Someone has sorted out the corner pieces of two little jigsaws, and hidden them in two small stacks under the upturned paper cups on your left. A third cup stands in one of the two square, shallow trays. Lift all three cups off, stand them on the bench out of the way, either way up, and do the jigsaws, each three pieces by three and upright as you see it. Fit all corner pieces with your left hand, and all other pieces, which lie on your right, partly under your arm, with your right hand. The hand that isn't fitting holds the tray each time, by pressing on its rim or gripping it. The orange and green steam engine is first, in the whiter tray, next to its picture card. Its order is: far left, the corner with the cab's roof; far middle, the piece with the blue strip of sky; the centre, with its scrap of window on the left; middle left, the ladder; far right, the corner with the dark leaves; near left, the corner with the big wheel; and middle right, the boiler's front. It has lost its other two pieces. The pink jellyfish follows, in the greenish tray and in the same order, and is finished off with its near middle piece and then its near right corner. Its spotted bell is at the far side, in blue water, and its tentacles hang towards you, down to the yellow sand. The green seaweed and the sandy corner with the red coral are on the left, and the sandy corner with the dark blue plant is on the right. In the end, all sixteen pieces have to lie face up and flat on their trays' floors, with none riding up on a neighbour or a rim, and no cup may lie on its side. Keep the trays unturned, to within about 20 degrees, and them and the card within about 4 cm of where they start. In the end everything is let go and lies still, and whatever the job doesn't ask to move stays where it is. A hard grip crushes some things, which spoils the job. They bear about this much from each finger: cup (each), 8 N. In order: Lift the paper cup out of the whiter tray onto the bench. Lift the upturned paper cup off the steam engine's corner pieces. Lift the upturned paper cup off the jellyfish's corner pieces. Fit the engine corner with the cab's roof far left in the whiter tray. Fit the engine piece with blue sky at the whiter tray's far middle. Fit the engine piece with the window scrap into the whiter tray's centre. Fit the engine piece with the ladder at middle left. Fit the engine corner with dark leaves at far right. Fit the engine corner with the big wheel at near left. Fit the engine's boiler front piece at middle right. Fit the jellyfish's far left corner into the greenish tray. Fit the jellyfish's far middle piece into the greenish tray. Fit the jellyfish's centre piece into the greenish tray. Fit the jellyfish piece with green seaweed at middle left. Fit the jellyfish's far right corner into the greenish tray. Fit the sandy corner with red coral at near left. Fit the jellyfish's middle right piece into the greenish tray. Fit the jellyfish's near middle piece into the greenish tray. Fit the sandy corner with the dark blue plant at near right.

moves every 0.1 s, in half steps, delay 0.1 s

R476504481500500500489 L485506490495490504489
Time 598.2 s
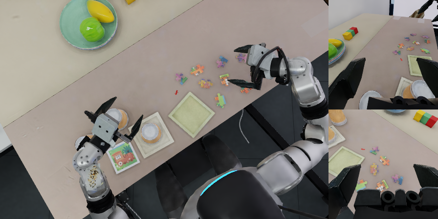C580 R546681316421558522522492597082e600670268 L477676285552528581584502445082e467680210

R454510461500502500489 L470512477489480505489
R442512447498500499494 L462512471488474506494
R440512446 L459508471488474506500
R438514445 L457508470488474506500
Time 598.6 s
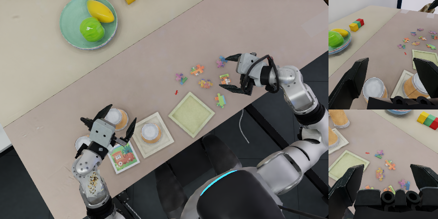C580 R536682309422557524523491597072e597674270 L470679280538537585591502458071e467680206

R441518445494500498500 L458508469488474506500
R442522443493500495500 L458510469487472505500
R443524441492500494500 L458510469485472504500
R447524444492500494500 L459510471486472503500
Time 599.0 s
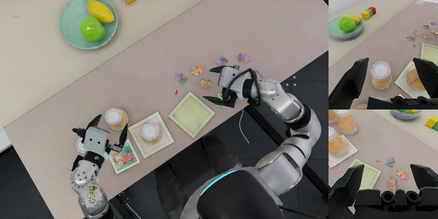C580 R524684300421556524524493597072e589679274 L464682275523546586596501473071e467679202

R448528442493500493500e435526528 L457512470486472503500
R446528441494500491500e447510527 L455512466486472503500
R448526435491496492500 L457512468485474504500
R443524431489494495500 L457512468484472501500
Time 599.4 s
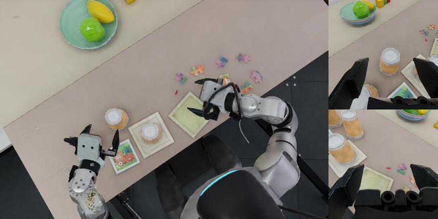C580 R516686293423559526526492596072e580682278 L458684270511552584599501487071e467678200

R439522433491496496500 L455514466484470501500
R441520437492496497500e472480527 L455514466484472501500
R441522437491498496500e458484525 L455514466483472500500
R442522440492500497500 L453516465484472499500
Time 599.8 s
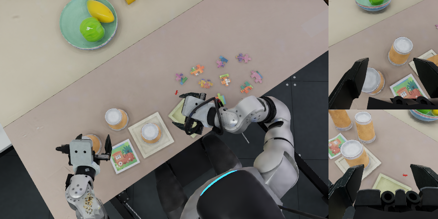C580 R505688284423560524526494596072e573680282 L451687265498560580600500502071e467677198

R445522440492498497500 L455514466484472499500
R466518462493498495500 L466508476490480500500
R474514470 L470506479490482500500
R474510475 L471504482493484500500
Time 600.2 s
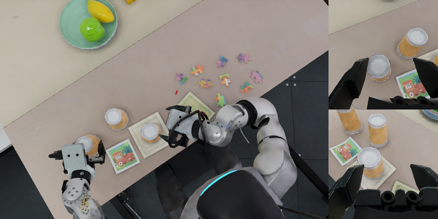C580 R497691276424561521525498597072e564681284 L446689261490566574599499515071e466676198

R472508471e468494504 L472504481493484500500e495484489
R476506478e473490508 L475504483494486501500e495484487
R481504482501502498500 L486502488496492499500
R483504483 L487502491497492498500
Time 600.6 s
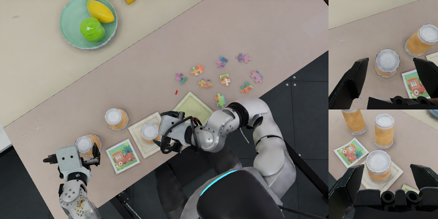C580 R494692273424562521526498597072e560681284 L443690259485569571598499522071e466675197

R484502484 L485502490496492499500
R486502485 L485502490496492499500
R485500487 L485500490496492502500
R485500490e488490506 L487500491496494502500
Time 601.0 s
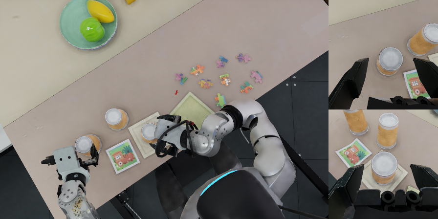C580 R491693270425563521526499596072e556681284 L441691258483570569597499525071e465674197

R490498493e493488507 L490498493
R495498494 L493496495e496488492
R496498495 L495496497e496488492
R498496496
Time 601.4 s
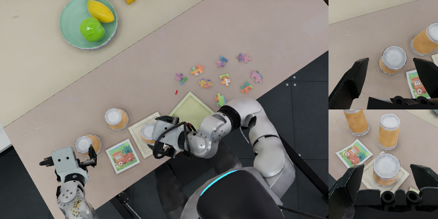C580 R491693270425563522527498596072e556680284 L440690257481570568596500527071e465674197

R498496496 L498502496
R496496495 L495502497
R496496495 L497500498
R498496496
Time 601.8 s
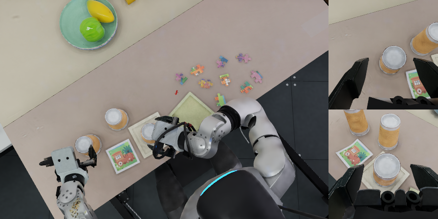C580 R490693270425563522526498596072e555680284 L440691257481571568596500527071e465673196

hold
hold
hold
hold
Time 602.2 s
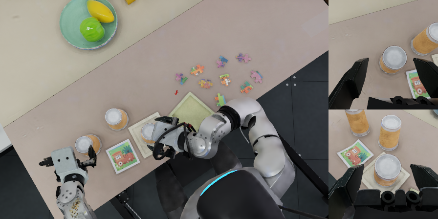C580 R490693270425562522526498597072e555680284 L440691257481571568596500527071e465674196

R493522503495500494500 L509514508
R488544506495500487500 L515528517
R492540509496502488500 L516524516
R494540508497502486500 L506526512
R493538507496500488500 L500528507
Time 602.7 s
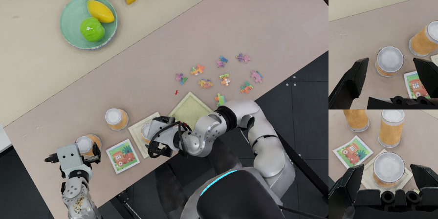C580 R488699270429568520526499597072e554681283 L442695260481571568596500527071e466676197

R493540507496500488500 L499532509e504504491
R495528507498500492500 L497522508e501498491
R498516503 L503518509
R501508503 L502518508
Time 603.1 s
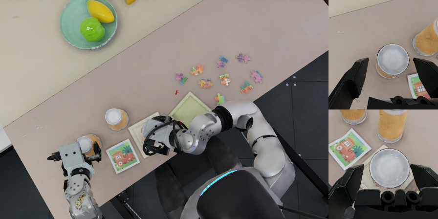C580 R487703271432571519526499597072e553681283 L441699260481571568596501527071e467677196

R502504501 L501518506
L501518506
L501518506
Re497510491 L501518506
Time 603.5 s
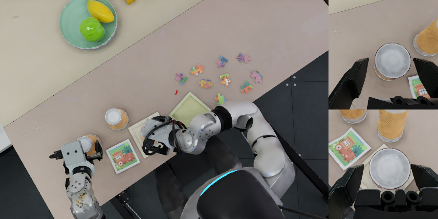C580 R488704271432571518525499597072e553682282 L441703261481571568596500527071e467677196

Re498512489 L501514506
R499498504 L501508503
R500498507
hold
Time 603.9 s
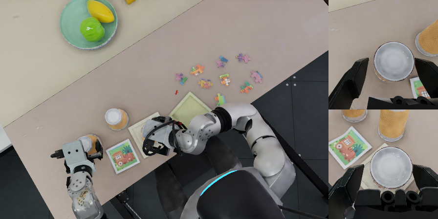C580 R488704271432572518525499597072e553682281 L441704261481571568596500527071e468678196

hold
hold
hold
hold
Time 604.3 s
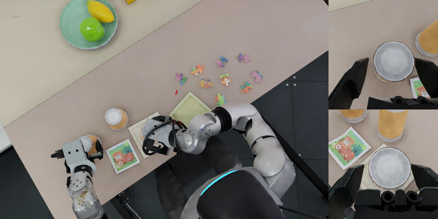C580 R488704271432571518525499597072e553683281 L441704262481571568596500527071e468678196

hold
R498500499500500500482 L502498501501500498481
R498500499500500500482 L500498500500500500481
R500500500500500500490 L500498500500500500490
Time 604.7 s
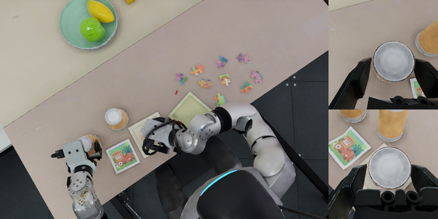C580 R487704271432571518526499597055e553683281 L441704262481571568596500527055e468678196

hold
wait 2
R500488500 L499484502
R500474500 L499470502
R499458497 L499454502
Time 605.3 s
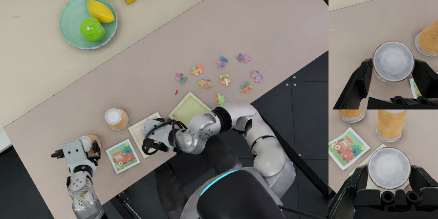C580 R487702272433571519526498597055e552682282 L441702262481571568596500527055e467677197

R501452496 L498446499
R507468525498502499500 L471464504500494500500
R516486555 L443484509500490500500
R520496573498504499500 L428502513498488499500
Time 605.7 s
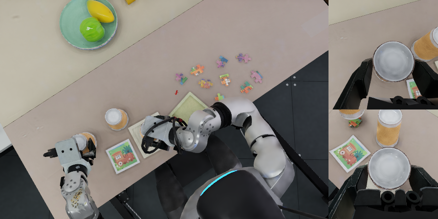C580 R488696276433571520527498596055e553678285 L437694263480570568596500529055e464673200

R518496576499504502500 L422510511498486499500
R516496579499506502500 L419514512497486501500
R516496579500506500500 L419514507497486501500
R516496582500506500500 L419524507494486501500
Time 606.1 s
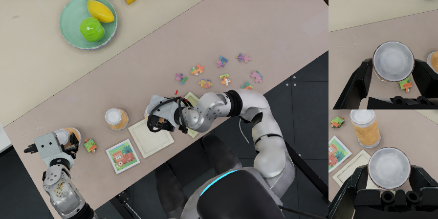C580 R492696288433572521529499596055e559675288 L424694267475570567593499536055e462668206

R519498584502506501500 L422536507494486501500
R518496583502508501500 L428542506494488501500
R519498584502508501500 L453540497494492501500
R518498586502506501500 L477534491494496501500
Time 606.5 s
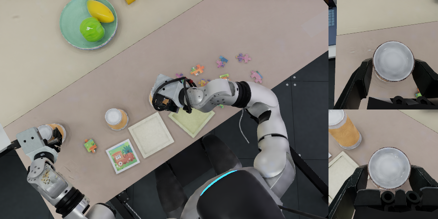C580 R495697302435572522532500595055e564671289 L412700269471570565590498543055e461665214

R517494587503508502500 L495526494
R517498585502506501500 L500514500
R518500586502506501500 L500508500
R519502584503506499500
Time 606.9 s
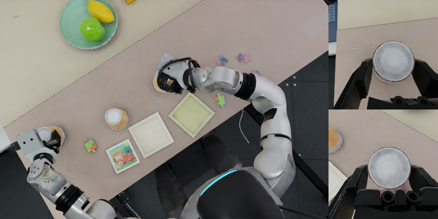C580 R498697316435572524535500594055e566667291 L412703268470571564590498544055e462666216

R519504584503506499500
R522506588503508499500
R524506588504508501500
R521508578503506499500
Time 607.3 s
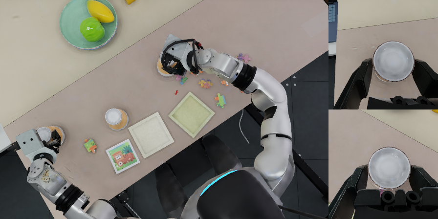C580 R502699331436572526538500592055e563663292 L412703268470571564590499543055e462666216

R515508562502504501500
R516506555
R514504546
R513500538503504499500
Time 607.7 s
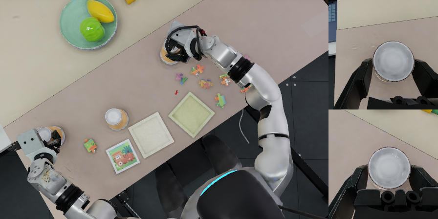C580 R503701339436572527539501592055e560662292 L412703268470571564590499543055e462666216

R512498532
R509498526
R506502519
R504506512
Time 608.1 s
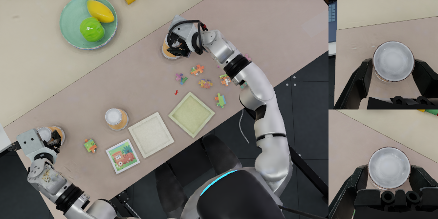C580 R504703342436572528541501591055e556662292 L412703268470571564590499543055e462666216

R502506508
R501506506
R504502505
R504500505
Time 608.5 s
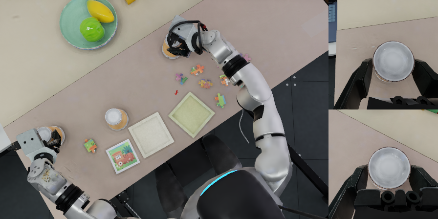C580 R504704343436572528541501591055e555662292 L412703268470571564590499543055e462666216

R504496505
R504496505
R502496504
R502496504
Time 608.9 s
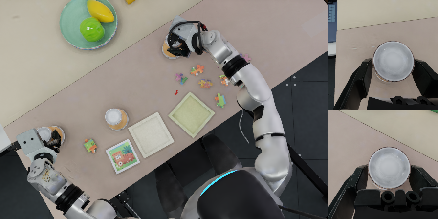C580 R504704343436571528541500591055e555663292 L412703268470571564590499543055e462666216

R502496504
R502496504
R502496504
R501496503
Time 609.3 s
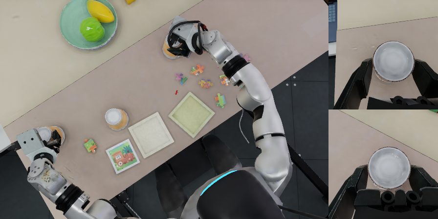C580 R505704343437572529541500591055e555662292 L412703268470571564590499543055e462666216

hold
hold
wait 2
R500498500502500501516 L500500500500500500516
R500500500502500501516 L500500500500500500516
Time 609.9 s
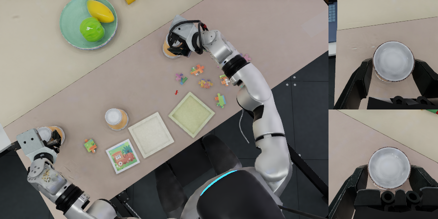C580 R505704343436571529541499591061e555662292 L412703268470571564590499543061e462666216

R498500499500500500509 L500500500500500500509
hold
hold
hold
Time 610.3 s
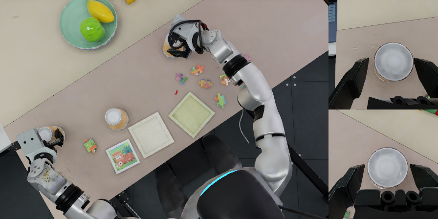C580 R505704343437572529541499591070e557662292 L412703268470571564590499543070e462666215

R522486486 L512486476
R548472477 L523472453
R536472476 L524468466
R528468471 L527458472506502502500
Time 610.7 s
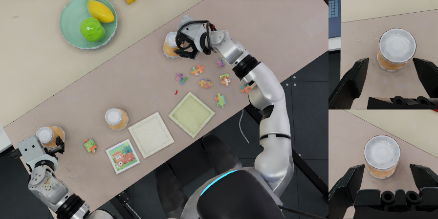C580 R512701341438572530542498591070e565662292 L414701261470572562590501543070e461667208

R541466470 L526458455
R540472481 L519466459
R502488455500486507460 L534462504507508500500
R487506438502478508460 L549466527506516499500
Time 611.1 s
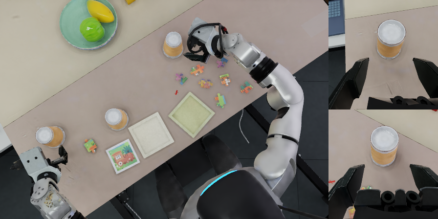C580 R517698336436572527539500592056e575660290 L419696257471571564591501541070e462667200

R487508428504474508460 L558472526503518499500
R479502425503472509463 L562480526500520500500
R480502423503470509476 L564486527500520500500
R484504425503472509494 L564492530501520498500
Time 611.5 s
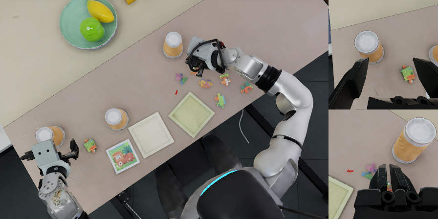C580 R515702320430570514520501598000e581662288 L431693263480571567596501528070e462667200

R485504426503472509500 L565492533501522498500
R484506425503472509500 L565492533503522499500
R487506428503472509500 L564498530500520500500
R488510426503472507500 L567502530500520500500
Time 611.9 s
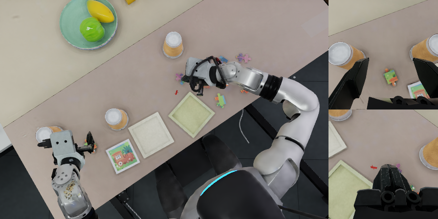C580 R512704306425566501503501600000e584664285 L443692270490571570599500514070e462669203

R491514425504472505500e512520486 L569502531500522500500
R490516427504472505500e508524489 L564502530498522499500
R487512428503472507500 L564504530498522499500
R485510426504470508500 L567508530498522499500
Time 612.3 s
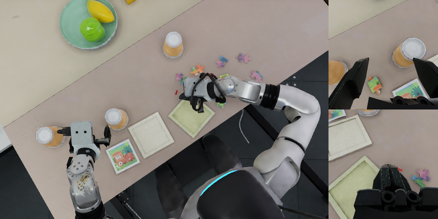C580 R510706293424564489486500599000e585667284 L455692276500570571600501500070e463671208

R489516422501470506500 L567510530498522499500
R491518418499470504500 L540506516498512499500e499492509
R491516418498470506500 L517504504e495486497
R493514422498472506500 L504502498
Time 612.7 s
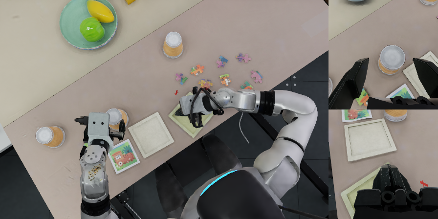C580 R507708281424561477471499596000e585669283 L461693279505571570600501492070e463671211

R497510449499482502500
R498512457499486502500
R499514460497486501500 L496498499
R499514460499486502500 L496498499
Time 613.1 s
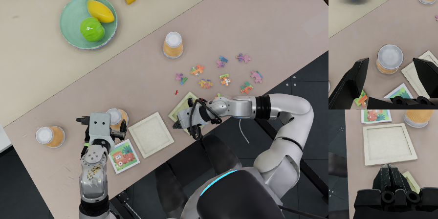C580 R506710273426559469461499592000e583672283 L462693279506571570600500492070e462670210

R501512464499488502500
R499510470499490502500 Le496488492
R499508473497490501500 Le495486489
R500508476497492501500 L503502499
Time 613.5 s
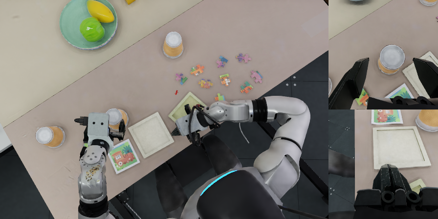C580 R505712268428559463455500589000e582674283 L461692279505571570600500493070e462669209

R500508478499492502500 L506504502
R500508478500494500500
R501508481500494500500
R502506487
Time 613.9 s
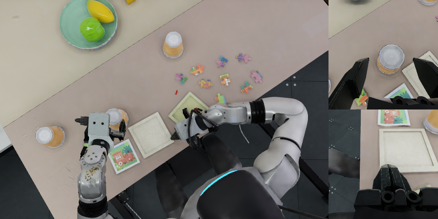C580 R505713265429558461452499588000e581675282 L462693279505571570600500493070e462669209

R502502490
R502502494
R502502494
R502502494
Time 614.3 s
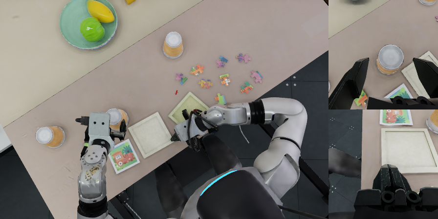C580 R505713265429558461451499587000e581675282 L462693279505571570600500493070e462669209

R502502494
R503502495
R503500495
hold
hold
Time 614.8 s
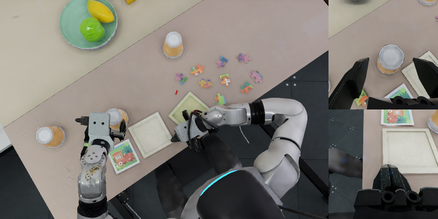C580 R505713264429558460451499587000e581675282 L462693279505571570600500493070e462669209

hold
hold
R501508503 L501516506
R501514503 L502532511
R501516503 L503540514
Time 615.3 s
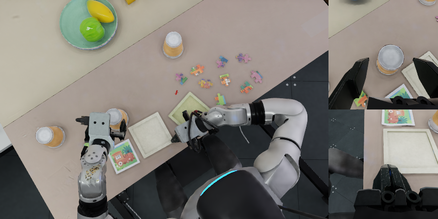C580 R505714265429558461451499587000e582675282 L462695280505571570600500493070e462669209

R500510500497498501500 L503528509
R500508500 L503522507
R500506500 L504522505
R499506497 L505524506
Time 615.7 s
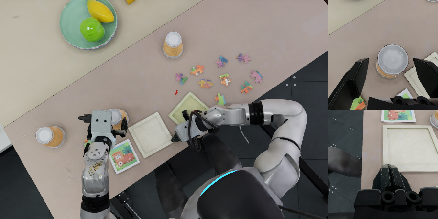C580 R506715265429558459450500587000e581676282 L462699281505571570600500493070e463671210

R498506499 L505522506
R498506499 L504522505
R500506500 L504522505
R501506498 L504522505
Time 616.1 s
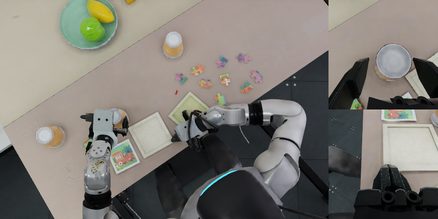C580 R506716265429558459450500587000e581677281 L462702282505571570600500493070e463673210

R500504500 L505516503
L503510502
R498504499 L504506501
R500504500 L504506501
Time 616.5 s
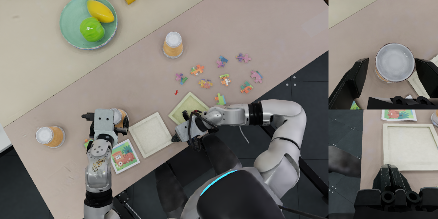C580 R506716265429557459450500587000e581677281 L462703283505571570600500493070e464673210

L504504501
L504504501
L503502499
hold
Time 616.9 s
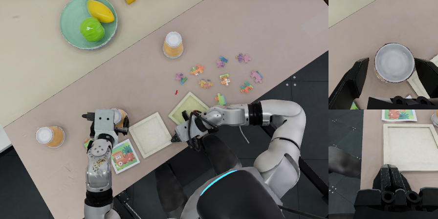C580 R505716264429557459450500587000e581677281 L462704283505571570600500493070e464673211

hold
L501502498500500500482
L501500498500500500482
L502498501502500501490
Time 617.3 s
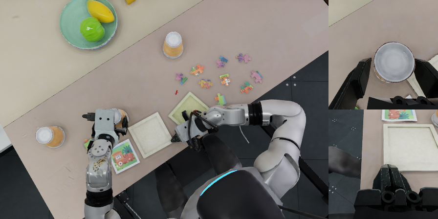C580 R505716264429557459450500587000e581677281 L463704283505571570600500493055e464674210

hold
hold
hold
L498486499500500500507
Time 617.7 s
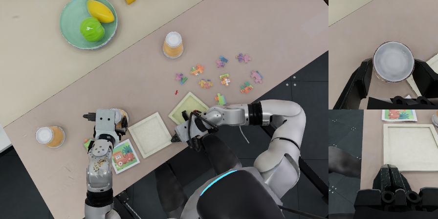C580 R505716264429557459450500587000e581677281 L463704283505571570600500493055e464673211

L500472500
L500456500
L498444499
L469462503500488500500
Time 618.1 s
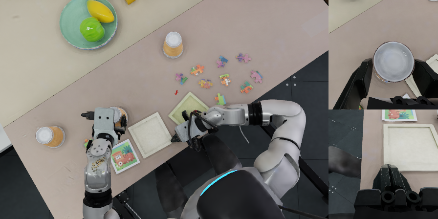C580 R505716264429557459450500587000e581677281 L463697283505571571600500492055e463672212

L439482507498474499500
L437496507498474499500
L433500509500472500500
L423500512500468500500
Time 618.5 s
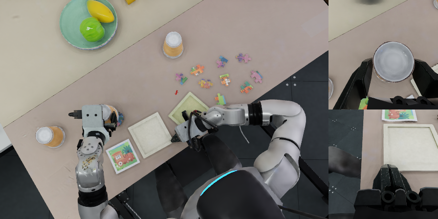C580 R505716264429557459450500587000e581677281 L453695284496571570600499506055e462669215

L433498512500472500500
L430504510499472502500
L428510509499470502500
L435510509499474502500
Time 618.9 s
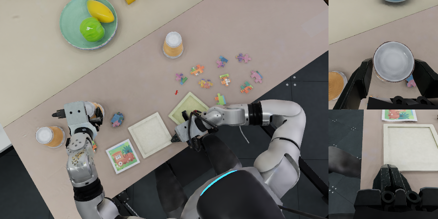C580 R505716264429557459450500587000e581677281 L441696287484571569597499524055e463668218

L442514506499478502500
L449516506498480503500
L458516508499484502500
L465512505499486502500
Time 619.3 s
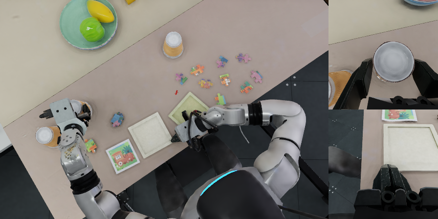C580 R505716264429557459450500587000e581677281 L432699288474571565593499538055e464667222

L471510504498490503500
L478506504498492503500
L482504505499494504500
L491506503
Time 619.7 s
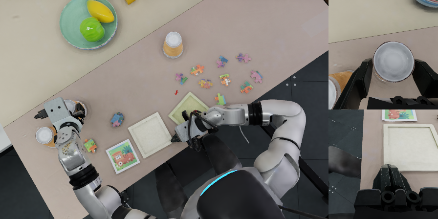C580 R505716264429557459450500587000e581677281 L428701288471571564590499543055e464667225

L495508504
L499512502
L500516500
L502510501
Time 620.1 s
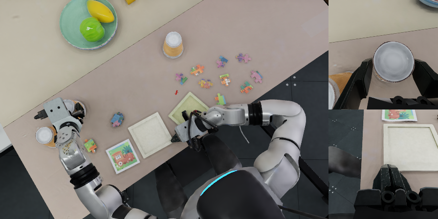C580 R505716264429557459450500587000e581677281 L428703288470571564590499543055e465667225

L501502503
L500500500
hold
hold
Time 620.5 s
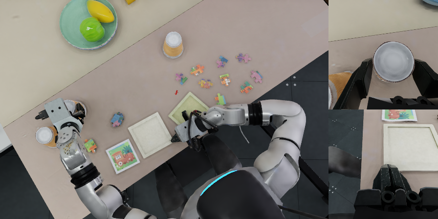C580 R505716264429557459450500587000e581677281 L428703288470571564590499543055e465668225

hold
hold
hold
hold
L499496502
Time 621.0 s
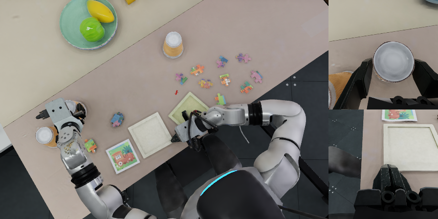C580 R505716264429557459450500587000e581677281 L428703288470571564591500543055e465668225

hold
hold
hold
hold
L498500499500500500516
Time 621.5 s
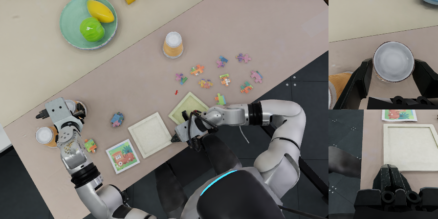C580 R505716264429557459450500587000e581677281 L428703289470571564591500542055e465668225

L498500499500500500516
L498500499500500500509
hold
hold
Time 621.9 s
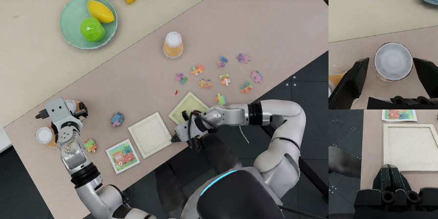C580 R505716264429557459450500587000e581677281 L428703289470571564590501543070e464668223

hold
L512488476
L523474453
L528474463
L533466467503504495500
L532464454
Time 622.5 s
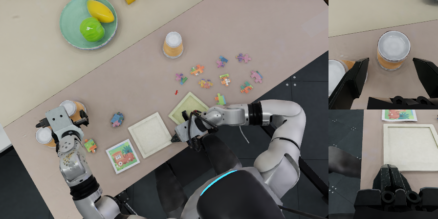C580 R505716264429557459450500587000e581677281 L430699281469571563590502543070e463669217

L523472460
L519486479498516496468
L511504484492528494468
L508516481487538494481
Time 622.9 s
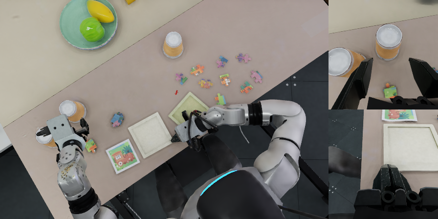C580 R505716264429557459450500587000e581677281 L434696275478573564595501532040e461667211

L508524481485540494500
L508526479483540496500
L508526479483540496500
L506524477484540499500
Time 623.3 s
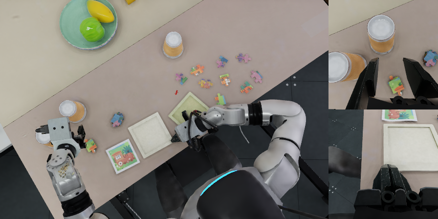C580 R505716264429557459450500587000e581677281 L435698273494578562599500510038e460662210

L504522476483540500500
L503522475483538500500
L503520475484538501500
L503522475483538503500
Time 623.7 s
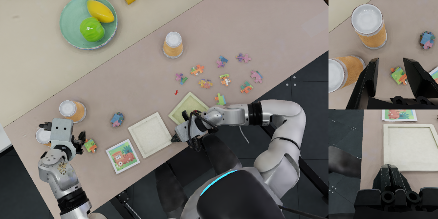C580 R505716264429557459450500587000e581677281 L436700269508584554599500485038e460659212

L506522477483540503500
L505520479485540504500
L506520477485540504500
L505520479485540504500
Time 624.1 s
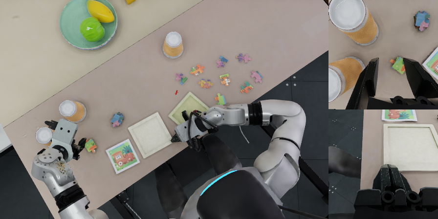C580 R505716264429557459450500587000e581677281 L437703266519589542591501458038e460659214

L506520480485540507500
L506520477487540508500
L508518479487540508500
L507516483488538506500
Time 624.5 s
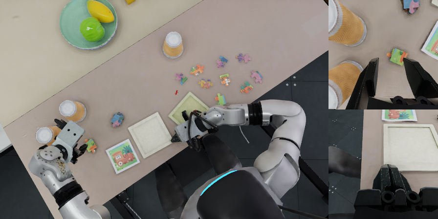C580 R505716264429557459450500587000e581677281 L438706263523592531579501439038e460659217

L504514483490534508500
L503514485491526506500
L505512486494524505500
L506512487494526505500
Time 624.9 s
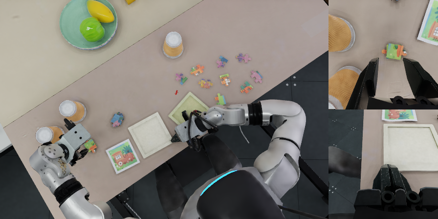C580 R505716264429557459450500587000e581677281 L439708260523595521564501423038e461659219

L506512487494526505500
L504510491495516504500
L504506498497506501500
L503504499
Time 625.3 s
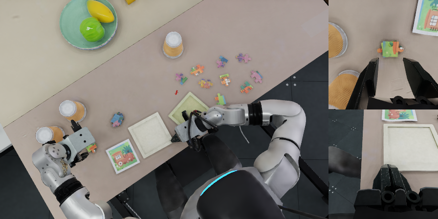C580 R505716264429557459450500587000e581677281 L439709258522596516557501418038e461660219

L503504499
L503504499
L503504499
hold
hold
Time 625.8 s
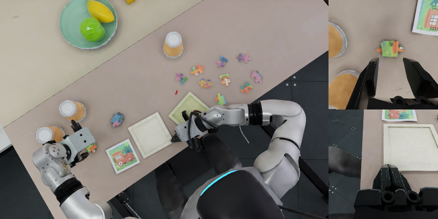C580 R505716264429557459450500587000e581677281 L439709258522596516557500418038e461660219

hold
hold
hold
hold
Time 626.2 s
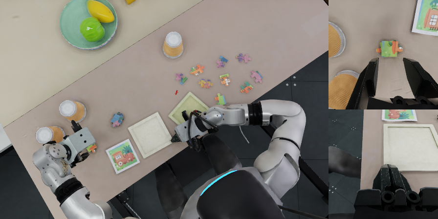C580 R505716264429557459450500587000e581677281 L439709258522596515557500418038e461660219

hold
L502510504501502498500
L504516505500504500500
L502520504502506501500
L499516502
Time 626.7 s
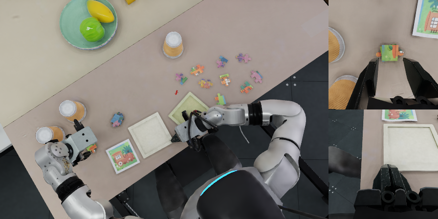C580 R505716264429557459450500587000e581677281 L441711259524596516555500416038e462661220

L498516499
L497516498
L497518498
L497518498
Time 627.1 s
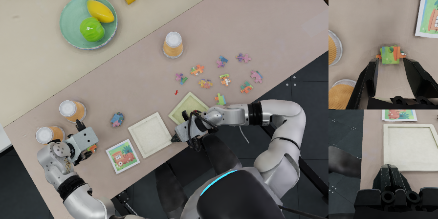C580 R505716264429557459450500587000e581677281 L441714260524596516554501416038e462662221

L495512497
L496506495
L498502496
L497500498
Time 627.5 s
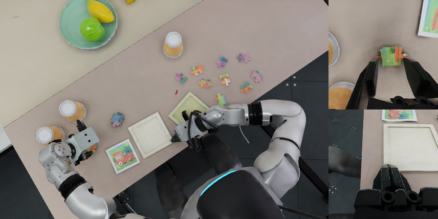C580 R505716264429557459450500587000e581677281 L441715259524596516554500416038e462663222

L495500497
L495500497
hold
hold
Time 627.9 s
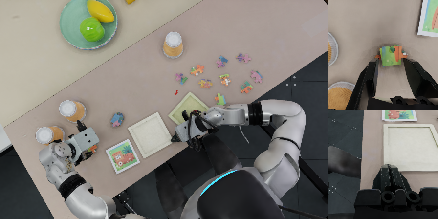C580 R505716264429557459450500587000e581677281 L441715259524596515554500416038e462663222

hold
hold
hold
hold
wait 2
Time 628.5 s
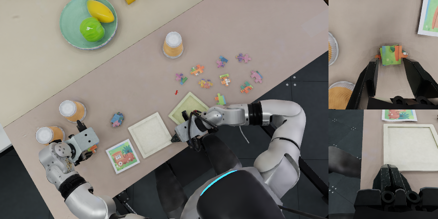C580 R505716264429557459450500586000e581677281 L440715259523596515554500416038e462663222

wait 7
L500492500
L500482500
L503478499509500497500
L507476500519502494500
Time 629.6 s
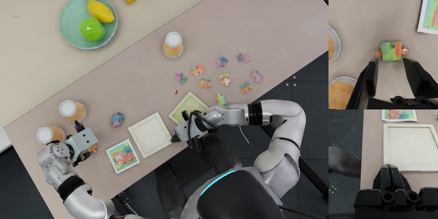C580 R505716264429557459450500586000e581677281 L439713258522596516555501417038e461662219

L512476501527502492500
L514476505532504493500
L513484509522504493500
L511490512513504495500
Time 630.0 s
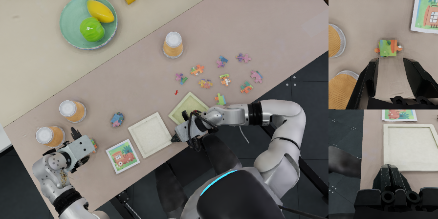C580 R505716264429557459450500586000e581677281 L440710257525593529555511417038e460661213

L508496510507502497500
L507496507
L504498505
L503500502
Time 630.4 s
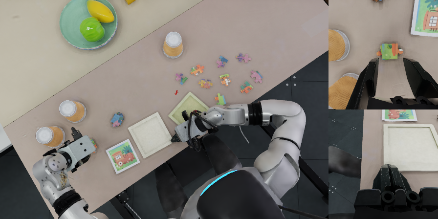C580 R505716264429557459450500586000e581677281 L440709258525592531554513417038e460661212

hold
hold
hold
hold
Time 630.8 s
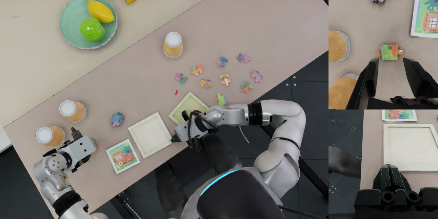C580 R505716264429557459450500586000e581677281 L441709258527591531554512417038e461662216

L501510503492498490500
L499516504487498484500
L493518500484496484500
L491516484485492494500
L492510480488494499500
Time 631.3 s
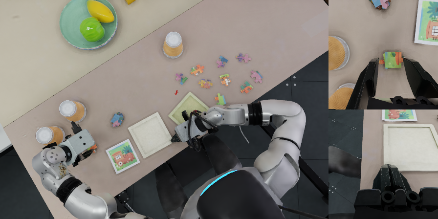C580 R505716264429557459450500586000e581677281 L442712260534590527556503417038e463663223

L495504487493498503500
L499500494
L499500494
L499502494
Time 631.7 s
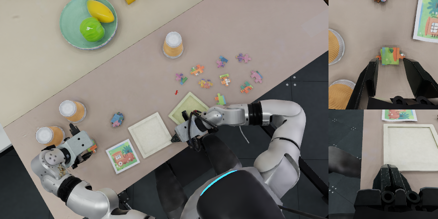C580 R505716264429557459450500586000e581677281 L441712259534590526558502418038e463663225

L499502494e503498507
Le505498511
Le506500516
Le508502520
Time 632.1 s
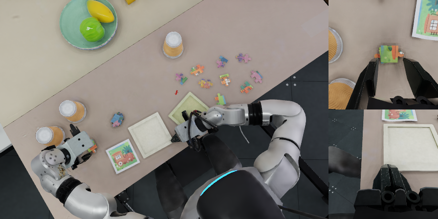C580 R505716264429557459450500586000e581677281 L441712259533591524557502418038e463663223

Le508504520
Le508506520
Le508508520
Le508508520
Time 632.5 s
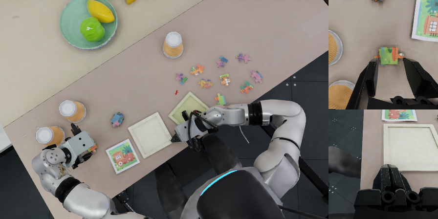C580 R505716264429557459450500586000e581677281 L442712259533591524557501418038e463662223

Le510510521
Le511510520
Le504506508
Le504506508
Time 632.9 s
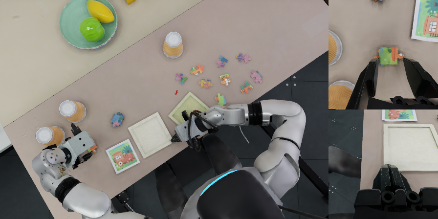C580 R505716264429557459450500586000e581677281 L442712259533591524557501418038e463661224

Le504506508
Le504506508
L496488499489500512500e492468487
L493478500478502524500e488442482
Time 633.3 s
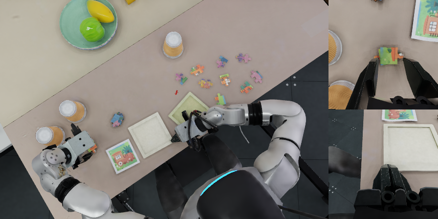C580 R505716264429557459450500586000e581677281 L440711259531592525557503418038e462659223

L500490493477504518500
L507510490484502506500
L503510492493500500500
L501504498
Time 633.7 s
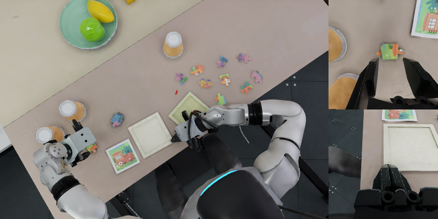C580 R505716264429557459450500586000e581677281 L440709259524596516556500417038e461654221

L501504498
L503506499
L503504499
hold
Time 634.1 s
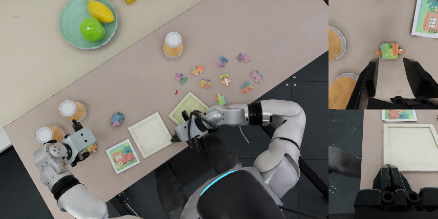C580 R505716264429557459450500586000e581677281 L440709259524596515556499417038e461654222

hold
hold
L502510501
L500518500501500503500
L499520502
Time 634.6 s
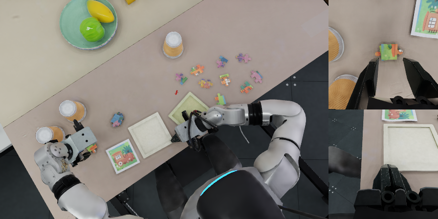C580 R505716264429557459450500586000e581677281 L441711259524596515556499417038e461655222

L499514502
L498514499
L498514499
L498516499
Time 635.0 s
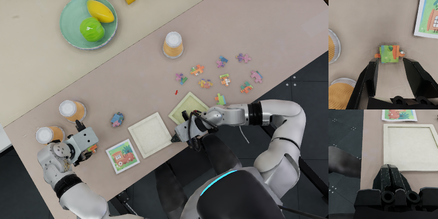C580 R505716264429557459450500586000e581677281 L441713259524596515556499417038e461656222

L497514501
L497508501
hold
hold
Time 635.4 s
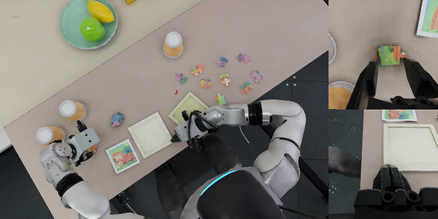C580 R505716264429557459450500586000e581677281 L441715259523596515556499417038e462657223

hold
L497492501510498510500
L496486499518496520500
L502496497513498516500
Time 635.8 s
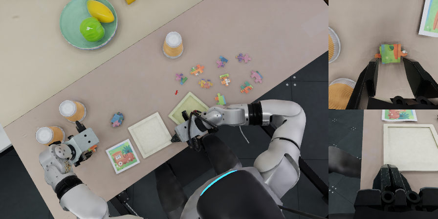C580 R505716264429557459450500586000e581677281 L439713258516596522558509419038e461655219

L513512502504502508500
L507510505
L500504500
hold
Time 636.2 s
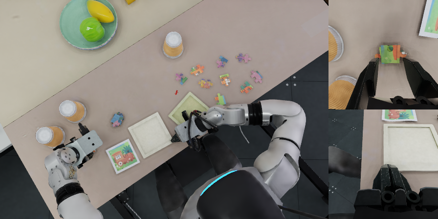C580 R505716264429557459450500586000e581677281 L441714259514596524557512419038e460653217

hold
L498500499491498489500
L497498501483494479500
L498498506488494482500
L493496503497494493500
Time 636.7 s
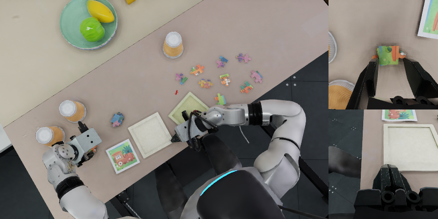C580 R505716264429557459450500586000e581677281 L441715259522596516558500419038e461656221

L494498498
hold
hold
hold
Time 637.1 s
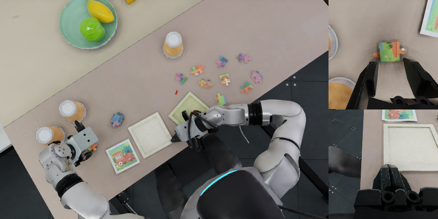C580 R505716264429557459450500586000e581677281 L440715259522596516559500420038e462657222

L503500502
hold
hold
hold
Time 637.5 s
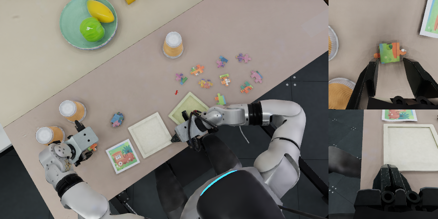C580 R505716264429557459450500586000e581677281 L440715259522596516560500420038e461657222

hold
L501494503500492500500
L502490504500484500500
L499494504502486501500
L499504502500494500500
L497506501
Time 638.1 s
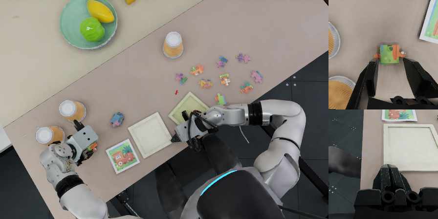C580 R505716264429557459450500586000e581677281 L441715260522596518565500424038e461656221

L496502499
hold
hold
hold
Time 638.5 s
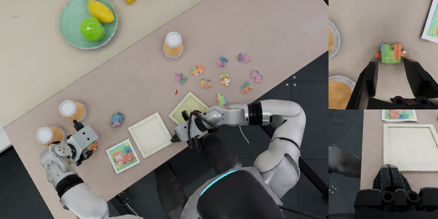C580 R505716264429557459450500586000e581677281 L440715260522596518565500424038e461656222

hold
L500500500500500500495
L500500500500500500495
L500500500500500500495
L500500500500500500495
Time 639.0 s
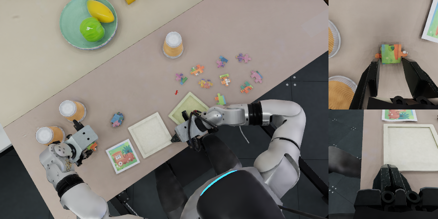C580 R505716264429557459450500586000e581677281 L440715260522596518565500424032e461656222

L500500500500500500495
L500500500500500500495
L500500500500500500495
L500500500500500500495
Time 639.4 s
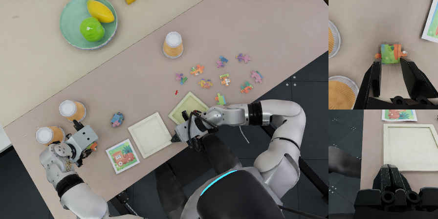C580 R505716264429557459450500586000e581677281 L440715260522596518565500424028e461656222

L500500500500500500495
L500500500500500500508
hold
hold
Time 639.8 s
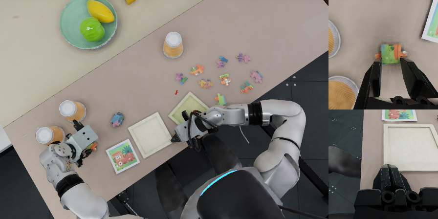C580 R505716264429557459450500586000e581677281 L440715260522596518565500424028e461656221

hold
L501492498
L501486498
L525474510499504502500
L548468519499508502500
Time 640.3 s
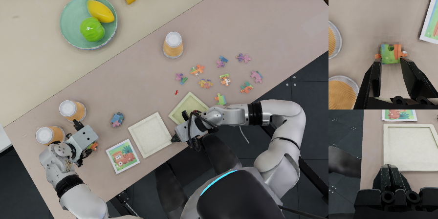C580 R505716264429557459450500586000e581677281 L442713260522596518564500423028e461654221

L552476517498508503500
L561490518497510501500
L566496524499510502500
L558496521499510502500
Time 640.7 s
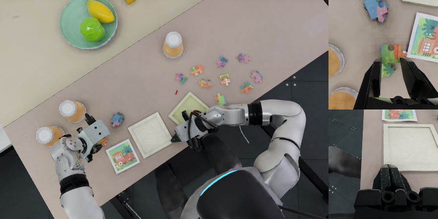C580 R505716264429557459450500586000e581677281 L452709264523596517560500420028e461649219

L560498522499510502500
L565500528502512501500
L562500526502510501500
L553502525502510501500
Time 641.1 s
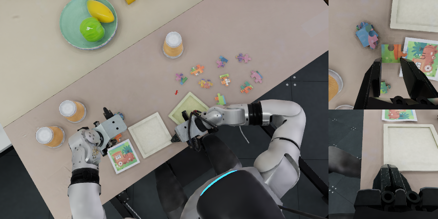C580 R505716264429557459450500586000e581677281 L463710268523596514555499416028e461647222

L546502525502508501500
L542500524504508501500
L534498521504506501500
L529498518504506501500
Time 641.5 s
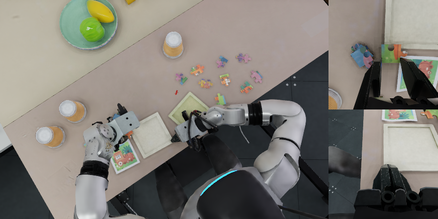C580 R505716264429557459450500586000e581677281 L471712271524596512551499414028e463647225

L525496517
L515494513
L513496509
L512500504
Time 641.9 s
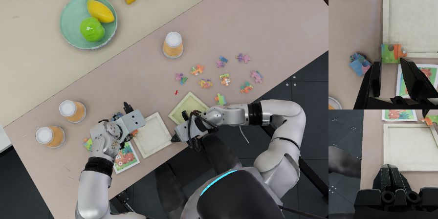C580 R505716264429557459450500586000e581677281 L473712271524596512550499414028e463648226

L513504502
L513506499
L507502500
L506500502
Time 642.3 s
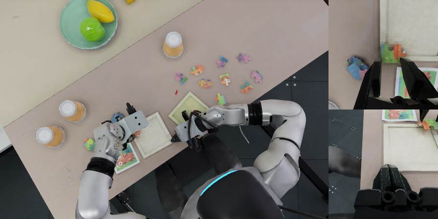C580 R505716264429557459450500586000e581677281 L475713271524596513550499413028e463648226

L503498502e496510495
L502496504
L501494506
L498492506
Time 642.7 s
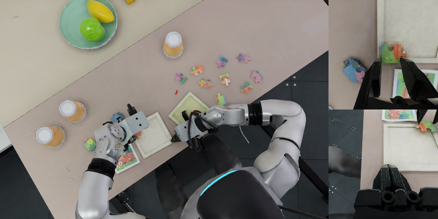C580 R505716264429557459450500586000e581677281 L475714271524596513550499414028e462649225

L499494504
L499496504
hold
hold
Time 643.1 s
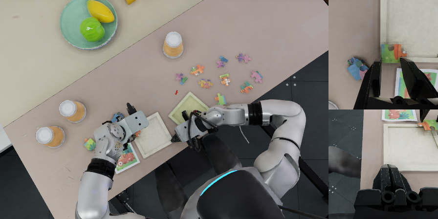C580 R505716264429557459450500586000e581677281 L474713272523596515550501414028e462649225

hold
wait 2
L505506496
L508510496498502499500
L511512495
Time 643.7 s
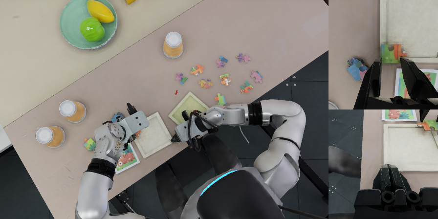C580 R505716264429557459450500586000e581677281 L475713271524596514550500413028e462649225

L512512496498504499500
L514510497
L508508498
L504506498
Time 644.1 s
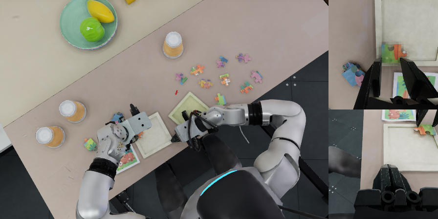C580 R505716264429557459450500586000e581677281 L477715271524596513549499413028e463650226

L503504499
L503504499
L501504498
L501504498
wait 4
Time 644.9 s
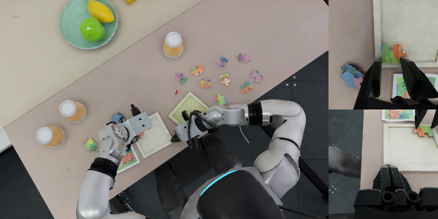C580 R505716264429557459450500586000e581677281 L477715270524596512548499412028e463650226

hold
L502496501
L500494500
L495494504
L492492509
L497496505
L502500501
hold
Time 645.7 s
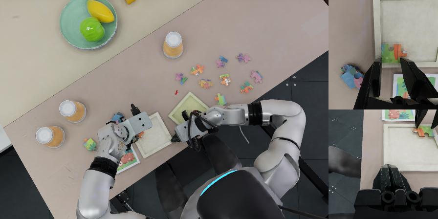C580 R505716264429557459450500586000e581677281 L477715271525596512548499412028e463650226

hold
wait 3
L497496501
L497492501
L495492504
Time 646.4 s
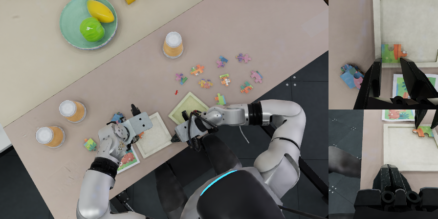C580 R505716264429557459450500586000e581677281 L477715271524596513548499413028e463650226

L493494507
L499498504
L506502499
L508502498
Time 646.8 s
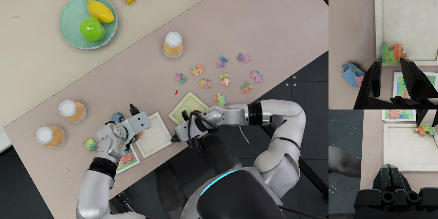C580 R505716264429557459450500586000e581677281 L476715271524596513549499413028e463650226

L506502499
hold
hold
L503500499500500500514
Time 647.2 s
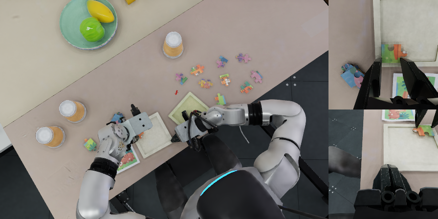C580 R505716264429557459450500586000e581677281 L477715271524596513548499412031e463650226

L503500499500500500509
hold
hold
hold
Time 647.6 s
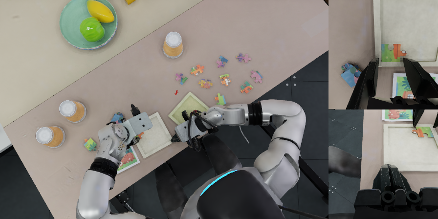C580 R505716264429557459450500586000e581677281 L477715270524596513548500413038e462650225

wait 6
R500498500 L502492501
R500492500 L502482501
R500486500 L506474487510500485495
R500482500 L511472471517498473495
R510476510501516498538 L521480463521500463495
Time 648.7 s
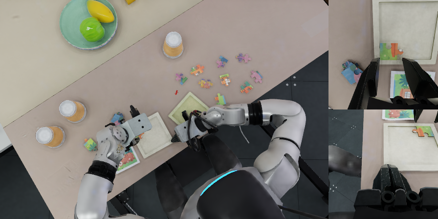C580 R506716265430559459450501587000e582676281 L476712268530594517551500414034e461649221

R517470517503530499538 L531486463522504462495
R524468519503538499527 L530490464525504461495
R521466519503540499508 L527490465525504461495
R521470522501540498500 L528494466526504459495
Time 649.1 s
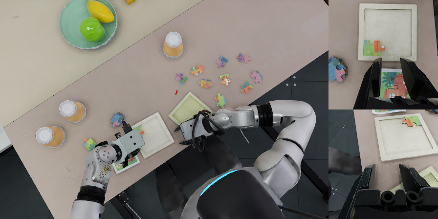C580 R512713269426564479473500596037e588672280 L481711259553580529550498413026e460651208

R522472520501540498500 L526496467527502461495
R522476520501542498500 L520502465526500462495
R522478520501540498500 L518506464526500462495
R524482522498540499500 L510504478517500475495
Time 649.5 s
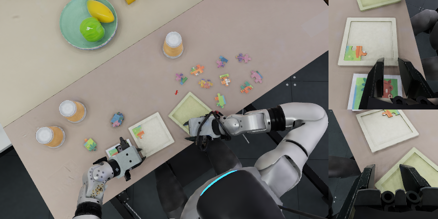C580 R517711273426568499498499600037e593668278 L485713253569561539550500413019e460655202

R525484524499542497500 L504500491508500489495
R523484523499542497500 L502498497502502497495
R524486522499540497500 L503502495498500499495
R527490521497542498500 L503502495497500498495
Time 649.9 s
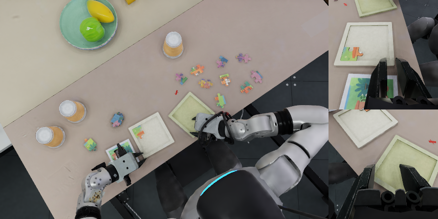C580 R522711277431570516521499598037e595667276 L485712252571558541549501413013e460657201

R526490523497542498500 L502504494497500498495
R525488524497542498500 L501502496498500499495
R526490523497542498500 L502500497500500500495
R528492522497542498500 L502502497498500499495
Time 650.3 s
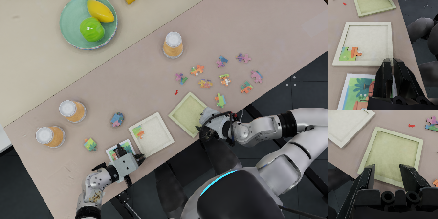C580 R528710282441574534548498588037e597666274 L485712252571558540549500413001e460657201

R528492522495542497500
R526492523494544498500
R527494521494544498500
R528496522493544500500
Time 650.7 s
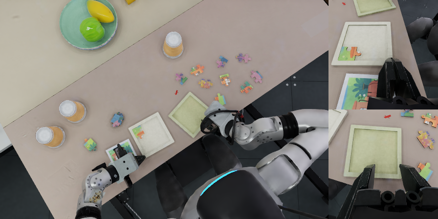C580 R533710286453576545566497575037e597667273 L485712252571558540549500413000e460657201

R530496523494544498500
R529498525493544500500e501518491
R530500523491544499500e500520490
R530500523494542498500
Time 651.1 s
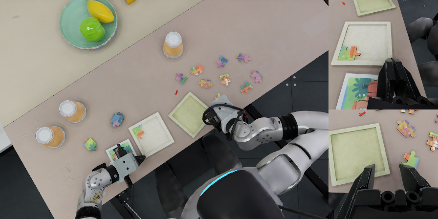C580 R539711291469579553585498553037e597669272 L485712252571558540549500413000e460657201

R526498523496536499500
R521500519496532499500
R514498512496520502500
R509498508496516502500
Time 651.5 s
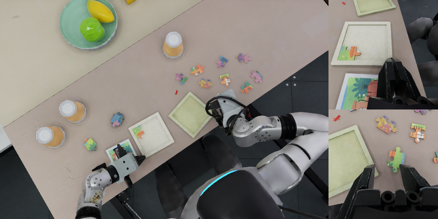C580 R542711293478581555592498540037e597671272 L485712252571558540549500413000e460657201

R512498511497518501500
R514500512497522501500
R514500512496522502500
R512498511498520503500e499492504
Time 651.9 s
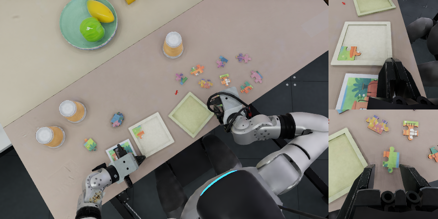C580 R545711295484582555595498530037e597671272 L485712252571558540549500413000e460657201

R507498507499512502500e500490507
R503500502499506502500
hold
hold
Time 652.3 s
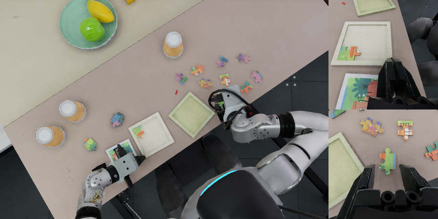C580 R545711296486582556596498527037e597671272 L485712252571558540549500413000e460657201

hold
hold
hold
hold
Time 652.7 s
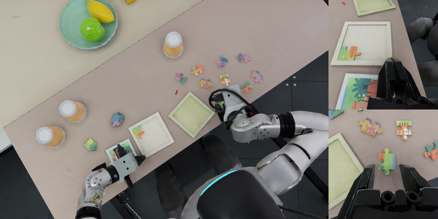C580 R546711296486582556597498526037e597670272 L485712252571558540549500413000e460657201

hold
hold
R500508500 L499506502
R501516503 L499510502
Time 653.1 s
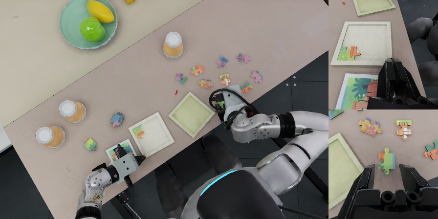C580 R546712295486582555597499526037e597671272 L485713252571558540549499413000e460657202

R501518506 L499512502
R501516506 L499508502
R499514504 L498508499
R499516502 L498508499
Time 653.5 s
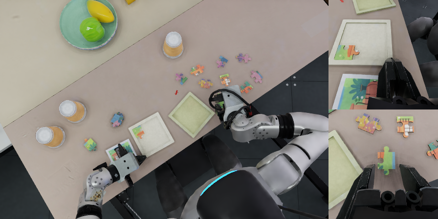C580 R546714296486582555597499526037e597672271 L485714252572557540549499413000e460658202

R499518502 L500510500
R499516502 L500508500
R501510503 L498504499
R500504500
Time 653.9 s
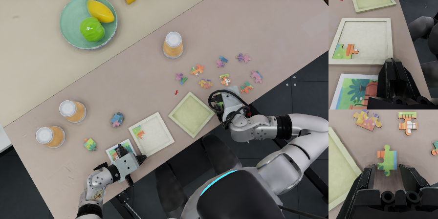C580 R546717296486582555597499526037e597673271 L486715252572557540549499413000e460659203

L498504499
hold
hold
hold
hold
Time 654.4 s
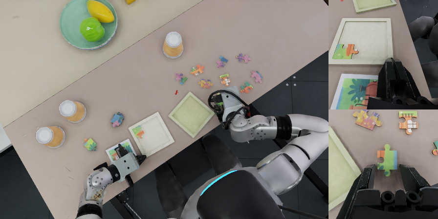C580 R546717296486582556597499526037e597673270 L486715252572557540549500413000e460659203

R500500500501500503495
R500500500499500502495
R501500503500500500495
R502500501500500500495
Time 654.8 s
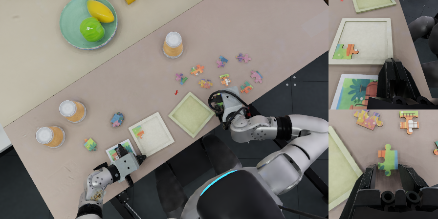C580 R546717296485582555596500526033e597673270 L486715252572557540549500413000e460659203

R502500501500500500495
R502500501500500500495
R500500500500500500495
R500500500500500500495
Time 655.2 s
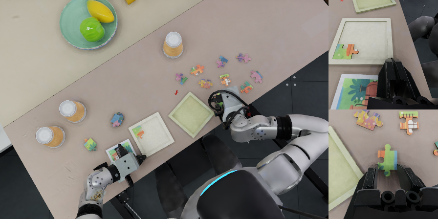C580 R546717296485582556596500526028e597673270 L486715252572557540549500413000e460659203

R500500500500500500495
R500492500500500500508
R500484500
R479476495500484500500 L498502499500498500508
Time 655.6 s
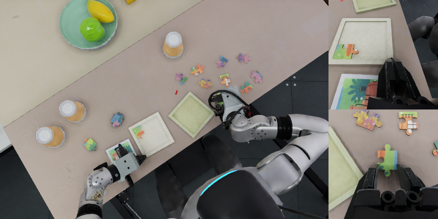C580 R546716296486582555597499526028e597672271 L486715252572557540549500413000e460659203

R460472491501468503500
R449474486500458500500
R449482482498454499500
R449488479497454498500
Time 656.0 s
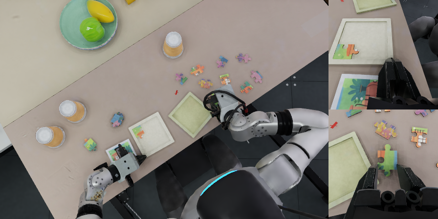C580 R538711296473581553589500546028e594670275 L486715252572557541549500413000e460659203

R452494479497454498500
R452498481497454498500
R452500481497454498500
R452502481497456498500
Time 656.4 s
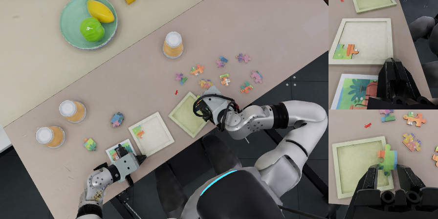C580 R529709293460581543572499569028e590669280 L486715252572557541549500413000e460659203

R452504481498456496500
R452506481498456496500
R453506484498454496500
R453506487499454497500
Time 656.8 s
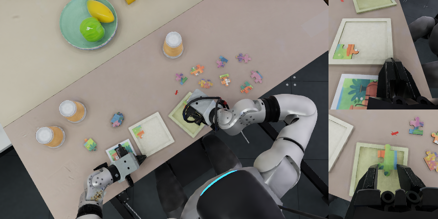C580 R519709290450582529550500587028e584669284 L486715252572557541549500413000e460659203

R452506489501456498500
R452504489501456498500
R451504490501456498500
R452504491502456497500
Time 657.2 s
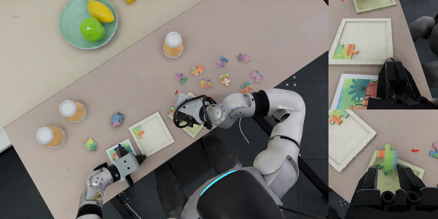C580 R510709287444582513524501597028e576670287 L486715252572557541549500413000e460659203

R452504491502456497500
R451506493502456497500
R449506493503456499500
R449506493503458499500
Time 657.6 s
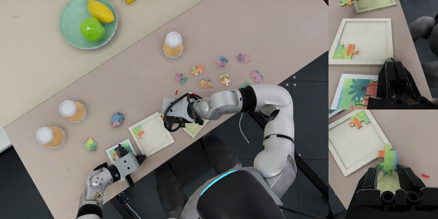C580 R502710284443582497496501600028e568668290 L486715252572557541549500413000e460659203

R449504493503458499500
R447506492503456499500
R449506493503458502500
R464504499503472502500
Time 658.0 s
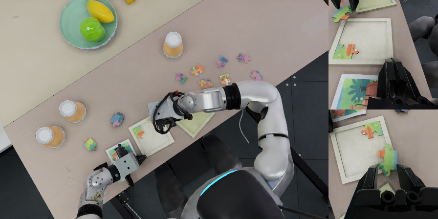C580 R492711282447583481468501595028e559666291 L486715252572557541549500413000e460659203

R468502500503476502500
R468498497503476502500
R465496498503476502500
R471496499503480502500
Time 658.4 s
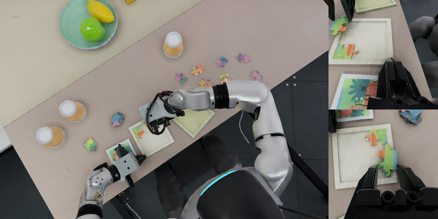C580 R489713281450583474456502590028e554665291 L486715252572557541549500413000e460659203

R479494502503488502500
R486496500504494505500
R490498493504496505500
R491500489
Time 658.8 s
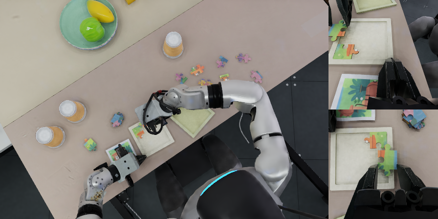C580 R487714281451583472452502588028e552665291 L486715252572557541549500413000e460659203

R492500487
R491498492
R492494494
R491492499
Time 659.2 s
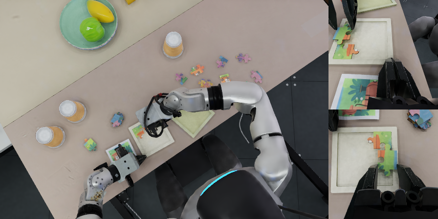C580 R488715279451583472452501587028e552666290 L486715252572557541549500413000e460659203

R491492499
R492492502
R492492502
R492492502
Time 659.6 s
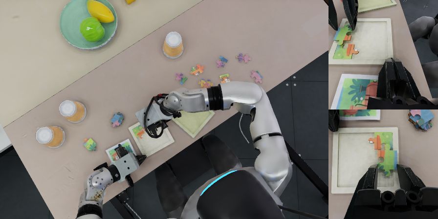C580 R487715279451582472451501587028e552666290 L486715252572557541549500413000e460659203

R494492501
R496494502
R497496501
hold
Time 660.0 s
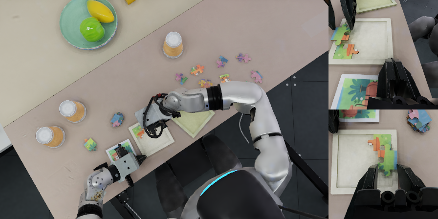C580 R487714279450582472451500587028e552666290 L486715252572557541549500413000e460659203

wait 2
R501504496
R503508492498496499500
R505512486498494499500
R505514489498494499500
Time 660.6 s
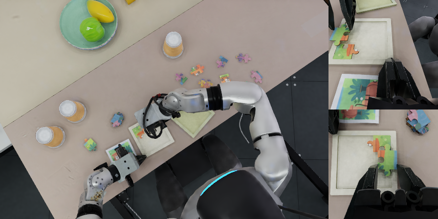C580 R486714278450582472450499587028e552666290 L486715252572557541549500413000e460659203

R507514493
R505508493
R505508496
R505508496
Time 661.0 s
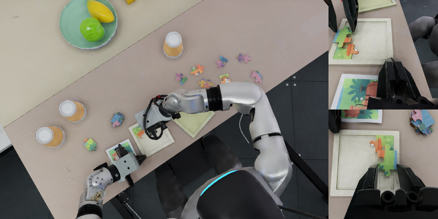C580 R487715278450582471449499586028e552666290 L486715252572557541549500413000e460659203

R505508496
R504504498
hold
hold
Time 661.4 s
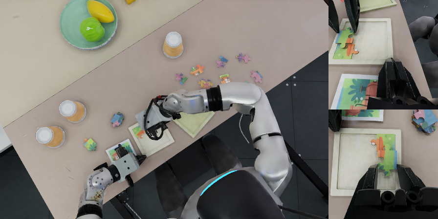C580 R487716277451582471449500586028e552667290 L486715252572557541549500413000e460659203

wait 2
R499498504
R499496509
R499498504
R501502498
hold
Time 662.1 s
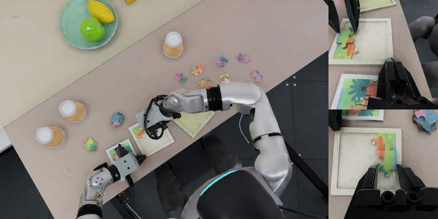C580 R487716277451582470448501585028e552667290 L486715252572557541549500413000e460659203

hold
hold
hold
R498496506
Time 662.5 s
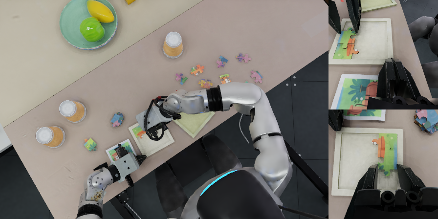C580 R487716277451582470448500585028e552667290 L486715252572557541549500413000e460659203

R498492510
R498496506
R501500498
R501502496
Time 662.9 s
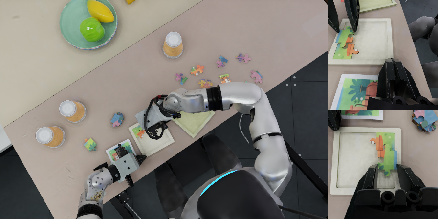C580 R487716277451582470448500586028e552667290 L486715252572557541549500413000e460659203

hold
hold
hold
R500500500499500502514
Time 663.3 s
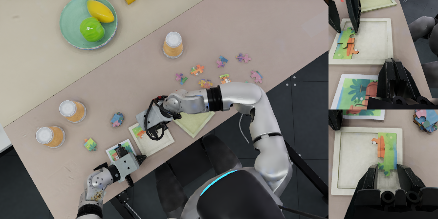C580 R488716277451582471448500586031e552667290 L486715252572557541549500413000e460659203

R500500500499500502510
hold
hold
hold
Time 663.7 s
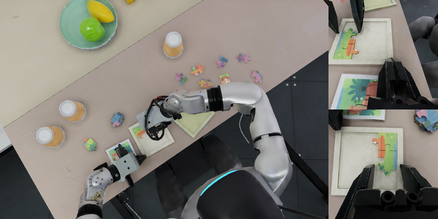C580 R487716277451582470448500586039e553666290 L486715252572557541549500413000e460659203

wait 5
R500490500
R500482500
R518474520503502495500
R536472542506502492500
R545474551504502491500
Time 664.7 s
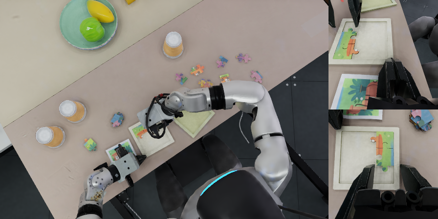C580 R492712283453584474450499587039e556663291 L486715252572557541549500413000e460659203

R546482549504502491500
R548488550504502491500
R547492552505502489500
R547496555507502490500
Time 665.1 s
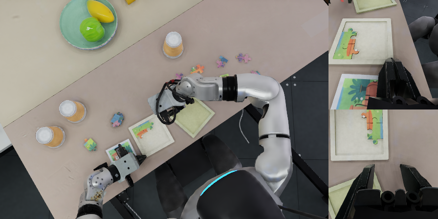C580 R500710291457587476452501588039e561659293 L486715252572557541549500413000e460659203

R550498561508502489500
R550500561508502489500
R550500561508502489500
R552500563508504489500
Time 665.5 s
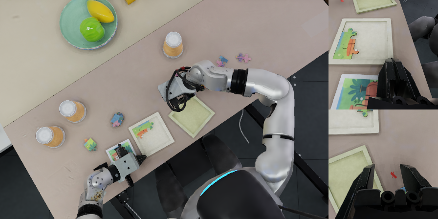C580 R508709301462590479453500588039e565656293 L486715252572557541549500413000e460659203

R550500561508504489500
R552502563506504487500e511504498
R553504564506504487500e507508497
R549502563507504490500
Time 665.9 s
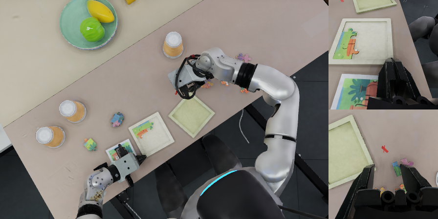C580 R519710312469594484455501590039e567656293 L486715252572557541549500413000e460659203

R531498543506502495500
R528502537505504493500
R527504531505504493500
R527504531503504492500
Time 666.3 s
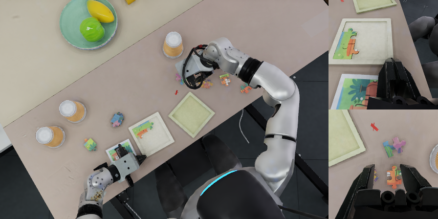C580 R523710318471595487457499590039e568656293 L486715252572557541549500413000e460659203

R523506523502502494500
R521506522
R516504519
R514504515501500496500
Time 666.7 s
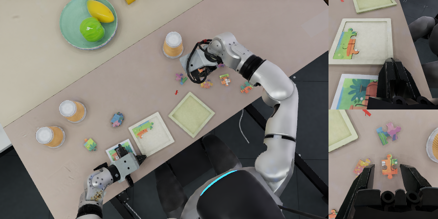C580 R526710322472595488458499591039e567657293 L486715252572557541549500413000e460659203

R514506515502500494500
R517506514502502494500
R513502514
R509500508
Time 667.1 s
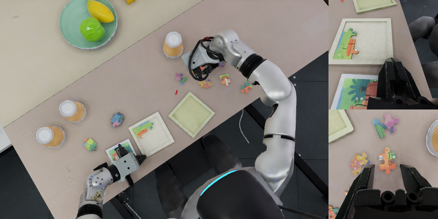C580 R528711324474596488458500591039e566657293 L486715252572557541549500413000e460659203

R507502505
R503500502
R503500502
R503500502
hold
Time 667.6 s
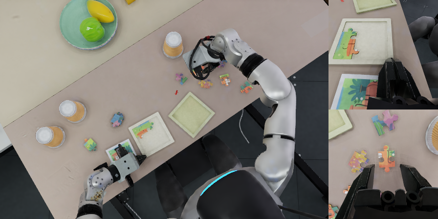C580 R528711324474596488458500591039e566657293 L486715252572557541549500413000e460659203

hold
hold
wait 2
R500510500500494500500
R500518500500492500500
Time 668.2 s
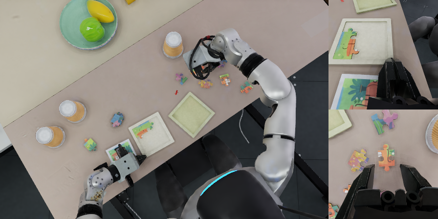C580 R528712325475596488457500590039e565658293 L486715252572557541549500413000e460659203

R500522500500490500500
R504518501501492498500
R504518501
R504518501
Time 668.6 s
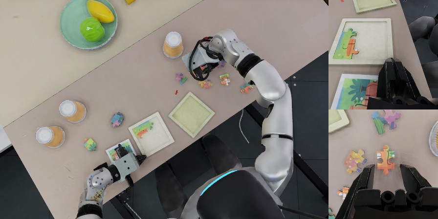C580 R528714325476596488453499588039e564659293 L486715252572557541549500413000e460659203

R503520499
R503516499
R503512499
R503508499
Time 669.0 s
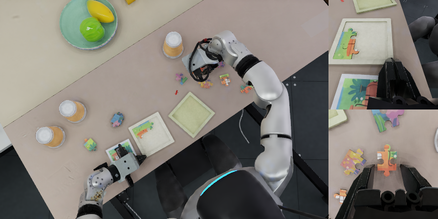C580 R528717325476596488453500588039e563661292 L486715252572557541549500413000e460659203

R503506499
R504504498
R504504498
R504504498
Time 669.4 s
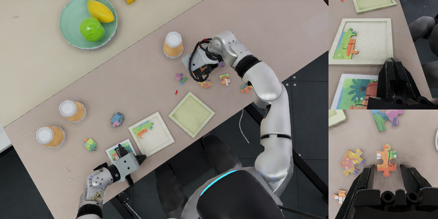C580 R528717325476596487453500588039e563661292 L486715252572557541549500413000e460659203

R504502501
hold
hold
hold
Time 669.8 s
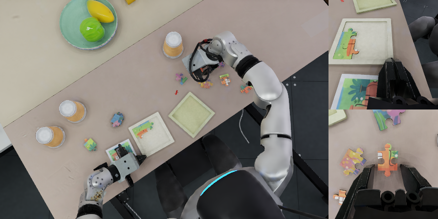C580 R529717325476596488453500588038e563661292 L486715252572557541549500413000e460659203

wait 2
R500500500498500499495
R500500500497500501495
R498500499500500500495
R498500499500500500495
R497500498500500500495
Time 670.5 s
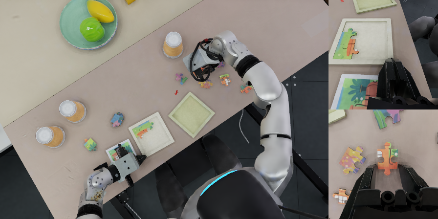C580 R529717325476596487453500588031e563661292 L486715252572557541549500413000e460659203

R499500502500502500495
R500500500500500500495
R500500500500500500495
R498500499499500502495
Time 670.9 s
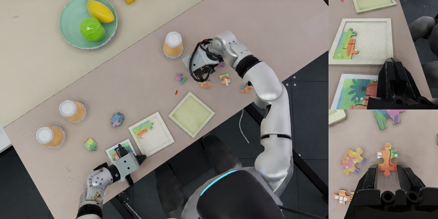C580 R529717325476596488453500588028e563661292 L486715252572557541549500413000e460659203

R498500499500500500495
R498492499500500500508
R498484499
R508472489499516502500
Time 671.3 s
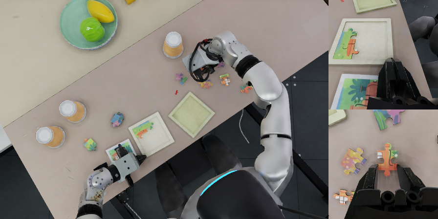C580 R529716324477596488454500589028e566659292 L486715252572557541549500413000e460659203

R516462477501532503500
R515466464501542503500
R506476456498540503500
R510482458498542503500
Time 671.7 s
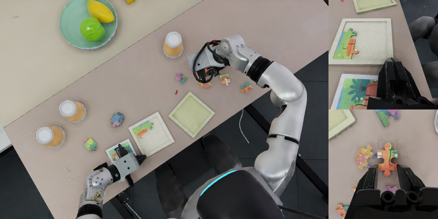C580 R533711320475597493474500597028e574655291 L486715252572557541549500413000e460659203

R515486461498544503500
R515490461499544502500
R515492461501544503500
R516492463501544503500
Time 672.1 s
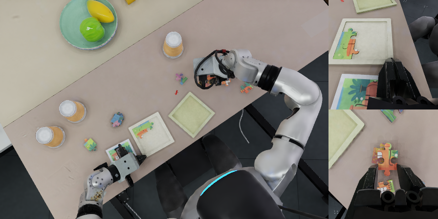C580 R537711313474597501505500600028e581652288 L486715252572557541549500413000e460659203

R516492463501542503500
R515494464501542503500
R515496464501542503500
R514500466501544503500
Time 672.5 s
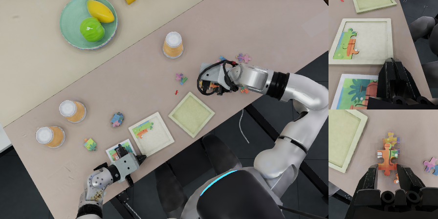C580 R541711306476597508531500595028e586652286 L486715252572557541549500413000e460659203

R513504468501542503500
R508500479499528504500e518510488
R504502483501522506500e515510489
R501502491504518505500
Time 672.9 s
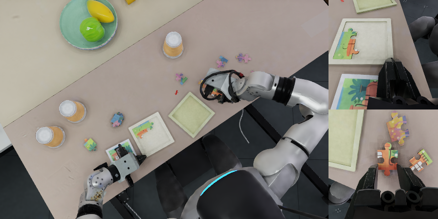C580 R544714302478597511547500588028e589653284 L486715252572557541549500413000e460659203

R497504491504518505500
R502504494503516502500
R504506491503514502500
R505504493502510501500
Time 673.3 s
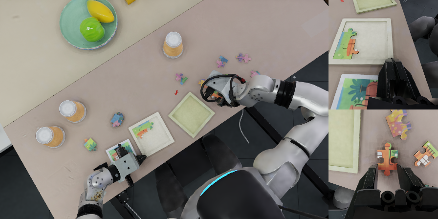C580 R544715300478596515555500583028e590654283 L486715252572557541549500413000e460659203

R502506497502506501500
R500510500
R501512498
R500508500
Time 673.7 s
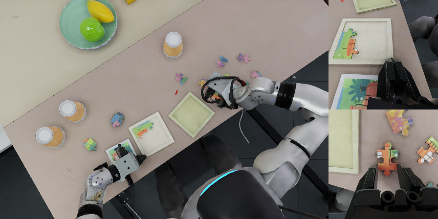C580 R544716299478596515557501582028e591654282 L486715252572557541549500413000e460659203

R502502504
hold
hold
hold
hold
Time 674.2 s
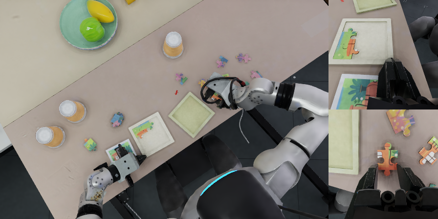C580 R545717299478596515557500582028e591655282 L486715252572557541549500413000e460659203

hold
hold
hold
R500500500502500501514
R500500500500500500510
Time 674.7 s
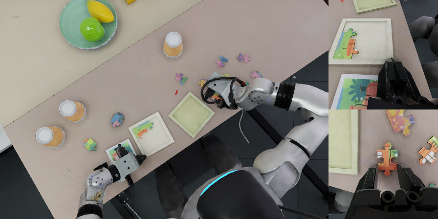C580 R545717300478596516558500582033e591655282 L486715252572557541549500413000e460659203

hold
hold
hold
hold
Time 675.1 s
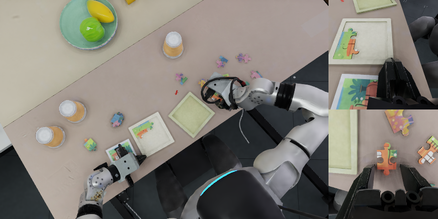C580 R545717300478596516557500582038e591654282 L486715252572557541549500413000e460659203

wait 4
R500492500
R500482500
R500482500502486504500
R499488502503470507500
R501494506507460507500
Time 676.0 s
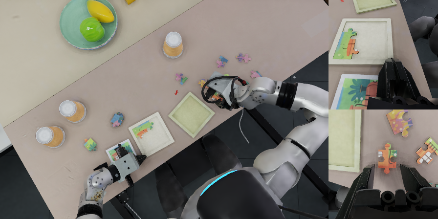C580 R544714299474596513549502587038e592652281 L486715252572557541549500413000e460659203

R500494510509458508500
R500494507509456508500
R497496508507456507500
R499498504505456506500
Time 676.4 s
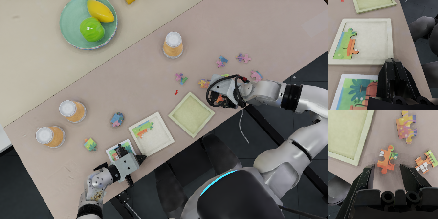C580 R544713300465593508525501597038e593650280 L486715252572557541549500413000e460659203

R504500505504458508500
R507498507504458508500
R503496507504456508500
R503498507503456507500
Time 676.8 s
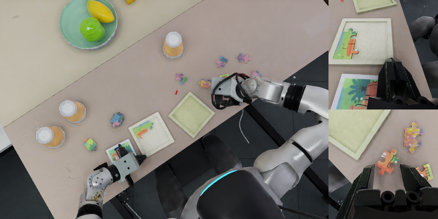C580 R543713301459591500502501600038e594649279 L486715252572557541549500413000e460659203

R505500506501458506500
R507500505501458506500
R506500502500456507500
R506500502500456507500
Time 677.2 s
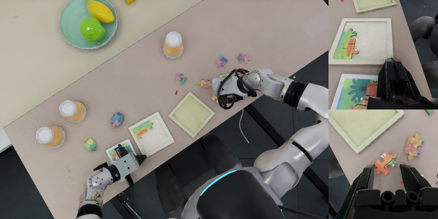C580 R543712302456589489477500597038e593651280 L486715252572557541549500413000e460659203

R506500502498458506500
R505498503498458506500
R505498503498458506500
R507500505497458505500
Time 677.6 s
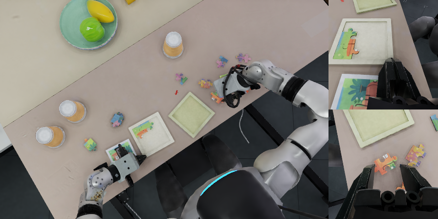C580 R543712302455586476452500588038e592655281 L486715252572557541549500413000e460659203

R507500505497458505500
R509500504497458505500
R511498505496458502500
R509498504496458502500
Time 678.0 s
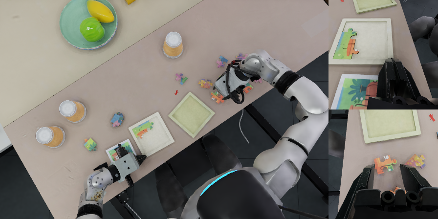C580 R542711302460583462431499572038e587661284 L486715252572557541549500413000e460659203

R509500504495458504500
R510502502497472501500
R512502504498488499500
R512500501
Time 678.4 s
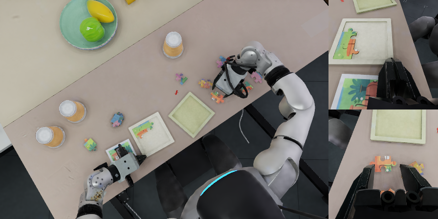C580 R543711303466582454419499559038e581665287 L486715252572557541549500413000e460659203

hold
hold
hold
R501508498
R501516498
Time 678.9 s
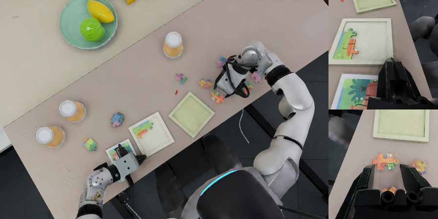C580 R544711303466582453419500558038e581665287 L486715252572557541549500413000e460659203

R502520497
R502518497
R502518497
R501520498e492494504
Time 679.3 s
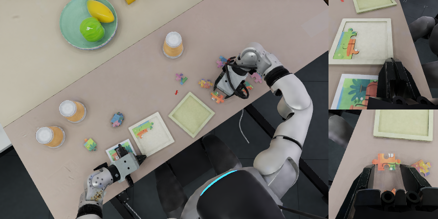C580 R544714302466582453419500558038e580666287 L486715252572557541549500413000e460659203

R503520499e491494506
R504516498
R506512499
R500506500
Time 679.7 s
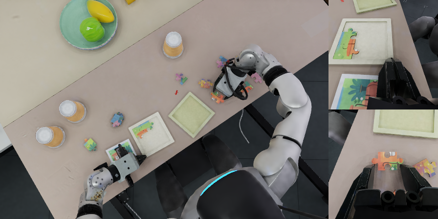C580 R544716302467582453419500558038e579665287 L486715252572557541549500413000e460659203

hold
hold
hold
R498502499500500500495
R498500499502500501495
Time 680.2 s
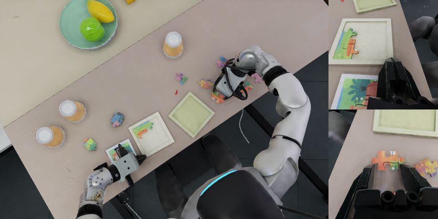C580 R544717302467582453419500558036e579666287 L486715252572557541549500413000e460659203

R498500499502500501495
R503500499500498500495
R504502501499500497495
R504502501501500498495
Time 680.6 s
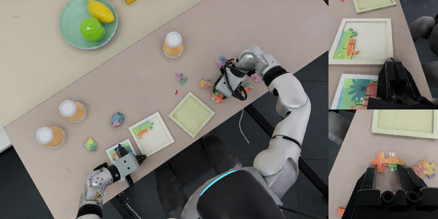C580 R544717302466582453419500558030e579666287 L486715252572557541549500413000e460659203

R500500500500500500495
R501500498500500500495
R502500501500500500495
R502500501500500500508
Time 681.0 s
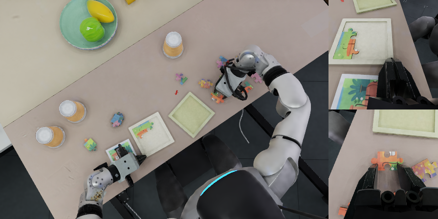C580 R544717302466582454419500558029e580665287 L486715252572557541549500413000e460659203

R500492500
R498484499
R473474486500506500500
R447466475499512502500
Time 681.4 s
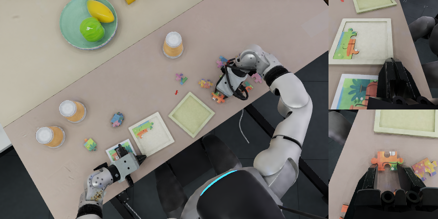C580 R544715302467582454419500559029e581664287 L486715252572557541549500413000e460659203

R435468467499512502500
R431478462499514502500
R427482461499516502500
R430486464499516502500
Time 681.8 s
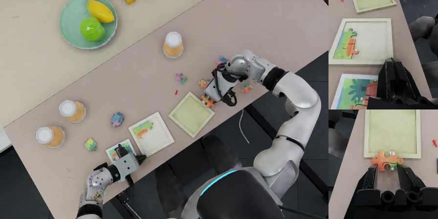C580 R531710295462582458425500567029e582660288 L486715252572557541549500413000e460659203

R430490464499516502500
R425494460499516502500
R430496461499516502500
R430498461498516499500
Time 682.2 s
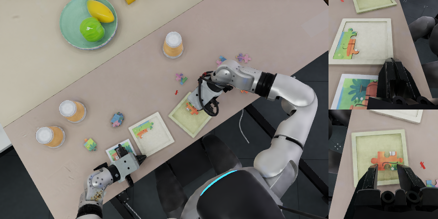C580 R520710290458582461431499573029e579660289 L486715252572557541549500413000e460659203

R429498463498516499500
R430498464500516500500
R435500464500516500500
R431500462500516500500
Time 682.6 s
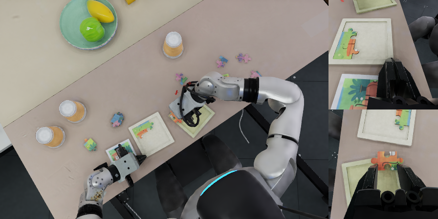C580 R508710283455582465439500579029e571663291 L486715252572557541549500413000e460659203

R432500465500516500500
R440502471500514500500
R448502476502512501500
R455500484502512501500
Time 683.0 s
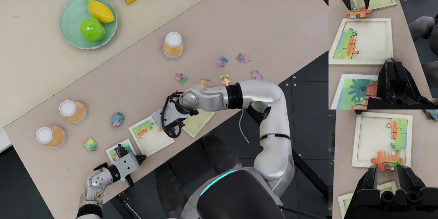C580 R497712277453582468445501584029e562667291 L486715252572557541549500413000e460659203

R463498487503510502500
R466494489502508504500
R470492491502506504500
R475490495
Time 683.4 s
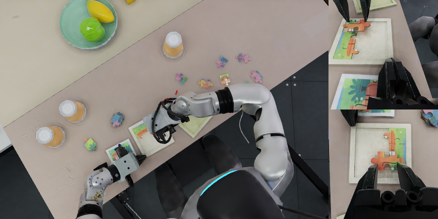C580 R492713275452583471450501586029e557669290 L486715252572557541549500413000e460659203

R483494493
R490498490
R493500485
R495502482
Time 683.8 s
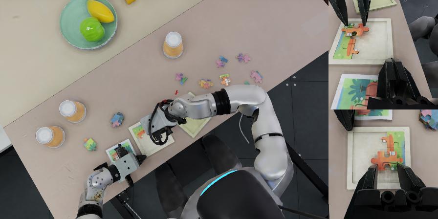C580 R491714274452583473451500587029e555670289 L486715252572557541549500413000e460659203

R494498484
R494494488
R494492491
R493492493
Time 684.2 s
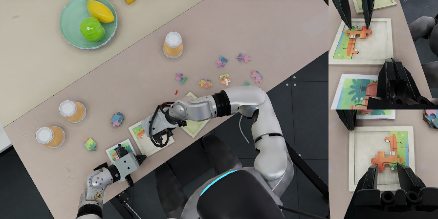C580 R492714273452583473451500587029e556671289 L486715252572557541549500413000e460659203

R493492493
R493494493
R493494495
R494494498
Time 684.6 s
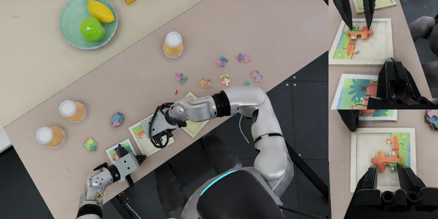C580 R491714272451583472451500587029e555671289 L486715252572557541549500413000e460659203

R496496499
R497496501
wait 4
R501504496
R502510494500498500500
R502514490
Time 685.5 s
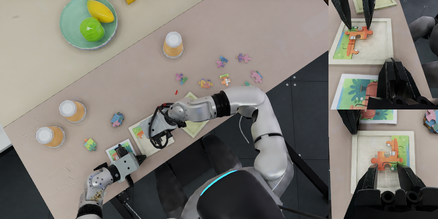C580 R490714271450582471450500587029e555671289 L486715252572557541549500413000e460659203

R503516492
R505514496
R504510498
R504508501
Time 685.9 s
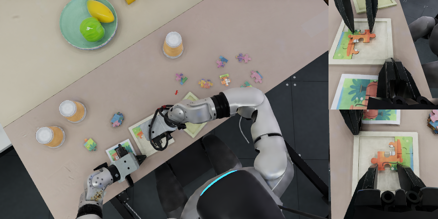C580 R490715270450582471449500586029e555672289 L486715252572557541549500413000e460659203

R504508501
R504508501
R504508501
R503506499
hold
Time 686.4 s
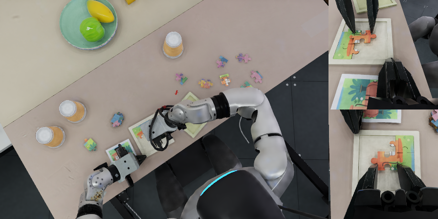C580 R491715270451582471449500586029e555672289 L486715252572557541549500413000e460659203

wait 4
R499496504
R499494509
R499496504
R501500498
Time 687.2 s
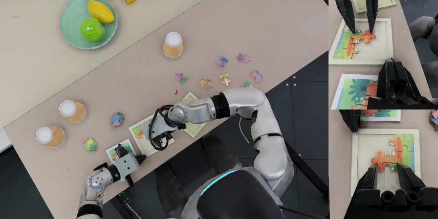C580 R491716271451582471450500586029e555672289 L486715252572557541549500413000e460659203

hold
R501500496
hold
hold
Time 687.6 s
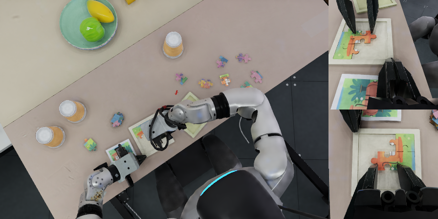C580 R491716271451582472450500587029e555672289 L486715252572557541549500413000e460659203

R501496503
R500492507
R501496503
R499500497
hold
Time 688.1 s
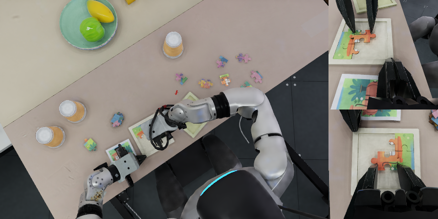C580 R491716271451582472450500586029e555672289 L486715252572557541549500413000e460659203

R501500496
hold
hold
hold
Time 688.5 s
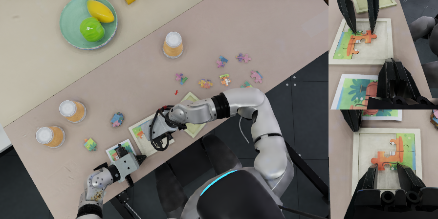C580 R491716270451582472450500586029e555672289 L486715252572557541549500413000e460659203

hold
R500498500497498501514
R500498500497498501510
hold
hold
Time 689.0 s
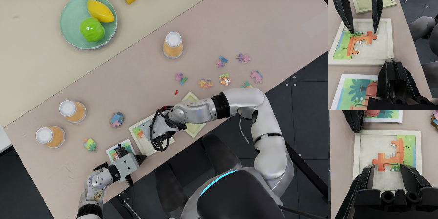C580 R491716270451582471449500586039e556672289 L486715252572557541549500413000e460659203

hold
hold
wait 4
R500492500
R499482502
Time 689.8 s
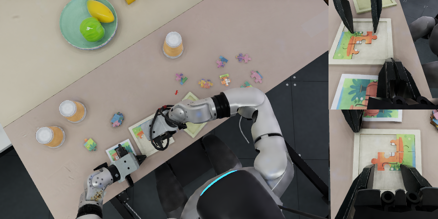C580 R491715271451582471449500586039e556672289 L486715252572557541549500413000e460659203

R518478513500516500500
R536476522498534499500
R545478529497544501500
R545478529499544502500
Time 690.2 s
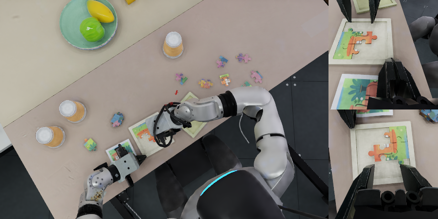C580 R496713275448583479464500593039e561672289 L486715252572557541549500413000e460659203

R548482533499544502500
R548484533499542502500
R547486535499544502500
R547486535501544503500
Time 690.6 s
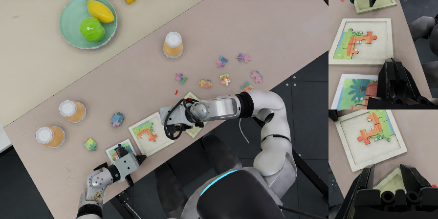C580 R505711281444582495491500600039e570676286 L486715252572557541549500413000e460659203

R549490534500544500500
R549490534500542500500
R549494534499542502500e546494486
R549494531499544502500e552484488
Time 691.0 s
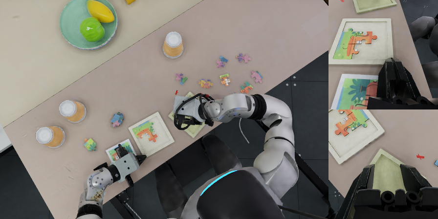C580 R516710290446583514523498597039e578678282 L486715252572557541549500413000e460659203

R547496530498544503500
R543496525495544504500
R548496533498544503500
R548496533499544502500
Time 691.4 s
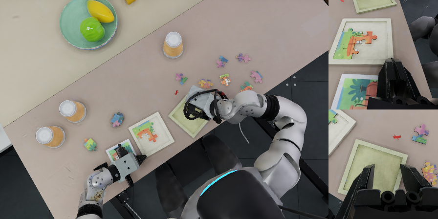C580 R523710295450582526546500589039e585677279 L486715252572557541549500413000e460659203

R549498534499544502500
R548498533499544502500
R549500534499546502500
R551500535499546502500
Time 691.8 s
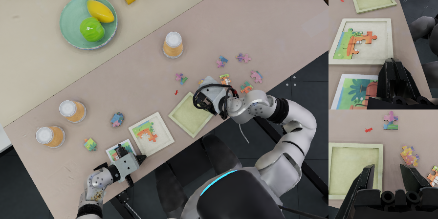C580 R532710301458582539568500573039e590676275 L486715252572557541549500413000e460659203

R553502537499546502500
R553502537500546500500
R549504534500544500500
R544506528497538501500
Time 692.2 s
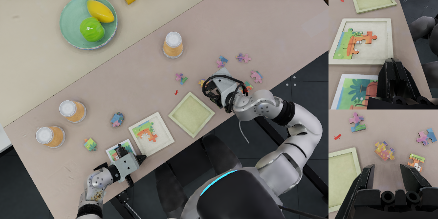C580 R540710308470581550585499552039e593676272 L486715252572557541549500413000e460659203

R537508521497532501500
R524506512497520501500
R520506506497516501500
R520508506496514499500
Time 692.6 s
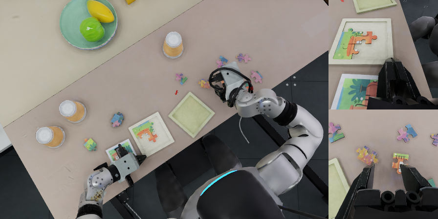C580 R545710312477581554592500539039e594677271 L486715252572557541549500413000e460659203

R521508505496514499500
R521508505497514498500
R519508504498514499500
R518508505497514501500
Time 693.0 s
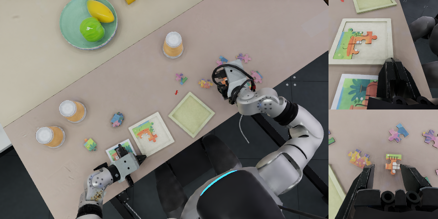C580 R548710314482581555595500531039e594677271 L486715252572557541549500413000e460659203

R518508505497514501500
R513506502498508499500
R509506497
R508506496
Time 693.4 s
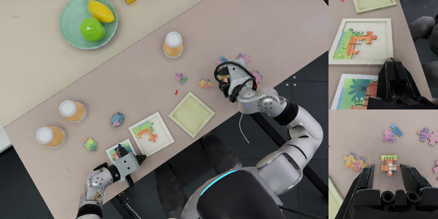C580 R549711314484581556596501527039e594678270 L486715252572557541549500413000e460659203

R507504497
R505504496
R505504496
R505504496
hold
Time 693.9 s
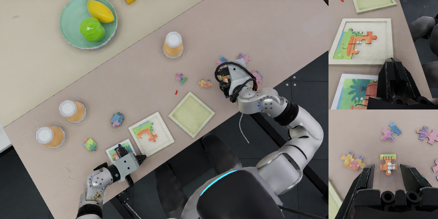C580 R549711314485582556596500526039e594678270 L486715252572557541549500413000e460659203

hold
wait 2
R502510501
R503516502498498499500
R504520505
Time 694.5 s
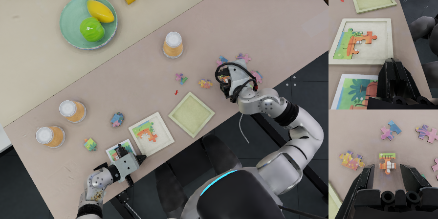C580 R550712314485582556596500527039e594678270 L486715252572557541549500413000e460659203

R503518502498496499500
R503520499
R501520498e492518490
R500520500e491520489
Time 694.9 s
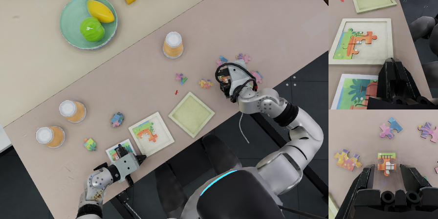C580 R550716314484582554596501528039e594679268 L486715252572557541549500413000e460659203

R502514501
R504504505
hold
hold
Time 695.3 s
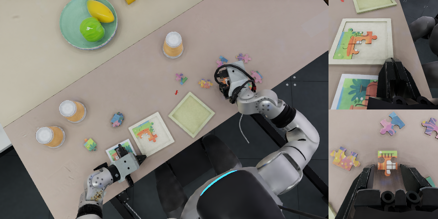C580 R550717314484582555596500528039e593681268 L486715252572557541549500413000e460659203

hold
R502502501500500500495
R500502500500500500495
R500502500500500500495
R500500500500502500495
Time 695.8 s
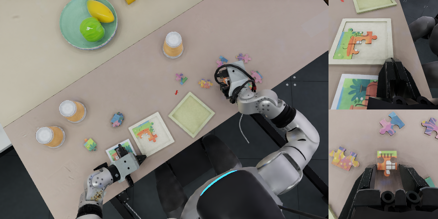C580 R550717315484582555596500528034e593681268 L486715252572557541549500413000e460659203

R500500500500500500495
R498500499500500500495
R498500499500500500495
R500500500500500500495
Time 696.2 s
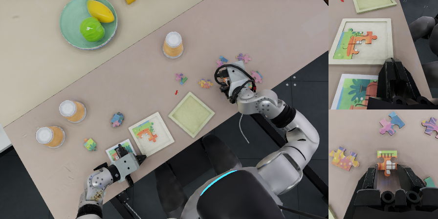C580 R550717315484582555596500528028e593681268 L486715252572557541549500413000e460659203

R498500499500500500495
R498500499500500500495
R498492499500500500508
R498484499
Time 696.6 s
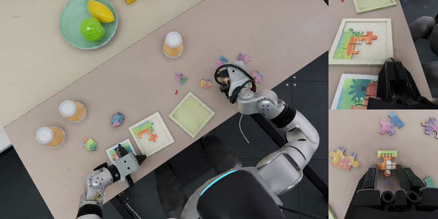C580 R550717315485582555596499528028e593681268 L486715252572557541549500413000e460659203

R478476487499482502500
R458470476500468500500
R446474465500456500500
R442482457498454499500
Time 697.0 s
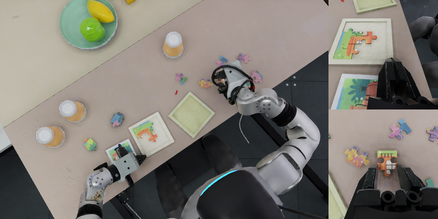C580 R543712311474582552590500545028e592679271 L486715252572557541549500413000e460659203

R445488457498454499500
R443490456498454499500
R446496455498454499500
R445498457499452497500
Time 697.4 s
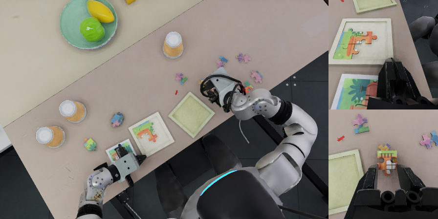C580 R534709305462581544576500565028e590678274 L486715252572557541549500413000e460659203

R446500458499454497500
R446502458499454497500
R448504456498454496500
R448506459499454497500
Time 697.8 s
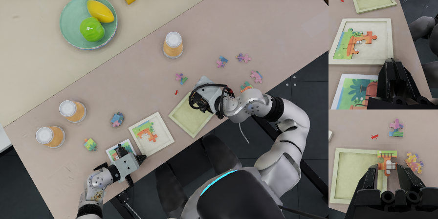C580 R523708298451581532554500584028e584678278 L486715252572557541549500413000e460659203

R448508459498456496500
R450508460501456496500
R450508460501456496500
R450510463501456496500e462482527
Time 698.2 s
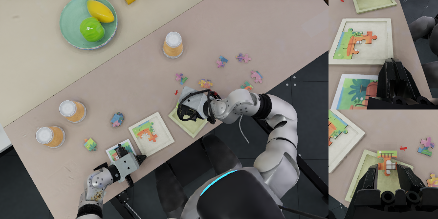C580 R512708289443581515525500597028e575678283 L486715252572557541549500413000e460659203

R449508465501456496500e461474529
R449510465499456497500
R449512462498456496500
R447510463499456497500
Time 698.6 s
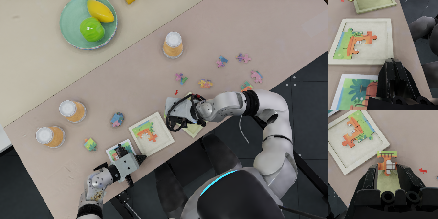C580 R503709283442582500501500600028e568675287 L486715252572557541549500413000e460659203

R446510465501458498500
R446510465501458498500
R445510464501458498500
R448510469501460498500
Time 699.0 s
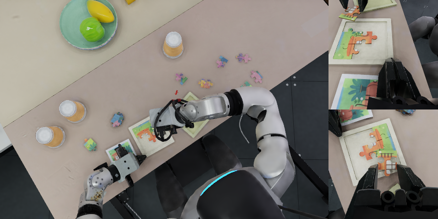C580 R493710276445582485474500596028e559672289 L486715252572557541549500413000e460659203

R467508482501472498500
R472506488502478501500
R470502487502480501500
R468500487502480501500
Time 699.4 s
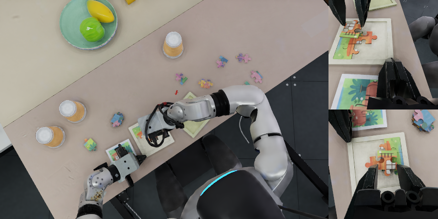C580 R488711272449582475458501591028e553669289 L486715252572557541549500413000e460659203

R474500492502484501500
R479500495502486501500
R486500493503492502500
R493502493
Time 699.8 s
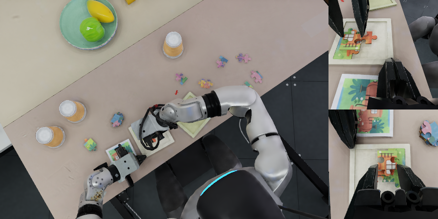C580 R485713270452583471450501587028e549669289 L486715252572557541549500413000e460659203

R496504492
R498506489
R497502493
R497498498
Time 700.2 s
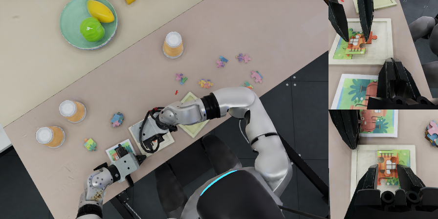C580 R485714268452582471450501587028e549669288 L486715252572557541549500413000e460659203

R494494501
R494494501
R494494501
R494494501
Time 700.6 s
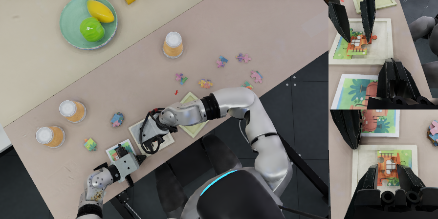C580 R485714268452583471450501586028e548670288 L486715252572557541549500413000e460659203

R496494502
R496496502
R497496501
hold
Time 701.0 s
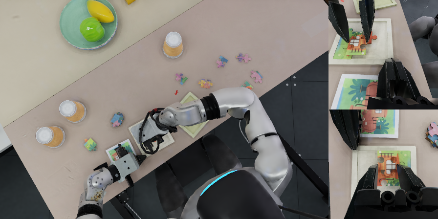C580 R485714268451582471450500586028e548670288 L486715252572557541549500413000e460659203

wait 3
R499506497
R502510494
R501514491
R504516491
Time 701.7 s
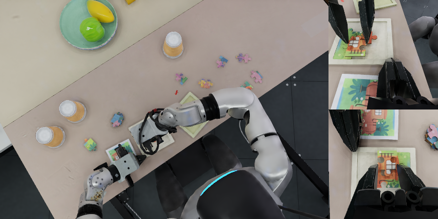C580 R484714268450582472450500587028e548670288 L486715252572557541549500413000e460659203

R504512491
R505510496
R505508496
R504506498
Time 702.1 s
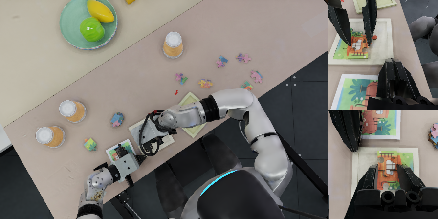C580 R484715267451582472450500586028e548671287 L486715252572557541549500413000e460659203

R504506498
R504506498
R504506498
hold
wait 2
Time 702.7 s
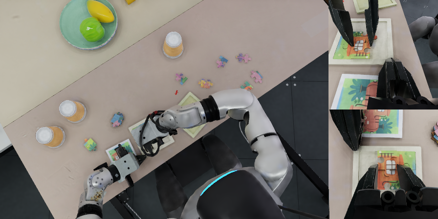C580 R485716267451582471450500586028e548671287 L486715252572557541549500413000e460659203

hold
R500500500500500500514
R500500500499500502510
hold
hold
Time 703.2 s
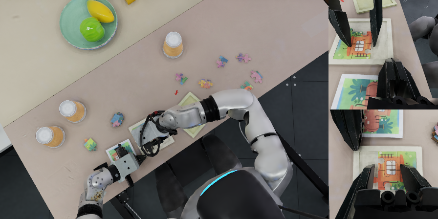C580 R485716266451582471450500586039e548671287 L486715252572557541549500413000e460659203

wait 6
R499490502 L500496500
R499480502 L500490500
R526470498493502510495 L500486500
R553466493486502520495 L497484501
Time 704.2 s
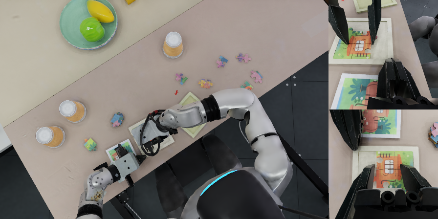C580 R486714268449581471450500587037e552671288 L485715252571558541550499414000e460658202

R544472489486500520495 L499484502
R535474481488496524495 L475474507500498507538
R540484481487496525495 L448464512495492514538
R546490490488498524495 L441462515494490515524
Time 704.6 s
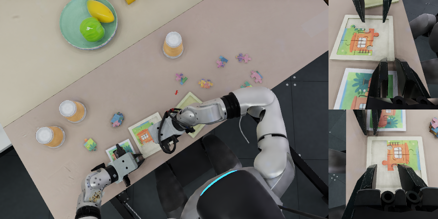C580 R498712267439571465452501588029e568672288 L479712252565564540553499415034e460656202

R542494488488496528495 L437470517491488516506
R548504487487496530495 L427476517489486519500
R541506490489498526495 L434480518491488516500
R517496493495496518495 L433484516491488516500
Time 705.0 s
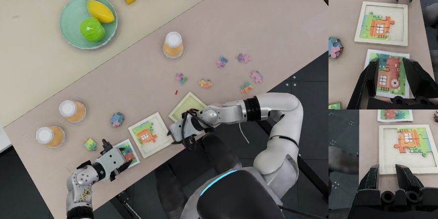C580 R506713265430559460451501587022e579673285 L468710254555574539559498419037e460653203

R501494498499498509495 L426486519490486518500
R500498500499500502495 L436486519493488517500
R502502501498500499495 L434488518490488518500
R502502501498500499495 L434490518491490516500
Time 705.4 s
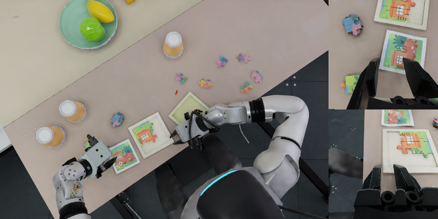C580 R506712265429557460450499587016e581673284 L458710255545581536565498424037e460652206

R502502501498500499495 L435490520491490516500
R501500498498500499495 L456488514498494510500
R501500498500500500495 L464486514499496509500
R500500500500500500495 L466486513499496509500
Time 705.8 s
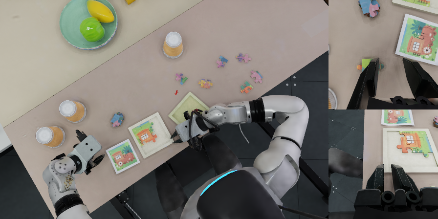C580 R506713265429558459450500587007e581673284 L449711257537587532569498428037e459654211

R501500498500500500495 L467486516499496509500
R501500498500500500495 L471488514500496507500
L475488512501498506500
L478486511501498506500
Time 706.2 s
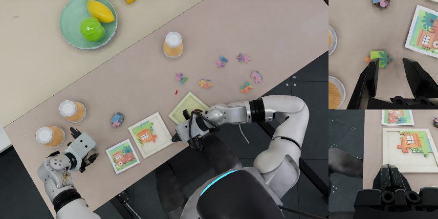C580 R506713265429557459450500587000e581673284 L444712258532590530571498430037e460655214

L480486511501498506500
R500502500500500500508 L482486512501500506500
L482488512501500506500
L488486511
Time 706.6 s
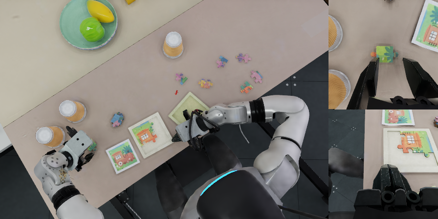C580 R506713265429557459450500587000e581673284 L441712258529591529572498431037e460655216

L493486510
L497486508
L499486509
L500486510
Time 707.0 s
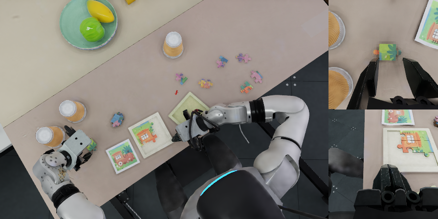C580 R506713265429558459450500587000e581673284 L441712258529591529573499431037e460656217

L499486509
L500490507
L499492504
L499494504
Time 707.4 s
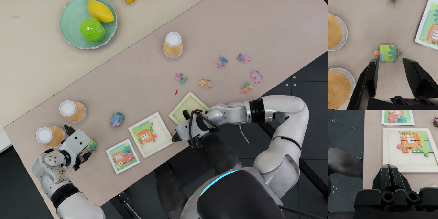C580 R506713265429557459450500587000e581673284 L440710259529591530572500431037e460655217

hold
hold
hold
hold
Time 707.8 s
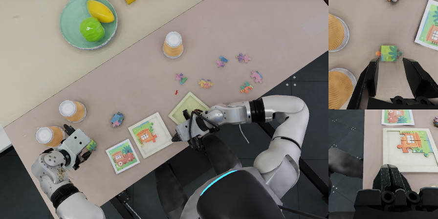C580 R506713265429557459450500587000e581673283 L440710259529591530572500430037e460656217

R499506497 L500510500
R498512496 L497516501
R498514496500502500500 L498522499
R498510499 L498518499
R500508500 L499516497
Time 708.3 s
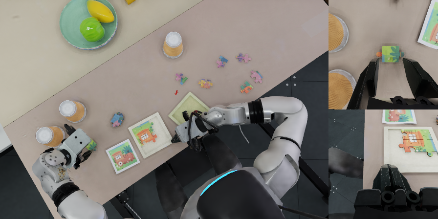C580 R506715264429557459451500587000e581674283 L440712259529591530572501430037e461657218

R500510500 L499518497
R500510500 L499520497
R500508500 L501518498
R501504503 L499512497
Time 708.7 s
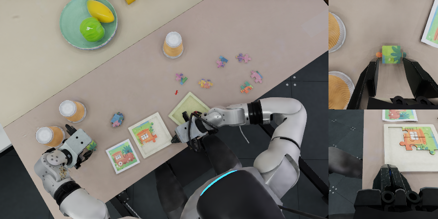C580 R505716264428557460451500587000e581675283 L440715260529591531572501430037e461659219

R502504501 L501508496
R502504501 L501506496
R503504499 L502506497
R503504499 L501506496
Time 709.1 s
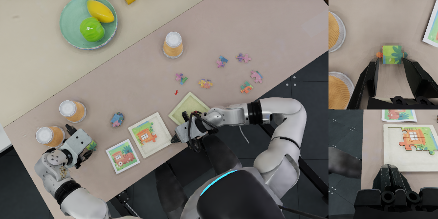C580 R505716264428557460451499587000e581675283 L440715260529591531572501430037e461660220

R503504499 L501506496
R503504499 L501504496
hold
hold
hold
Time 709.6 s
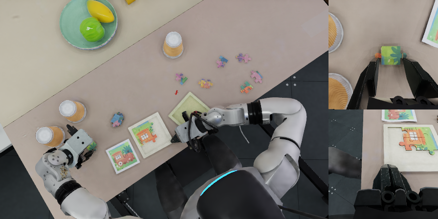C580 R505716264428557460451499587000e581675283 L440716259530591530571500430037e461660220

hold
L497496498
L498492499499500497500
L498496499
L499502502
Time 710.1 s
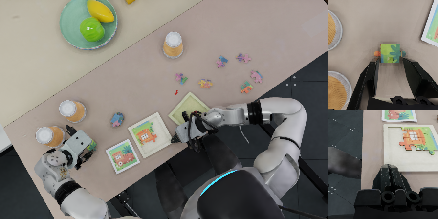C580 R505716264428557460451499587000e581675283 L440715259530591530572499431037e461660220

L502504504
L504502505
L503498507
L502498504
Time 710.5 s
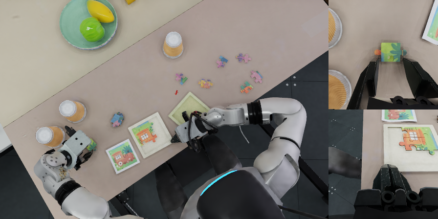C580 R505716264428557460451499587000e581675283 L440716259530591530572499431037e462661220

L502498504
L502498504
L502498504
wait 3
L501500503502500501495
L501500503502500501495
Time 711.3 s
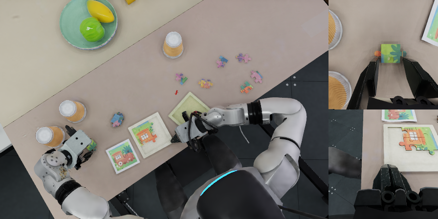C580 R505716264428557460451499587000e581675283 L440716259531590530572499430034e462661220

L500500500500500500495
L497498498499498502495
L497498498499498502495
L501502498500500500495
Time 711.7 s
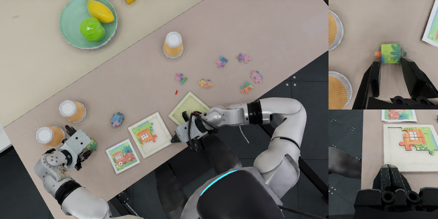C580 R505716264428557460451499587000e581675283 L440715259530590531572500431028e461661220

L498504496499500502495
L498502496499500502495
L499504497
hold
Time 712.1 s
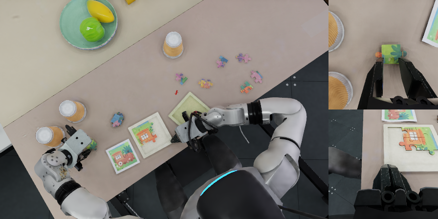C580 R505716264428557460451499587000e581675283 L440715259530590531572500431022e461660220

hold
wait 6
L501498498
L501496498
L501496498498500499515
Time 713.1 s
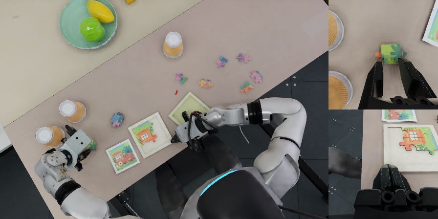C580 R505716264428557460451499587000e581675283 L440715259530590531572500431025e461660220

L500496500500500500515
L499496502500500500509
L498494503
L496494502
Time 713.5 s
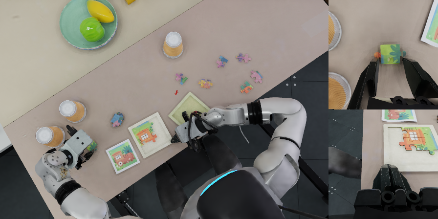C580 R505716264428557460451499587000e581675283 L440716259530591530572499431037e461660220

L499494504
L499496504
L499496502
L499496502
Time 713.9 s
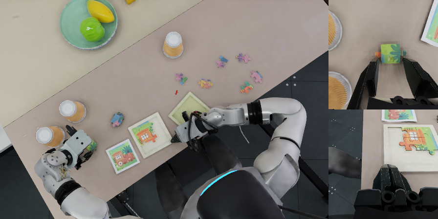C580 R505716264428557460451499587000e581675283 L440715259530591530572499431037e461660220

hold
hold
hold
hold
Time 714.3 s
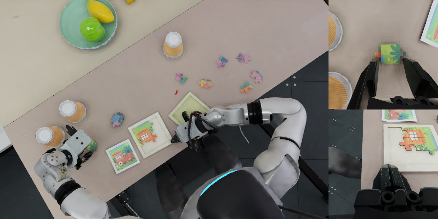C580 R505716264428557460451499587000e581675283 L440715259530591530572499430037e461660219

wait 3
L501504503500496500500
L502506501500490500500
L502506501500492500500
L503504499
L504504501
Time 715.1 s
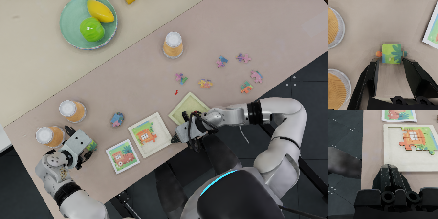C580 R505716264428557460451499587000e581675283 L440715259528590532575500434037e461659218

L504504501
hold
hold
hold
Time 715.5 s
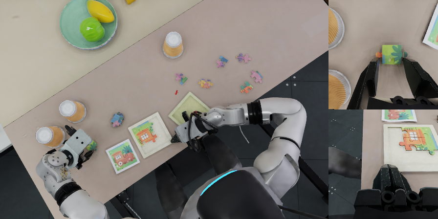C580 R505716264428557460451499587000e581675283 L440716259528591532575500434037e461659218

hold
L501500498500502500495
L501500498500500500495
L500500500499500502495
L498500499499500502495
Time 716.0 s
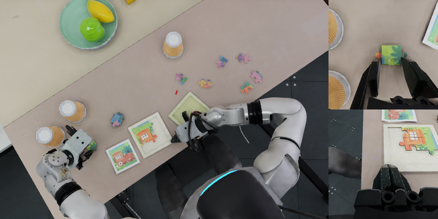C580 R505716264428557460451499587000e581675283 L441716259529590531574499433032e461659218

L497500498499500502495
L497500498500500500495
L498500499500500500495
L500500500500500500495
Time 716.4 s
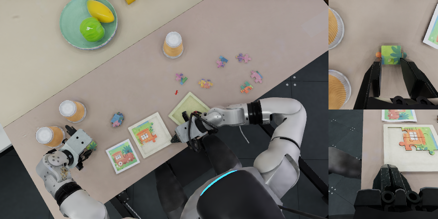C580 R505716264428557460451499587000e581675283 L440716259528591532575500434028e461659218

L504502501498500499508
hold
hold
hold
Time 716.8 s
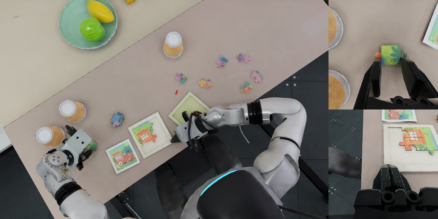C580 R505716264428557460451499587000e581675283 L440716259528591531575499434028e461659218

hold
L500492500
L500482500
L525474513502506501500
L550472523500510500500
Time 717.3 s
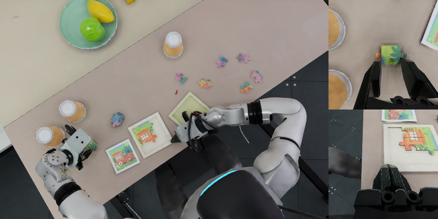C580 R505716264428557460451499587000e581675283 L441713260528591531574500433028e460656217

L567478527498514499500
L574488527498514499500
L574492530498514499500
L574494530498514499500
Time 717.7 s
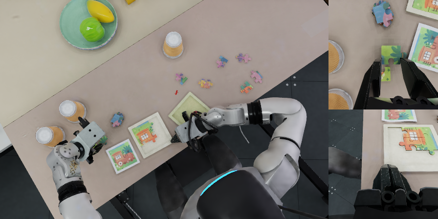C580 R505716264428557460451499587000e581675283 L453709265531590529568500427028e460651216

L573498531500514500500
L576500534500516500500
L574500534500514500500
L574498537500514500500
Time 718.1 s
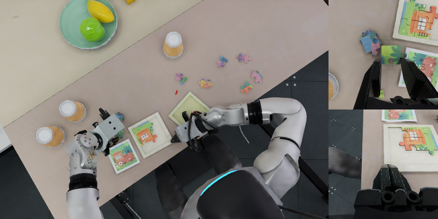C580 R505716264428557460451499587000e581675283 L467710271533591524561499420028e461650220

L577500536501514498500
L574500537501512498500
L566500534504512498500
L556500532504510498500e509516528
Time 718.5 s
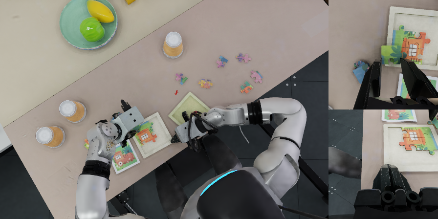C580 R505716264428557460451499587000e581675283 L479711276535591521554498416028e463651226

L547498528504508498500
L539498525504506501500
L530498521504506501500
L526498515503506499500
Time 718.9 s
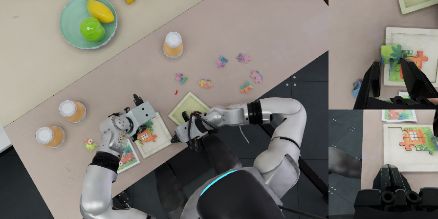C580 R505716264428557460451499587000e581675283 L485712279536591520552499414028e464652230

L521496515
L516500509
L514502505
L514504500
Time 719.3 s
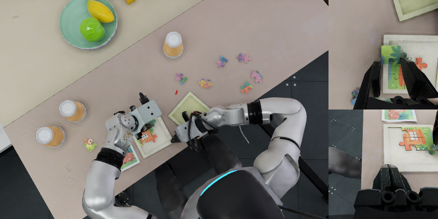C580 R505716264428557460451499587000e581675283 L487713280536591520551499414028e465653231

L517506497
L513502499
L510498500
L508496503
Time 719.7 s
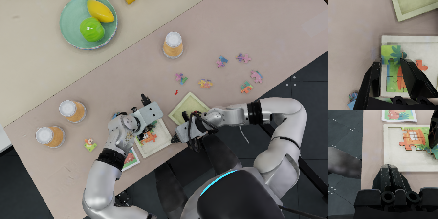C580 R505716264428557460451499587000e581675283 L488714279535591520550499413028e465654231

L507496505
L505496503
L507496505
L506496502
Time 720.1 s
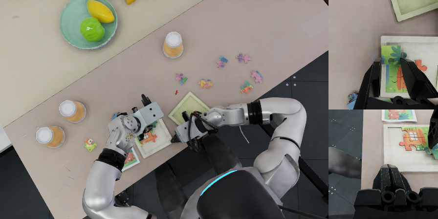C580 R505716264428557460451499587000e581675283 L488714279536591520550499413028e465654231

L503498502
hold
hold
hold
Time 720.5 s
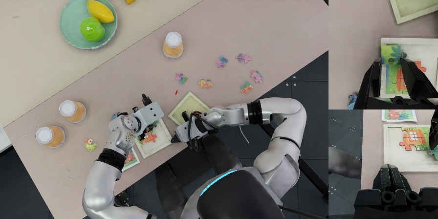C580 R505716264428557460451499587000e581675283 L489713280536591521550500413028e465654231

L504504498
L507508493
L510510492500502500500
L508510491
L503506495
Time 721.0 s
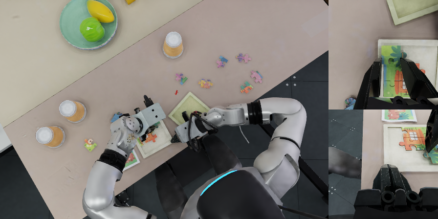C580 R505716264428557460451499587000e581675283 L490715279537591521550500413028e465654231

L501504496
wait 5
L494498501499502502500
L491496503
L497498501
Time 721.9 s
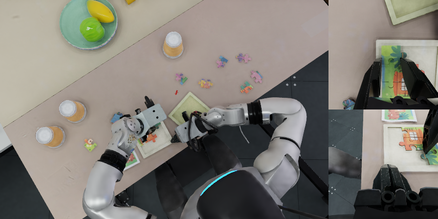C580 R505716264428557460451499587000e581675283 L490715278537591520549499413028e465655230

L504502498
L504502498
hold
hold
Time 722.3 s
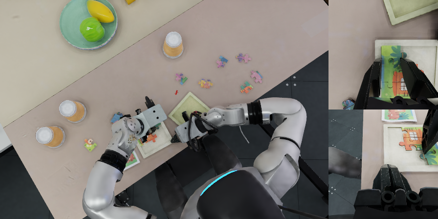C580 R505716264428557460451499587000e581675283 L491715278537591520549499413028e465654230

hold
L495498504
L491494506501500498500
L493494507
L499498502
L505504496
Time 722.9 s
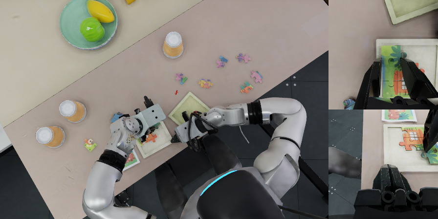C580 R505716264428557460451499587000e581675283 L490715278538590520549499413028e465655230

L507504497
L504502498
hold
hold
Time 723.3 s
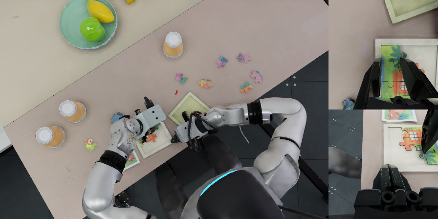C580 R505716264428557460451499587000e581675283 L490715278537590520549500413028e464655230

hold
hold
L499498502500500500514
L499500502500500500509
L500500500
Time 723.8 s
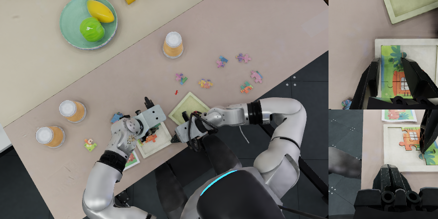C580 R505716264428557460451499587000e581675283 L490715278537590520549500413039e464655230

L502498501
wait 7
L501494503
L501490503
L502490501
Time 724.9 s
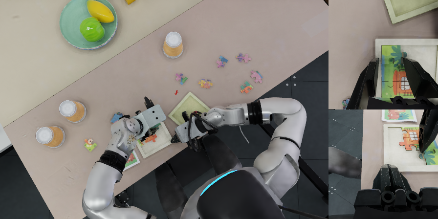C580 R505716264428557460451499587000e581675283 L490715278537591521549500413038e464654230

L500494500
L506496502500500500462
L511498505500500500462
L515500506500500500477
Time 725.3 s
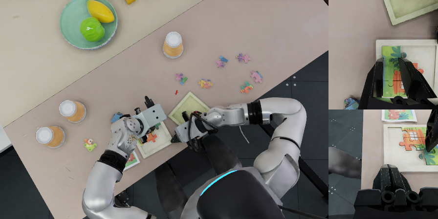C580 R505716264428557460451499587000e581675283 L491714279537591520548500412001e465654231

L513500506
L505498503
hold
L502502501
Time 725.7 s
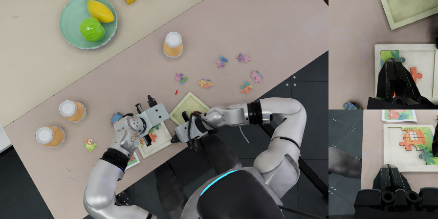C580 R505716264428557460451499587000e581675283 L492715279537591520548500412000e465654232

L502506501
L502506501
L503506499
L502506501
L502504501
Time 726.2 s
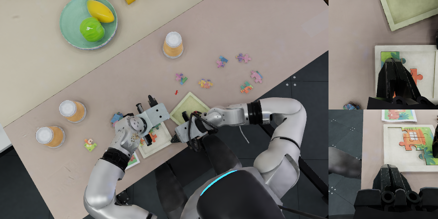C580 R505716264428557460451499587000e581675283 L493715279537591520548500412000e465655232

L499504502
hold
hold
L501504498
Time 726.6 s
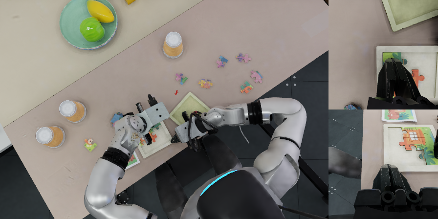C580 R505716264428557460451499587000e581675283 L493715280537590521548500412000e466655232

L501504498
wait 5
L500502500
L499502502
L501502503
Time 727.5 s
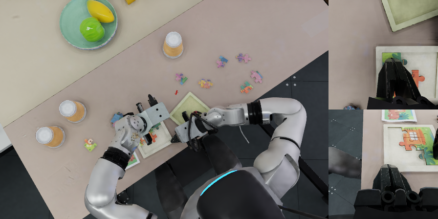C580 R505716264428557460451499587000e581675283 L493715280538590520548500412000e466655232

L499502504
L498502503
hold
hold
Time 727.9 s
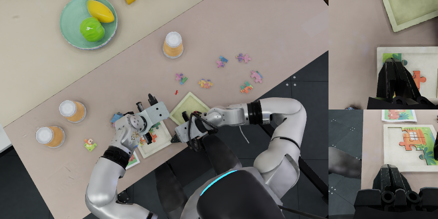C580 R505716264428557460451499587000e581675283 L493716280538590520548500412000e466655233

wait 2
L500494500
L500490500
L500486500
L499482502
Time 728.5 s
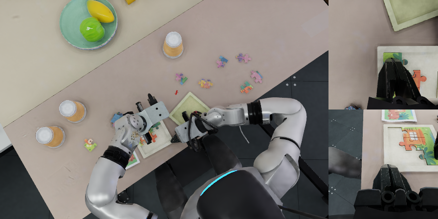C580 R505716264428557460451499587000e581675283 L492715280537591520548500412000e465654231

L474474492504494498538
L448470481505488493538
L433466478506486492527
L463476487505492493507
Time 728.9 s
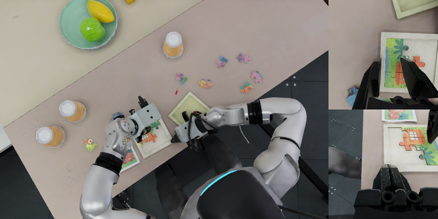C580 R505716264428557460451499587000e581675283 L483711277537590524554500416037e463652226

L461484485506492495500
L446488480506488495500
L431488474506486495500
L453490487505490496500
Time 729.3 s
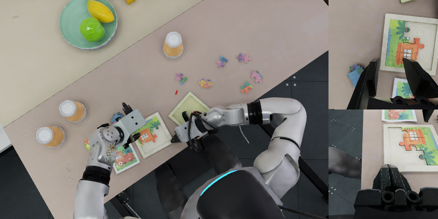C580 R505716264428557460451499587000e581675283 L474710272538588528560499420037e461652219

L451492486505490496500
L440494481506488495500
L423492474509484494500
L449492486508490496500
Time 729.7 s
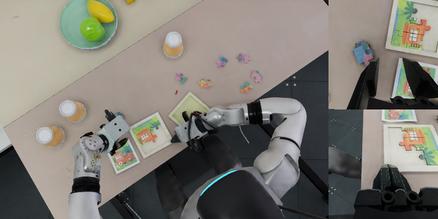C580 R505716264428557460451499587000e581675283 L465710268539587532565499424037e460652215

L449492486507490497500
L439494479505488496500
L428496474508484496500
L444494483507486497500
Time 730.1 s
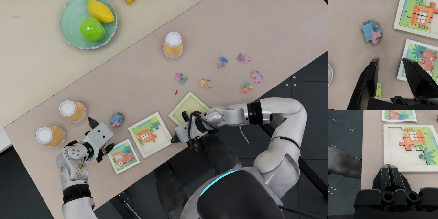C580 R505716264428557460451499587000e581675283 L455710264538585535570499428037e460654212

L454492490508488496500
L458494490507490497500
L461496490507490497500
L467496492507492497500
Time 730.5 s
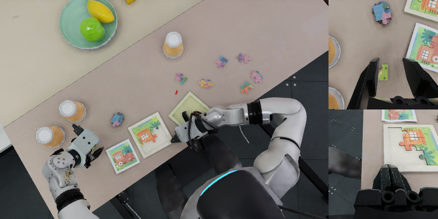C580 R505716264428557460451499587000e581675283 L447711261537584540574499432037e460656212

L473496493507492497500
L476496496504494498500
L481494496504494498500
L481496496504494498500
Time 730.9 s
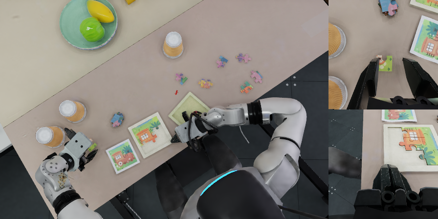C580 R505716264428557460451499587000e581675283 L444711260537583541575499434037e460658214

L480496494504494498500
L479496495504494498500
L485496497503494499500
L491496499
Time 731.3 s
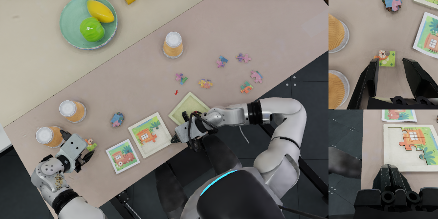C580 R505716264428557460451499587000e581675283 L442711259537582543576499435037e460660215

L496496499
L494496498
L492496497
L492496497
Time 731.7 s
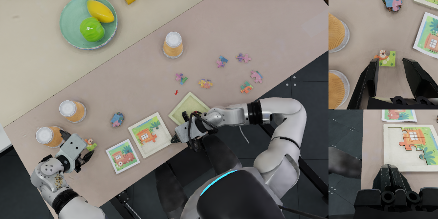C580 R505716264428557460451499587000e581675283 L442711259537582543576499435037e460660215

L494496498
hold
hold
hold
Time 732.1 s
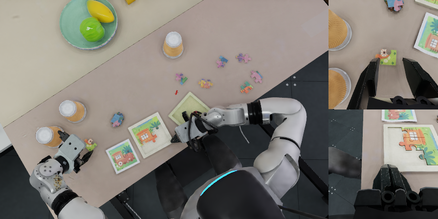C580 R505716264428557460451499587000e581675283 L441710259537582544577499436037e461661216

L496508499500506500500
L494516498500510500500
L496518499502508504500
L492506494
L496500495e506508512
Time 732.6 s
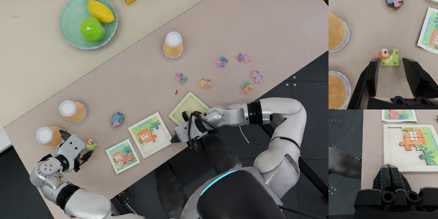C580 R505716264428557460451499587000e581675283 L440713259538582543574501433037e462665221

Le507508515
Le508512520
Le508512520
Le509512518
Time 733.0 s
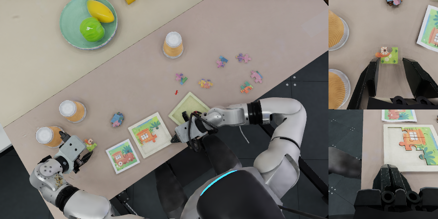C580 R505716264428557460451499587000e581675283 L441713259538582543574500433037e462664220

Le509512518
Le509512518
Le509514518
Le509514518
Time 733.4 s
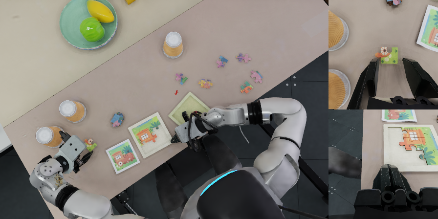C580 R505716264428557460451499587000e581675283 L440713259538582542574501433037e462664220

hold
hold
hold
hold
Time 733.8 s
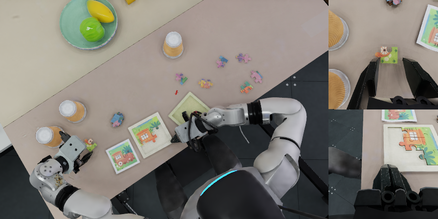C580 R505716264428557460451499587000e581675283 L440713259538582542574500433037e462663220

L499494502491502506500
L499490502484504513500
L502492494475504515500
L504500488471504514500
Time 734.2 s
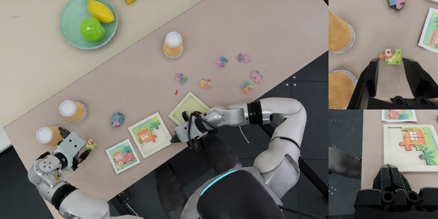C580 R505716264428557460451499587000e581675283 L440710260533587538573502432037e461658220

L502506490479502510500
L500508490489500505500
L498506492
L498502496
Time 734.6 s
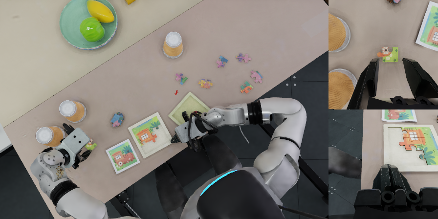C580 R505716264428557460451499587000e581675283 L440710260530591530572499431037e461654220

L499502494
L498502496
hold
hold
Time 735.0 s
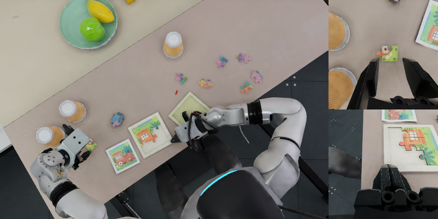C580 R505716264428557460451499587000e581675283 L440710259529591530573500431037e461654220

hold
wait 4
L503508499
L503516499
L503518502
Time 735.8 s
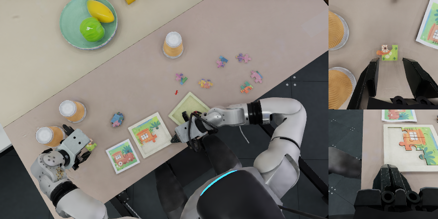C580 R505716264428557460451499587000e581675283 L440712258530591529572498431037e461655220

L499512504
L498510503
L498512503
L499512504
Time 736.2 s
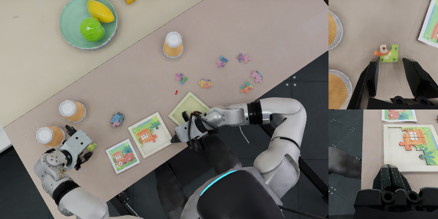C580 R505716264428557460451499587000e581675283 L440715258530591528572498431037e461657220

L499510504
L498504503
L498500503
L499498504
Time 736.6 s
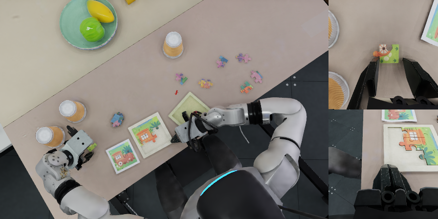C580 R505716264428557460451499587000e581675283 L440716258529591529572499431037e461658221

L501498503
hold
hold
hold
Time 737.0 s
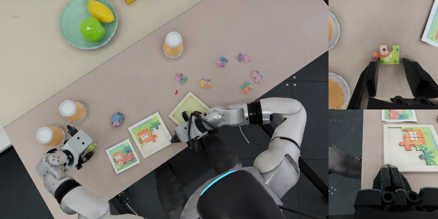C580 R505716264428557460451499587000e581675283 L441716259530591530572499431037e461659221

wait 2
L497498501500500500495
L499498502500500500495
L499498502500500500495
L503502499498500499495
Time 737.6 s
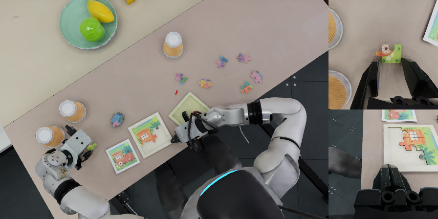C580 R505716264428557460451499587000e581675283 L440716259529591530573499431031e461658221

L502500501500500500495
L502500501500500500495
L500500500500502500495
L498500499500500500495
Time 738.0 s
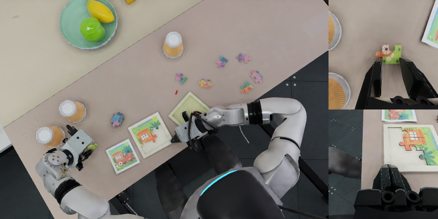C580 R505716264428557460451499587000e581675283 L440716259530591530572499431025e461658221

hold
hold
hold
hold
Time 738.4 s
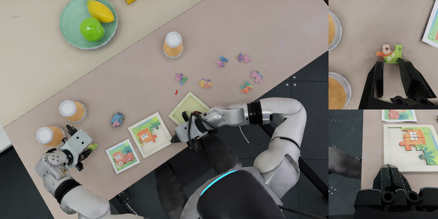C580 R505716264428557460451499587000e581675283 L440716259530591530572499431022e461659221

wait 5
L498498499
L498496499
L497496501499500502516
L497498501499500502516
L499498502500500500508
hold
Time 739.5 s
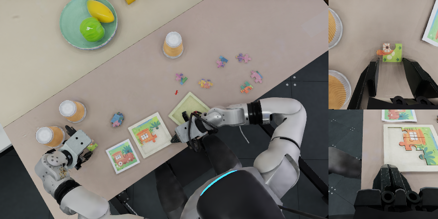C580 R505716264428557460451499587000e581675283 L440716259529591530573499432037e461658221

hold
L503500502
hold
hold
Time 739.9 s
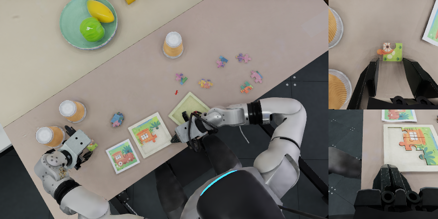C580 R505716264428557460451499587000e581675283 L440716259529591530573499431037e461659221

hold
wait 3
L503498502500502500500
L504496501500504500500
L503500499
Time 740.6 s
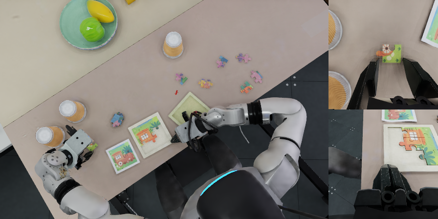C580 R505716264428557460451499587000e581675283 L441715259531590530572499430037e461659221

L498508496
L496508495
L498506496
L499502497
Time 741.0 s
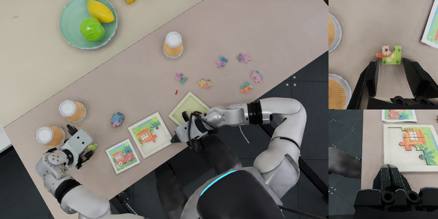C580 R505716264428557460451499587000e581675283 L441716259530590530571499430037e461659221

L498502496
L496502495
L496500495
L498502496
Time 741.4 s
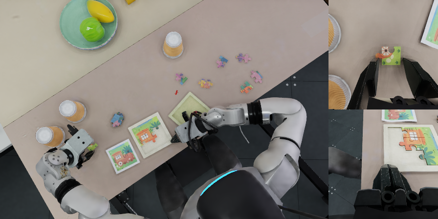C580 R505716264428557460451499587000e581675283 L441716259531590530571499430037e461659221

L498502496
hold
hold
hold
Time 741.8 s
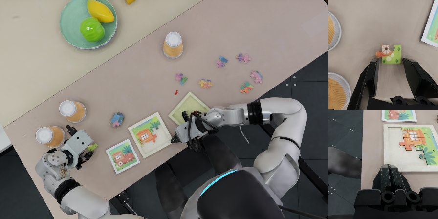C580 R505716264428557460451499587000e581675283 L441716259530591530572499430037e461659221

hold
L502502501500500500495
L502500501500500500495
L502500501500500500495
L500500500500500500495
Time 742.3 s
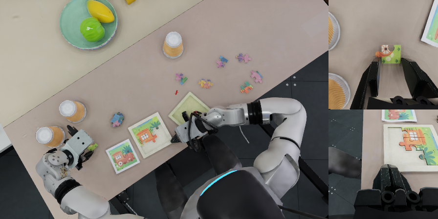C580 R505716264428557460451499587000e581675283 L441716259530591529571499430032e461659221

L497498501502500501495
L497498501502500501495
L500498500500500500495
L500498500500498500495
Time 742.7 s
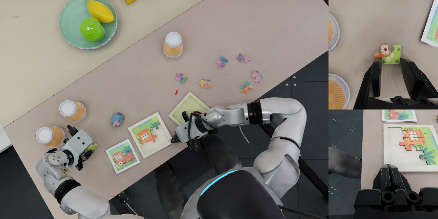C580 R505716264428557460451499587000e581675283 L441716259530591529571499430028e461659221

L500500500500500500508
hold
hold
hold
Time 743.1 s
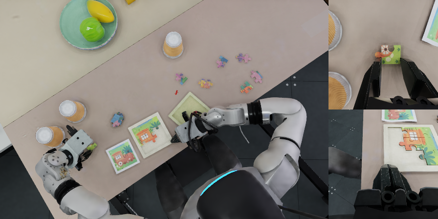C580 R505716264428557460451499587000e581675283 L440716259529591530572500430028e461658221

hold
L503494499
L503486499
L529474501500506500500
L554468499499510502500
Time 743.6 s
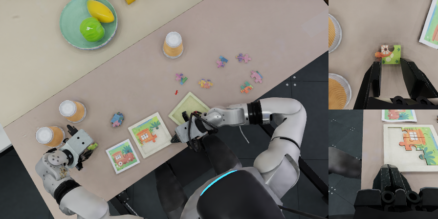C580 R505716264428557460451499587000e581675283 L441713259530591530571500430029e461655219

L573474497498514499500
L586494496495518497500
L587500497496518499500
L583498499497518501500
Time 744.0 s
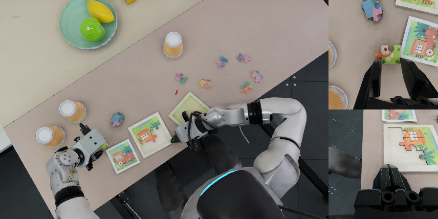C580 R505716264428557460451499587000e581675283 L454709260532591527565500424029e460646214

L583500499498518499500
L585504500498518499500
L581504503500518500500
L572506501502516501500
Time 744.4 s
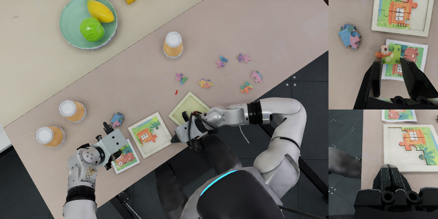C580 R505716264428557460451499587000e581675283 L468709259535591523557499418029e461643213

L564508503502514501500
L554508503500512500500
L544506504500510500500
L535502505503508499500e499508504
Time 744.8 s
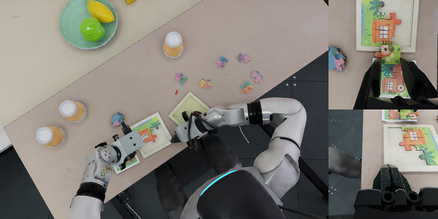C580 R505716264428557460451499587000e581675283 L477712259536591520551498414029e461642214

L531500507503506499500e498508503
L526498508504506501500
L518500505504506501500
L517504500
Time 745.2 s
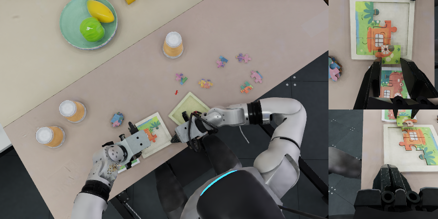C580 R505716264428557460451499587000e581675283 L481712259536591520550499413029e461643215

L517508497
L518508495
L514506497
L508502498
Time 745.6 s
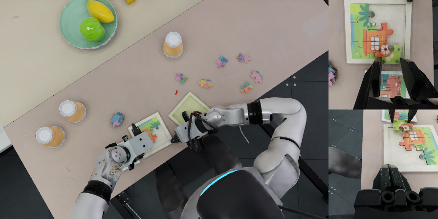C580 R505716264428557460451499587000e581675283 L482714259537591520549500413029e461644215

L506500499
L507500500
L504500501
L504500501
L504498501
L506498502
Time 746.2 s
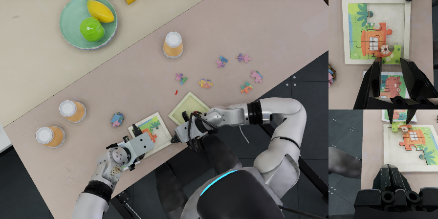C580 R505716264428557460451499587000e581675283 L483714258537591520548499413029e461644215

L503498502
hold
hold
hold
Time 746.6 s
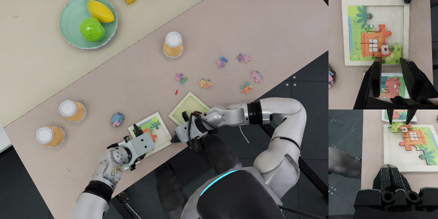C580 R505716264428557460451499587000e581675283 L483714258537591520548500412029e461644215

L504504498
L508508496
L512510494500498500500
L511508495
L506506495
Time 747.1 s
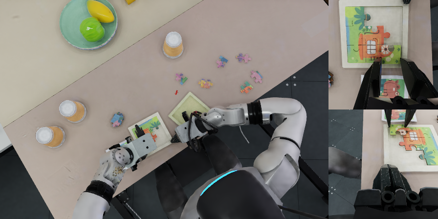C580 R505716264428557460451499587000e581675283 L484715258536591521549501413029e460644215

L503502495
L502502497
hold
hold
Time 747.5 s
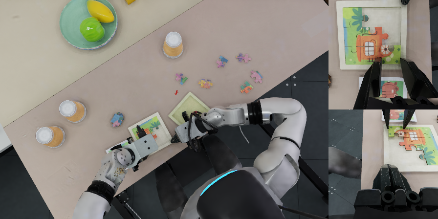C580 R505716264428557460451499587000e581675283 L485715258536591521548501412029e460645215

hold
L496498499
L491496503497498501500
L497498501
L502502497
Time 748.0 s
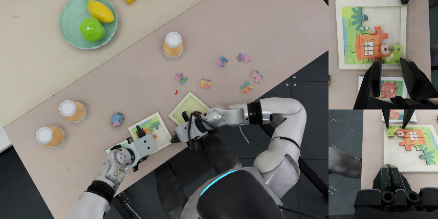C580 R505716264428557460451499587000e581675283 L484715258536591520549500413029e460645215

L505502496
L504502498
hold
hold
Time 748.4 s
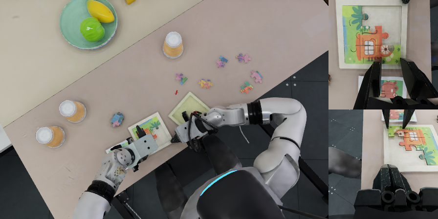C580 R505716264428557460451499587000e581675283 L485715258536591520549500413029e460645215

L497498501
L494494505499500497500
L499498502
L504502498
L505502496
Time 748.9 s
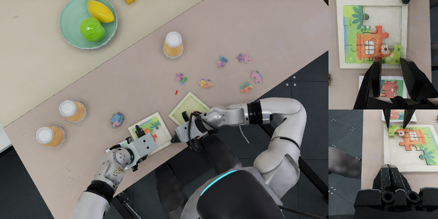C580 R505716264428557460451499587000e581675283 L485715258537591520549499413029e460645215

hold
hold
hold
L498500499500500500514
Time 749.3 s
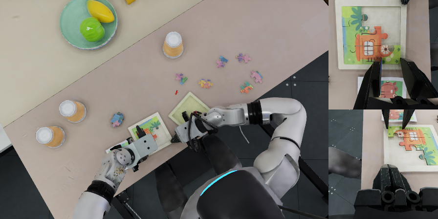C580 R505716264428557460451499587000e581675283 L485715257537591520549499413029e460645215

L500500500500500500509
hold
hold
hold
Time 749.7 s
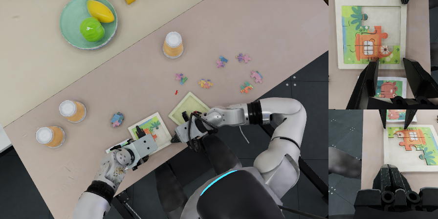C580 R505716264428557460451499587000e581675283 L485715257537591520549499413038e460645215

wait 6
R500498500 L500490500
R500492500 L500482500
R500486500 L499482494508500489495
R500484500 L500488490515500474495
R521476519503498495538 L502494490519502469495
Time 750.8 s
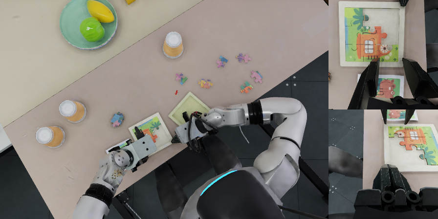C580 R506716264430559460451501587000e582673283 L485713256544587523550498413034e460645212

R540468537507494490538 L501494496518502474495
R550460547510492490525 L501492496517502475495
R550462544508490491506 L499494494516502477495
R551466545508490491500 L497494493516502477495
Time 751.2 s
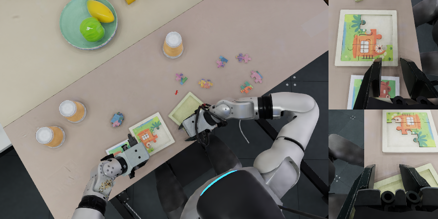C580 R518713272439569461448502585037e587664283 L486713254559575531549498413026e460649206

R550470547508490491500 L497494493516500477495
R551476553511492491500 L496492495516500477495
R553480554513490492500 L497490498519498476495
R556484553514490490500 L497488498519500476495
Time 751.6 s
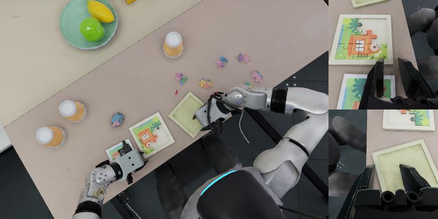C580 R528711279447576462444503583037e590657282 L485713251567565536549498413020e460652205

R556488556514490490500 L499490502513500485495
R558488557514490490500 L498490506507500493495
R559490558515490489500 L498494506504500498495
R559490558517490490500 L499496504501500498495
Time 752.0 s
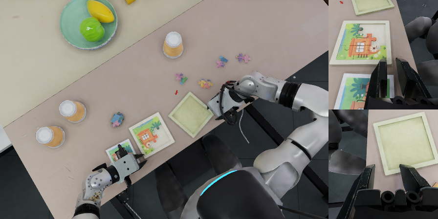C580 R540710288457583464440503580037e593652281 L485713251571558539548499412013e460654205

R561490559518490488500 L499498504501498498495
R563490561518490488500 L501498503501498498495
R562492562518490488500 L501498503501498498495
R563494561518492488500 L499498502500500500495
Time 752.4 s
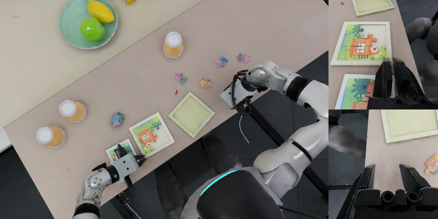C580 R553711298469590470435503576037e593650280 L485712252572558539549499413001e460654205

R559494558517492490500
R539494542513494495500
R531494536512494496500
R528492534511494498500
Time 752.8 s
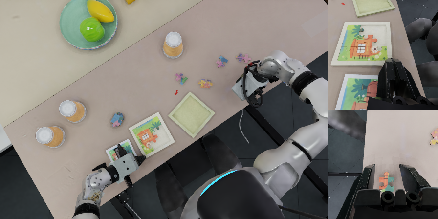C580 R561711304475593474433503574037e593651280 L485712252572558539549499413000e460654205

R526494533511494498500
R520492531511496498500
R515492527510496500500
R513492524509498501500
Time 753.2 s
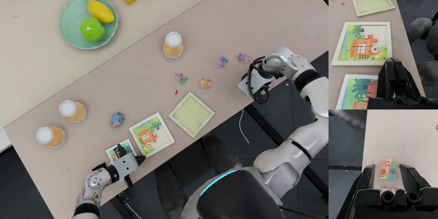C580 R566712307479595476431503572037e593652281 L485712252572558539549499413000e460654205

R510490521507498500500
R508490520507498500500
R508492520507498500500
R508492520507498500500
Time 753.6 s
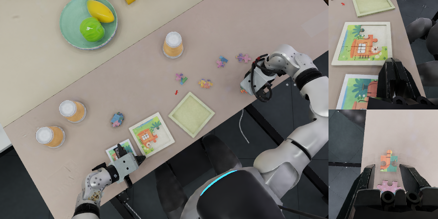C580 R568712309482596478430503571037e592653281 L485712252572558539549499413000e460654205

R503490517506498502500
R498490513505498503500
R496490509504498505500
R496490509505500506500
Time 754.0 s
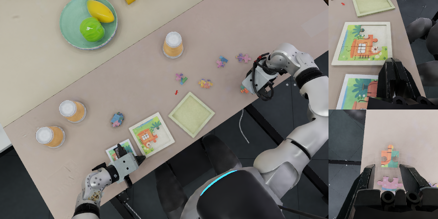C580 R569712310482596478429503571037e592653281 L485712252572558539549499413000e460654205

R495488511505500506500
R496488509505500503500
R496490509
R497494505
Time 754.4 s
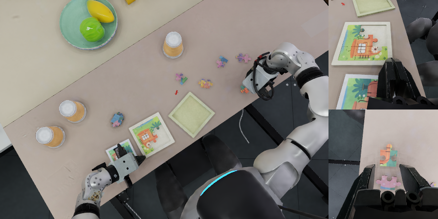C580 R569712311481596480429501571037e592653281 L485712252572558539549499413000e460654205

R498496503
hold
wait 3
R500510500500504500500 L502508501
R498518499500506500500 L502512501500498500500
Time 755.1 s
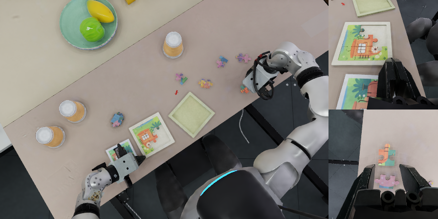C580 R569711311480596481430500571037e592653281 L485712252571558539549499413000e460654205

R499524497500508500500 L503514499
R502522494 L504512498
R503522492 L502512497
R502524494 L502512497
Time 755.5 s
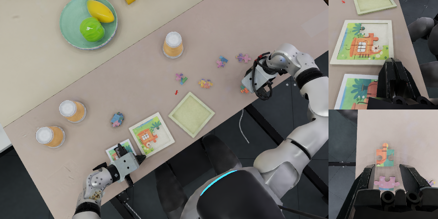C580 R568713312479596482432499574037e592654281 L485714252571558540550499413000e460655206

R503526495 L502512497
R505524496 L502510497
R506516495 L502508497
R505510493 L502506497
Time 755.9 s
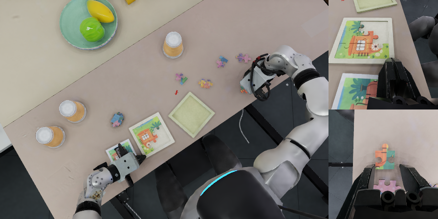C580 R568716312479596482432499574037e591655282 L485715252571558540550499413000e460656206

R505508493 L502504497
R503508495 L503504495
R505508496 L503504495
R503508495 L502504497
R503506495 L502502497
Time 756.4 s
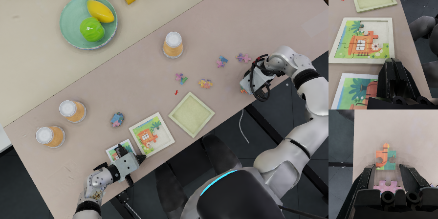C580 R568717311479596482432499574037e591656282 L485715252571557541550500413000e460656206

R502504497
hold
L498502499
L498502499
hold
R500500500500502500495
R500500500500502500495
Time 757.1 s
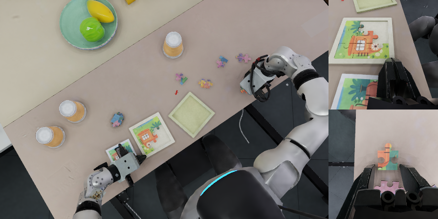C580 R569717311480596481432500574036e591656282 L486715252571557541550500413000e460656206

R498500499500502500495
R500500500500500500495
R500500500500500500495
R500500500500500500495
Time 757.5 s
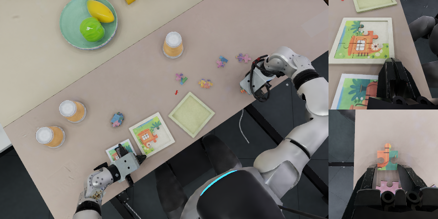C580 R569717311480596482432500574029e592656282 L486715252571557541550500413000e460656206

R500500500500500500495
R500500500500500500495
R500500500500500500495
R500500500500500500508
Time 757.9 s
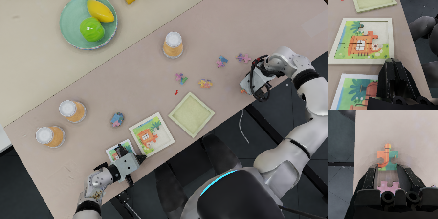C580 R569717311480596482432500574028e592656282 L486715252571557541550500413000e460656206

R500492500
R500484500
R474474489500504500500
R449470479
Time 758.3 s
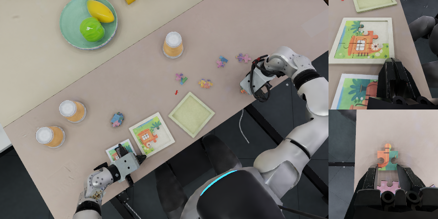C580 R568716310481596481433501574028e592654281 L486715252571557541550500413000e460656206

R428468470499506502500
R446476480
R446480480501506503500
R436482477503506502500
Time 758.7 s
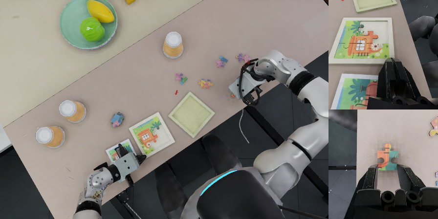C580 R559712306480596481435502576028e592651281 L486715252571557541550500413000e460656206

R423480471503506502500
R448486481
R446492477501506503500
R435492474501506503500
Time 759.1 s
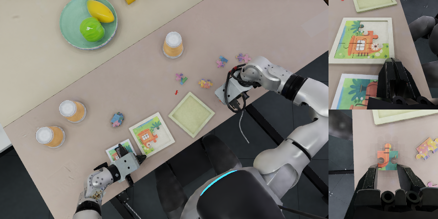C580 R549711301480596482438501578028e591651282 L486715252571557541550500413000e460656206

R420490469501506503500
R448492481
R452494481503506499500
R441494476503506499500
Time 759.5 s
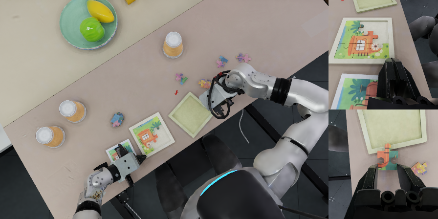C580 R535710295478596482441502581028e585656286 L486715252571557541550500413000e460656206

R425494468503506499500
R454498482504504498500
R455500484504506498500e458530515
R442498479504506501500e445532516
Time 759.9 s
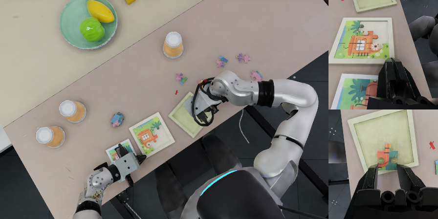C580 R527711291479596482443503582028e578660289 L486715252571557541550500413000e460656206

R423492471505506503500
R449490489506506502500
R454498485506506499500
R442500482504506501500
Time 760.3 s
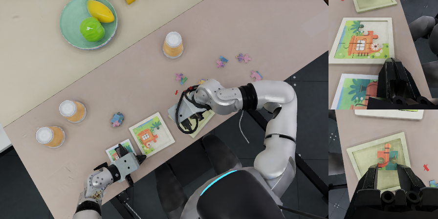C580 R515711285478596482445503584028e566665291 L486715252571557541550500413000e460656206

R423500474503506502500
R449500489504506501500
R457500492506506502500
R455498491506506502500
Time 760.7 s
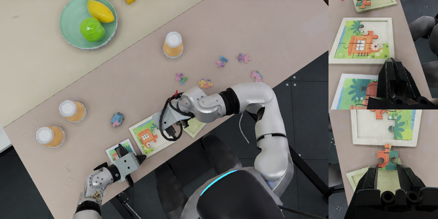C580 R507712281478596483448503585028e557668290 L486715252571557541550500413000e460656206

R449496486505504503500
R459496493506504502500
R465496495505504503500
R469494496
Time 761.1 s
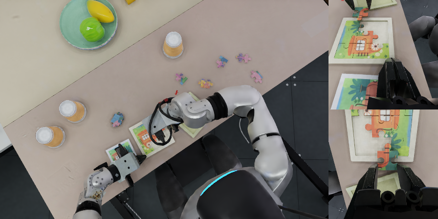C580 R500713278478596484450503587028e550669289 L486715252571557541550500413000e460656206

R472494498
R477490501505500503500
R487494498
R492498494504498505500
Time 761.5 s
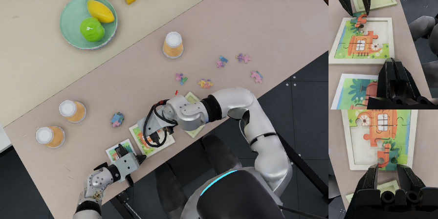C580 R498714277479596485452503587028e547670288 L486715252571557541550500413000e460656206

R492502490504498505500
R492500487504496505500
R490496493504498505500
R492492497504498505500
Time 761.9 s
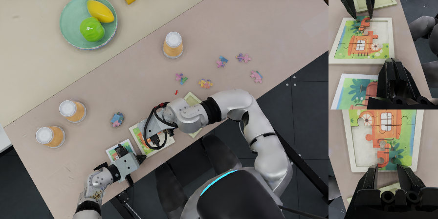C580 R498715276479597485452503588028e547671287 L486715252571557541550500413000e460656206

R491492499504496505500
R490490500503496507500
R490490500501498506500
R490490500
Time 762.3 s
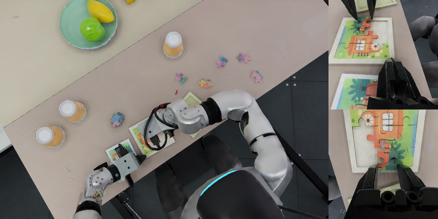C580 R498715275478596485451502587028e547671287 L486715252571557541550500413000e460656206

R492490502
R493492500
R496496499
R496498499
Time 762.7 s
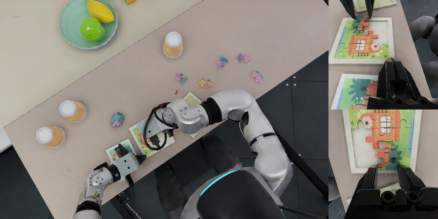C580 R497714276477596486451501587028e547671287 L486715252571557541550500413000e460656206

hold
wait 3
R502504497503498499500
R505508493503496499500
R508512489503494499500
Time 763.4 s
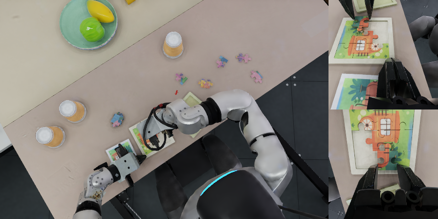C580 R497714275476596486450500587028e547671287 L486715252571557541550500413000e460656206

R511514488
R507510493
R505506496
R504506498
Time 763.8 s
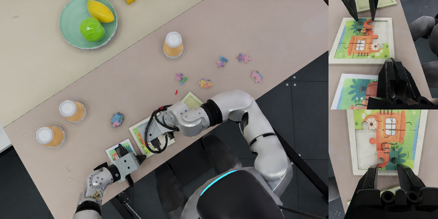C580 R498715274476596486449499586028e547672287 L486715252571557541550500413000e460656206

R504506498
R504506498
R504504498
hold
hold
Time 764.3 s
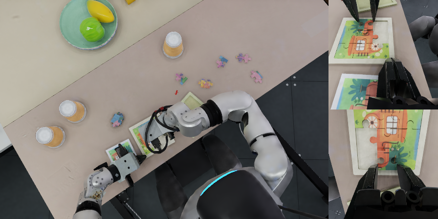C580 R498716274477596486448500586028e547672286 L486715252571557541550500413000e460656206

hold
hold
R500500500500500500514
R500500500500500500510
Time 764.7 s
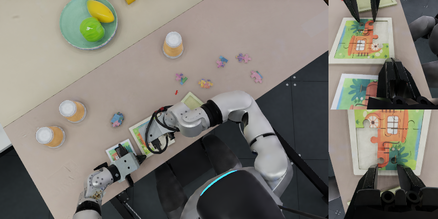C580 R498716274477596486448500586033e547672286 L486715252571557541550500413000e460656206

hold
hold
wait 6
L501496498
L501490498
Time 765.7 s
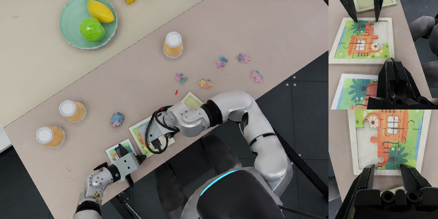C580 R498716274477596486448500586039e547672286 L485715252571558540550499413000e460654205

L498454499
L499420502
L507394505
L513394502503502495500
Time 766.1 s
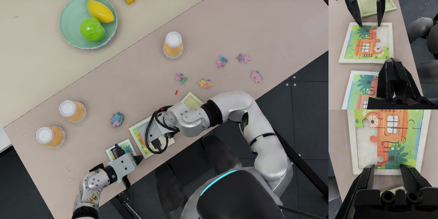C580 R498716274477596486448500586039e547672286 L484705251569560540551500414000e461649201

L512392504503502495500
L511390505503502495500
L511426505503502495500
L509464504
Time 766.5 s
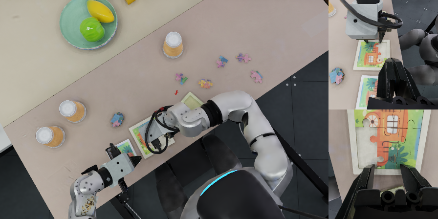C580 R498716274477596486448500586039e547672286 L484688252569559541552499414000e463643194

L507486505
L503488507506502499500
L503488507507502500500
L504488508507502500500
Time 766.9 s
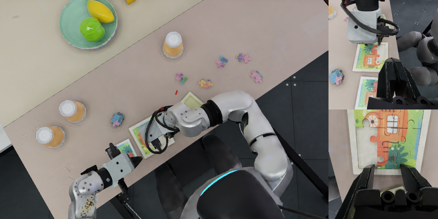C580 R498716274477596486448500586039e547672286 L485688251570559540551498414000e464642193

L504490505506502499500
L502494504
hold
hold
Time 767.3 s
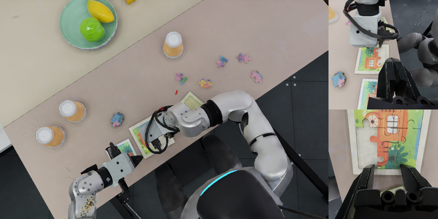C580 R498716274477596486448500586039e547672286 L485687252571558541551500414000e464642193

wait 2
Le500500500
L501500503e499502502
L500502507501496498500e499502502
L501502513503494499500e499504502
L500502517504490498500e499506502
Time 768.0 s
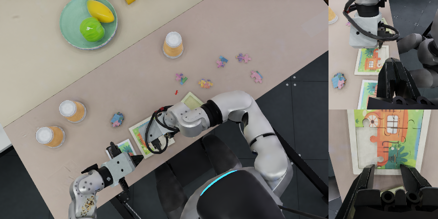C580 R498716274477596486448500586039e547672286 L485687253570557542552500414000e463643194

L500500522504490498500e498508503
L502498526504488498500e496510502
L501498530507486497500e496512502
L500496532508484496500e497514501
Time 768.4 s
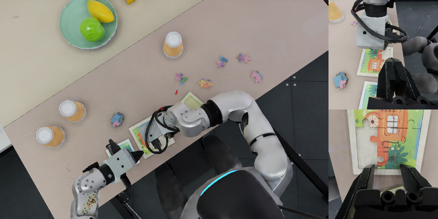C580 R498716274477596486448500586039e547672286 L486688256569555548558499418000e463645194

L498494535509482497500e497516501
L495494535509480497500e498516499
L492492536509478497500e498518496
L488490535509476497500e499520494
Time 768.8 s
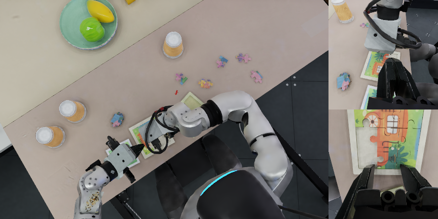C580 R498716274477596486448500586039e547672286 L485689261564550558567499426000e462648194

L486490534509474497500e501520491
L482486533511472498500e502520490
L477488530509470497500e504518488
L472486527509468497500e505518486
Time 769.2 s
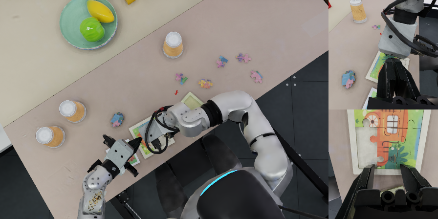C580 R498716274477596486448500586039e547672286 L483690266555546569579497439000e463652192

L465486522508466498500e507518483
L461488517508464498500e506518480
L455486515507464500500e509514480
L453486509506466502500e509512480
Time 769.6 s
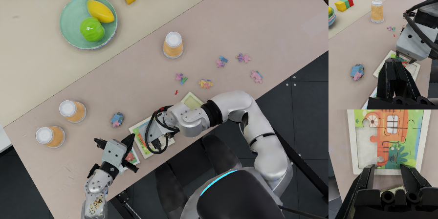C580 R498716274477596486448500586039e547672286 L477691268540543581591495458000e464656189

L448488501504466505500e510510478
L446490497502466504500e512508476
L446488494503466507500e512504476
L446490490500466507500e513502478
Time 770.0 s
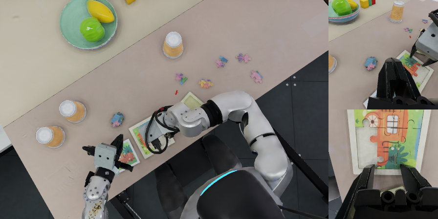C580 R498716274477596486448500586039e547672286 L467691266519543588598494482000e466658184

L450492485500468507500e513500478
L451490483499472509500e512500479
L457490482499476509500e511498481
L461490483497478508500e510496485
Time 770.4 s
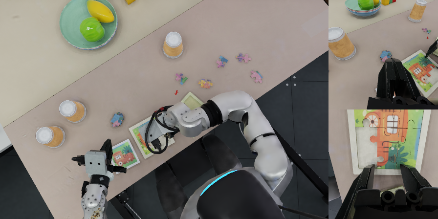C580 R498716274477596486448500586039e547672286 L459692263503545589600496498000e468658181

L467492482497482508500e509496487
L471492485498486506500e508496489
L478494490498490506500e506496492
L487494494498494506500e502496497
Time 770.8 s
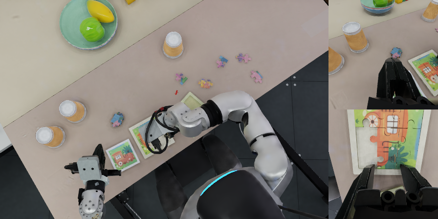C580 R498716274477596486448500586039e547672286 L454691260493547588600498508000e470658178

L493498495e501498498
hold
hold
hold
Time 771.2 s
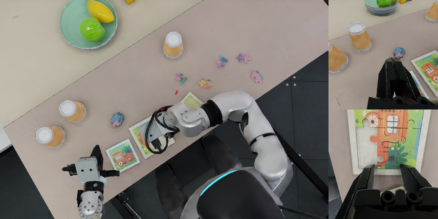C580 R498716274477596486448500586039e547672286 L454691260492547588600499510000e470658178

hold
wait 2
L505512513490512500537
L509524526481522499537
L512544528472528498526
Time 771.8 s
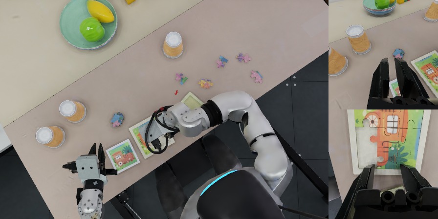C580 R498716274477596486448500586039e547672286 L455689264497548588600503502030e468658182

L514564519466528496507
L513572516462528498500
L513570516461528500500
L510564517462528503500
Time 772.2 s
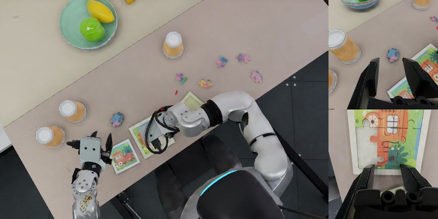C580 R498716274477596486448500586039e547672286 L457696270512561578599501483037e463661193

L509560518465530505500
L507554517468528507500
L504546515473524508500
L504536512477520508500
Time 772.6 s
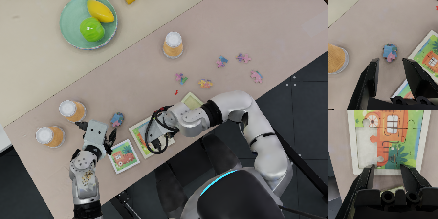C580 R498716274477596486448500586039e547672286 L460703275523573564594500466037e461664204

L501522506487512505500
L501516506489510505500
L503510509492510504500
L504510515492512504500
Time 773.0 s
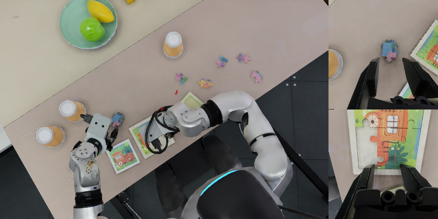C580 R498716274477596486448500586039e547672286 L460707276526579556591499459037e461665210

L504510512492512504500
L503510514493512507500
L503508514493512507500
L503504509495508504500
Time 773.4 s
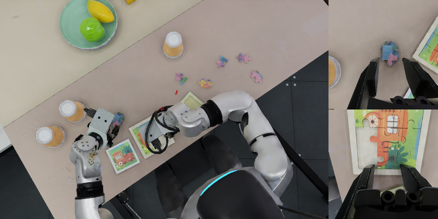C580 R498716274477596486448500586039e547672286 L461709278527582551589500454037e461665213

L501500506
L501498503
L501496506
L503494507
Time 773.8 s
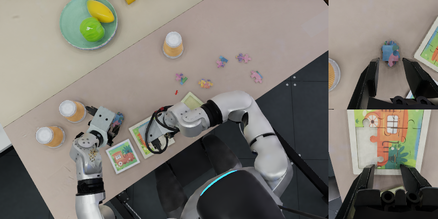C580 R498716274477596486448500586039e547672286 L461710278527583549588499453037e461665215

L501494506
L502496504
hold
hold
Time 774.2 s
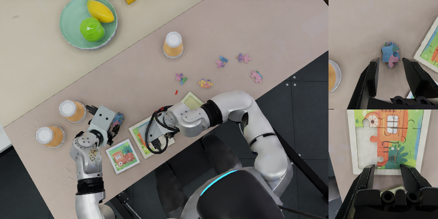C580 R498716274477596486448500586039e547672286 L461710279527583549588500452037e461665215

L502506501
L502512501503502499500
L502516501
L500520500
L500520500
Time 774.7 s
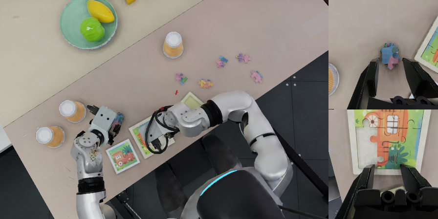C580 R498716274477596486448500586039e547672286 L461711279528582550587500451037e462666215

L499520497
L498516496
L499510497
L499506497
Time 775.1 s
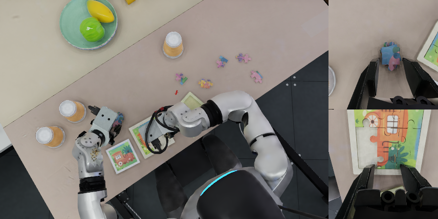C580 R498716274477596486448500586039e547672286 L461713279528582550587500451037e462667216

L499506497
L499506497
L499506497
L499504497
hold
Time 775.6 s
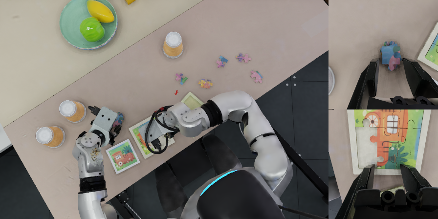C580 R498716274477596486448500586039e547672286 L461714279528582550587500451037e462668216

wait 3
L500500500500500500495
L500500500500500500495
L500500500500500500495
L500500500500500500495
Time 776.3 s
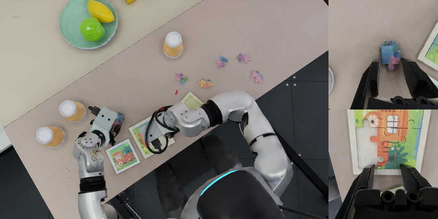C580 R498716274477596486448500586039e547672286 L461714279528582550587500451031e462668216

L500500500500500500495
L500500500500500500495
L500500500500500500495
L500500500500500500495
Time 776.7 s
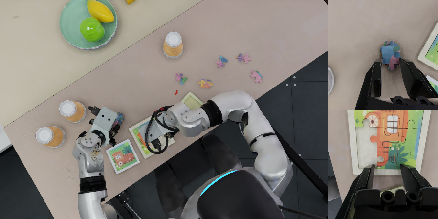C580 R498716274477596486448500586039e547672286 L461714279528582550587500451023e462668216

hold
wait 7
L500498500
L499496497498502499500
L499496497498502499515
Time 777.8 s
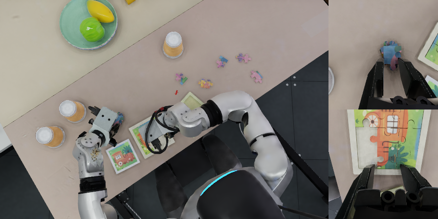C580 R498716274477596486448500586039e547672286 L461714279528582550587499451025e462668216

L498496499499500502515
L497496501501500503508
L499494502
L498494503
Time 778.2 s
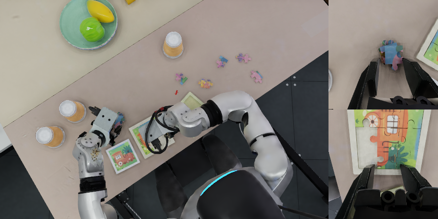C580 R498716274477596486448500586039e547672286 L462714279529582549587499451036e462667216

L496496502
L499496502
hold
hold
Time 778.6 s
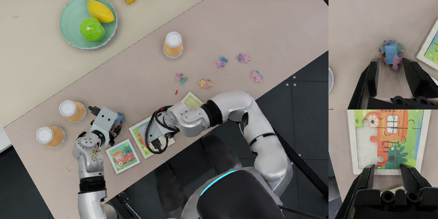C580 R498716274477596486448500586039e547672286 L461714279528582549587500451036e462667216

hold
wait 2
L504498498501496498500
L507498493501492498500
L510498492499492497500
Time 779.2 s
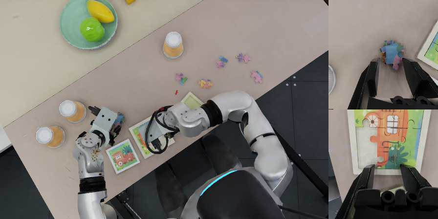C580 R498716274477596486448500586039e547672286 L461714278526583550588501452036e462667215

L509502497
L506508499
L503508499
L504506501
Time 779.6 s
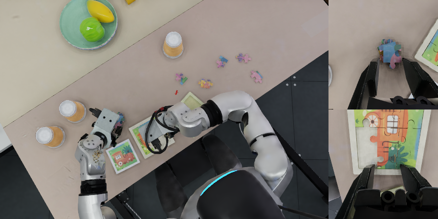C580 R498716274477596486448500586039e547672286 L462714278525583550589501454036e462667214

L504504501
L504504501
L504504501
L504504501
hold
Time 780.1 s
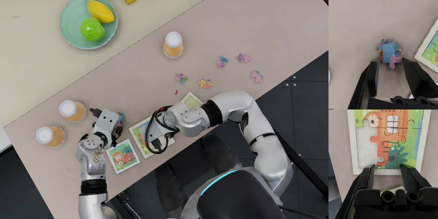C580 R498716274477596486448500586039e547672286 L462715278526583550589500454036e462668214

hold
hold
L500500500500500500495
L501500498500500500495
L501500498500500500495
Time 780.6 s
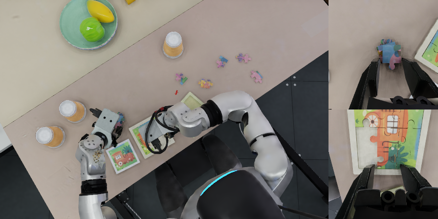C580 R498716274477596486448500586039e547672286 L462715278526582550589500454032e462668214

L502498501500500500495
L500498500500500500495
L500500500500500500495
L500498500500500500495
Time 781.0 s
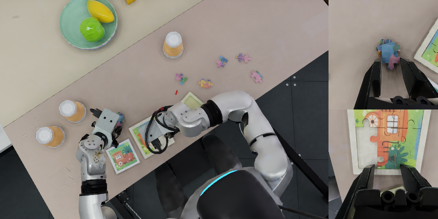C580 R498716274477596486448500586039e547672286 L463715278526582550589500454027e462668214

L500498500500500500495
L500498500500500500508
hold
hold
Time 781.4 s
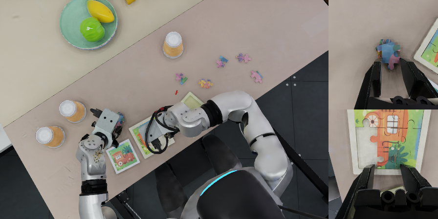C580 R498716274477596486448500586039e547672286 L463715278526582550589499454027e462668214

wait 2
L499492502
L499484502
L492480487502484501500
L486480471500470500500
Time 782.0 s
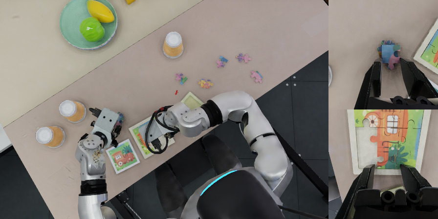C580 R498716274477596486448500586039e547672286 L462712277524582551590500457027e462667212

L485484463501462498500
L488486465501460498500
L488488465501460498500
L485486465501460498500
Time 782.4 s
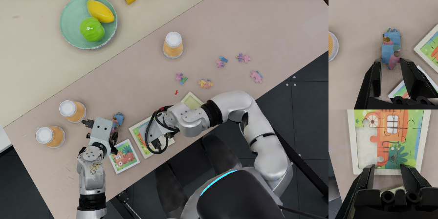C580 R498716274477596486448500586039e547672286 L459710270511582556598500480027e462667205

L483490464500460500500
L482492463500458500500
L482494463500458500500
L480494462503458499500
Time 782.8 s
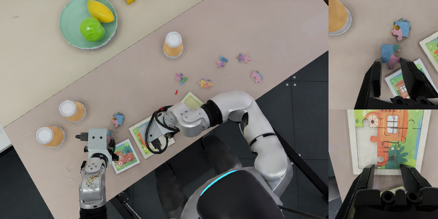C580 R498716274477596486448500586039e547672286 L455709263494583556600501509027e463669198

L483496464503460499500
L483496464503460499500
L483496464501460498500
L485500463501458498500
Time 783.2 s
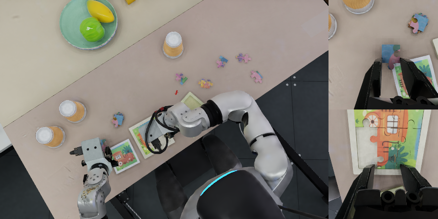C580 R498716274477596486448500586039e547672286 L452709257481582554595501531027e466672193

L485506463501460498500
L485508463501458498500
L485512463501458498500
L488516465501460498500
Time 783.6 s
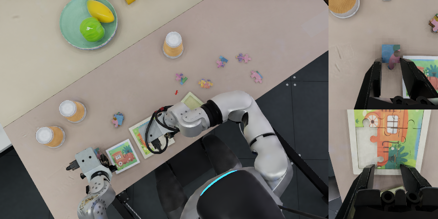C580 R498716274477596486448500586039e547672286 L449710250468582548584501554027e468675189

L491514474501474498500
L492514480501480498500
L495518479498480499500
L495520479498480499500
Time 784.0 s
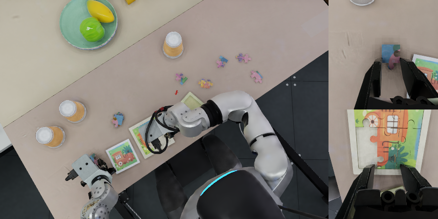C580 R498716274477596486448500586039e547672286 L447712247461581543575501566027e471677187

L496518481498484499500
L496518481498486499500
L499514484498490499500e514520500
L500516490498494499500e513522502
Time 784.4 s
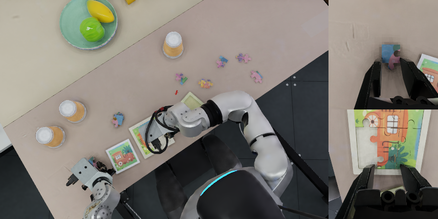C580 R498716274477596486448500586039e547672286 L446713245458581541569499572027e473679186

L501520491
L498520492
L503516492
L504514491
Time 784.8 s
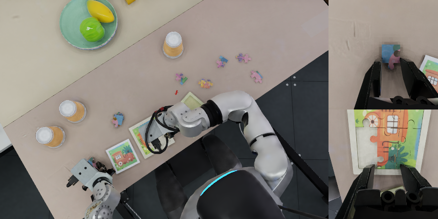C580 R498716274477596486448500586039e547672286 L445715244457581540568500573027e474681186

L506512492
L506512492
L506512492
L506512492
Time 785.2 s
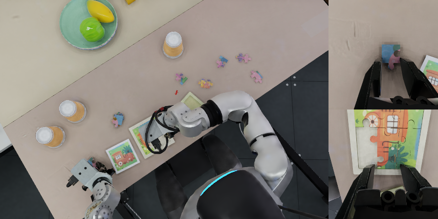C580 R498716274477596486448500586039e547672286 L445715244457581540568500573027e474681186

L505510496
L504508498
L502504497
L501502498
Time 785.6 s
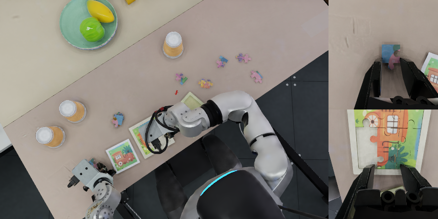C580 R498716274477596486448500586039e547672286 L446716244458582539568500573027e474681186

hold
hold
hold
L500500500500500500514
L502500501500500500510
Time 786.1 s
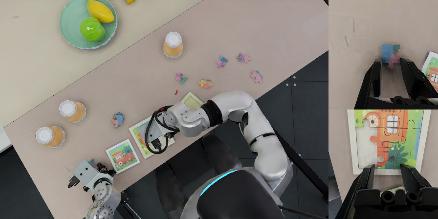C580 R498716274477596486448500586039e547672286 L446716243458582539568500573036e475681186

hold
hold
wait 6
R500492500 L499490502
R500482500 L499480502
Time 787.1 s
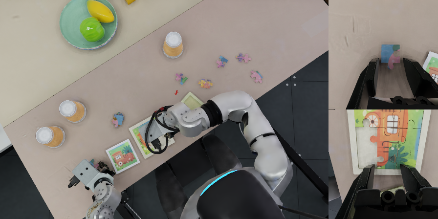C580 R498715274477596487448499586039e550672287 L446716244458582539568500573038e474681186

R526474508493494510495 L500482500498516499500
R552468517485488521495 L497486498500530500500
R542476512486488520495 L495492497500524500500
R538474502485482526495 L490496493497526501500
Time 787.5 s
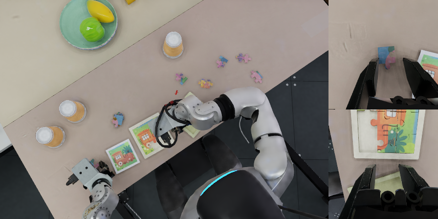C580 R506712277469593479445500584033e562671289 L447713244465582545578499562038e472678185

R549480507481482528495 L491496496499532502500
R541484511488488521495 L489498492498522503500
R531480507487482525495 L490500493499524502500
R547486513483482527495 L491498496499532502500
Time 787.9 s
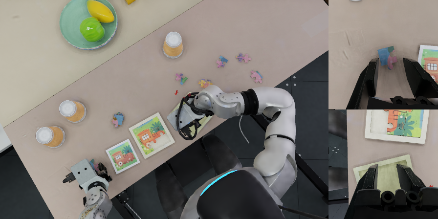C580 R513710279461587470439501579027e576670287 L447713244473582550587498550038e471674183

R569490523477482530495 L487498494498538503500
R564484523476480534495 L492500494499540502500
R562486526478480536495 L491498496499540502500
R561492528480482532495 L491498496499536502500
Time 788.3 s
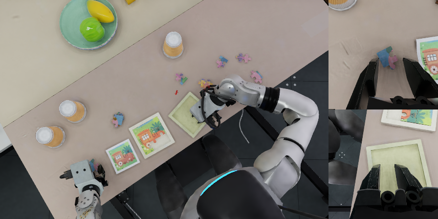C580 R527711282453574453431503573020e587669282 L446713244485582556596499527038e469668182

R543494522487488522495 L491498496499524502500
R536500518487492518495 L491498496499520502500
R535504512487494515495 L491498496499518502500
R535508512486494513495 L489498495499518502500
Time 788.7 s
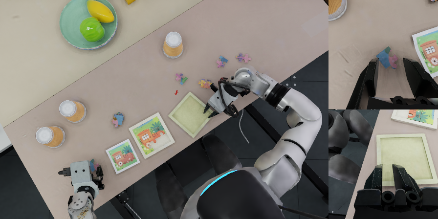C580 R534712285448564443426500567013e589671280 L446713244494582557599499511038e468664182

R531506512490496510495e491500506 L491496496499514502500
R525504510492498509495e492496509 L488496496498510503500
R523504506492498504495 L490496498498506503500
R513504502493500503495 L489496495499518502500
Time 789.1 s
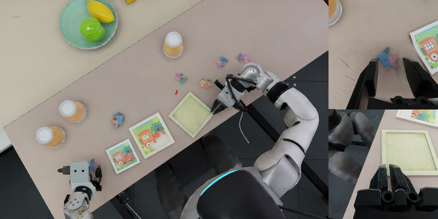C580 R538713287447558439424499565001e587672280 L446712244500582557600498502038e467663183

R506500499 L489494495501530503500
R503500499 L486494495499538504500
Re499482509 L487496494498540503500
Re500480510 L487498491498540503500
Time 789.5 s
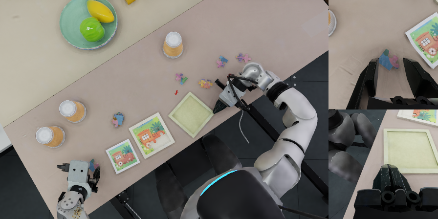C580 R538713287447558438423499564000e587672281 L445711245513581557598499478038e466663186

R506500499497502498508 L486500488496540502500
R504502498 L491500489496542502500
L491502489496540502500
L490502486496540502500
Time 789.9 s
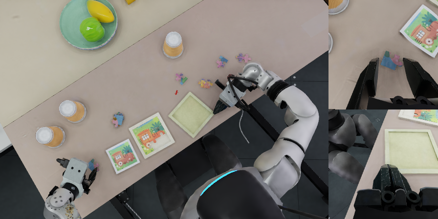C580 R539713287447557437424500565000e587670281 L444710245525581553590500456038e464664190

L489502488497540501500
L490502486494540501500
Re497484508 L490502486494540501500
Re497486508 L491502484494524501500
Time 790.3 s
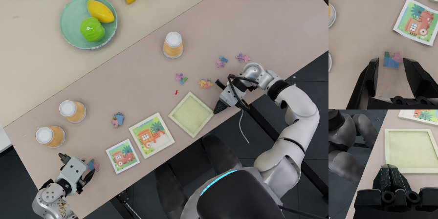C580 R539712287447558438424500565000e587669282 L443710245539581544574501433038e463667197

L494504484494510501500
R501504498 L495504487
L496500492
L495498494
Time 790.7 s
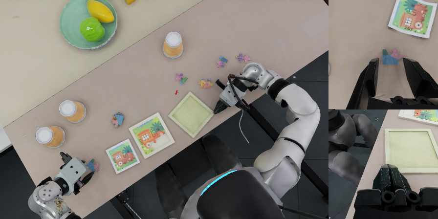C580 R539713287447558438424500565000e586669282 L443711244540582541572500430038e462667200

L497498498
L497498498
L497498498
hold
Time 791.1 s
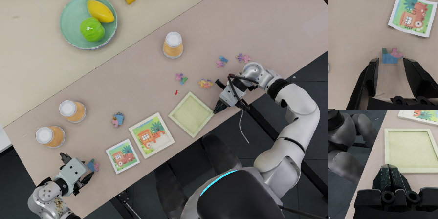C580 R539713287447557437424500565000e586669283 L443711243540582540572499431038e462667200

hold
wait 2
R500504500 L500508500
R499510502 L502516501
R499514502 L502520501
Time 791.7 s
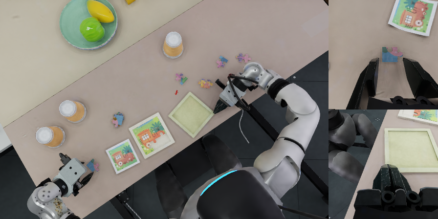C580 R539713287447557438424500565000e586669283 L442711243540582541572499431038e462667200

R500512500 L504520501
R503512499 L503520499
R502512497 L503520499
R501512496 L503524499
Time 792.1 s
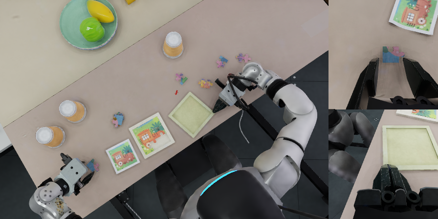C580 R539715288446557438425500566000e585670283 L442714243540582541572499431038e462668201

R501510496e494494505 L503520499e498496506
R502508497e495492507 L502514501e498494503
R502506497 L504508501
R504504498 L503506499
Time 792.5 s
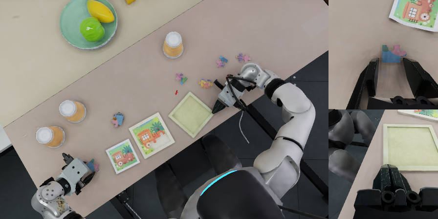C580 R538716287447557438424499565000e584670284 L442716243539583540572499431038e462668202

R504504498 L503502502
R504504498 L502502501
R504504498
R504504498
R504504498
R504504498
R503502499 L502500501501500498495
R503502499 L502500501501500498495
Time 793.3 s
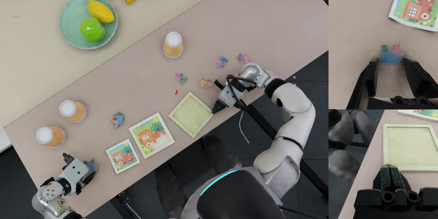C580 R538716287446557438424499565000e584670284 L443716243540582540572499431036e462668202

L502500501500500500495
L502500501500500500495
L500500500500500500495
L498500496500498500495
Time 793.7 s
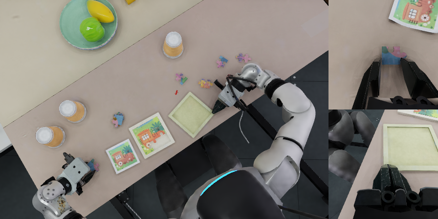C580 R538716287446557438424499565000e584670284 L443716244540582541572499431029e462668202

L498502496500500500495
L499500497500500500495
L499500497500500500495
L500500500500500500508
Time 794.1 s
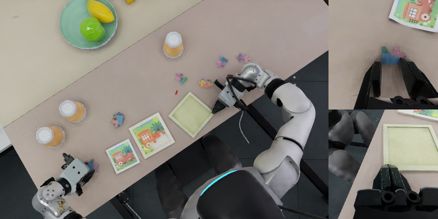C580 R538716287446557438424499565000e584670284 L443716243540582541572500431028e462668202

L500492500
L500486500
L526476515
L548470533
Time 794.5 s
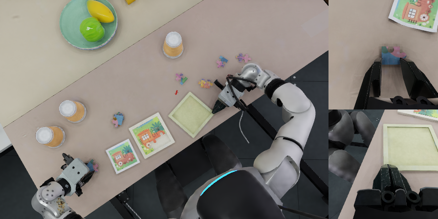C580 R538716287446557438424499565000e584670284 L445714244539583540572499431028e462666199

L563468546503498499500
L570474553
L571480552
L569482551
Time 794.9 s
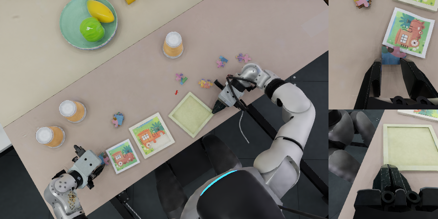C580 R538716287446557438424499565000e584670284 L456710252539582541573499432028e462663196

L567486547e496490509
L567490547500498500500e496496517
L571498542
L571500542498496499500
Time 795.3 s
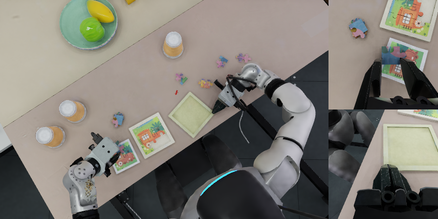C580 R538716287446557438424499565000e584670284 L468709260539582542574500432028e462664199

L571500545
L568498545
L567500544
L568500542500498500500
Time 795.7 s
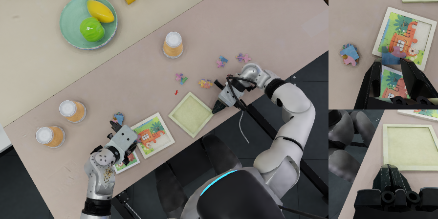C580 R538716287446557438424499565000e584670284 L481709269539582542574499433028e462668207

L568502542
L565502543501496503500
L566502546
L564502542
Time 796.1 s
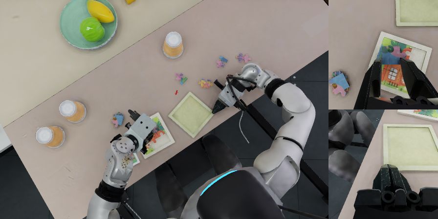C580 R538716287446557438424499565000e584670284 L492709276538582543576499434028e464672216

L557504537
L545506534
L537504531
L531502526502498501500
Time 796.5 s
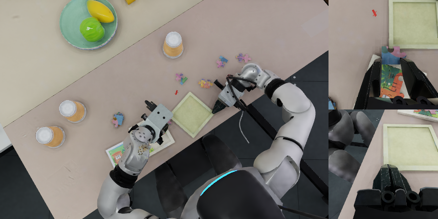C580 R538716287446557438424499565000e584670284 L501711281538582542576498435028e469676225

L524500522
L521498519
L517494517
L515498510
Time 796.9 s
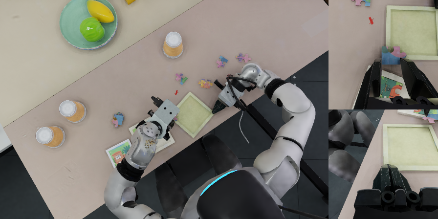C580 R538716287446557438424499565000e584670284 L505712283538582542576497436028e472678229

L514502505
L513504502
L517506500e501500503
L514502500e498494503
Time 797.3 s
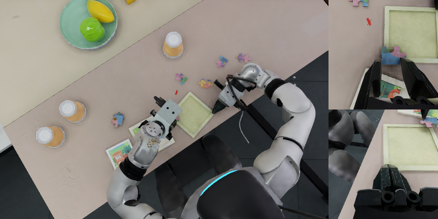C580 R538716287446557438424499565000e584670284 L506713283536583543577499436028e473679229

L516498499
L507494505
L505492506
L505492506
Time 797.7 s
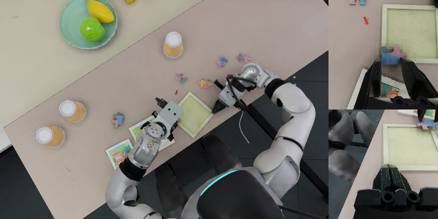C580 R538716287446557438424499565000e584670284 L507714283537583543577498436028e472678229

L505494506
L507494505
L505496503
L503496502
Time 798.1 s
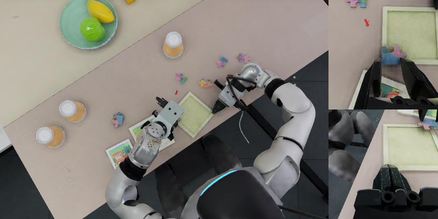C580 R538716287446557438424499565000e584670284 L507713283537582543576499435028e472678229

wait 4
L504504501
L510508500
L512510501
L513514499501500503500
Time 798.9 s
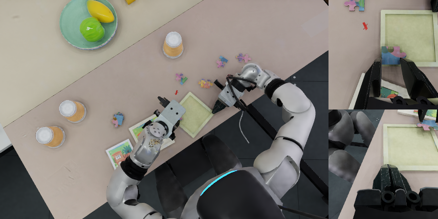C580 R538716287446557438424499565000e584670284 L509713284538581544576499435028e473679230

L508516498
L502512497
L499508497
L498506499
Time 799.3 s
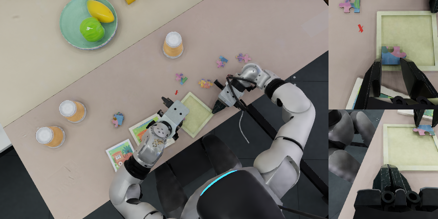C580 R538716287446557438424499565000e584670284 L510714284537582544576501435028e474680230

L498506499
L498506499
L498504499
L498504499
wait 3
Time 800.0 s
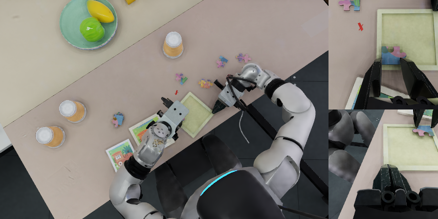C580 R538716287446557438424499565000e584670284 L510715284537582544576501435028e474680230

hold
L498500499500500500514
L500500500500500500509
hold
hold
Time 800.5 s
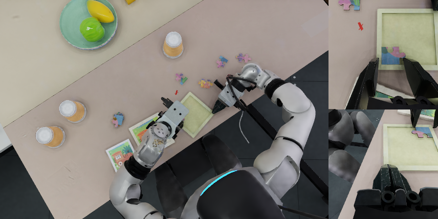C580 R538716287446557438424499565000e584670284 L510715284537582544576501435038e474680230

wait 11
R500498500 L498490499
R500492500 L498482499
R502488501 L494480501510502490495
R498484499 L489486505521502480495
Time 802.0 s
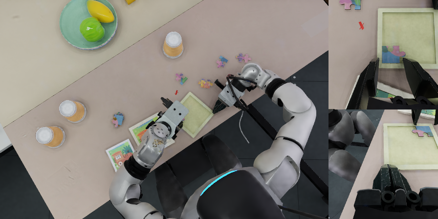C580 R540715287448558438424501565000e586667283 L509714283538580545576500435034e473680227

R506478509503516502537 L485490507528502473495
R516474519506534499537 L485486511533502474495
R522474525506544499524 L484484513534502475495
R515474525506544502506 L481484514534500475495
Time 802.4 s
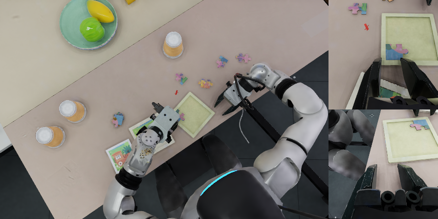C580 R544713290441562448436503577036e590662281 L507714283549567556576499435028e471682219

R513476526506544502500 L486486513525500485495
R515478527507544500500 L490486510513500495495
R516482530507544500500 L495490504506502499495
R517486529506544499500 L494494501503500499495
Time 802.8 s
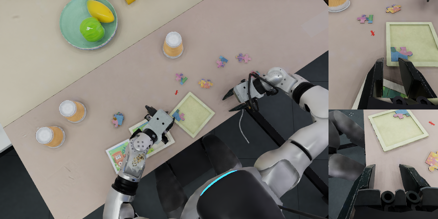C580 R550710295431566471462501593037e595653278 L505713285553558561575500434020e470683215

R519490528504544498500 L494496501503500499495
R522492528502544497500 L496496502500498500495
R525494527502546497500 L497498501500500500495
R525494527501546496500 L498500499500500500495
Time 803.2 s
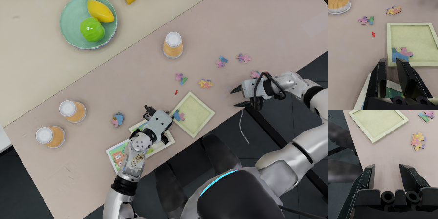C580 R555710299429569489485500599037e597647276 L505713285553558562576500435014e470683214

R525496527501546496500 L500498500500500500495
R527496528501546496500 L500498500500500500495
R529498528499546494500 L500500500500500500495
R531498526499546494500 L502498501500500500495
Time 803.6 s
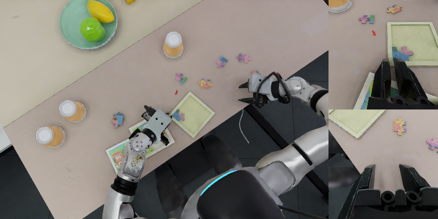C580 R560709304431572509513500599037e596641274 L505713285553558562576501435004e470683214

R531500526497546493500 L500498500500500500495
R533502526497546493500
R533504526496548492500
R535504527496548492500
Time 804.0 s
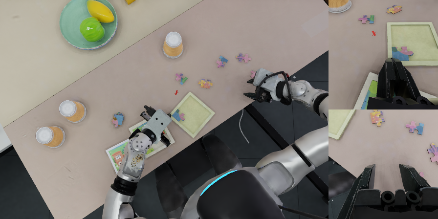C580 R565709308440575526539500592037e595638273 L505712285553558562576501435000e470683214

R535504527496548492500 L502500501500500500508
R536506525496546492500
R534506524495544494500
R530504521496538495500
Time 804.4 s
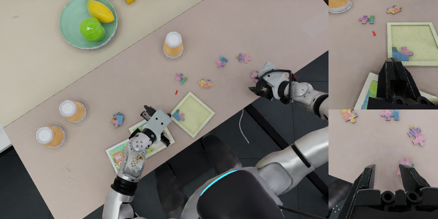C580 R571710312452579539563500578037e595636273 L505712285553558562576501435000e470683214

R524502519496532495500
R515500513499518497500
R511500512498514499500
R513500514498516499500
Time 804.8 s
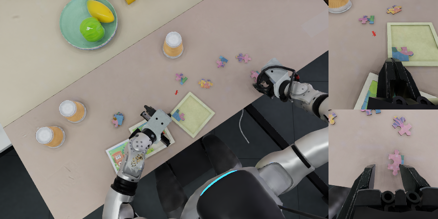C580 R574711314460581543573500568037e594635273 L505712285553558562576501435000e470683215

R516500516499520497500
R516500516499520497500
R513500514499518497500
R508500510500512500500
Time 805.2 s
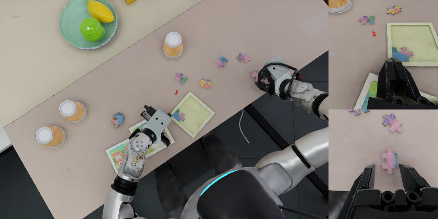C580 R577711316466582546581500559037e594635273 L505712285553558562576501435000e470683215

R503498507
R499498504
R499498504
R499498504
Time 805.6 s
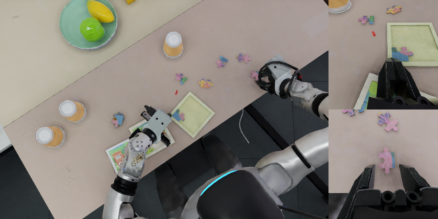C580 R577711317467582547582500557037e594635273 L505712285553558562576501435000e470683215

R499498504
R499498504
R499498504
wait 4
R500510500500496500500 L498506499
R500518500500492500500 L498510499
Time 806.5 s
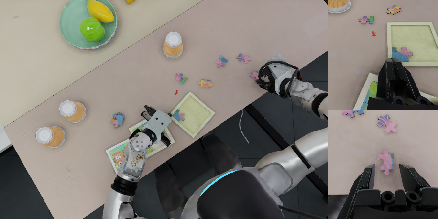C580 R577711317467582547582500557037e595636273 L505713285553558562576500435000e470683215

R500520500501490498500 L498512499
R502514501499490497500 L499514497
R500514500499494497500 L499512497
R501516498 L499512497
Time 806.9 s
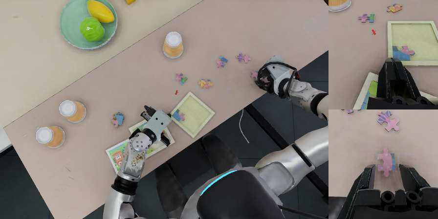C580 R577715318465582546580500560037e596639274 L505714285553558562576501435000e470683214

R499516497 L499512497
R502514501 L499512497
R500508500 L499508497
L499506497
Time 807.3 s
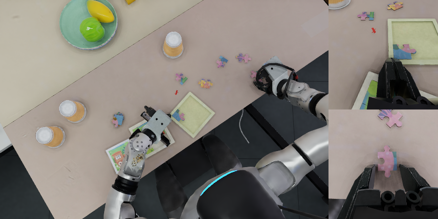C580 R577717318465582546580500560037e596641274 L504715285553558562576501435000e471684214

L499506497
L499504497
L499504497
hold
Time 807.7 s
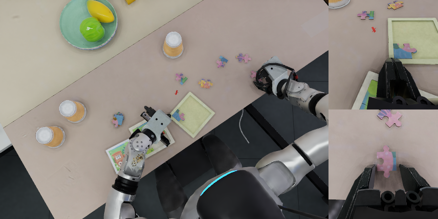C580 R577717318465582546580500560037e596641274 L504716285553558562576501435000e471684214

hold
hold
hold
R501500498500498500495
R501500498500498500495
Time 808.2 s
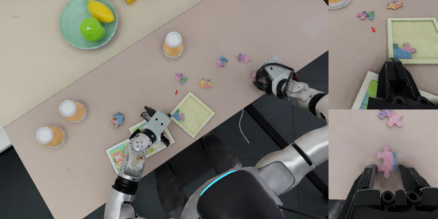C580 R577717317465582546579500561034e596641274 L505716285553558562576501435000e471684214

R503500499500500500495
R504500501500500500495
R504500501500502500495
R504500501500502500495
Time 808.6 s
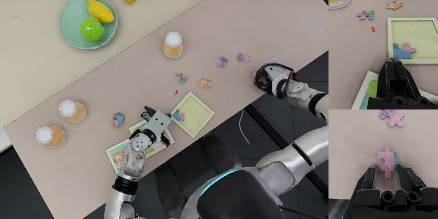C580 R577717317465582546579500561028e596641274 L505716285553558562576501435000e471684214

R503500499500500500495
R503500499500500500495
R502500501500500500495
R502492501500500500508 L500502500
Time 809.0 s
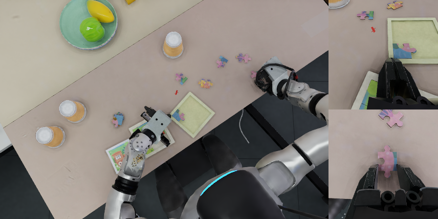C580 R577717317465582546579500562028e596641274 L505716285553558562576501435000e471684214

R500484500 L500502500
R480478494500486500500
R457476485499470502500
R442476482499458502500
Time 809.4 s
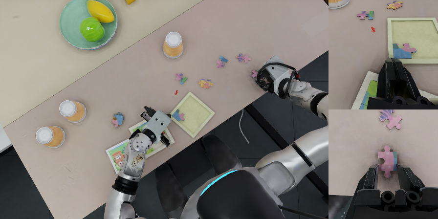C580 R575714316463582543575500566028e596639274 L505716285553558562576501435000e471684214

R439476482502454501500
R439482482502452501500
R439484482502452501500
R439486482502452501500
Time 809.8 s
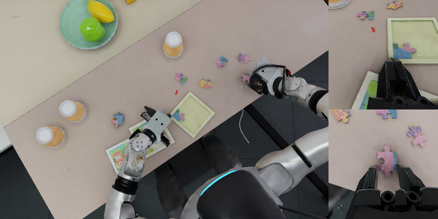C580 R565711313451582530552500586028e595638274 L505716285553558562576501435000e471684214

R439490479500454500500
R436492480502454501500
R438494481502452501500
R438494481502452501500
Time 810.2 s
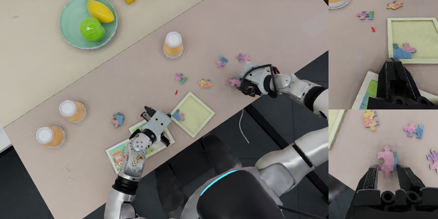C580 R555710309445582514527501596028e595641275 L505716285553558562576501435000e471684214

R443494484502454501500
R443494487504454501500
R443494487504454501500
R443492487504454501500
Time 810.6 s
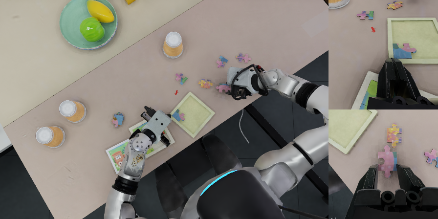C580 R546710306443582500503502600028e595646277 L505716285553558562576501435000e471684214

R444494486504454501500
R446494487504456501500
R446494487506456499500
R445494488504456501500
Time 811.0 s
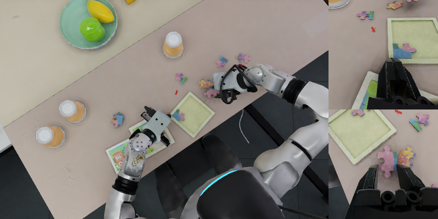C580 R536710303444582485476501597028e592654281 L505716285553558562576501435000e471684214

R446498487504454501500
R449502486503456499500
R447500485504456501500
R447500485504456501500
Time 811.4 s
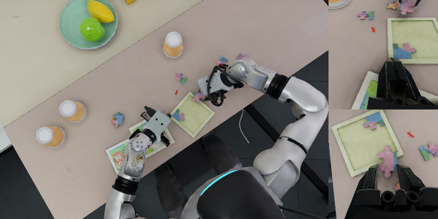C580 R527711300450582471451502587028e584660286 L505716285553558562576501435000e471684214

R450500485504456501500
R464498492503470502500
R470496494503474502500
R467494494504476505500
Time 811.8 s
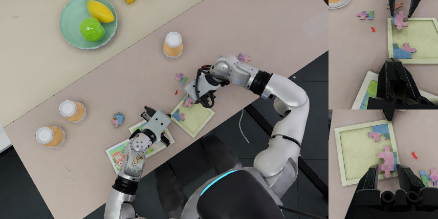C580 R520713297459582461434502575028e576665289 L505716285553558562576501435000e471684214

R464492492504476505500
R470492494504480505500
R476492496502484504500
R483494493504490505500
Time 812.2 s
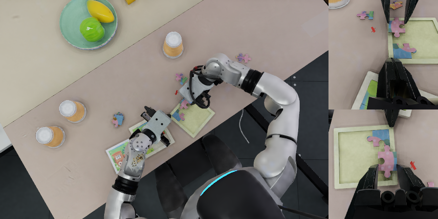C580 R517714296463582457427502568028e572666290 L505716285553558562576501435000e471684214

R489496492504494505500
R491496489504494505500
R492498490504496505500
R490494493504496505500
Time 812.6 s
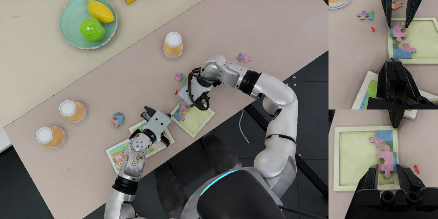C580 R518715295464582457426503567028e572667290 L505716285553558562576501435000e471684214

R489490495504496505500
R487488498503498507500
R488488499503498507500
R487488501501498506500
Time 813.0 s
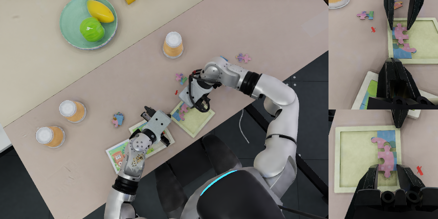C580 R518716294464583457426503567028e572667289 L505716285553558562576501435000e471684214

R486486500503496507500
R487486501501496506500
R491490499
R493494500
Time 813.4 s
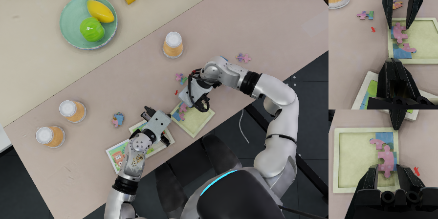C580 R517714294462582457425500566028e572667290 L505716285553558562576501435000e471684214

hold
hold
hold
hold
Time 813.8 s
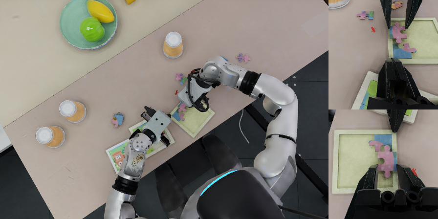C580 R516714294462582457425500566028e572667289 L505716285553558562576501435000e471684214

hold
R501504496
R504508491
R506512487500502500500
R506510492
R505508496
R506506499
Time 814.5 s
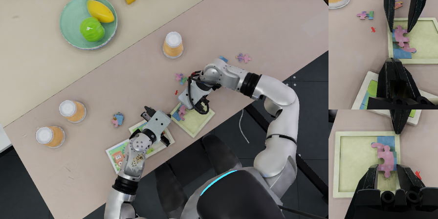C580 R516715293461582457425500566028e573667289 L505716285553558562576501435000e471684214

R506506499
R507506500
R506504499
R506504499
R503504499
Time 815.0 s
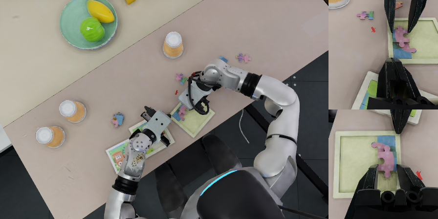C580 R517715292462582457425500566028e573667289 L505716285553558562576501435000e471684214

hold
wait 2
R498498506
R496494512
R496494509
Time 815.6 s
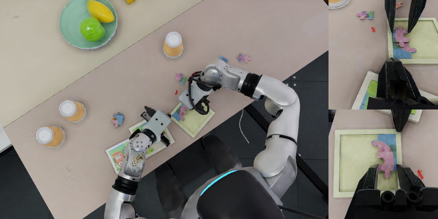C580 R517716294462582458426500567028e573667289 L505716285553558562576501435000e471684214

R497498498
R500502490
R500502490
hold
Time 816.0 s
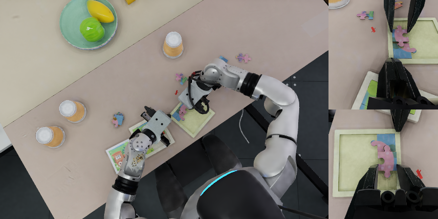C580 R517716293462582457425500567028e573667289 L505716285553558562576501435000e471684214

hold
hold
hold
R500500500501500498514
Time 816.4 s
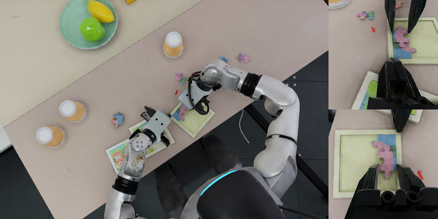C580 R517716293462582457425500567030e573667289 L505716285553558562576501435000e471684214

R500500500501500498510
hold
hold
hold
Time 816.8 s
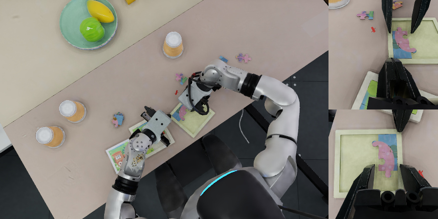C580 R517716293463582457425500567038e573667289 L505716285553558562576501435000e471684214

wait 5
R500490500
R500482500
R510478510499516502500
R519480515498532503500
R522482520498542503500
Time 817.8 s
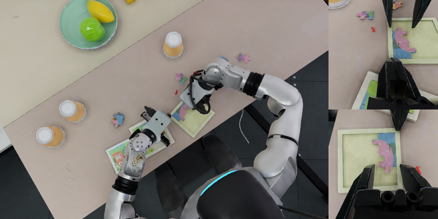C580 R521713295459583463434500575038e577664288 L505716285553558562576501435000e471684214

R519482518498544503500
R520484521498544503500
R521486522498544503500
R521488522497544505500
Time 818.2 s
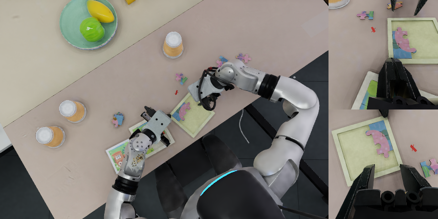C580 R525711299450583476456500590038e585660286 L505716285553558562576501435000e471684214

R523488523498546503500
R523490523498546503500
R523492523498546503500
R523494523499546504500
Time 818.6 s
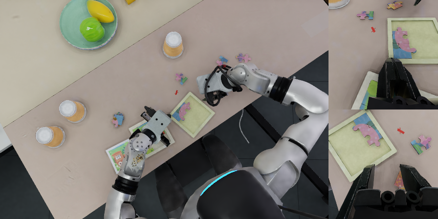C580 R531710304445583491483500599038e590656283 L505716285553558562576501435000e471684214

R525494524499546504500
R525494524498544503500
R523494526499544502500
R526496525499546502500
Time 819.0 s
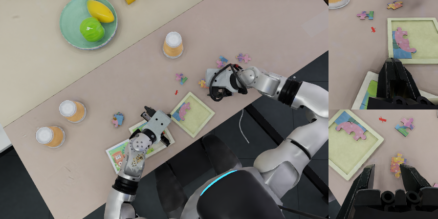C580 R535710308444583504507499600038e593653281 L505716285553558562576501435000e471684214

R529496525499546502500
R528496527499546502500e515494486
R526496525501546503500e511496488
R524494529502546504500
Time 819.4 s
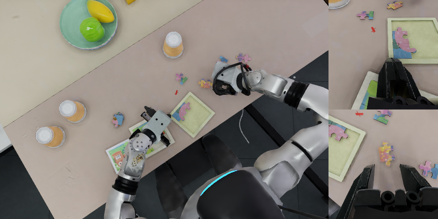C580 R541710311448583519534500594038e595650279 L505716285553558562576501435000e471684214

R523490530502546504500
R527494531501546503500
R529498528499546502500
R532500527499546502500
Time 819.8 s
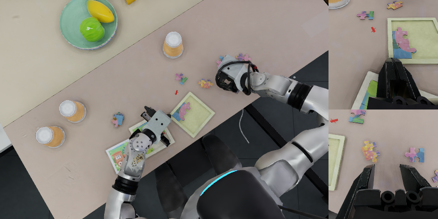C580 R545709316454582533558499582038e596649277 L505716285553558562576501435000e471684214

R534500528501548503500
R534498528502548501500
R533498530502548501500
R534500531500548500500
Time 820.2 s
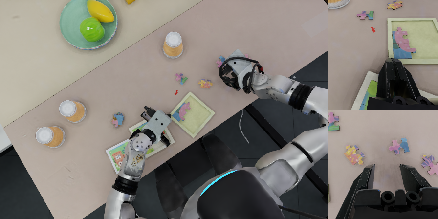C580 R550709320464582545578499563038e596649277 L505716285553557562576501435000e471684214

R536502530499548502500
R535504527499548502500
R534502528501548503500e505534496
R536504530499548502500e506554495
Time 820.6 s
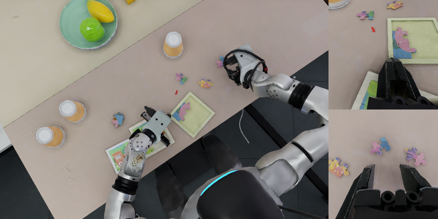C580 R555710324478582553592500539038e596653277 L505716285553557562576501435000e471684214

R537500531500548500500
R536494532503544499500
R533498526501540498500
R530500521501532498500
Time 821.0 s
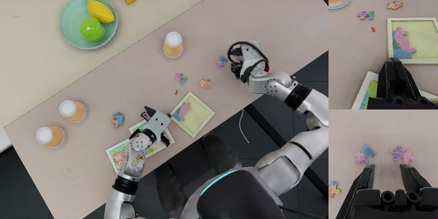C580 R560711329492582556599500514038e596661276 L505716285553557562576501435000e471684214

R521500512501520498500
R520500509501518498500
R518502510500520500500e491534496
R518502513500522500500e488540496
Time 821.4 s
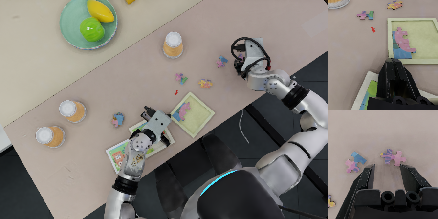C580 R562711331499582557600501501038e595667276 L505716285553557562576501435000e471684214

R523500516501522498500
R524498514502518497500
R517500507501512498500
R510500502500506500500e496514495
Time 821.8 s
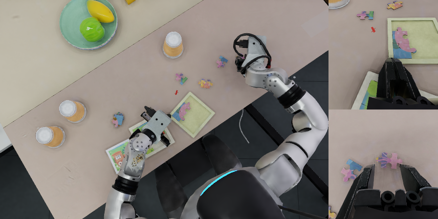C580 R564711332504582557600500493038e593671276 L505716285553557562576501435000e471684214

R506500502e498512496
R506502502
R508498503
R504500501
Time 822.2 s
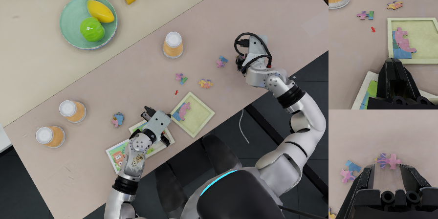C580 R565711333504582557600500492038e593672276 L505716285553557562576501435000e471684214

R503502499
hold
hold
hold
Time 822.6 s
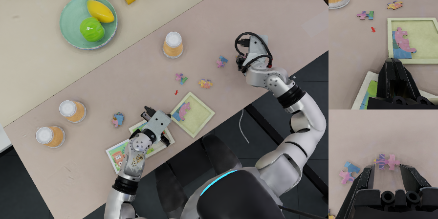C580 R565711333505582557600500492038e593672276 L505716285553557562576501435000e471684214

hold
R500510500500504500500
R502518501500508500500
R502520501500510500500
R499516502501506498500e482532495
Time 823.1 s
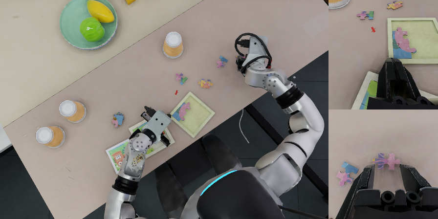C580 R565713333507582556599500488038e592674275 L505716285553557562576501435000e471684214

R499516502e483532493
R501512503
R504508505
R499510502
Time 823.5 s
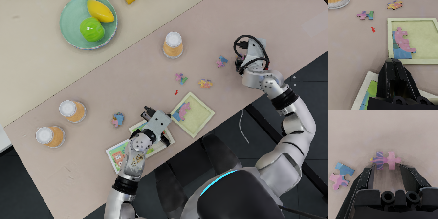C580 R566716333509582557599499486038e590678274 L505716285553557562576501435000e471684214

R497508501
R496506499e492512497
R497504498e492512497
R496502499
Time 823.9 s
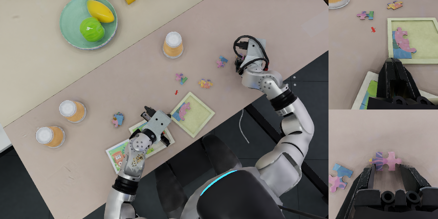C580 R566717333509582557599500486038e589679274 L505716285553557562576501435000e471684214

hold
R497502498
R497502498
R497502498
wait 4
R498502499499500502495
R498502499499500502495
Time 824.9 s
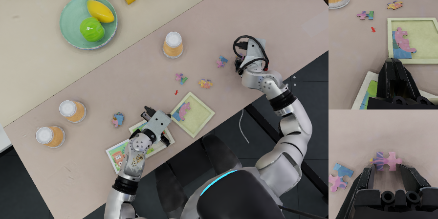C580 R565717333508582557599500486036e589680274 L505716285553557562576501435000e471684214

R500500500499500502495
R501500498498500499495
R503500499498502499495
R503500499500502500495
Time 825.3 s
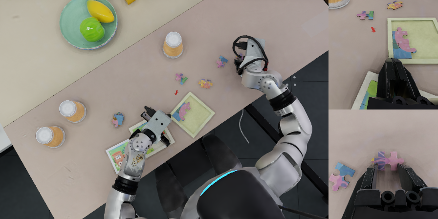C580 R565717333508582557599500487030e589680274 L505716285553557562576501435000e471684214

R503500499500502500495
R503500499500500500495
R502500501500500500495
R502500501500500500508
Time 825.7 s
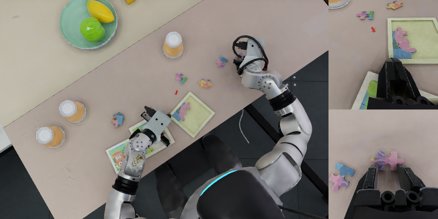C580 R565717333508582557599500487028e589680274 L505716285553557562576501435000e471684214

R503492499
R503484499
R491478492500484500500
R478472487502468501500
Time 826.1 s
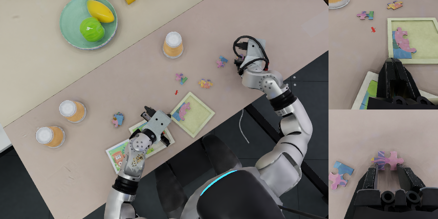C580 R565716331506583556600498491028e590679273 L505716285553557562576501435000e471684214

R468470483503456502500e513494492
R465472480503452502500e510496492
R467474482504452501500
R471476482506454499500
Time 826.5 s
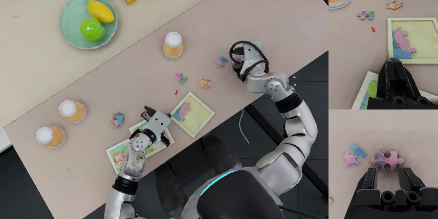C580 R560713327489583554598500519028e592677272 L505716285553557562576501435000e471684214

R469478481504454501500
R469480481504454501500
R469482481504454501500
R469484481504454501500
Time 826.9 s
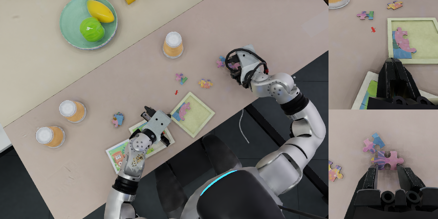C580 R555711323476583550590501543028e595674272 L505716285553557562576501435000e471684214

R470488479504454501500
R470490479504452501500
R470492479504452501500
R469490481504454501500
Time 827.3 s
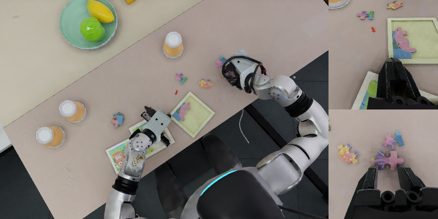C580 R551710318462583541575501566028e597669272 L505716285553557562576501435000e471684214

R469492481504454501500
R470494479504454501500
R470494479504454501500
R469494478504452501500
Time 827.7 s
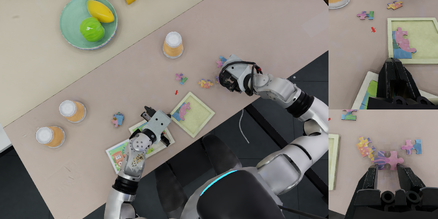C580 R546710314452583529554501584028e598665273 L505716285553557562576501435000e471684214

R469496478504452501500
R470494479504452501500
R470496479504452501500
R473496479503454499500
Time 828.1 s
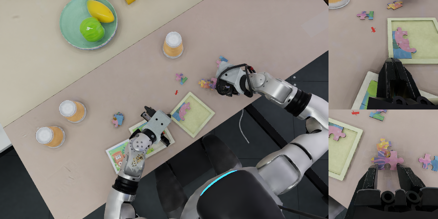C580 R540710309445582515527501596028e597662275 L505716285553557562576501435000e471684214

R473498479503454499500
R476500478503454499500
R478502480504454498500
R476502478504454498500
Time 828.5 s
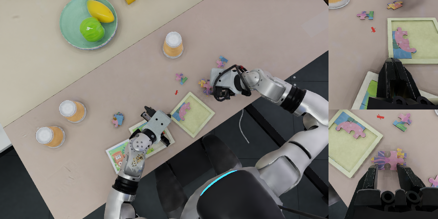C580 R534709304442582497496501600028e594662278 L505716285553557562576501435000e471684214

R474502477503452499500
R475504476501452498500
R477504477501454498500
R477504477503454499500
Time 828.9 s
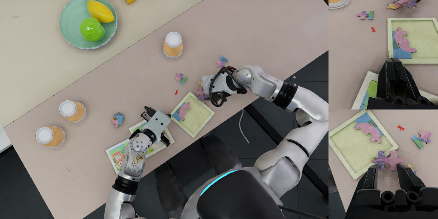C580 R530710300445582483471501596028e590664281 L505716285553557562576501435000e471684214

R477504477503454499500
R477504477503452499500
R477506477503454499500
R478506480503454499500
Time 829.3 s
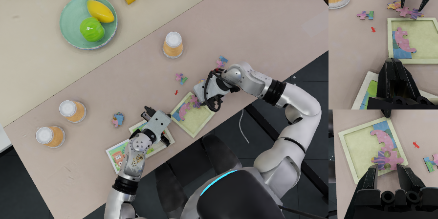C580 R525711295451581468446501584028e585667284 L505716285553557562576501435000e471684214

R486504488503470499500
R488502489504472498500
R486500488503474499500
R482498490503472499500
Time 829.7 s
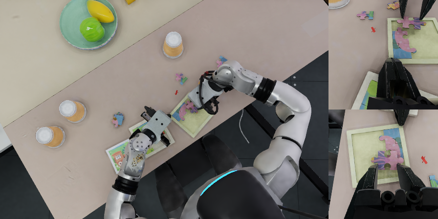C580 R522712292459581459431501572028e581669286 L505716285553557562576501435000e471684214

R489500495503480499500
R496502495503488499500
R500504493
R501504491
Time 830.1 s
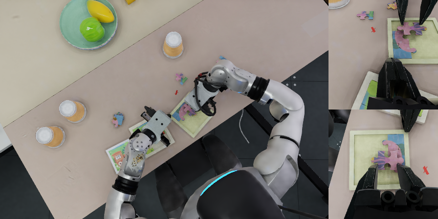C580 R522713290463582456425502566028e578670286 L505716285553557562576501435000e471684214

R501504491
Re506486502
Re504486505
R497494501
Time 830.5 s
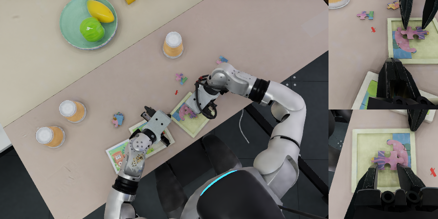C580 R523714289464583457425502566028e579670286 L505716285553557562576501435000e471684214

R496494499
R494492501
R496492502
R496494502
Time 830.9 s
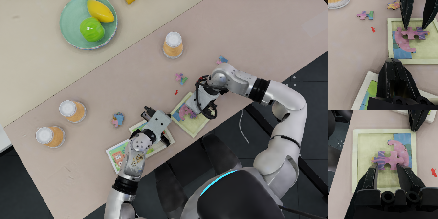C580 R522714289464582456424501566028e579669286 L505716285553557562576501435000e471684214

R497496501
hold
hold
hold
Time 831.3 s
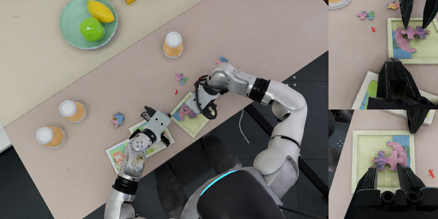C580 R522714289463582457424501565028e579669286 L505716285553557562576501435000e471684214

hold
R503504499
R505510496500498500500
R506514492500496500500
R506514492
R505510496
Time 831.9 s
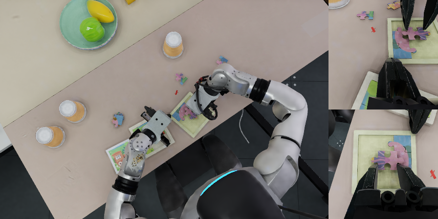C580 R523715288463582456424500564028e579669286 L505716285553557562576501435000e471684214

R502506497
R502506497
R502506497
R502506497
R501504498
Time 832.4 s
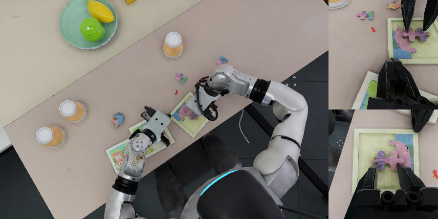C580 R523715288464582456423500564028e579669286 L505716285553557562576501435000e471684214

hold
hold
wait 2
R500500500500500500514
R500500500500498500509
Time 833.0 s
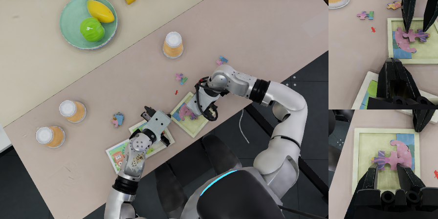C580 R523716288464582456423500564033e579669286 L505716285553557562576501435000e471684214

hold
hold
hold
hold
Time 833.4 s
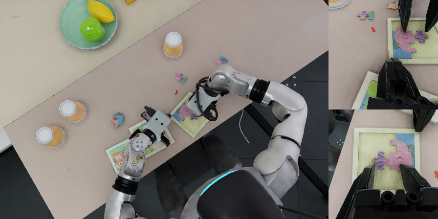C580 R523715288464582456423500563038e579669286 L505716285553557562576501435000e471684214

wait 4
R500492500
R501482498
R495474514499516502512
R487466532499530502512
R484472545501540503507
R482478546501542503500
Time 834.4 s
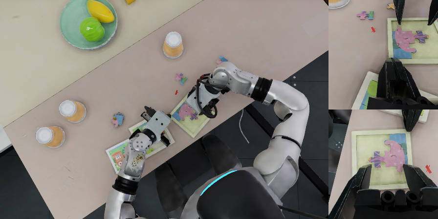C580 R521711293458582462434500575049e580667287 L505716285553557562576501435000e471684214

R484486547499544502500
R484488547499544502500
R483492549499544502500
R482494546499544502500
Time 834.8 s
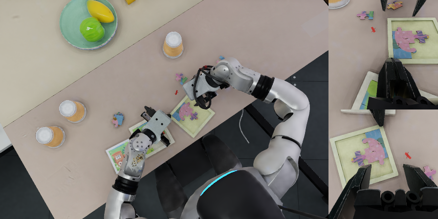C580 R519710300450582473452500588049e579667287 L505716285553557562576501435000e471684214

R483496549499544502500
R485498550499544502500
R485500546501540503500
R489500541502536501500
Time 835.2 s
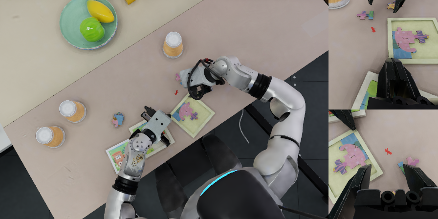C580 R516710308445582485475500597049e577668288 L505716285553557562576501435000e471684214

R490498535502530501500
R494496523500518500500
R495498518499514502500
R495500518501514503500
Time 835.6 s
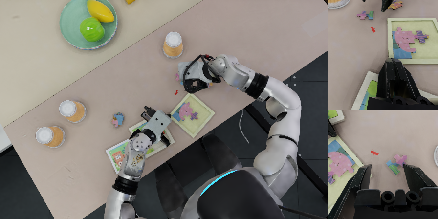C580 R515711312444583493488500599049e575669288 L505716285553557562576501435000e471684214

R494500520501516503500
R494498520502516501500
R494500520500518500500
R493498517502514501500
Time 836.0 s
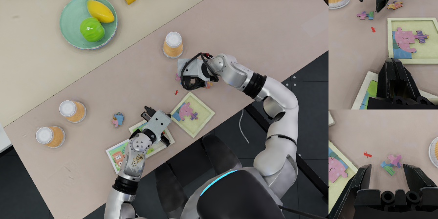C580 R514712315444583499497500600049e574670288 L505716285553557562576501435000e471684214

R498498510499510502500
R498496506
R498494503
R498494503
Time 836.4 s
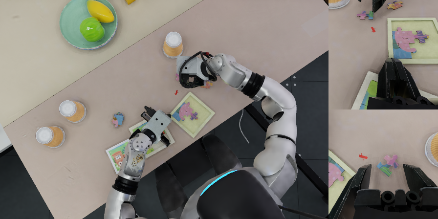C580 R514712316443583500500501600049e573670288 L505716285553557562576501435000e471684214

R498494503
R498496503
hold
hold
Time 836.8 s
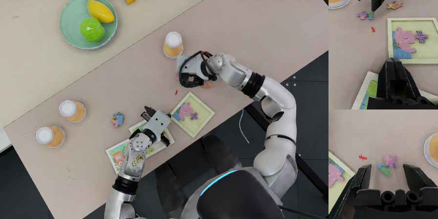C580 R514712316443582500501500600049e573670288 L505716285553557562576501435000e471684214

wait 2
R498508499502492501500
R497516501502488501500
R500522500501486498500
R502520501501490496500
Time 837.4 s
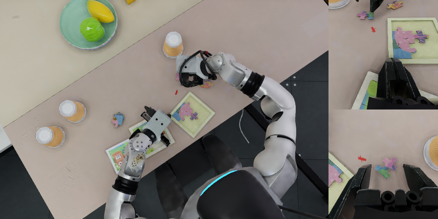C580 R513713316442581498496500600049e573671288 L505716285553557562576501435000e471684214

R503518499502494497500
R503520499
R504522498
R506522499
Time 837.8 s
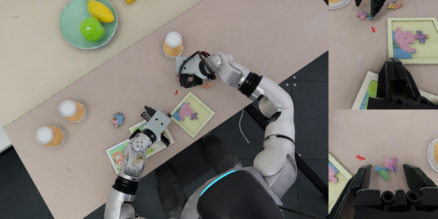C580 R512715316442581497494500600049e572671288 L505716285553557562576501435000e471684214

R506516499
R506510499
R504510498
R504508498
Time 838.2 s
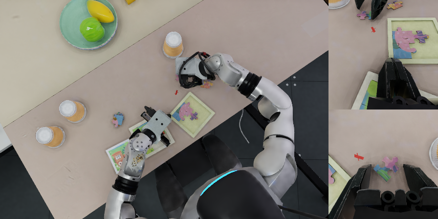C580 R512716316442581497494500600049e571672288 L505716285553557562576501435000e471684214

R504506498
R504504498
hold
hold
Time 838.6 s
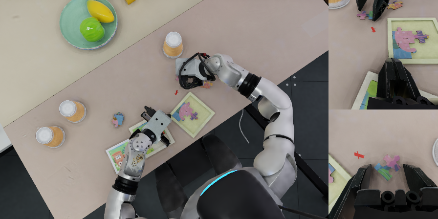C580 R513717316443582497493500600049e571672288 L505716285553557562576501435000e471684214

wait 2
R502500501498500499495
R502500501498500499495
R501500503500500500495
R501500503500500500495
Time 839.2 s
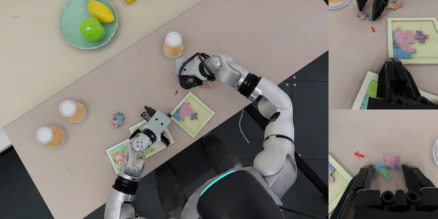C580 R513717316443582496493500600043e571672288 L505716285553557562576501435000e471684214

R499500502500500500495
R500500500500500500495
R500500500500500500495
R498500499500500500495
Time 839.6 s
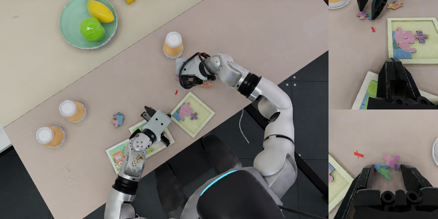C580 R513717316443582496493500600040e571672288 L505716285553557562576501435000e471684214

R498500499500500500495
R498492499500500500508
R500484500
R498482499500516500500
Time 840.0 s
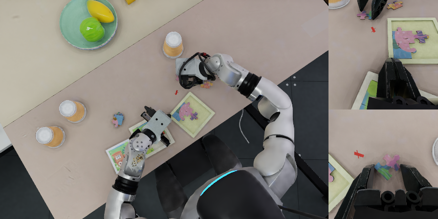C580 R513717316444583497494500600040e572672288 L505716285553557562576501435000e471684214

R497482501501532503500
R496484499499542504500
R497486501498544503500
R494488498498544503500
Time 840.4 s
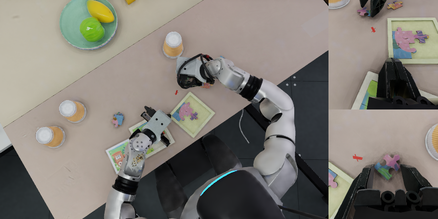C580 R514715317445583510516499599040e572674286 L505716285553557562576501435000e471684214

R497490498498544503500
R498492499501544503500
R499490502501546503500
R501492503501546503500
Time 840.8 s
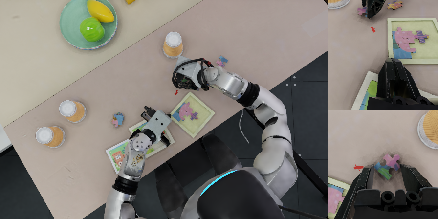C580 R512715316449582526545500589040e568681283 L505716285553557562576501435000e471684214

R505494503499546502500
R507496505500546500500
R506496502500544500500
R509498504503546499500
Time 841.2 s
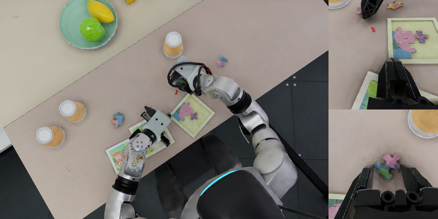C580 R512714316457582537566500575040e561687278 L505716285553557562576501435000e471684214

R506500502503544499500
R499504497499542502500
R499508497499542502500
R498510499500526500500
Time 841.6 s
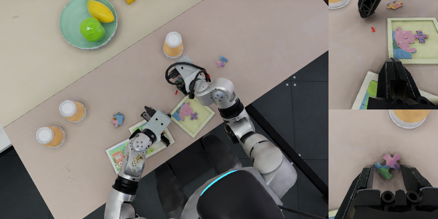C580 R513716316470582548585501553040e554691272 L505716285553557562576501435000e471684214

R499510502503512499500
R501510503
R495504497e517500507
R492500494e514498507
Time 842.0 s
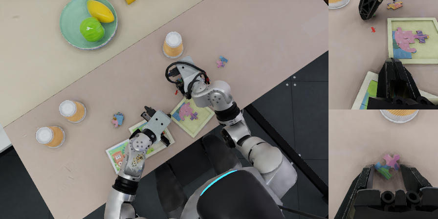C580 R515717318474582551588498548040e553692271 L505716285553557562576501435000e471684214

R487500491498494503500
R486502488498494503500
R490500493
R492498494
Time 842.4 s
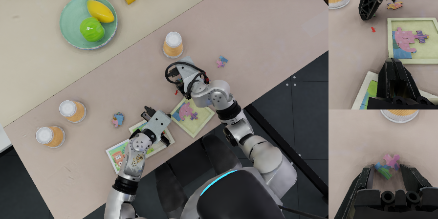C580 R514717317473582550587499549040e554692271 L505716285553557562576501435000e471684214

R495498497
hold
hold
hold
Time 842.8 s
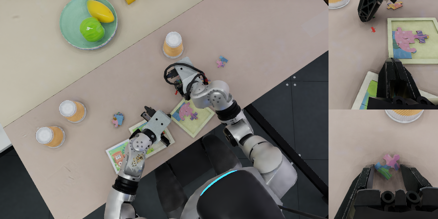C580 R513717316471582549586500550040e554692271 L505716285553557562576501435000e471684214

hold
R500500500500500500514
R500500500500500500510
hold
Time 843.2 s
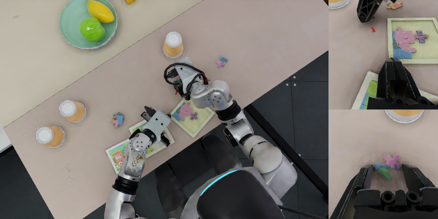C580 R513717316471582549586500550051e554692271 L505716285553557562576501435000e471684214

hold
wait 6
R500492500
R500484500
R500482500500484500500
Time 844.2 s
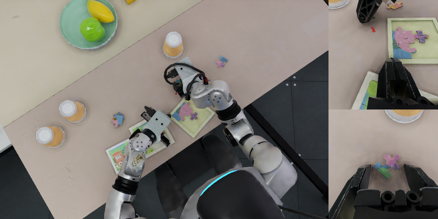C580 R513716316472582550586499550051e555691273 L505716285553557562576501435000e471684214

R498486499500468500500
R498492499501456498500e566468548
R491496492499452502500e569458551
R488500489496452502500
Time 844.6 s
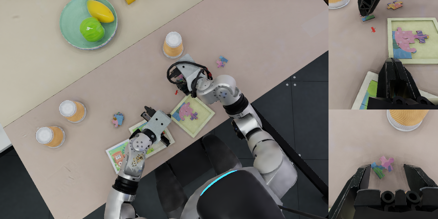C580 R515714317461582542571497571051e563685279 L505716285553557562576501435000e471684214

R485502487493452503500
R491500496496454502500
R496498502499458502500
R496496502502458501500
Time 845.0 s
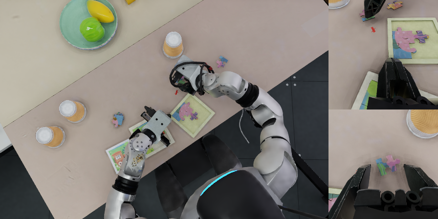C580 R514714316452583528550500586051e570678285 L505716285553557562576501435000e471684214

R497494505502456501500
R499494509502456501500
R500494510503458502500
R500494510503458502500
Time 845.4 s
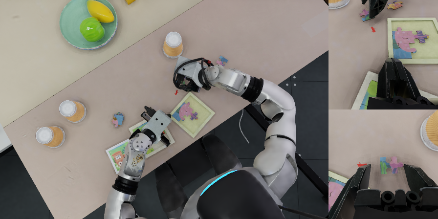C580 R513714315445583513524501597051e573671288 L505716285553557562576501435000e471684214

R499490512503458502500
R500488514503458502500
R503490517504458501500
R504490515504458501500
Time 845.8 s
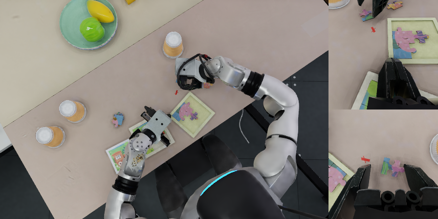C580 R513713314443582496496502600051e572667289 L505716285553557562576501435000e471684214

R504490515506458502500
R501490513503456502500
R501490513503456502500
R503490514504456501500
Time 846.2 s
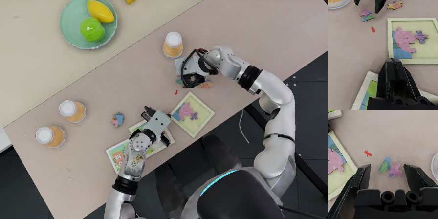C580 R513712315446582480467502595051e568666290 L505716285553557562576501435000e471684214

R505490513504458501500
R505492513504474501500
R507494515502492501500
R505494511
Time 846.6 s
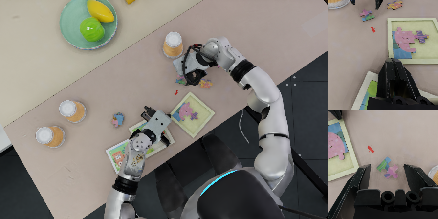C580 R514712315452582471450501587051e562666291 L505716285553557562576501435000e471684214

R497492508
R497492508
R497492508
R497492508
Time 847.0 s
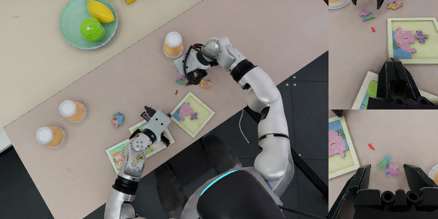C580 R513712316451582471450501587051e562666291 L505716285553557562576501435000e471684214

R498494506
R498496503
hold
hold
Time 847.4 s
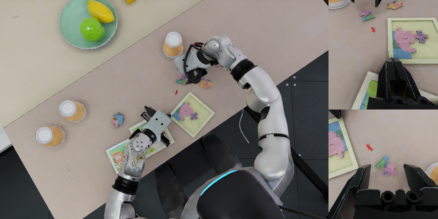C580 R513711316450582472451500587051e561666291 L505716285553557562576501435000e471684214

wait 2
R498510499500498500500
R498518496
R498520496
R501518496
R502520497
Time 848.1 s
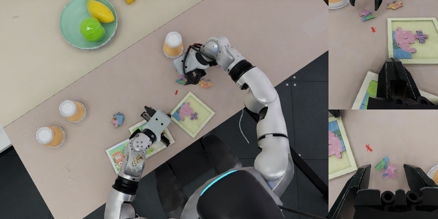C580 R512713316450582471450500587051e560667291 L505716285553557562576501435000e471684214

R504522498
R504524498
R504522498
R504516498
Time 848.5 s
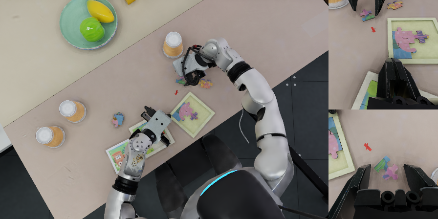C580 R512716316450582471450500587051e559668291 L505716285553557562576501435000e471684214

R506512499
R504508498
R504508498
R502506497
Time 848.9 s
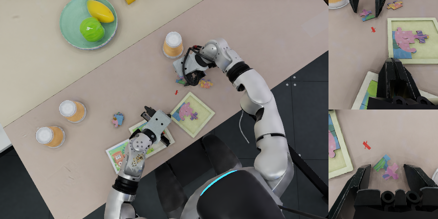C580 R512717316450582472450500587051e558668290 L505716285553557562576501435000e471684214

R502506497
R502504497
R502502497
hold
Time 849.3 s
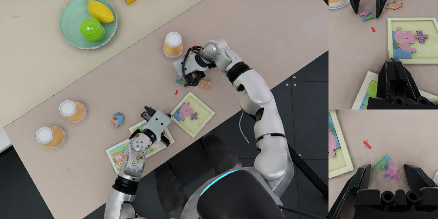C580 R513717315451582471450500586051e558668290 L505716285553557562576501435000e471684214

hold
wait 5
R502502501
hold
hold
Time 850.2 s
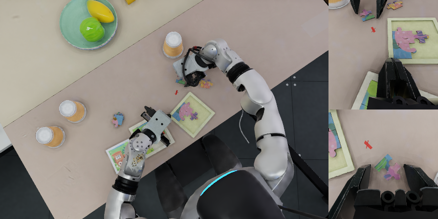C580 R513717316450582471450500587051e558668290 L505716285553557562576501435000e471684214

hold
hold
hold
R498502499501500498495
R498502499501500498495
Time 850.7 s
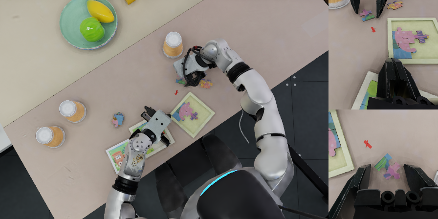C580 R513717316450582471450500587049e558668290 L505716285553557562576501435000e471684214

R500502500501498498495
R501500498500498500495
R500500500500498500495
R500502500500500500495
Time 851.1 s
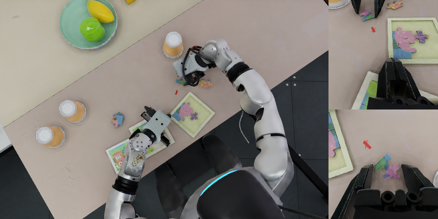C580 R513717316450582471450500587042e558668290 L505716285553557562576501435000e471684214

R502502501500500500495
R500500500500500500495
R500500500500500500495
R500500500500500500495
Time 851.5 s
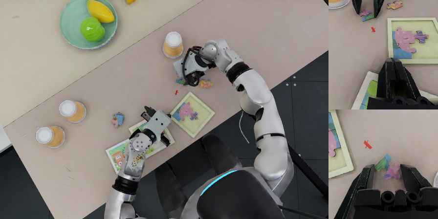C580 R513717316451582471449500586040e558668290 L505716285553557562576501435000e471684214

R502492501500500500508
R502484501
R503466471502512501500
R504446442501524503500
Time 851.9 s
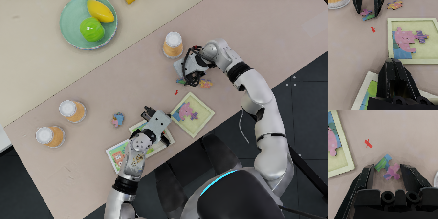C580 R516716314452584475455501589040e565667290 L505716285553557562576501435000e471684214

R494448413499528504500
R480460403499528509500
R488474433500522507500
R492478438500522507500
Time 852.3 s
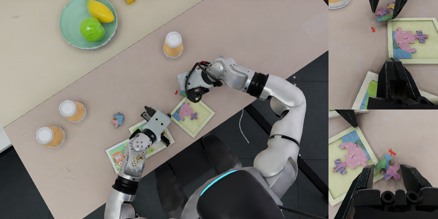C580 R516712300448583483470501595040e578665288 L505716285553557562576501435000e471684214

R494482442503526507500
R498484447501522506500
R496486456504518505500
R498490464504518505500
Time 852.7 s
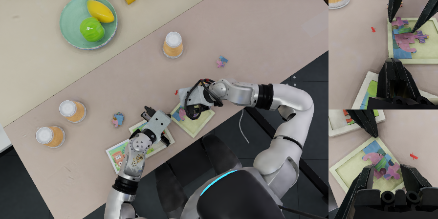C580 R516712291446583490482501598040e582666286 L505716285553557562576501435000e471684214

R500492466502516504500
R496490471501512506500
R496492478501510506500
R495492482501508506500
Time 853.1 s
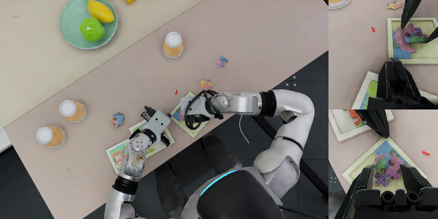C580 R517713286445583495491500600040e583669284 L505716285553557562576501435000e471684214

R495496487501504506500
R495498487
R494502488
R495502487
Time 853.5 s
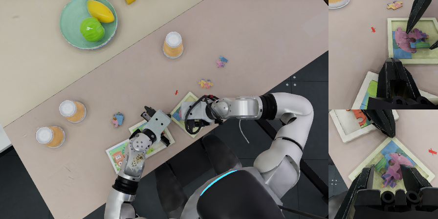C580 R517713283444583496493500600040e584671283 L505716285553557562576501435000e471684214

R497502491
R496498495
R496494499
R496494499
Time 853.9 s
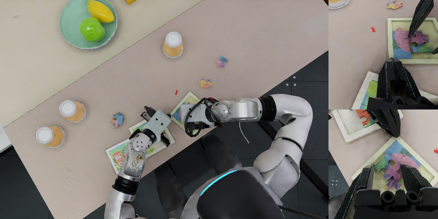C580 R517714282444583496492500600040e584671283 L505716285553557562576501435000e471684214

R497494501
R497494501
R496494502
R496494502
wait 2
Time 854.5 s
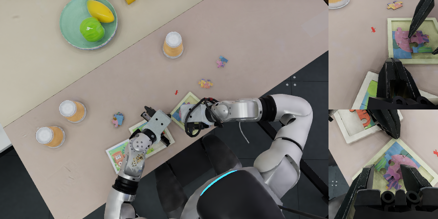C580 R517714282443582496492500600040e584671283 L505716285553557562576501435000e471684214

hold
hold
R499506497
R499510494
R498516492
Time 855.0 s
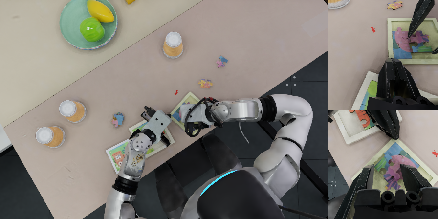C580 R516714282443582496493499600040e584672283 L505716285553557562576501435000e471684214

R498516492
R499510494
R501506496
R502506497
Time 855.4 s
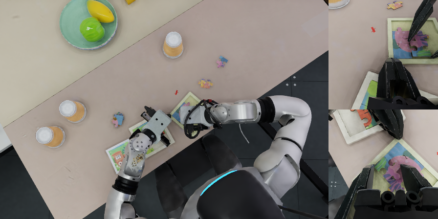C580 R516715281442582496492499600040e583673282 L505716285553557562576501435000e471684214

R502506497
R502504497
R501504496
R499504497
R501504498
hold
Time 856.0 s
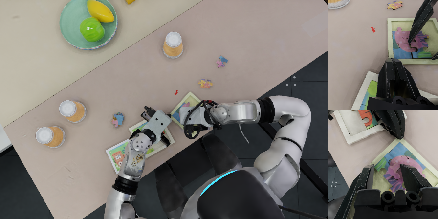C580 R516716281443582496492500600040e583673282 L505716285553557562576501435000e471684214

hold
hold
hold
R500500500501500498514
R500500500501500498510
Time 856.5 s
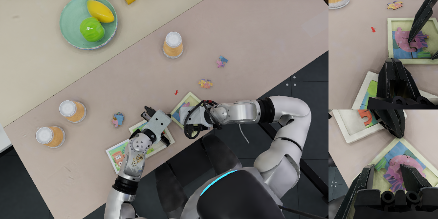C580 R516716281443582496492499600048e583673282 L505716285553557562576501435000e471684214

hold
hold
hold
hold
hold
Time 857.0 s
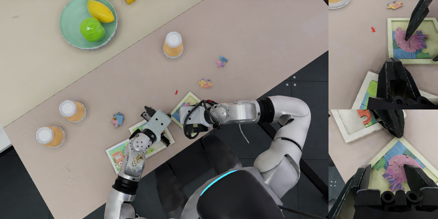C580 R516716281443582497493499600050e583673282 L505716285553557562576501435000e471684214

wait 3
L500498500
L500492500
L500486500
L500482500
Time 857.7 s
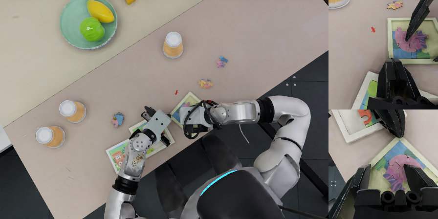C580 R516716281443582496492499600050e583673282 L505716285553558562576501435000e470684214

L472472498496490502537
L445460496494480505537
L444454500495480507524
L440458502497480508505
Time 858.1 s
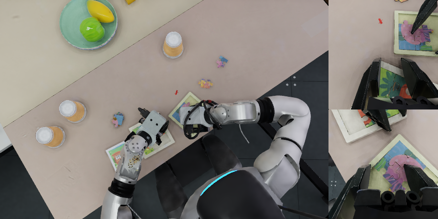C580 R516716281443582496492499600050e583673282 L497713282545565562582499442036e468681213

L431466501494476508500
L443472502495480507500
L443476502495480507500
L431480501493478507500
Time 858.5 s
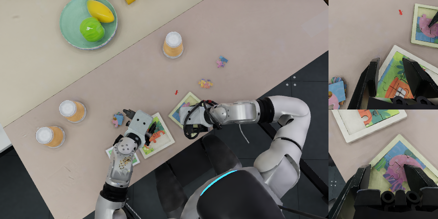C580 R516716281443582496492499600050e583673282 L487711281534571562588499453036e466678212

L440480502495480507500
L440482502494480505500
L440482502494480505500
L436482504494480505500
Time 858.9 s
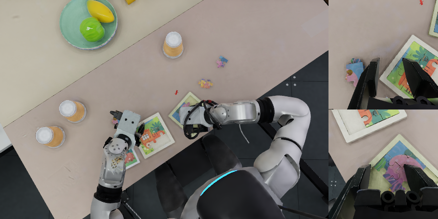C580 R516716281443582496492499600050e583673282 L475711279521578559594499467036e465675212

L459484506501488503500
L467484506501490503500
L468482507502490504500
L467482506501490503500
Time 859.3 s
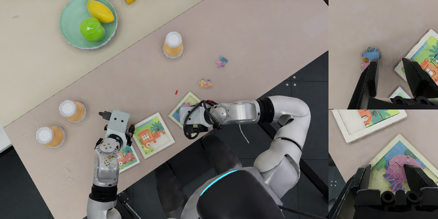C580 R516716281443582496492499600050e583673282 L470712278517581556596499473036e464673212

L470480508502490504500
L473478511503492502500
L476480510503494502500
L478480511503494502500
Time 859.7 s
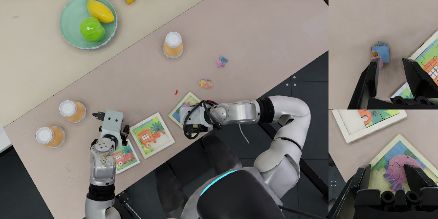C580 R516716281443582496492499600050e583673282 L466712278514583555598499478036e463672213

L477482508503494502500
L480484508503496502500
L487482508505498503500
L490482510507500505500
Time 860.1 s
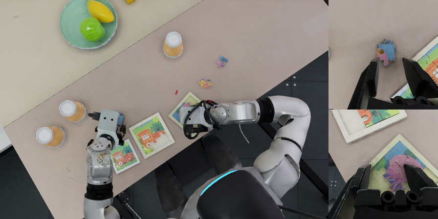C580 R516716281443582496492499600050e583673282 L464712277512584553598498481036e463672213

L494482513507500505500
L494480513508502503500
L494480513508502503500
L495480514508502503500
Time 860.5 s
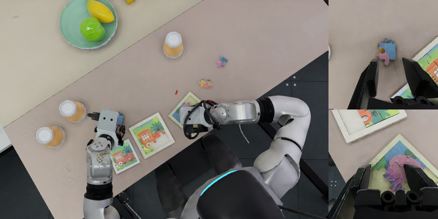C580 R516716281443582496492499600050e583673282 L463711277512583554598499481036e463671213

L496486509506500502500
L497492505
L499494504
L501496503
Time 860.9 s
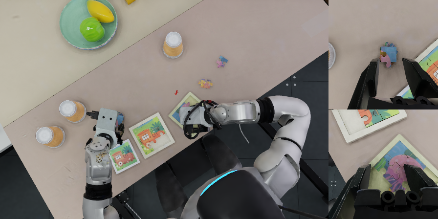C580 R516716281443582496492499600050e583673282 L463710278511582556598500481036e463671213

hold
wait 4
L500510500
L499518502500502500500
L500522500
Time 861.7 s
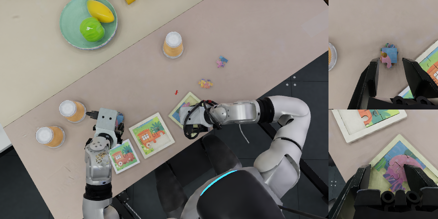C580 R516716281443582496492499600050e583673282 L462710279511582557598500481036e463671213

L501522498
L502522497
L501522498
L501524498
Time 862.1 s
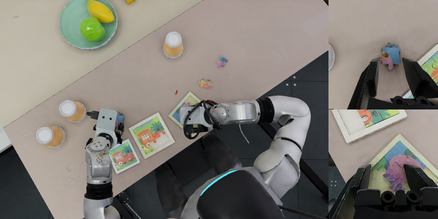C580 R516716281443582496492499600050e583673282 L462713279511582557598500480036e463672213

L503520499
L502516497
L502510497
L502508497
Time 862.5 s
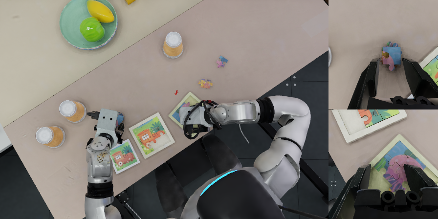C580 R516716281443582496492499600050e583673282 L462714279511581557598500480036e464673213

L502508497
L502508497
L502506497
L503504499
hold
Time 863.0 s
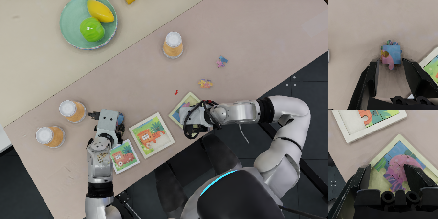C580 R516716281443582496492499600050e583673282 L462715279511582556598500480036e464673213

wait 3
L500494500
L500490500502502501500
L500494500
L499500502
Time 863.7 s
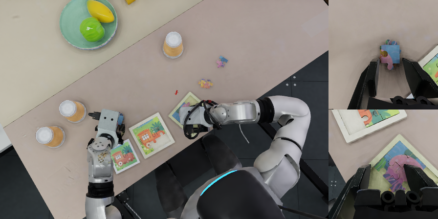C580 R516716281443582496492499600050e583673282 L463715279512582556598500479036e464673213

hold
hold
hold
hold
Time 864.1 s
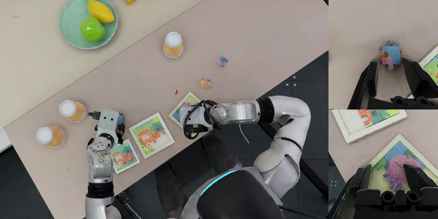C580 R516716281443582496492499600050e583673282 L462715279512582557598501479036e464673213

L499500497500500500495
L498500499500500500495
L500498500500500500495
L497498501500500500495
L497498501500500500495
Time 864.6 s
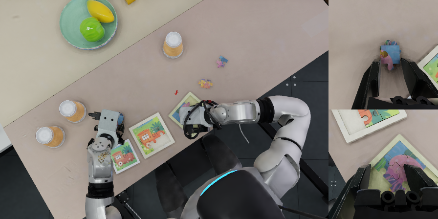C580 R516716281443582496492499600050e583673282 L463715279512582556598500479029e464673213

L497498501500500500495
L497498501500500500495
L499498502500500500495
L500498500500500500495
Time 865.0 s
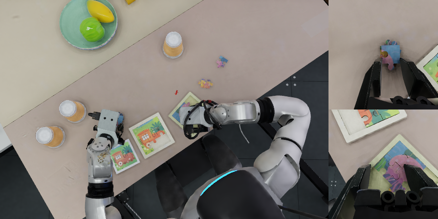C580 R516716281443582496492499600050e583673282 L462715279512582556598500479027e464673213

L500500500500500500508
hold
hold
hold
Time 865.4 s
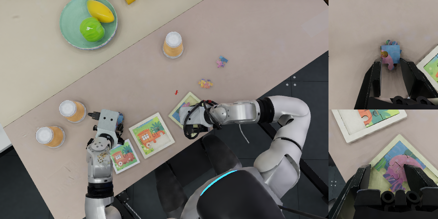C580 R516716281443582496492499600050e583673282 L462715279512582556598500479028e464673213

L500492500
L500484500
L497484493500484500500
L495486489501470498500
L493490485501460498500
L493490485501460498500
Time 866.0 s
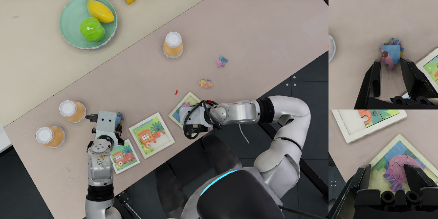C580 R516716281443582496492499600050e583673282 L461713277503582557600501494028e465675212

L490492486501458498500
L487492484503458499500
L486494481501458498500
L485496480500458500500e531536512
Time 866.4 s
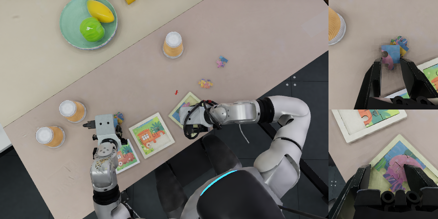C580 R516716281443582496492499600050e583673282 L459712275488582557598501520028e470683214

L486498478500458500500e526528508
L492502480499460497500
L497504483501462496500
L495504482499462497500
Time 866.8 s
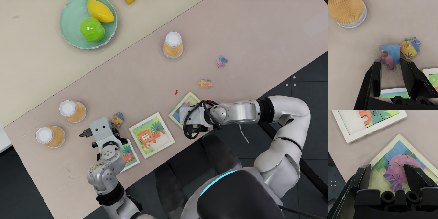C580 R516716281443582496492499600050e583673282 L456712272473581552589502545028e475688215

L494506481499462497500e515514489
L495508482499462497500e505508479
L499514484499466497500
L507514493502472497500
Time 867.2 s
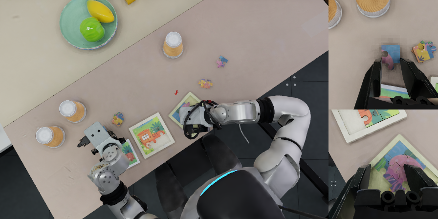C580 R516716281443582496492499600050e583673282 L453713268461581543575502566028e478691215

L505514493501474498500
L503516495500484500500
L505520496e500502486
L508518498e496500485
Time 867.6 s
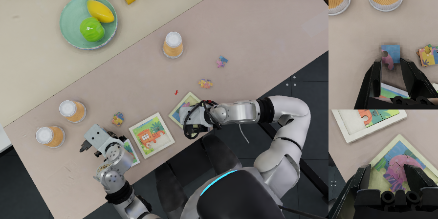C580 R516716281443582496492499600050e583673282 L453715267456581538566501575028e480692214

L510512502
L512506504
L510506502
L509504501
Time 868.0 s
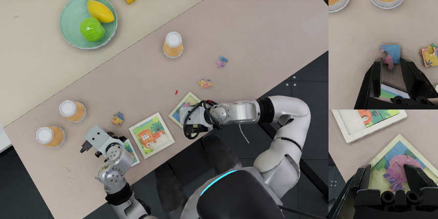C580 R516716281443582496492499600050e583673282 L453716267456581538566501575028e479692213

L510506500
L507504500
L504502501
hold
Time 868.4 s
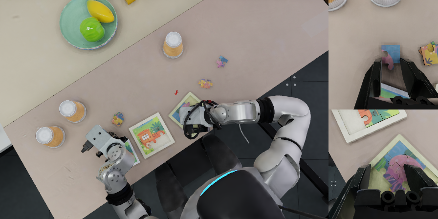C580 R516716281443582496492499600050e583673282 L453716267456581538567501574028e480692213

hold
hold
L502500501500500500514
L502500501500500500509
hold
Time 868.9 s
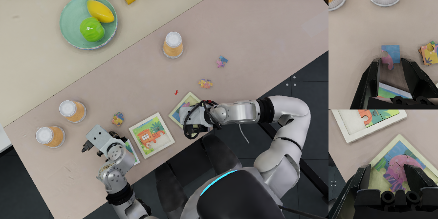C580 R516716281443582496492499600050e583673282 L454716267456581538567501574038e480692213

hold
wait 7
R500490500 L500490500
R500480500 L500482500
R517472504497486508495 L502482501501518498500
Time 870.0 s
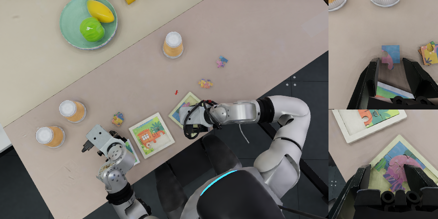C580 R516714281443582496492499600050e585671282 L454715268456581538567502574037e479692213

R532470510498472513495 L497488501499534497500
R537472516499460519495 L494492498498544499500
R530474513498456523495 L498496499499544497500
R532484517498456523495 L495500497498544499500e456456465
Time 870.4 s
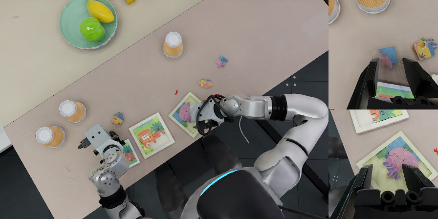C580 R524711282439576479470502595042e592664280 L454713268469582549585501553037e473686209

R535488517497456522495 L492498497498544499500e453446462
R538492519496456519495 L494498498500544500500
R541496521495458518495 L501500503499544497500
R544502521493458517495 L494498501500544500500
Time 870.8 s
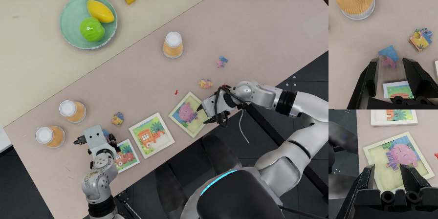C580 R530710284438567459446501584036e593664278 L453713267484582555596500527037e466678205

R545506519493460514495 L493496500500542500500
R533504516496474509495 L490500498500526500500
R531510512497480505495 L491498499502520501500
R529514508495480504495 L490496500502518501500
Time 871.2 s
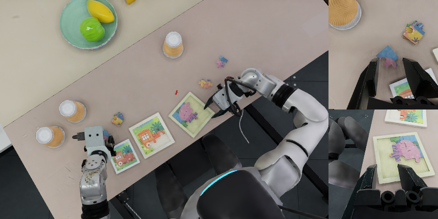C580 R535710286442561447432500574030e591669279 L454713267495582557600499510037e463672203

R525514510494480505495 L484492499501518503500
R525514510495484504495 L484492499501516503500
R518510505496490502495 L485494497501508503500
R512504504497496501495e493488510 L484494499501518503500
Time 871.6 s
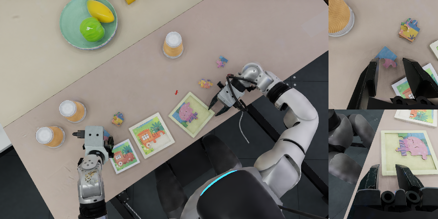C580 R538713287446558439424500566023e587672280 L454713267502582557600500498037e462669202

R506500502500500500495e498480510 L484490499502530501500
R504500501498502499495 L478490497501538503500
R503502499497504501495 L481494496501540503500
R501498503499504502495 L481494496501542503500
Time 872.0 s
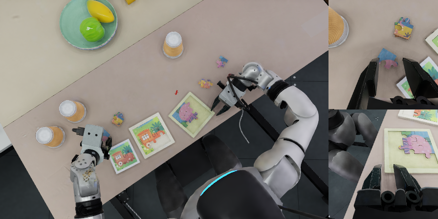C580 R539713287447558438423500564016e587671281 L453712268516582555597499475037e461666204

R501498503500502500495 L480494494501542503500
R501498503500502500495 L480494494501542503500
R501498503500500500495e497484508 L483494496501542503500
R500500500500500500495e496484509 L482494495501542503500
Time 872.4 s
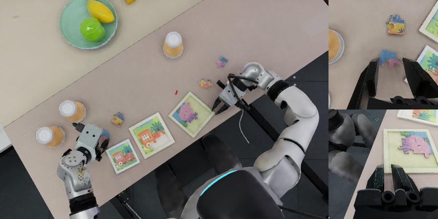C580 R538712288446558438424499565009e587670281 L452711268530582549586499449037e461665208

R503502499498500499495 L482494495501540503500
R502504497498500499495 L483494493501524503500
L485496494499508502500
L489494495
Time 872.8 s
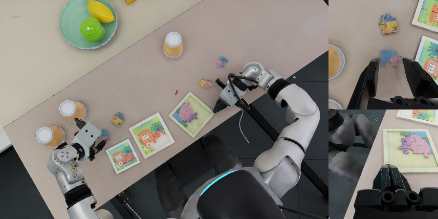C580 R539713287447557438424500565000e586669282 L451711267539582542574499433037e461666213

L488494499
R499498502500500500508 L490492500
L490492500
L492492502
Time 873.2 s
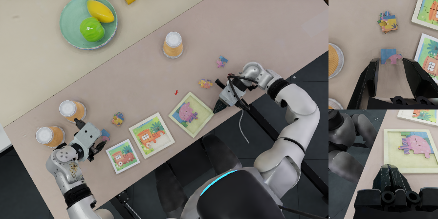C580 R539712287447557438424500565000e586669282 L451711267538582542575499434037e461666213

L493494500
L494496501
L497498501
hold
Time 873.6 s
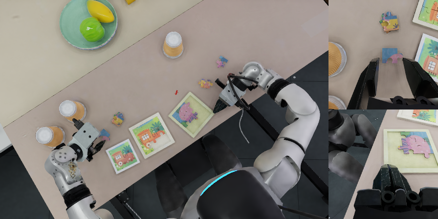C580 R539712287447557438424500565000e586669282 L450711267538582543575499434037e461665213

hold
hold
R500508500 L500510500
R501512498 L501516498
R501514498 L501522498
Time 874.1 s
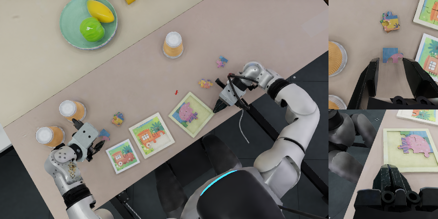C580 R539713288446557438425500566000e586669282 L450712267538582543576500434037e461666213

R501514496 L504520498
R501514496 L503520499
R501512496 L504522498
R501512496e494498505 L504524498
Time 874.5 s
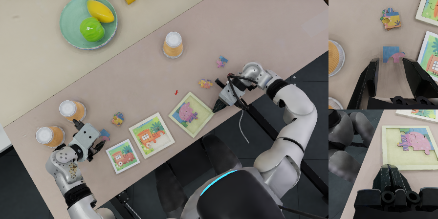C580 R539715288446557439425500566000e585670283 L450714267538582543576500434037e462667213

R501512496e494496505 L504524498
R501508496 L504518498
R502506497 L505512496
R502504497 L505510496
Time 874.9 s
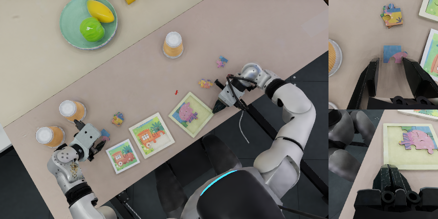C580 R539716288447558438424500565000e584670283 L450715267537582543576500435037e462668214

R502504497 L505508496
R502502497 L502508497
R502502497 L502508497
R502502497 L502506497
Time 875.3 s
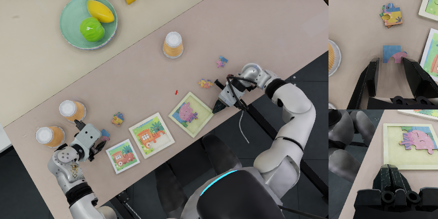C580 R539716288447557438424499565000e584670283 L450716267537582543576500435037e462668214

R501504498 L504504498
L503502499
hold
hold
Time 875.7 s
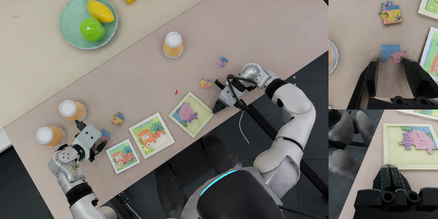C580 R539716288446557438424499565000e584670283 L450717267538582542575499434036e462668214

hold
L502500501502502501495
L502500501502502501495
L502500501500502500495
L500500500500500500495
L498500499500500500495
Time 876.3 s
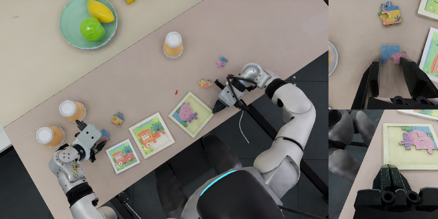C580 R539716288446557438424499565000e584670283 L450717267538582542575500434029e462668214

L498500499500500500495
L498500499500500500495
L498500499500500500495
L500500500500500500495
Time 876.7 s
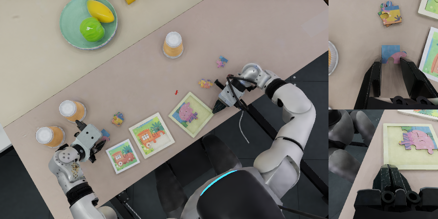C580 R539716288446557438424499565000e584670283 L450717267538582543575500434028e462668214

L500492500500500500508
L500484500
L525474513
L551468525
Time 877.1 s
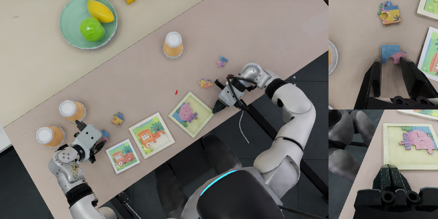C580 R539716288446557438424499565000e584670283 L451715267538583542575499434028e462668213

L565466533
L572476533
L574480534
L571482535
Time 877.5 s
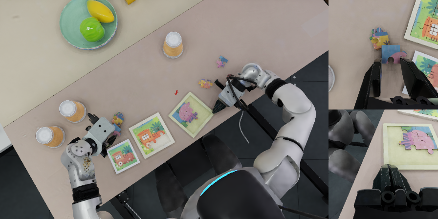C580 R539716288446557438424499565000e584670283 L464711273537583542575500434028e461667213

L575486535
L575490535
L573492531
L573494531502498501500
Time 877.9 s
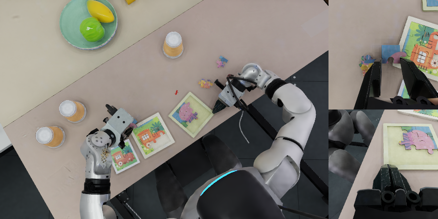C580 R539716288446557438424499565000e584670283 L476709278538582542575500434028e462668216

L575496532
L570496532
L568496532
L570496532
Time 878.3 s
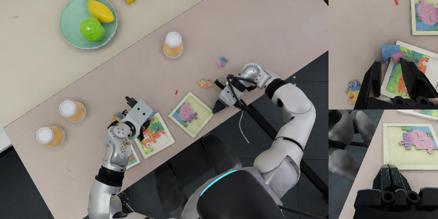C580 R539716288446557438424499565000e584670283 L490709285537582543575500434028e466671225

L569498531
L567500530
L568502532
L565502533
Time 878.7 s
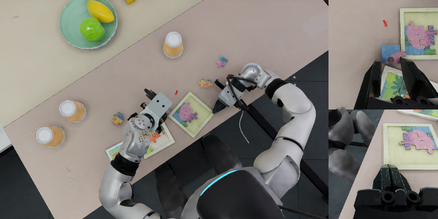C580 R539716288446557438424499565000e584670283 L502710289538582543575500434028e472674232

L557502530
L548504526
L538504522
L532502517
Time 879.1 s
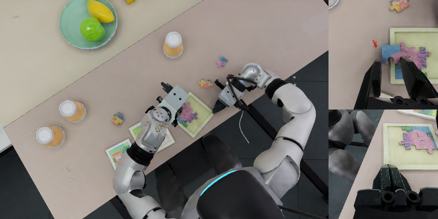C580 R539716288446557438424499565000e584670283 L512711294538582542575499434028e478676238

L527500514
L522500513
L518498513
L515502506
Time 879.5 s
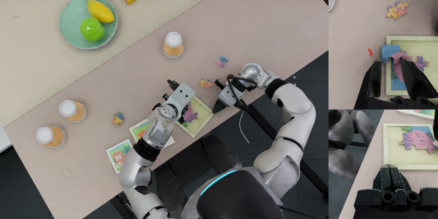C580 R539716288446557438424499565000e584670283 L515712296537583542576499435028e481676241

L514504500
L514506497
L518508495
L517504497
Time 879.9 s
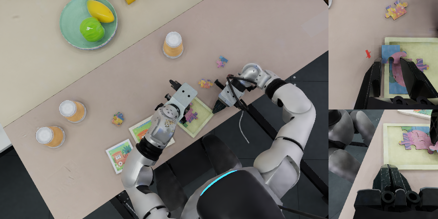C580 R539716288446557438424499565000e584670283 L516714295536583543576500435028e482677241

L513500499
L509496501
L507496500
L507496500
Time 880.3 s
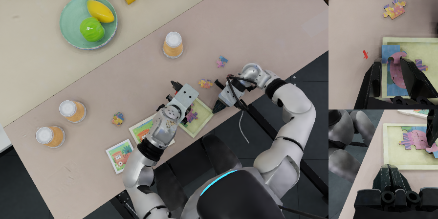C580 R539716288446557438424499565000e584670283 L517714295536583543576500435028e483678241

L507496500
L504498501
hold
hold
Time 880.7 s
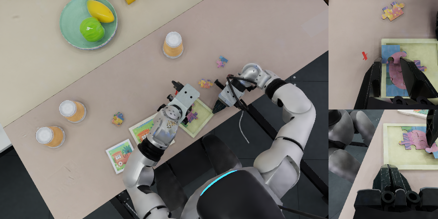C580 R539716288446557438424499565000e584670283 L518714295537582543576501435028e483678241

hold
L506504499
L511508498
L513510499
L511510498
L506508499
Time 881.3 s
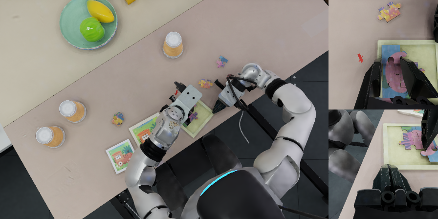C580 R539716288446557438424499565000e584670283 L520715295537582543575500434028e484679241

L500504500
hold
hold
L500502500500500500514
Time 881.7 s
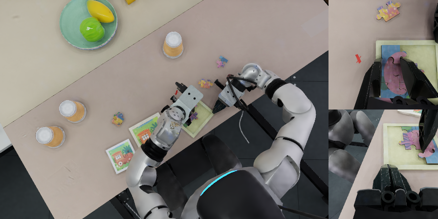C580 R539716288446557438424499565000e584670283 L520715295537582543575501434028e485679241

L500502500500500500509
hold
hold
hold
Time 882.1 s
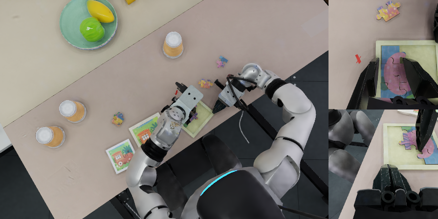C580 R539716288446557438424499565000e584670283 L520715295537582543575501434037e484679241

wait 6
L499490502
L499482502
L473472493
L446468487502496497500
L439468482
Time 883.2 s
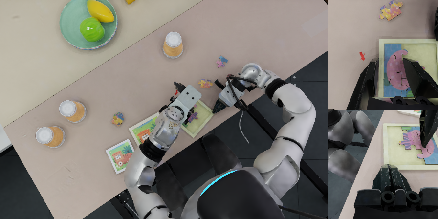C580 R539716288446557438424499565000e584670283 L515713294535583544577502436037e481678239

L440474481501496496500
L437480478
L437482483502496497500
L439486482502496497500
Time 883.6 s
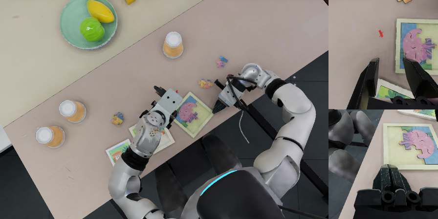C580 R539716288446557438424499565000e584670283 L501710290533583545579502438037e473675233

L438490481
L434490483501496496500
L434494483501496496500
L430498481499494497500
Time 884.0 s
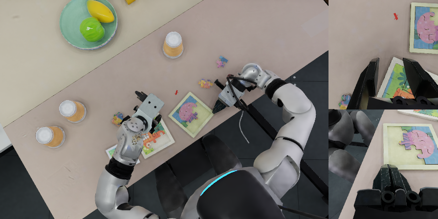C580 R539716288446557438424499565000e584670283 L488709286534582546581500441037e466671225

L429498483501494498500
L429498483501494498500
L427498483
L428498484502494501500
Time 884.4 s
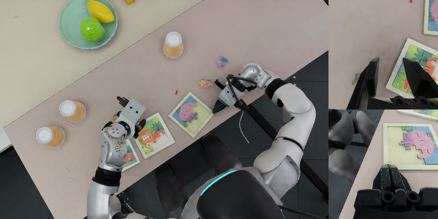C580 R539716288446557438424499565000e584670283 L478710283533582546582499443037e464669220

L451498490
L460498491
L460498491501496498500
L456498489
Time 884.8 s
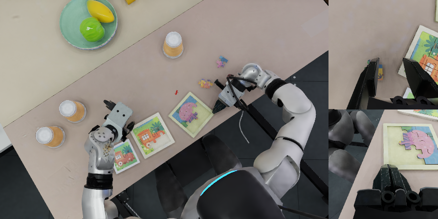C580 R539716288446557438424499565000e584670283 L470710281532582547583500444037e462667217

L464498492
L469498493500496500500
L473498493
L473496493
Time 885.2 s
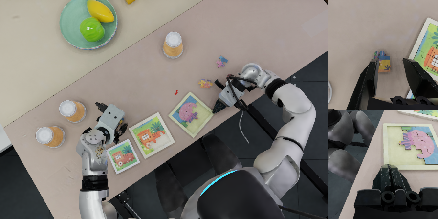C580 R539716288446557438424499565000e584670283 L466711280532582547583499445037e462667216

L475496495502496501500
L475494495
L479494495
L483494496
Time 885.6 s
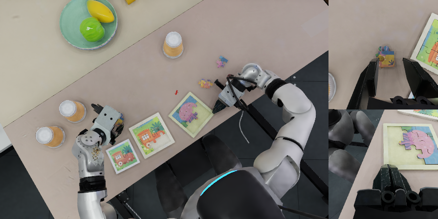C580 R539716288446557438424499565000e584670283 L463711279532582548584500445037e462667216

L487494498
L490496498
L491496499
L491494499
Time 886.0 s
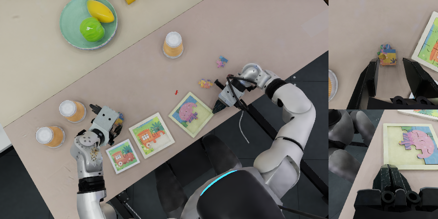C580 R539716288446557438424499565000e584670283 L463711279532582548584500445037e462666216

L491494499
L493494500
L496494502
L499496502
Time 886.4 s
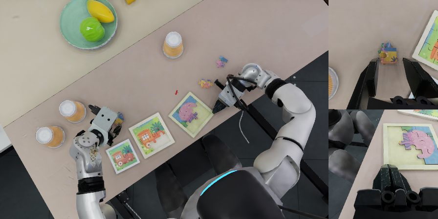C580 R539716288446557438424499565000e584670283 L462711278531582548584500446037e462666216

L499496502
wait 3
L500508500
L500514500
L500520500
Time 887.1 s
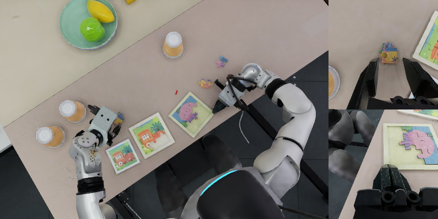C580 R539716288446557438424499565000e584670283 L461711279531582549584500446037e462667216

L503520499
L503520499
L503522499
L504524498
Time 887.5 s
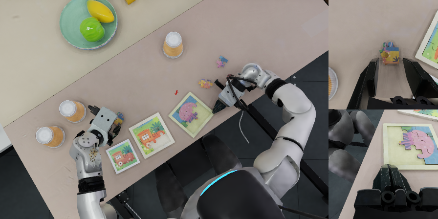C580 R539716288446557438424499565000e584670283 L461713279531581549584500446037e462668216

L502522497
L502516497
L504512498
L505512496
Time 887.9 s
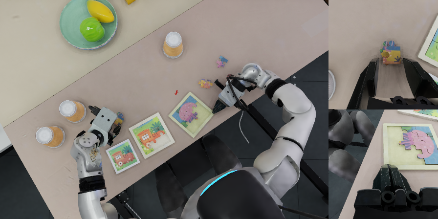C580 R539716288446557438424499565000e584670283 L461714279531581549585501447037e462668216

L505510496
L504506498
L501504498
hold
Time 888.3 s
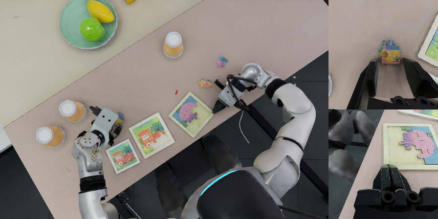C580 R539716288446557438424499565000e584670283 L462715279531582549584500446037e463669216

hold
hold
hold
L500500500500498500495
L500500500500498500495
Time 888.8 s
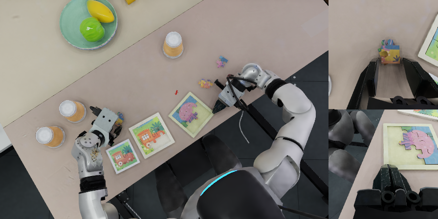C580 R539716288446557438424499565000e584670283 L461716278531582548584500447034e463669216

L502500501500500500495
L502498501500500500495
L502498501500500500495
L502498501500500500495
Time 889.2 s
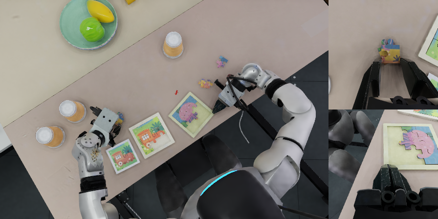C580 R539716288446557438424499565000e584670283 L462716278531582548585500447028e463669216

L499498502500500500495
L499498502500500500495
L499498502500500500495
L499498502500500500508
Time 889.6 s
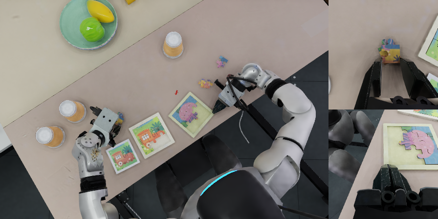C580 R539716288446557438424499565000e584670283 L462716279530582548585500447027e463669216

hold
hold
hold
hold
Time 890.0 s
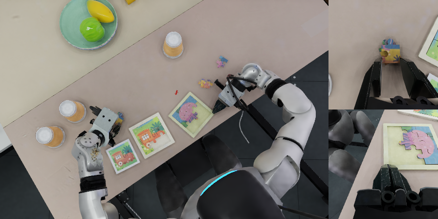C580 R539716288446557438424499565000e584670283 L461716279530582548585500447027e463669216

L501492498
L501484498
L498484496500486500500
L492486490500470500500
L491488489502460501500
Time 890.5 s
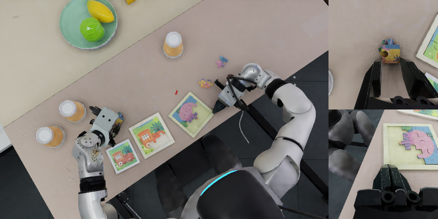C580 R539716288446557438424499565000e584670283 L461714278527582550588500453028e462668215

L490490486500458500500
L491490489503458499500
L487490486503456499500
L487492486503456499500
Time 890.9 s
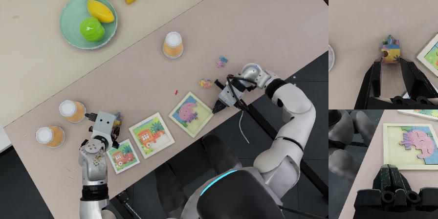C580 R539716288446557438424499565000e584670283 L460713276513582555597500477028e462670211

L487492486500458500500
L492492487500458500500
L490494486500458500500
L490494483502458501500
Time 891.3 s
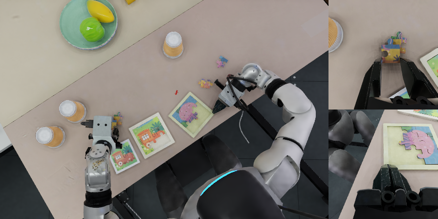C580 R539716288446557438424499565000e584670283 L458713273496582556600500506028e465676210

L487494484502458501500
L485494483502458501500
L484496481500458500500e524534507
L485500480499458502500e522528503
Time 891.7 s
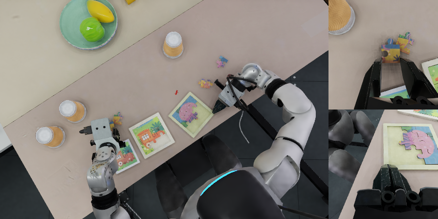C580 R539716288446557438424499565000e584670283 L457712272483582555596501529028e470683211

L489504480498460499500
L495506482499460497500
L492506480500458500500
L494510481500462500500e512514486
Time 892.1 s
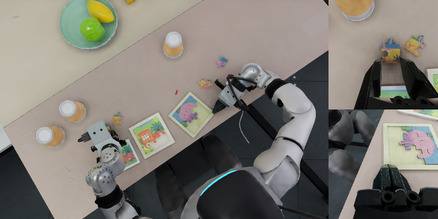C580 R539716288446557438424499565000e584670283 L455713269468582548584501555028e474688212

L491510484500464500500e507508483
L498510489500474500500
L506514495501488498500
L505518496
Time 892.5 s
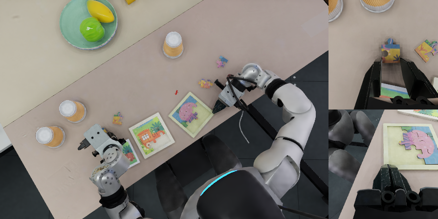C580 R539716288446557438424499565000e584670283 L453714267462582543575500567028e476689211

L504516498
L506512499
L507508497
L508508496
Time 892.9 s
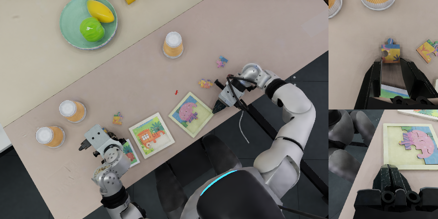C580 R539716288446557438424499565000e584670283 L453715268461581544574500567028e476690211

L506508495
L506508495
L504504498
hold
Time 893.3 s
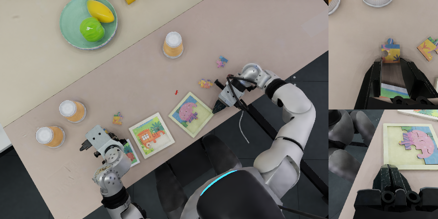C580 R539716288446557438424499565000e584670283 L454716267461582543575500566028e477690210

hold
hold
hold
L500500500500500500514
L500500500500500500509
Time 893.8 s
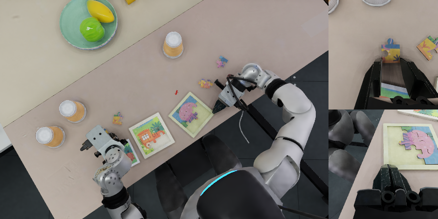C580 R539716288446557438424499565000e584670283 L454716267462582543575500566033e477690210

hold
hold
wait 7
L500490500
L500480500497500501500
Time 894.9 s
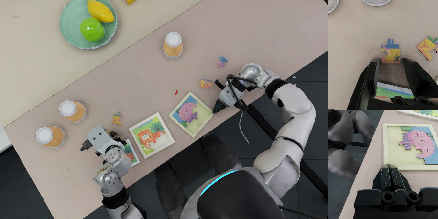C580 R539716288446557438424499565000e584670283 L454716267461582543575501566037e476690210

L503476507498516499512
L505478511500532500512
L506486512500542500507
L510488514501544498500e462460488
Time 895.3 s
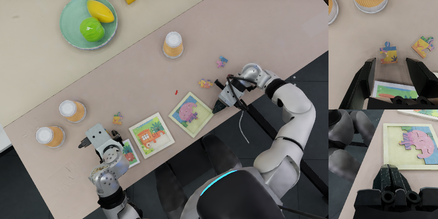C580 R539716288446557438424499565000e584670283 L455712269470582549586501551048e472685210

L508492513498544499500e460452484
L510496514498544499500
L512500518499544497500
L507500515500542500500
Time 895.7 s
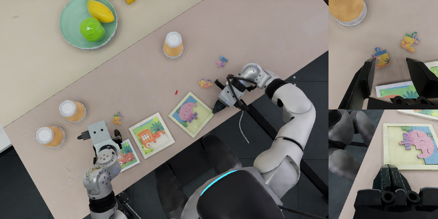C580 R539716288446557438424499565000e584670283 L457711271484582555596500528049e467679208

L504498515500542500500
L504498515500542500500
L501500516500542500500
L503500514500542500500
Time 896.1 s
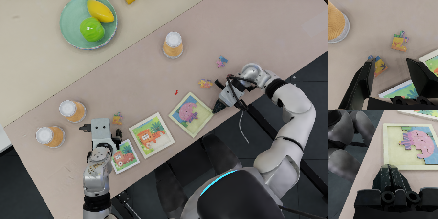C580 R539716288446557438424499565000e584670283 L459711273500582557600499501049e463672208

L500500514501542503500
L500498514501542503500
L498498513501542503500
L497498515502542501500
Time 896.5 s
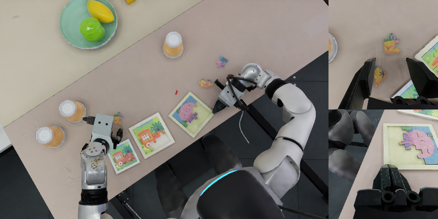C580 R539716288446557438424499565000e584670283 L461712276518583553595499470049e461667211

L495498514502542501500
L496496517503542502500
L500494517503542502500
L499492516503542502500
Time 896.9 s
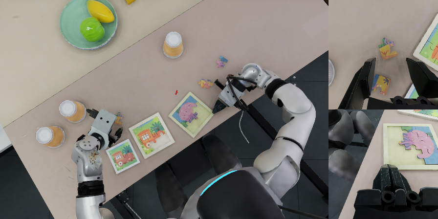C580 R539716288446557438424499565000e584670283 L462712277531582548585498448049e462666215

L497490518502542501500
L497490518502542501500
L496490517502542504500
L495492514502542504500
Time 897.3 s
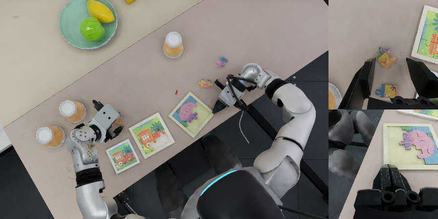C580 R539716288446557438424499565000e584670283 L463711280543582538568498426049e463666223

L493492510503526502500
L491494503502510501500
L489492502
L495490507
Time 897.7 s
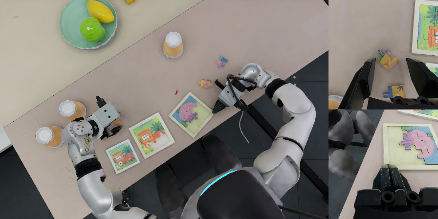C580 R539716288446557438424499565000e584670283 L463712280547583532558498419049e465665228

L497490508
L497490508
L497492508
L497494505
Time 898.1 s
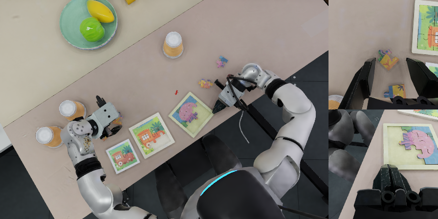C580 R539716288446557438424499565000e584670283 L462711281546583532558499419049e465665228

L498496503
hold
hold
hold
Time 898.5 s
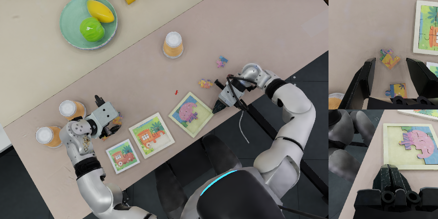C580 R539716288446557438424499565000e584670283 L462711281546582533558499419049e465665229

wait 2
L503510499
L503518499
L503522499
L499522497
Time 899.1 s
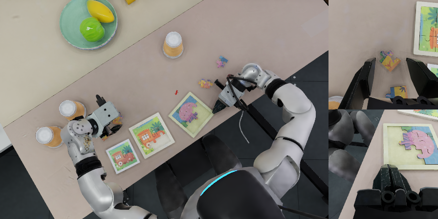C580 R539716288446557438424499565000e584670283 L463712282547582533558500418049e466666229

L499522494
L497524493
L499524494
L497524493
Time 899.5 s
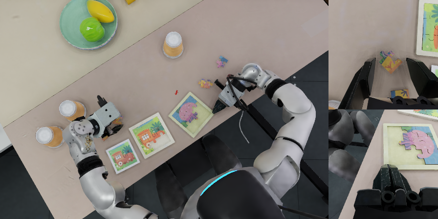C580 R539716288446557438424499565000e584670283 L463714282547582534558500419049e467667230

L497518493
L497512493
L497510493
L499510494
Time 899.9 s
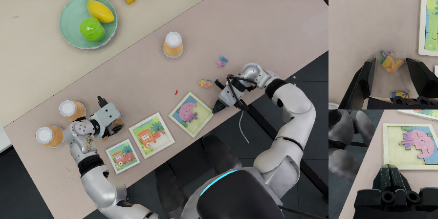C580 R539716288446557438424499565000e584670283 L463716282547582534558500419049e467668230

L499510494
L499508494
L499506494
L498504496
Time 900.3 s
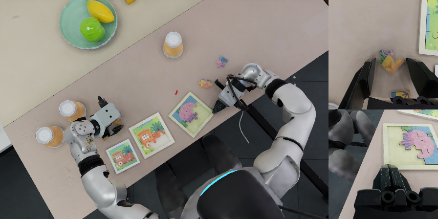C580 R539716288446557438424499565000e584670283 L463716281547582533558500419049e467668231

hold
hold
hold
hold
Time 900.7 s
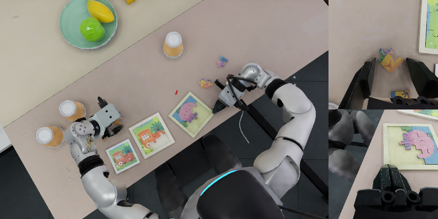C580 R539716288446557438424499565000e584670283 L463717281547582533558499419049e467668230

L500500500500500500495
L500500500500500500495
L500500500500500500495
L500500500500500500495
L500500500500500500495
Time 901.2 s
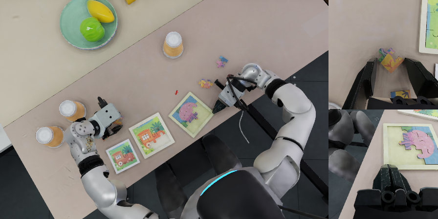C580 R539716288446557438424499565000e584670283 L463717281546582533558499419041e467668230

L500500500500500500495
L500500500500500500495
L500500500500500500495
L500500500500500500495
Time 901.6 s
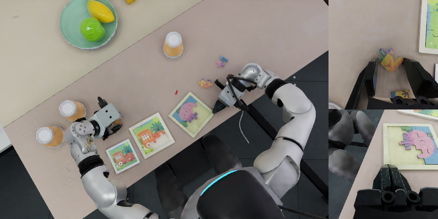C580 R539716288446557438424499565000e584670283 L463717281546582533558499419040e467668230

L500492500500500500508
L502484501
L528472498500486500500
L553464498502472501500
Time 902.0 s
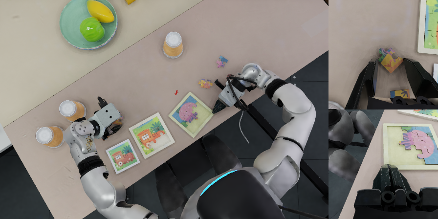C580 R539716288446557438424499565000e584670283 L463715281545583534561500421040e466667227

L557470498501478498500
L573472504503476495500
L569474502504466498500
L578476496503460499500
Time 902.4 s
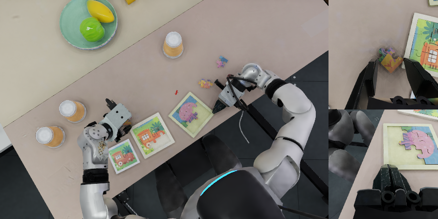C580 R539716288446557438424499565000e584670283 L474712280538583541574500432040e463667220

L581480495503460499500
L578484493503458499500
L578486493503458499500
L572486491502458501500
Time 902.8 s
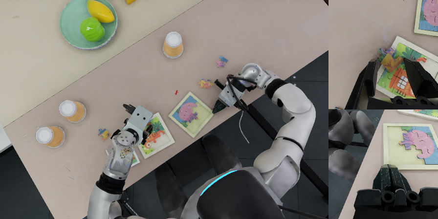C580 R539716288446557438424499565000e584670283 L490711279528582550588499453040e466674220

L563486490501458503500
L564490486501460503500
L570496483498462499500
L582506484502462494500
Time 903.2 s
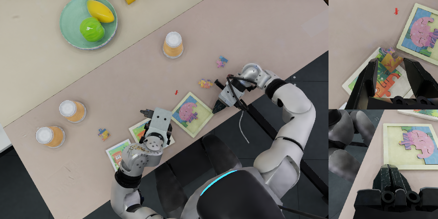C580 R539716288446557438424499565000e584670283 L502709279512581557597502477040e474684225

L555508487501474496500
L534506490499488494500e493488507
L505502493e481478504
L505500496
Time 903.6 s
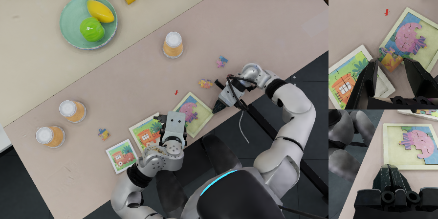C580 R539716288446557438424499565000e584670283 L507710278504581559599504489040e474683226

L512500496
L508498498
L504498498
hold
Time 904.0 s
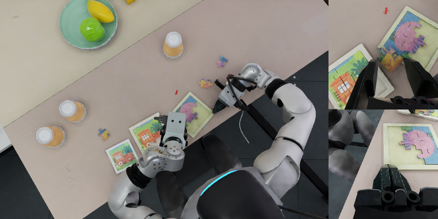C580 R539716288446557438424499565000e584670283 L509710277506581558599502488040e473682226

hold
hold
hold
L511502498500488500500
L526502498499478502500
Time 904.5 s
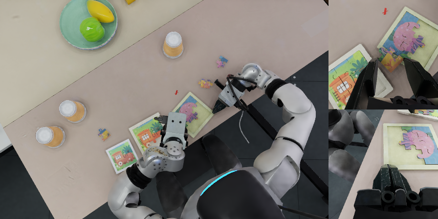C580 R539716288446557438424499565000e584670283 L509710277505581559599501490040e475683227

L537504496497476501500
L535504495496480502500
L528506495498484503500
L525508495498488503500
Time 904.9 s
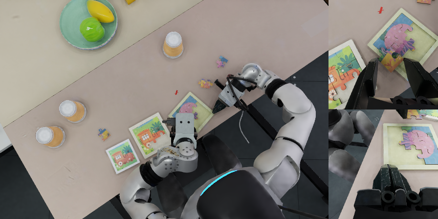C580 R539716288446557438424499565000e584670283 L516710277499582558600500503040e480686230

L522506496499490502500
L518504495499494502500
L515508496
L515510496
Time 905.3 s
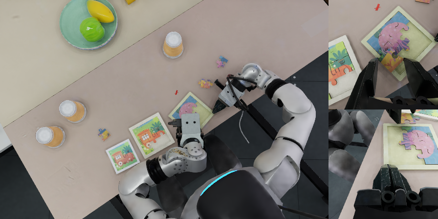C580 R539716288446557438424499565000e584670283 L519711276495582557600501507040e480683233

L514512497
L513512499
L507508500
L504504501
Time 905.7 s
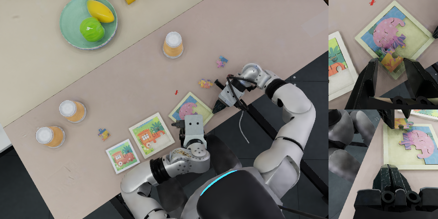C580 R539716288446557438424499565000e584670283 L521713276495582557600501507040e482684234

hold
hold
L504504501
L507510500502502501500
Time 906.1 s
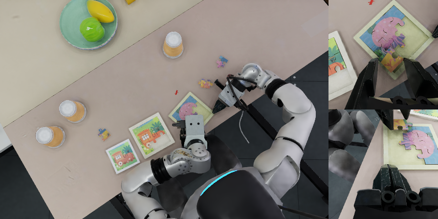C580 R539716288446557438424499565000e584670283 L521713276495582557600501507040e482684234

L510512500
L511512498502504501500
L508508498
L504504501
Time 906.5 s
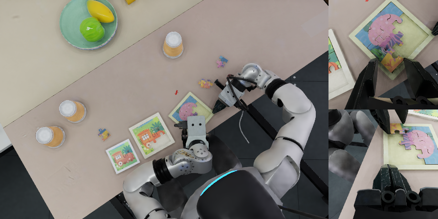C580 R539716288446557438424499565000e584670283 L522715275495582557600501506040e483685234

hold
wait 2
L499498502
L494494501
L500498500
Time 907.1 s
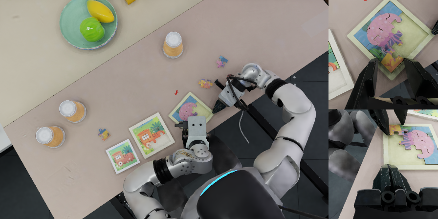C580 R539716288446557438424499565000e584670283 L522715275495582557600502505040e483685234

L506500499
L507500500
hold
hold
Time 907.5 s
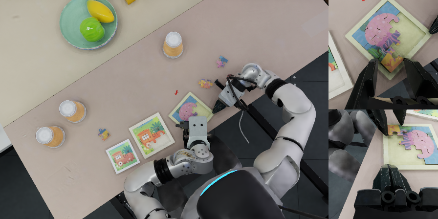C580 R539716288446557438424499565000e584670283 L523715275496582557600501505040e483685234

hold
L494498501
L489494502
L489494502
L499496502
L507502500
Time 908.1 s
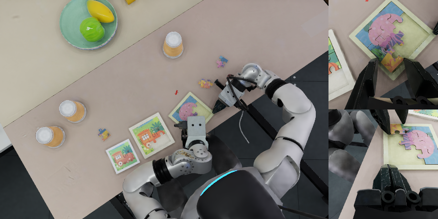C580 R539716288446557438424499565000e584670283 L522715275495582557600502505040e483685234

L507502500
hold
hold
hold
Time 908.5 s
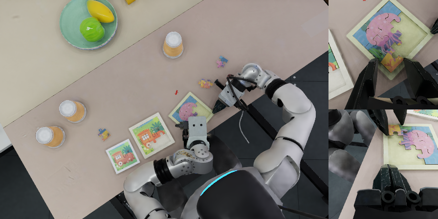C580 R539716288446557438424499565000e584670283 L523715275496582557600502505040e483685234

L500500500498500499514
L500500500498500499510
hold
hold
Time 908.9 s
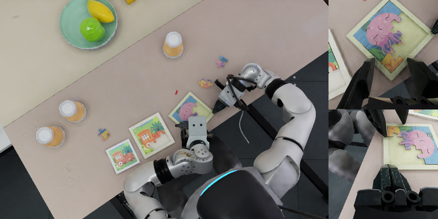C580 R539716288446557438424499565000e584670283 L523715275495582557600502505050e483685234

hold
hold
hold
hold
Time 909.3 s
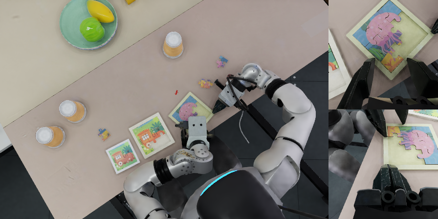C580 R539716288446557438424499565000e584670283 L523715275496582557600501505050e483685234

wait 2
R501496498 L500490500
R500492500 L500480500
R500488500 L502482494508514498495
R499484502 L504494488513530499495
R502472528511512495540 L503502482517540500495
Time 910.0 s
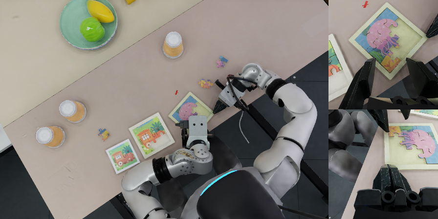C580 R539715287448558438424501565000e585668283 L523713275500580560600501499046e480683234

R504462554518524488540 L507500483520544499495
R505464569521530483536 L507498483519544496495
R501474572523530482517 L510500482518544495495
R503482573522530479506 L509500484518544495495
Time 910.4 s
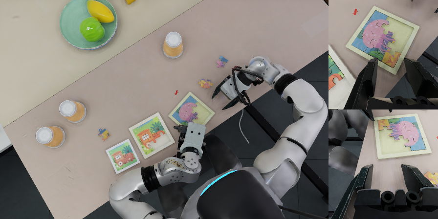C580 R542711297446570453436502577049e588661284 L523713273518572567596501473039e473680228

R505486574522532479500 L510500482519544494495
R506492575520532478500 L507500483517542493495
R509494575520532475500 L507500483517544493495
R512496577517532473500 L509498484517544490495
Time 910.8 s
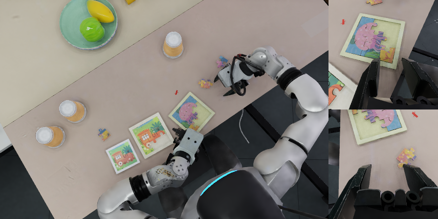C580 R543710309450582471451501587049e587658285 L523713270538564566586501450032e467676221

R514498578515532471500 L507498483516544487495
R512500574514532473500 L505500489510528492495
R511502561512526476500 L502502494505512496495
R511500551509522480500 L505502496501504498495
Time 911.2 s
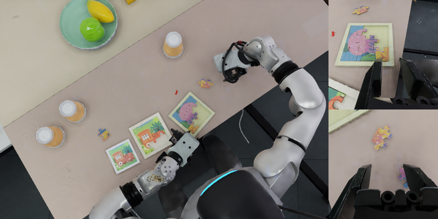C580 R545710321461591486468501595049e583657287 L523712269553558562576501435025e464673216

R506496533507514490500 L502502497500500500495
R505496528506512492500 L501504496500500500495
R502496528505510493500 L501504496500500500495
R501494530506510492500 L501502496500500500495
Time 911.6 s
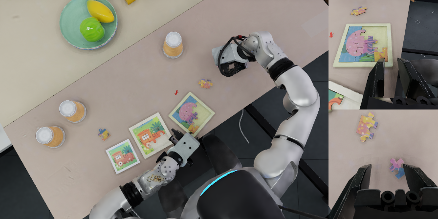C580 R547711326467594491476501597049e580658289 L524712269553557562575501434018e464673216

R501494527505508493500 L499500497500500500495
R500494524505506493500 L499500497500500500495
R498496523505506493500 L500500500500500500495
R500494522505508493500 L500500500500500500495
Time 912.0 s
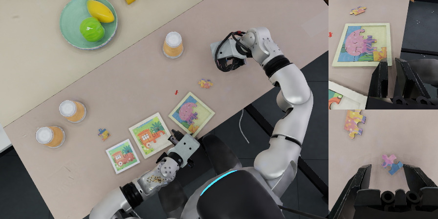C580 R547712330471596493481501598049e577658290 L524712268554557562575501434011e464674216

R499494519505506496500 L500500500500500500495
R496492512 L500500500500500500495
R494492508 L500500500500500500495
R493490507
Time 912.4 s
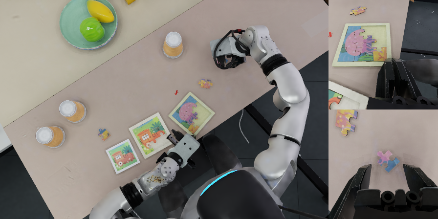C580 R548712331474596495484501599049e575658291 L524712268554557562575501434000e464674216

R493490507
R491490506
R494492505
R495494504
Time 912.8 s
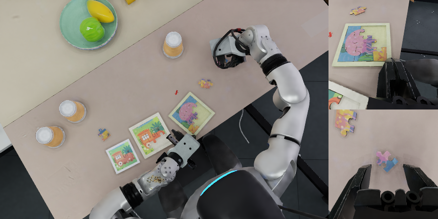C580 R548711332473596496483500599049e575658291 L524712268554557562575501434000e464674216

R496496502
hold
hold
hold
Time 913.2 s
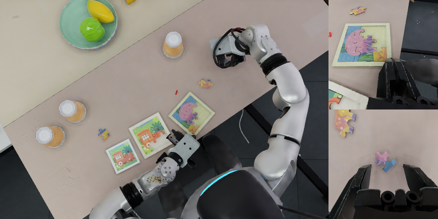C580 R547711332473596496483499599049e574658291 L524712268554557562575501434000e465674215

R498510499500498500500 L497506501
R499518497498496499500 L497512501
R501524498 L497514501498498499500
R506520499498498499500 L497510501
R508520498 L499508502
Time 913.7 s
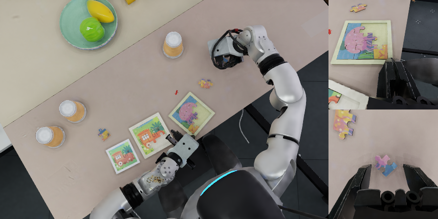C580 R546714332472596495481500598049e573660291 L523714268553558562576500435000e465674215

R508520498 L502508501
R506520499 L502510501
R506520499 L502508501
R507514500 L502506501
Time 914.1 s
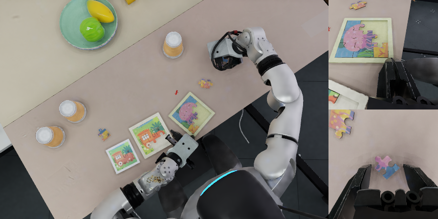C580 R546716331472596495480500598049e572661291 L523716268553557562576500435000e465675215

R507508500
R507506500
R506506499
R504504498
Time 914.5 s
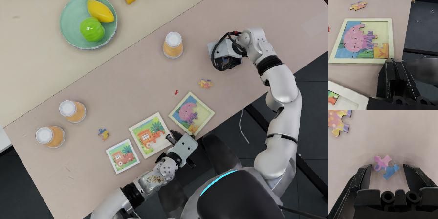C580 R546717332472596495481500598049e572662291 L523716269553557563576501435000e465675215

R504504498
R506504499
R506502499
R503502499
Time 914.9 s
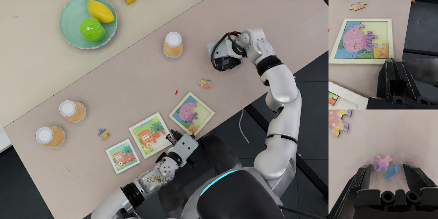C580 R547717332473596495480500598049e572662291 L523716269553557563576500435000e465675215

R503502499
R504502501
hold
R503502499501500498495
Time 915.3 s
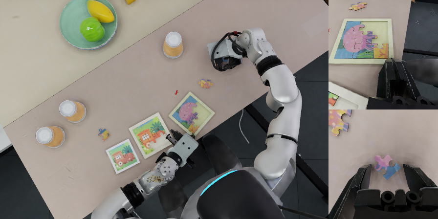C580 R547717332473596495480500598048e572662291 L523716269553557563576500435000e465675215

R501502498500500500495
R500502500500500500495
R500502500500500500495
R498502499500500500495
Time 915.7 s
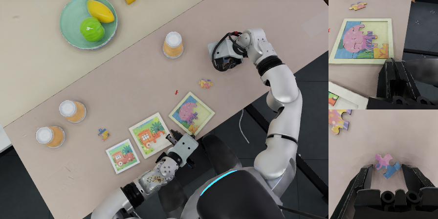C580 R547717332473596495480500598043e572662291 L523716269553557563576500435000e465675215

R497500498500500500495
R498500499500500500495
R498502499500500500495
R498502499500500500495
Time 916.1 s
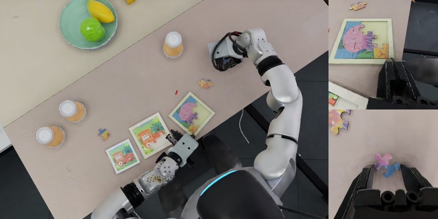C580 R547717332473596495481500598040e572662291 L523716269553557563576500435000e465675215

R498500499500498500508
R498492499
R498486499
R484472477500502500500
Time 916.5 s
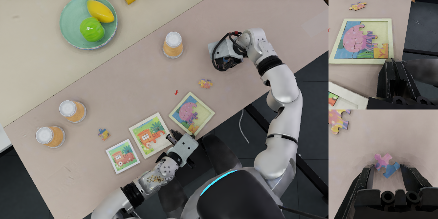C580 R547717331474596495481500598040e574660290 L523716269553557563576500435000e465675215

R472458456
R458456442499504504500
R445468432498504506500
R444478430499506504500
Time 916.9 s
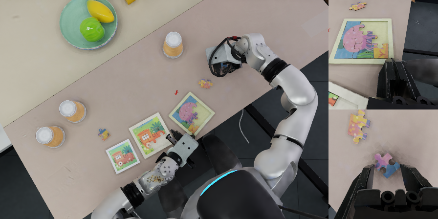C580 R543712323475597496484500599040e580656289 L523716269553557563576500435000e465675215

R449484430499506504500
R451488430499506504500
R451490430501506503500
R453490431501506503500
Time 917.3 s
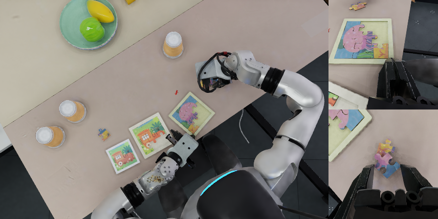C580 R535711309475597497488500599040e581655288 L523716269553557563576500435000e465675215

R456494438501506503500
R463498448502504504500
R469498457
R474496467502502504500
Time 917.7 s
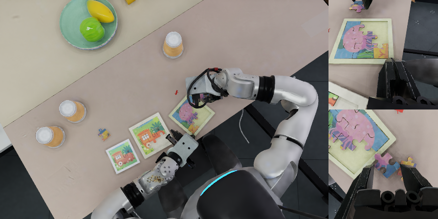C580 R530712301475597497491500600040e579658289 L523716269553557563576500435000e465675215

R477494474
R480494479
R483494483501502503500
R487496486
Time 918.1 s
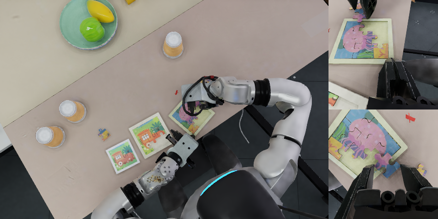C580 R527713296475597498492500600040e577661289 L523716269553557563576500435000e465675215

R491500489
R494502488
R492502487501498506500
R490496490501498506500
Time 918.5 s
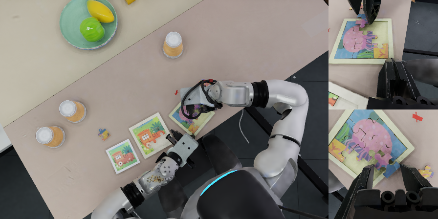C580 R528715294475597498494500600040e577663289 L523716269553557563576500435000e465675215

R489492495501498506500
R490492498
R491492499
R491492499
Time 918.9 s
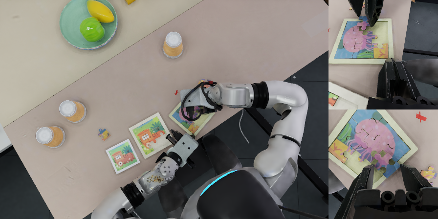C580 R527715294475597498494500600040e577663289 L523716269553557563576500435000e465675215

R491492499
R493494500
R496496499
R497496501
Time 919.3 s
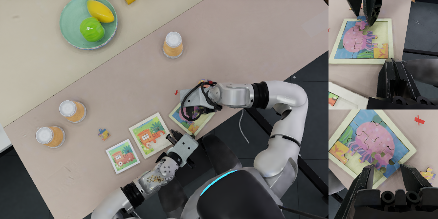C580 R526714294473596498493500600040e577663289 L523716269553557563576500435000e465675215

R497498501
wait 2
R501502496
R501506491
R504512488
R504510491
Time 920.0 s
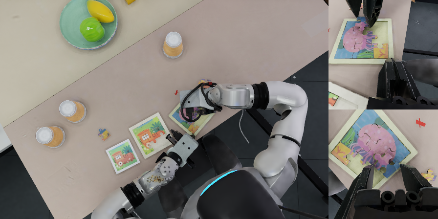C580 R526715293473596498493500600040e577664289 L523716269553557563576500435000e465675215

R503506495
R504504498
R504504498
R503504499
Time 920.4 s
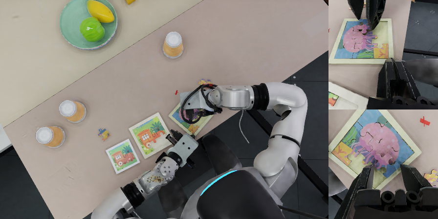C580 R527715292473596498493500600040e577664289 L523716269553557563576500435000e465675215

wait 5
R501498506
R500496510
R500494510
R501498506
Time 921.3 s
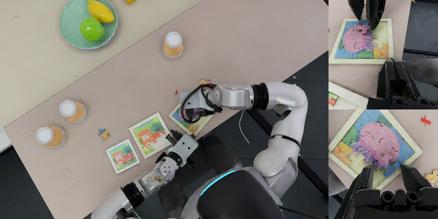C580 R526715293473596498493501600040e577664289 L523716269553557563576500435000e465675215

R502504497
R502502497
hold
hold
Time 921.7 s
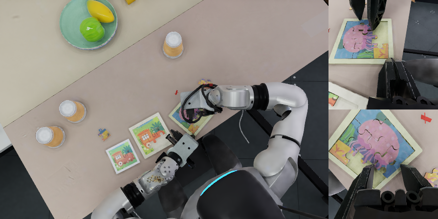C580 R527716292473596498493500600040e577664289 L523716269553557563576500435000e465675215

hold
hold
hold
hold
hold
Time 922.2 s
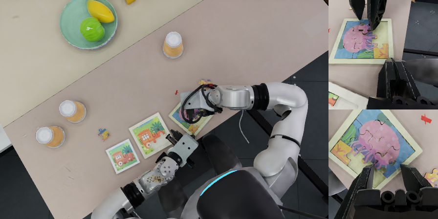C580 R527716292473596498493500600040e577664289 L523716269553557563576500435000e465675215

hold
R500500500502500501514
R500500500502500501510
hold
hold
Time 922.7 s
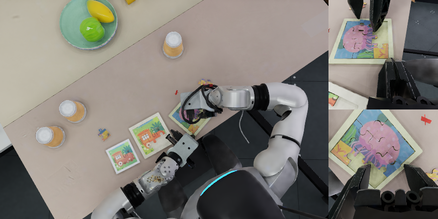C580 R527716292473596499493499600051e578664288 L523716269553557563576500435000e465675215

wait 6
R500496500
R500492500
R500494500
R499494502
R498496503500500500460
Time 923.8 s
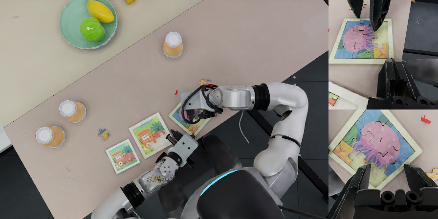C580 R527715292473596498493500600051e578664289 L523716269553557563576500435000e465675215

R494498501500500500460
R496500502500500500464
R497502501500500500483e497486505
Re498484503
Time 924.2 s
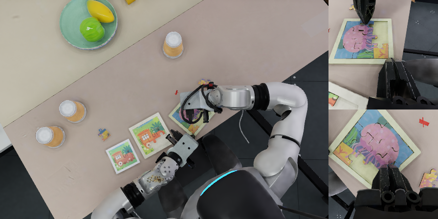C580 R526714292472596499493499600000e577664289 L523716269553557563576500435000e465675215

R501506498
R502510497
R502510501
R503508502
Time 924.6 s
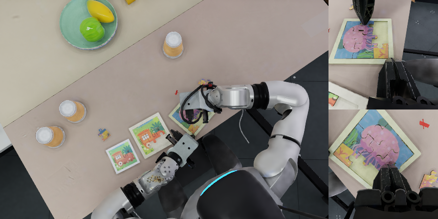C580 R526715292472596498492500600000e577663289 L523716269553557563576500435000e465675215

R502508501
R502504501
R502504501
R500504500
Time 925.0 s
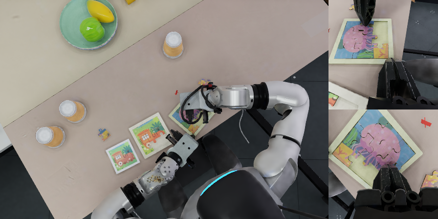C580 R526716292472596498493500600000e577663289 L523716269553557563576500435000e465675215

R499504497
hold
Re498492503
Re498490503
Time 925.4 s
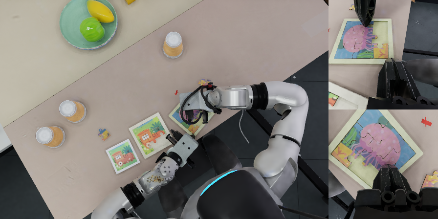C580 R526716292472596499493499600000e577663289 L523716269553557563576500435000e465675215

hold
hold
hold
hold
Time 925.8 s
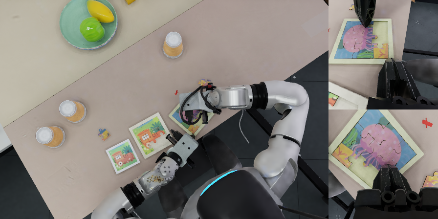C580 R526716292472596499493499600000e577662289 L523716269553557563576500435000e465675215

R500494500
R500488500
R499484502
R499482502
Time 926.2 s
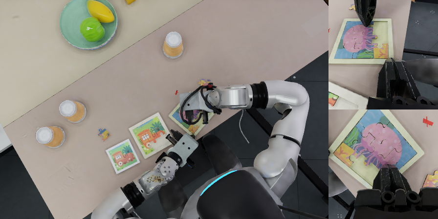C580 R526715291473596498493500600000e578661289 L523716269553557563576500435000e465675215

R509474526501506513537
R519466550501510523537
R513468548503508524527
R506478548503506527507
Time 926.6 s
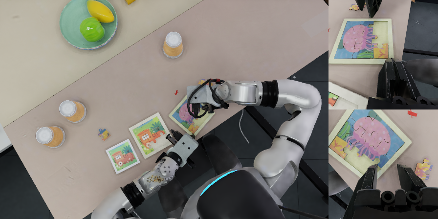C580 R530711297466594500499500600036e584657287 L523716269553557563576500435000e465675215

R507488549501508527500
R513490555503510527500
R501488537506504519500
R502490533507502515500
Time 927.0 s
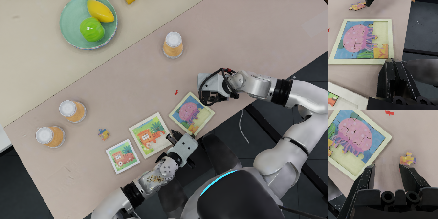C580 R533711304454589501505501600037e589654284 L523716269553557563576500435000e465675215

R504494529505502513500
R509498533504506512500
R505496528504504512500
R505496525505504511500
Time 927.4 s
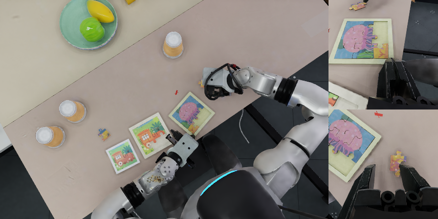C580 R534711308448585503507501600037e590654283 L523716269553557563576500435000e465675215

R506496523504502508500
R506494523504502508500
R507496522504504508500
R504496515503502507500
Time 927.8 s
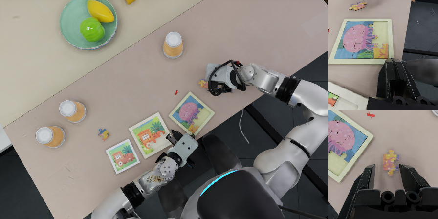C580 R535712311445583504509501600037e591655282 L523716269553557563576500435000e465675215

R501494513
R500492510
R500494507
R499494504
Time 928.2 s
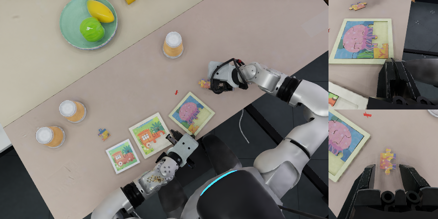C580 R535712311443582504509501600037e591655282 L523716269553557563576500435000e465675215

R499496504
R499496504
hold
hold
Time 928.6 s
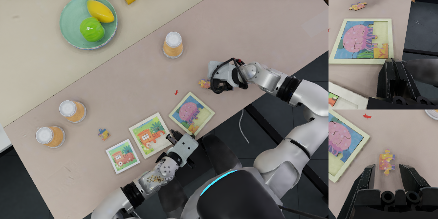C580 R535711312443582505509500600037e591655282 L523716269553557563576500435000e465675215

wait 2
R500510500500504500500
R500518500500508500500
R498522499500510500500
R498518496500506500500
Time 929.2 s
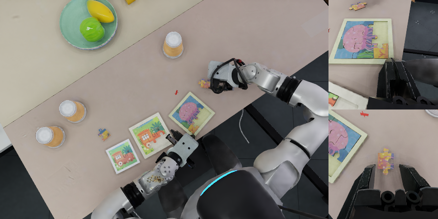C580 R536713313443582508512499599037e591656282 L523716269553557563576500435000e465675215

R499518494
R497520493
R497522493
R499520497
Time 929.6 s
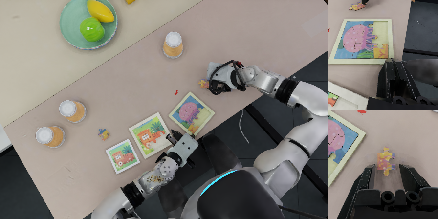C580 R535716312443582509513499599037e591657282 L523716269553557563576500435000e465675215

R501514496
R499508494
R499506494
R501506496
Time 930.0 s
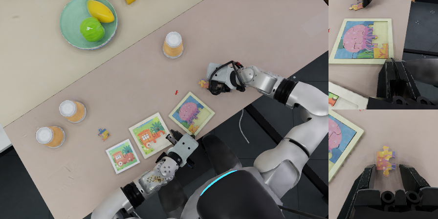C580 R535716313443582509514499599037e591658282 L523716269553557563576500435000e465675215

R501506496
R499504497
R499504497
hold
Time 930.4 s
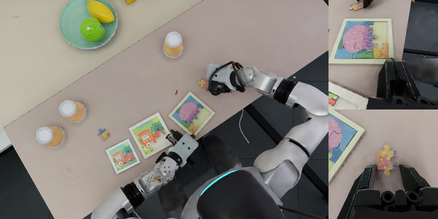C580 R535717312444582508513499599037e591658282 L523716269553557563576500435000e465675215

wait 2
R500500500500500500495
R500500500500500500495
R500500500500500500495
R500500500500502500495
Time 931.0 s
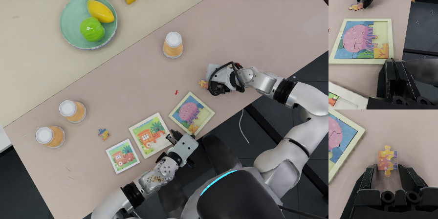C580 R535717312443582508513499599031e591658282 L523716269553557563576500435000e465675215

R500500500500502500495
R500500500500500500495
R503500499500500500495
R500500500500500500495
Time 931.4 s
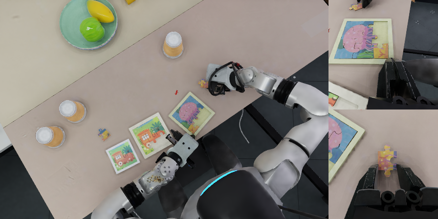C580 R535717312443582508513499599028e591658282 L523716269553557563576500435000e465675215

R500500500498500499495
R502492501498500499508
R500484500
R500484500500496500500
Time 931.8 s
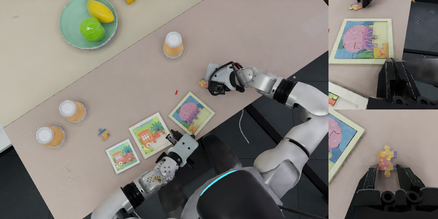C580 R536717312445583508514499599028e591658282 L523716269553557563576500435000e465675215

R497484501501488503500
R495494504502490504500
R497502508505494503500
R496506502
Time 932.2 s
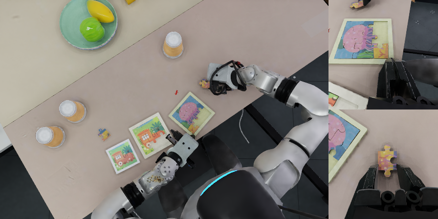C580 R536716312444582506510500599028e591658282 L523716269553557563576500435000e465675215

R496504499
hold
hold
R497496501
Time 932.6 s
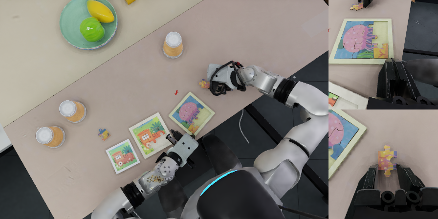C580 R536717312443582506509500600028e591658282 L523716269553557563576500435000e465675215

R497496501
hold
hold
hold
R499498502500500500514
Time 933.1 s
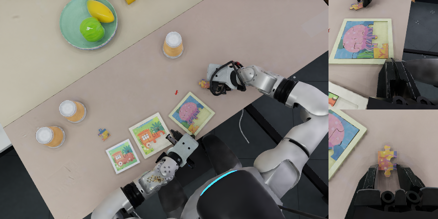C580 R536717312443582506509499600028e591658282 L523716269553557563576500435000e465675215

R499498502500500500510
hold
hold
hold
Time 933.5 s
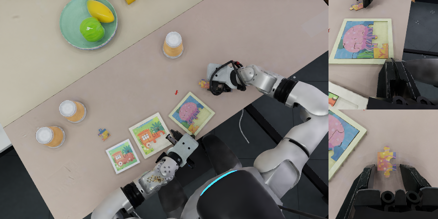C580 R536716312443582506509499600038e591658282 L523716269553557563576500435000e465675215

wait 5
R500492500
R500482500
R500470500
R497462498
R495474497
R495486497
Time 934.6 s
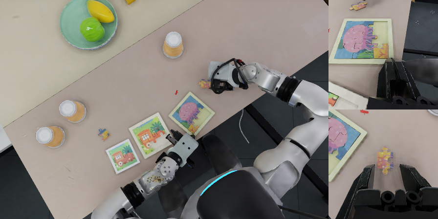C580 R536712312444582506509499600038e591655282 L523716269553557563576500435000e465675215

R497494498
R497494501
R497494501
R497496501
R497496501
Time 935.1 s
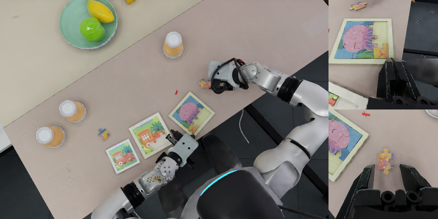C580 R536711312443582506509499600038e591655282 L523716269553557563576500435000e465675215

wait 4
R500510500
R498518499
R499524497
R504522498
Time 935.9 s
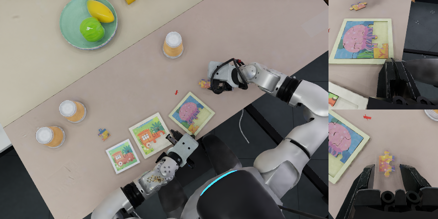C580 R535713312442581505509500600038e591656282 L523716269553557563576500435000e465675215

R504522498
R503522499
R503526499
R504522501
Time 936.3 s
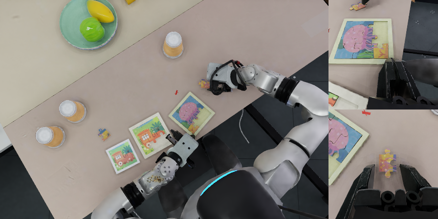C580 R535715312442581505509500600038e591657282 L523716269553557563576500435000e465675215

R504516498
R504512498
R502510497
R504510498
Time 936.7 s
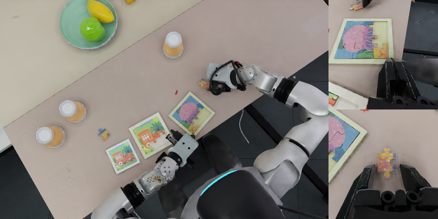C580 R535716312442581506509499600038e591658282 L523716269553557563576500435000e465675215

R504508498
R502508497
R502506497
R501504498
hold
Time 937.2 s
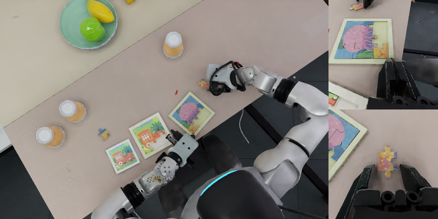C580 R535717312443582505509500600038e591658282 L523716269553557563576500435000e465675215

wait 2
R500500500501500498495
R500500500500500500495
R501500498498500499495
R500500500498500499495
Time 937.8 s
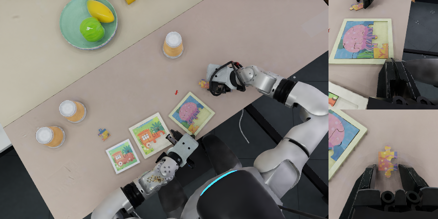C580 R535717312443582505509500600033e591659282 L523716269553557563576500435000e465675215

R500500500500500500495
R500500500500500500495
R500500500500500500495
R502500501500500500495
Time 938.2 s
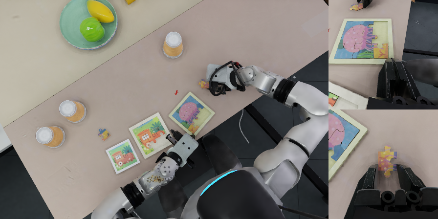C580 R535717312443582505509500600028e590659282 L523716269553557563576500435000e465675215

R502500501500500500495
R500500500500500500495
R500492500500500500508
R501484498
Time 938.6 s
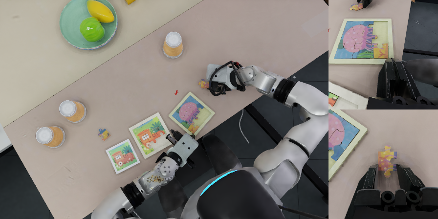C580 R535717312443582505509500600028e591658282 L523716269553557563576500435000e465675215

R502484501
R496484502
R495494504
R496502502
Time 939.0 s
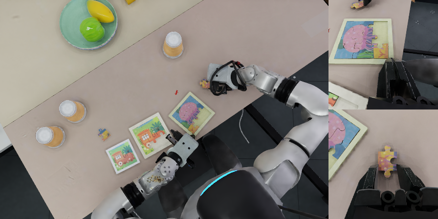C580 R536716312444583505509500600028e591658282 L523716269553557563576500435000e465675215

R496504502
R496504502
hold
hold
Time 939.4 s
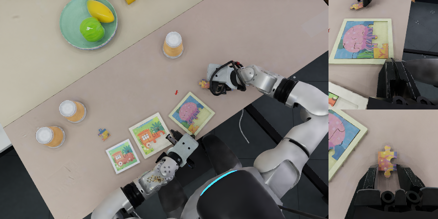C580 R536717312443582505509500600028e591658282 L523716269553557563576500435000e465675215

hold
hold
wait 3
R500498500500500500514
R500498500500500500510
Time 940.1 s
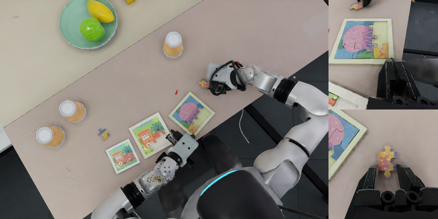C580 R536717312443582505509500600036e591658282 L523716269553557563576500435000e465675215

hold
hold
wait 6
R500490500
R498482499
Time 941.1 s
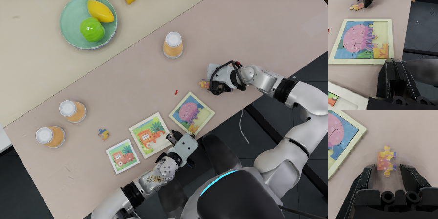C580 R536716312444582506509499600038e591657282 L523716269553557563576500435000e465675215

R497472498500502500500
R498466496499504502500
R498476496
R497488498
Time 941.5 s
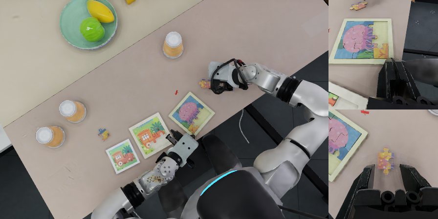C580 R536711312444583507510499599038e591655282 L523716269553557563576500435000e465675215

R496498499
hold
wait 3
R498510499
R498518499
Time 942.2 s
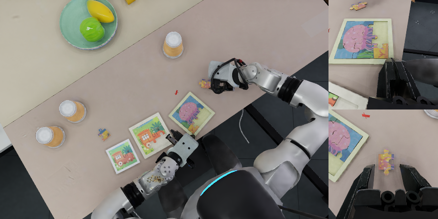C580 R535712312443582506511500599038e591655282 L523716269553557563576500435000e465675215

R500522500
R504520501
R506520499
R506520499
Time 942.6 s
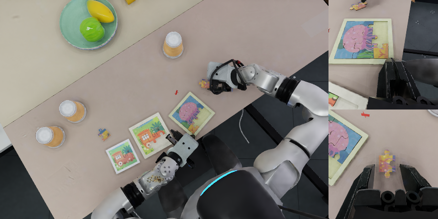C580 R535714312442582506511500599038e591657282 L523716269553557563576500435000e465675215

R504522498
R506520499
R506516499
R506510499
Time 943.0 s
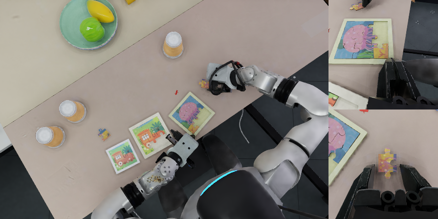C580 R535716312442582506511500599038e591658282 L523716269553557563576500435000e465675215

R504508498
R504506498
R504506498
R504506498
R502504497
hold
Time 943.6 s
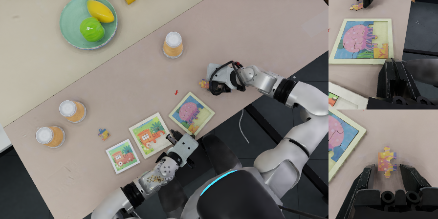C580 R536717312443582506511500599038e591658282 L523716269553557563576500435000e465675215

hold
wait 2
R500500500500500500495
R500500500500500500495
R500500500500500500495
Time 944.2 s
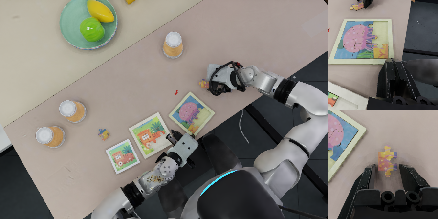C580 R536717312443582506511500599034e591658282 L523716269553557563576500435000e465675215

R500500500500500500495
R500500500500500500495
R500500500500500500495
R500500500500500500495
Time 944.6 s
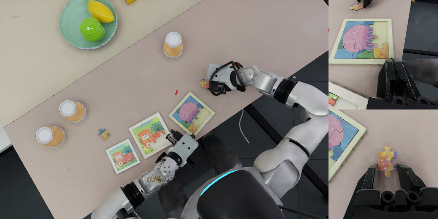C580 R536717312443582506511500599028e591658282 L523716269553557563576500435000e465675215

R500500500500500500495
R500500500500500500495
R500500500500500500495
R500492500500500500508
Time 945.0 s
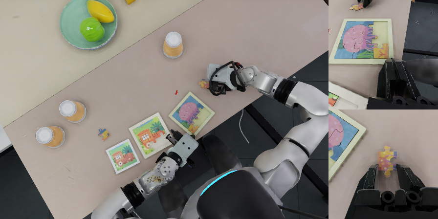C580 R536717312443582506511500599027e591658282 L523716269553557563576500435000e465675215

R500484500
R500484500
R496486502
R495496504
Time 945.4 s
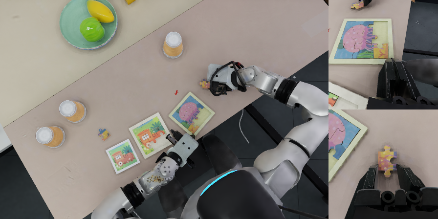C580 R536716311444583506510500599028e591657282 L523716269553557563576500435000e465675215

R497504505
R497506505
R498502503
hold
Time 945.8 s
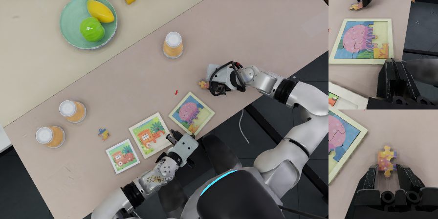C580 R535717312443582506510500599028e591658282 L523716269553557563576500435000e465675215

hold
hold
R502500501500500500514
R502500501500500500510
hold
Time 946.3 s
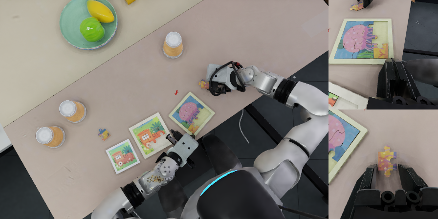C580 R535716312443582506510500599038e591658282 L523716269553557563576500435000e465675215

hold
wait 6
R500492500
R501482503
R500472500
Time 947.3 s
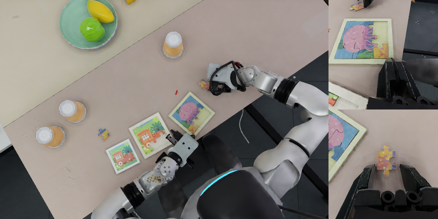C580 R536716312444583507511499599038e591657282 L523716269553557563576500435000e465675215

R495462497
R492472497
R491484496
R492492497
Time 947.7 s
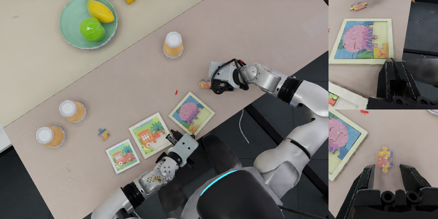C580 R536712312444583507511499599038e592654282 L523716269553557563576500435000e465675215

R494494498
R494494501
R494494501
R496494499
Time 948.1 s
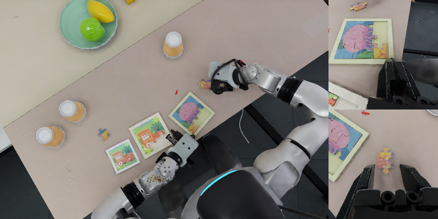C580 R536712312444582507511499599038e592654282 L523716269553557563576500435000e465675215

R497496501
hold
hold
hold
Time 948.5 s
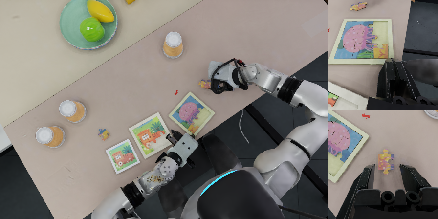C580 R536711312443582506511500599038e591655282 L523716269553557563576500435000e465675215

hold
R500510500
R498518499
R498524499
R502522497
R504522498
R502522497
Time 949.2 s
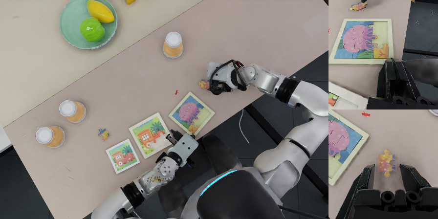C580 R535714312443582506511500599038e591657282 L523716269553557563576500435000e465675215

R501524498
R504522498
R504516498
R504510498
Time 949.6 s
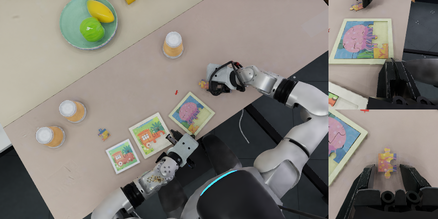C580 R535716312443582506511500599038e591658282 L523716269553557563576500435000e465675215

R502508497
R502506497
R501506496
R502506497
R501506498
R501504498
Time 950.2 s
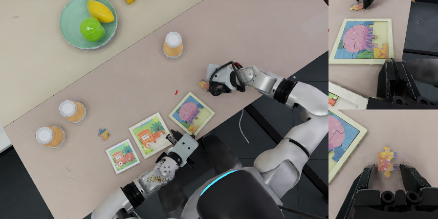C580 R535717311443582506510500599038e591658282 L523716269553557563576500435000e465675215

hold
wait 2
R500502500500502500495
R500502500500502500495
R501502498500502500495
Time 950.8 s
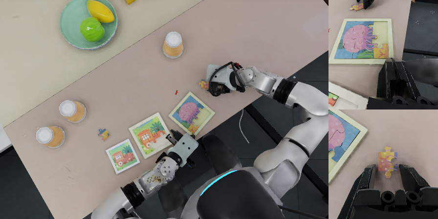C580 R535717312443582507511499599034e591658282 L523716269553557563576500435000e465675215

R503502499500502500495
R503502499498500499495
R503502499499502497495
R503502499499502497495
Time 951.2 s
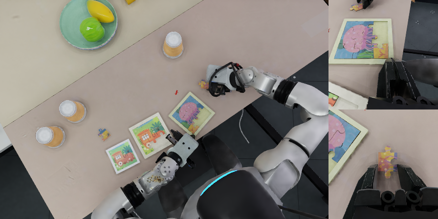C580 R535717311443582506510500599028e591658282 L523716269553557563576500435000e465675215

R502502501501502498495
R503500502500502500495
R503500502500500500495
R502494501500500500508
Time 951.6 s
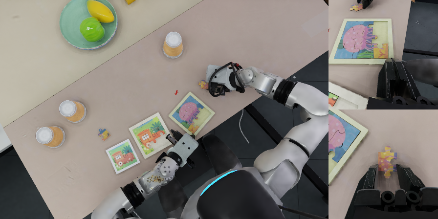C580 R535717311443582507510499599028e591658282 L523716269553557563576500435000e465675215

R502486501
R502484501
R496484502
R491492503
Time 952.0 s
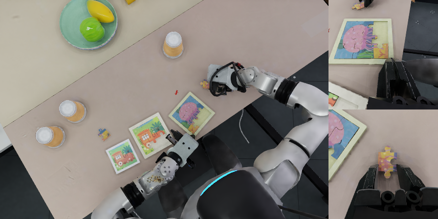C580 R536717311445583507512499599028e591658282 L523716269553557563576500435000e465675215

R492498504
R492500504
R492498502
R494498498
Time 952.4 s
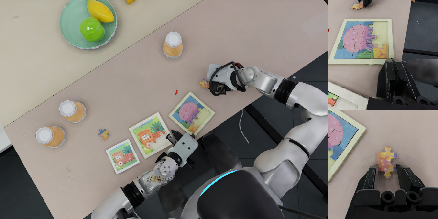C580 R536717312444582507512499599028e591658282 L523716269553557563576500435000e465675215

R494496498
R496496499
R496496499
R496496499
R496498499
hold
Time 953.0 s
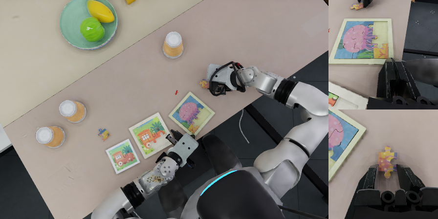C580 R536717312443582507511499599028e591658282 L523716269553557563576500435000e465675215

hold
hold
hold
R499498502500500500514
R500498500500500500510
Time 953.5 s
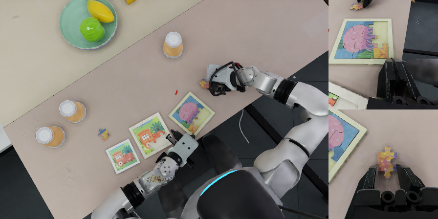C580 R535717312443582507511499599033e591658282 L523716269553557563576500435000e465675215

hold
hold
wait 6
R500490500
R499482502
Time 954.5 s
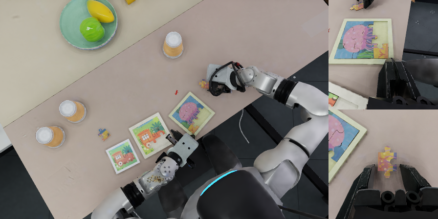C580 R536717312443582507511499599038e591657282 L523716269553557563576500435000e465675215

R499470502500502500500
R497462501499506502500
R497472498
R494486498
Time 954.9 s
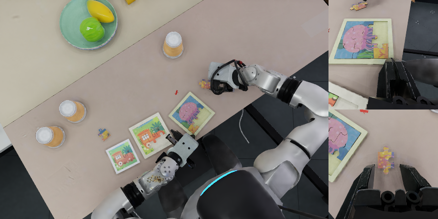C580 R537712312445583508513500599038e592655281 L523716269553557563576500435000e465675215

R494494501
R495494504
R495494504
R495494504
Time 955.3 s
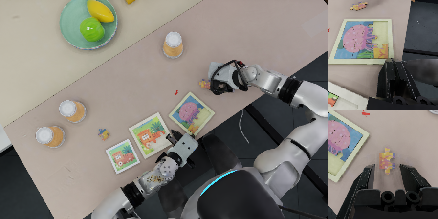C580 R536712311444583507513500599038e592654281 L523716269553557563576500435000e465675215

R498496503
hold
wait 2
R500510500
R500518500
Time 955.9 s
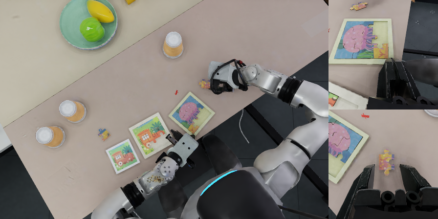C580 R536711312443582508513500599038e592654281 L523716269553557563576500435000e465675215

R500522500
R504522501
R506522499
R504524498
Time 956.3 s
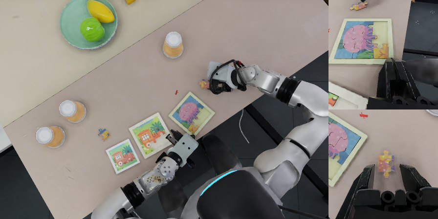C580 R535714312443582508514500599038e591656282 L523716269553557563576500435000e465675215

R504524498
R504522498
R505516496
R505510496
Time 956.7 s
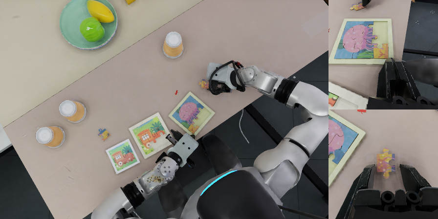C580 R535716312443582508514500599038e591658282 L523716269553557563576500435000e465675215

R505508496
R505508496
R505508496
R502506497
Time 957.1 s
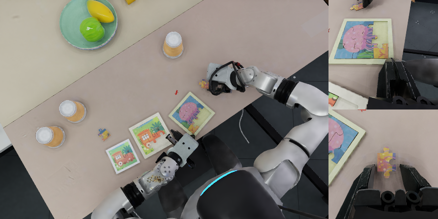C580 R536717312443582508514500599038e591658282 L523716269553557563576500435000e465675215

hold
hold
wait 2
R500500500500500500495
R500500500500500500495
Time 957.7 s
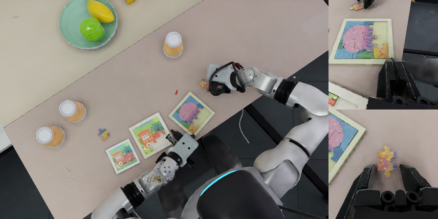C580 R536717312443582508513500599036e591658282 L523716269553557563576500435000e465675215

R500500500500500500495
R500500500500500500495
R500500500500500500495
R500500500500500500495
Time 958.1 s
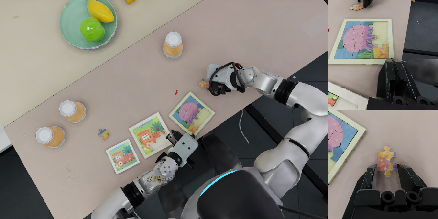C580 R536717312443582508513500599029e591658282 L523716269553557563576500435000e465675215

R500500500500500500495
R500500500500500500495
R500500500500500500495
R500500500500500500495
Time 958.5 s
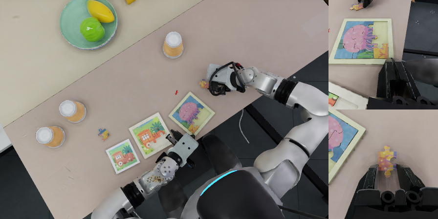C580 R536717312443582508513500599028e591658282 L523716269553557563576500435000e465675215

R500492500500500500508
R500484500
R500484500
R496486499
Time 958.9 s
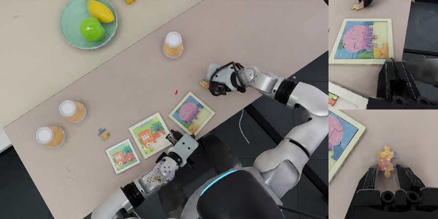C580 R536716312444583508513500599028e591657282 L523716269553557563576500435000e465675215

R494496501
R496502502
R496504502
hold
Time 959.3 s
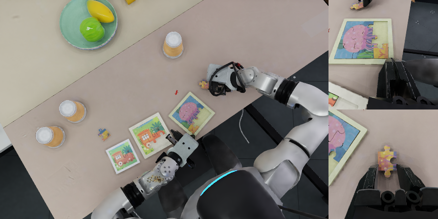C580 R535716311444582507513500599028e591657282 L523716269553557563576500435000e465675215

hold
hold
hold
R500500500500500500514
R500500500500500500510
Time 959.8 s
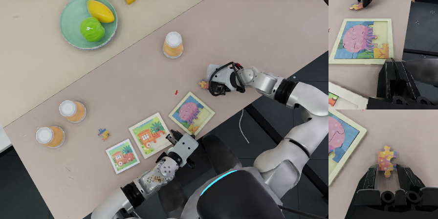C580 R535717311443582508513500599033e591658282 L523716269553557563576500435000e465675215

hold
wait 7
R500492500
R500482500
R502470501
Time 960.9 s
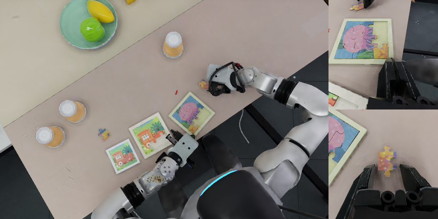C580 R536716312444583508513499599038e591657282 L523716269553557563576500435000e465675215

R497460501
R496472499
R497484498
R498492499
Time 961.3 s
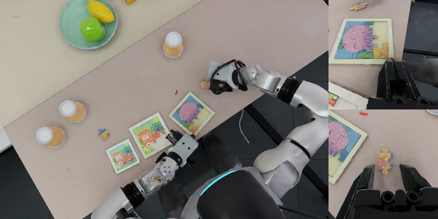C580 R536712312444583508514499599038e592654281 L523716269553557563576500435000e465675215

R497494501
R497494501
R497494501
R498496499
hold
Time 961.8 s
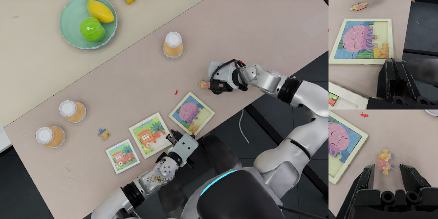C580 R536711312444582508514499599038e592654281 L523716269554557563576500435000e465675215

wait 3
R500508500
R500516500
R499522497
R501522498
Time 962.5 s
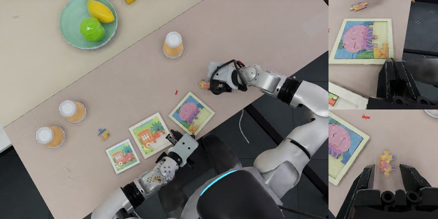C580 R535712311443582508513500599038e592655282 L523716269554557563576500435000e465675215

R503522499
R503522499
R504524498
R504522498
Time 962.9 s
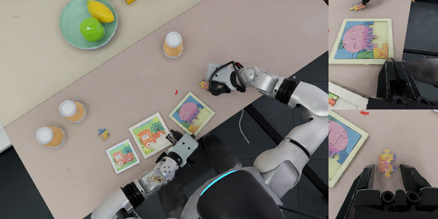C580 R535715311443582508513500599038e591657282 L523716269554557563576500435000e465675215

R503516499
R503512499
R504508498
R502508497
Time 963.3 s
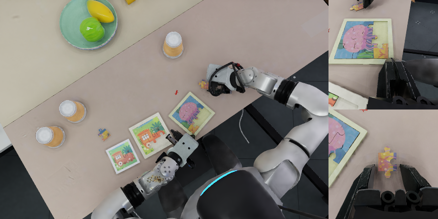C580 R535716311443582508513500599038e591658282 L523716269554557563576500435000e465675215

R502508497
R503506499
R501506498
R501504498
hold
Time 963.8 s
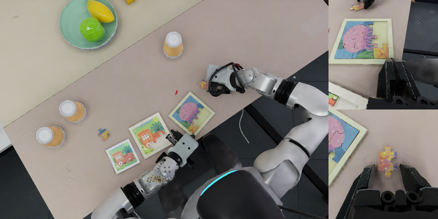C580 R535717311443582508513500599038e591658282 L523716269554557563576500435000e465675215

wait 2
R500500500500500500495
R500500500502500501495
R500500500500500500495
R502500501500500500495
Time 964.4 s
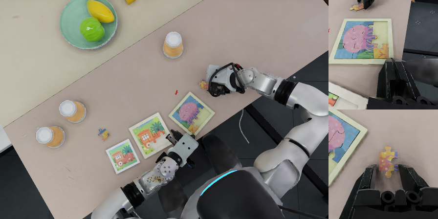C580 R535717311443582508513500599033e591658282 L523716269554557563576500435000e465675215

R502500501500500500495
R500500500500500500495
R500500500500500500495
R500500500500500500495
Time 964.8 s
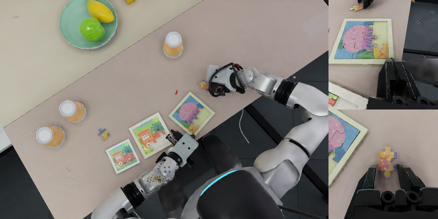C580 R535717311443582508513500599028e591658282 L523716269554557563576500435000e465675215

R500500500500500500495
R500500500500500500495
R500492500500500500508
R500484500
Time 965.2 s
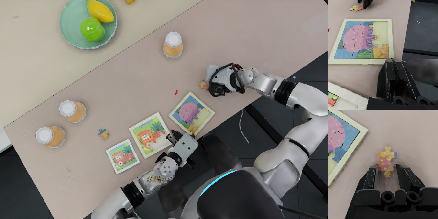C580 R535717311443582508513500599028e591658282 L523716269554557563576500435000e465675215

R501484503
R495484504
R493494503
R495502504
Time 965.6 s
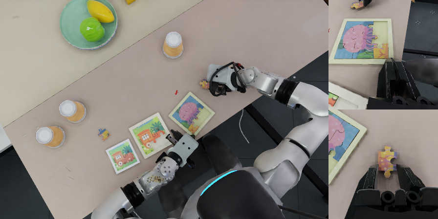C580 R536716311444583508513499599028e591657282 L523716269554557563576500435000e465675215

R496504502
R496502499
hold
hold
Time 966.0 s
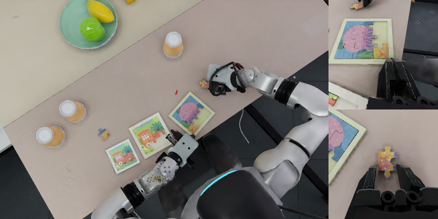C580 R536717312444582508513500599028e591658282 L523716269554557563576500435000e465675215

hold
hold
hold
hold
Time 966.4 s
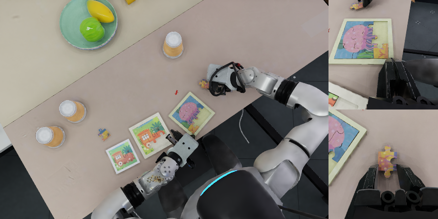C580 R536716312443582508513500599028e591658282 L523716269554557563576500435000e465675215

R499500502500500500514
R499500502500500500510
hold
hold
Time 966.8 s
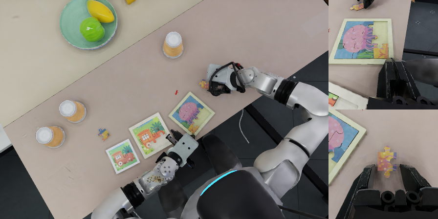C580 R536717312443582508513500599038e591657282 L523716269554557563576500435000e465675215

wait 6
R501492498
R500484500
R501472498500502500500
R498462499501506503500
R498472499
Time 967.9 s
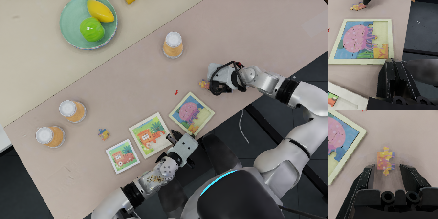C580 R536713312444583509514499599038e592656282 L523716269554557563576500435000e465675215

R496484499
R498494499
R500496500
R499496502
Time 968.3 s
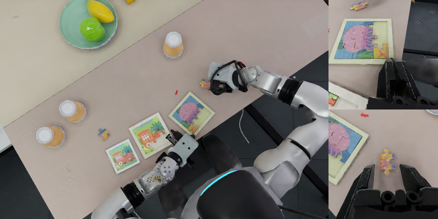C580 R536712311444582509515499599038e592654281 L523716269554557563576500435000e465675215

R499496502
hold
hold
hold
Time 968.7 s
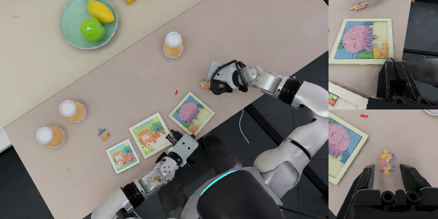C580 R536711311443582509516499599038e592654281 L523716269554557563576500435000e465675215

R500508500
R500516500
R500522500
R502520501499498497500
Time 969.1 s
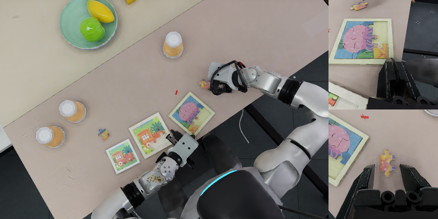C580 R535713311442581509516500599038e592655281 L523716269554557563576500435000e465675215

R503520499
R503520499
R501522498
R501522498
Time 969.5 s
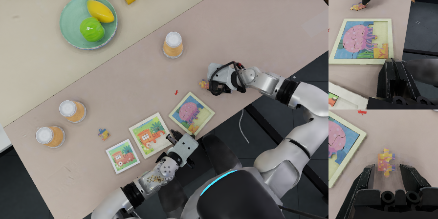C580 R535715312443582510515499599038e591657282 L523716269554557563576500435000e465675215

R501516498
R504510498
R502506497
R502506497
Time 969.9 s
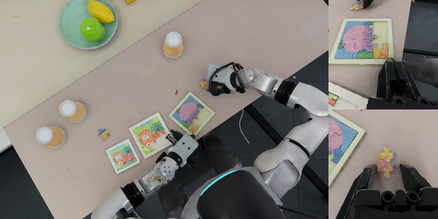C580 R535717312443582509515499599038e591658282 L523716269554557563576500435000e465675215

R501506498
R501506498
R501504498
hold
hold
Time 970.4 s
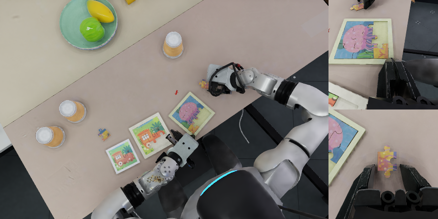C580 R536717312443582509515499599038e591658282 L523716269554557563576500435000e465675215

R501502498500500500495
R501502498500500500495
R500502500500500500495
R502502501500500500495
R502502501500500500495
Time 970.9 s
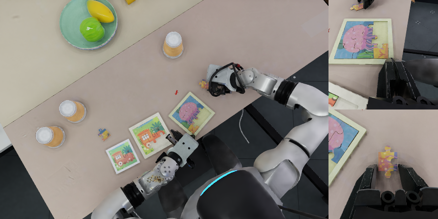C580 R535717311443582509514500599030e591658282 L523716269554557563576500435000e465675215

R502500501500500500495
R503500499501502498495
R503500499501502498495
R503502499498502499495
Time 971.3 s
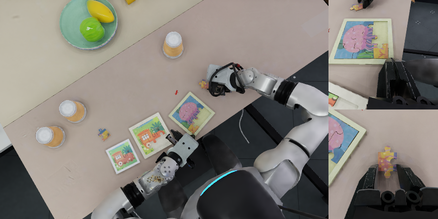C580 R535717311443582509514499599028e591658282 L523716269554557563576500435000e465675215

R503502499498500499495
R503494499498500499508
R503486499
R500484500
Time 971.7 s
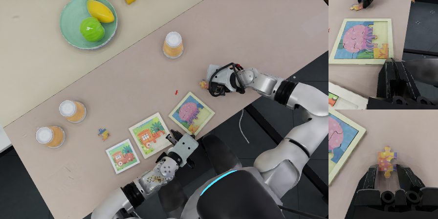C580 R536717312444583509515499599028e591658282 L523716269554557563576500435000e465675215

R493484500
R489490502
R491498503
R491500503
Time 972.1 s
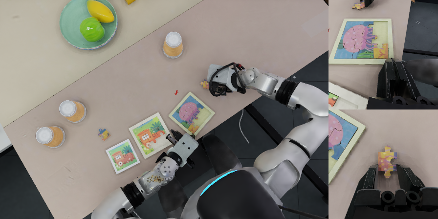C580 R537717311445583509516500599028e591657282 L524716269554557563576500435000e465675215

R492498502
R494496501
R494496501
R494496501
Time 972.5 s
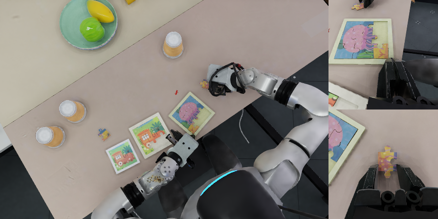C580 R536717312444583509516500599028e591658282 L524716269554557563576500435000e465675215

R493496500
R494496498
R496496499
R497496501
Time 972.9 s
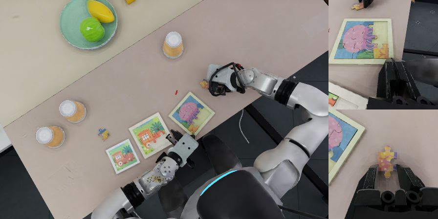C580 R536717312444582509515499599028e591658282 L524716269554557563576500435000e465675215

hold
hold
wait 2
R500500500500500500514
R500500500500500500510
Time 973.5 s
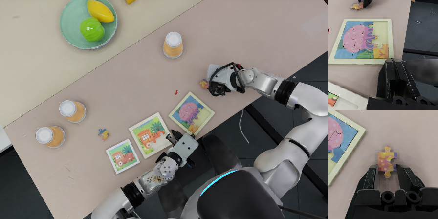C580 R536717312444582509515499599033e591658282 L524716269554557563576500435000e465675215

hold
hold
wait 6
R500490500
R500480500
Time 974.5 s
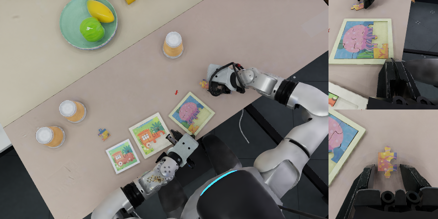C580 R536716312444582509515499599038e592656281 L524716269554557563576500435000e465675215

R502470501500502500500
R501466498499504502500
R501476498
R497488498
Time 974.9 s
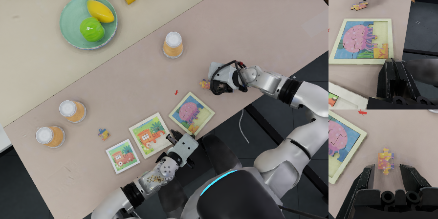C580 R536711312444582510516499599038e592654281 L524716269554557563576500435000e465675215

hold
hold
hold
hold
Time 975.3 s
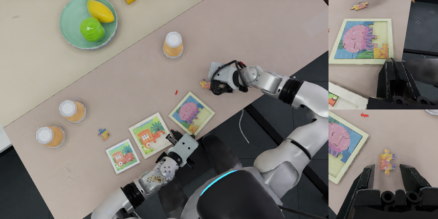C580 R536711311444582509516500599038e592654281 L524716269554557563576500435000e465675215

hold
hold
hold
R501510503
R501518503
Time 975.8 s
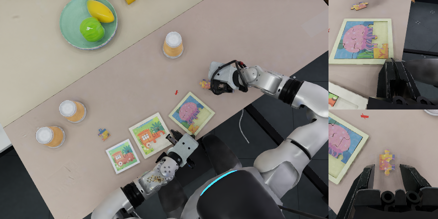C580 R536711311443582509516500599038e592654281 L524716269554557563576500435000e465675215

R502522501
R506522499501502498500
R504522498
R501522498
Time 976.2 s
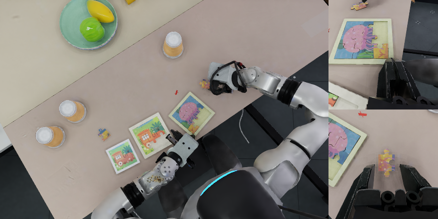C580 R536714312443581510517499599038e592656281 L524716269554557563576500435000e465675215

R503524499
R506522499
R504516498
R502510497
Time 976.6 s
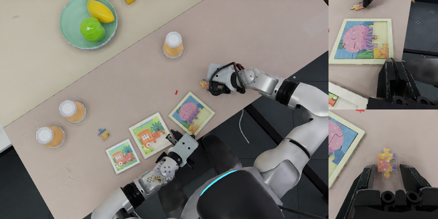C580 R536716312443581511517499598038e592657281 L524716269554557563576500435000e465675215

R502508497
R502506497
R502506497
R502506497
R504506498
R503504499
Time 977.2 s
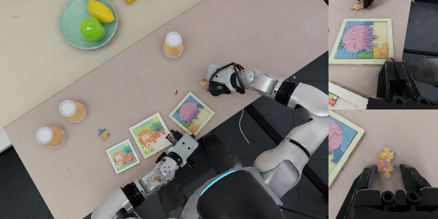C580 R536717312443582510517499599038e592658281 L524716269554557563576500435000e465675215

hold
hold
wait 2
R498500499500500500495
R498500499500500500495
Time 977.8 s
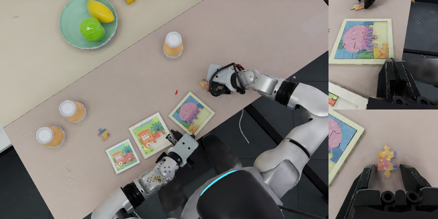C580 R536717312443582510517499599036e592658281 L524716269554557563576500435000e465675215

R500500500500500500495
R500500500500500500495
R500500500500500500495
R500500500500500500495
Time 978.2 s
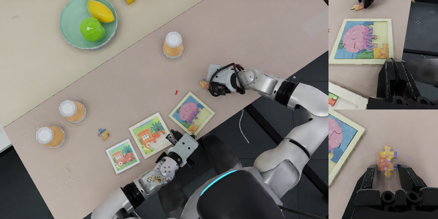C580 R536717311443582510517499599030e592658281 L524716269554557563576500435000e465675215

R502500501500500500495
R502500501500500500495
R500500500500500500495
R500500500500500500495
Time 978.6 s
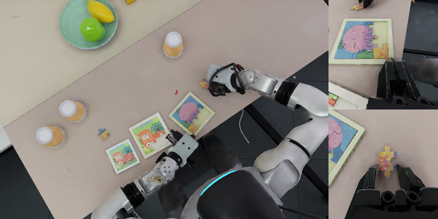C580 R536717311443582510517499599027e592657281 L524716269554557563576500435000e465675215

R500492500498500499508
R500484500
R496472488500486500500
R489460473499470502500
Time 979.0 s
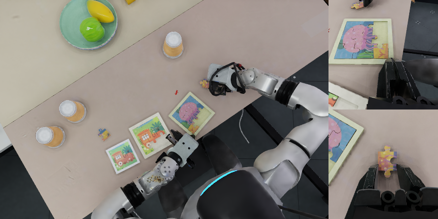C580 R536715310444583507513500599028e592656281 L524716269554557563576500435000e465675215

R481462467501460503500
R482470466502458501500
R485482465502458501500
R488488465502458501500
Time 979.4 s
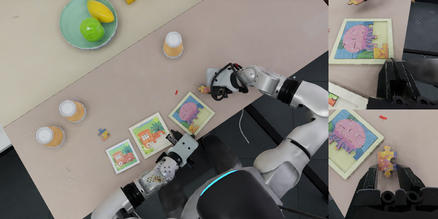C580 R533710305443582493488500599028e591654282 L524716269554557563576500435000e465675215

R488494465502458501500
R485496463500458500500
R486498464500458500500
R488500465500458500500
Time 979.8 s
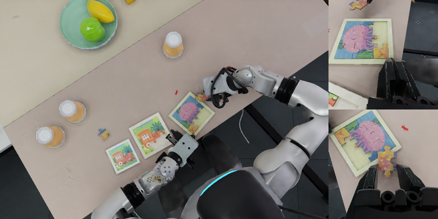C580 R531709298446582479463500593028e590656283 L524716269554557563576500435000e465675215

R488502465500458500500
R488502465501458498500
R488504465501458498500
R490506466500458500500
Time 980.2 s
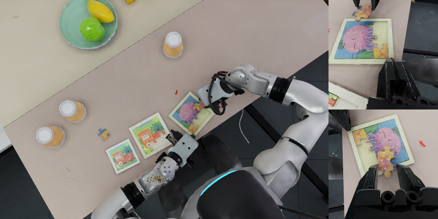C580 R529710293453582468443500582028e588658284 L524716269554557563576500435000e465675215

R493504478500472500500
R496504481500476500500
R495504479500476500500
R492506477500476500500
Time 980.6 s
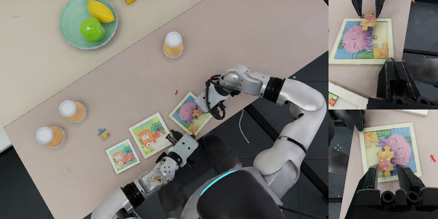C580 R527711289459582460430500571028e585660286 L524716269554557563576500435000e465675215

R493504485500484500500
R498504489500492500500
R501506488
R503508485
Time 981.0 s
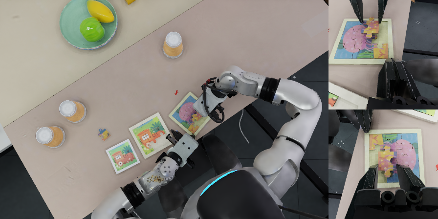C580 R527712286463582458425500566028e584661286 L524716269554557563576500435000e465675215

R506510485
R504506491
R501500496
hold
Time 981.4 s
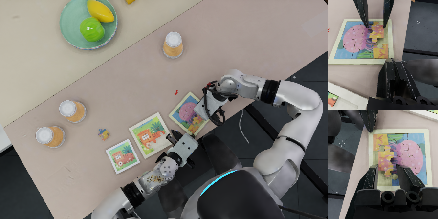C580 R528714285463582457425500566028e585662286 L524716269554557563576500435000e465675215

Re502508497
Re502508497
R496496499
R496496499
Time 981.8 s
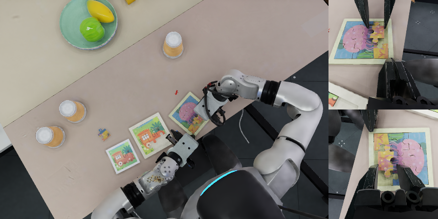C580 R528714285462583458425500566028e585663285 L524716269554557563576500435000e465675215

hold
hold
hold
hold
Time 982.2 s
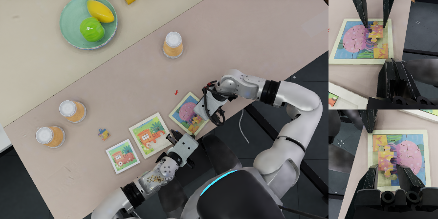C580 R528713285462582458425500566028e585663285 L524716269554557563576500435000e465675215

hold
R503504495
R506508492500498500500
R507512490
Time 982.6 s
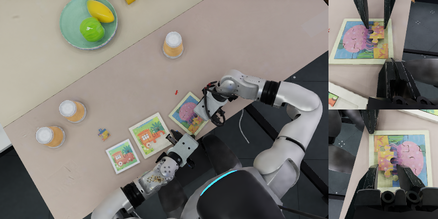C580 R528714284463582456425501566028e585663285 L524716269554557563576500435000e465675215

R506512492
R505510493
R504506498
R503504499
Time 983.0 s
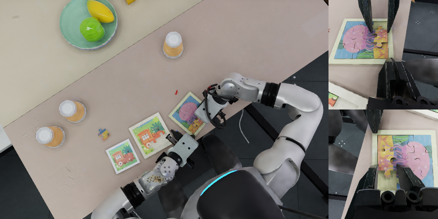C580 R529715283463582457424500565028e586663285 L524716269554557563576500435000e465675215

R503502499
R503502499
R503502499
hold
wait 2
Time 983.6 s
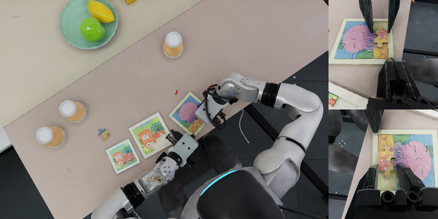C580 R529716283463582457424500565028e586663285 L524716269554557563576500435000e465675215

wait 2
R498498506
R496494509
R496494509
R498500499
R498504492
R498504492
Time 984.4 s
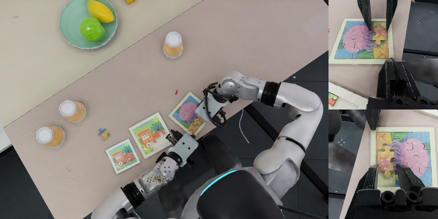C580 R529715283463582457424500565028e585663285 L524716269554557563576500435000e465675215

R499500494
hold
hold
hold
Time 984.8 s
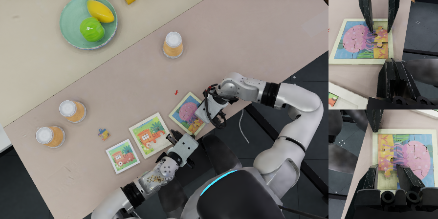C580 R529715283463582457424500565028e586663285 L524716269554557563576500435000e465675215

hold
R500502500500498500514
R500500500500498500510
hold
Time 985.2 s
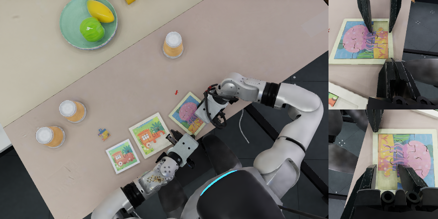C580 R529715283463582457424500565038e586663285 L524716269554557563576500435000e465675215

hold
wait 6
R500492500 L500496500
R500482500 L500492500
R514484505489502509495 L502486501
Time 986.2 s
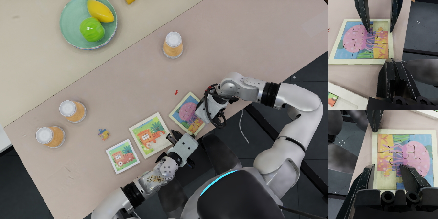C580 R529715283464583457423500564038e586663284 L524716269553557562576501435000e465675215

R526488511477502518495 L501482503
R530492516475502522495 L471474504499500502537
R525490520480502522495 L442466506498502503537
R520490516481500521495 L431460508499502504526
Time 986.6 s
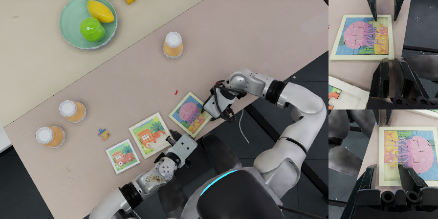C580 R534714285455571445423501564030e587665283 L516714267551563559575501434033e463670213

R521492515481502521495 L435462509499504502507
R524492514481502521495 L431466508499504502500
R526494515482502519495 L429470511499502502500
R515494513489504512495 L426474512499504504500
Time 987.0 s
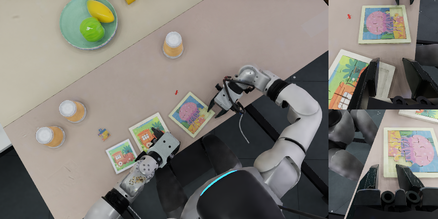C580 R538713287448559438423500564023e587668282 L504711266551567554574498432036e460662208

R509496508495504507495 L424478515499504504500
R503496502499502502495 L421480516501504506500
R502496504500502500495e498486506 L419480515502502508500
R501496503500502500495e497486508 L415480514503504509500
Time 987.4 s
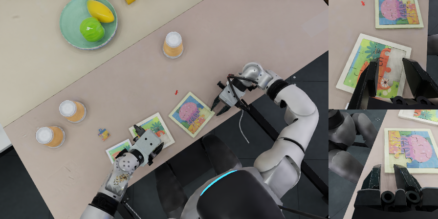C580 R539713287448558437423500564018e586670282 L492711266550571549572496431036e460658206

R503500499497502501495 L416480515503504509500
R503502499497502501495 L414482516503504509500
R501500503500502500495 L411482516502502511500
R499498502500500500495 L414482516502502511500
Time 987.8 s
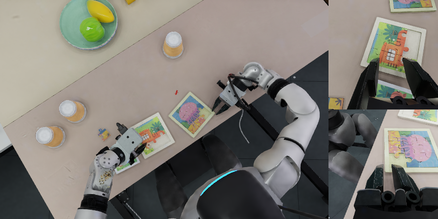C580 R539713287447557437424500565009e586668283 L477711266548576544570497429036e460657206

R500498500500500500495 L414482516502504508500
R500498500500500500495 L414484516502504508500
Re497488508 L416484515503502509500
Re495486507 L439484514506502509500
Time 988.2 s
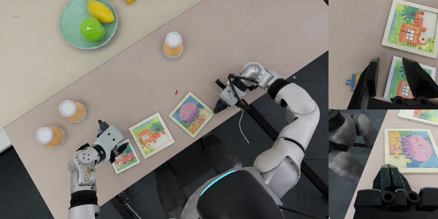C580 R539713287447557437424500564000e586668283 L465712266547579540569496427036e460658209

L450484512504502508500
R503504499 L455484512505502506500
L456484514505502506500
L459484513505502506500
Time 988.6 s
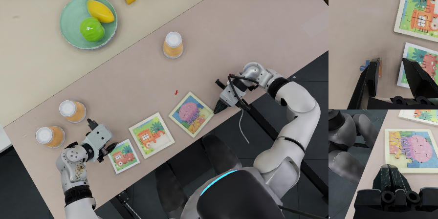C580 R539713287447557437424500565000e586667284 L458712266546581537568496427036e460659213

L465482512507500507500
L469482513507500507500
L474482513507500505500
L474482513507502505500
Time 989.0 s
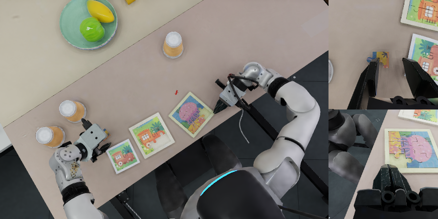C580 R539713287447557437424500564000e585667284 L454713266544582536567496426036e460660215

L474482513507500505500
Re495488507 L476480513508500506500
Re495488507 L484480513509500504500
R504502498 L488480514509502504500
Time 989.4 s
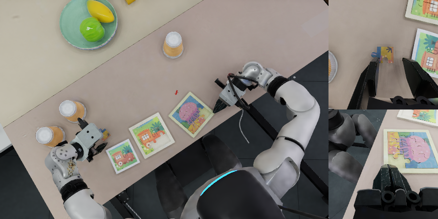C580 R539712288447557438423499564000e585666284 L451713266543583535567496426036e461661218

R502504497 L493480514509502501500
L493480514508500503500
L491478516509500504500
L493478514509500504500
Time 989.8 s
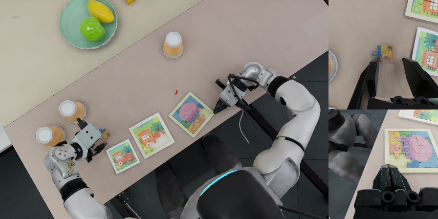C580 R539713287447557437424500565000e585666285 L451712266543583535567497426036e461661218

L493484510508500503500
L495490507
L498494506
L501496503
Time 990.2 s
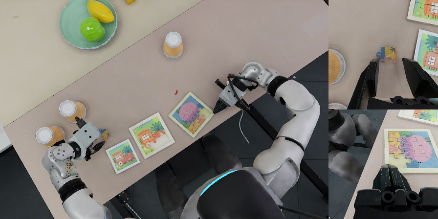C580 R539713287447557437424500564000e585665285 L450711267542582538567500425036e461661218

hold
hold
hold
hold
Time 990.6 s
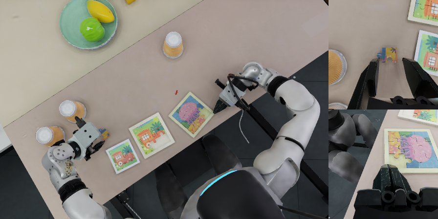C580 R539713287447557437424500564000e584666285 L450710267542582538567500426036e461661218

R502506501 L500510500
R502510501 L500518500500498500500
R500514500 L503522499
R499512497 L504520498
R501512496 L503520499
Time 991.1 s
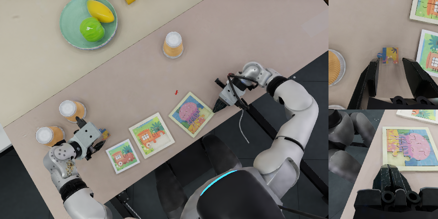C580 R539714288446557438424499565000e584667285 L451713268542582539567501426036e461662218

R503512495 L502522497
R502514494 L502524497
R502514494 L501520496
R502510494 L502514497
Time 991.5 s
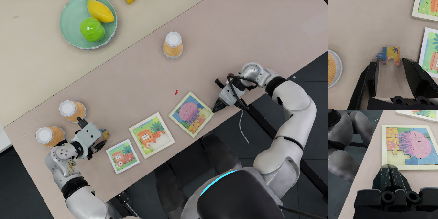C580 R538715288446557439425499566000e583668285 L451715268542582539567501426036e462663219

R503508495 L501510496
R505506493 L503508495
R503506495 L502508494
R502504494 L502508494
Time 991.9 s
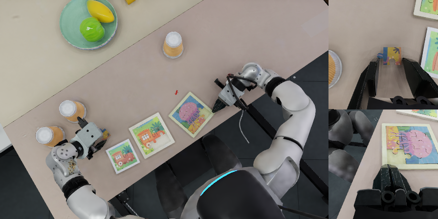C580 R539716288446557438424499565000e583668285 L450716268542582539567501426036e462664220

R503504495 L502508494
R503504495 L503506495
R502504497 L502504497
R502504497
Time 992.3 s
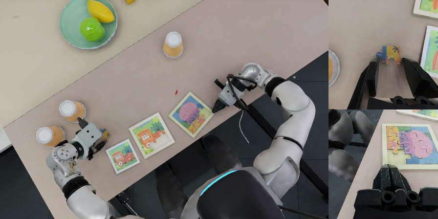C580 R539716288446557438424499565000e583668285 L451716268542582539567500426036e462664220

R502504497
R502502497
R502502497 L501502498498500499495
R502502497 L500502500498500499495
R502502497 L500502500498500499495
R502502497 L500500500500500500495
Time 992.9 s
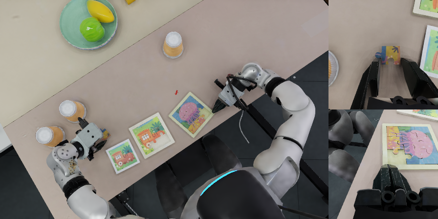C580 R538716288446557438424499565000e583668285 L451717267542582538567500426030e462664220

R501502498 L500498500500500500495
R503502499 L500498500500500500495
R503502499 L498500499500498500495
L499498502500500500495
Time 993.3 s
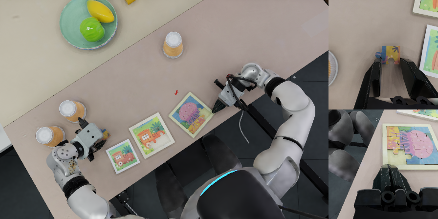C580 R538716288446557438424499565000e583668285 L451717267542582538567499426028e462664220

R502502497 L497498501500500500508
L500492500
L502484501
L530476509503498499500
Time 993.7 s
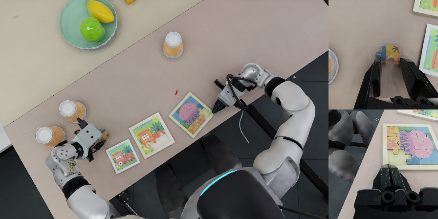C580 R538716288446557438424499565000e583668285 L451715267542583538568500427028e461662218

L558472518
L582472523
L564484520
L562488516499498497500
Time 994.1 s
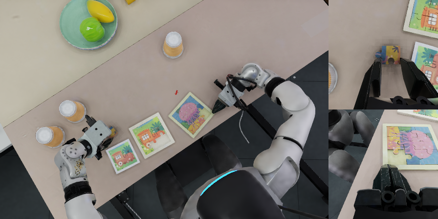C580 R538716288446557438424499565000e583668285 L461711269542582538568500426028e460658214

L566488521
L583484524501498498500
L557488516
L556490514500496500500
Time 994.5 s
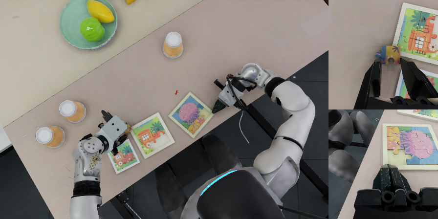C580 R538716288446557438424499565000e583668285 L472710272542582539569499428028e460656214

L564490520
L582490525
L561490521506500499500
L558490521504498501500
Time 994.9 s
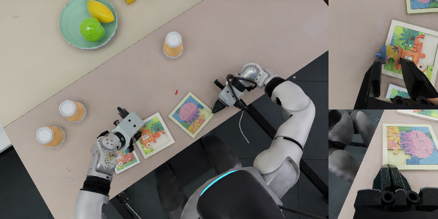C580 R538716288446557438424499565000e583668285 L482710274540583539571499429028e460656217

L566488524
L582490525503498499500
L557490520e509520526
L555490519504496498500e511522530
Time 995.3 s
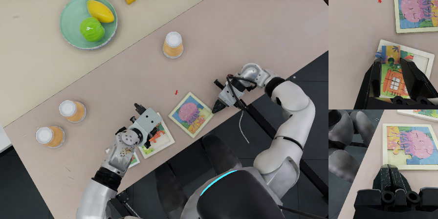C580 R538716288446557438424499565000e583668285 L494710278539583539572499430028e462659222

L563490525506496499500
L582490525
L556492517
L553492518503496499500
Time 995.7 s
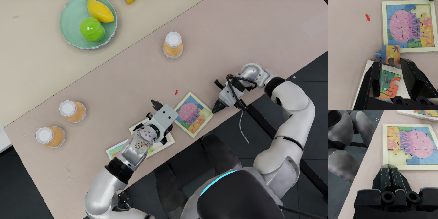C580 R538716288446557438424499565000e583668285 L505711280539583540573499431028e465663229

L563492522504494501500
L582494525
L550496520
L543496518
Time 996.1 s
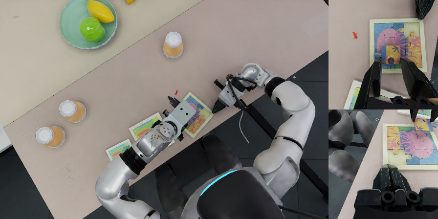C580 R538716288446557438424499565000e583668285 L517711283538583541573500432028e471666236

L543496518504496498500
L553496518
L543496515
L535496512
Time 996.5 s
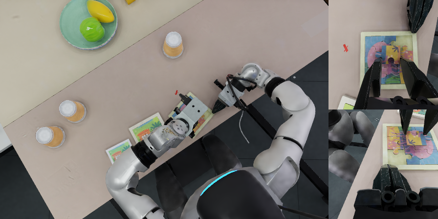C580 R538716288446557438424499565000e583668285 L524712286537583543575501433028e476668241

L529496511502496497500
L525494510
L517494507
L515496503
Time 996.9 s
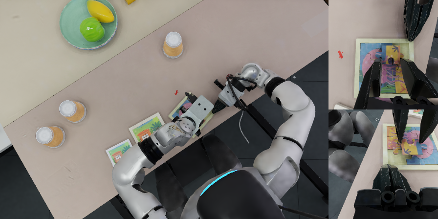C580 R538716288446557438424499565000e583668285 L527712287536583543576501435028e478670242

L518500498
L519502496
L522504496
L519500496
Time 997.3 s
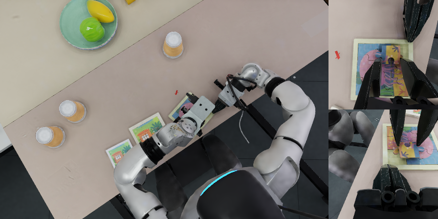C580 R538716288446557438424499565000e583668285 L528714286535583543577501436028e479671243

L516496499
L512494501
L512494501
L512494501
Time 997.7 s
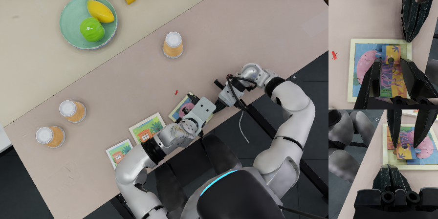C580 R538716288446557438424499565000e583668285 L528714286535583544577501436028e480671243

L512494501
L510494500
L504496501
L503496502
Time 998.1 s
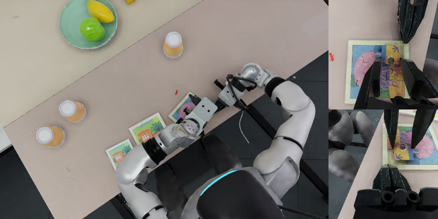C580 R538716288446557438424499565000e583668285 L530714286537582544576500435028e480671243

hold
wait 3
L503504499
L505508496
L509512494
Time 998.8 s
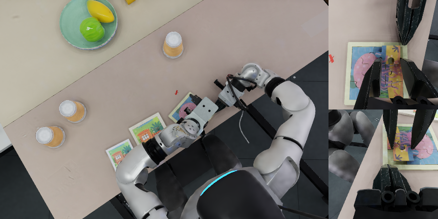C580 R538716288446557438424499565000e583668285 L531714286538582544576500435028e480672243

L507514493
L507512493
L501508496
L501504496
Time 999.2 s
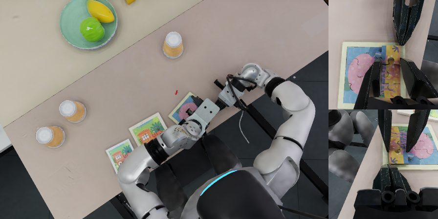C580 R538716288446557438424499565000e583668285 L532715285537582544576500435028e481673242

L499504497
L499504497
L499504497
L499504497
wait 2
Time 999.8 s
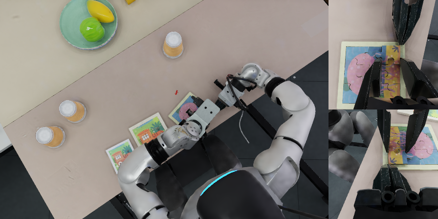C580 R538716288446557438424499565000e583668285 L532715285537582544576500435028e481673242

hold
hold
L500500500499502502514
L500500500499502502509
hold
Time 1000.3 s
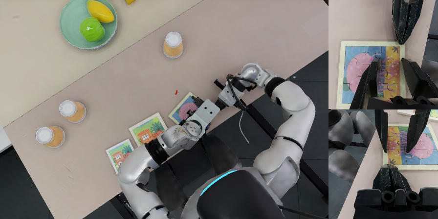C580 R538716288446557438424499565000e583668285 L532716285537582543576500435039e481673243

hold
hold
hold
hold
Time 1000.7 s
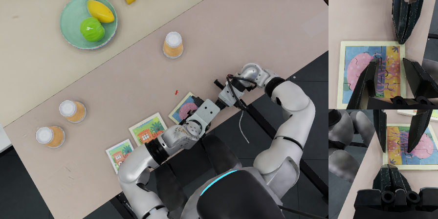C580 R538716288446557438424499565000e583668285 L532715285537582543576501435038e481673243

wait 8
R500498500 L500490500
R500492500 L500480500
R500490500 L475472487499494497522
R499488502 L451470476501490496522
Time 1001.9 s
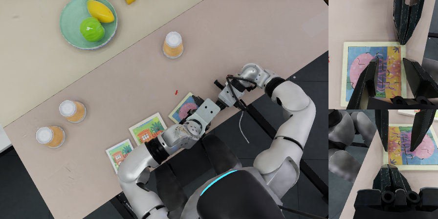C580 R539716287448557437423501564000e583668285 L530713285536583544576502435047e479672242

R497484505 L435470467503488495512
R495486507 L463478477503494495500
R495484511506512502540 L463484477503494495500
R493482517507522500540 L451490473502490494500
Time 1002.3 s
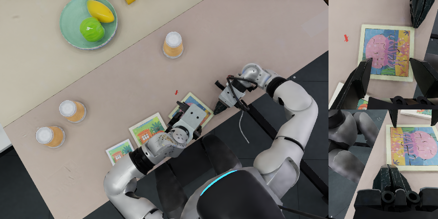C580 R539715287448558438424502565012e585666284 L520710280534581547580502439059e471670234

R494480520508528498540 L431492467502486494500
R491486513506518502528 L460490480503492495500
R493486514506518502515 L459488481504494498500
R491484516506522499505 L448488476504492498500
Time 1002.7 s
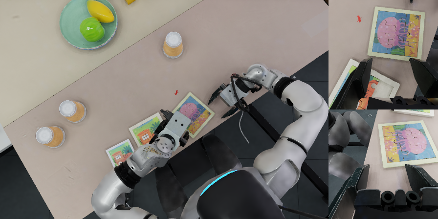C580 R539713289442561447433501574059e588661283 L511709275533581549583500444059e465669224

R494480520507526497500 L427488469504486498500e472488422
R493484514504518501500 L457488482505492496500e485496448
R493484514504520501500 L455484484505492496500
R490482518504524501500 L442484479504490498500
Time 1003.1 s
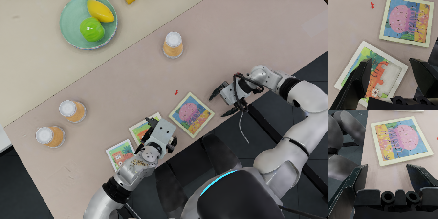C580 R540711291438565457444501583059e591656282 L499707270530580552587499451059e462666213

R491478520506528499500 L425484472506486499500
R490484515504520501500 L455486484506492499500
R491484516504520501500 L455486484506492499500
R492482519504524498500 L444486478504490498500
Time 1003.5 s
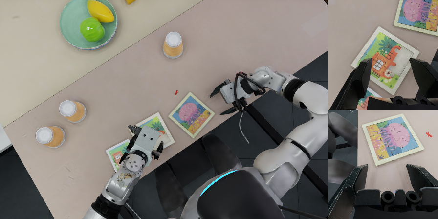C580 R539710293435568465453501588059e592653281 L491706266528579555589499455059e461661204

R495478521504528498500 L423484471504486501500
R493482514503520499500 L450486485506492499500
R490482515504518501500 L451486486506492499500
R491482516504518501500 L451488483506490499500
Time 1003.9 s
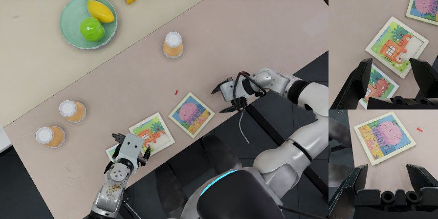C580 R540709295434571473464502593059e593649280 L481704262526578557592499460059e461655195

R492480519504520501500 L442488479503488502500
R490482518504518501500 L453488487504492501500
R491482516504516501500 L459490489503494499500
R491484513505510503500 L470494491502494501500
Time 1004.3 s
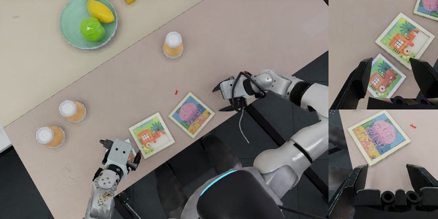C580 R540708296434573480473502596059e594647279 L473702259524577560593499464059e463651191

R492480519504518501500 L480496494
R491476523506524499500 L488498496
R491476523504526498500 L491500496
R490478522504526498500 L491500496
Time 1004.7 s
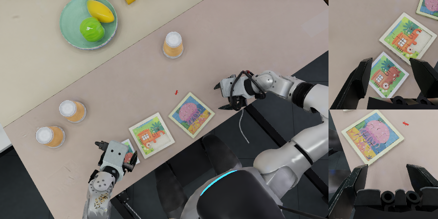C580 R540706298435575488484501599059e594644277 L472702258523576560594499465059e463650190

R490478522504526498500 L491500496
R491476523504526498500 L492500497
R492480519504520501500 L496500499
R493484514504512501500
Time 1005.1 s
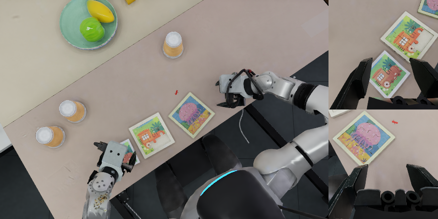C580 R540704300437577497498501600059e595642276 L471702258522577560594500466059e463650190

R493486510505506503500
R493486510505504503500
R493486510504502505500
R493486510504502505500
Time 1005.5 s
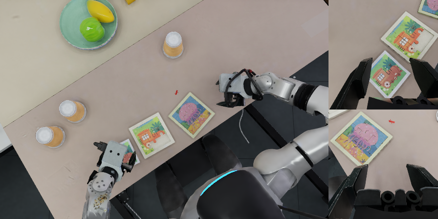C580 R539703301437577499500501600059e595641276 L471702258522577560594500466059e463650190

R494490508
R495494507
R498496503
hold
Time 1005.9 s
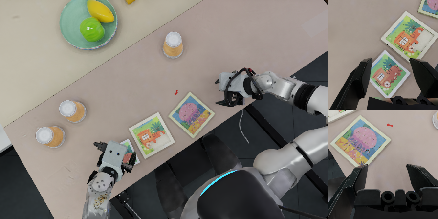C580 R539702302436577500500500600059e595641276 L471702258522577560594500466059e463650190

hold
hold
hold
hold
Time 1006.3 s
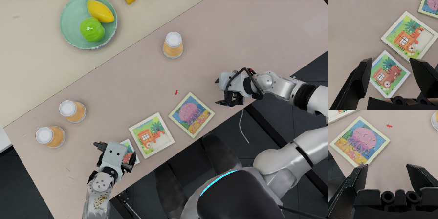C580 R539702302436577500500500600059e595641276 L471702258522577560594500466059e463650190

hold
hold
hold
hold
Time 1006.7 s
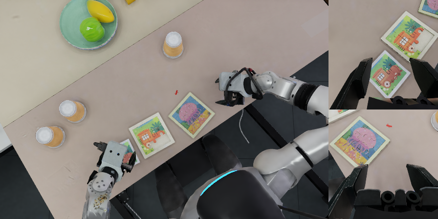C580 R539702302436577501500500600059e595641276 L471702258522577560594500466059e463650190

hold
hold
hold
hold
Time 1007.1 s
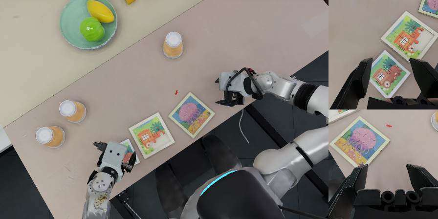C580 R539702302436577501500500600059e595641276 L471702258522577560594500466059e463650190

done
